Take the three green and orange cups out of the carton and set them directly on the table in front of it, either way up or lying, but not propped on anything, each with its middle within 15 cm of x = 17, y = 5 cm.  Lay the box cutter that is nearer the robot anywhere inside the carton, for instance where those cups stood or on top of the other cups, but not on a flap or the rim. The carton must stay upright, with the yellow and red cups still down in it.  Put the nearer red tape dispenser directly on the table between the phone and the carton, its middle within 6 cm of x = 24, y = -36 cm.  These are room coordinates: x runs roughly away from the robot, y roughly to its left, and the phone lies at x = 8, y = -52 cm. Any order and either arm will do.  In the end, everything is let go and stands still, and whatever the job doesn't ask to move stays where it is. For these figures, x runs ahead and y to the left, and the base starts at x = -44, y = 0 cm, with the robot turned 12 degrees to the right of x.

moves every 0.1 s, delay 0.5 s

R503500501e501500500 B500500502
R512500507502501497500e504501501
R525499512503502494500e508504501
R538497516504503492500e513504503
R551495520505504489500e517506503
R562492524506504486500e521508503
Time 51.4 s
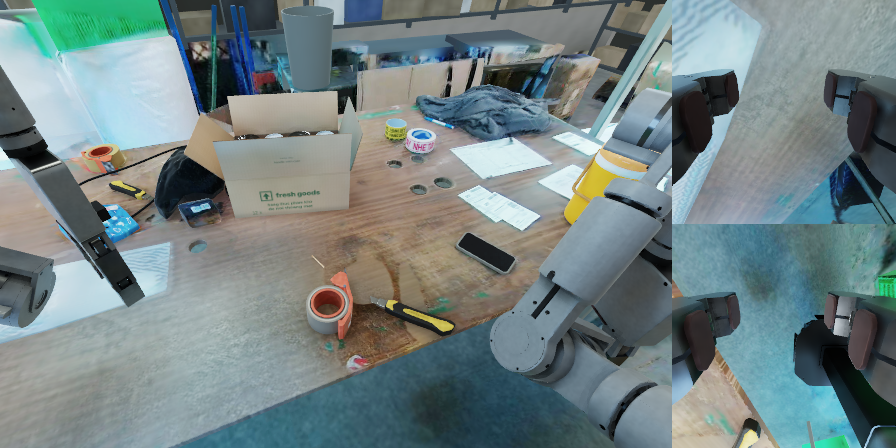C542 R613651326502600499500499400101e569606306 L393625347504600492577492436102e364583318 E500543

R572486526506505484500e526509503
R582479527507506482500e530510503
R590471528509505480500e533511501
R594463527509505478500e536512499
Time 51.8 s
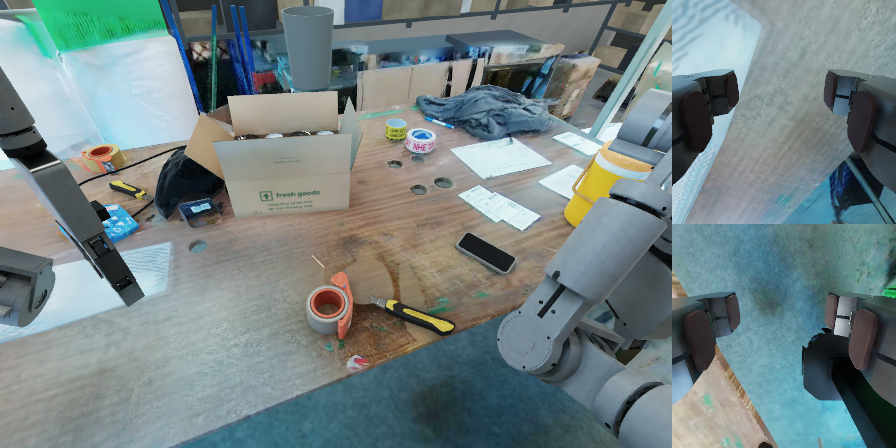C542 R626650332512599504495504400101e573607307 L393625347504600492577492436102e364583318 E500543

R598452526509505476500e540512497
R598441525509504475500e544511496
R596431524510504474500e547510493
R591421524510502473500e548510490
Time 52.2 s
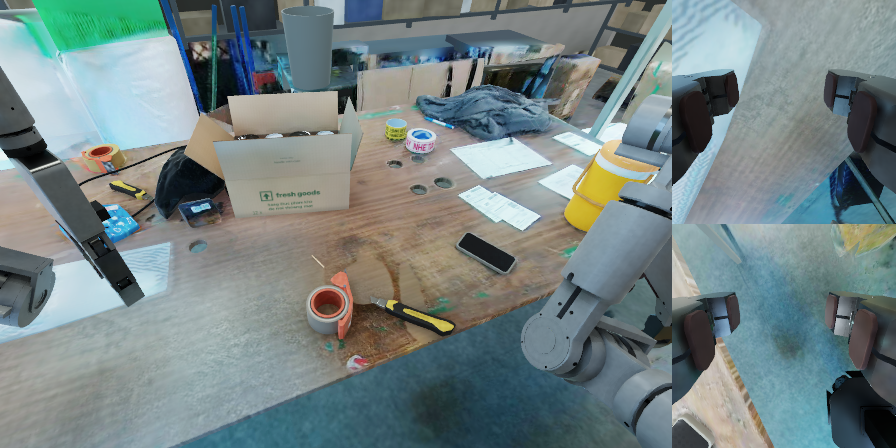C542 R659642344537592512490517402101e585611308 L393625347504600492577492436102e364583318 E500543

R584413523509500472500e550508487
R575406523509499471500e552506483
R564402524508497471500e554504480
R550402526506495471500e554501477
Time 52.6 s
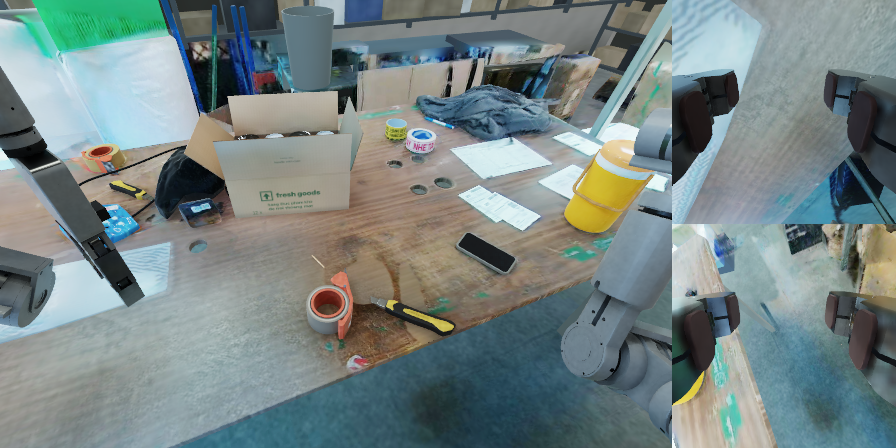C542 R701620356569570520492535407101e603616307 L393625347504600492577492436102e364583318 E500543

R537404528505494472500e554498475
R525409531503492473500e553494472
R513416533502490474500e552492468
R502427535500488475500e550489465
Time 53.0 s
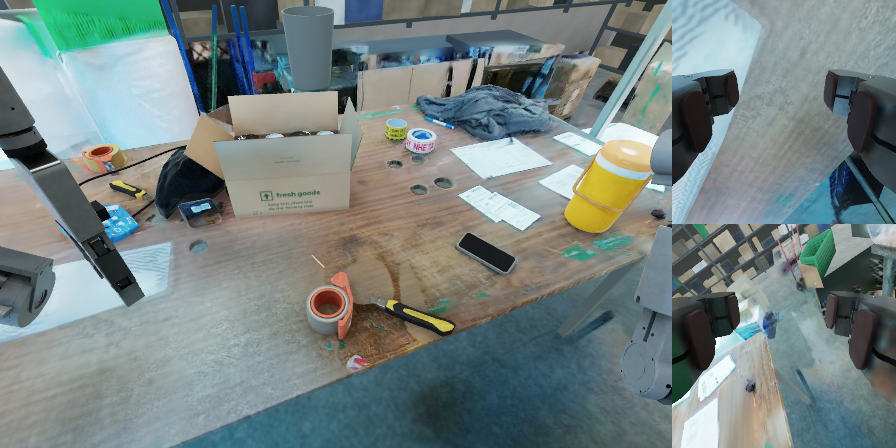C542 R736580367591531529511548413101e625619301 L393625347504600492577492436102e364583318 E500543

R494440537498487477500e548486462
R488454537496486479500e546482461
R484466536494486480500e542480459
R482481534493486483500e538477459
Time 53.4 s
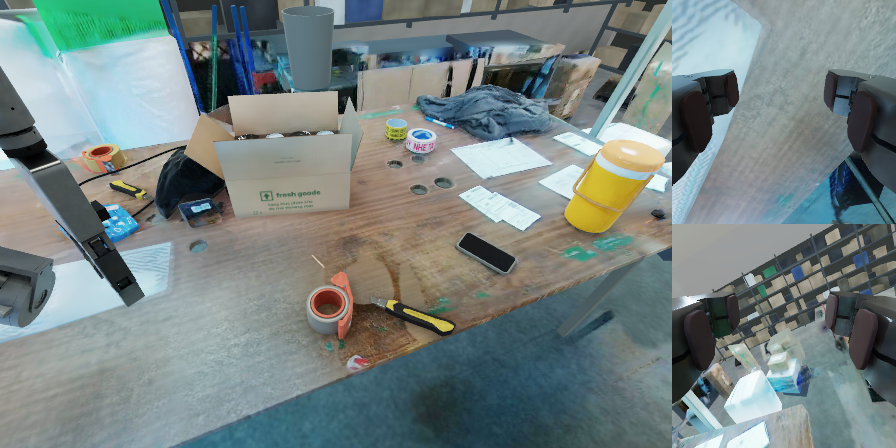C542 R749543379592493538537546419101e645618291 L393625347504600492577492436102e364583318 E500543

R482495532491485485500e535474458
R483506527489485487500e531472458
R486515520488487490500e528470458
R489522514488488492500e523469460
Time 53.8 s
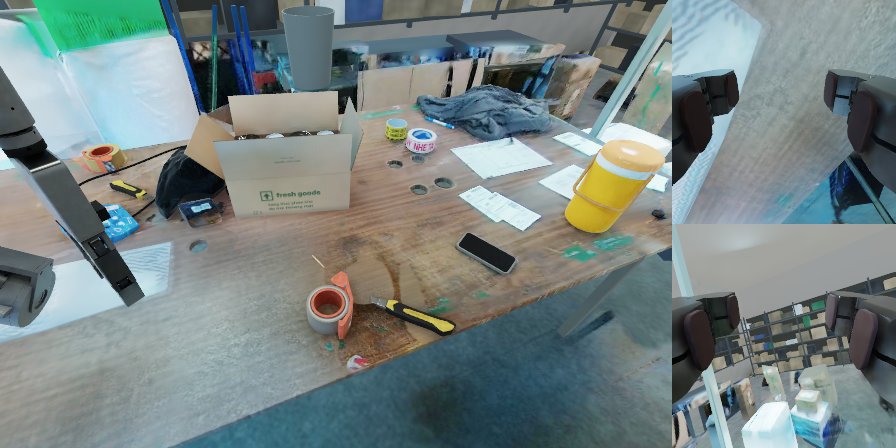C542 R746514398571462559569523431101e668611273 L393625347504600492577492436102e364583318 E500543

R491528508487488493500e519469460
R495533502487489495500e516469462
R497534496487490496500e513469464
R501535491487492497500e510469466
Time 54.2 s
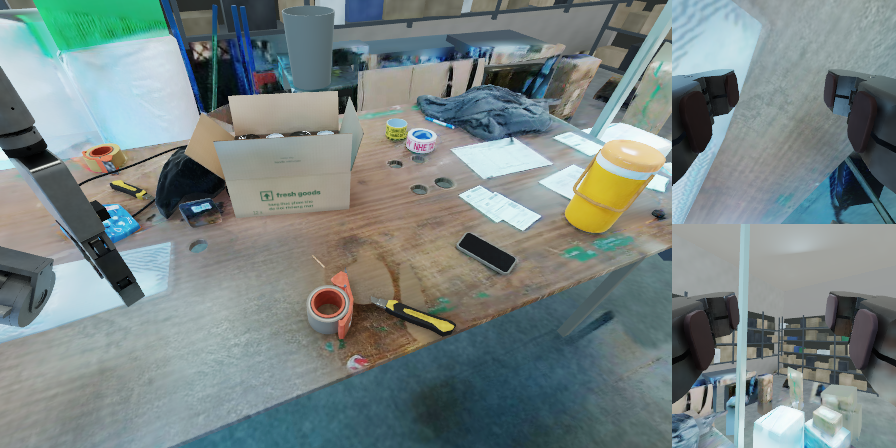C542 R738513410549458576584501446101e681602257 L393625347504600492577492436102e364583318 E500543

R504533487488494498500e507471470
R502531484489494500500e505472472
R502528482489494501500e503474475
R504522481491496500500e501477479
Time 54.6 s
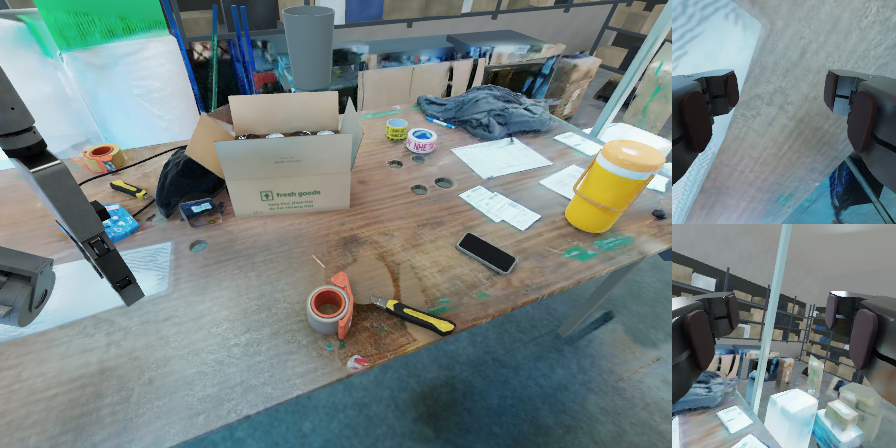C542 R732527415528472592593483467101e690588239 L393625347504600492577492436102e364583318 E500543

R505522483492497501500e500480482
R502518485493497501500e500483486
R502512487495498500500e499487489
R501509490496499501500e499491492
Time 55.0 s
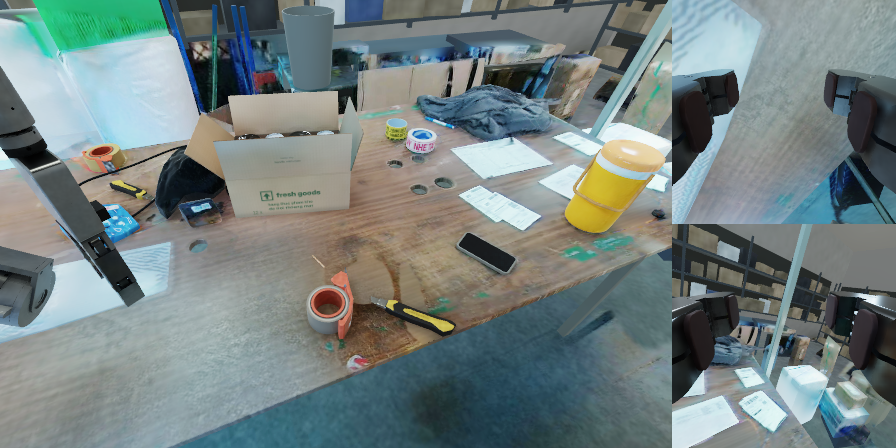C542 R733542409517489598595476481101e693576226 L393625347504600492577492436102e364583318 E500543

R500505495e500495496
Re500498499
hold
R498500500
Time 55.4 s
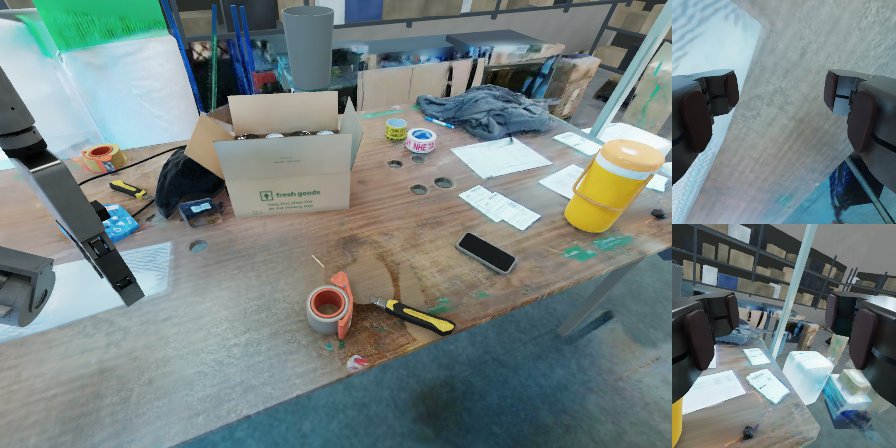C542 R735550402513500599596475488101e693567219 L393625347504600492577492436102e364583318 E500543

R498499500
hold
hold
hold
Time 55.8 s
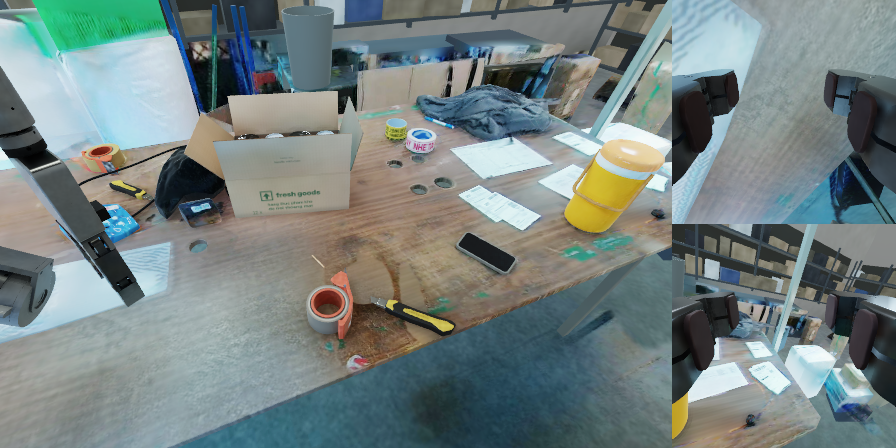C542 R735552400512503599596476489101e693565217 L393625347504600492577492436102e364583318 E500543

B502500506
B505500512
B507499516
B509499520
B510499522
B510499522
B510498523
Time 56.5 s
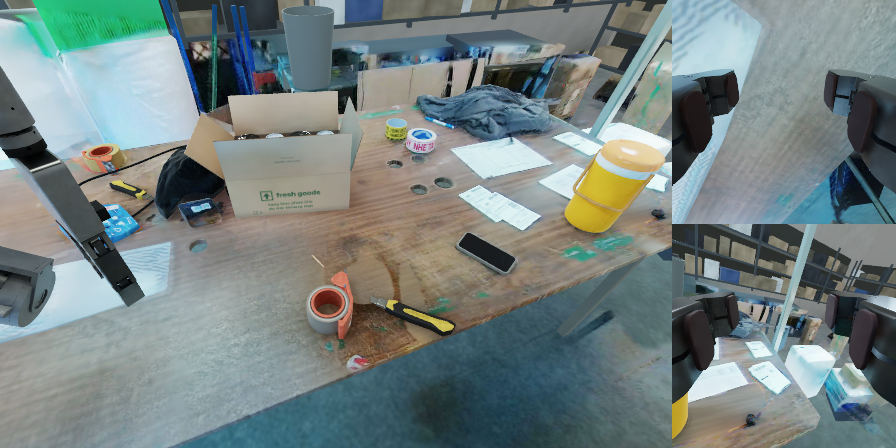C542 R735552400512503599596476489101e693565217 L393625347504600492577492436102e364583318 E500543

B509498523
B509498523
B510498523
B510498523
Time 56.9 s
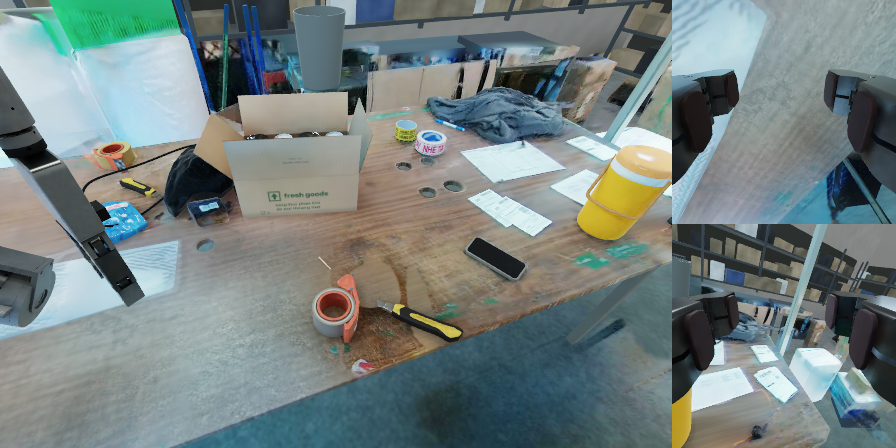C542 R735552402512503599596476489101e693565218 L393625347504600492577492437102e364583318 E500543

B510497523
B510497523
B509497523
B509498523
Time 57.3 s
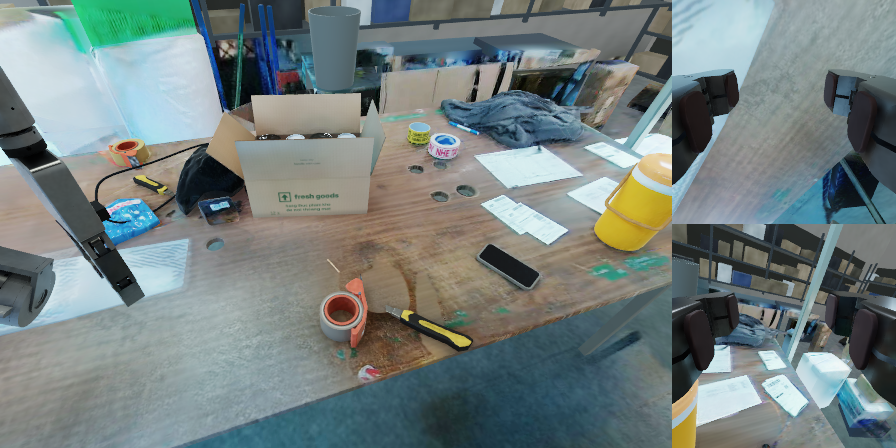C543 R732553403511503599596476490101e692566219 L390626345504600492578492437102e362584316 E500543

B509498523
B510498523
B510498523
B510498523
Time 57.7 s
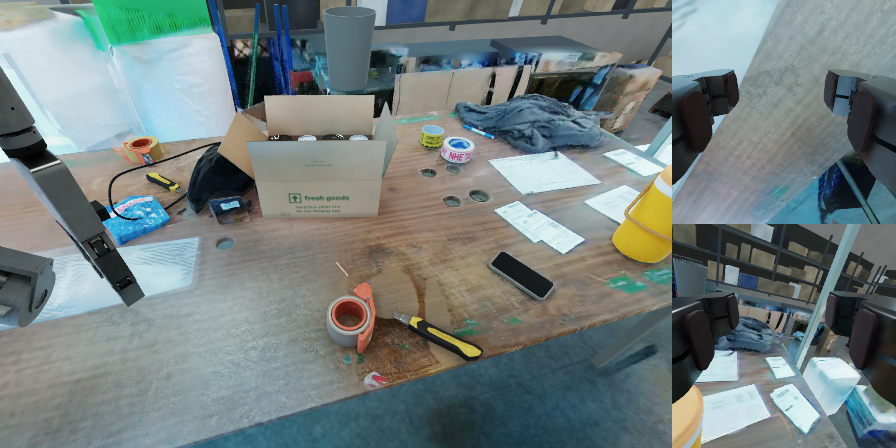C543 R735556399513503599596476488101e692569216 L393629348504600492576492436102e364587319 E500543

B510498524
B510498523
B509498523
B509498523
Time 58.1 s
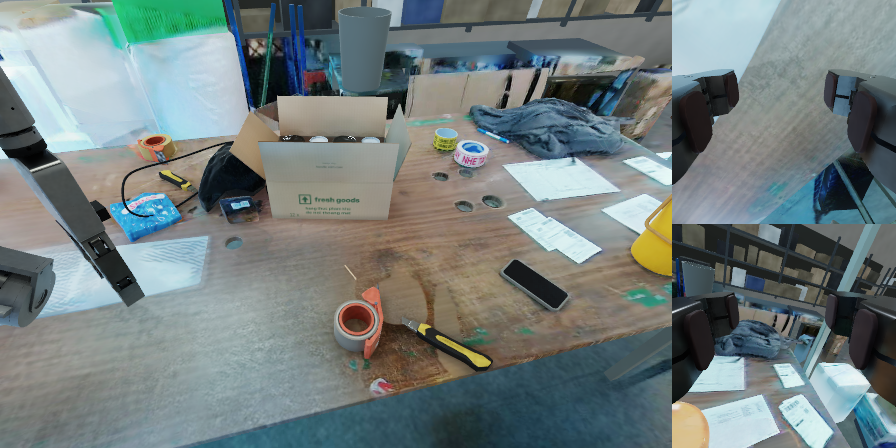C543 R735556399512503599596476490101e694569215 L393630343504600492577492437102e365587314 E500543

B507499518
B505499512
B503499508
hold
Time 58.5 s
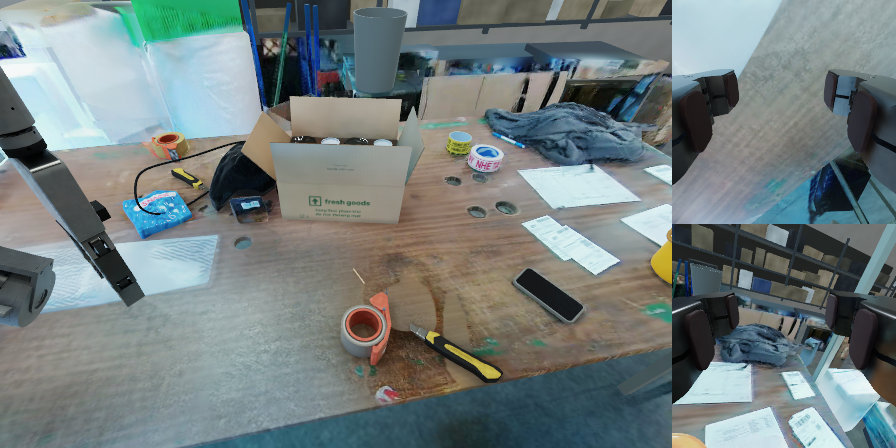C543 R734554398513503599596476488101e691567215 L392628346504600492576492436102e363585317 E500543

hold
hold
hold
hold
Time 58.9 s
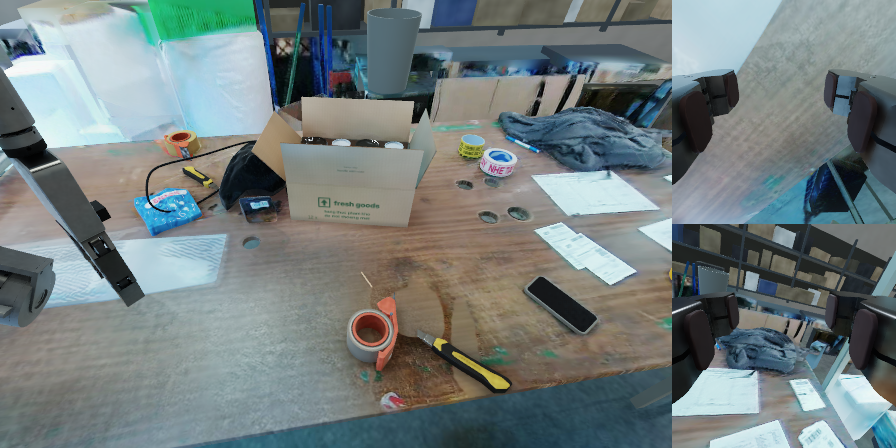C543 R739550400512503599596476489101e697563216 L396623347504600492577492436102e368581318 E500543

R499499499e500500500
R497496497499499498500e500496498
R495490495498498495500e500489496
R492484493497498493500e499483494
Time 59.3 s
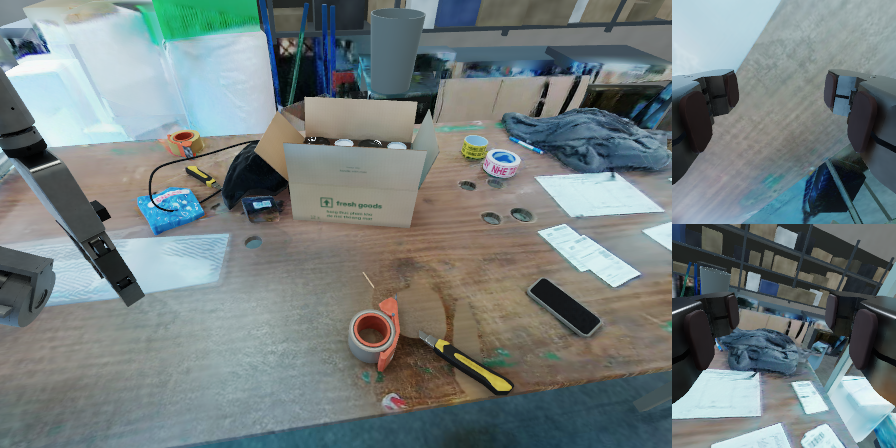C543 R739550400513503599596476489101e697563216 L397623347504600492577492436102e368581318 E500543

R488483491496497490500e498478492
R483479490496496488500e497473491
R477478491494495487500e496467492
R470476493492494484500e495461495
R462478496491493482500e493457498
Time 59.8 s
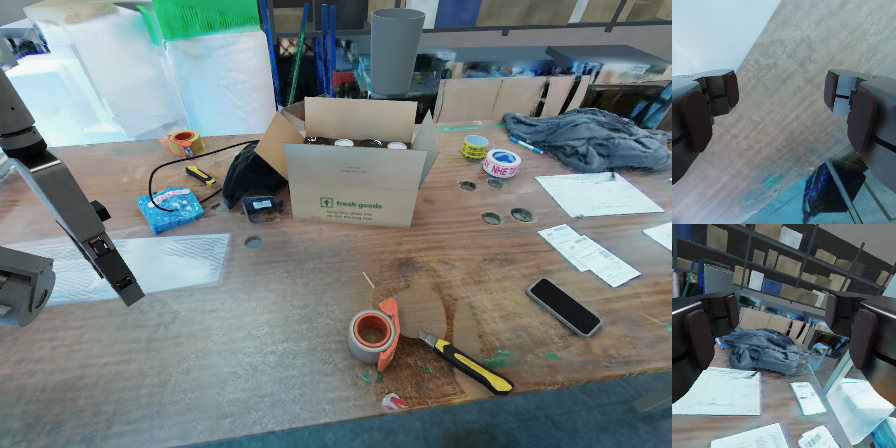C543 R737547398510505599595471491101e696560215 L397623347504600492577492436102e368581318 E500543

R454480499490492481500e491452502
R445486503488491479500e489448508
R436493507486490477500e486446515
R429500510485488477500e483445523
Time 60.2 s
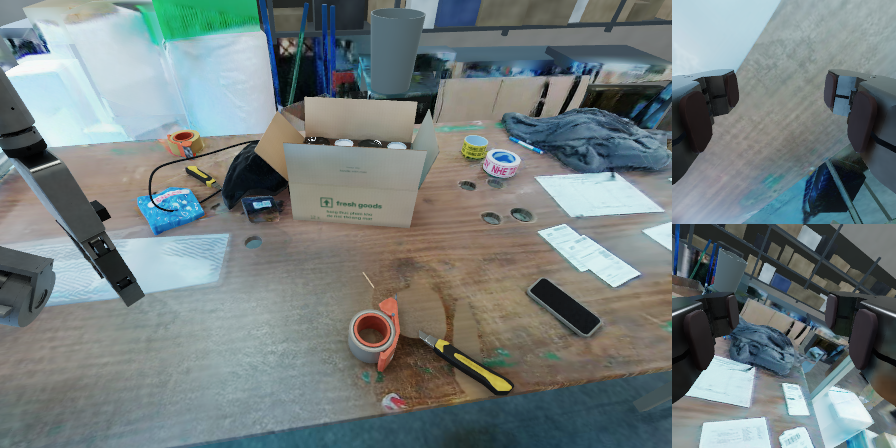C543 R728539394505511599588453501101e695547212 L397623347504600492577492436102e368581318 E500543

R420510512483486476500e480445532
R415522512482485475500e477447540
R410529512482484476500e473451547
R407541509482483476500e470457555
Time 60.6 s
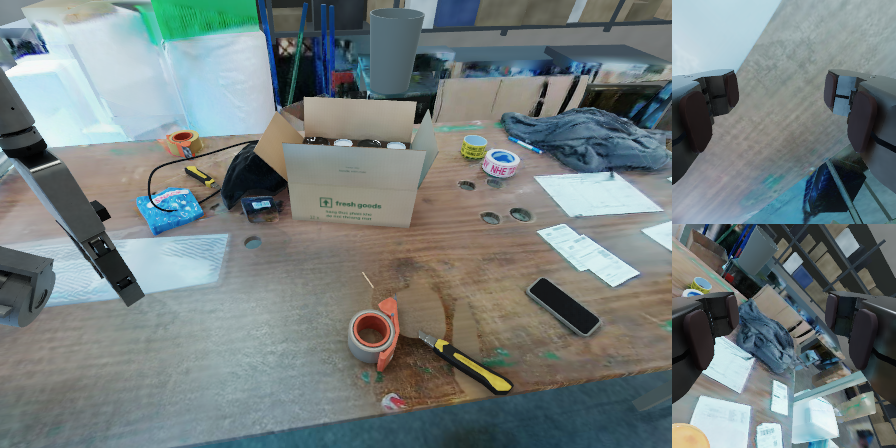C543 R706531394498528596569431521101e691527214 L397623347504600492577492436102e368581318 E500543

R404549505481481476500e467464562
R404558499481480477500e463472569
R404564493481480479500e461482572
R405568486481479480500e458491575
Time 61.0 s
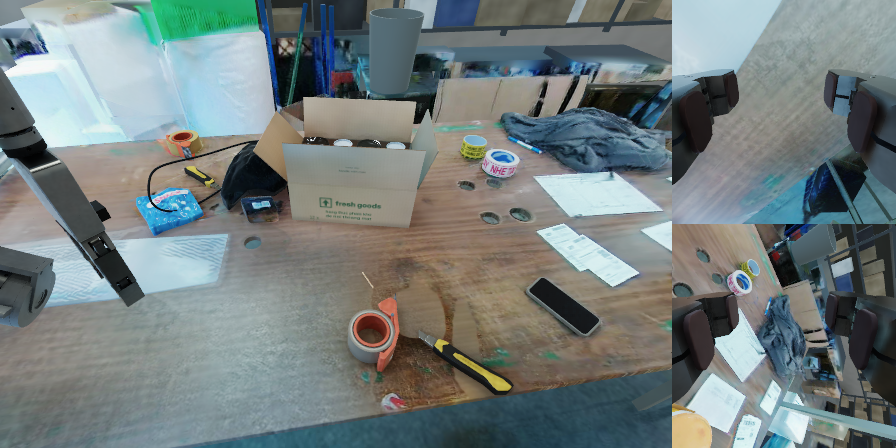C543 R671538399493553585533421552101e682504229 L397623347504600492577492436102e368581318 E500543

R404569480483478482500e455501574
R409569471484479484500e455511571
R412566464484479487500e453520568
R416562459485479489500e453527563
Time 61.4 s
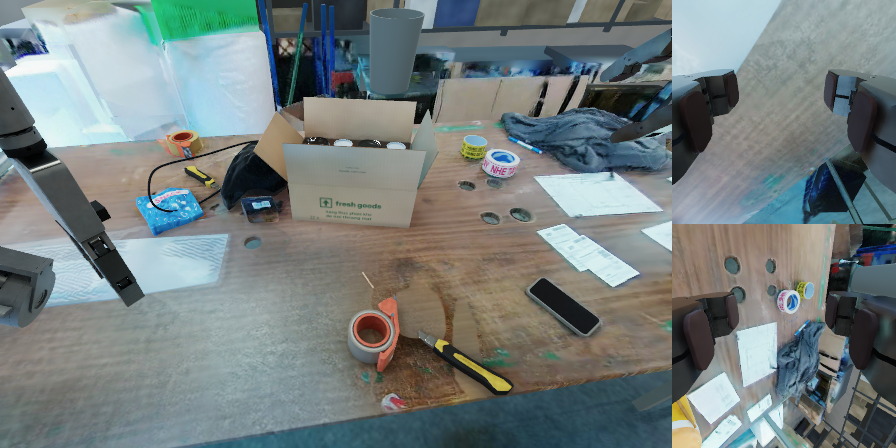C543 R631560399496577564488436576101e667491255 L397623347504600492577492436102e368581318 E500543

R420558453486480491500e453533557
R424552450487481494500e454538550
R428545447488482496500e456541543
R434538446488483497500e457542536
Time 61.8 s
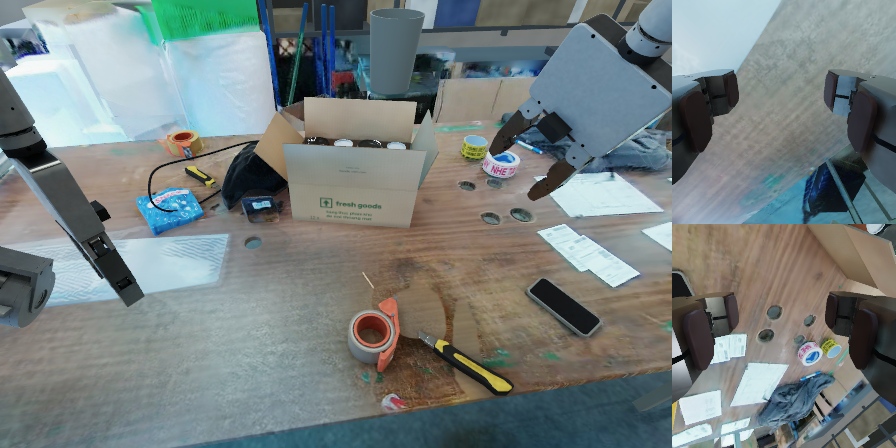C543 R592589388502591542449465579101e648492286 L397623347504600492577492436102e368581318 E500543

R442531448489485499500e460541529
R448525450491487500500e465539522
R455519454492489501500e468536517
R462515459492491502500e473532513
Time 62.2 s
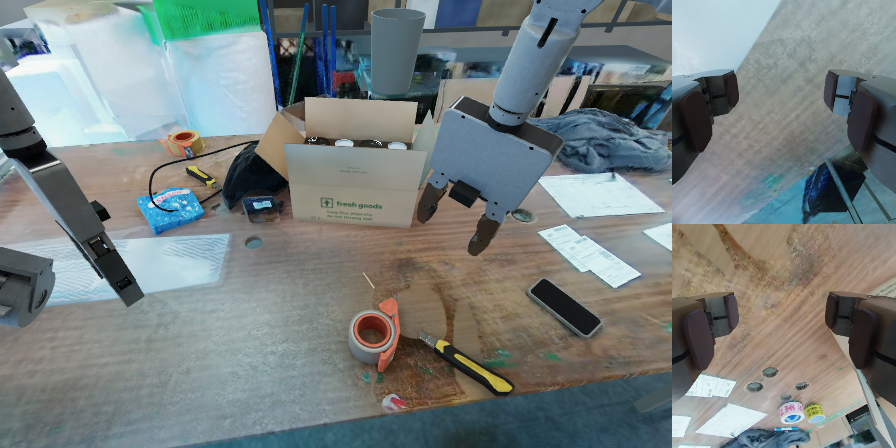C543 R559613368504597524425487565101e628506309 L397623347504600492577492436102e368581318 E500543

R469510465494493502500e477527509
R476507472495494501500e481522506
R483504480496496501500e486515504
R491502489e493509502
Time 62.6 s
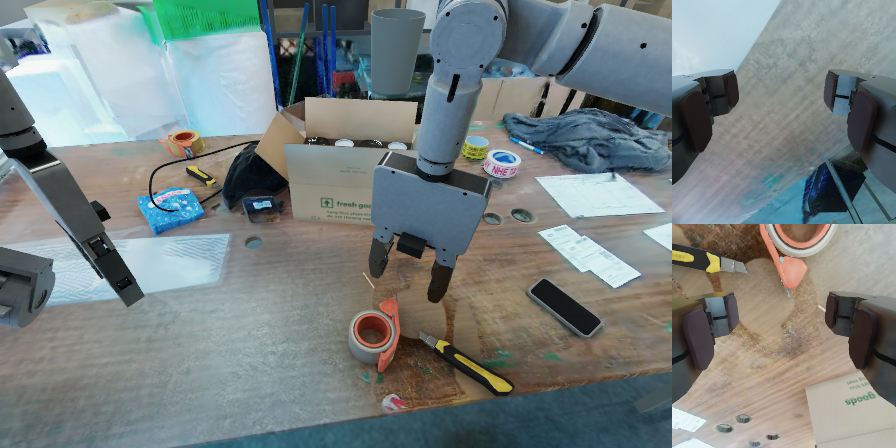C543 R536625347503599510413498548101e612522321 L397623347504600492577492436102e368581318 E500543

R497501496e498503501
hold
hold
hold
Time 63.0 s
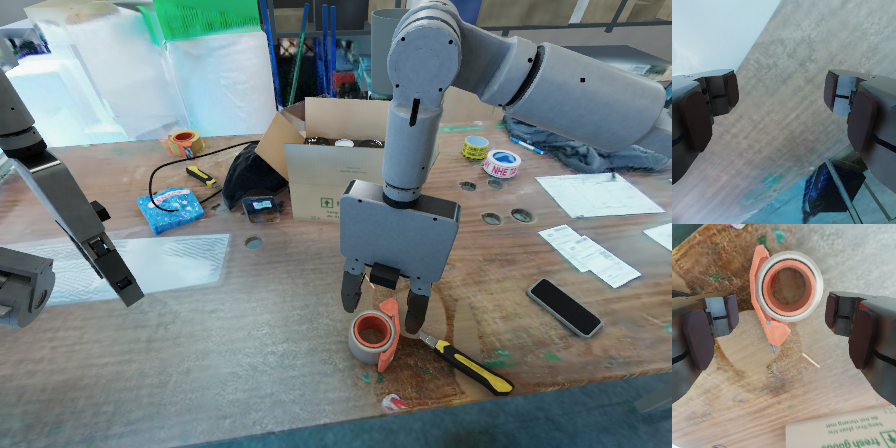C543 R524629333501600501408500539101e603533325 L397623347504600492577492436102e368581318 E500543

hold
R500504499
R500508500
R500509500
R500508499
R500508499
R500507500
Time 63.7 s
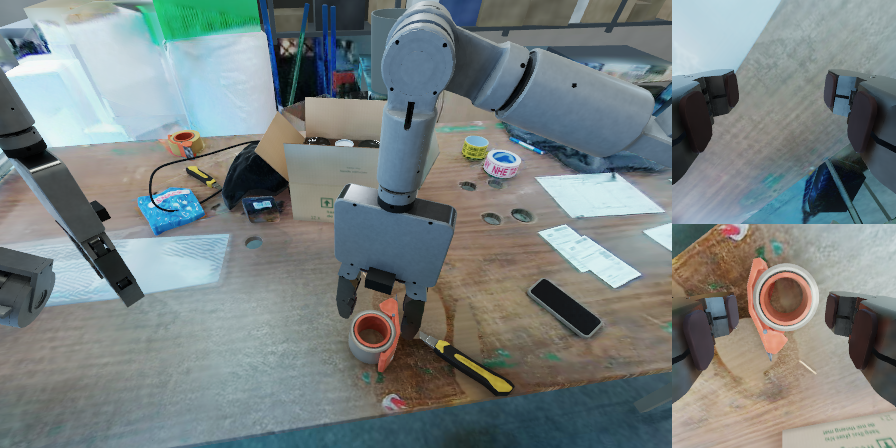C543 R523629331500600501408500539101e602535325 L397623347504600492577492436102e368581318 E500543

R500504500
R499504500
R500505500
R500505499
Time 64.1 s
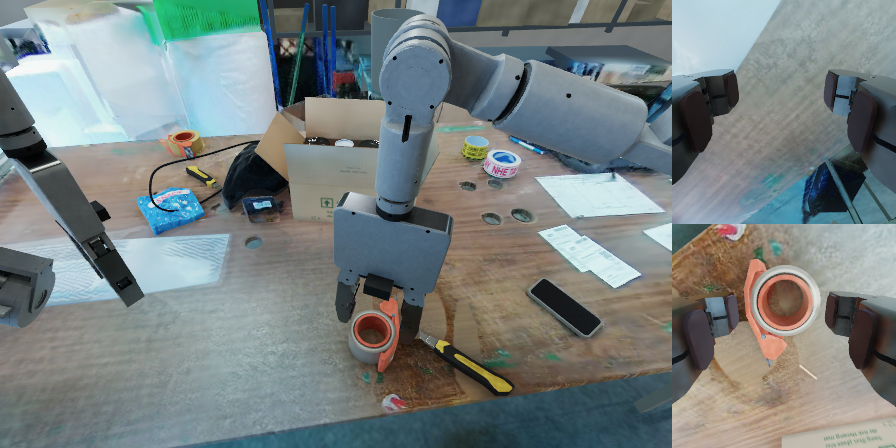C543 R522633331500600500408500539101e602537325 L397623347504600492577492436102e368581318 E500543

R500503500
R500503500
R500504500
R501503500
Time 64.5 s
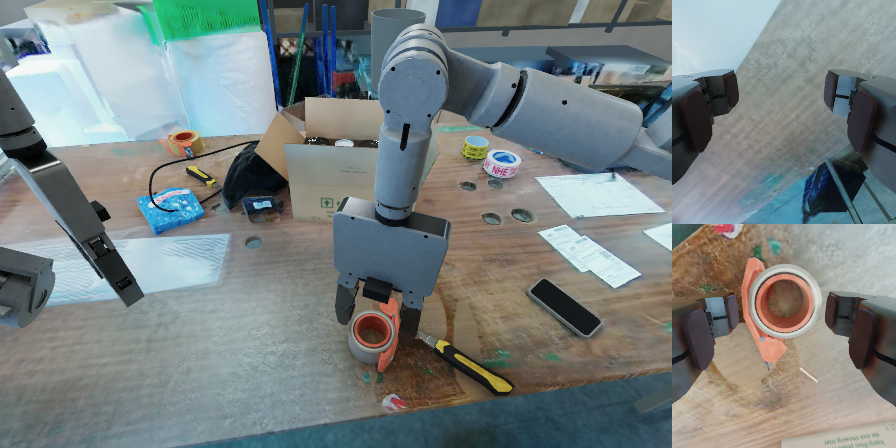C543 R522635331500600500408500539101e602538326 L397623347504600492577492436102e368581318 E500543

R500502500
R500502500
R500503500
R500503500
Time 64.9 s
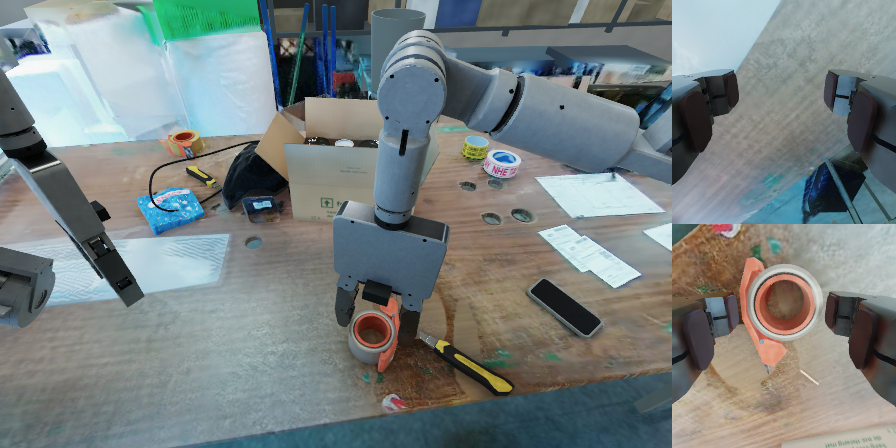C543 R522636331500600500408500539101e602539326 L397623347504600492577492436102e368581318 E500543

R500502500
hold
R500502500
R500502500
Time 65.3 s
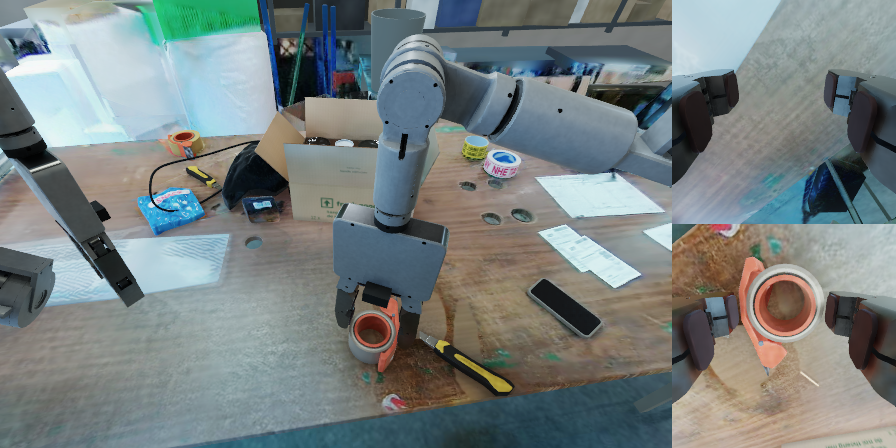C543 R522637331500600500408500539101e602539326 L397623347504600492577492436102e368581318 E500543

hold
R500502500
R500503500
hold
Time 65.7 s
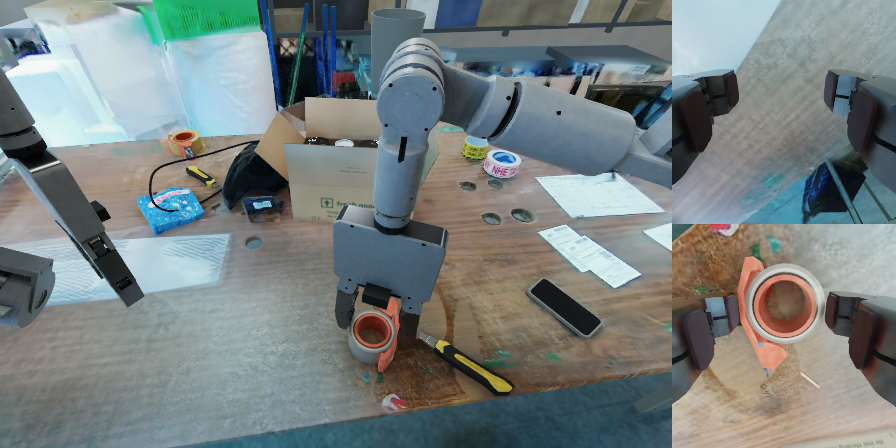C543 R522638331500600500408500539101e602540326 L397623347504600492577492436102e368581318 E500543

hold
R500501500
R500502500
R500503500
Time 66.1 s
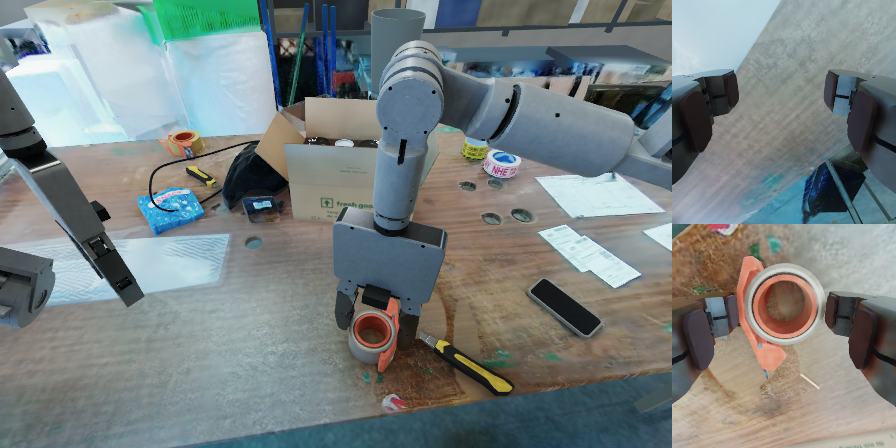C543 R522639331500600500408500539101e602540326 L397623347504600492577492436102e368581318 E500543

R500502500
hold
hold
hold
hold
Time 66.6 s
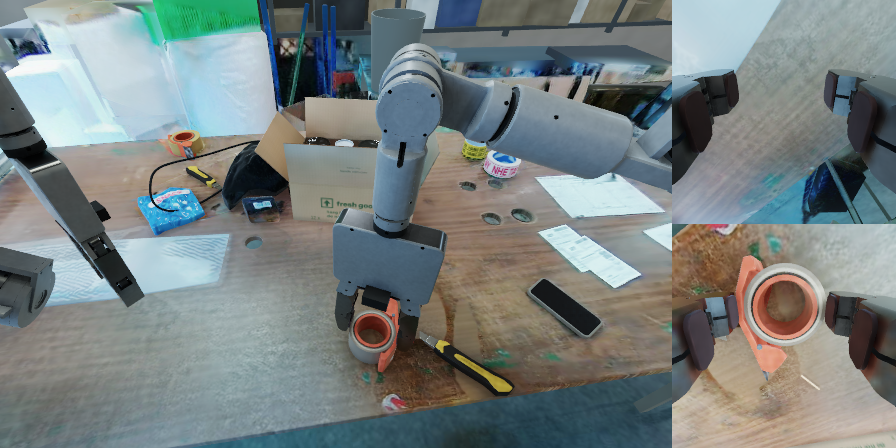C543 R522640331500600500408500539101e602540326 L397623347504600492577492436102e368581318 E500543

R500500500500500500481
R500500500500500500481
hold
hold
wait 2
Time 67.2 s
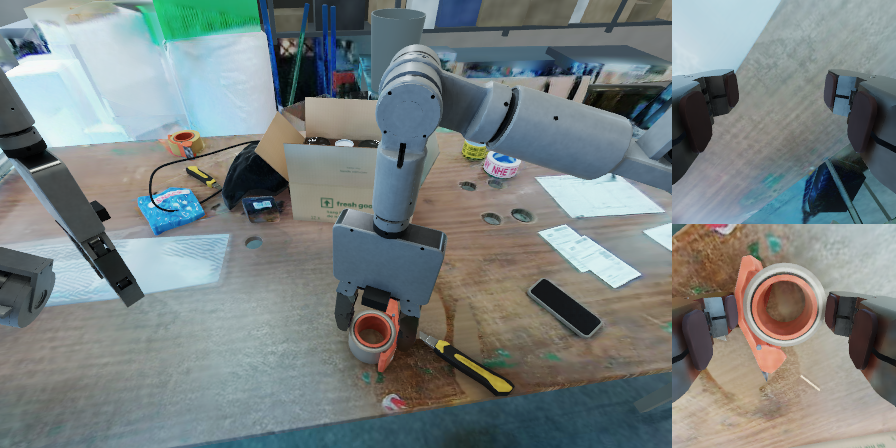C543 R522640331500600500408500539099e602541326 L397623347504600492577492436102e368581318 E500543

R500495500
R500490500
R500478500
R500469500
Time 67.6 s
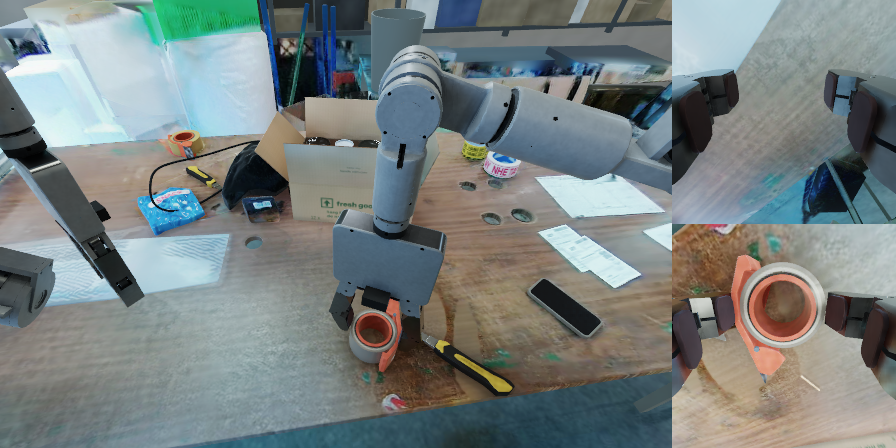C543 R522640331500600500408500539091e602541326 L397623347504600492577492436102e368581318 E500543

R499481501
R499495501
hold
hold
hold
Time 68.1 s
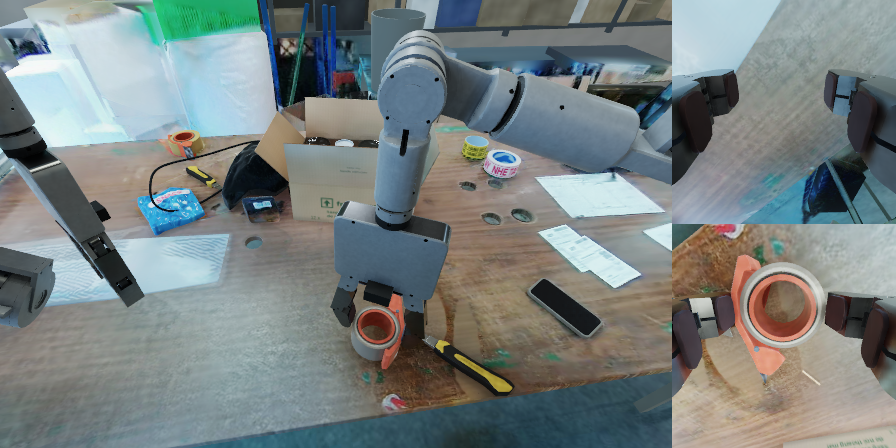C543 R523634330500600500408500539091e602538326 L397623347504600492577492436102e368581318 E500543

R509501516499504500500e509501501
R536504556499516501500e530501501
R576508597500529501500e555502498
R618512613500537500500e569503493
R578508564500522500500e542502494
R588509550500521500500e541503491
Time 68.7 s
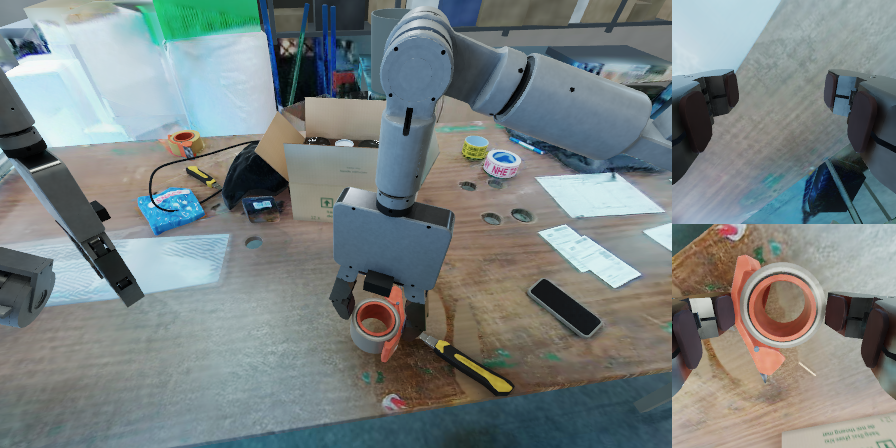C543 R523630332500600500408500540091e604535325 L397623347504600492577492436102e368581318 E500543

R618512556500527499500e550504487
R600511537500522499500e538503488
R538504511500508500500e515501495
R507500502
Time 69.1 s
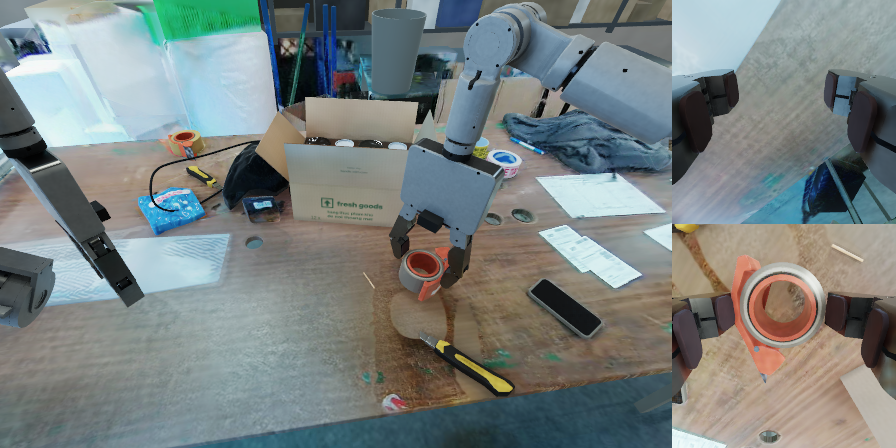C543 R556634369499600500430499572091e623536324 L397623347504600492576492436102e368581318 E500543

hold
hold
hold
hold
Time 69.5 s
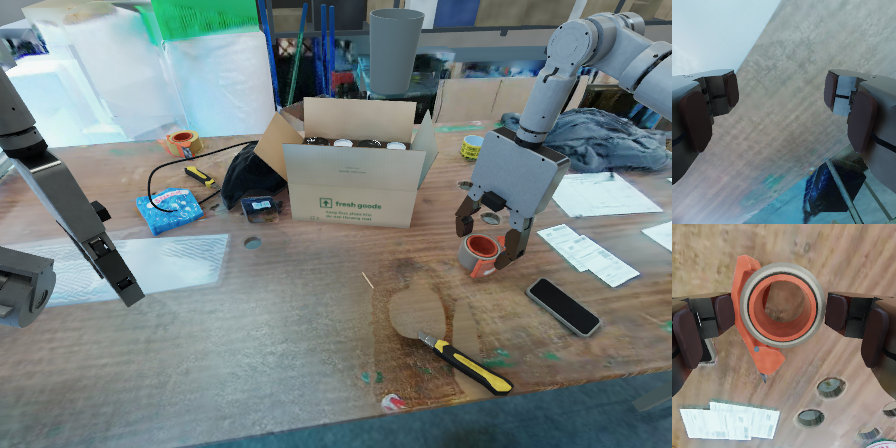C543 R594639386501600500454500589091e638538320 L397623347504600492576492436102e368581318 E500543

R500501500
R500502500
R500503500
R500503500
hold
R500501500
R500502500
R500502500
R500503500
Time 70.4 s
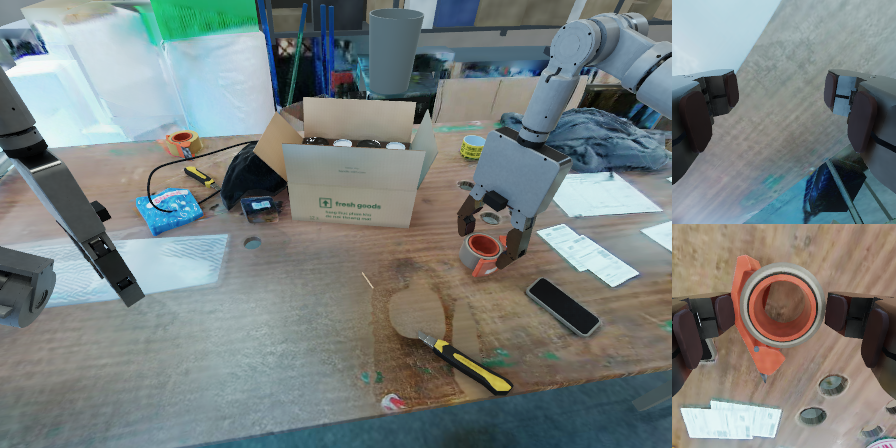C543 R594639386500600500454500589091e639538320 L397623347504600492576492436102e368581318 E500543

hold
hold
R500502500
R500503500
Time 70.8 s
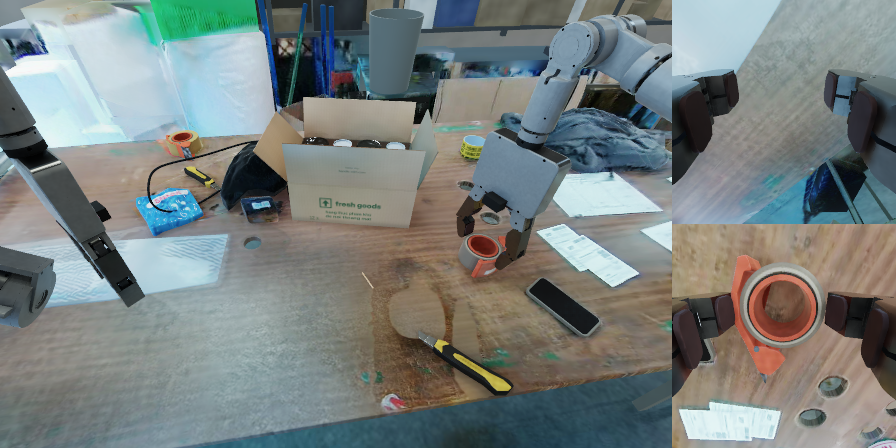C543 R594639386500600501454500589091e639538320 L397623347504600492576492436102e368581318 E500543

hold
R500501500
R500502500
R500503500
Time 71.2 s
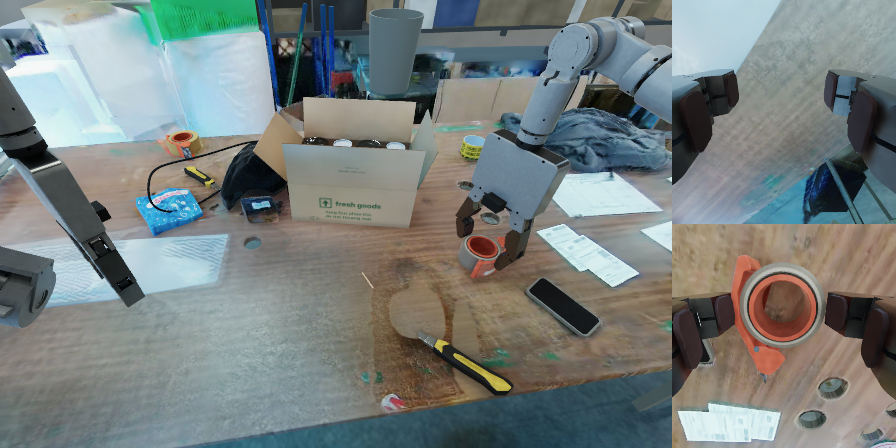C543 R593640386500600501454500589091e639539320 L397623347504600492576492436102e368581318 E500543

hold
R500500500
hold
R500500500
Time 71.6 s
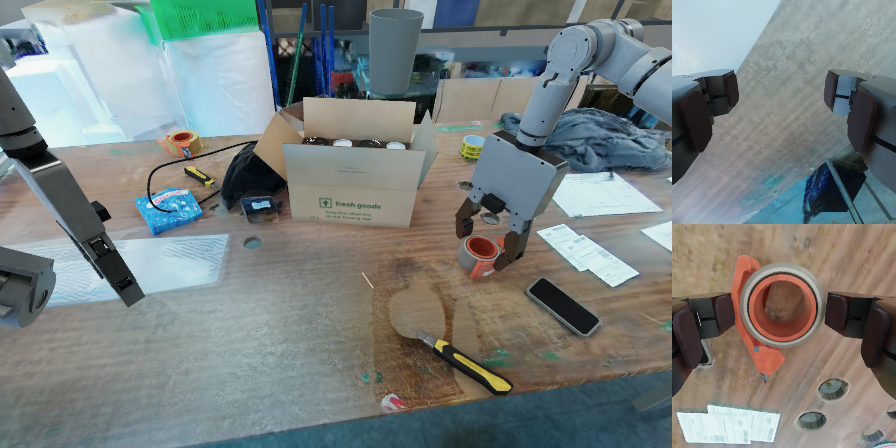C543 R593641386500600501454499589091e639539320 L397623347504600492576492436102e368581318 E500543

R500499500
R500498500
hold
R500499500500500500522
R500500500500500500522
R500499500500500500508
R500498500
R500493500
R500489500
R500482500
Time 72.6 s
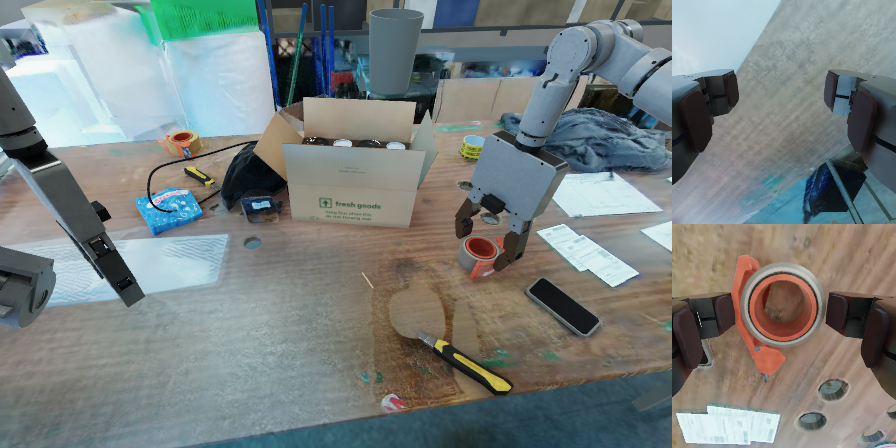C543 R593641386500600501454499589093e639539320 L397623347504600492576492436102e368581318 E500543

R499475500
R499474501500500500460
R500476501500500500460
R499487501500500500495
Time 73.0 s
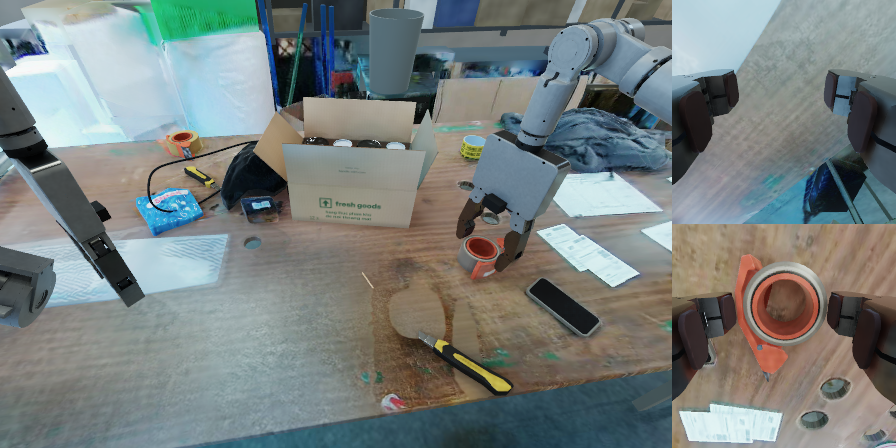C543 R594640386500600500454500589101e639538320 L397623347504600492576492436102e368581318 E500543

R499497501
hold
hold
hold
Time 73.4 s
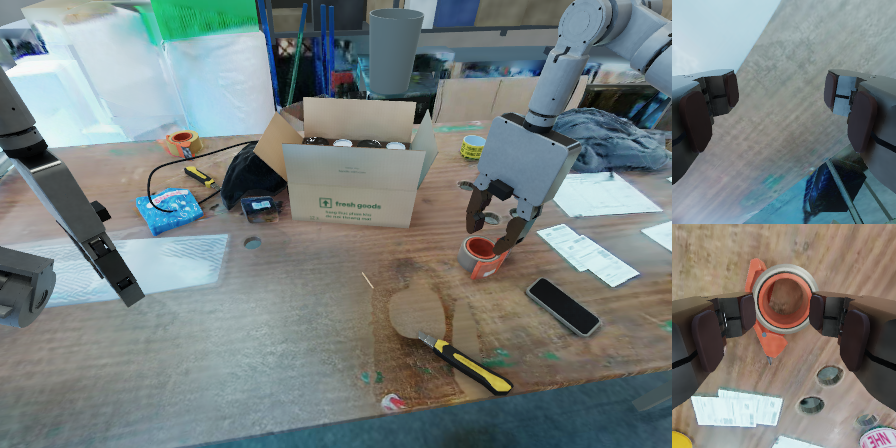C543 R594631386501600500454500589066e637534320 L397623347504600492576492436102e368581318 E500543

hold
hold
hold
hold
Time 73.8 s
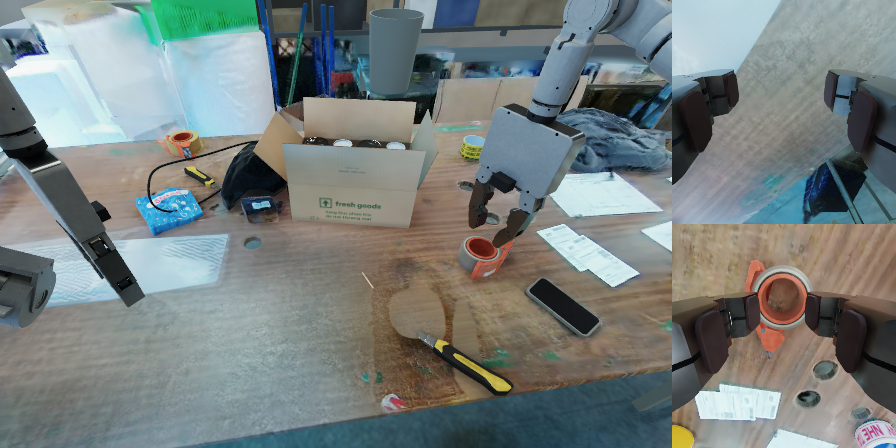C543 R594627387500600500454500589060e636532319 L397623347504600492576492436102e368581318 E500543

Re502500499
R498500499501501500500e502500499
R495500497501503500500e503500499
R494500495500504500500e501500500
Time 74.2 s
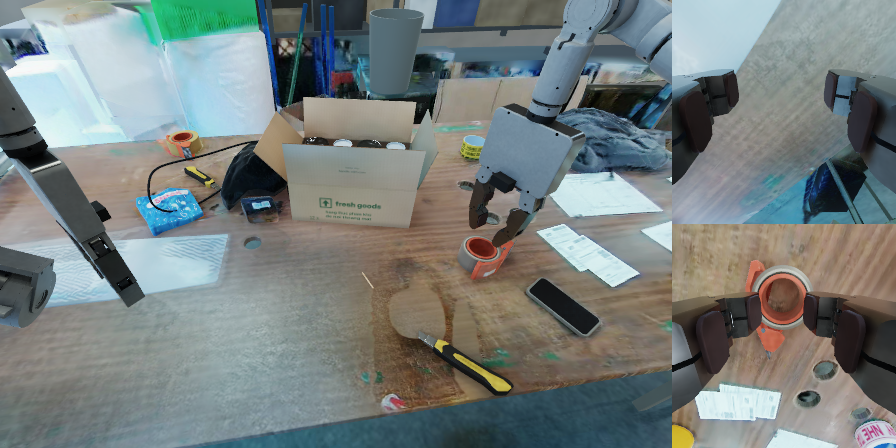C543 R594627387500600500454500589057e636532319 L397623347504600492576492436102e368581318 E500543

R492501494500505500500e502501500
R490501493501507500500e503501499
R488502491501508500500e504501499
R487502489501508500500e504501499
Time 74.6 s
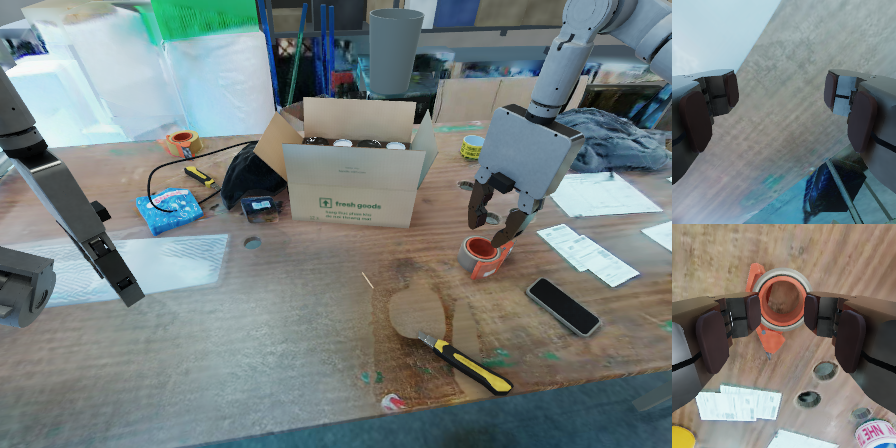C543 R593627386500600501455499590058e636532319 L397623347504600492576492436102e368581318 E500543

R486502487501509500500e504501499
R485503485501510501500e504501499
R485504483501510501500e505502498
R485504481500511500500e504502499
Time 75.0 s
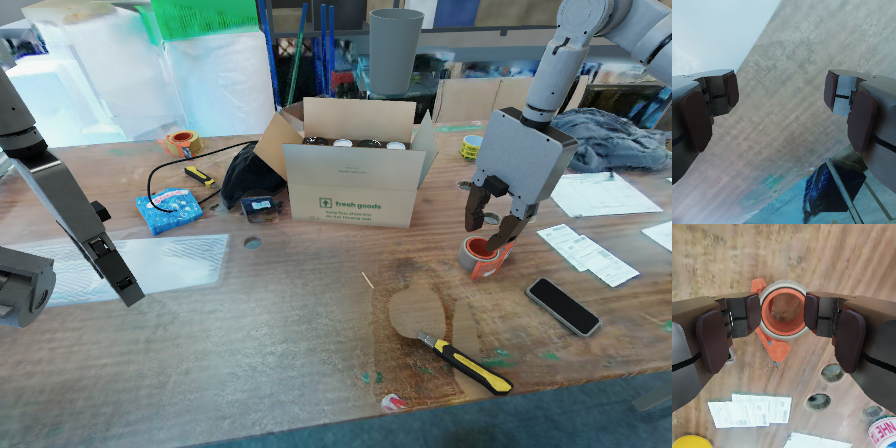C543 R589627383501600502465499594058e637532319 L397623347504600492576492436102e368581318 E500543

R485504479500512500500e503501499
R485504477500512501500e505501498
R485505475500512501500e506502498
R487505473500512500500e505502498
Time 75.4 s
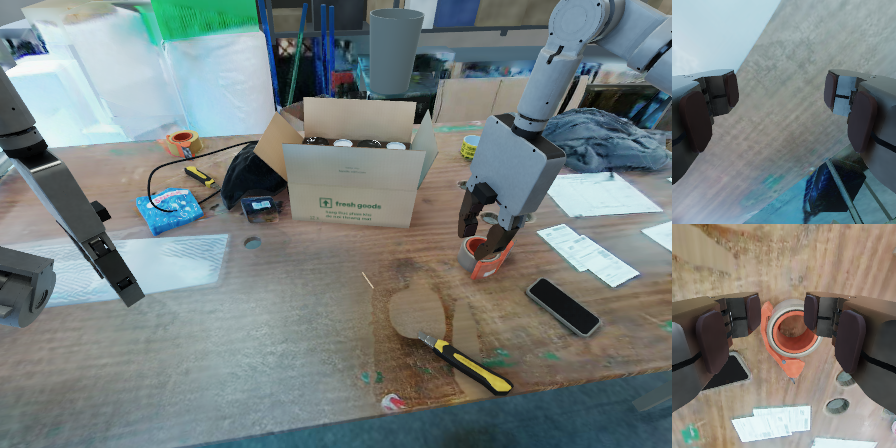C543 R582628377500600503479497598058e639533318 L397623347504600492576492436102e368581318 E500543

R488506472500512500500e506502498
R488506471500512501500e506502498
R490506469500512501500e507502497
R492506469500513500500e506502498
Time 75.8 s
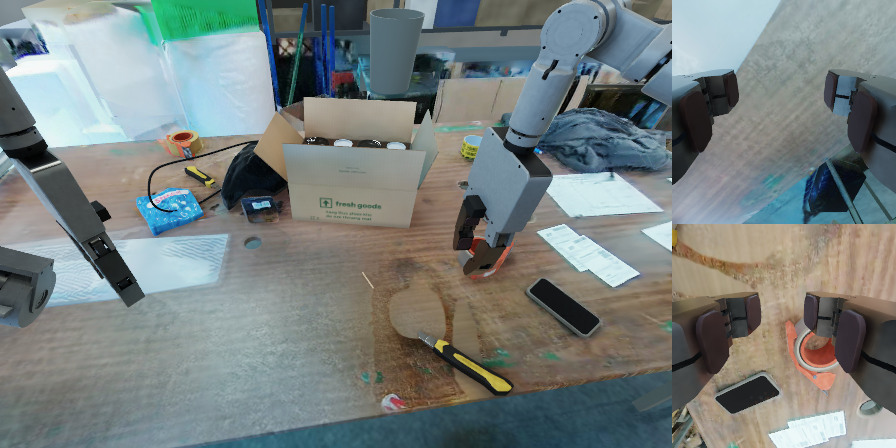C543 R576630368499600503499497600058e641533318 L397623347504600492576492436102e368581318 E500543

R493506469499512500500e505502498
R494506469499511501500e505501498
R496506469500511500500e506501497
R498506469499511500500e504502498
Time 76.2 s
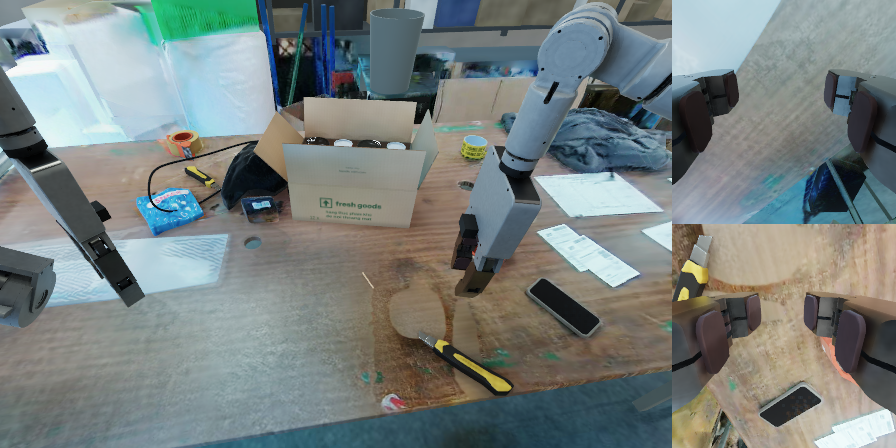C543 R570633355499600504519497598058e643534317 L397623347504600492576492436102e368581318 E500543

R498506471499510500500e505502498
R500506473499509500500e504501498
R501505475499508500500e504501498
R501504478500508500500e503501499
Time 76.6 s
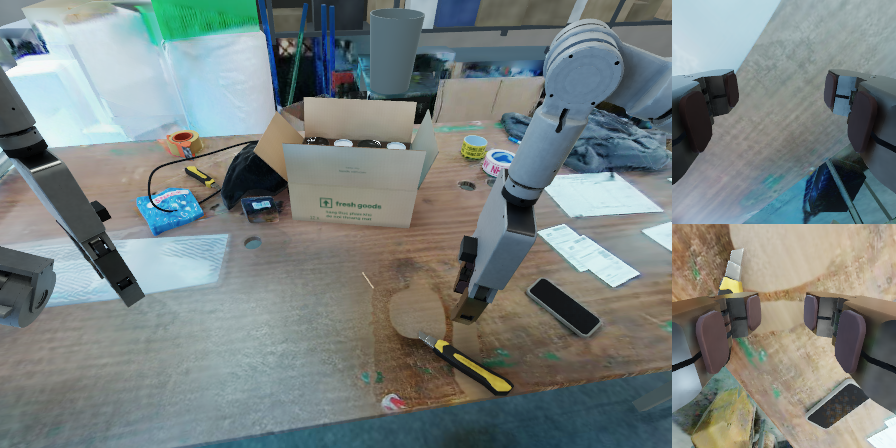C543 R567635342499600503538498592058e646535316 L397623347504600492576492436102e368581318 E500543

R501504480500507500500e502501499
R502504483499505500500e502501499
R502503487499504500500e501501500
R501502491500503499500e500500500
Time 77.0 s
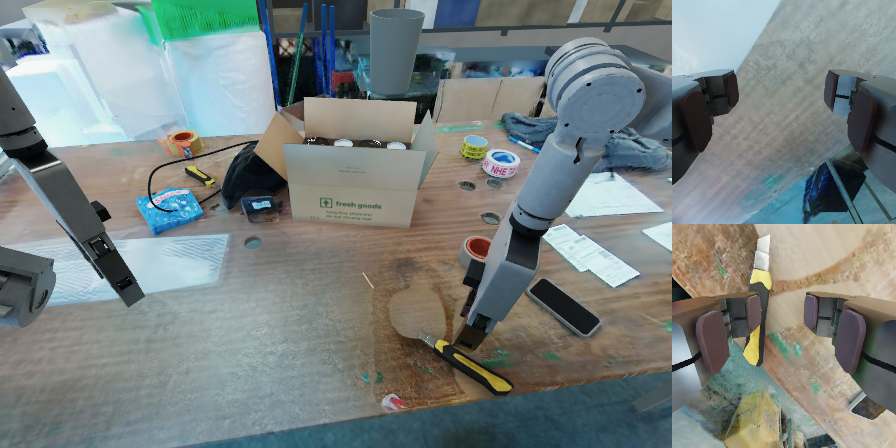C543 R567638329499600502552499585058e647536315 L397623347504600492576492436102e368581318 E500543

R500501494e499500500
R500500498e501500500
hold
hold
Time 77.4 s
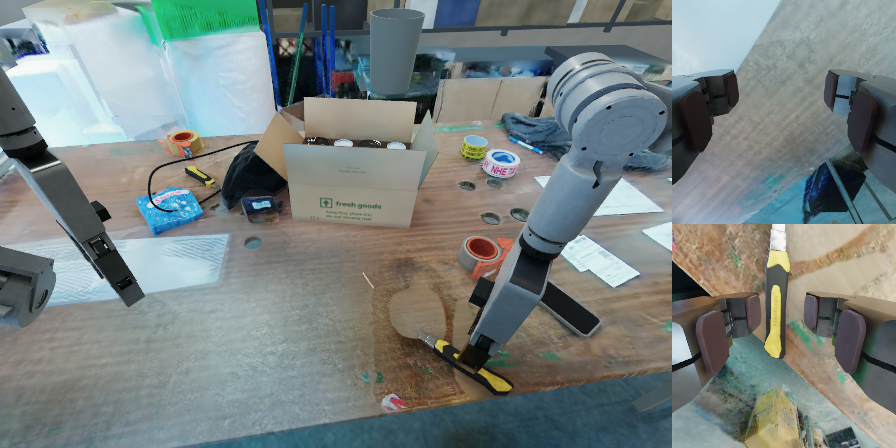C543 R568640321500600501560500580058e649536315 L397623347504600492576492436102e368581318 E500543

hold
hold
R501510499e503501499
R503528498e506501497
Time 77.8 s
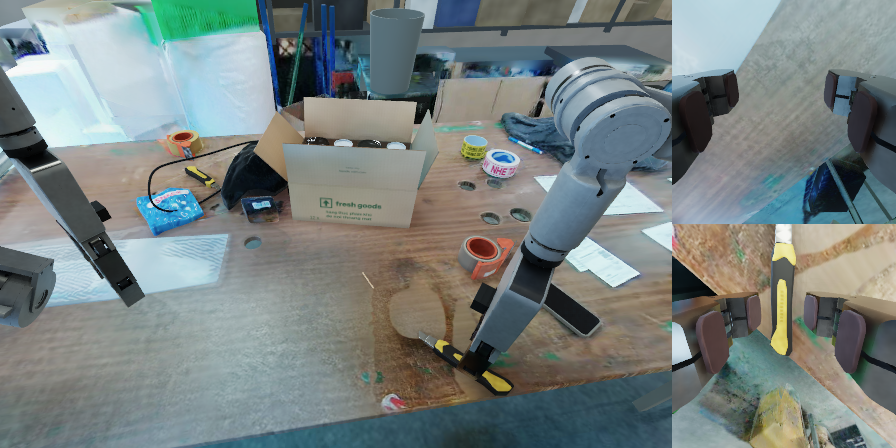C543 R568640319500600501562499578058e649536315 L397623347504600492576492436102e368581318 E500543

R505531497e506500497
R504515497e504500498
R501503499
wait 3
R500500501499501501494
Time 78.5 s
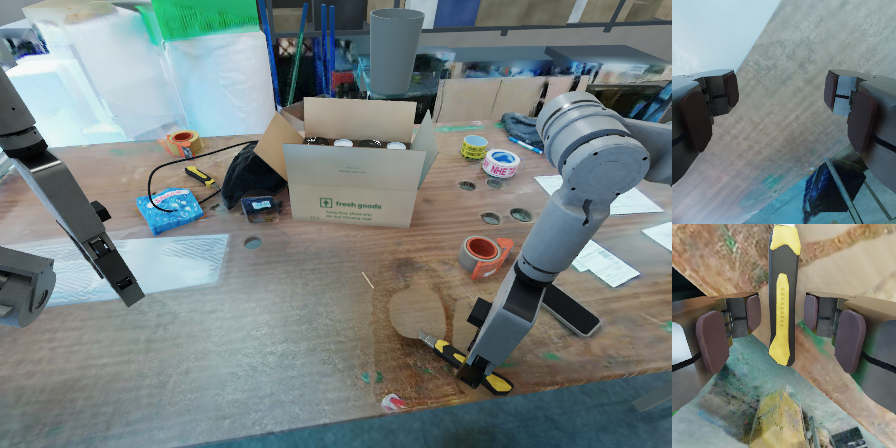C543 R569649318500600500562500578058e650536314 L397623347504600492576492436102e368581318 E500543

R499501502499501501494
R499501502
R499501501
Re499492499
R500501500e499491498
R501502500
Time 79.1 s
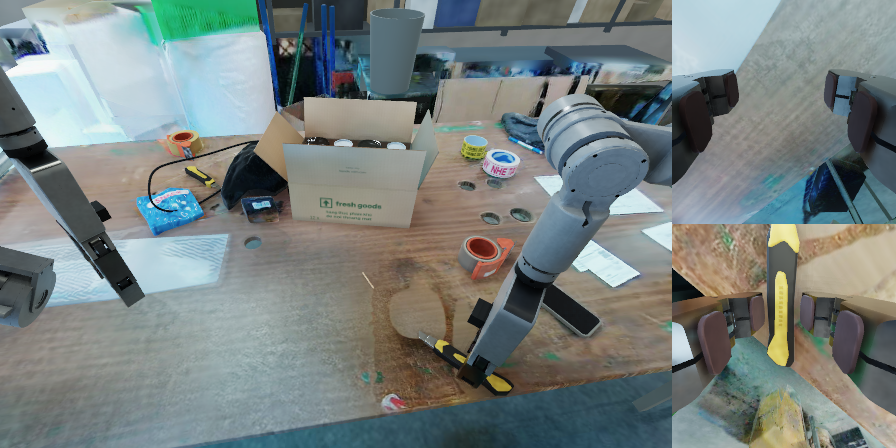C543 R569650318500600500562500578050e650536314 L397623347504600492576492436102e368581318 E500543

R500502500
R500502500
hold
R500502500e499493499
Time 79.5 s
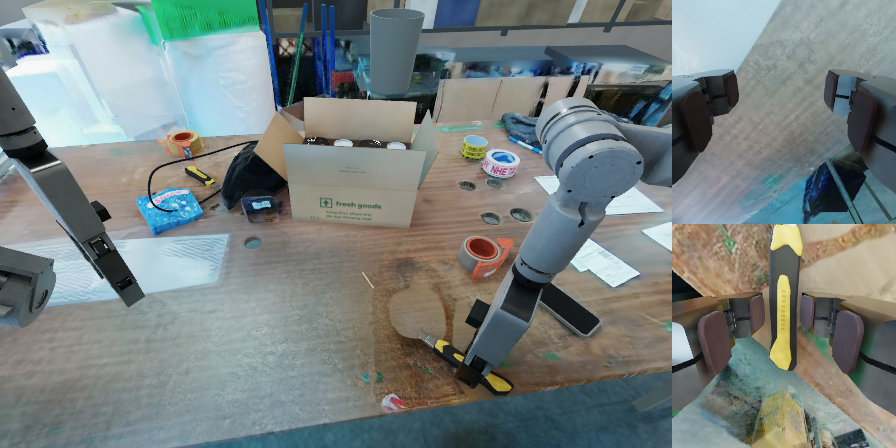C543 R568651318499600499563501578049e650536314 L397623347504600492576492436102e368581318 E500543

Re499491499
R500500500
R500500500
hold
R500499500
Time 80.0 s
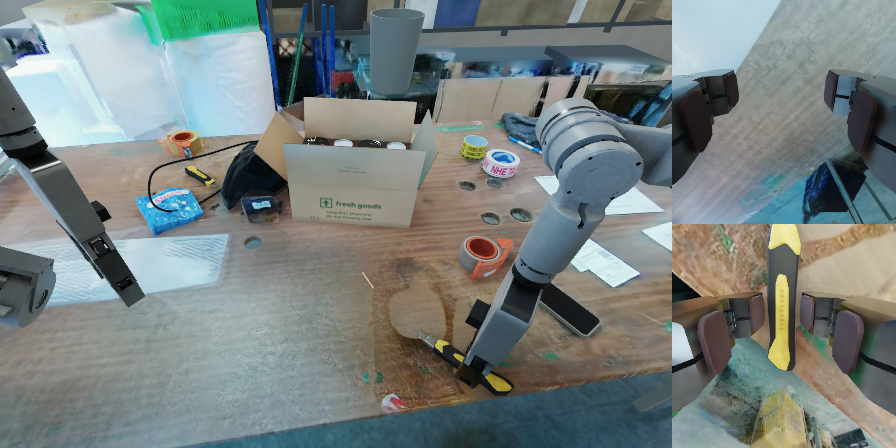C543 R568651318499600500563501578049e650535314 L397623347504600492576492436102e368581318 E500543

R500498500
hold
hold
hold
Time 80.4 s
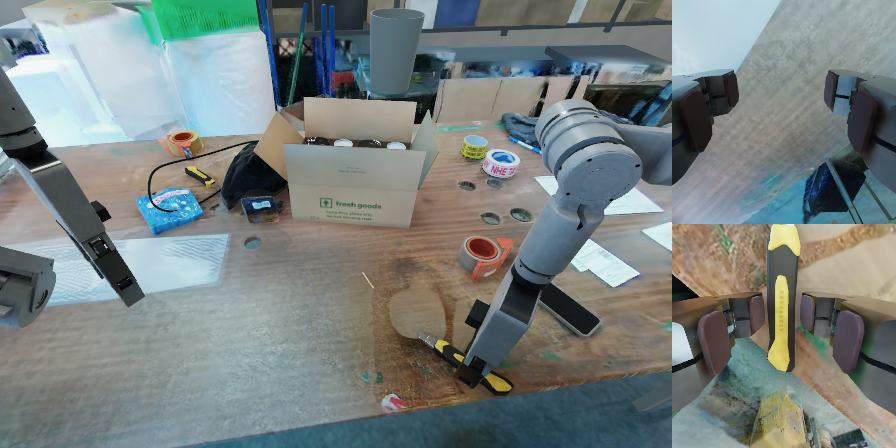C543 R568651319500600500562500578050e650533313 L397623347504600492576492436102e368581318 E500543

hold
R500499500
R500499500500500500476
R500500500500500500476
hold
R500499500500500500507
hold
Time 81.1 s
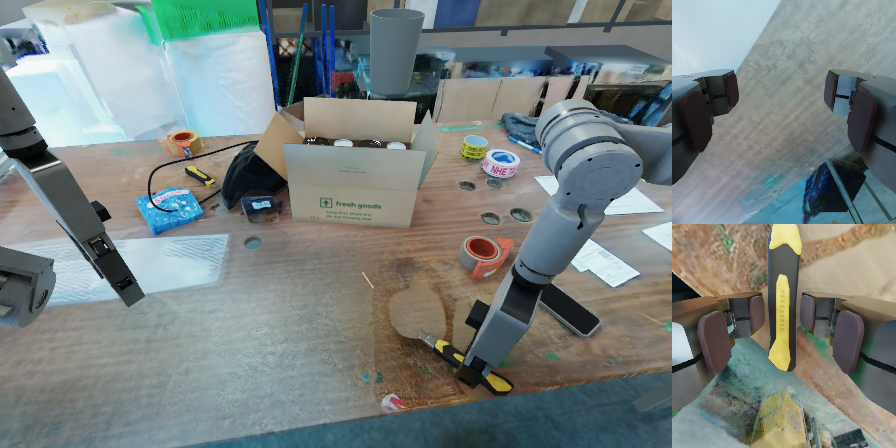C543 R568651318499600500562501578049e650533313 L397623347504600492576492436102e368581318 E500543

hold
hold
hold
R501500501
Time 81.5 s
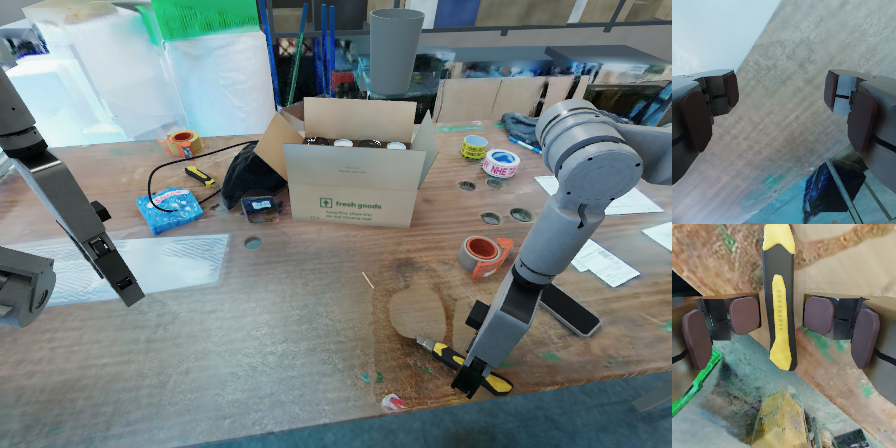C543 R568651318499600499563501578025e650533313 L397623347504600492576492436102e368581318 E500543

hold
R500495500
R500492500
R500471506
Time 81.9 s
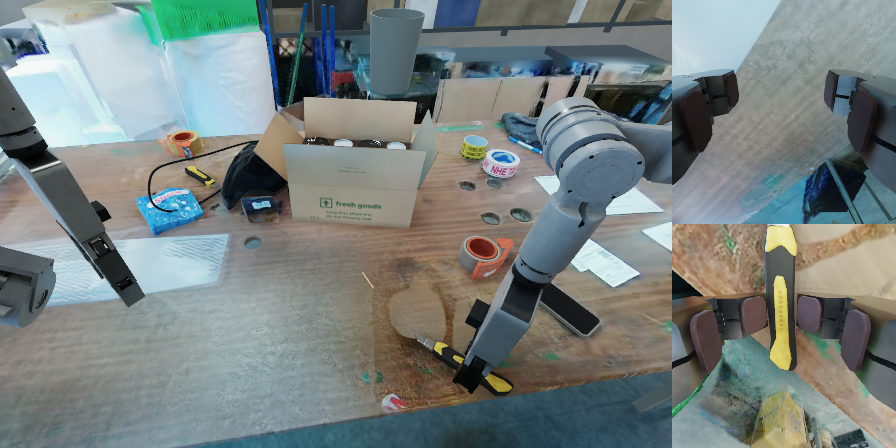C543 R568651318499600499562501578023e650533313 L397623347504600492576492436102e368581318 E500543

R500450511e498471491
R499444515e497468489
R500444515
R499444514
R499444514
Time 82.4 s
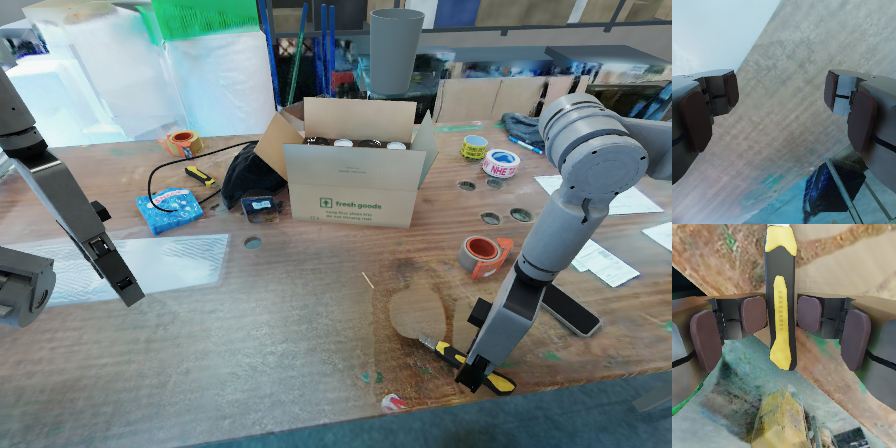C543 R569647318500600499562501578023e650530312 L397623347504600492576492436102e368581318 E500543

R499445514
R498445513
R499444513
R499444513
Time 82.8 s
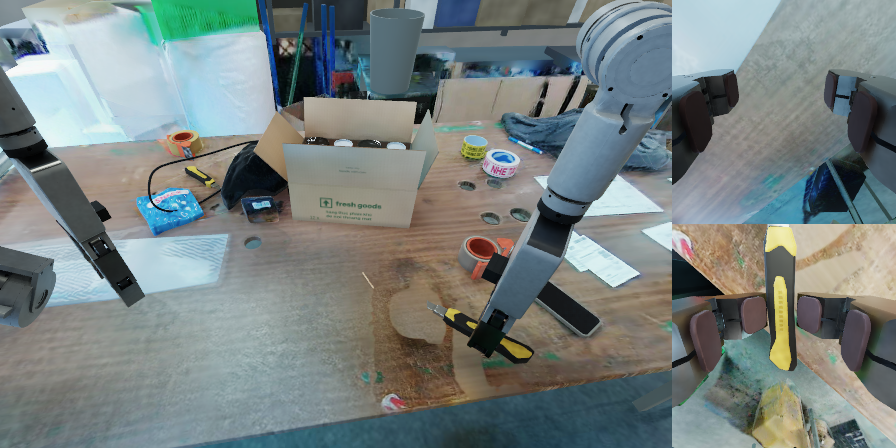C543 R569624323500600499563501578023e649519309 L397623347504600492576492436102e368581318 E500543

R498444513
R498445513
R498469507
R498493502
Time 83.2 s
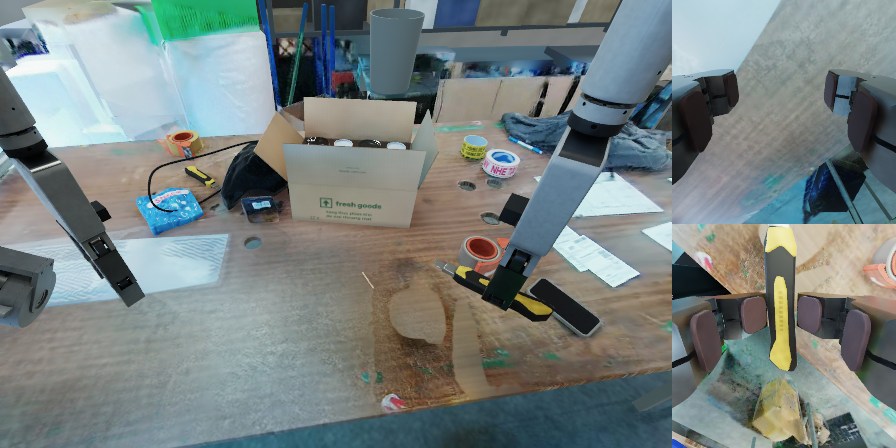C543 R570600329500600499563501578023e644510306 L397623347504600492576492436102e368581318 E500543

hold
hold
hold
B502500505
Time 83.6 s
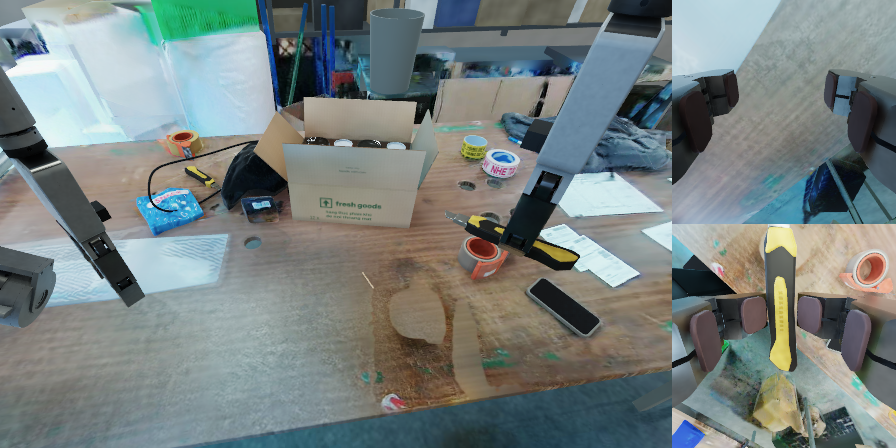C543 R569577334499600499563501578023e636502304 L397623347504600492577492436102e368581318 E500543

B504500511
B507499516
B508499519
B509499521
B509500523
B509500523
B509500523
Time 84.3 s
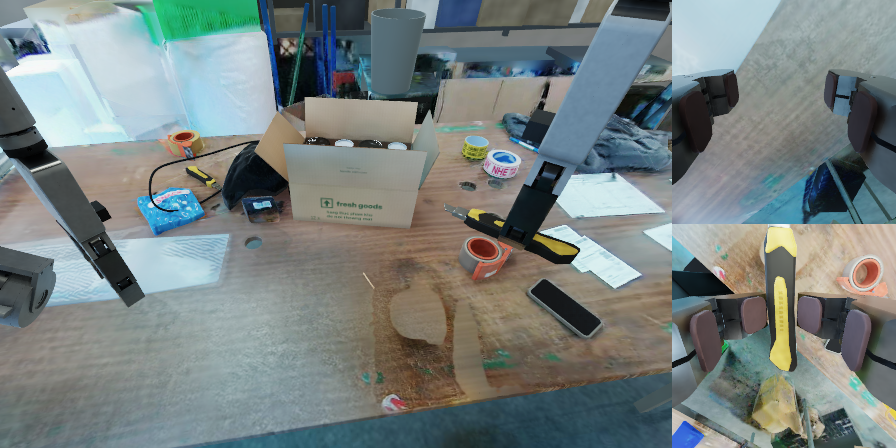C543 R568576335499600500562501578023e635501304 L397623347504600492577492436102e368581318 E500543

B510500524
B510500524
B510501524
B510501524
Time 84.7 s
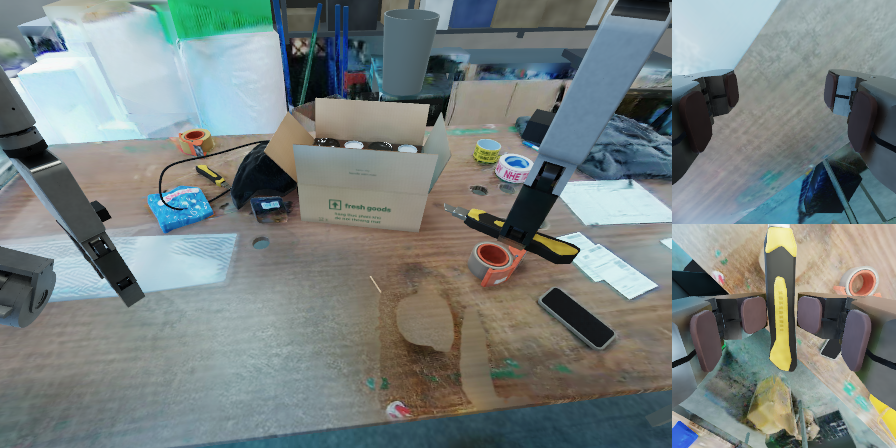C544 R565583333499600500563501578023e632507301 L394630344504600492577492436102e365587316 E500543

B509501524
B509500524
B509500523
B510500523
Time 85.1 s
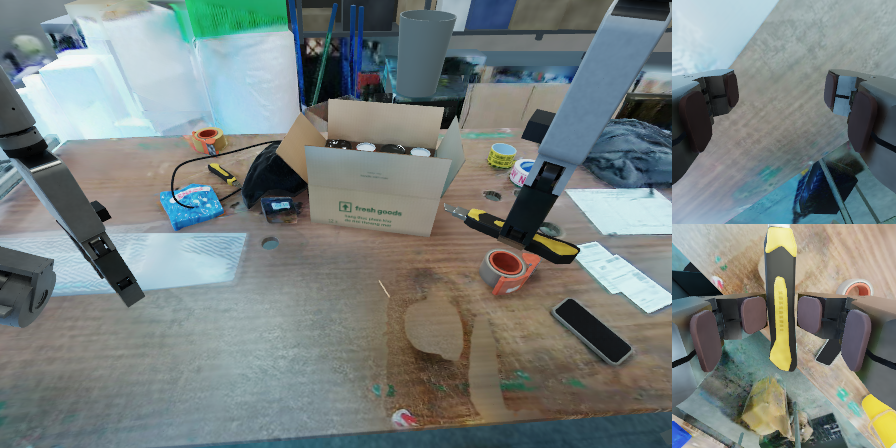C543 R565578333499600500562501578023e632503302 L393626344504600492577492436102e364583315 E500543

B510500524
B510500524
B510501524
B509501524
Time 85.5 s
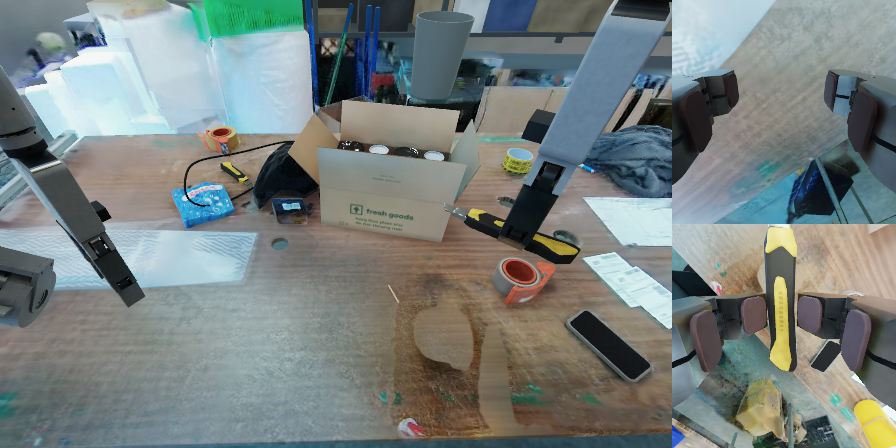C543 R564581334499600500562501579023e631506303 L392628344504600492577492437102e364586315 E500543

B509501524
B509500523
B510500523
B510500524
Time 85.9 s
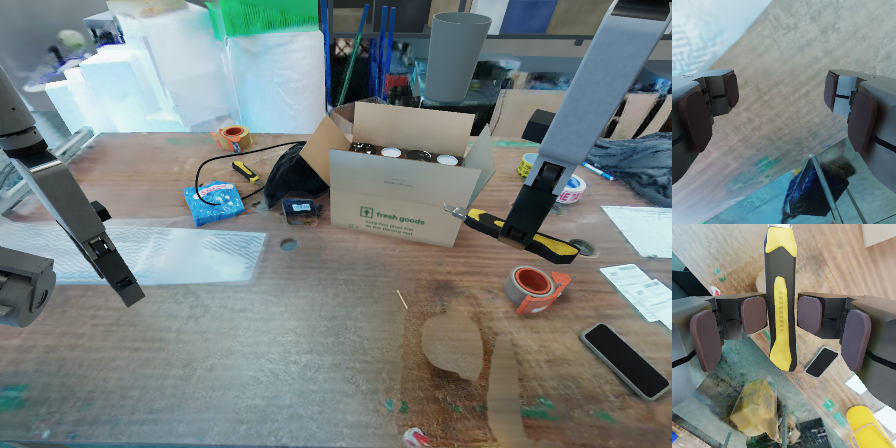C543 R562581332499600500562501578023e629505301 L390628344504600492577492436102e361585315 E500543

B510500524
B510500524
B510500524
B510500524
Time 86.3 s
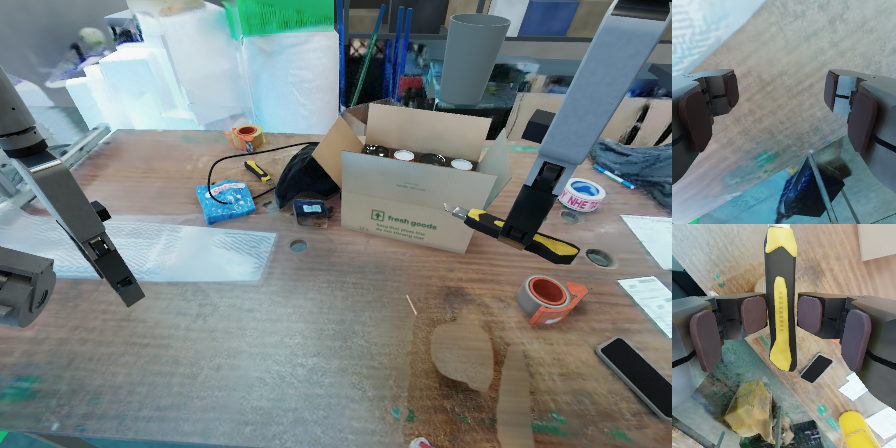C543 R562581332499600500562501578023e629505301 L390628344504600492577492436102e361585315 E500543

B509500524
B509500524
B509500523
B510500523
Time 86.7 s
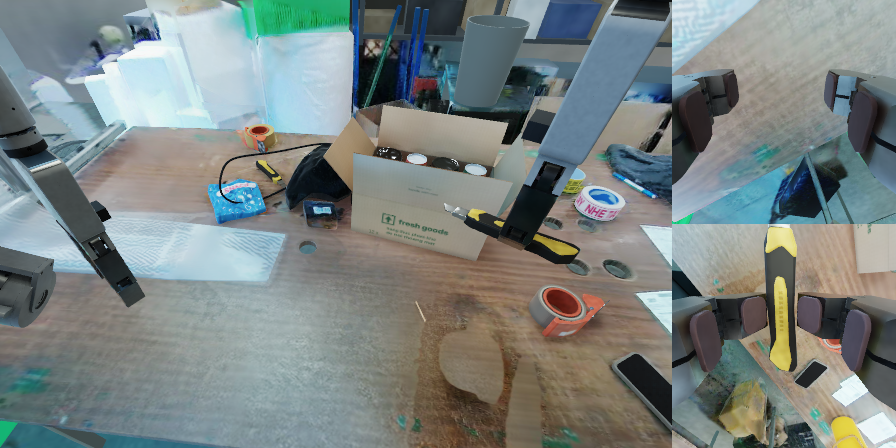C543 R566582330499600500564501577023e632506298 L394629345503600492575492435102e365587317 E500543

B510500523
B510501524
B510501524
B510500524
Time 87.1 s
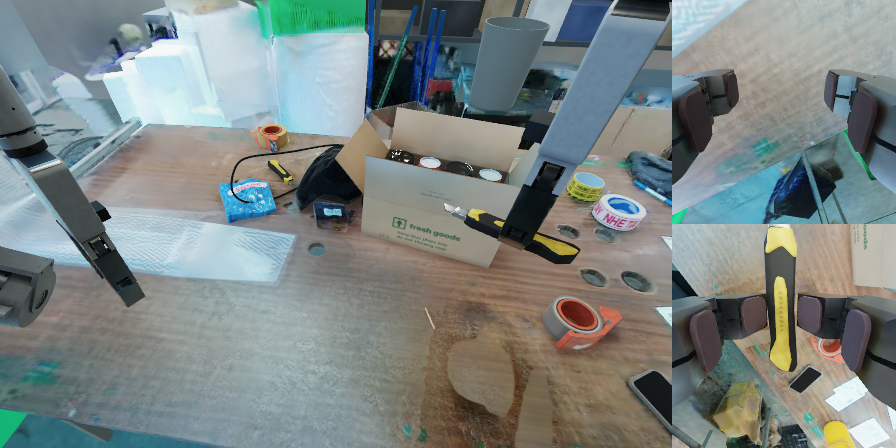C543 R565581333499600500562501579023e632506302 L393629343504600492577492437102e365586314 E500543

B510500524
B510500524
B510500524
B510500524
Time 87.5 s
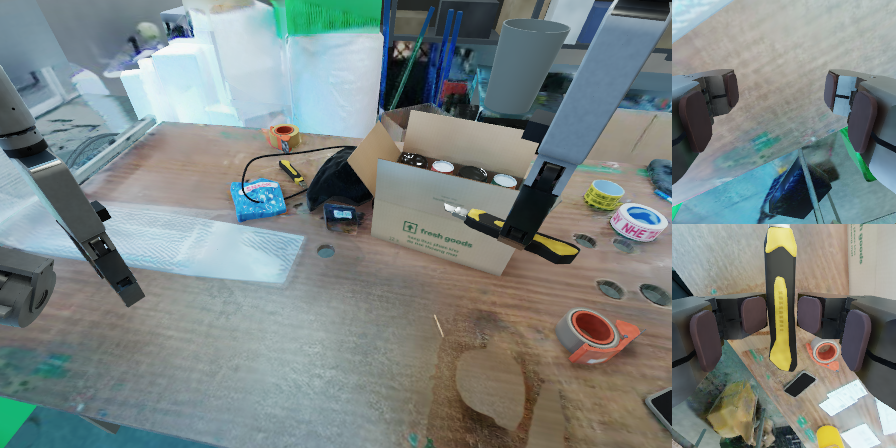C543 R564579329499600500563501578023e631504298 L392626341504600492577492436102e363584312 E500543

B509500524
B509500523
B509500523
B510500524
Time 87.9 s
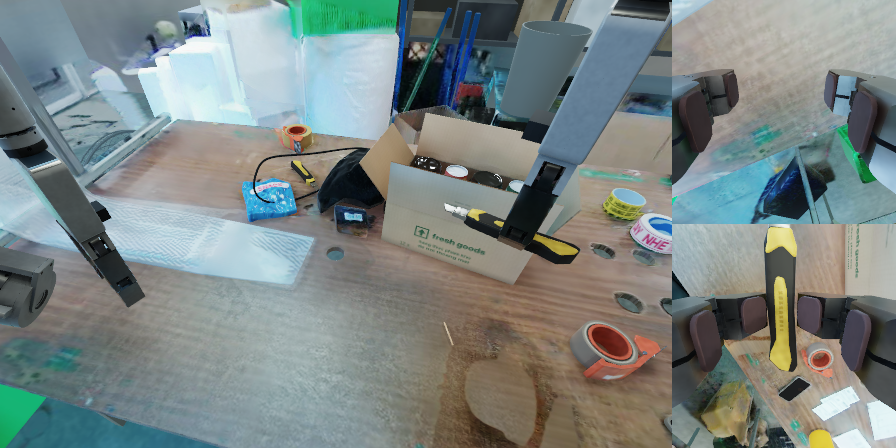C543 R566585331499600500562501578023e633509300 L395632343504600492577492436102e366590314 E500543

B510500524
B510500524
B510500524
B510500524
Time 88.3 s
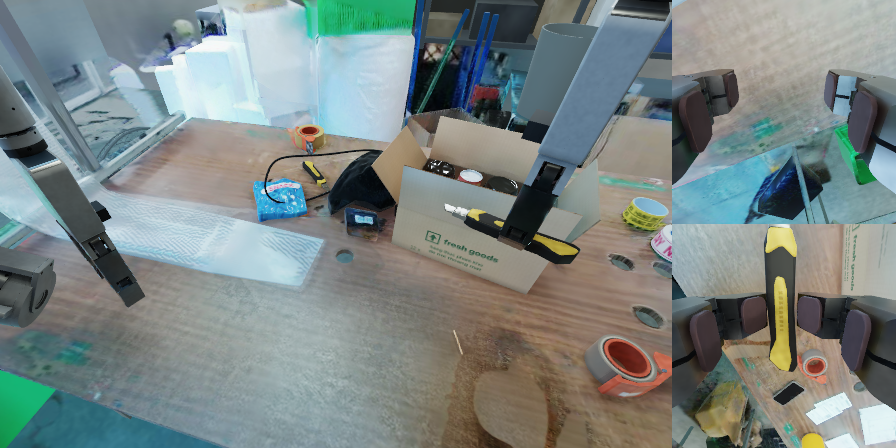C543 R566585332499600500562501579023e633509301 L394632342504600492577492437102e365590314 E500543

B510500523
B510500523
B510500523
B510500524
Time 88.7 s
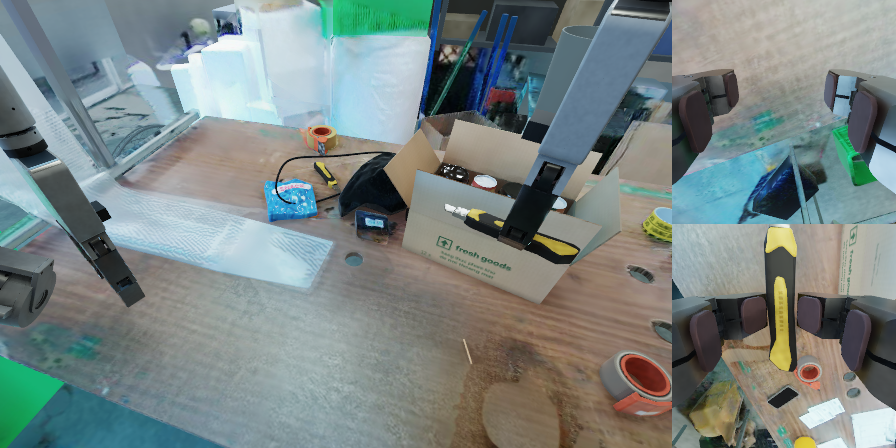C542 R565580335499600500563501578023e631505303 L393628347504600492576492436102e364585319 E500543

B510500524
B510499524
B509499524
B507500518
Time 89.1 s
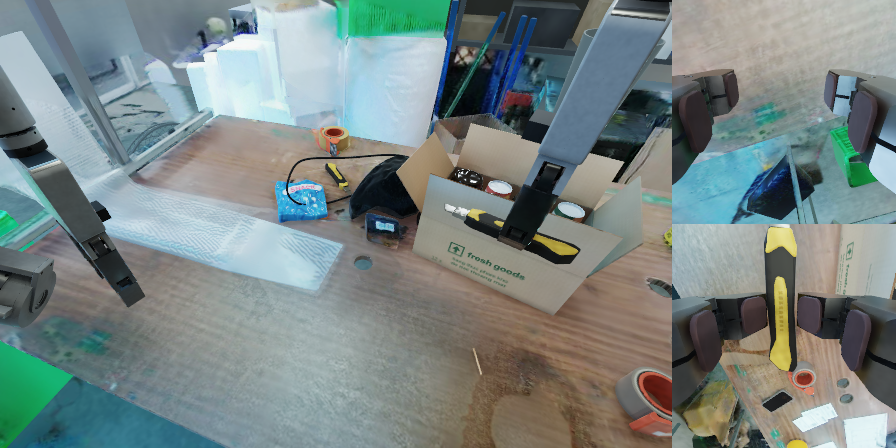C544 R564582330499600500563501577023e630507298 L392629343503600492576492435102e363587315 E500543

B505500512
B503500508
hold
hold
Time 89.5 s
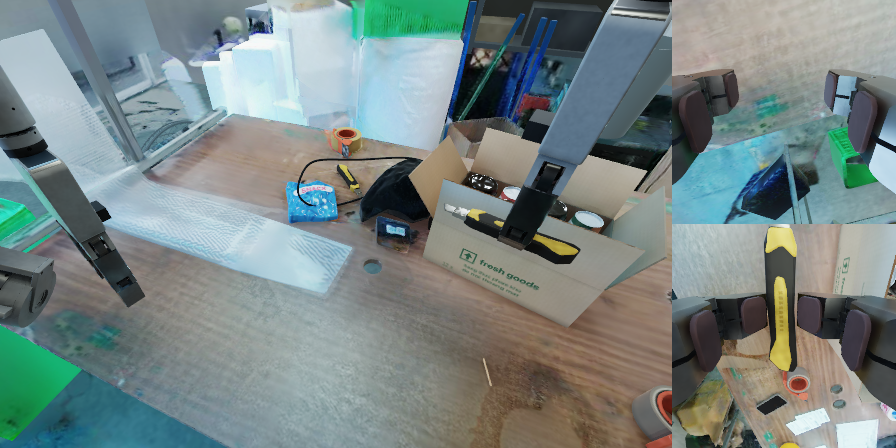C543 R564581331499600500562501579023e631506301 L392629341504600492577492437102e364586313 E500543

hold
hold
hold
hold
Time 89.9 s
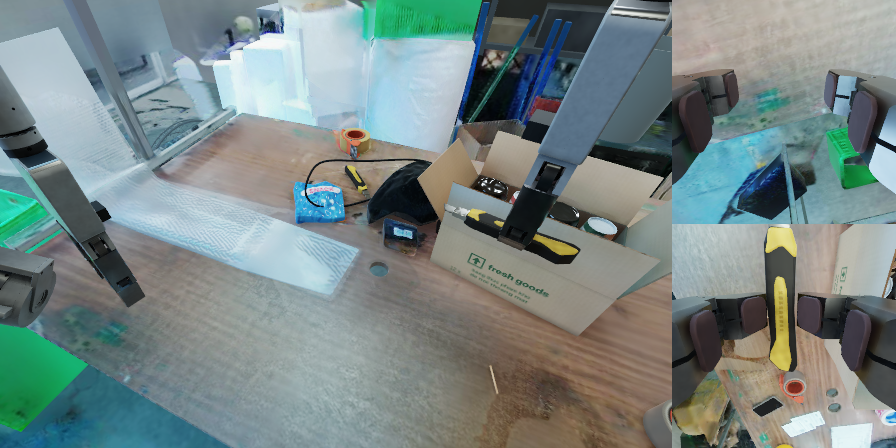C543 R564581331499600500562501578023e631506300 L392629342504600492577492437102e364586313 E500543

R502499512502500501500e501501501
R510497542505501502500e503506504
R524497572507503503500e504511507
R541500586508505502500e507515508
R556505581507507500500e508516508
R557509561504506499500e507514507
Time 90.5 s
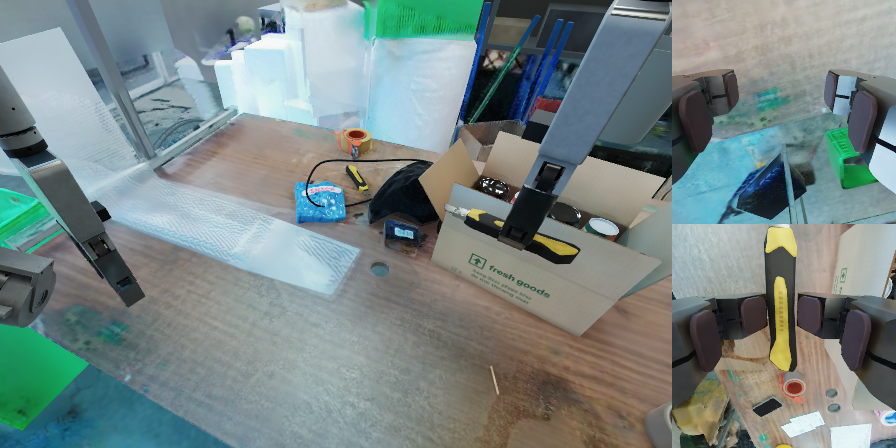C543 R564581331499600500562501578023e631506300 L392629342504600492577492437102e364586313 E500543

R540508534501504499500e504509504
R515503511e501503502
R502500502
hold
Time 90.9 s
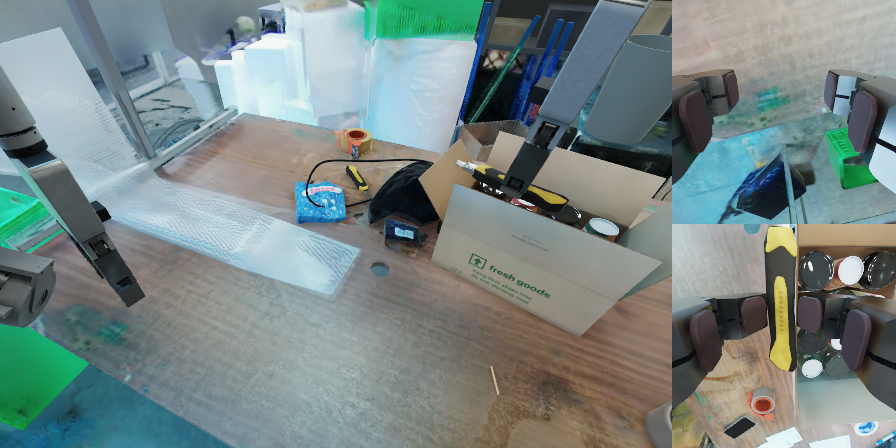C543 R579581363498599512565493575023e633511303 L392629342504600492577492437102e364586313 E500543

hold
hold
R507520506498498500500e502509505
R524566518492494499500e503530516
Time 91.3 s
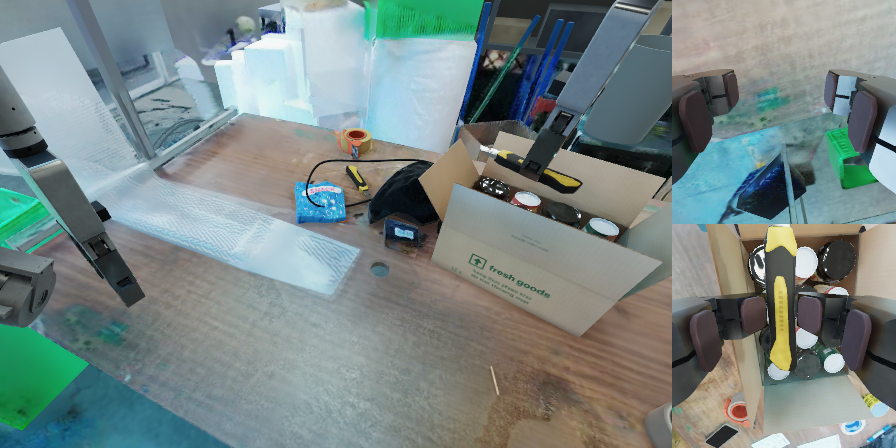C543 R592584376499599514569490572023e635514305 L392629342504600492577492437102e364586313 E500543

R541600520488492498500e502545522
R536585510490495499500e502538517
R516538502495498500500e500517507
R503506500
hold
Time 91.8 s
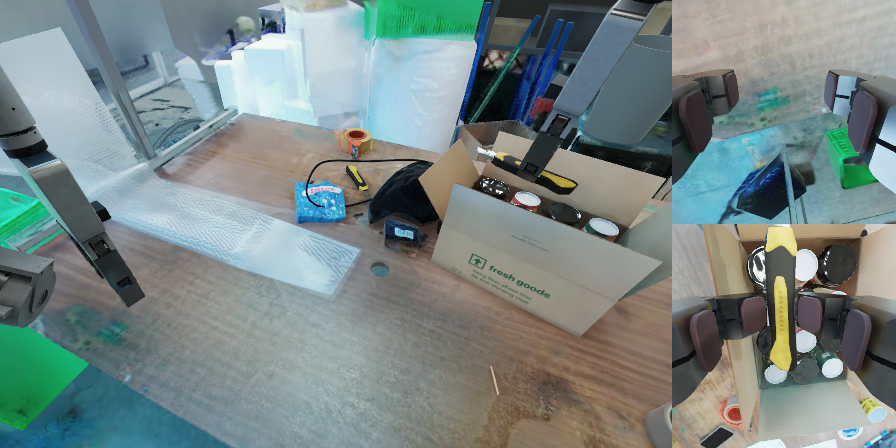C543 R594590379499599512566492575023e635517306 L392629342504600492577492437102e364586313 E500543

hold
hold
R500501500
R500502500
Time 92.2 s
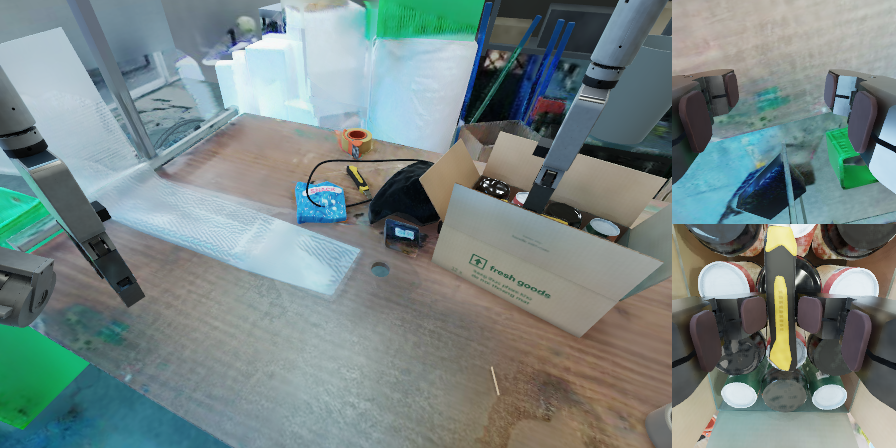C543 R606618383500600500561500579023e636530312 L392629342504600492577492437102e364586313 E500543

R500503500
R500503500
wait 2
R500502500
R500503500
hold
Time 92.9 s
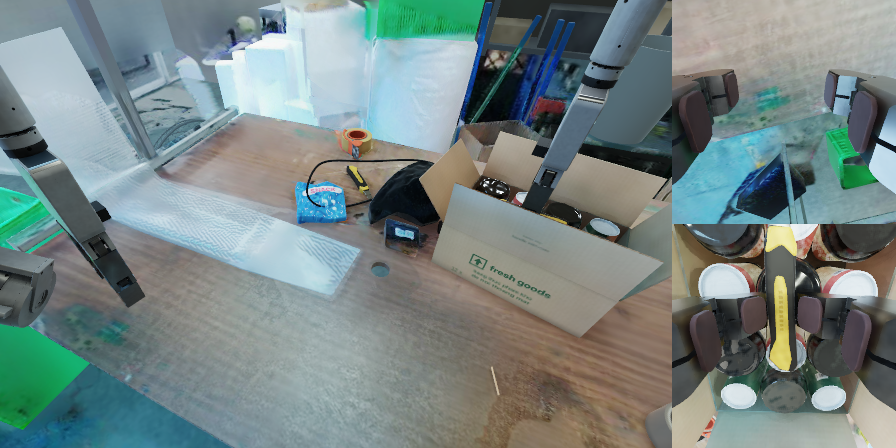C543 R606618383500600500561500579023e636530312 L392629342504600492577492437102e364586313 E500543

R500501500
R500502500
R500503500
hold
R500500500
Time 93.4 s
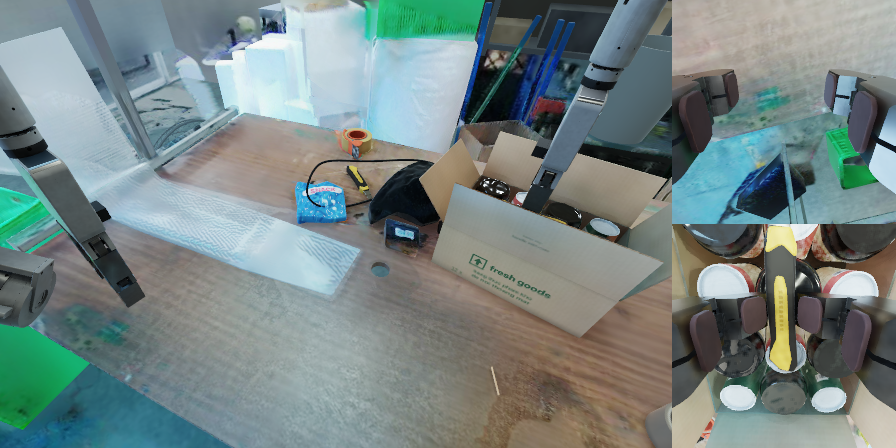C543 R606618384500600500561500580023e637530312 L392629342504600492577492437102e364586313 E500543

hold
hold
hold
R500499500500500500531
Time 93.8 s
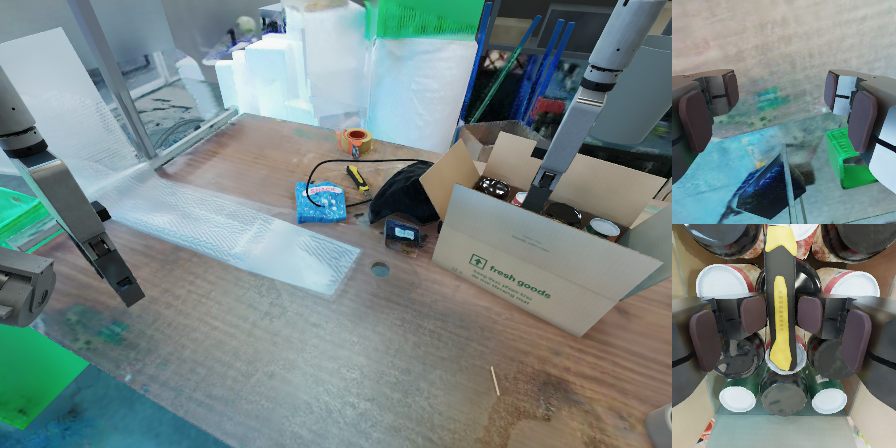C543 R606619384500600501561500580023e637530312 L392629342504600492577492437102e364586313 E500543

R500498500500500500531
R500497500500500500507
R500496500
R500488500500500500539
R500480500500500500540
R500469501500500500511
R499461501
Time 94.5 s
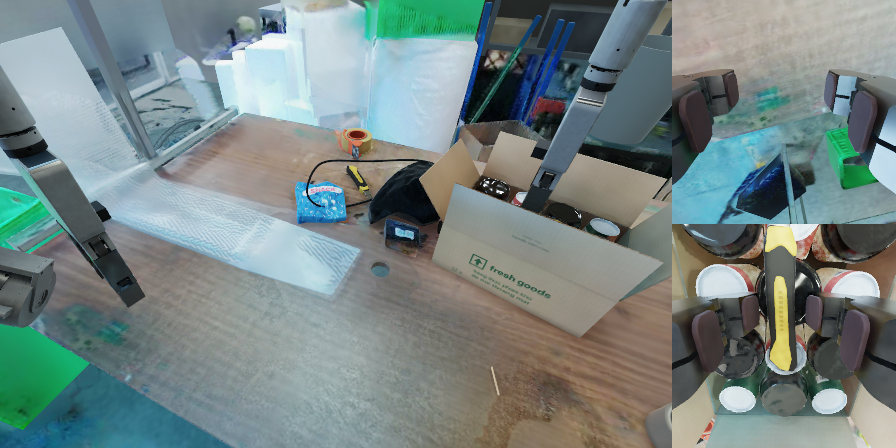C543 R606619384500600500561500579054e637530312 L392629342504600492577492437102e364586313 E500543

R498476501
R498494500
R500499500
hold
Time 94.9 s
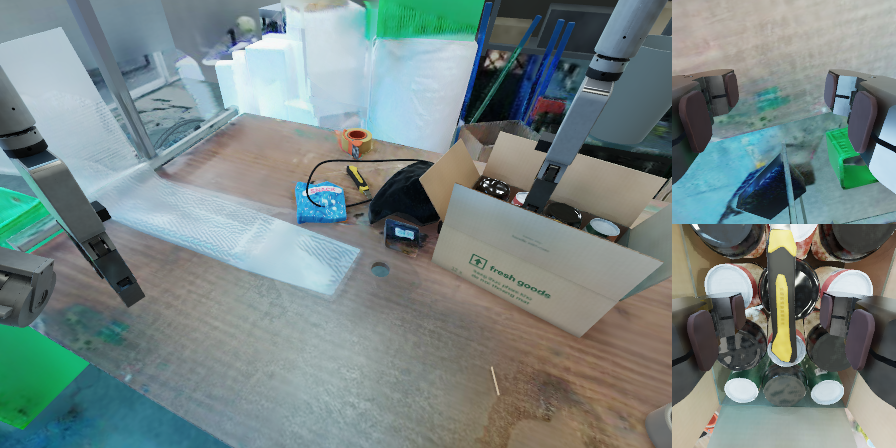C543 R606613383500600500561500579090e634527312 L392629342504600492577492437102e364586313 E500543

hold
hold
hold
hold
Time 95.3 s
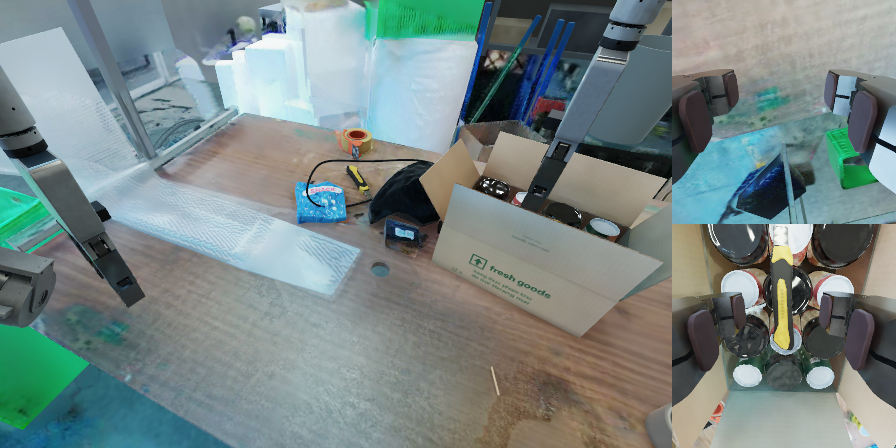C543 R605604384500600501561500579091e629522311 L392629342504600492577492437102e364586313 E500543

hold
hold
hold
hold
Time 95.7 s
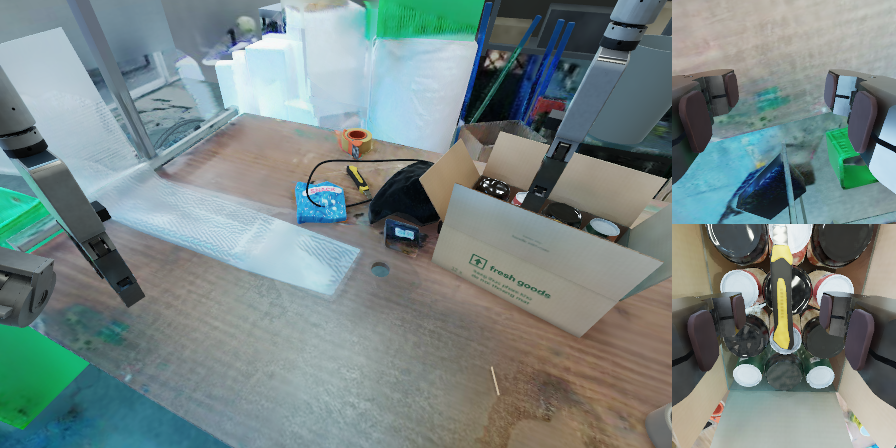C543 R605604384500600500561500579091e629522311 L392629342504600492577492437102e364586313 E500543

hold
hold
hold
hold
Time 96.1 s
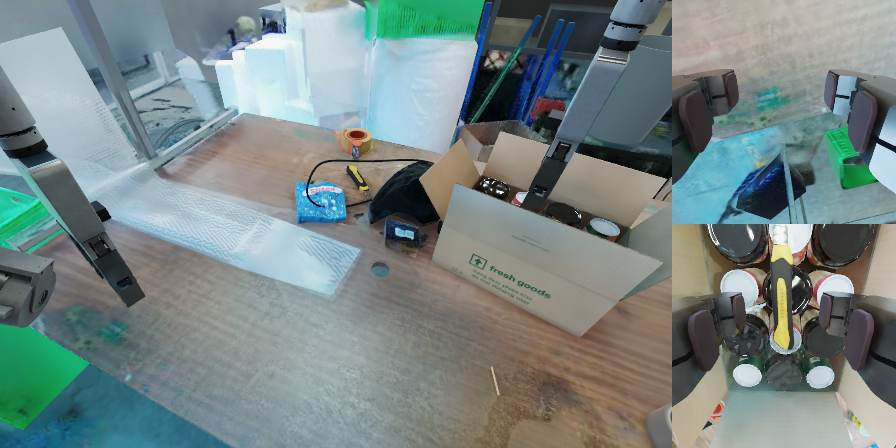C543 R605604384500600500561500579091e629522311 L392629342504600492577492437102e364586313 E500543

hold
hold
hold
hold
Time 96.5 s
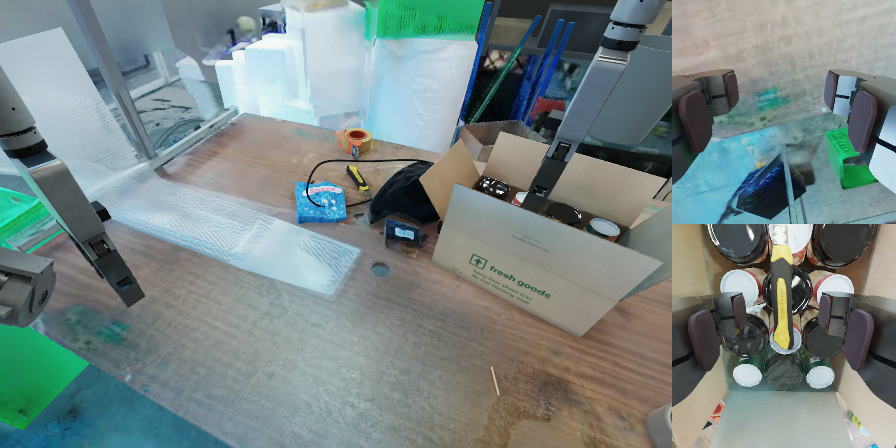C543 R605604384500600500561500579091e629522311 L392629342504600492577492437102e364586313 E500543

hold
hold
hold
hold
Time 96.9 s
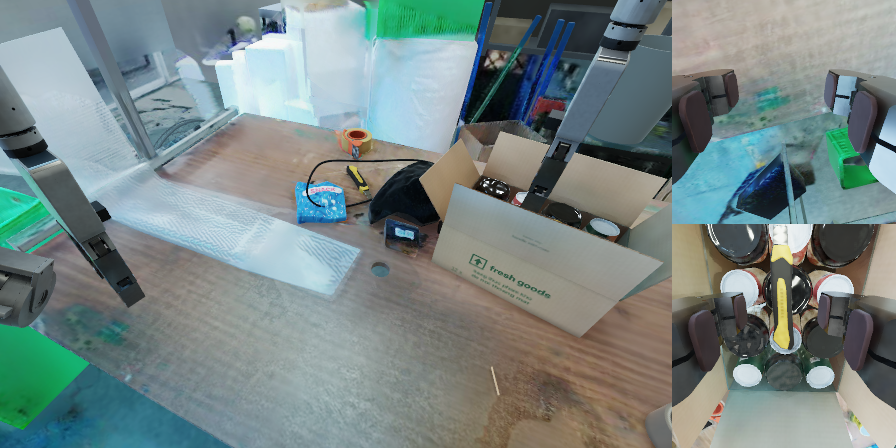C543 R605604384500600500561500579090e629522311 L392629342504600492577492437102e364586313 E500543

hold
hold
hold
hold
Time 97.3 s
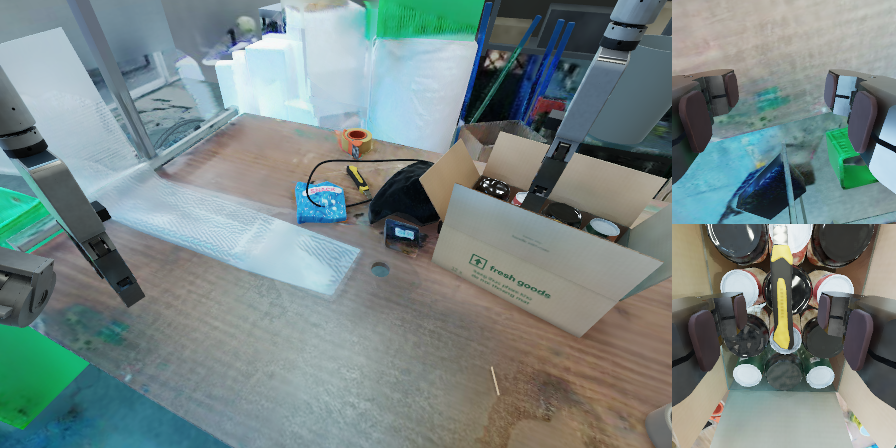C543 R605604384500600500561500579089e629522311 L392629342504600492577492437102e364586313 E500543

hold
hold
hold
hold
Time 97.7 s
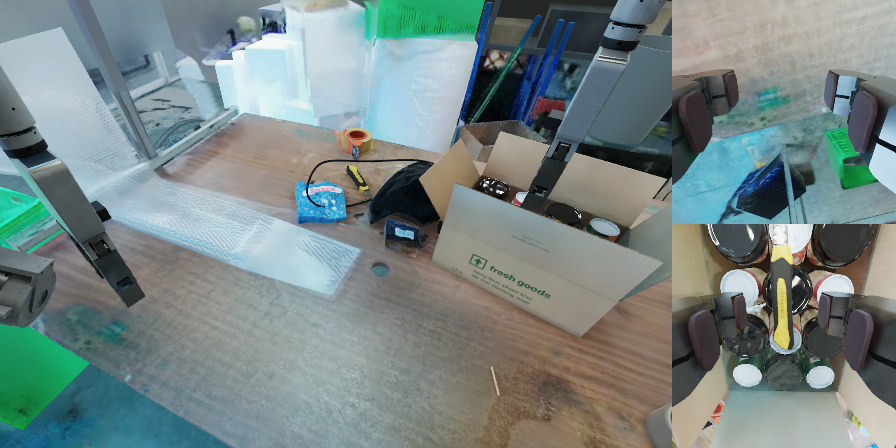C543 R605604384500600500561500579089e629522311 L392629342504600492577492437102e364586313 E500543

hold
hold
hold
hold
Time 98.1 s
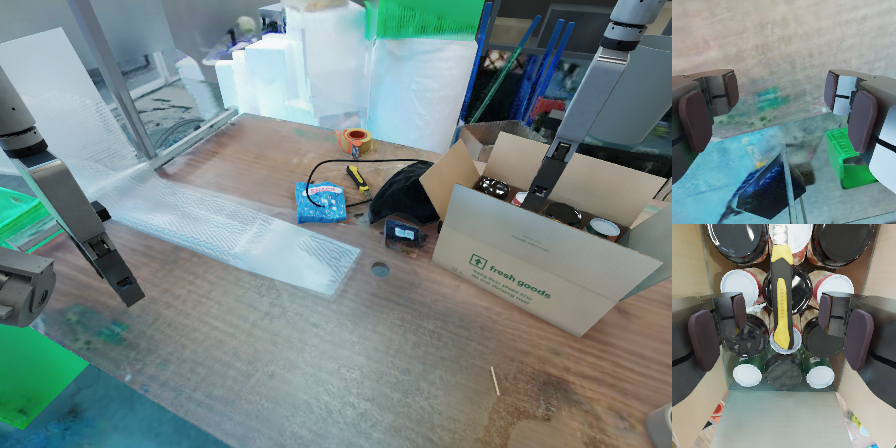C543 R605604384500600500561500579090e629522311 L392629342504600492577492437102e364586313 E500543

R502501499500501500500e505501499
R508502497500506500500e513503497
R516504494500511500500e522505494
R523506490500515500500e530507490
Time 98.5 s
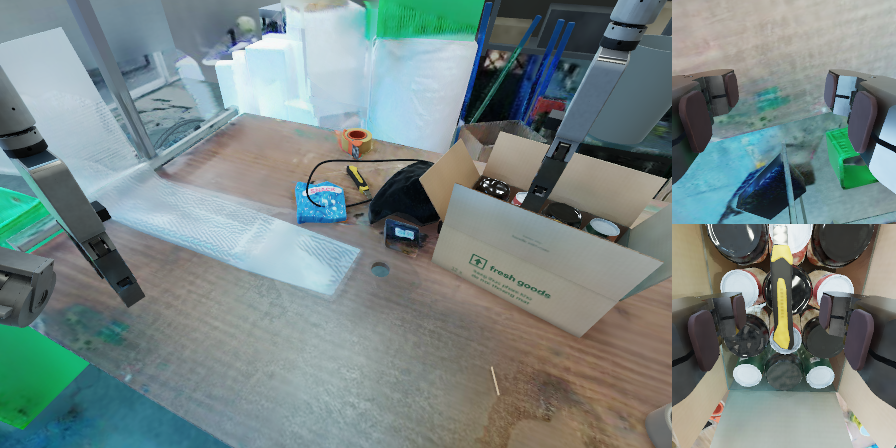C543 R605604384500600500561500579091e629522311 L392629342504600492577492437102e364586313 E500543

R529508486500519500500e537508487
R532510483500521500500e540510483
R533511480500522500500e541512481
R532512477500522500500e540512478
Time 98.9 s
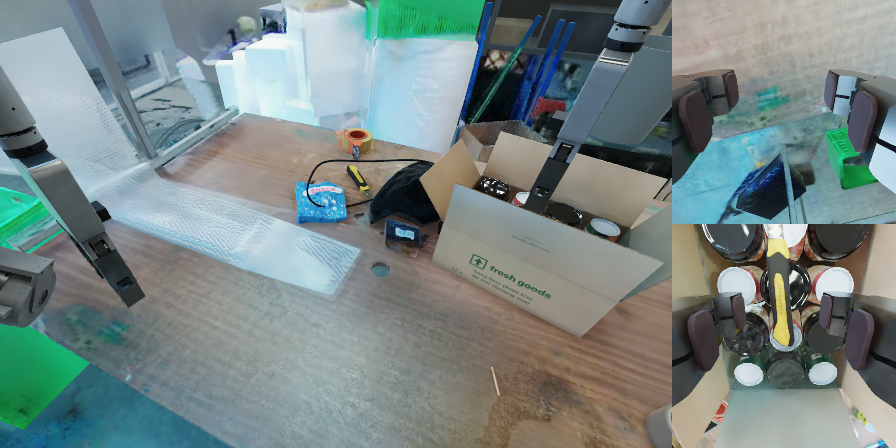C543 R608605383500600500566500575091e632523310 L392629342504600492577492437102e364586313 E500543

R530512476500521500500e537512477
R527511477500519500500e532511478
R522510479500516500500e527510480
R516508483500512500500e520508484
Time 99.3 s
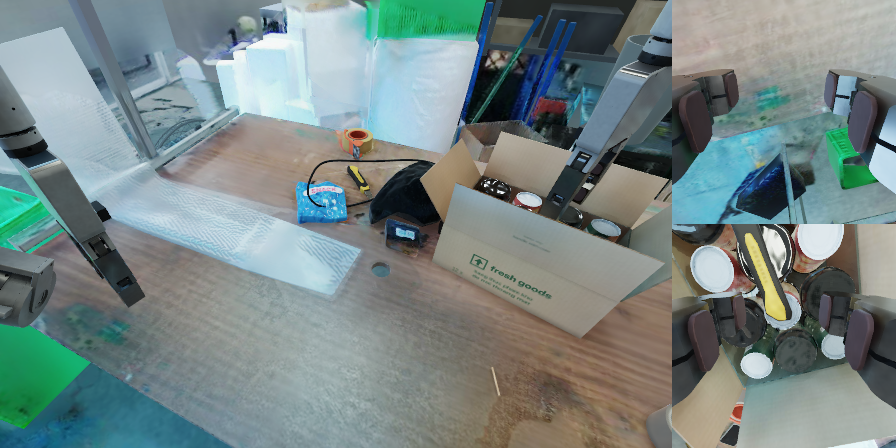C543 R620608377500600501586500552092e646527305 L392629342504600492577492437102e364586313 E500543

R510505490500507500500e512505490
R504502496e504502496
hold
hold
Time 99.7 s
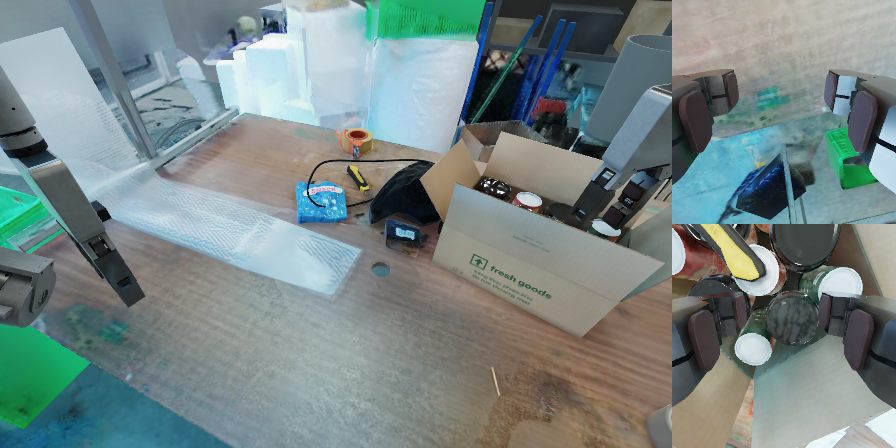C543 R628611369500600500598500521091e656530299 L388627348504600492576492435102e359584320 E500543

hold
hold
hold
hold
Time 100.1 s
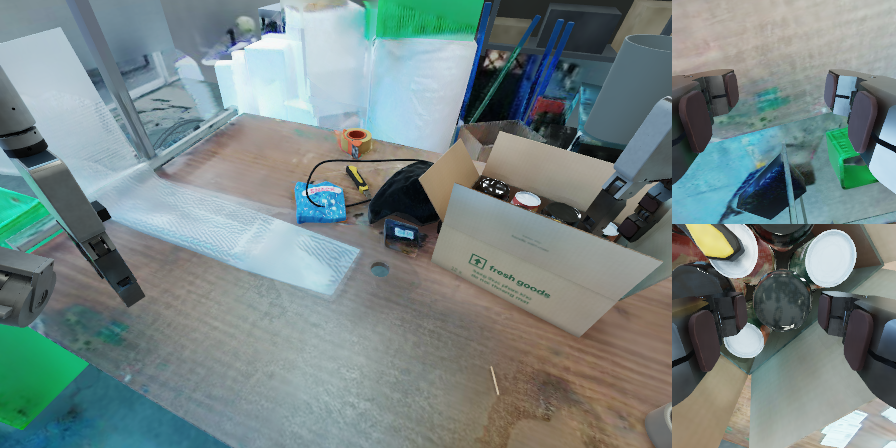C543 R636615363501600500599499514090e665533293 L392629342504600492577492437102e364586313 E500543

hold
hold
hold
hold
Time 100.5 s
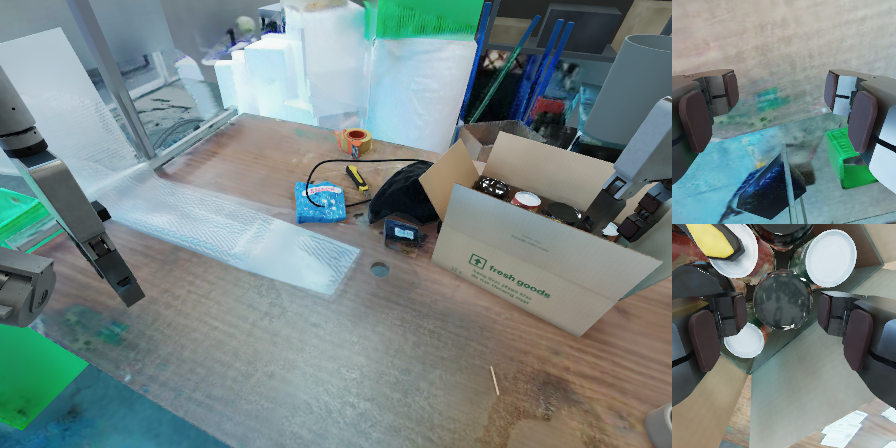C543 R636615363501600500599499514089e665533293 L392629342504600492577492437102e364586313 E500543

hold
hold
hold
hold
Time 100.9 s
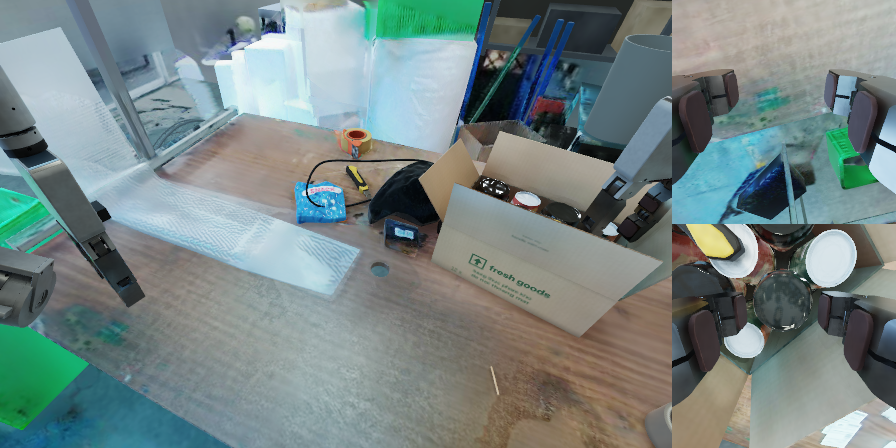C543 R636615363501600500599499514089e665533293 L392629342504600492577492437102e364586313 E500543

hold
hold
hold
R500504499
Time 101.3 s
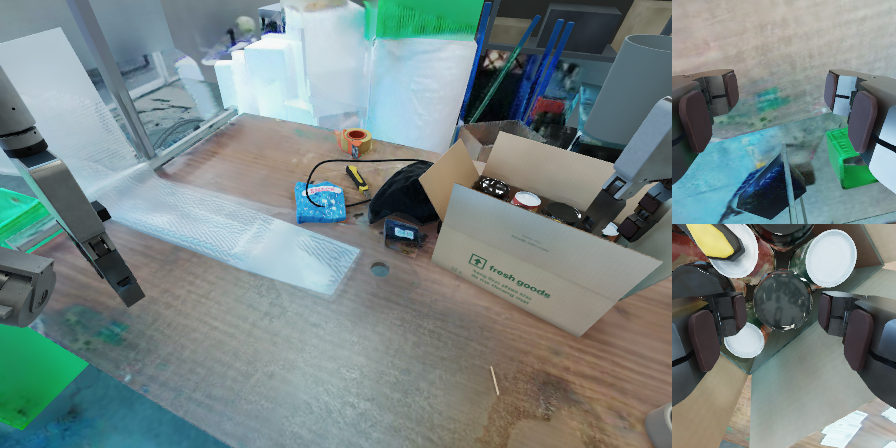C543 R636615363501600500599499514090e665533293 L392629342504600492577492437102e364586313 E500543

R500508499
R501509499
R501505499
R501504499
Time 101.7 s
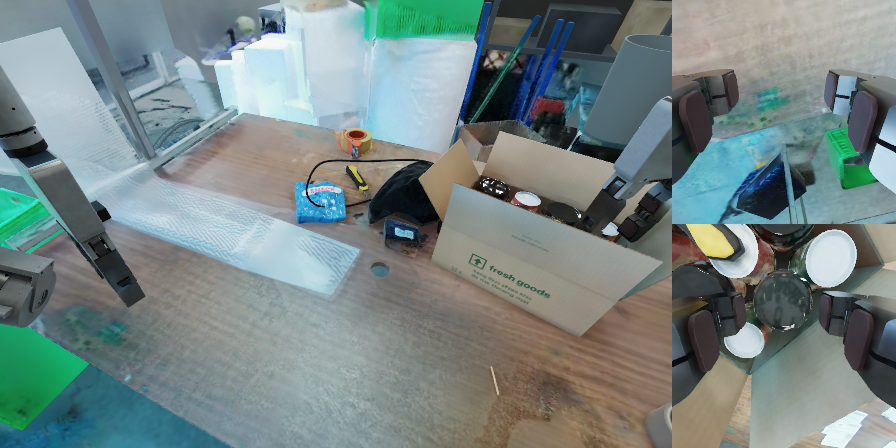C543 R636615363501600500599499514090e665533293 L392629342504600492577492437102e364586313 E500543

R501506500
R500506501500496500500
R499504501500493500500
R499503501500492500500
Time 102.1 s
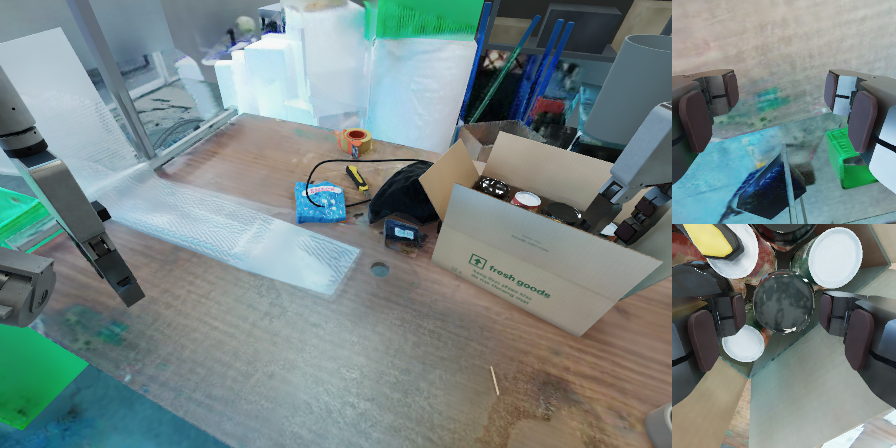C543 R635617363500600501599500514091e666534292 L392629342504600492577492437102e364586313 E500543

R499503501500491500500
R499502502500490500500
R499502502500490500500
R500504501500495500500
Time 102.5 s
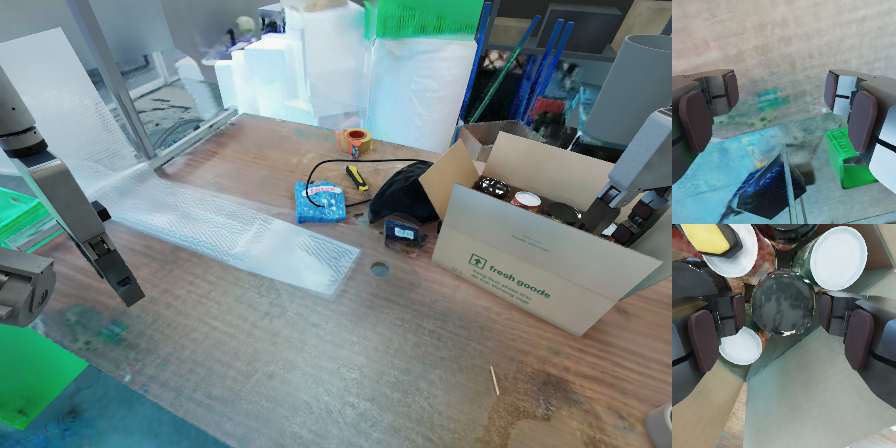C543 R636620363500600501598500518092e667535292 L392629342504600492577492437102e364586313 E500543

R500505500
R500505500
R501505500
R501506499
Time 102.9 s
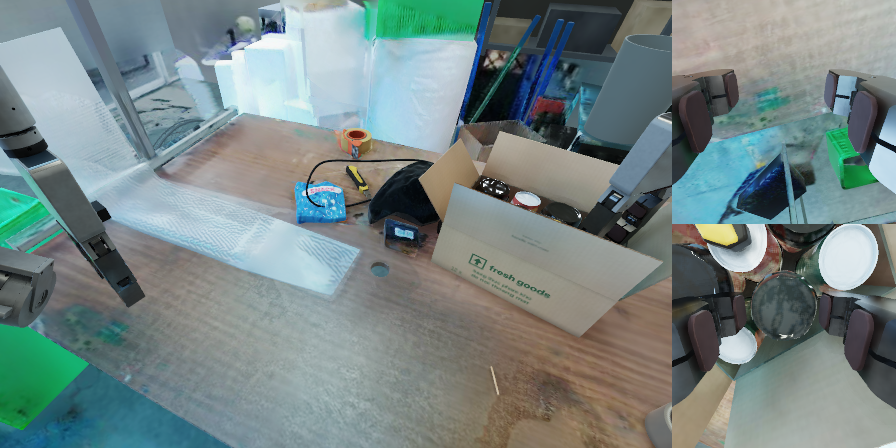C543 R635621363500600501595500531091e667536293 L392629342504600492577492437102e364586313 E500543

R500505500
R500503500
R500503500
R500504500
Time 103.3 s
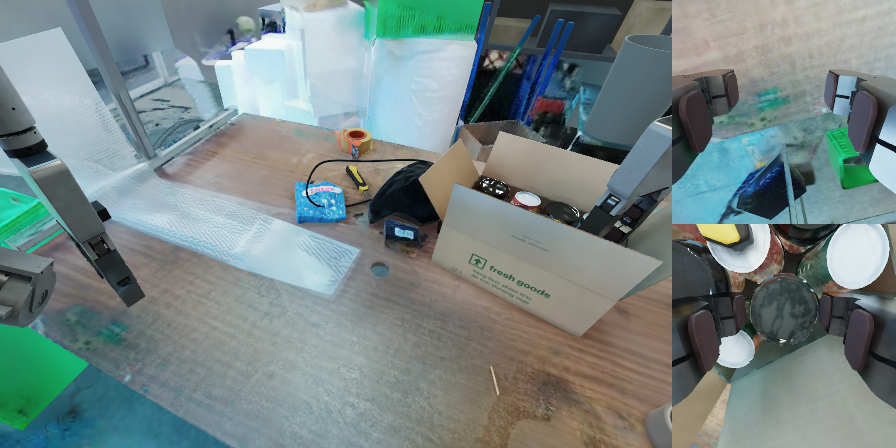C543 R635622364500600501594500535091e667537293 L392629342504600492577492437102e364586313 E500543

R500503500
R500501499500500500479
R500501499500500500480
hold
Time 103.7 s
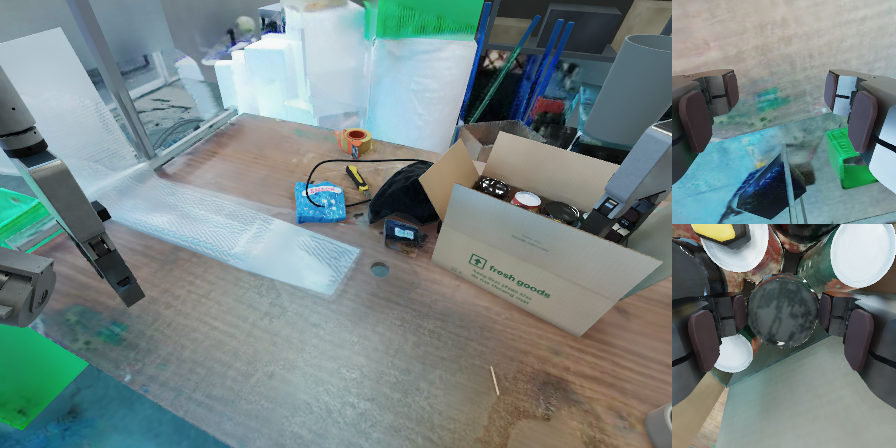C543 R635624364500600501594500535090e667537293 L392629342504600492577492437102e364586313 E500543

R500500500500500500513
hold
R500500500500500500506
R500500500500500500507
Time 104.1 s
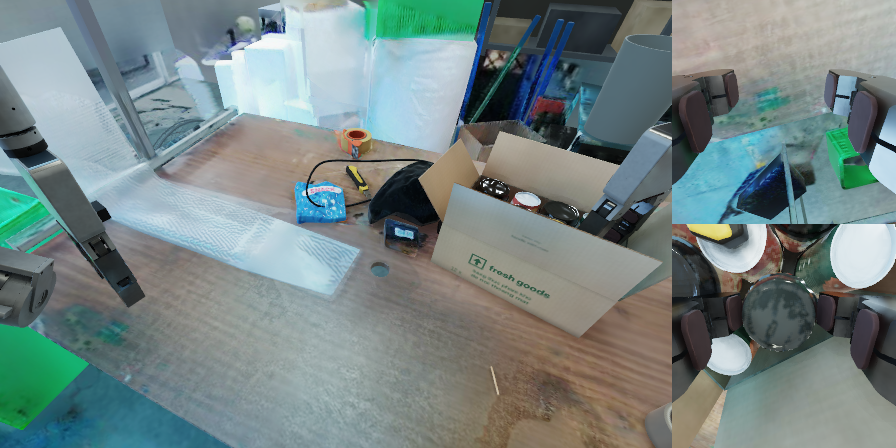C543 R635625364500600501594500534073e668538292 L392629342504600492577492437102e364586313 E500543

R500500500500500500507
R500498500500500500506
R500496500500500500505
R500493500500500500505
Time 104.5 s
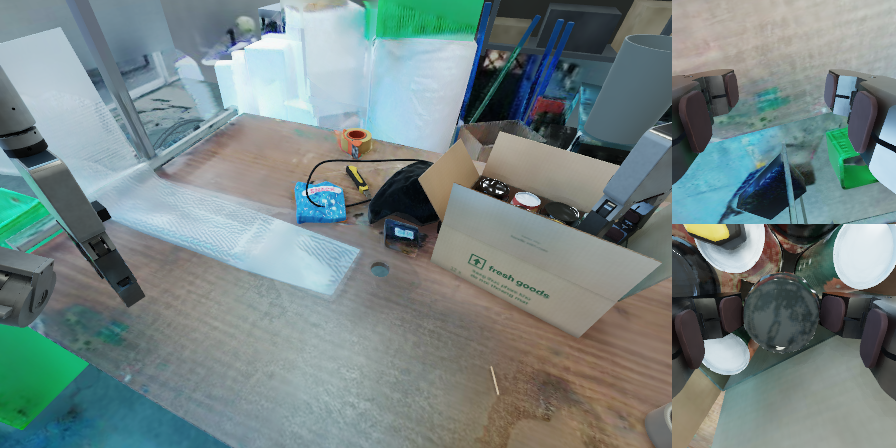C543 R635626364500600501594500534069e668538292 L392629342504600492577492437102e364586313 E500543

R500491500500500500507
R500493501500500500507
R500497501500500500506
R500499500500500500506
R500500500500500500505
R500500500500500500505
R503479498500500500505
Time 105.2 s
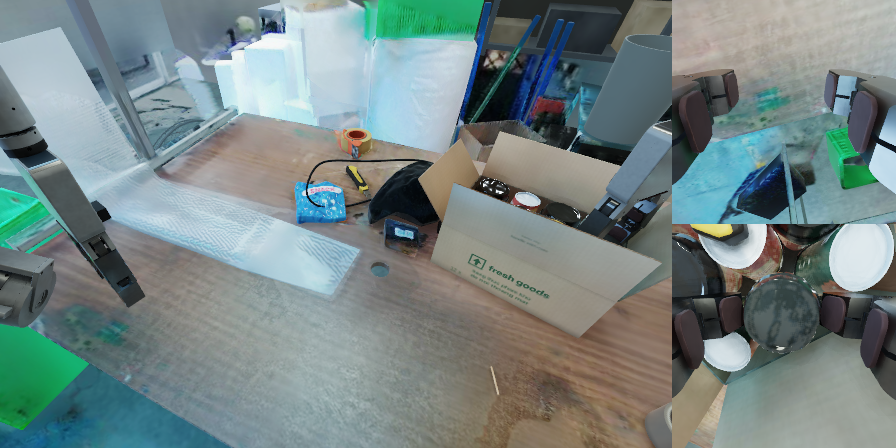C543 R635624363500600500594500534069e667537293 L392629342504600492577492437102e364586313 E500543

R506460495500500500505
R503450499501500500506
R500446501500500500507
R498445502500500500506
R498446502
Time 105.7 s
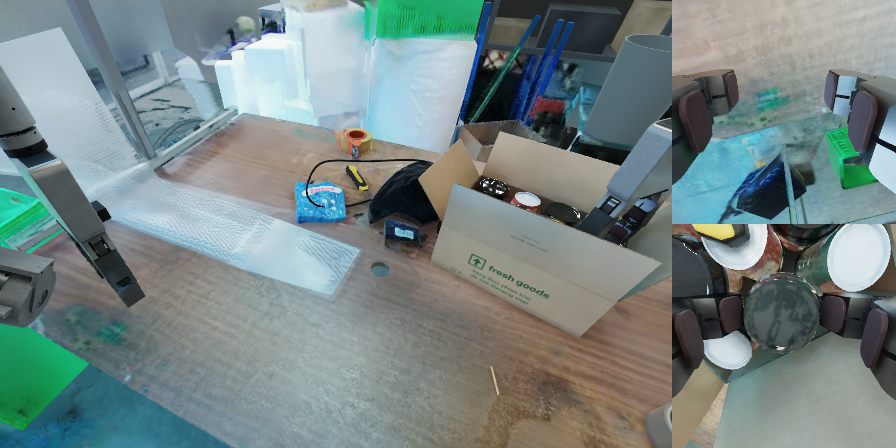C543 R635623363500600500594500535069e667537293 L392629342504600492577492437102e364586313 E500543

R498445501501500500505
R497445501501501500505
R487455493
R477464485500500501505
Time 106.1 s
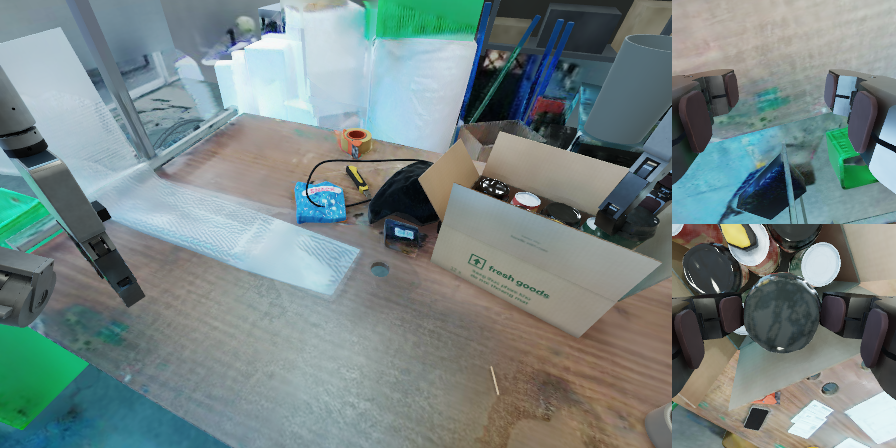C543 R637600362500600499594500535069e660526294 L392629342504600492577492437102e364586313 E500543

R476467483500499500505
R476467483
R475468483501500500505
R475468482501500500505
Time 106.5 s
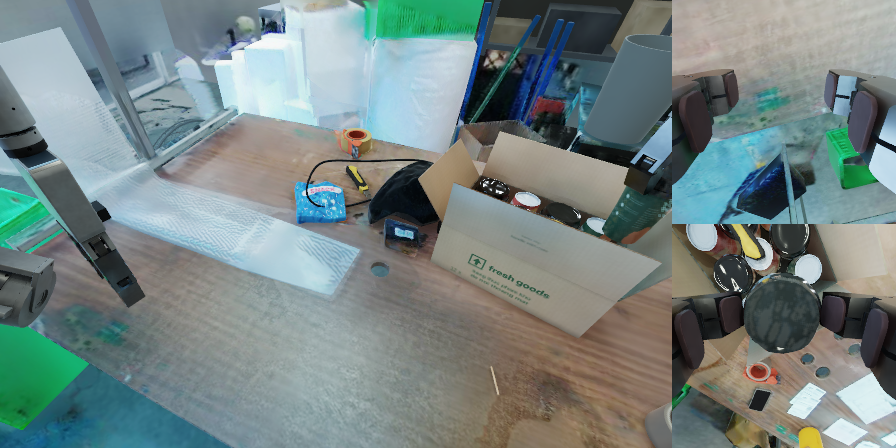C543 R636578361501600500594499534069e648512295 L392629342504600492577492437102e364586313 E500543

R486481490500500500505
R496495499500500500506
R500500500500500500506
R501500500500500500506
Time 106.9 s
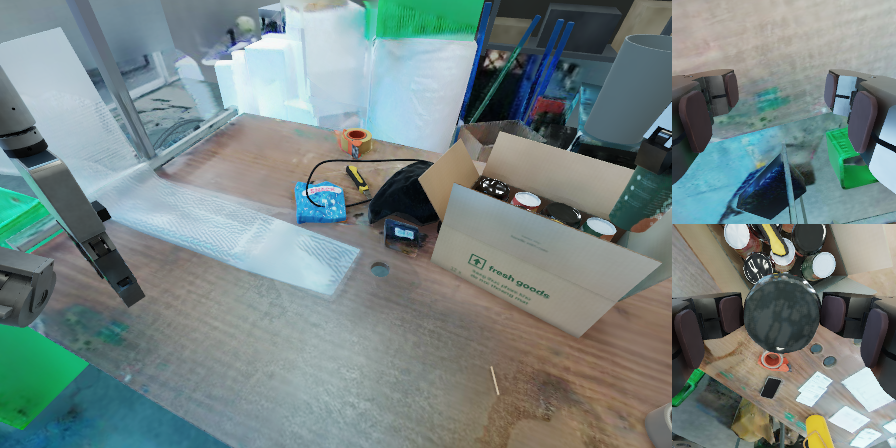C543 R626563354501600500594500534069e641504293 L392629342504600492577492437102e364586313 E500543

R500500500500500500506
R500500500500500500506
R480499503501496500506e492499504
R428498505502487499506e472498512
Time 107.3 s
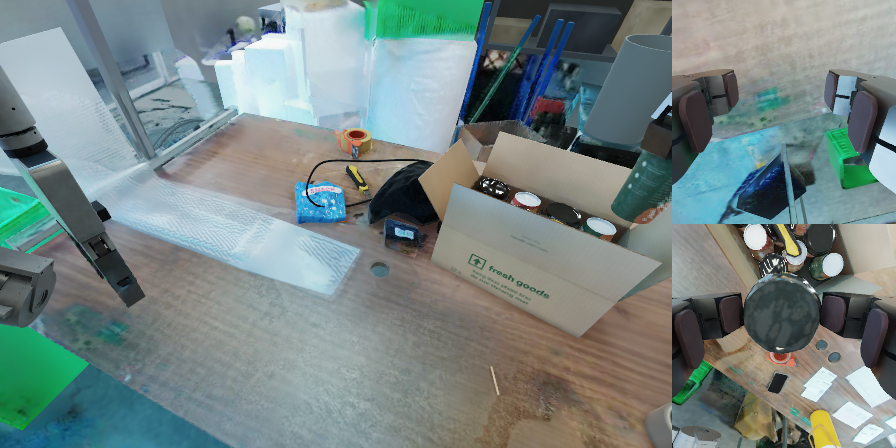C543 R620556350500600500594500535069e636499292 L392629342504600492577492437102e364586313 E500543

R375502495503477499506e449497520
R352510471501471499505e440500520
R370516451497473499505e441502516
R419514457497482499505e460503509
R470507481499492500506e486502503
R495502497500499500506
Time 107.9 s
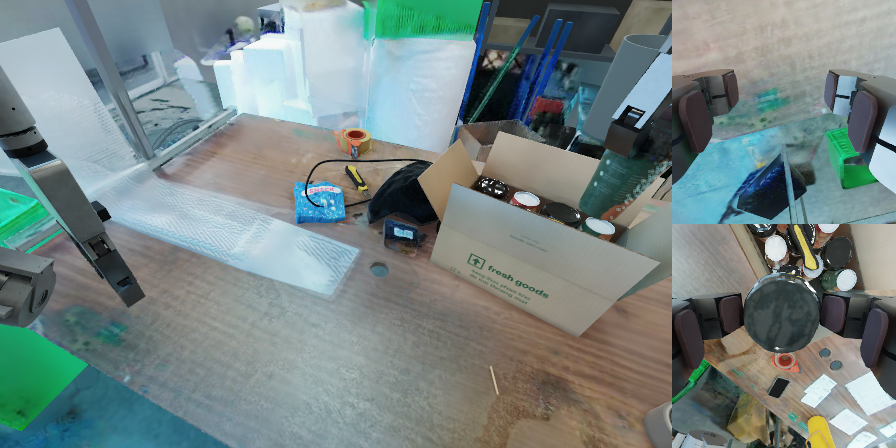C543 R599556351500600503589499546069e628499295 L392629342504600492577492437102e364586313 E500543

R501500500500500500506
R500500500500500500506
R500500500500500500505
R500500500500500500506
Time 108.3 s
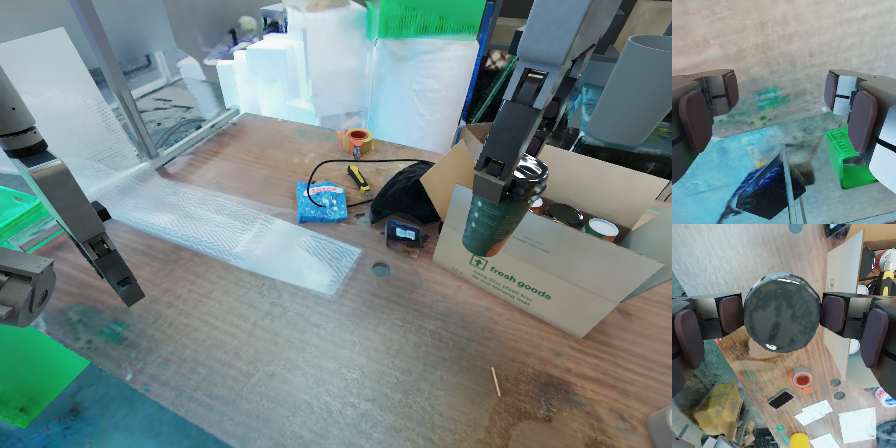C543 R550559339500600501571499571069e604498303 L388627348504600492576492435102e359584320 E500543

R498508504500501499507e498504504
R493532514500503498506e500516514
R486561523501504498505e502532525
R481584523501504497506e503545531
R475597514500504498507e502553532
R471599501499503500506e503557529
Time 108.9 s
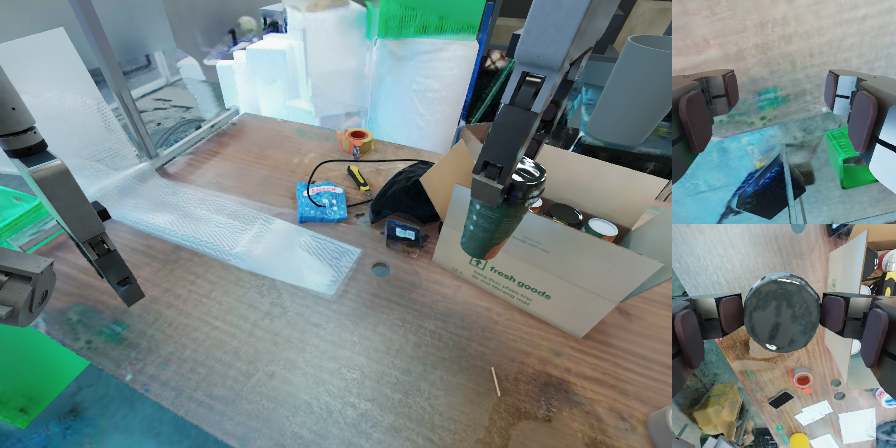C543 R550560339500600501571499571069e604500305 L388627348504600492576492435102e359584320 E500543

R470590490498501502505e503554523
R475572483498500503505e503545516
R485543485498500502505e503528508
R495516493499500501505e501510503
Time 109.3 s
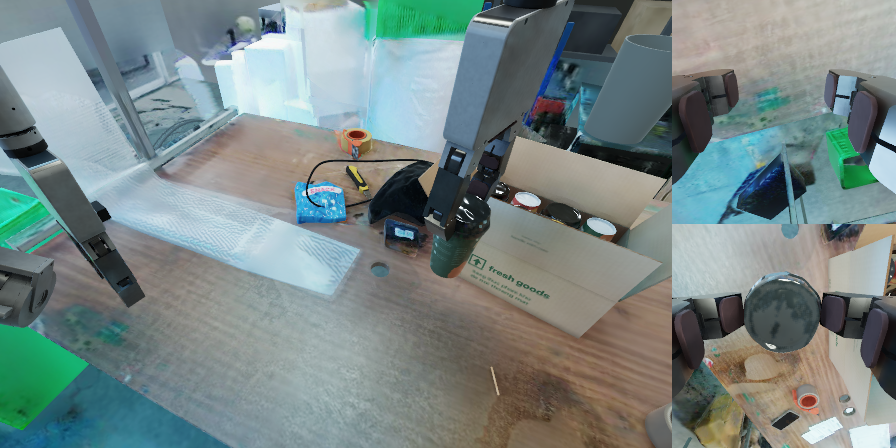C543 R542588348503600503575496566069e605513314 L388627348504600492576492435102e359584319 E500543

R499503499500500500505
R501500500500500500506
R500500500500500500506
R500500500500500500505
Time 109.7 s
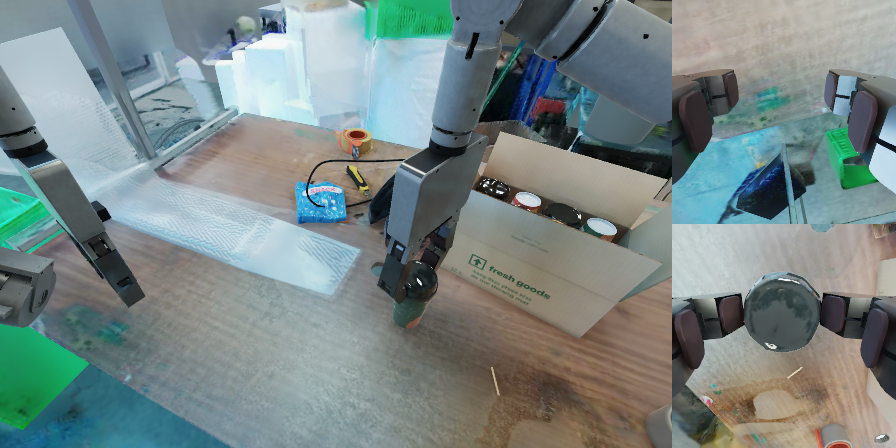C543 R531623344501600500577499564069e606533323 L388627348504600492576492435102e359584319 E500543

R501500500500500500505
R500500500500500500505
R500501500
R500502500
R500502500
hold
R500502500
R500502500
R500502500
hold
R500502500
R500503500
R500503500
hold
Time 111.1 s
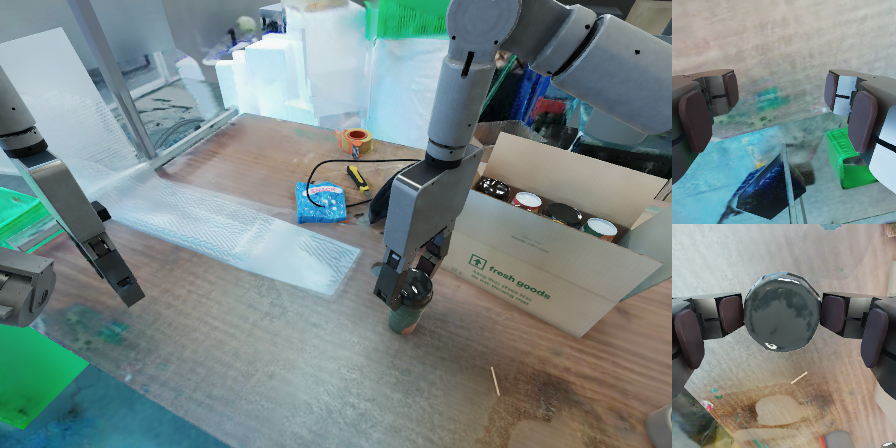C543 R530625343500600500577500564069e606535323 L388627348504600492576492435102e359584320 E500543

hold
hold
hold
hold
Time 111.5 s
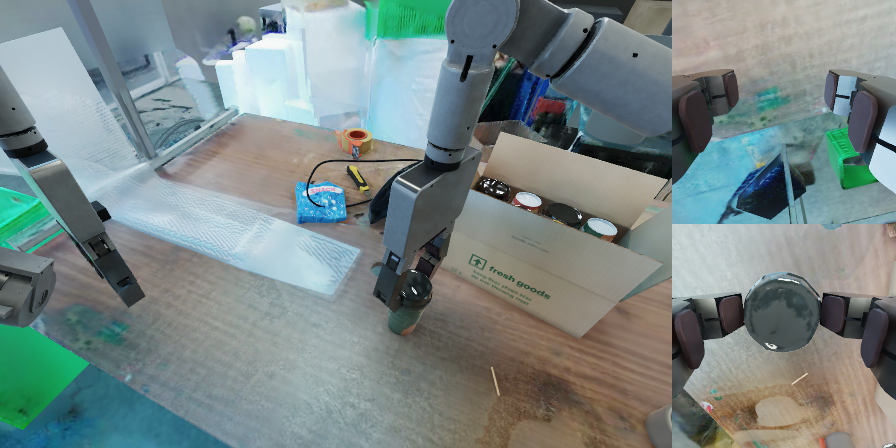C543 R529626343500600500577500564069e606536324 L388627348504600492576492435102e359584320 E500543

R500499500
R500498500
hold
R500499500500500500538
R500500500500500500538
R500500500500500500510
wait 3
R500498500
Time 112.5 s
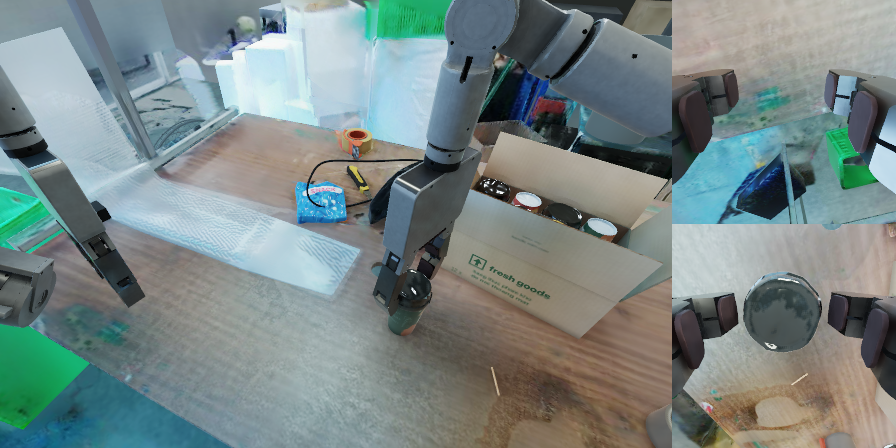C543 R529626343500600500577500564097e606536324 L388627348504600492576492435102e359584320 E500543

R500496500
R500487500
R500478500
R499469501
R499462501
R505453502500500500483
R511447503500500500483
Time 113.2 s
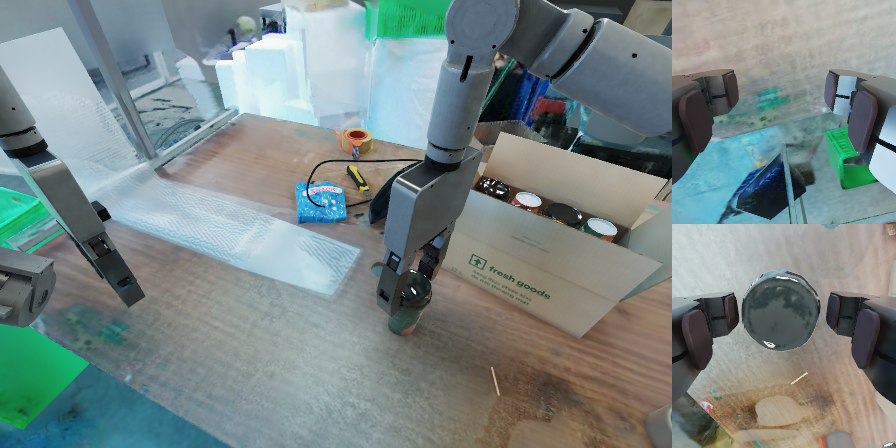C543 R530625343500600500577500564101e606535323 L388627348504600492576492435102e359584320 E500543

R515448505
R519451506
R521452505
R520452505
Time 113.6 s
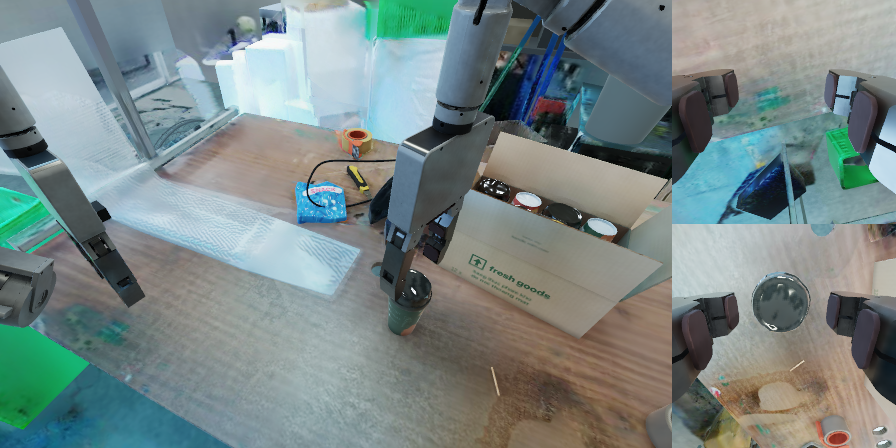C543 R531611343500600500577500564093e604528321 L388627348504600492576492435102e359584319 E500543

R510472504
R502493501
hold
hold
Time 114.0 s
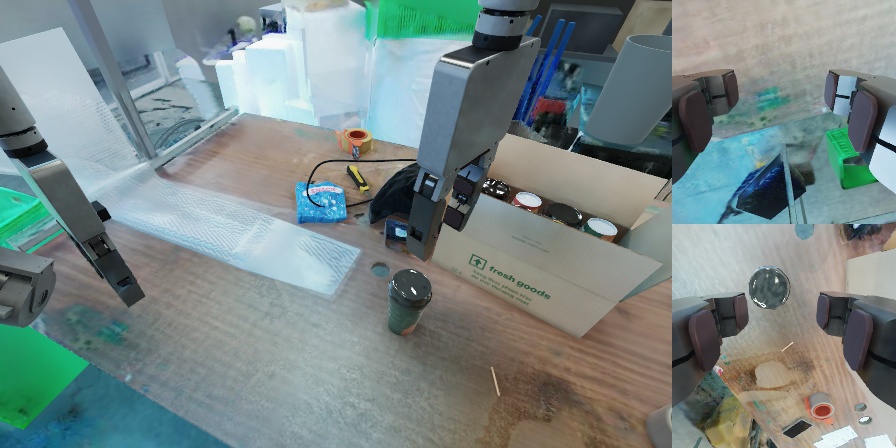C543 R538589345500600499577500564086e603517316 L388627348504600492576492435102e359584320 E500543

hold
hold
hold
hold
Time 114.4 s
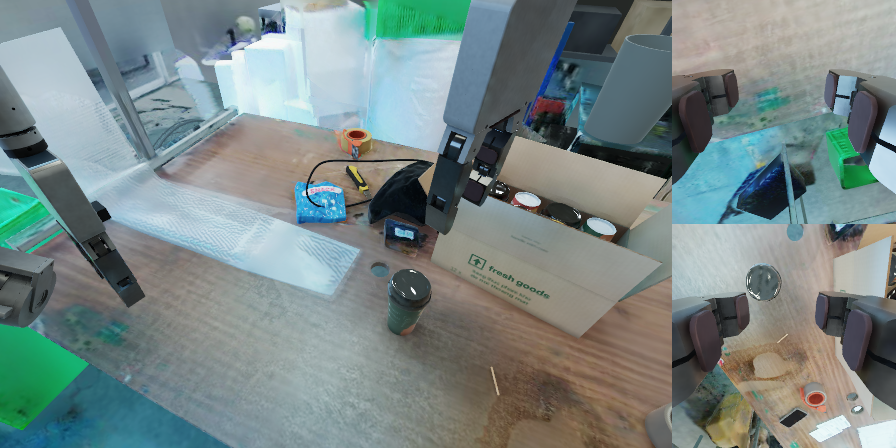C543 R542578346500600500577500564084e603510313 L388627348504600492576492435102e359584320 E500543

hold
hold
hold
hold
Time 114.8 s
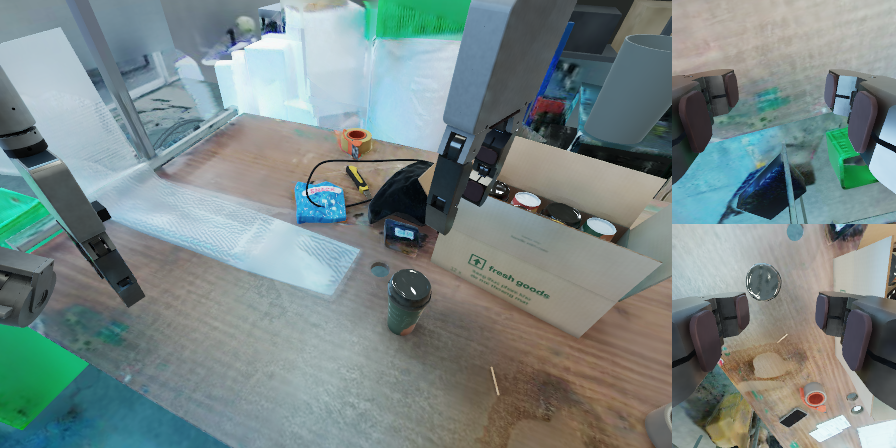C543 R542578346500600500577500564083e603510313 L388627348504600492576492435102e359584319 E500543

hold
hold
hold
hold
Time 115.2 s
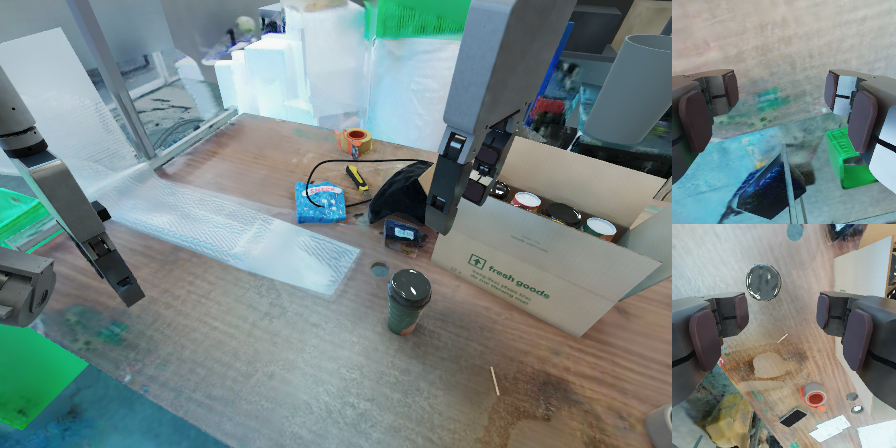C543 R542578346500600500577500564085e603510313 L388627348504600492576492435102e359584320 E500543

hold
hold
hold
hold
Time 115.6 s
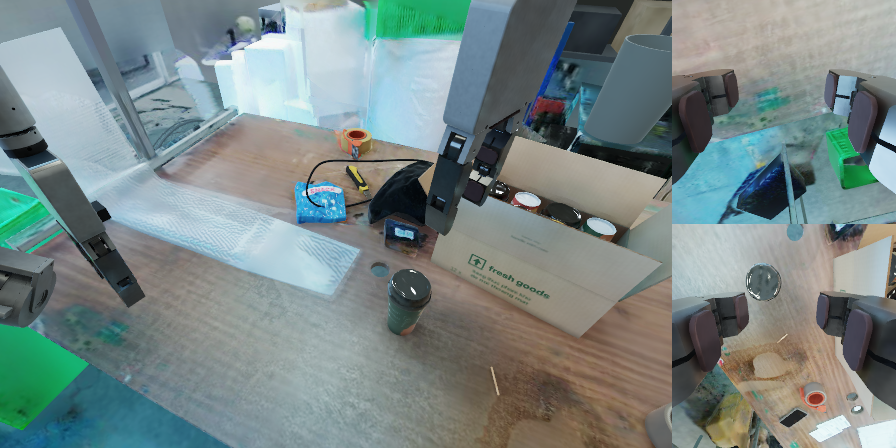C543 R542578346500600500577500564086e603510313 L388627348504600492576492435102e359584320 E500543

hold
hold
hold
hold
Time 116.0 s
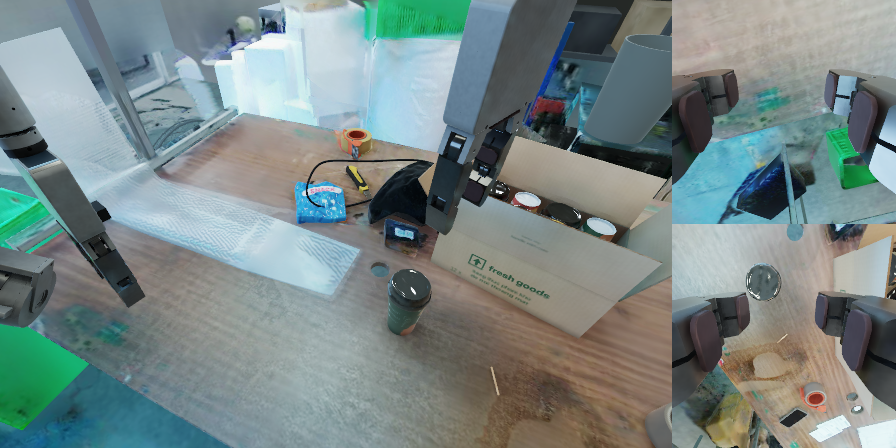C543 R542578346500600500577500564084e603510313 L388627348504600492576492435102e359584320 E500543

hold
hold
hold
hold
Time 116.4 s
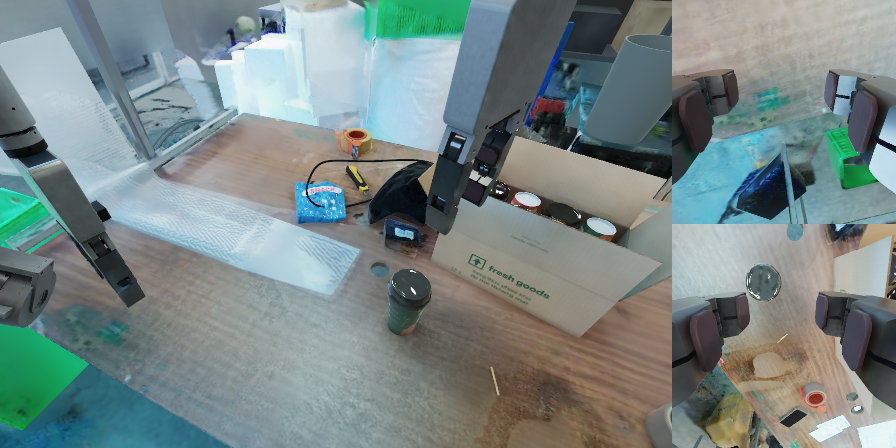C543 R542578346500600500577500564083e603510313 L388627348504600492576492435102e359584320 E500543

hold
hold
hold
hold
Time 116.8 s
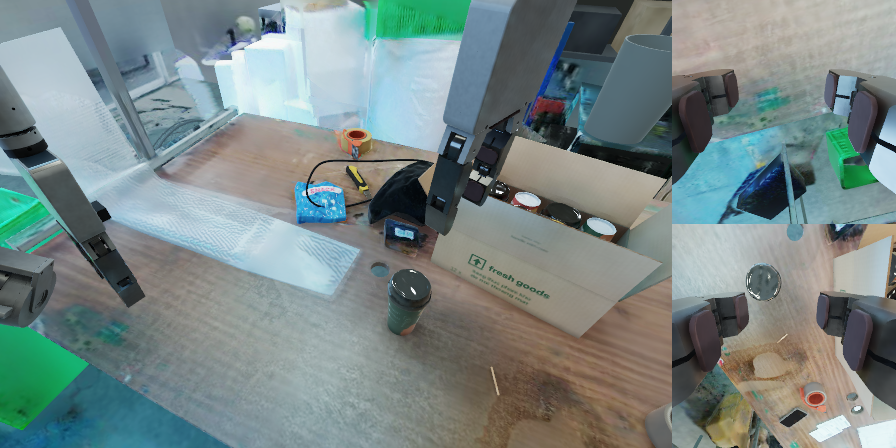C543 R542578346500600500577500564085e603510313 L388627348504600492576492435102e359584320 E500543

hold
hold
hold
hold
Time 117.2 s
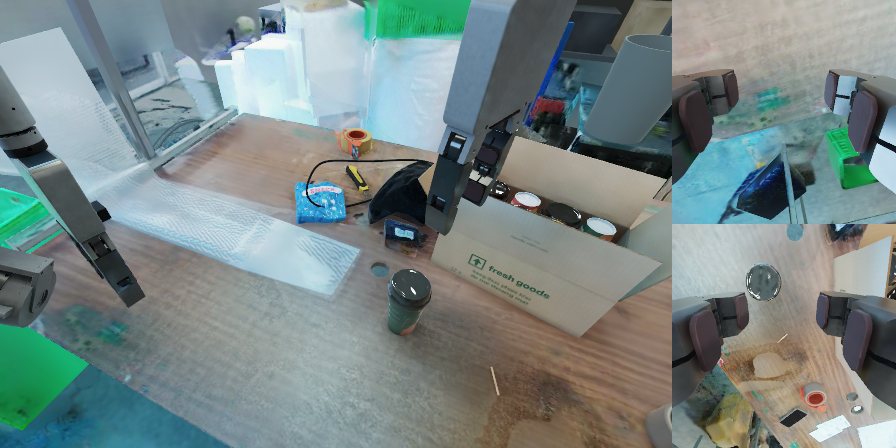C543 R542578346500600500577500564086e603510313 L388627348504600492576492435102e359584320 E500543

R514500512501503501500e511500499
R553500540503511501500e537501496
R604504564504521501500e563503489
R644510566504526501500e581507480
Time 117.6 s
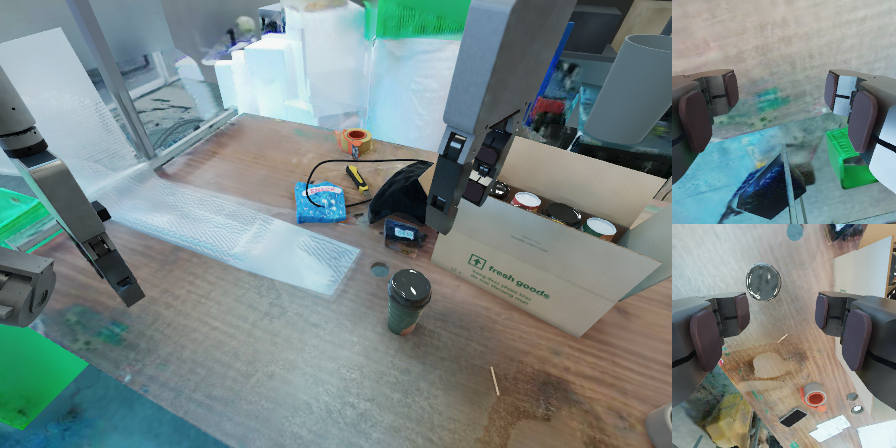C543 R542578346500600500577500564084e603510313 L388627348504600492576492435102e359584319 E500543

R660517548503527500500e581512473
R644520523502523500500e568513471
R595516505500515500500e544510478
R538507499499506500500e516504491
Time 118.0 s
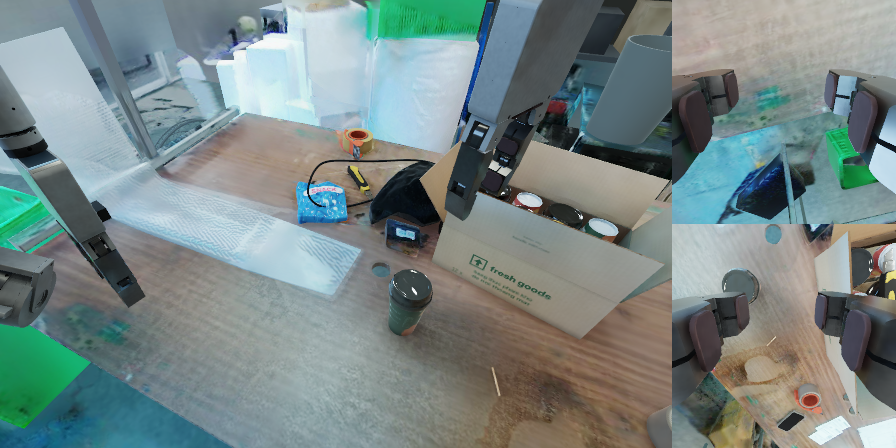C543 R558579358499600503584499555084e614511311 L388627348504600492576492435102e359584320 E500543

R506501500
hold
hold
hold
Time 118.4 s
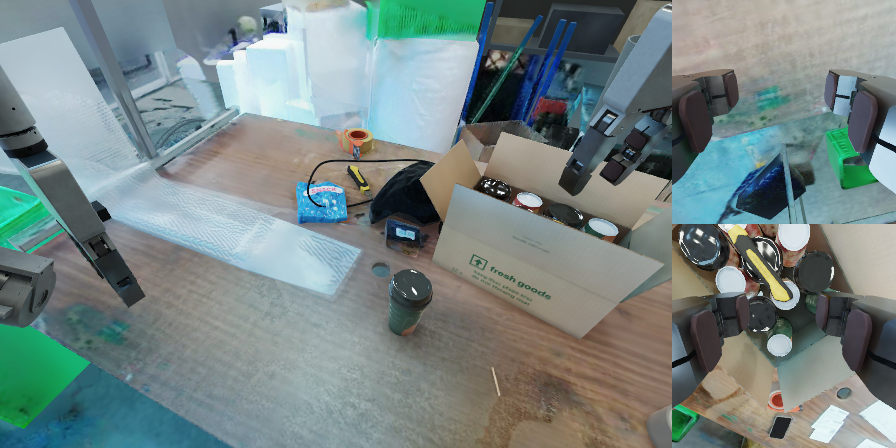C543 R619587374502600507597497522084e642515302 L389627348504600492576492435102e360584320 E500543

hold
hold
R514526506498500501500e508513502
R543577513495500501500e519536506
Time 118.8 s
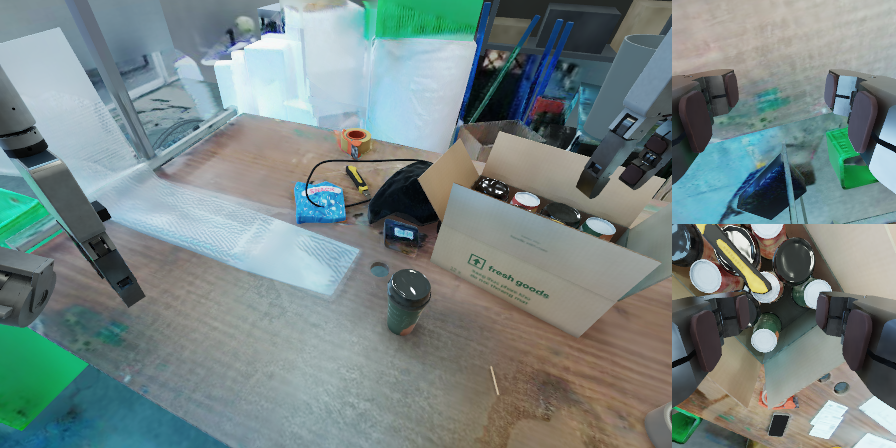C543 R624588374502600506598497520084e646517300 L388627348504600492576492435102e359584319 E500543

R551588508493501501500e520540506
R527545499496502500500e509520503
R505509499
hold
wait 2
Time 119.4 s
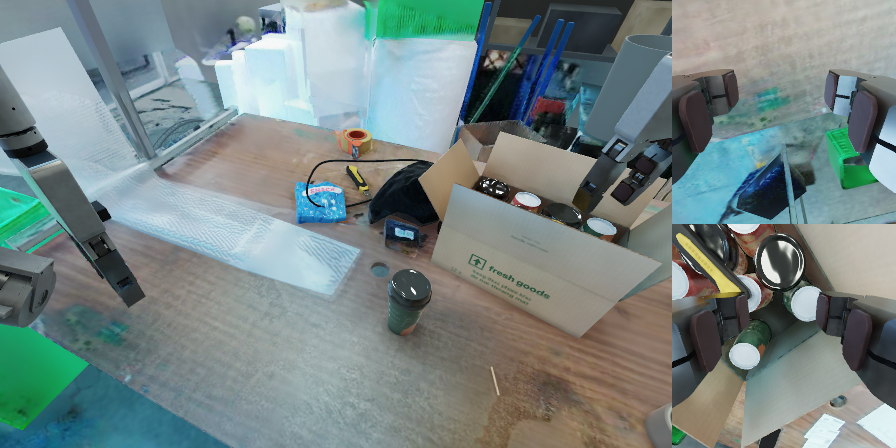C543 R635606378501600502598499521085e649523301 L388627348504600492576492435102e359584320 E500543

R502503501
R503507501499500501500
R504508501
R503506501
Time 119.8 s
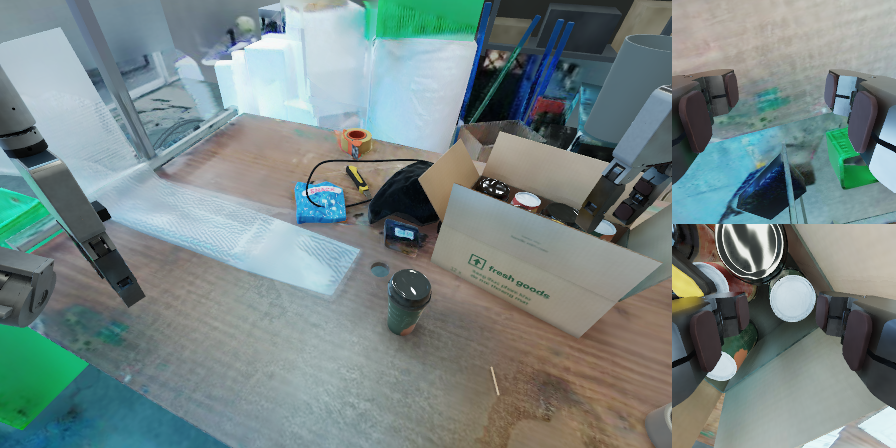C543 R639614378501600500598499519085e652528302 L389627348504600492576492435102e359584320 E500543

R501504500
R500504500
R500504500
R500504500
R500506500
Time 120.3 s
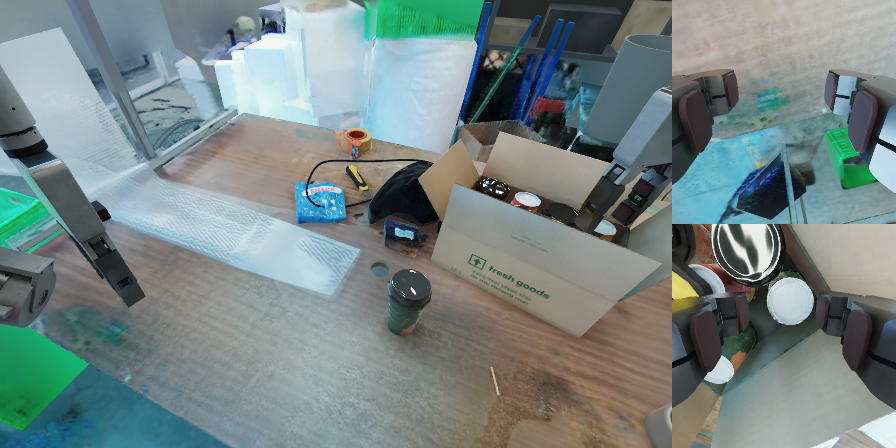C543 R640615379500600500598500519085e652529302 L389627348504600492576492435102e359584320 E500543

R500507500
R498504498500495500500
R496500496500490500500
R496499496500490500500
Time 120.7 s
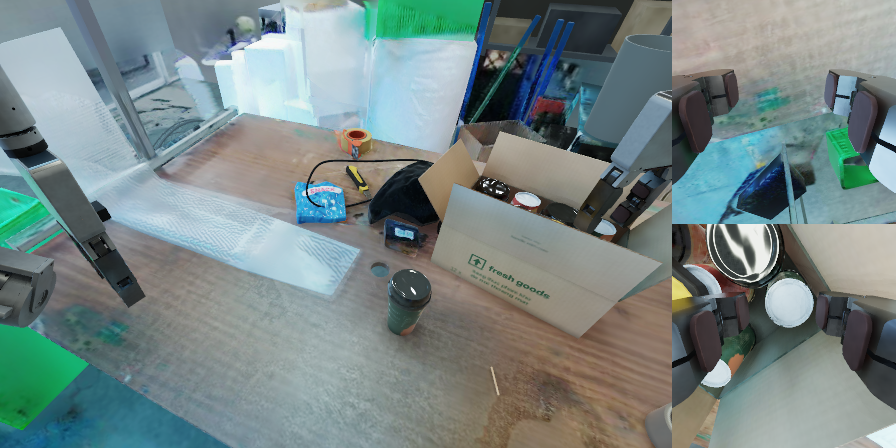C543 R640617379500600500598500519085e652529302 L389627348504600492576492435102e359584320 E500543

R496499496500491501500
R495498494499491502500
R495497493499491502500
R494497494499491502500
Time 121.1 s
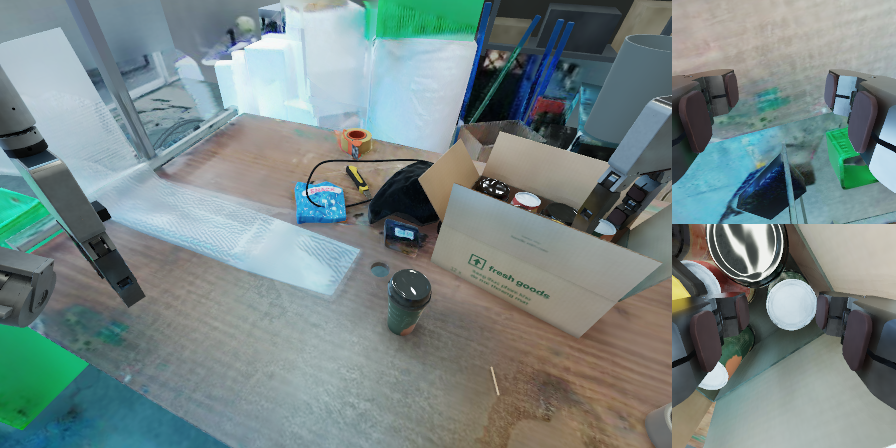C543 R640619379500600500597500525085e653531302 L389627348504600492576492435102e359584320 E500543

R495498495499493502500
R495498495499495502500
R494498494499495502500
R494498494499494502500
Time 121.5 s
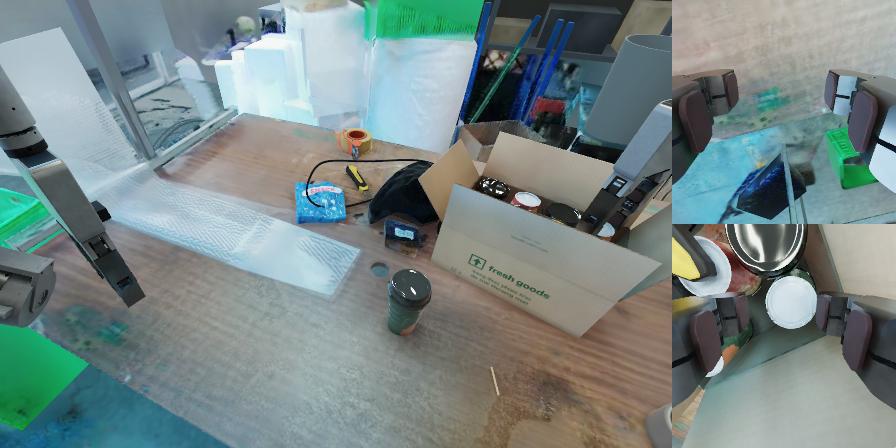C543 R638619377499600499593502537085e654531301 L389627348504600492576492435102e359584320 E500543

R497499496499496502500
R497501496499492501500
R497502494499486501500
R499504498500490500500
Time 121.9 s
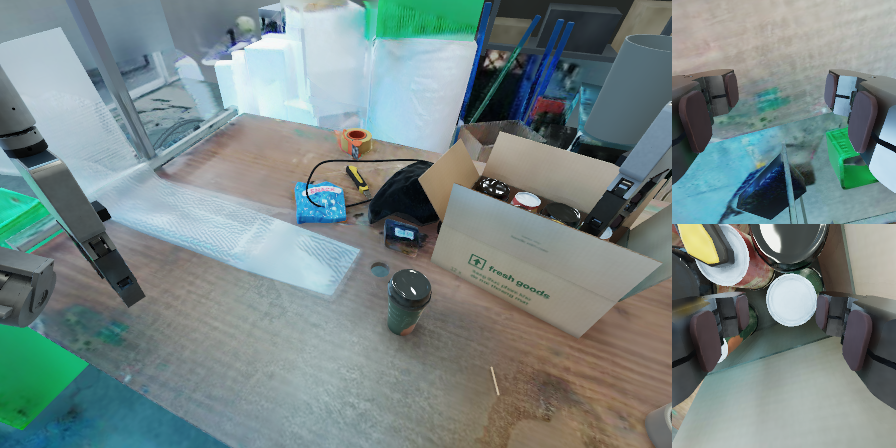C543 R636618374495600497587505548085e654531301 L389627348504600492576492435102e359584320 E500543

R501507502501495499500
R501508503500496499500
R503507503501498499500
R503506504502499498500
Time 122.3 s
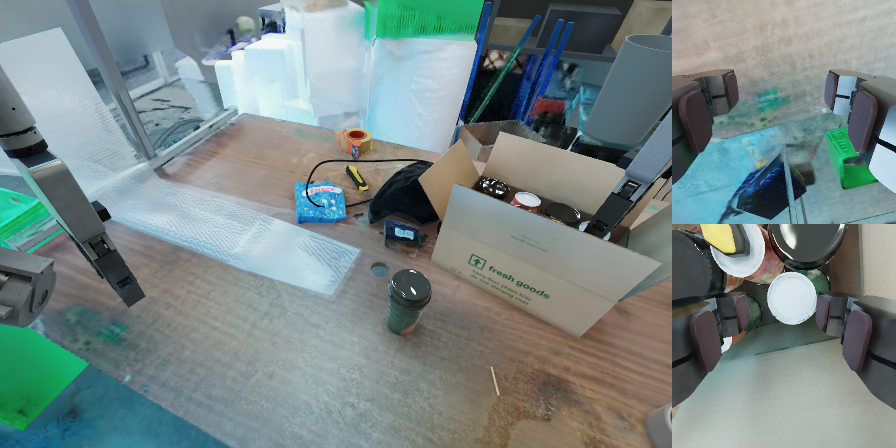C543 R634617372494600495581508559085e654531301 L389627348504600492576492435102e359584320 E500543

R504506503
R503506503501500498500
R503505503
R502503501
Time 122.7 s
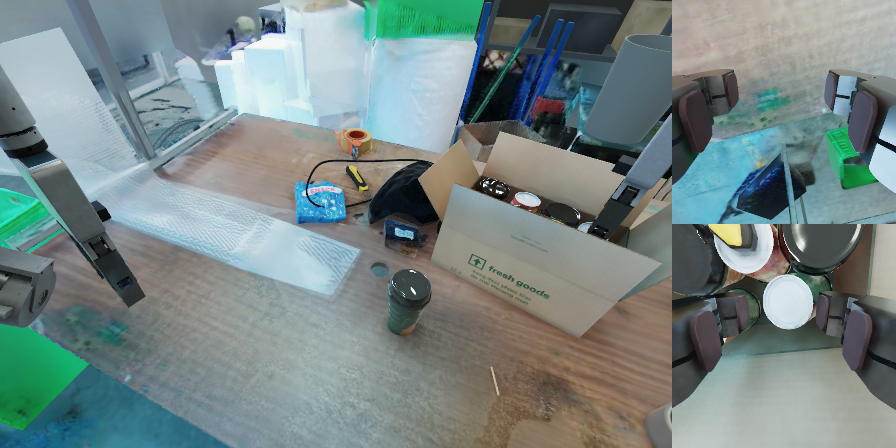C543 R634619372495600495575507566085e654532301 L388627348504600492576492435102e359584319 E500543

R502503501502500498500
R502503502503500497500
R502503502503500497500
R502503502502500498500
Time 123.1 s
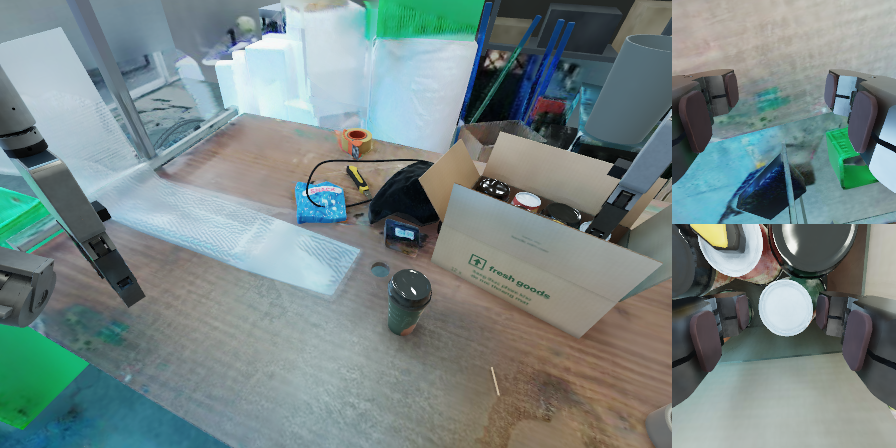C543 R635622374497600497575504566085e655533301 L389627348504600492576492435102e359584320 E500543

R502503501501500498500
R501502500501500499474
R500500500501499500474
hold
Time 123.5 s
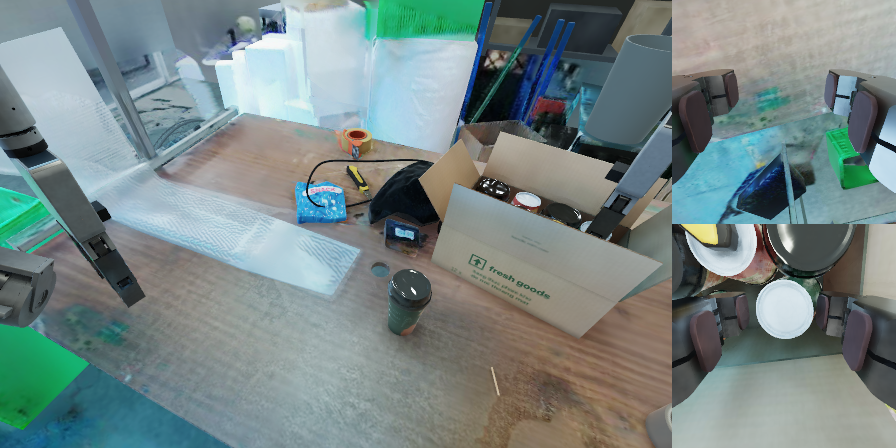C543 R636624375500600500575500566085e657533299 L388627348504600492576492435102e359584320 E500543

R500500500500500500510
hold
hold
R500500500500500500506
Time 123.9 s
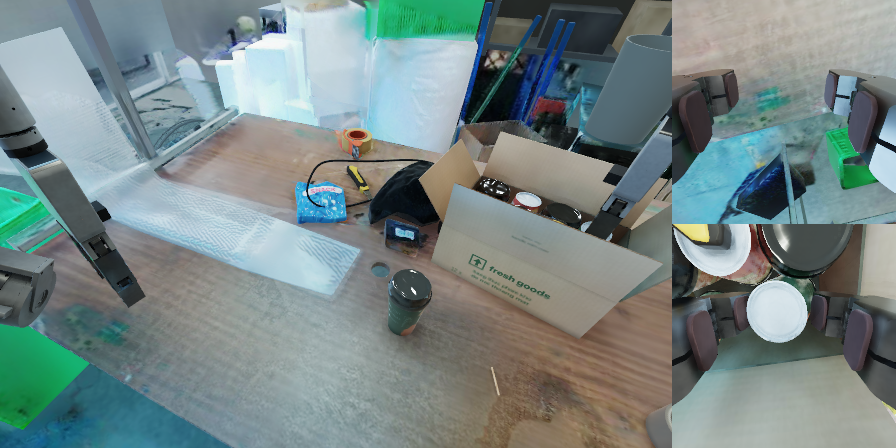C543 R636625375503600502575497566066e658534298 L388627348504600492576492435102e359584320 E500543

hold
hold
hold
hold
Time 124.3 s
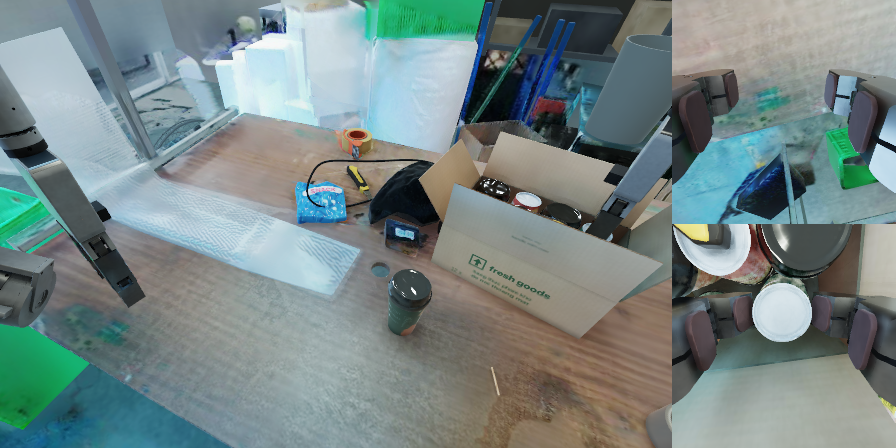C543 R636625375503600502575496566057e659534298 L388627348504600492576492435102e359584320 E500543

hold
R500499500
R500496500
R500493500
R500491500
R500493500
R500497501
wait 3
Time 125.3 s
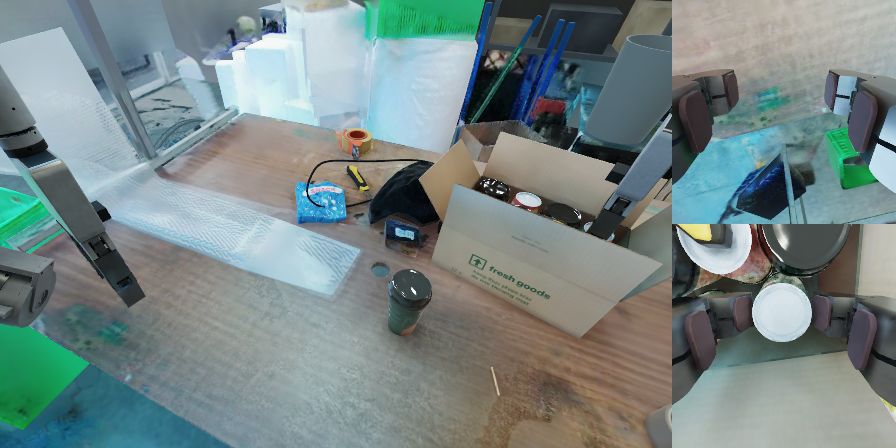C543 R637623375503600502575497566057e658533298 L388627348504600492576492435102e359584320 E500543

R501479489498500501500
R502459479497500503500
R501454490
R500456500
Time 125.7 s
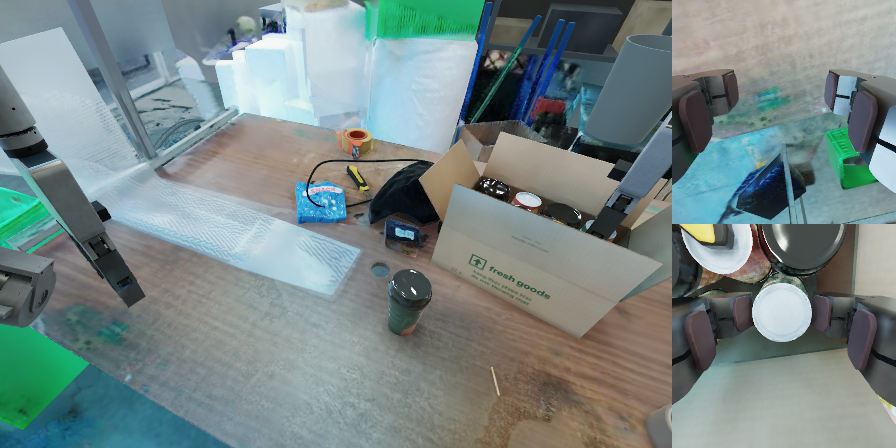C543 R637622375503600502575497566057e658532298 L388627348504600492576492435102e359584320 E500543

R498457502
R498457502
R498456501
R498456501
R487461493
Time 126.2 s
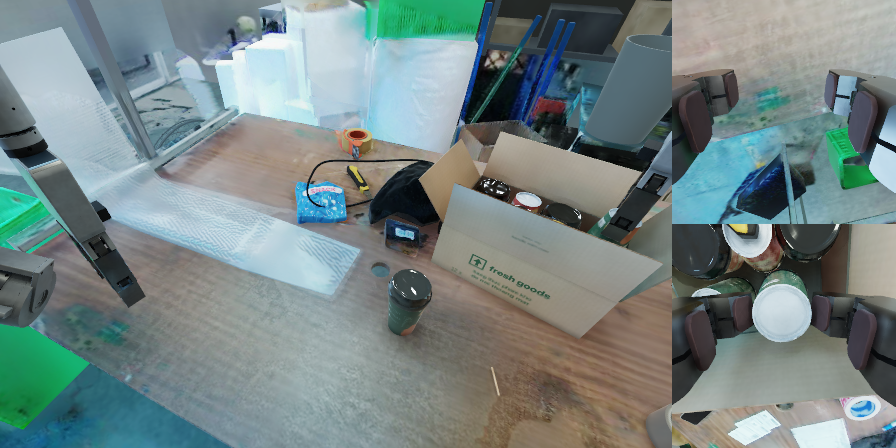C543 R638606369500600499575501566057e655525297 L389627348504600492576492435102e360584320 E500543

R476465485
R475466483
R475466482
R475467482
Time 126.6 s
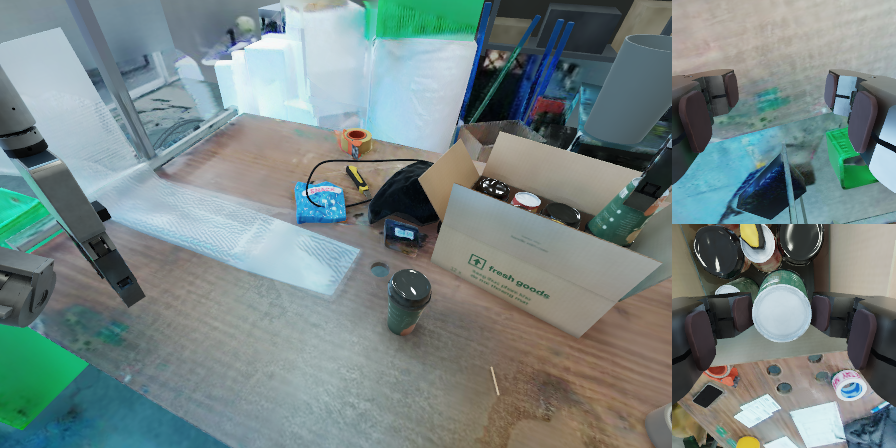C543 R638588370500600499575500566057e646515299 L389627348504600492576492435102e359584319 E500543

R476467483
R475467483
R474467482
R486481490
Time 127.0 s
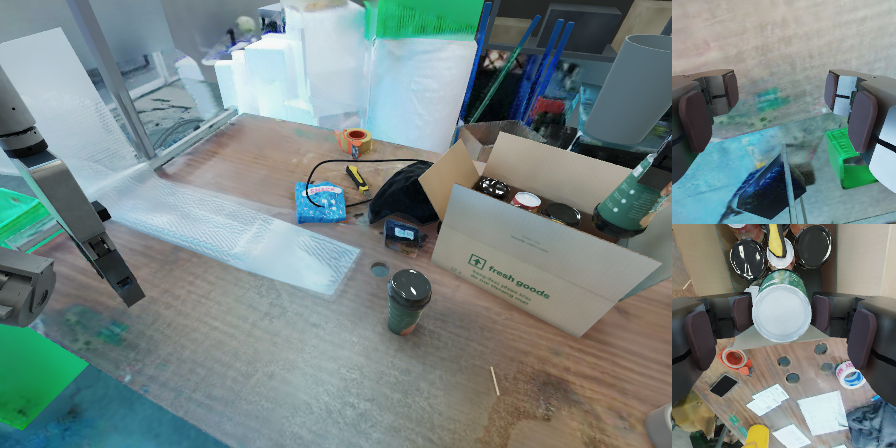C543 R629572363500600499575501566057e639507298 L389627348504600492576492435102e359584319 E500543

R496495498
hold
hold
hold
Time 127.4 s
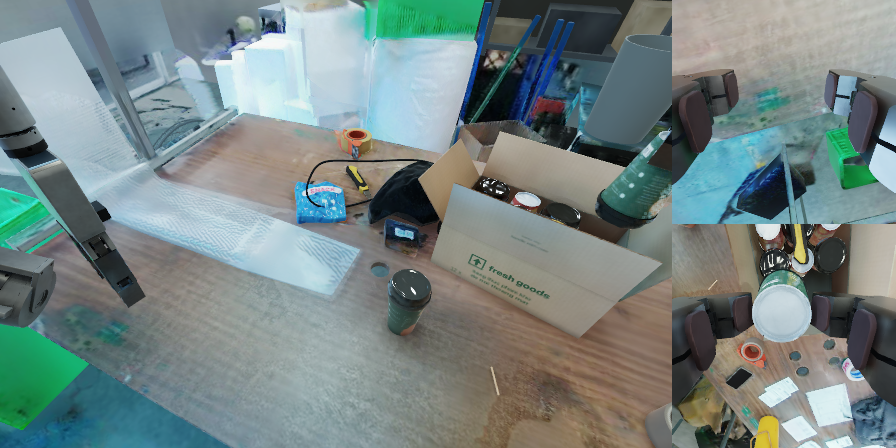C543 R618558355500600499575501566057e632499295 L389627348504600492576492435102e359584319 E500543

R496500500e500500500
R484499499502497500500e501501500
R469498496503493500500e504502500
R457498489502490501500e502502501
R450500479502489501500e503502501
R449502468502488501500e506503500
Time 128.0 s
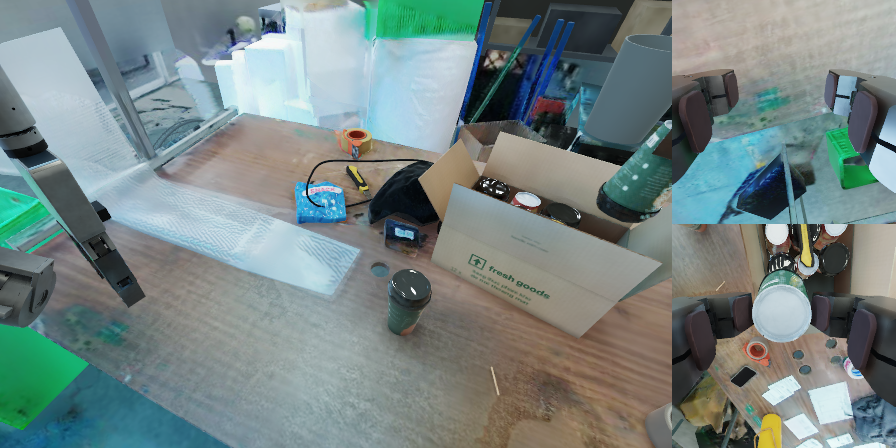C543 R615554354500600500575500566057e629497294 L389627348504600492576492435102e359584319 E500543

R453505459500487500500e505503500
R460508452499488499500e503503501
R470510450498489499500e505503500
R481510454498490498500e504502500
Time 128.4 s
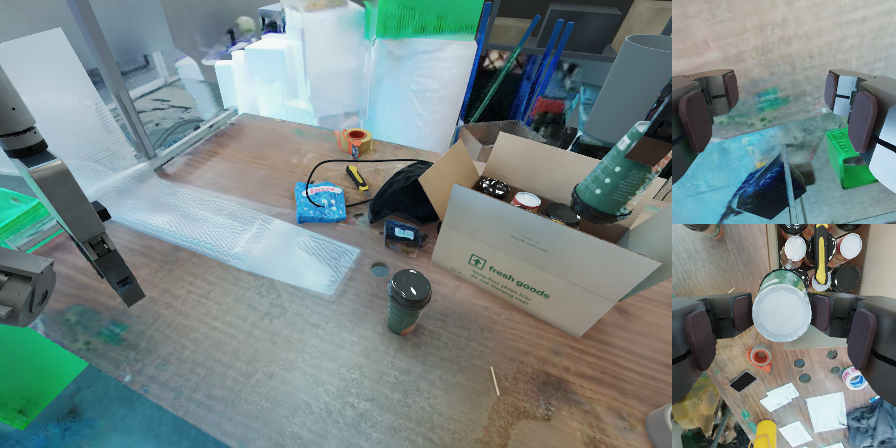C543 R600554350499600503568498574057e630497294 L388627348504600492576492435102e359584319 E500543

R489508463498493498500e503502500
R495505477499496499500e502501500
R499502492e501501500
hold
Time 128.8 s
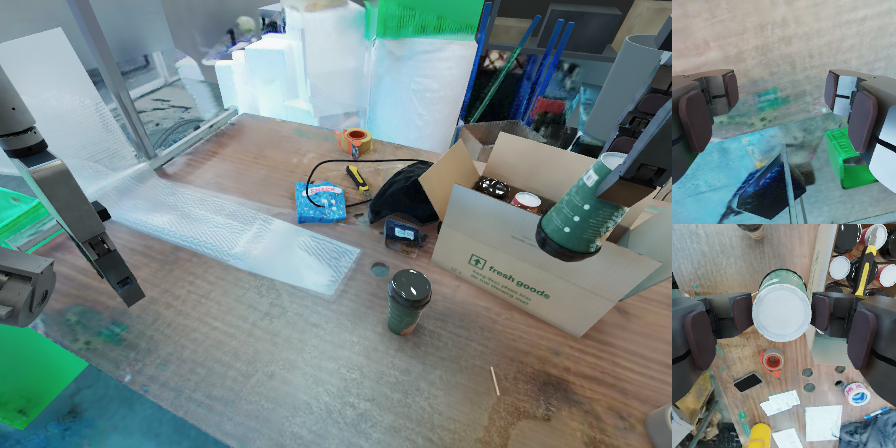C543 R581556334498600503556498583057e632498295 L388627348504600492576492435102e359584319 E500543

hold
hold
hold
R497509504500497499500e497504505
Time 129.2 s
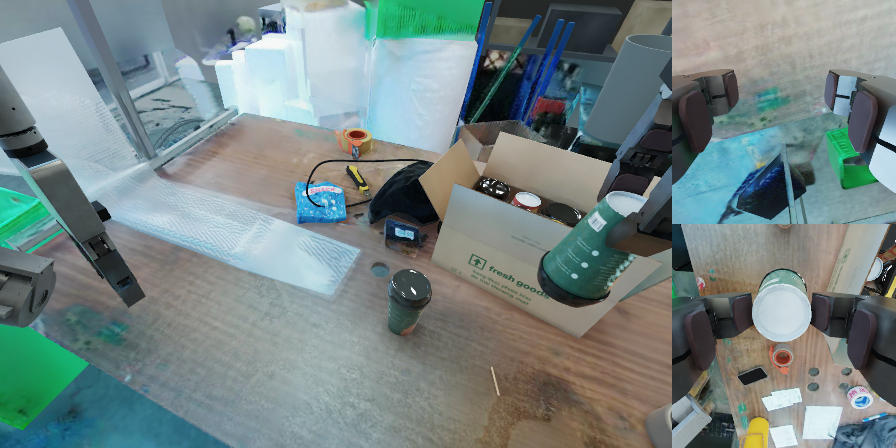C543 R575559318500600500546500589057e633499295 L388627348504600492576492435102e359584320 E500543

R488534511500489497500e493515518
R477564515499480495500e488530532
R468587511499471495500e484543541
R460599501499465497500e482554543
R455598486498464500500e481559539
R455587474497465503500e482558531
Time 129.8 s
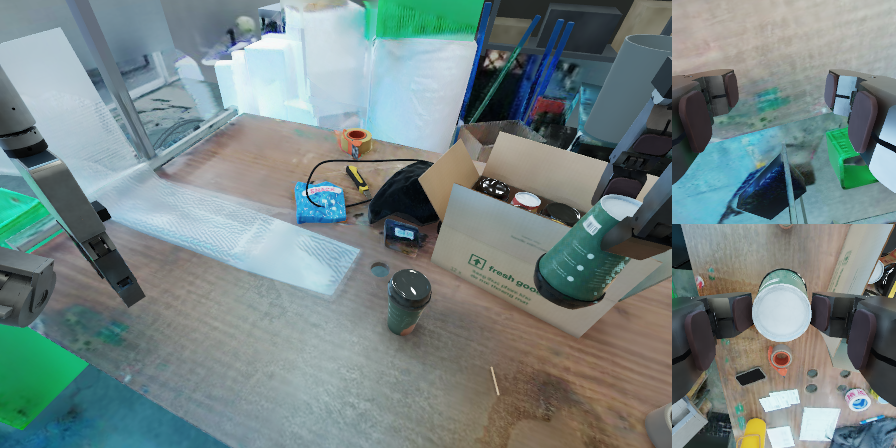C543 R575561318500600500545500590057e634500295 L388627348504600492576492435102e359584319 E500543

R462566470497471504500e486549522
R476539477498483503500e491531512
R492515490499494502500e498512504
R499503498
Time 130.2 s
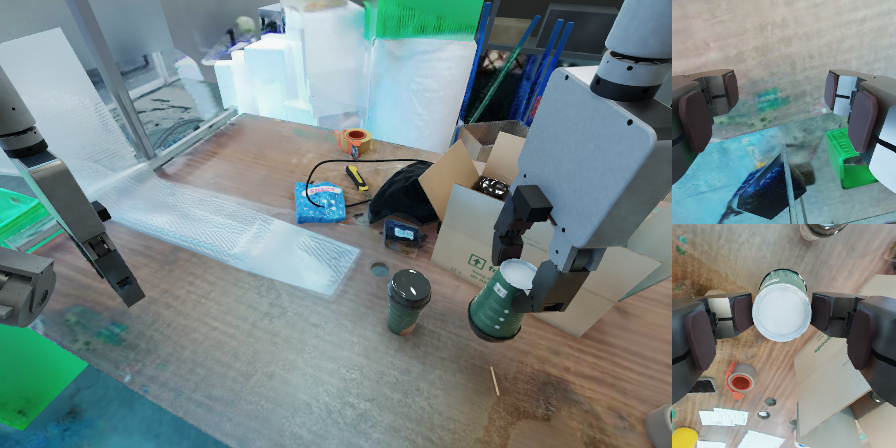C543 R559600323506600502498498600057e627520312 L388627348504600492576492435102e359584319 E500543

hold
hold
hold
hold
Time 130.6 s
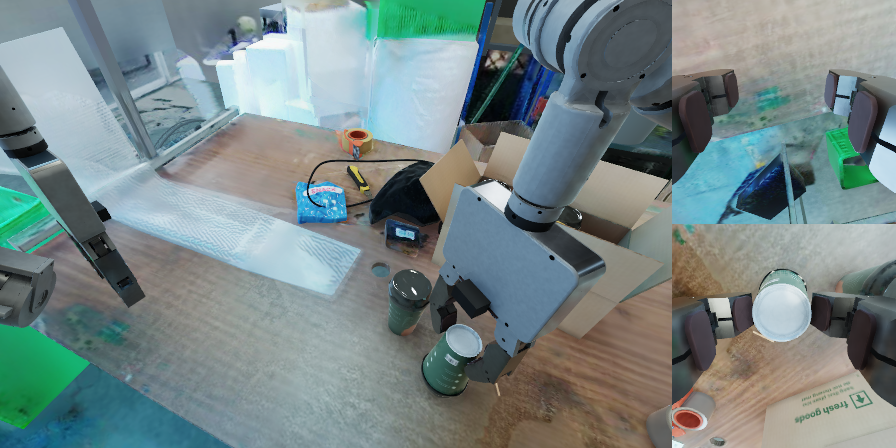C543 R545624313501600500464501593057e621537321 L388627348504600492576492435102e359584319 E500543

R500502500
R500503500
hold
R500501500
R500502500
R500502500e501495498
Re501493498
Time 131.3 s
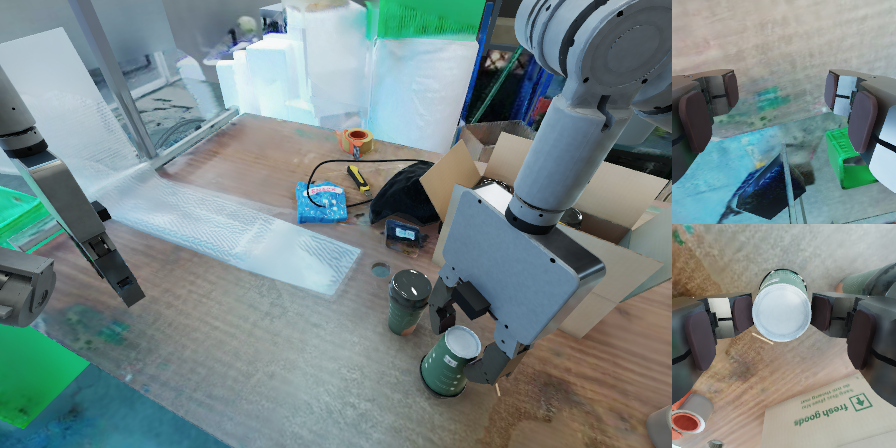C543 R545625313500600500463500593057e622538321 L388627348504600492576492435102e359584319 E500543

R500500500
R500500500
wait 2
R500500500500500500532
R500500500500500500532
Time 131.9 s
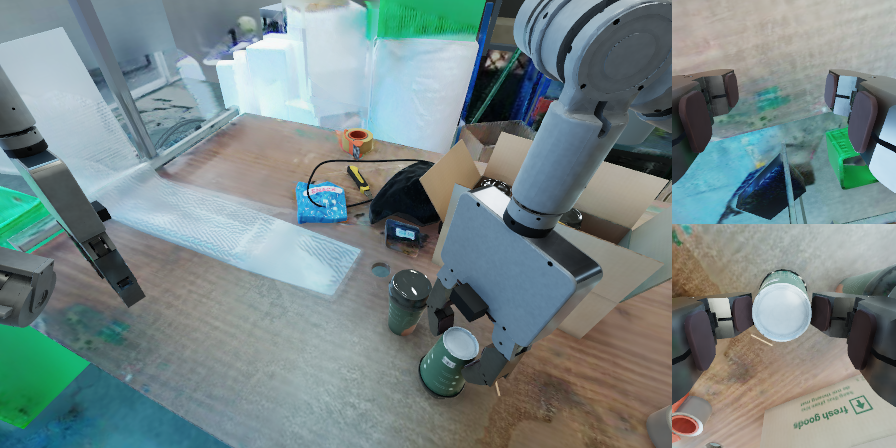C543 R544626313499600500463500593057e622537321 L388627348504600492576492435102e359584320 E500543

R500498500500500500508
R500496500
R500487500
R500478500
R499469501
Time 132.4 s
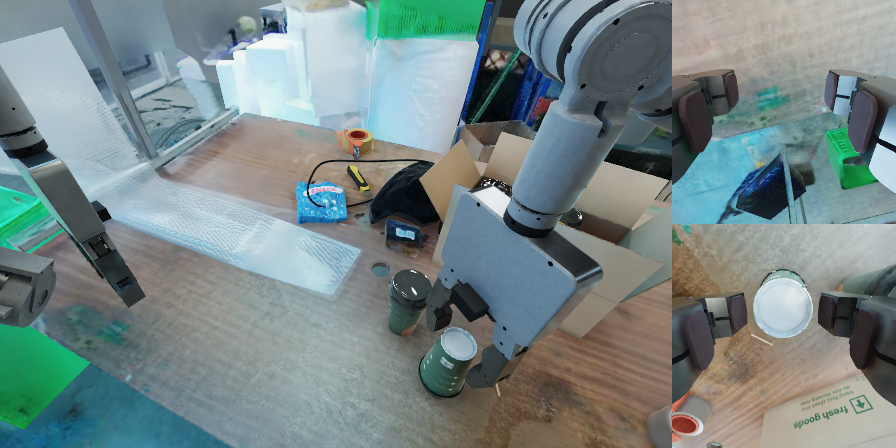C543 R545626313500600500463500593083e622537321 L388627348504600492576492435102e359584320 E500543

R499462501
R504453504e498471490
R509447507e501470488
R514448511
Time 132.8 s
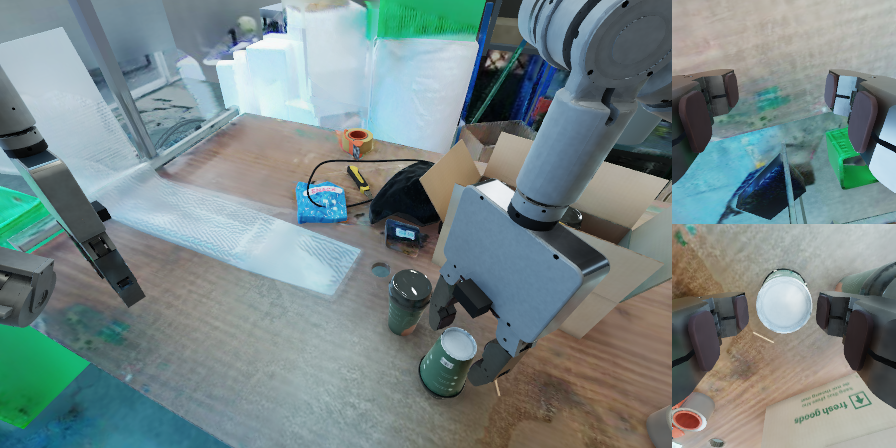C543 R545622313500600500463500593085e622534320 L388627348504600492576492435102e359584319 E500543

R516451512
R516452512
R516452513
R509473508
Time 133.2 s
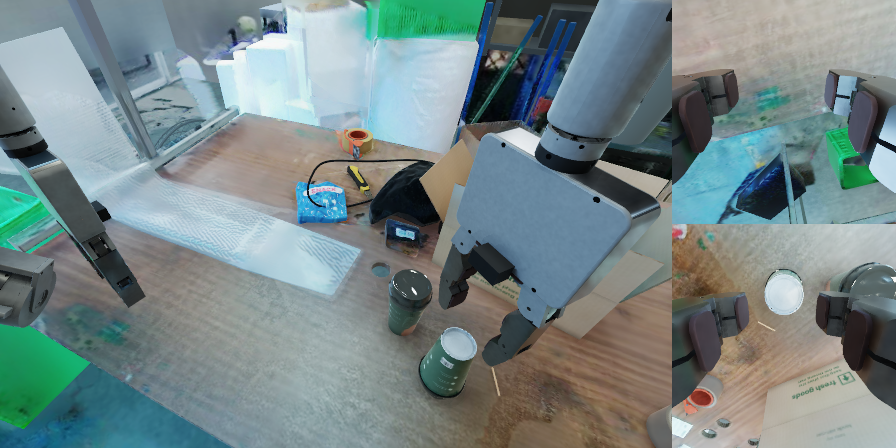C543 R546604314500600499463501593084e621525317 L388627348504600492576492435102e359584320 E500543

R501494502
hold
hold
hold
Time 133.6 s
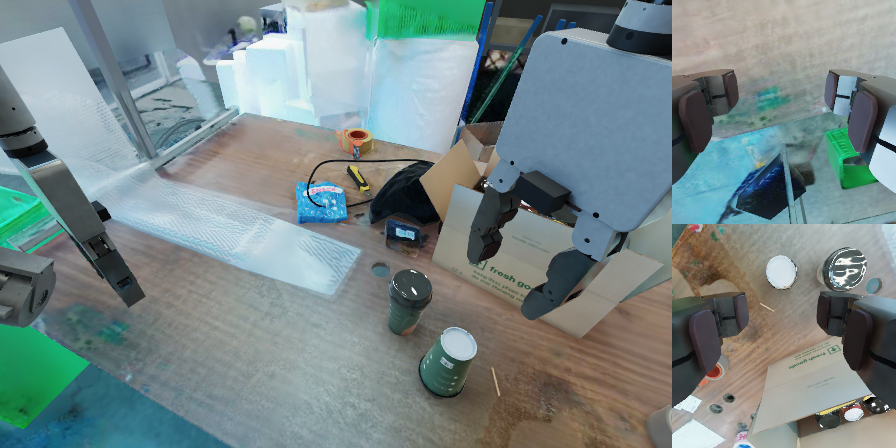C543 R554583319500600499463501593085e621516313 L388627348504600492576492435102e359584320 E500543

hold
hold
hold
hold
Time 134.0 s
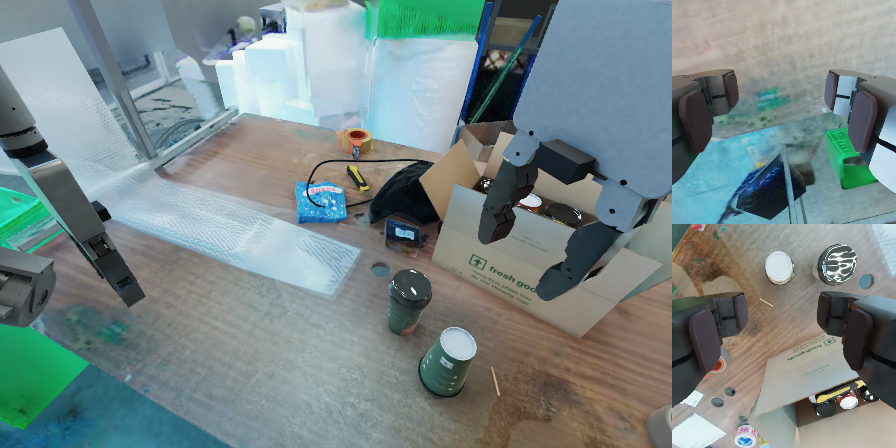C543 R555578320499600500463500593086e621513311 L388627348504600492576492435102e359584319 E500543

hold
hold
hold
hold
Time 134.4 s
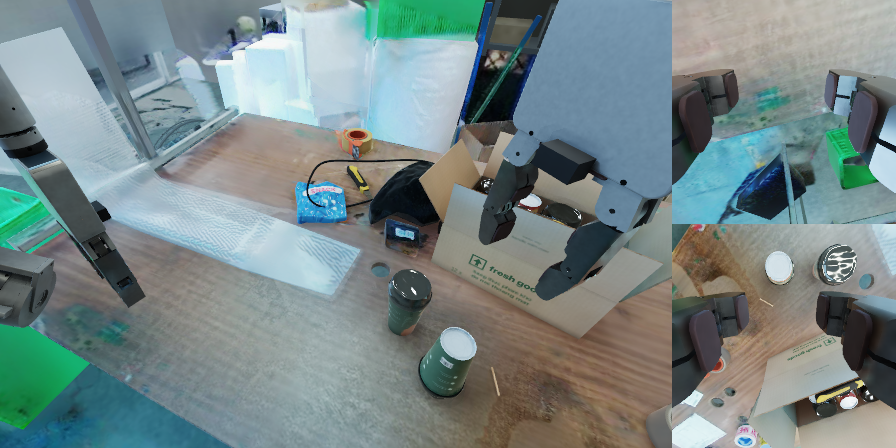C543 R555578320499600500463500593086e621513311 L388627348504600492576492435102e359584319 E500543

hold
hold
hold
hold
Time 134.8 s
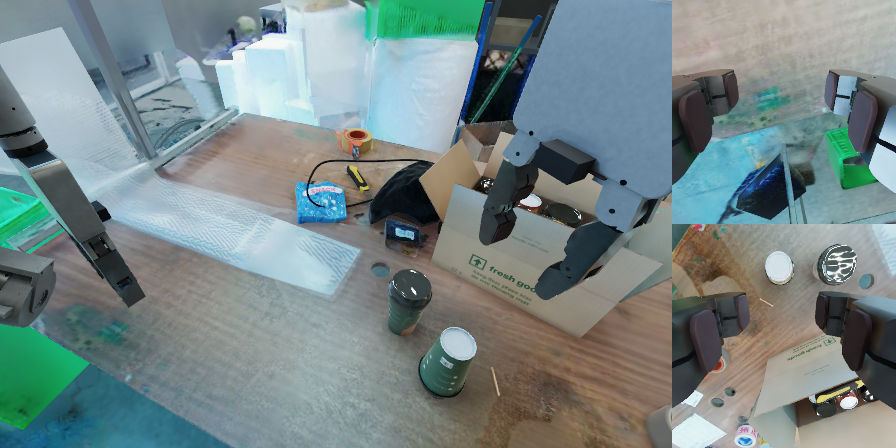C543 R555578320499600500463500593084e621513311 L388627348504600492576492435102e359584319 E500543

hold
hold
hold
hold
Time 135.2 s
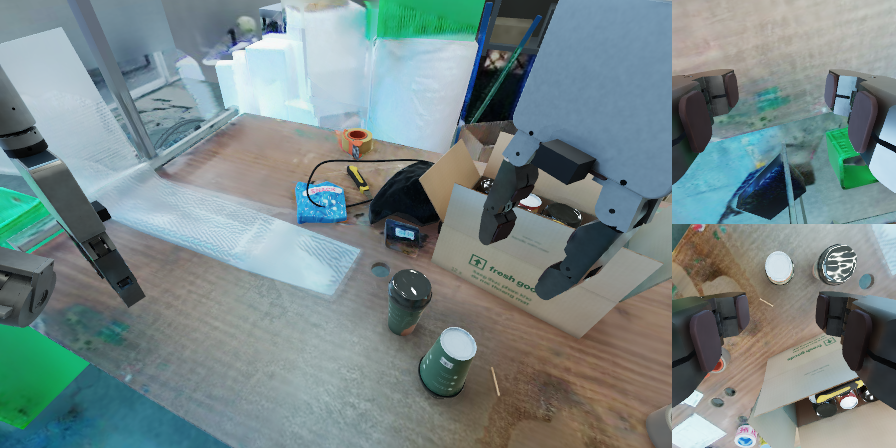C543 R555578320499600500463500593084e621513311 L388627348504600492576492435102e359584319 E500543

hold
hold
R505499508500502500500e503500499
R519497529501508501500e514500495
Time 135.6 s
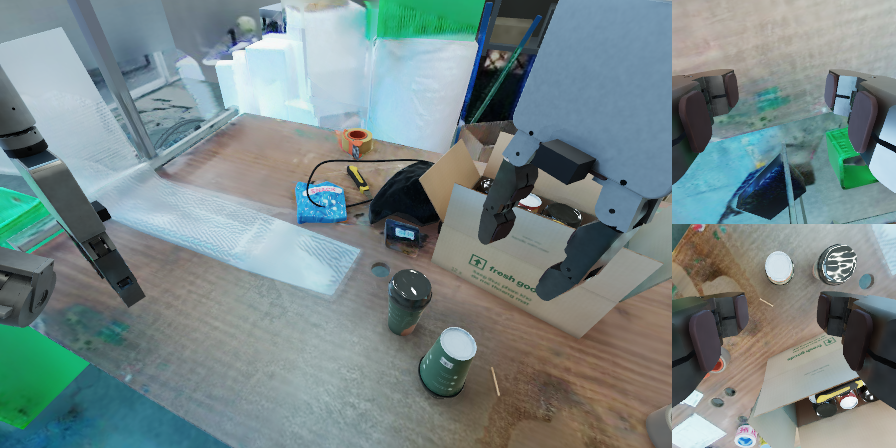C543 R555578320499600500463500593087e621513311 L388627348504600492576492435102e359584319 E500543

R539495553501515502500e526500490
R565496566501521501500e535500485
R589499566501525500500e540501481
R603502554500525500500e540503479
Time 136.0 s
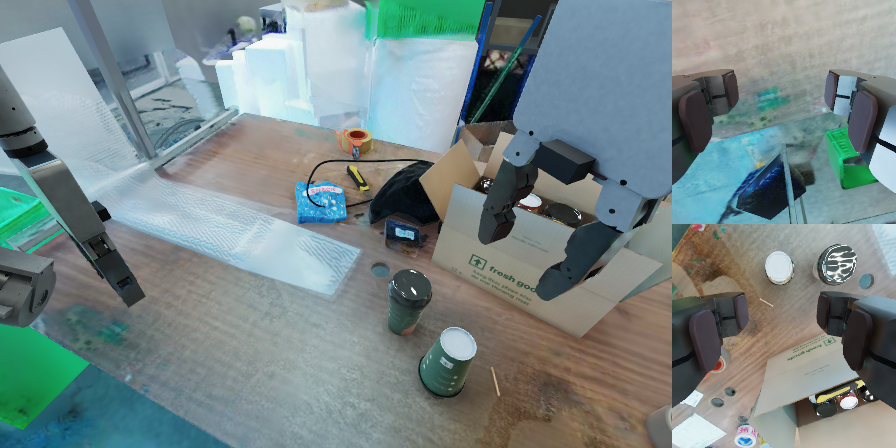C543 R555578321499600500463500593087e623513310 L388627348504600492576492435102e359584319 E500543

R604506536498523500500e536504479
R589508519498518500500e529504482
R556506506499511500500e518503488
R521502500499504500500e507501496
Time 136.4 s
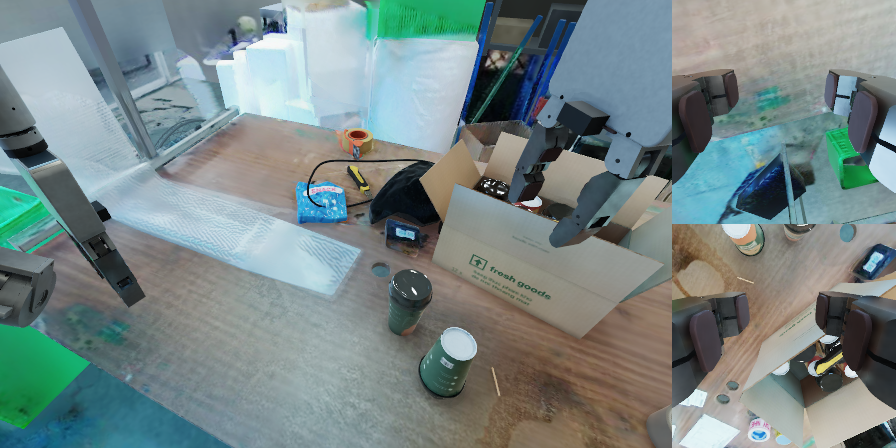C543 R577577344499600502487498599085e633513306 L388627348504600492576492435102e359584320 E500543

R503500500
hold
hold
hold
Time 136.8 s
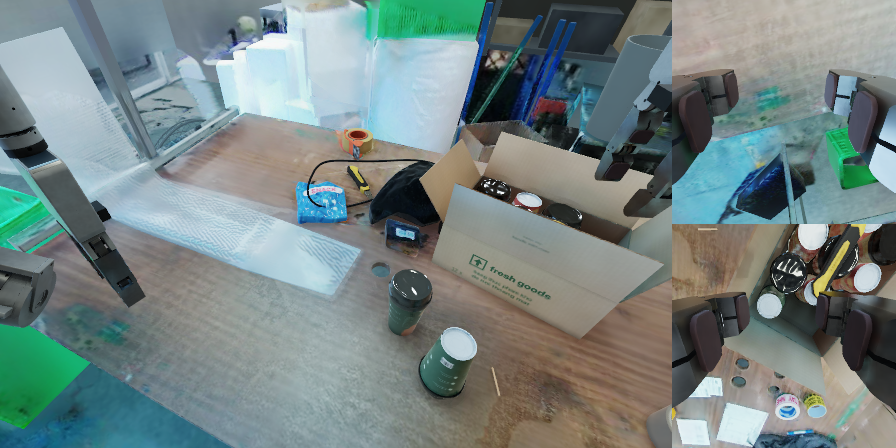C543 R617580358500600500517500599084e646515298 L389627348504600492576492435102e360584320 E500543

hold
hold
hold
hold
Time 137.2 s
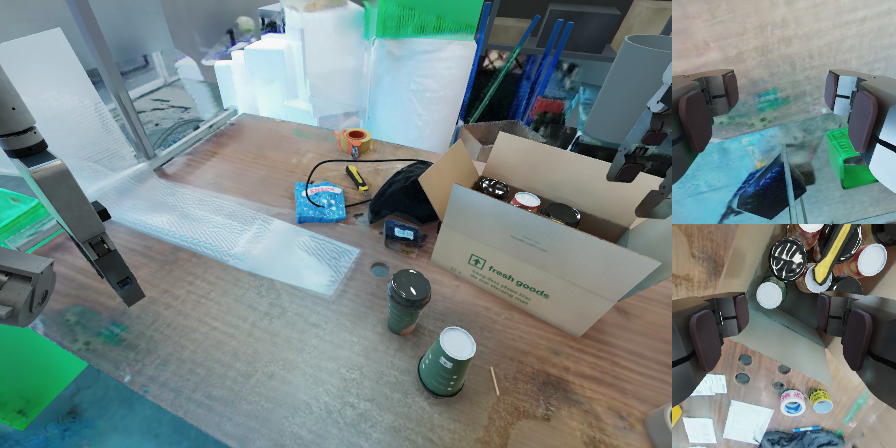C543 R620580358500600500519500598085e648515298 L389627348504600492576492435102e359584320 E500543

hold
hold
hold
hold
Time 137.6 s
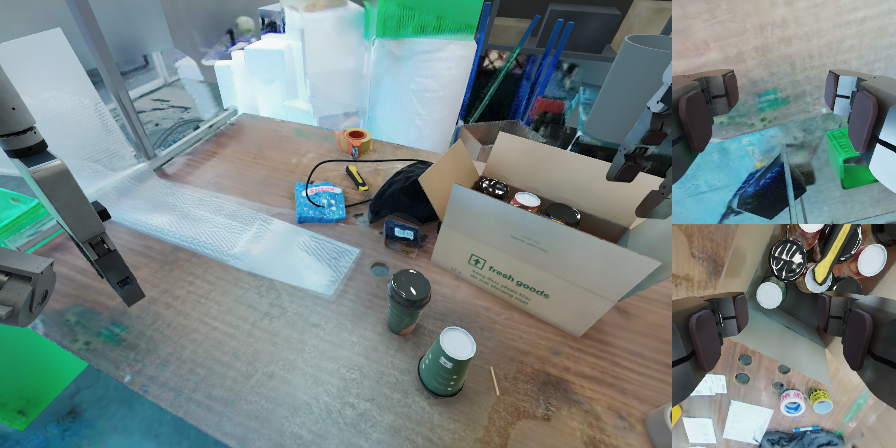C543 R620580358500600500519500598086e648515298 L389627348504600492576492435102e359584320 E500543

hold
hold
hold
R502508501500499500500e505505499
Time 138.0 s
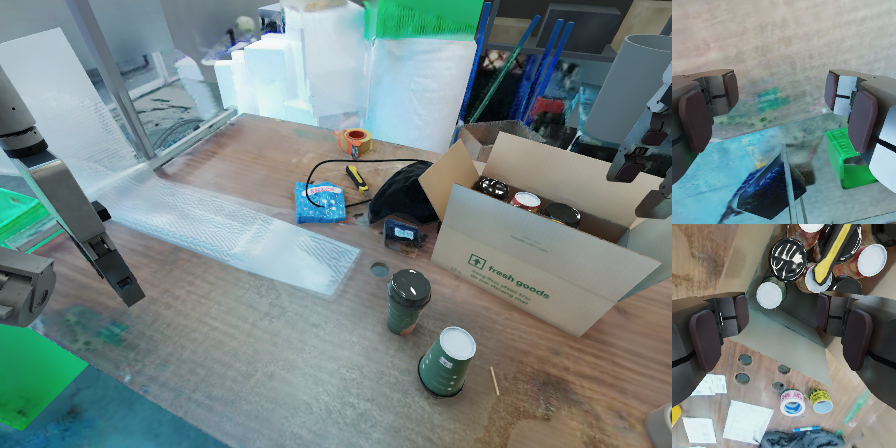C543 R620580358500600500518500598086e648515298 L389627348504600492576492435102e359584320 E500543

R505527502501496499500e515517499
R507548501501492499500e525530497
R507562495500489500500e530537493
R504565487499489500500e530537490
R502555483498491500500e524531489
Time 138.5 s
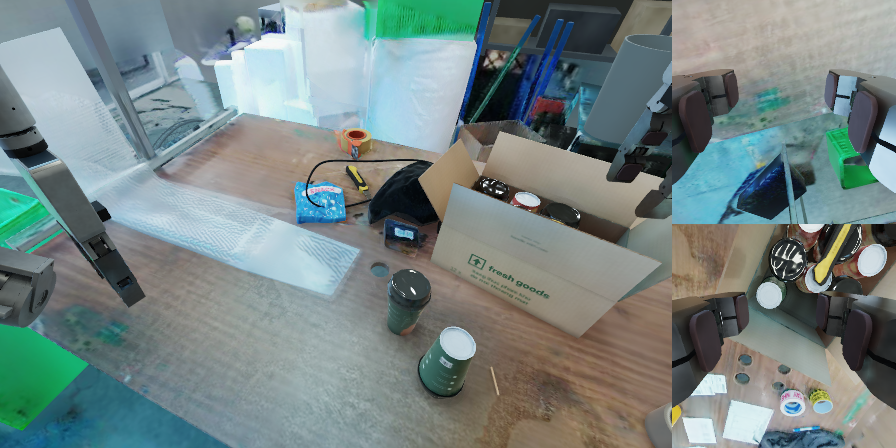C543 R620580358500600500518500598085e649516297 L388627348504600492576492435102e359584319 E500543

R501535486498494501500e515520491
R500514493e507508495
R500503498
hold
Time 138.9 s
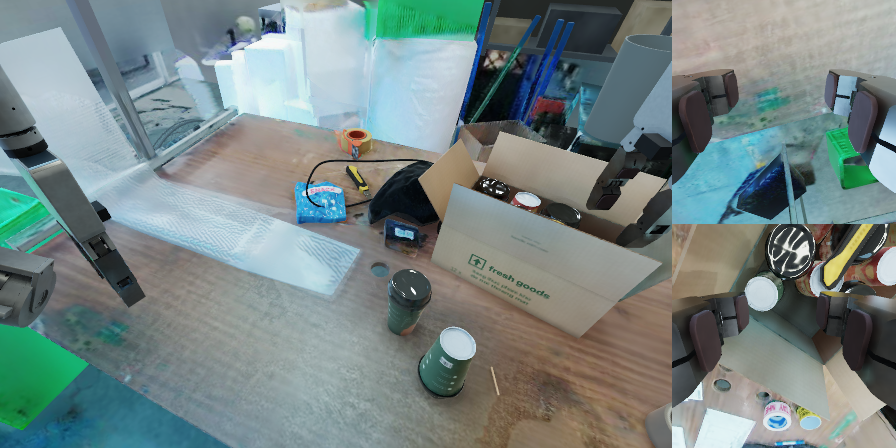C543 R622600358501600502505498600085e658527295 L389627348504600492576492435102e359584320 E500543

hold
hold
R500504499
R499507498
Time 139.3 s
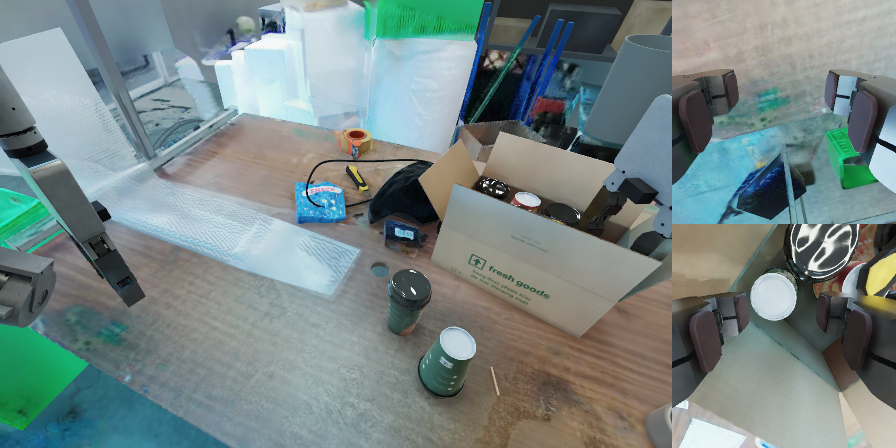C543 R622614353500600499498501600085e664535293 L389627348504600492576492435102e359584320 E500543

R499508497501501499500
R499505497
R500504498
R500504500
R500504500
R500504500
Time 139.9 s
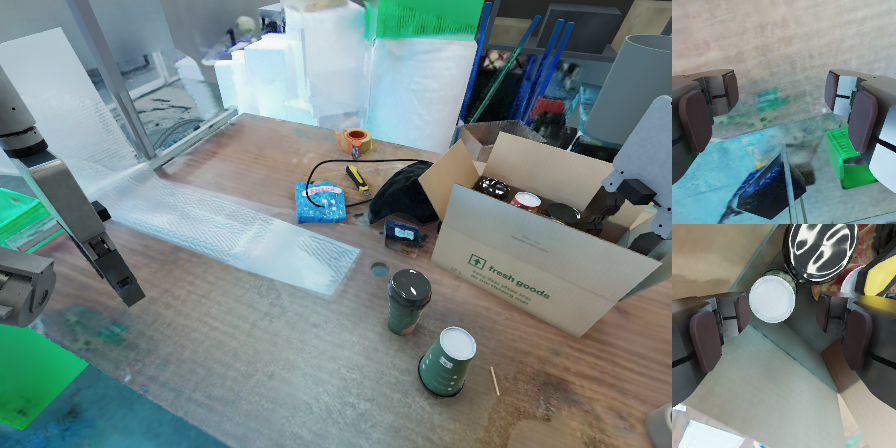C543 R622615353500600500498500600085e665535292 L389627348504600492576492435102e359584320 E500543

R500506500
R500507500
R502503503501505500500
R503499507502510500500
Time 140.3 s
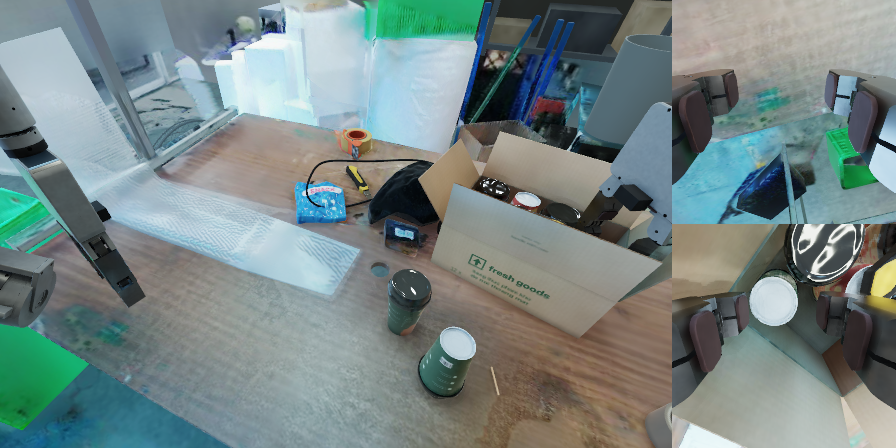C543 R621616352501600501498499600085e666536291 L389627348504600492576492435102e359584320 E500543

R502499506501508500500
R503498505503508500500
R504496507506511499500
R504497505506509499500
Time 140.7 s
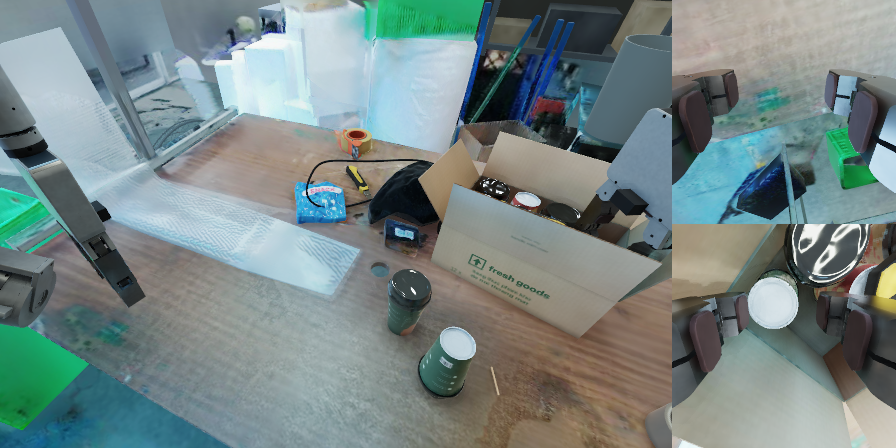C543 R621619353500600501500499600085e666537291 L389627348504600492576492435102e359584319 E500543

R504497505505510499500
R505497506505513499500
R504498505504509499500
R504500504503510499500
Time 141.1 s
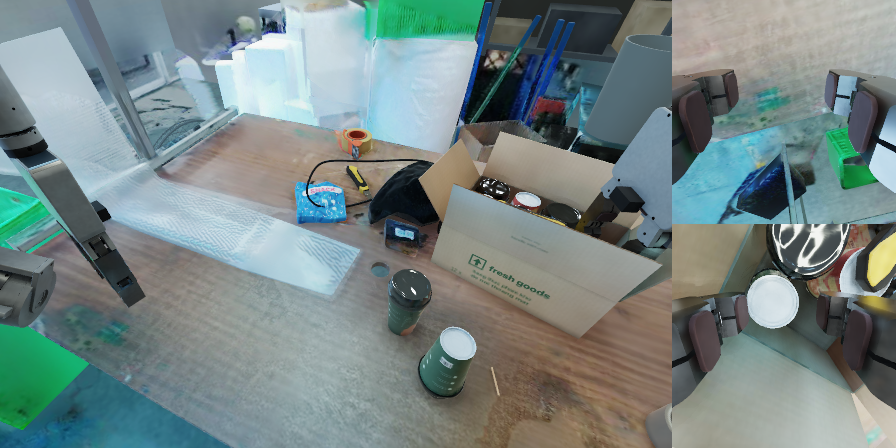C543 R622619355501600505514495599085e667537290 L388627348504600492576492435102e359584320 E500543

R504501505502514499500
R502505502500510500500
R498508499499506501500
R498508498499505500500
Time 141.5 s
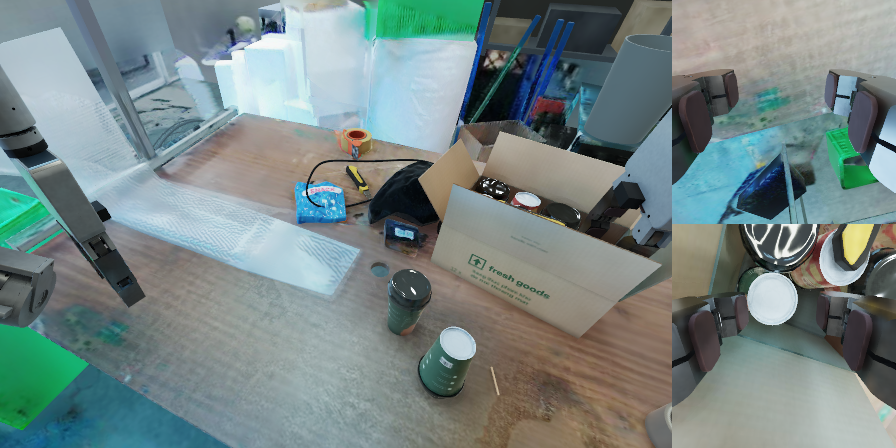C543 R624617357504599512530487594085e669536287 L389627348504600492576492435102e359584320 E500543

R499507498497502501500
R499507498495500503500
R499507498495500503500
R498506498496500502500
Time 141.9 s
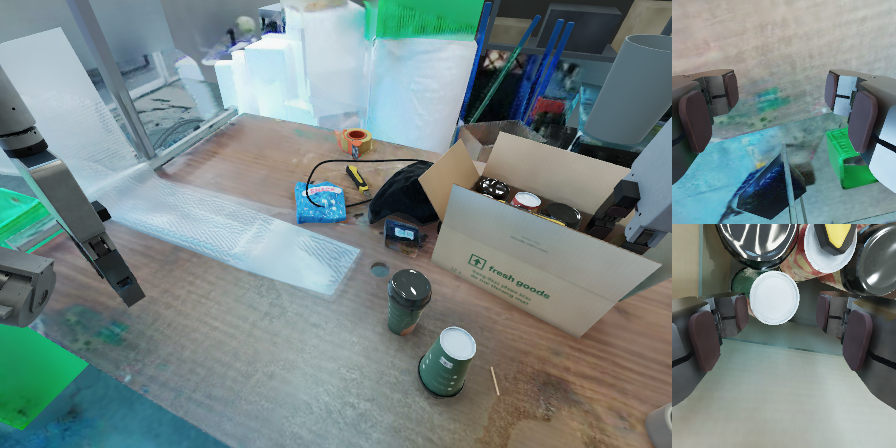C543 R625618359507599514544484589085e669536287 L389627348504600492576492435102e359584320 E500543

R499504498497500501500
R499504499496500502500
R499505499495500503500
R499504499495500503500
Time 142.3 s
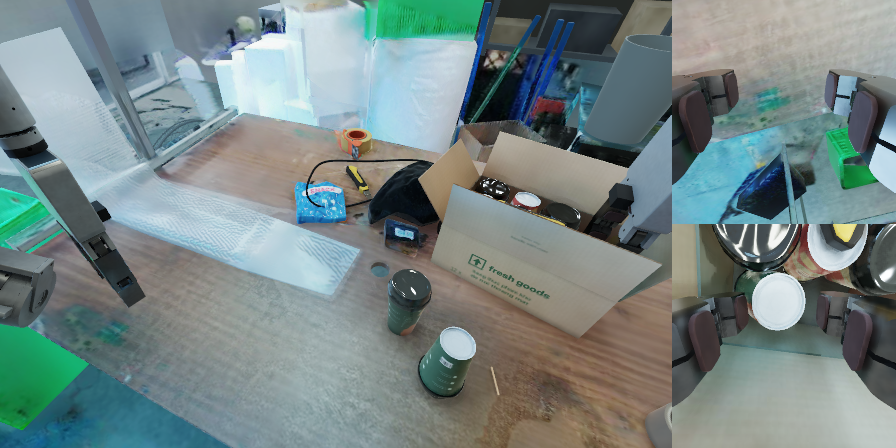C543 R625621358505600509548490587085e668537289 L389627348504600492576492435102e359584320 E500543

R499504499496500502500
R499502500
R500501500499500501474
R500500500500500500474
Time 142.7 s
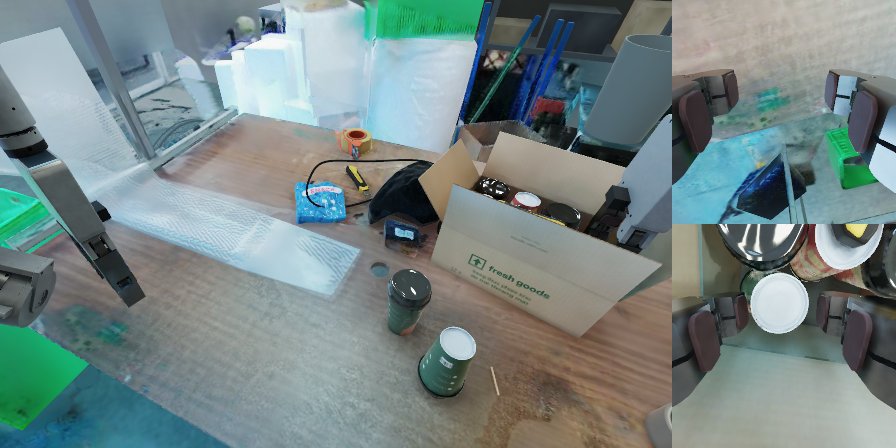C543 R625623358502600503548497588085e666538291 L389627348504600492576492435102e359584320 E500543

hold
hold
R500500500500500500505
R500500500500500500505
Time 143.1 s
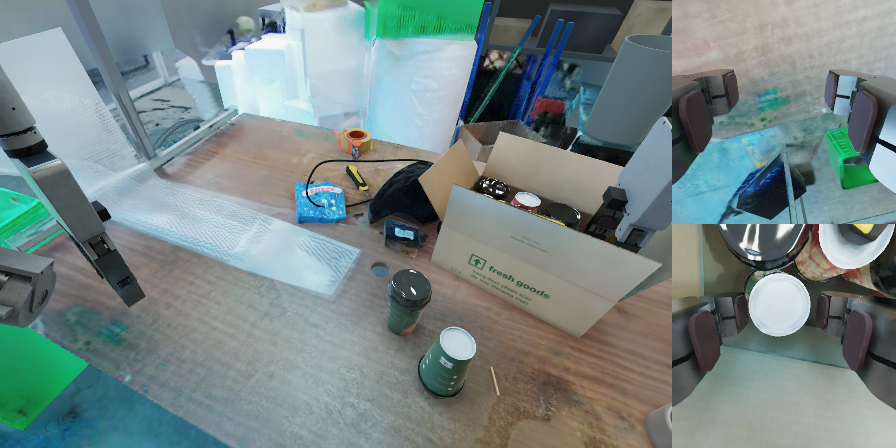C543 R624625357499600498548502588085e665539293 L389627348504600492576492435102e359584320 E500543

R500498500
R500496500
R500493500500500500506
R500491500500500500505
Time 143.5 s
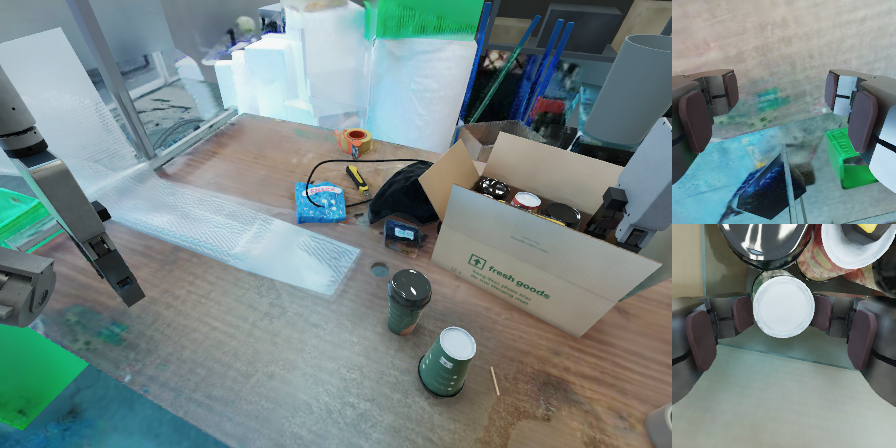C543 R624625357499600497548503588058e665539294 L389627348504600492576492435102e359584320 E500543

R500493500
R500497500
hold
hold
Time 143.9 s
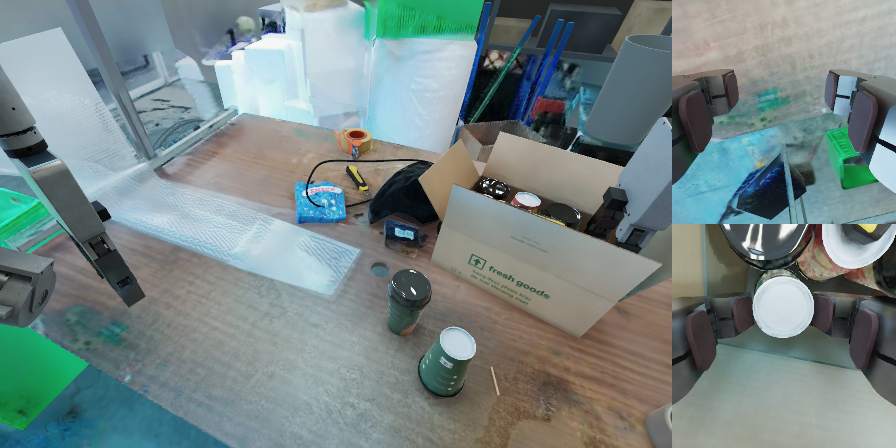C543 R624624357499600497548503588057e664539294 L389627348504600492576492435102e359584320 E500543

hold
R508480502501500500500
R516460503503500499500
R510451503
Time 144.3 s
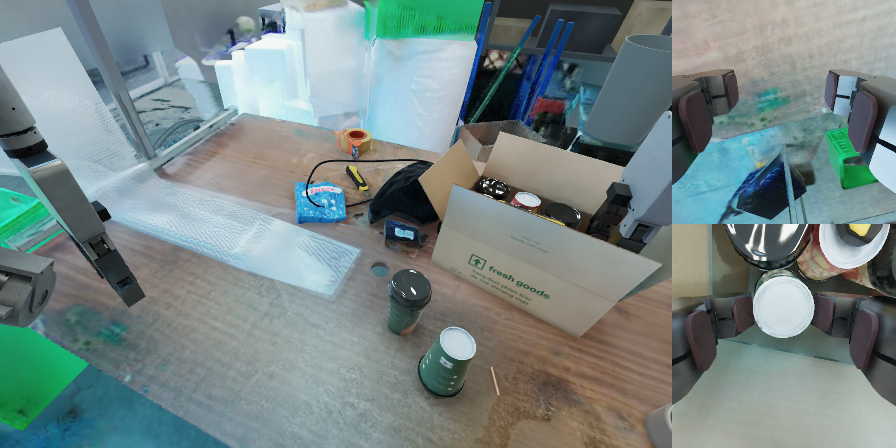C543 R624622357499600497548503588058e664537294 L389627348504600492576492435102e359584320 E500543

R502449502
R498449502
R498448501
R498448501
R498449502
R498449502
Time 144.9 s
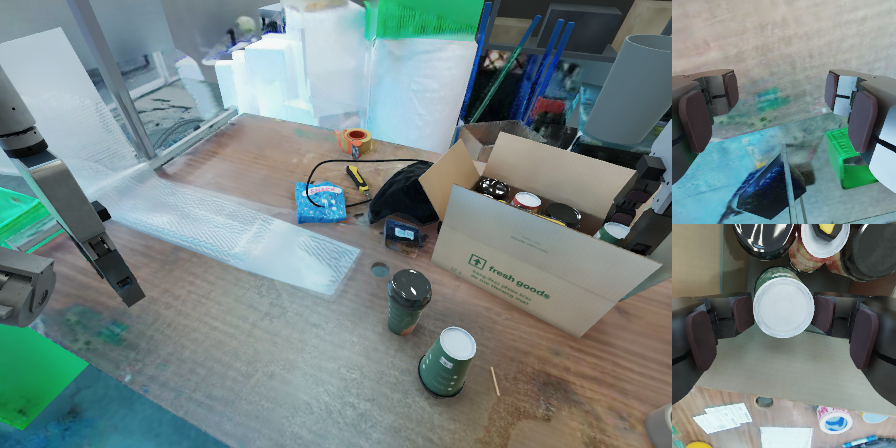C543 R629605357500600499548501588058e662530293 L389627348504600492576492435102e359584320 E500543

R498448501
R489458494
R479468486
R478471485
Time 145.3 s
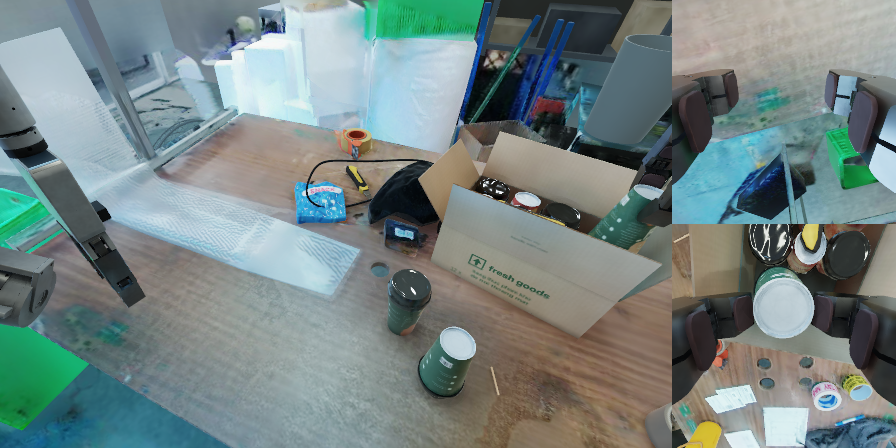C543 R629583357500600499548501588058e652518296 L389627348504600492576492435102e359584319 E500543

R479471485
R487484492
R497496499
hold
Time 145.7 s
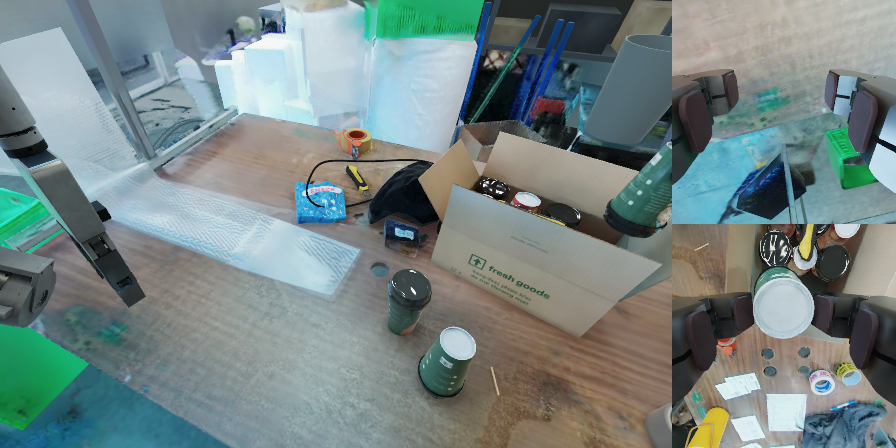C543 R626564356500600500548500588058e640505295 L389627348504600492576492435102e359584319 E500543

hold
hold
R492500501501499500500e499500501
R471498502502495500500e495500503
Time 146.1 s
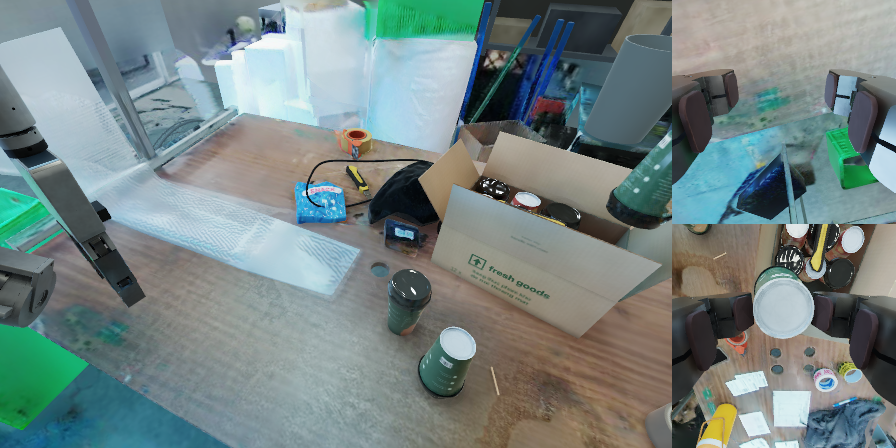C543 R619554351500600500548500588058e635500294 L389627348504600492576492435102e359584319 E500543

R447498499503489500500e489499506
R428500489503486499500e486499507
R422504475502484499500e484498507
R424509462500483500500e484499507
R437513454497485499500e485499507
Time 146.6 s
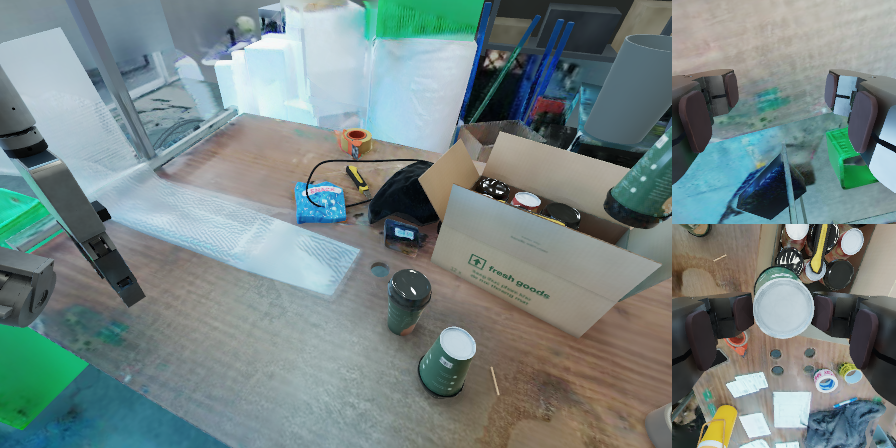C543 R616554351500600501547499588058e634500294 L389627348504600492576492435102e359584319 E500543

R456512456496488498500e486499505
R476508471498493499500e492500503
R492504489499497500500e498501501
hold
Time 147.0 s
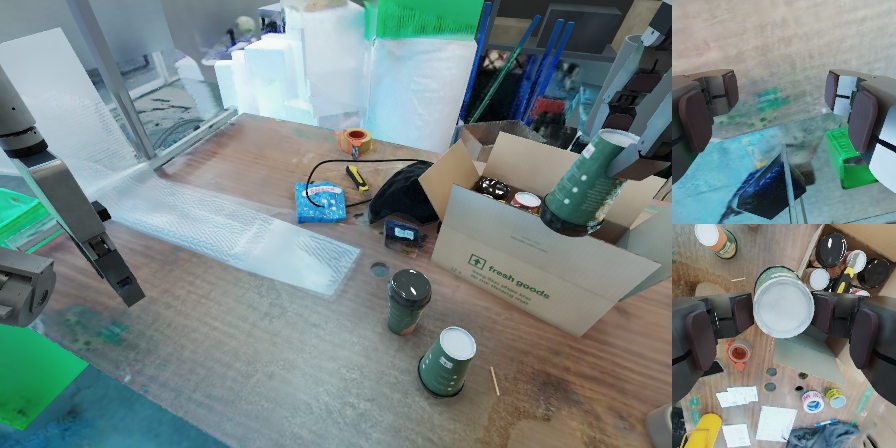C543 R585555344499600505527496596058e628499297 L388627348504600492576492435102e359584319 E500543

hold
hold
hold
R500508505e501504503
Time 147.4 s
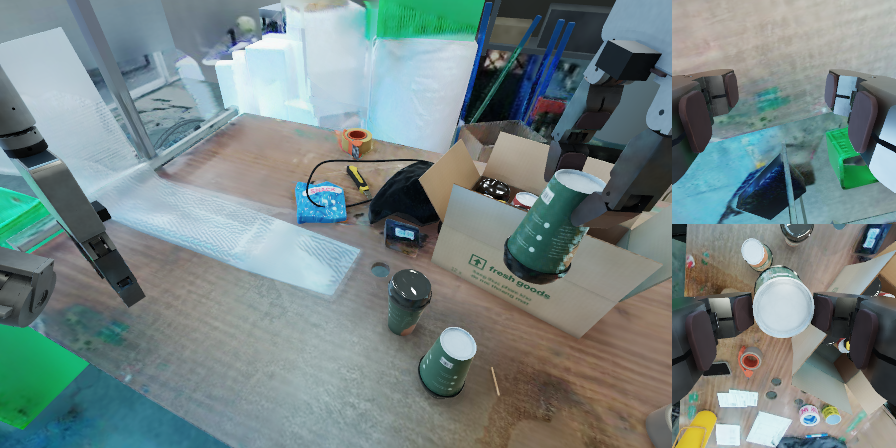C543 R568559329500600501513499599058e624499299 L388627348504600492576492435102e359584319 E500543

R500531516500501499500e506517513
R500560526500503498500e511534523
R499583529500503498500e516548528
R497596524e518557528
R495599513e519560523
R493591503499499501500e517556516
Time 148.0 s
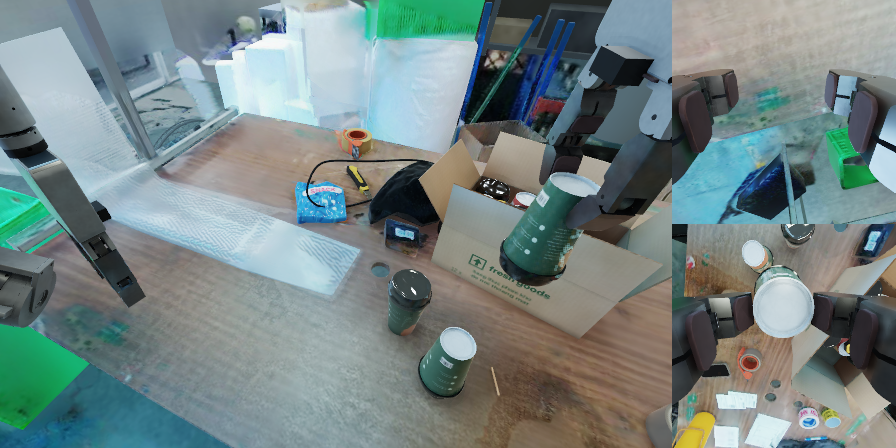C543 R567563330500600500513500599058e625502301 L389627348504600492576492435102e359584320 E500543

R494572496e514545509
R496544494499499501500e509528504
R498516496e504511501
R500503499
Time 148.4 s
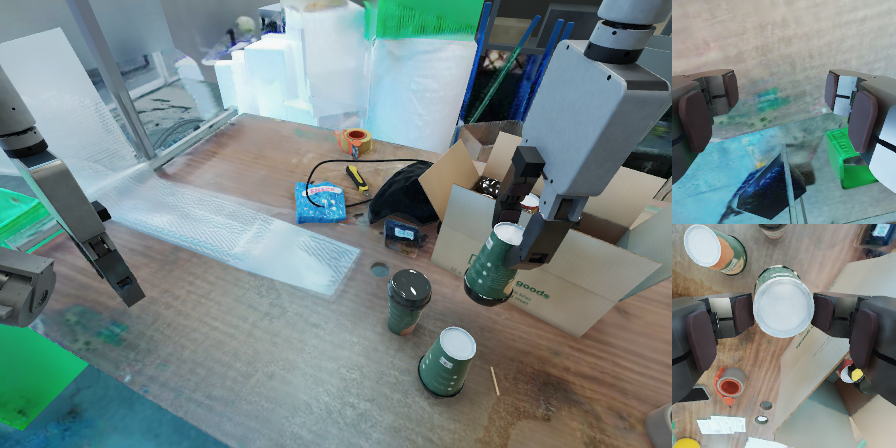C543 R566599342502600501516498599058e631521311 L388627348504600492576492435102e359584319 E500543

hold
hold
hold
hold
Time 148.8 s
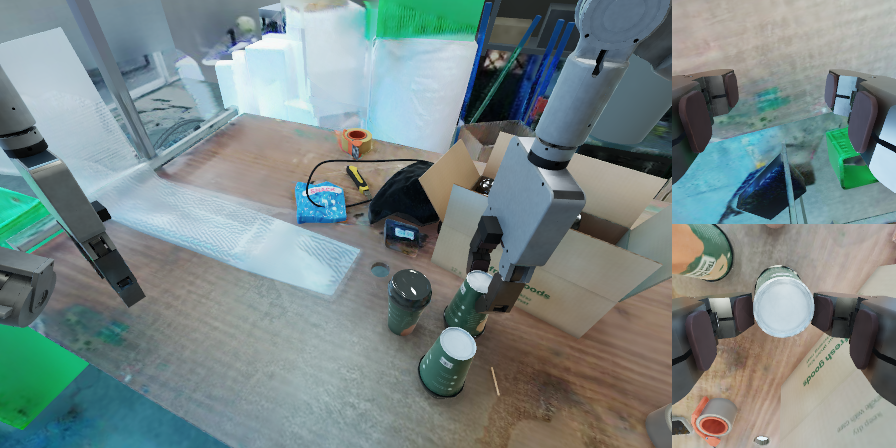C543 R564624341501600500514500599058e636537315 L389627348504600492576492435102e359584320 E500543

R500502500
R500503500
hold
hold
R500502500
R500503500
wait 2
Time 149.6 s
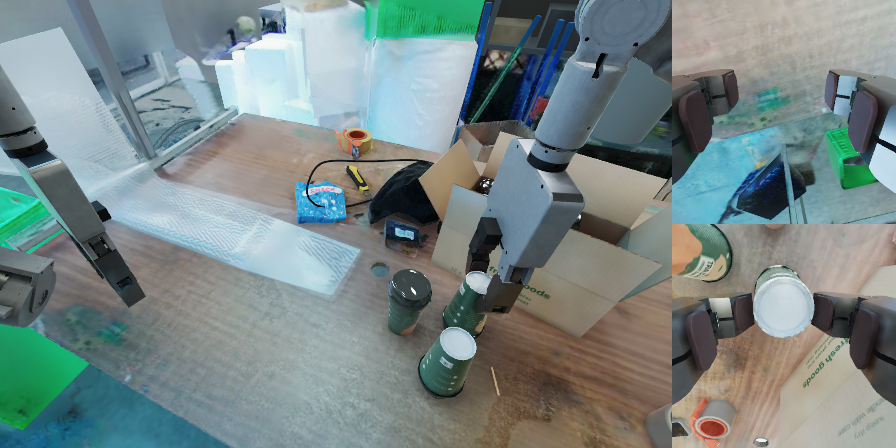C543 R563625341500600500514500599058e636538315 L389627348504600492576492435102e359584320 E500543

R500502500
R500503500
hold
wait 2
R500499500
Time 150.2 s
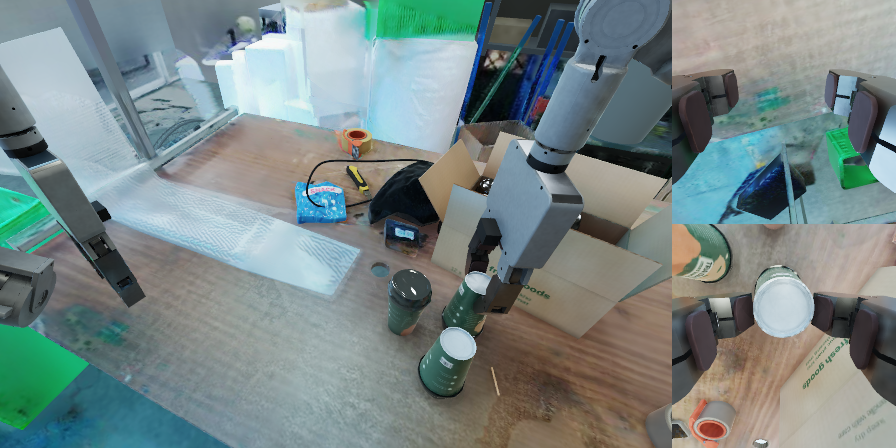C543 R563626341500600501514499599058e636538315 L389627348504600492576492435102e359584320 E500543

R500498499
hold
R500500500500500500531
R500500500500500500531
R500498500500500500507
R500496500
R500487500
R500479500
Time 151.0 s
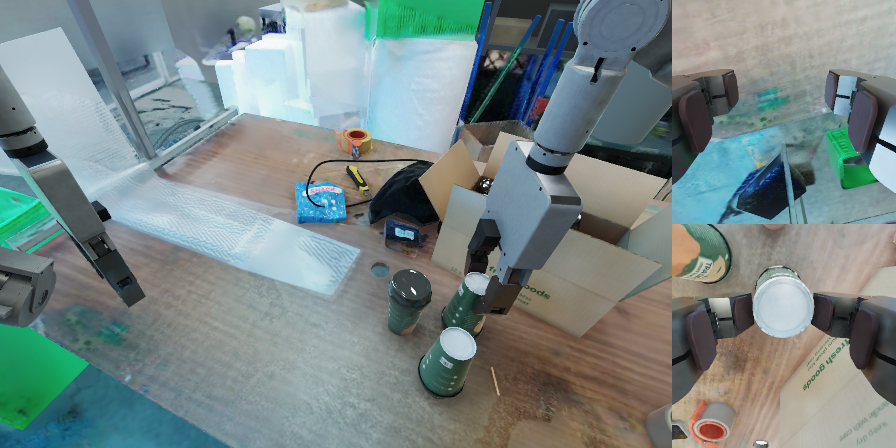C543 R563626341500600501514499599068e637539315 L389627348504600492576492435102e359584320 E500543

R499469501
R499461501
R499456501
R499454501
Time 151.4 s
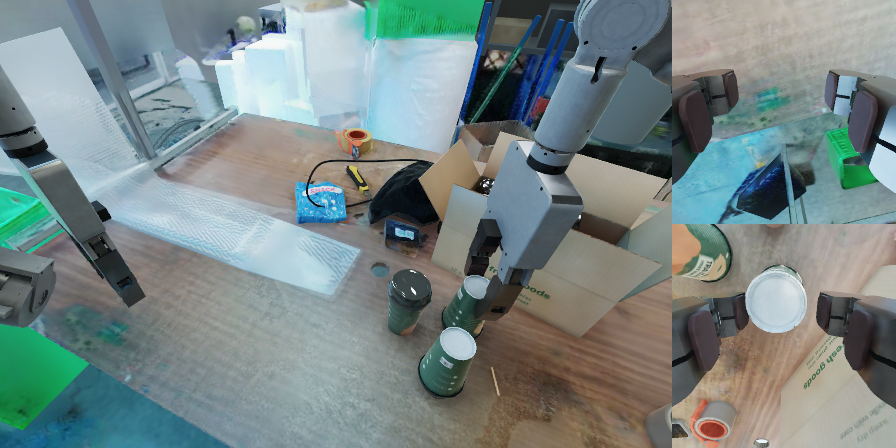C543 R564625341500600500515500599083e636538315 L389627348504600492576492435102e359584320 E500543

R499474501
R498494501
hold
hold
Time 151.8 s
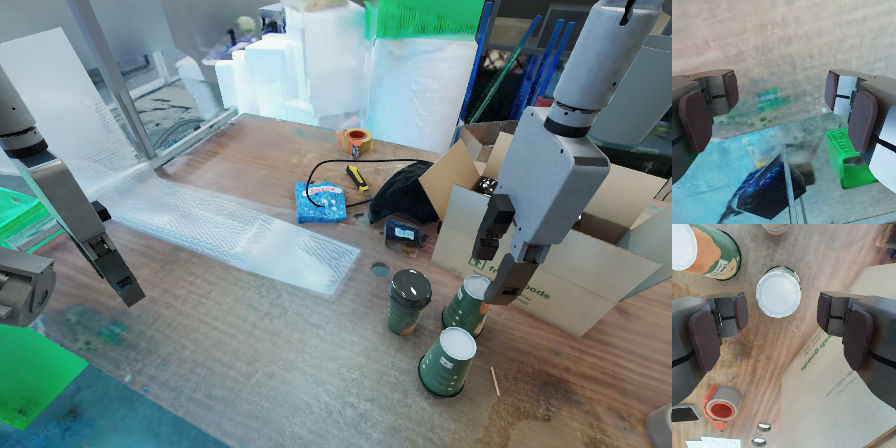C543 R564611341500600500515500599085e634531315 L389627348504600492576492435102e359584320 E500543

hold
hold
hold
hold
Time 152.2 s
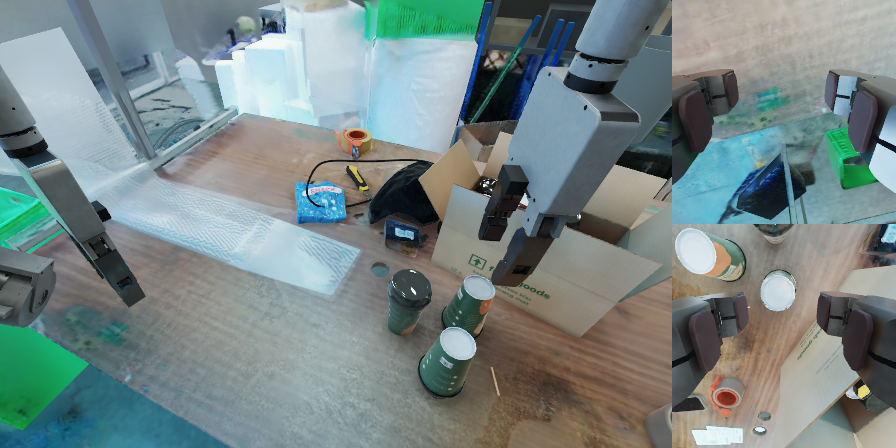C543 R563601341500600501515499599086e631525314 L389627348504600492576492435102e359584320 E500543

hold
hold
hold
hold
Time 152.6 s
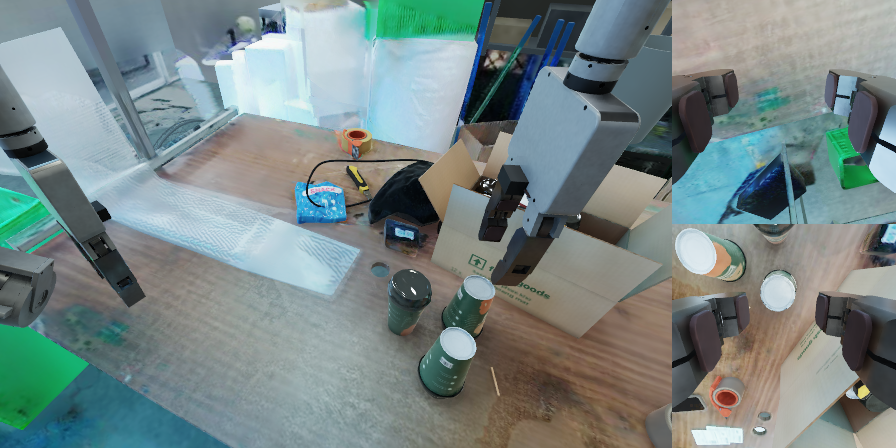C543 R563601341500600501515499599085e631525314 L389627348504600492576492435102e359584320 E500543

hold
hold
hold
hold
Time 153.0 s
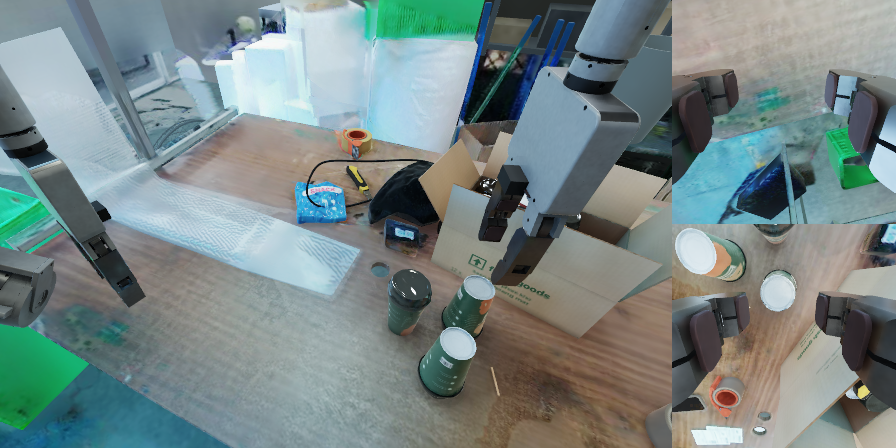C543 R563601341500600501515499599083e631525314 L389627348504600492576492435102e359584320 E500543

hold
hold
hold
hold
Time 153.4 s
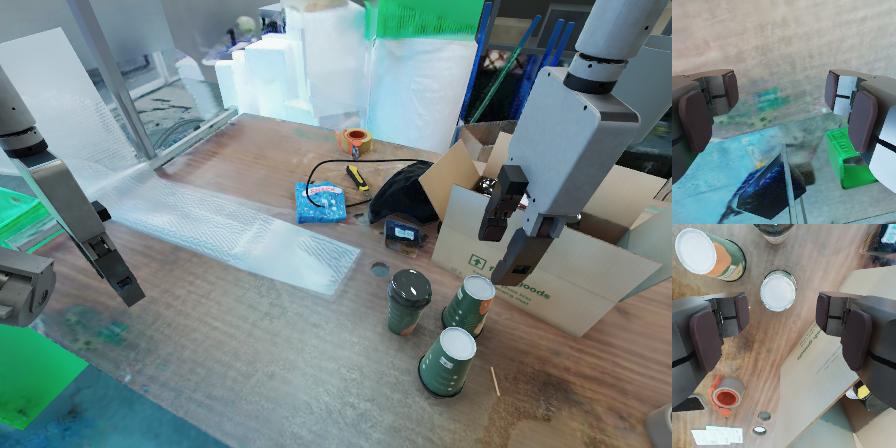C543 R563601341500600501515499599084e631525314 L389627348504600492576492435102e359584320 E500543

hold
hold
hold
hold
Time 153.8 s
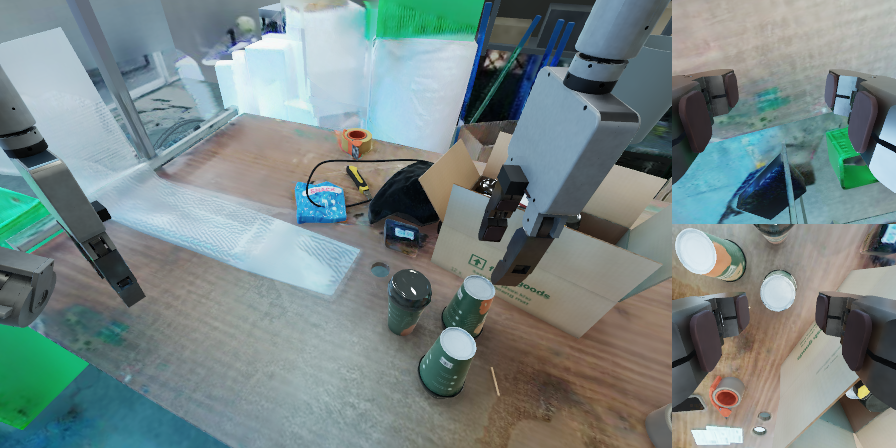C543 R563601341500600501515499599084e631525314 L389627348504600492576492435102e359584320 E500543

hold
hold
hold
hold
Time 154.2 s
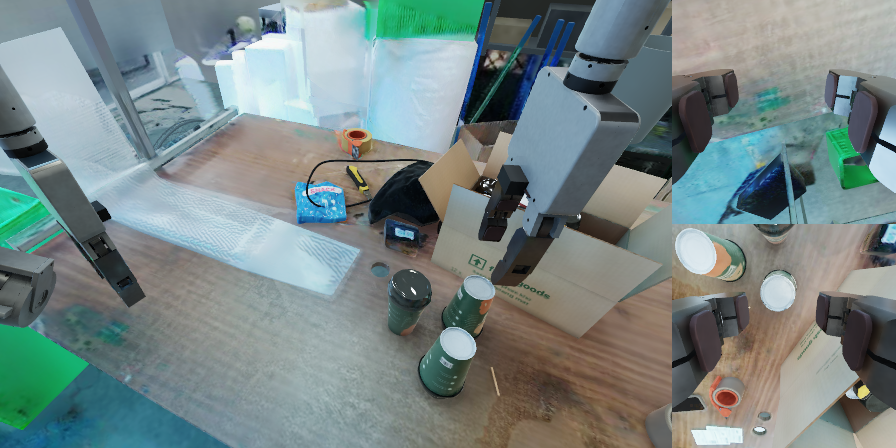C543 R563601341500600501515499599085e631525314 L389627348504600492576492435102e359584320 E500543

hold
hold
hold
hold
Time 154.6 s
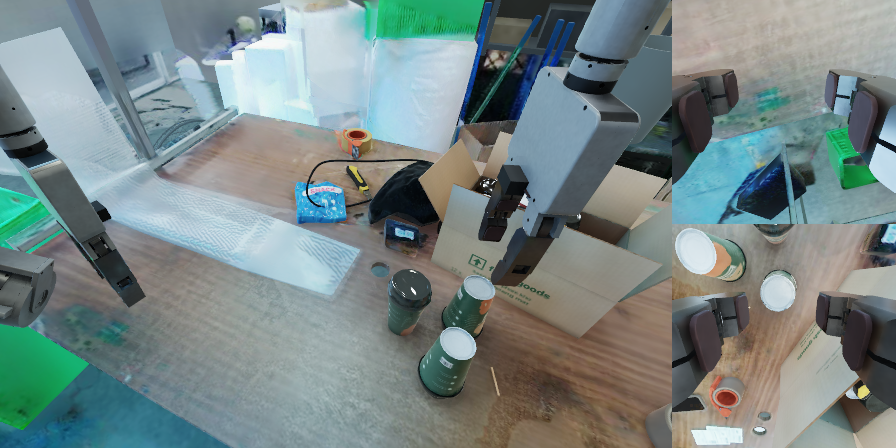C543 R563601341500600501515499599085e631525314 L389627348504600492576492435102e359584320 E500543

done
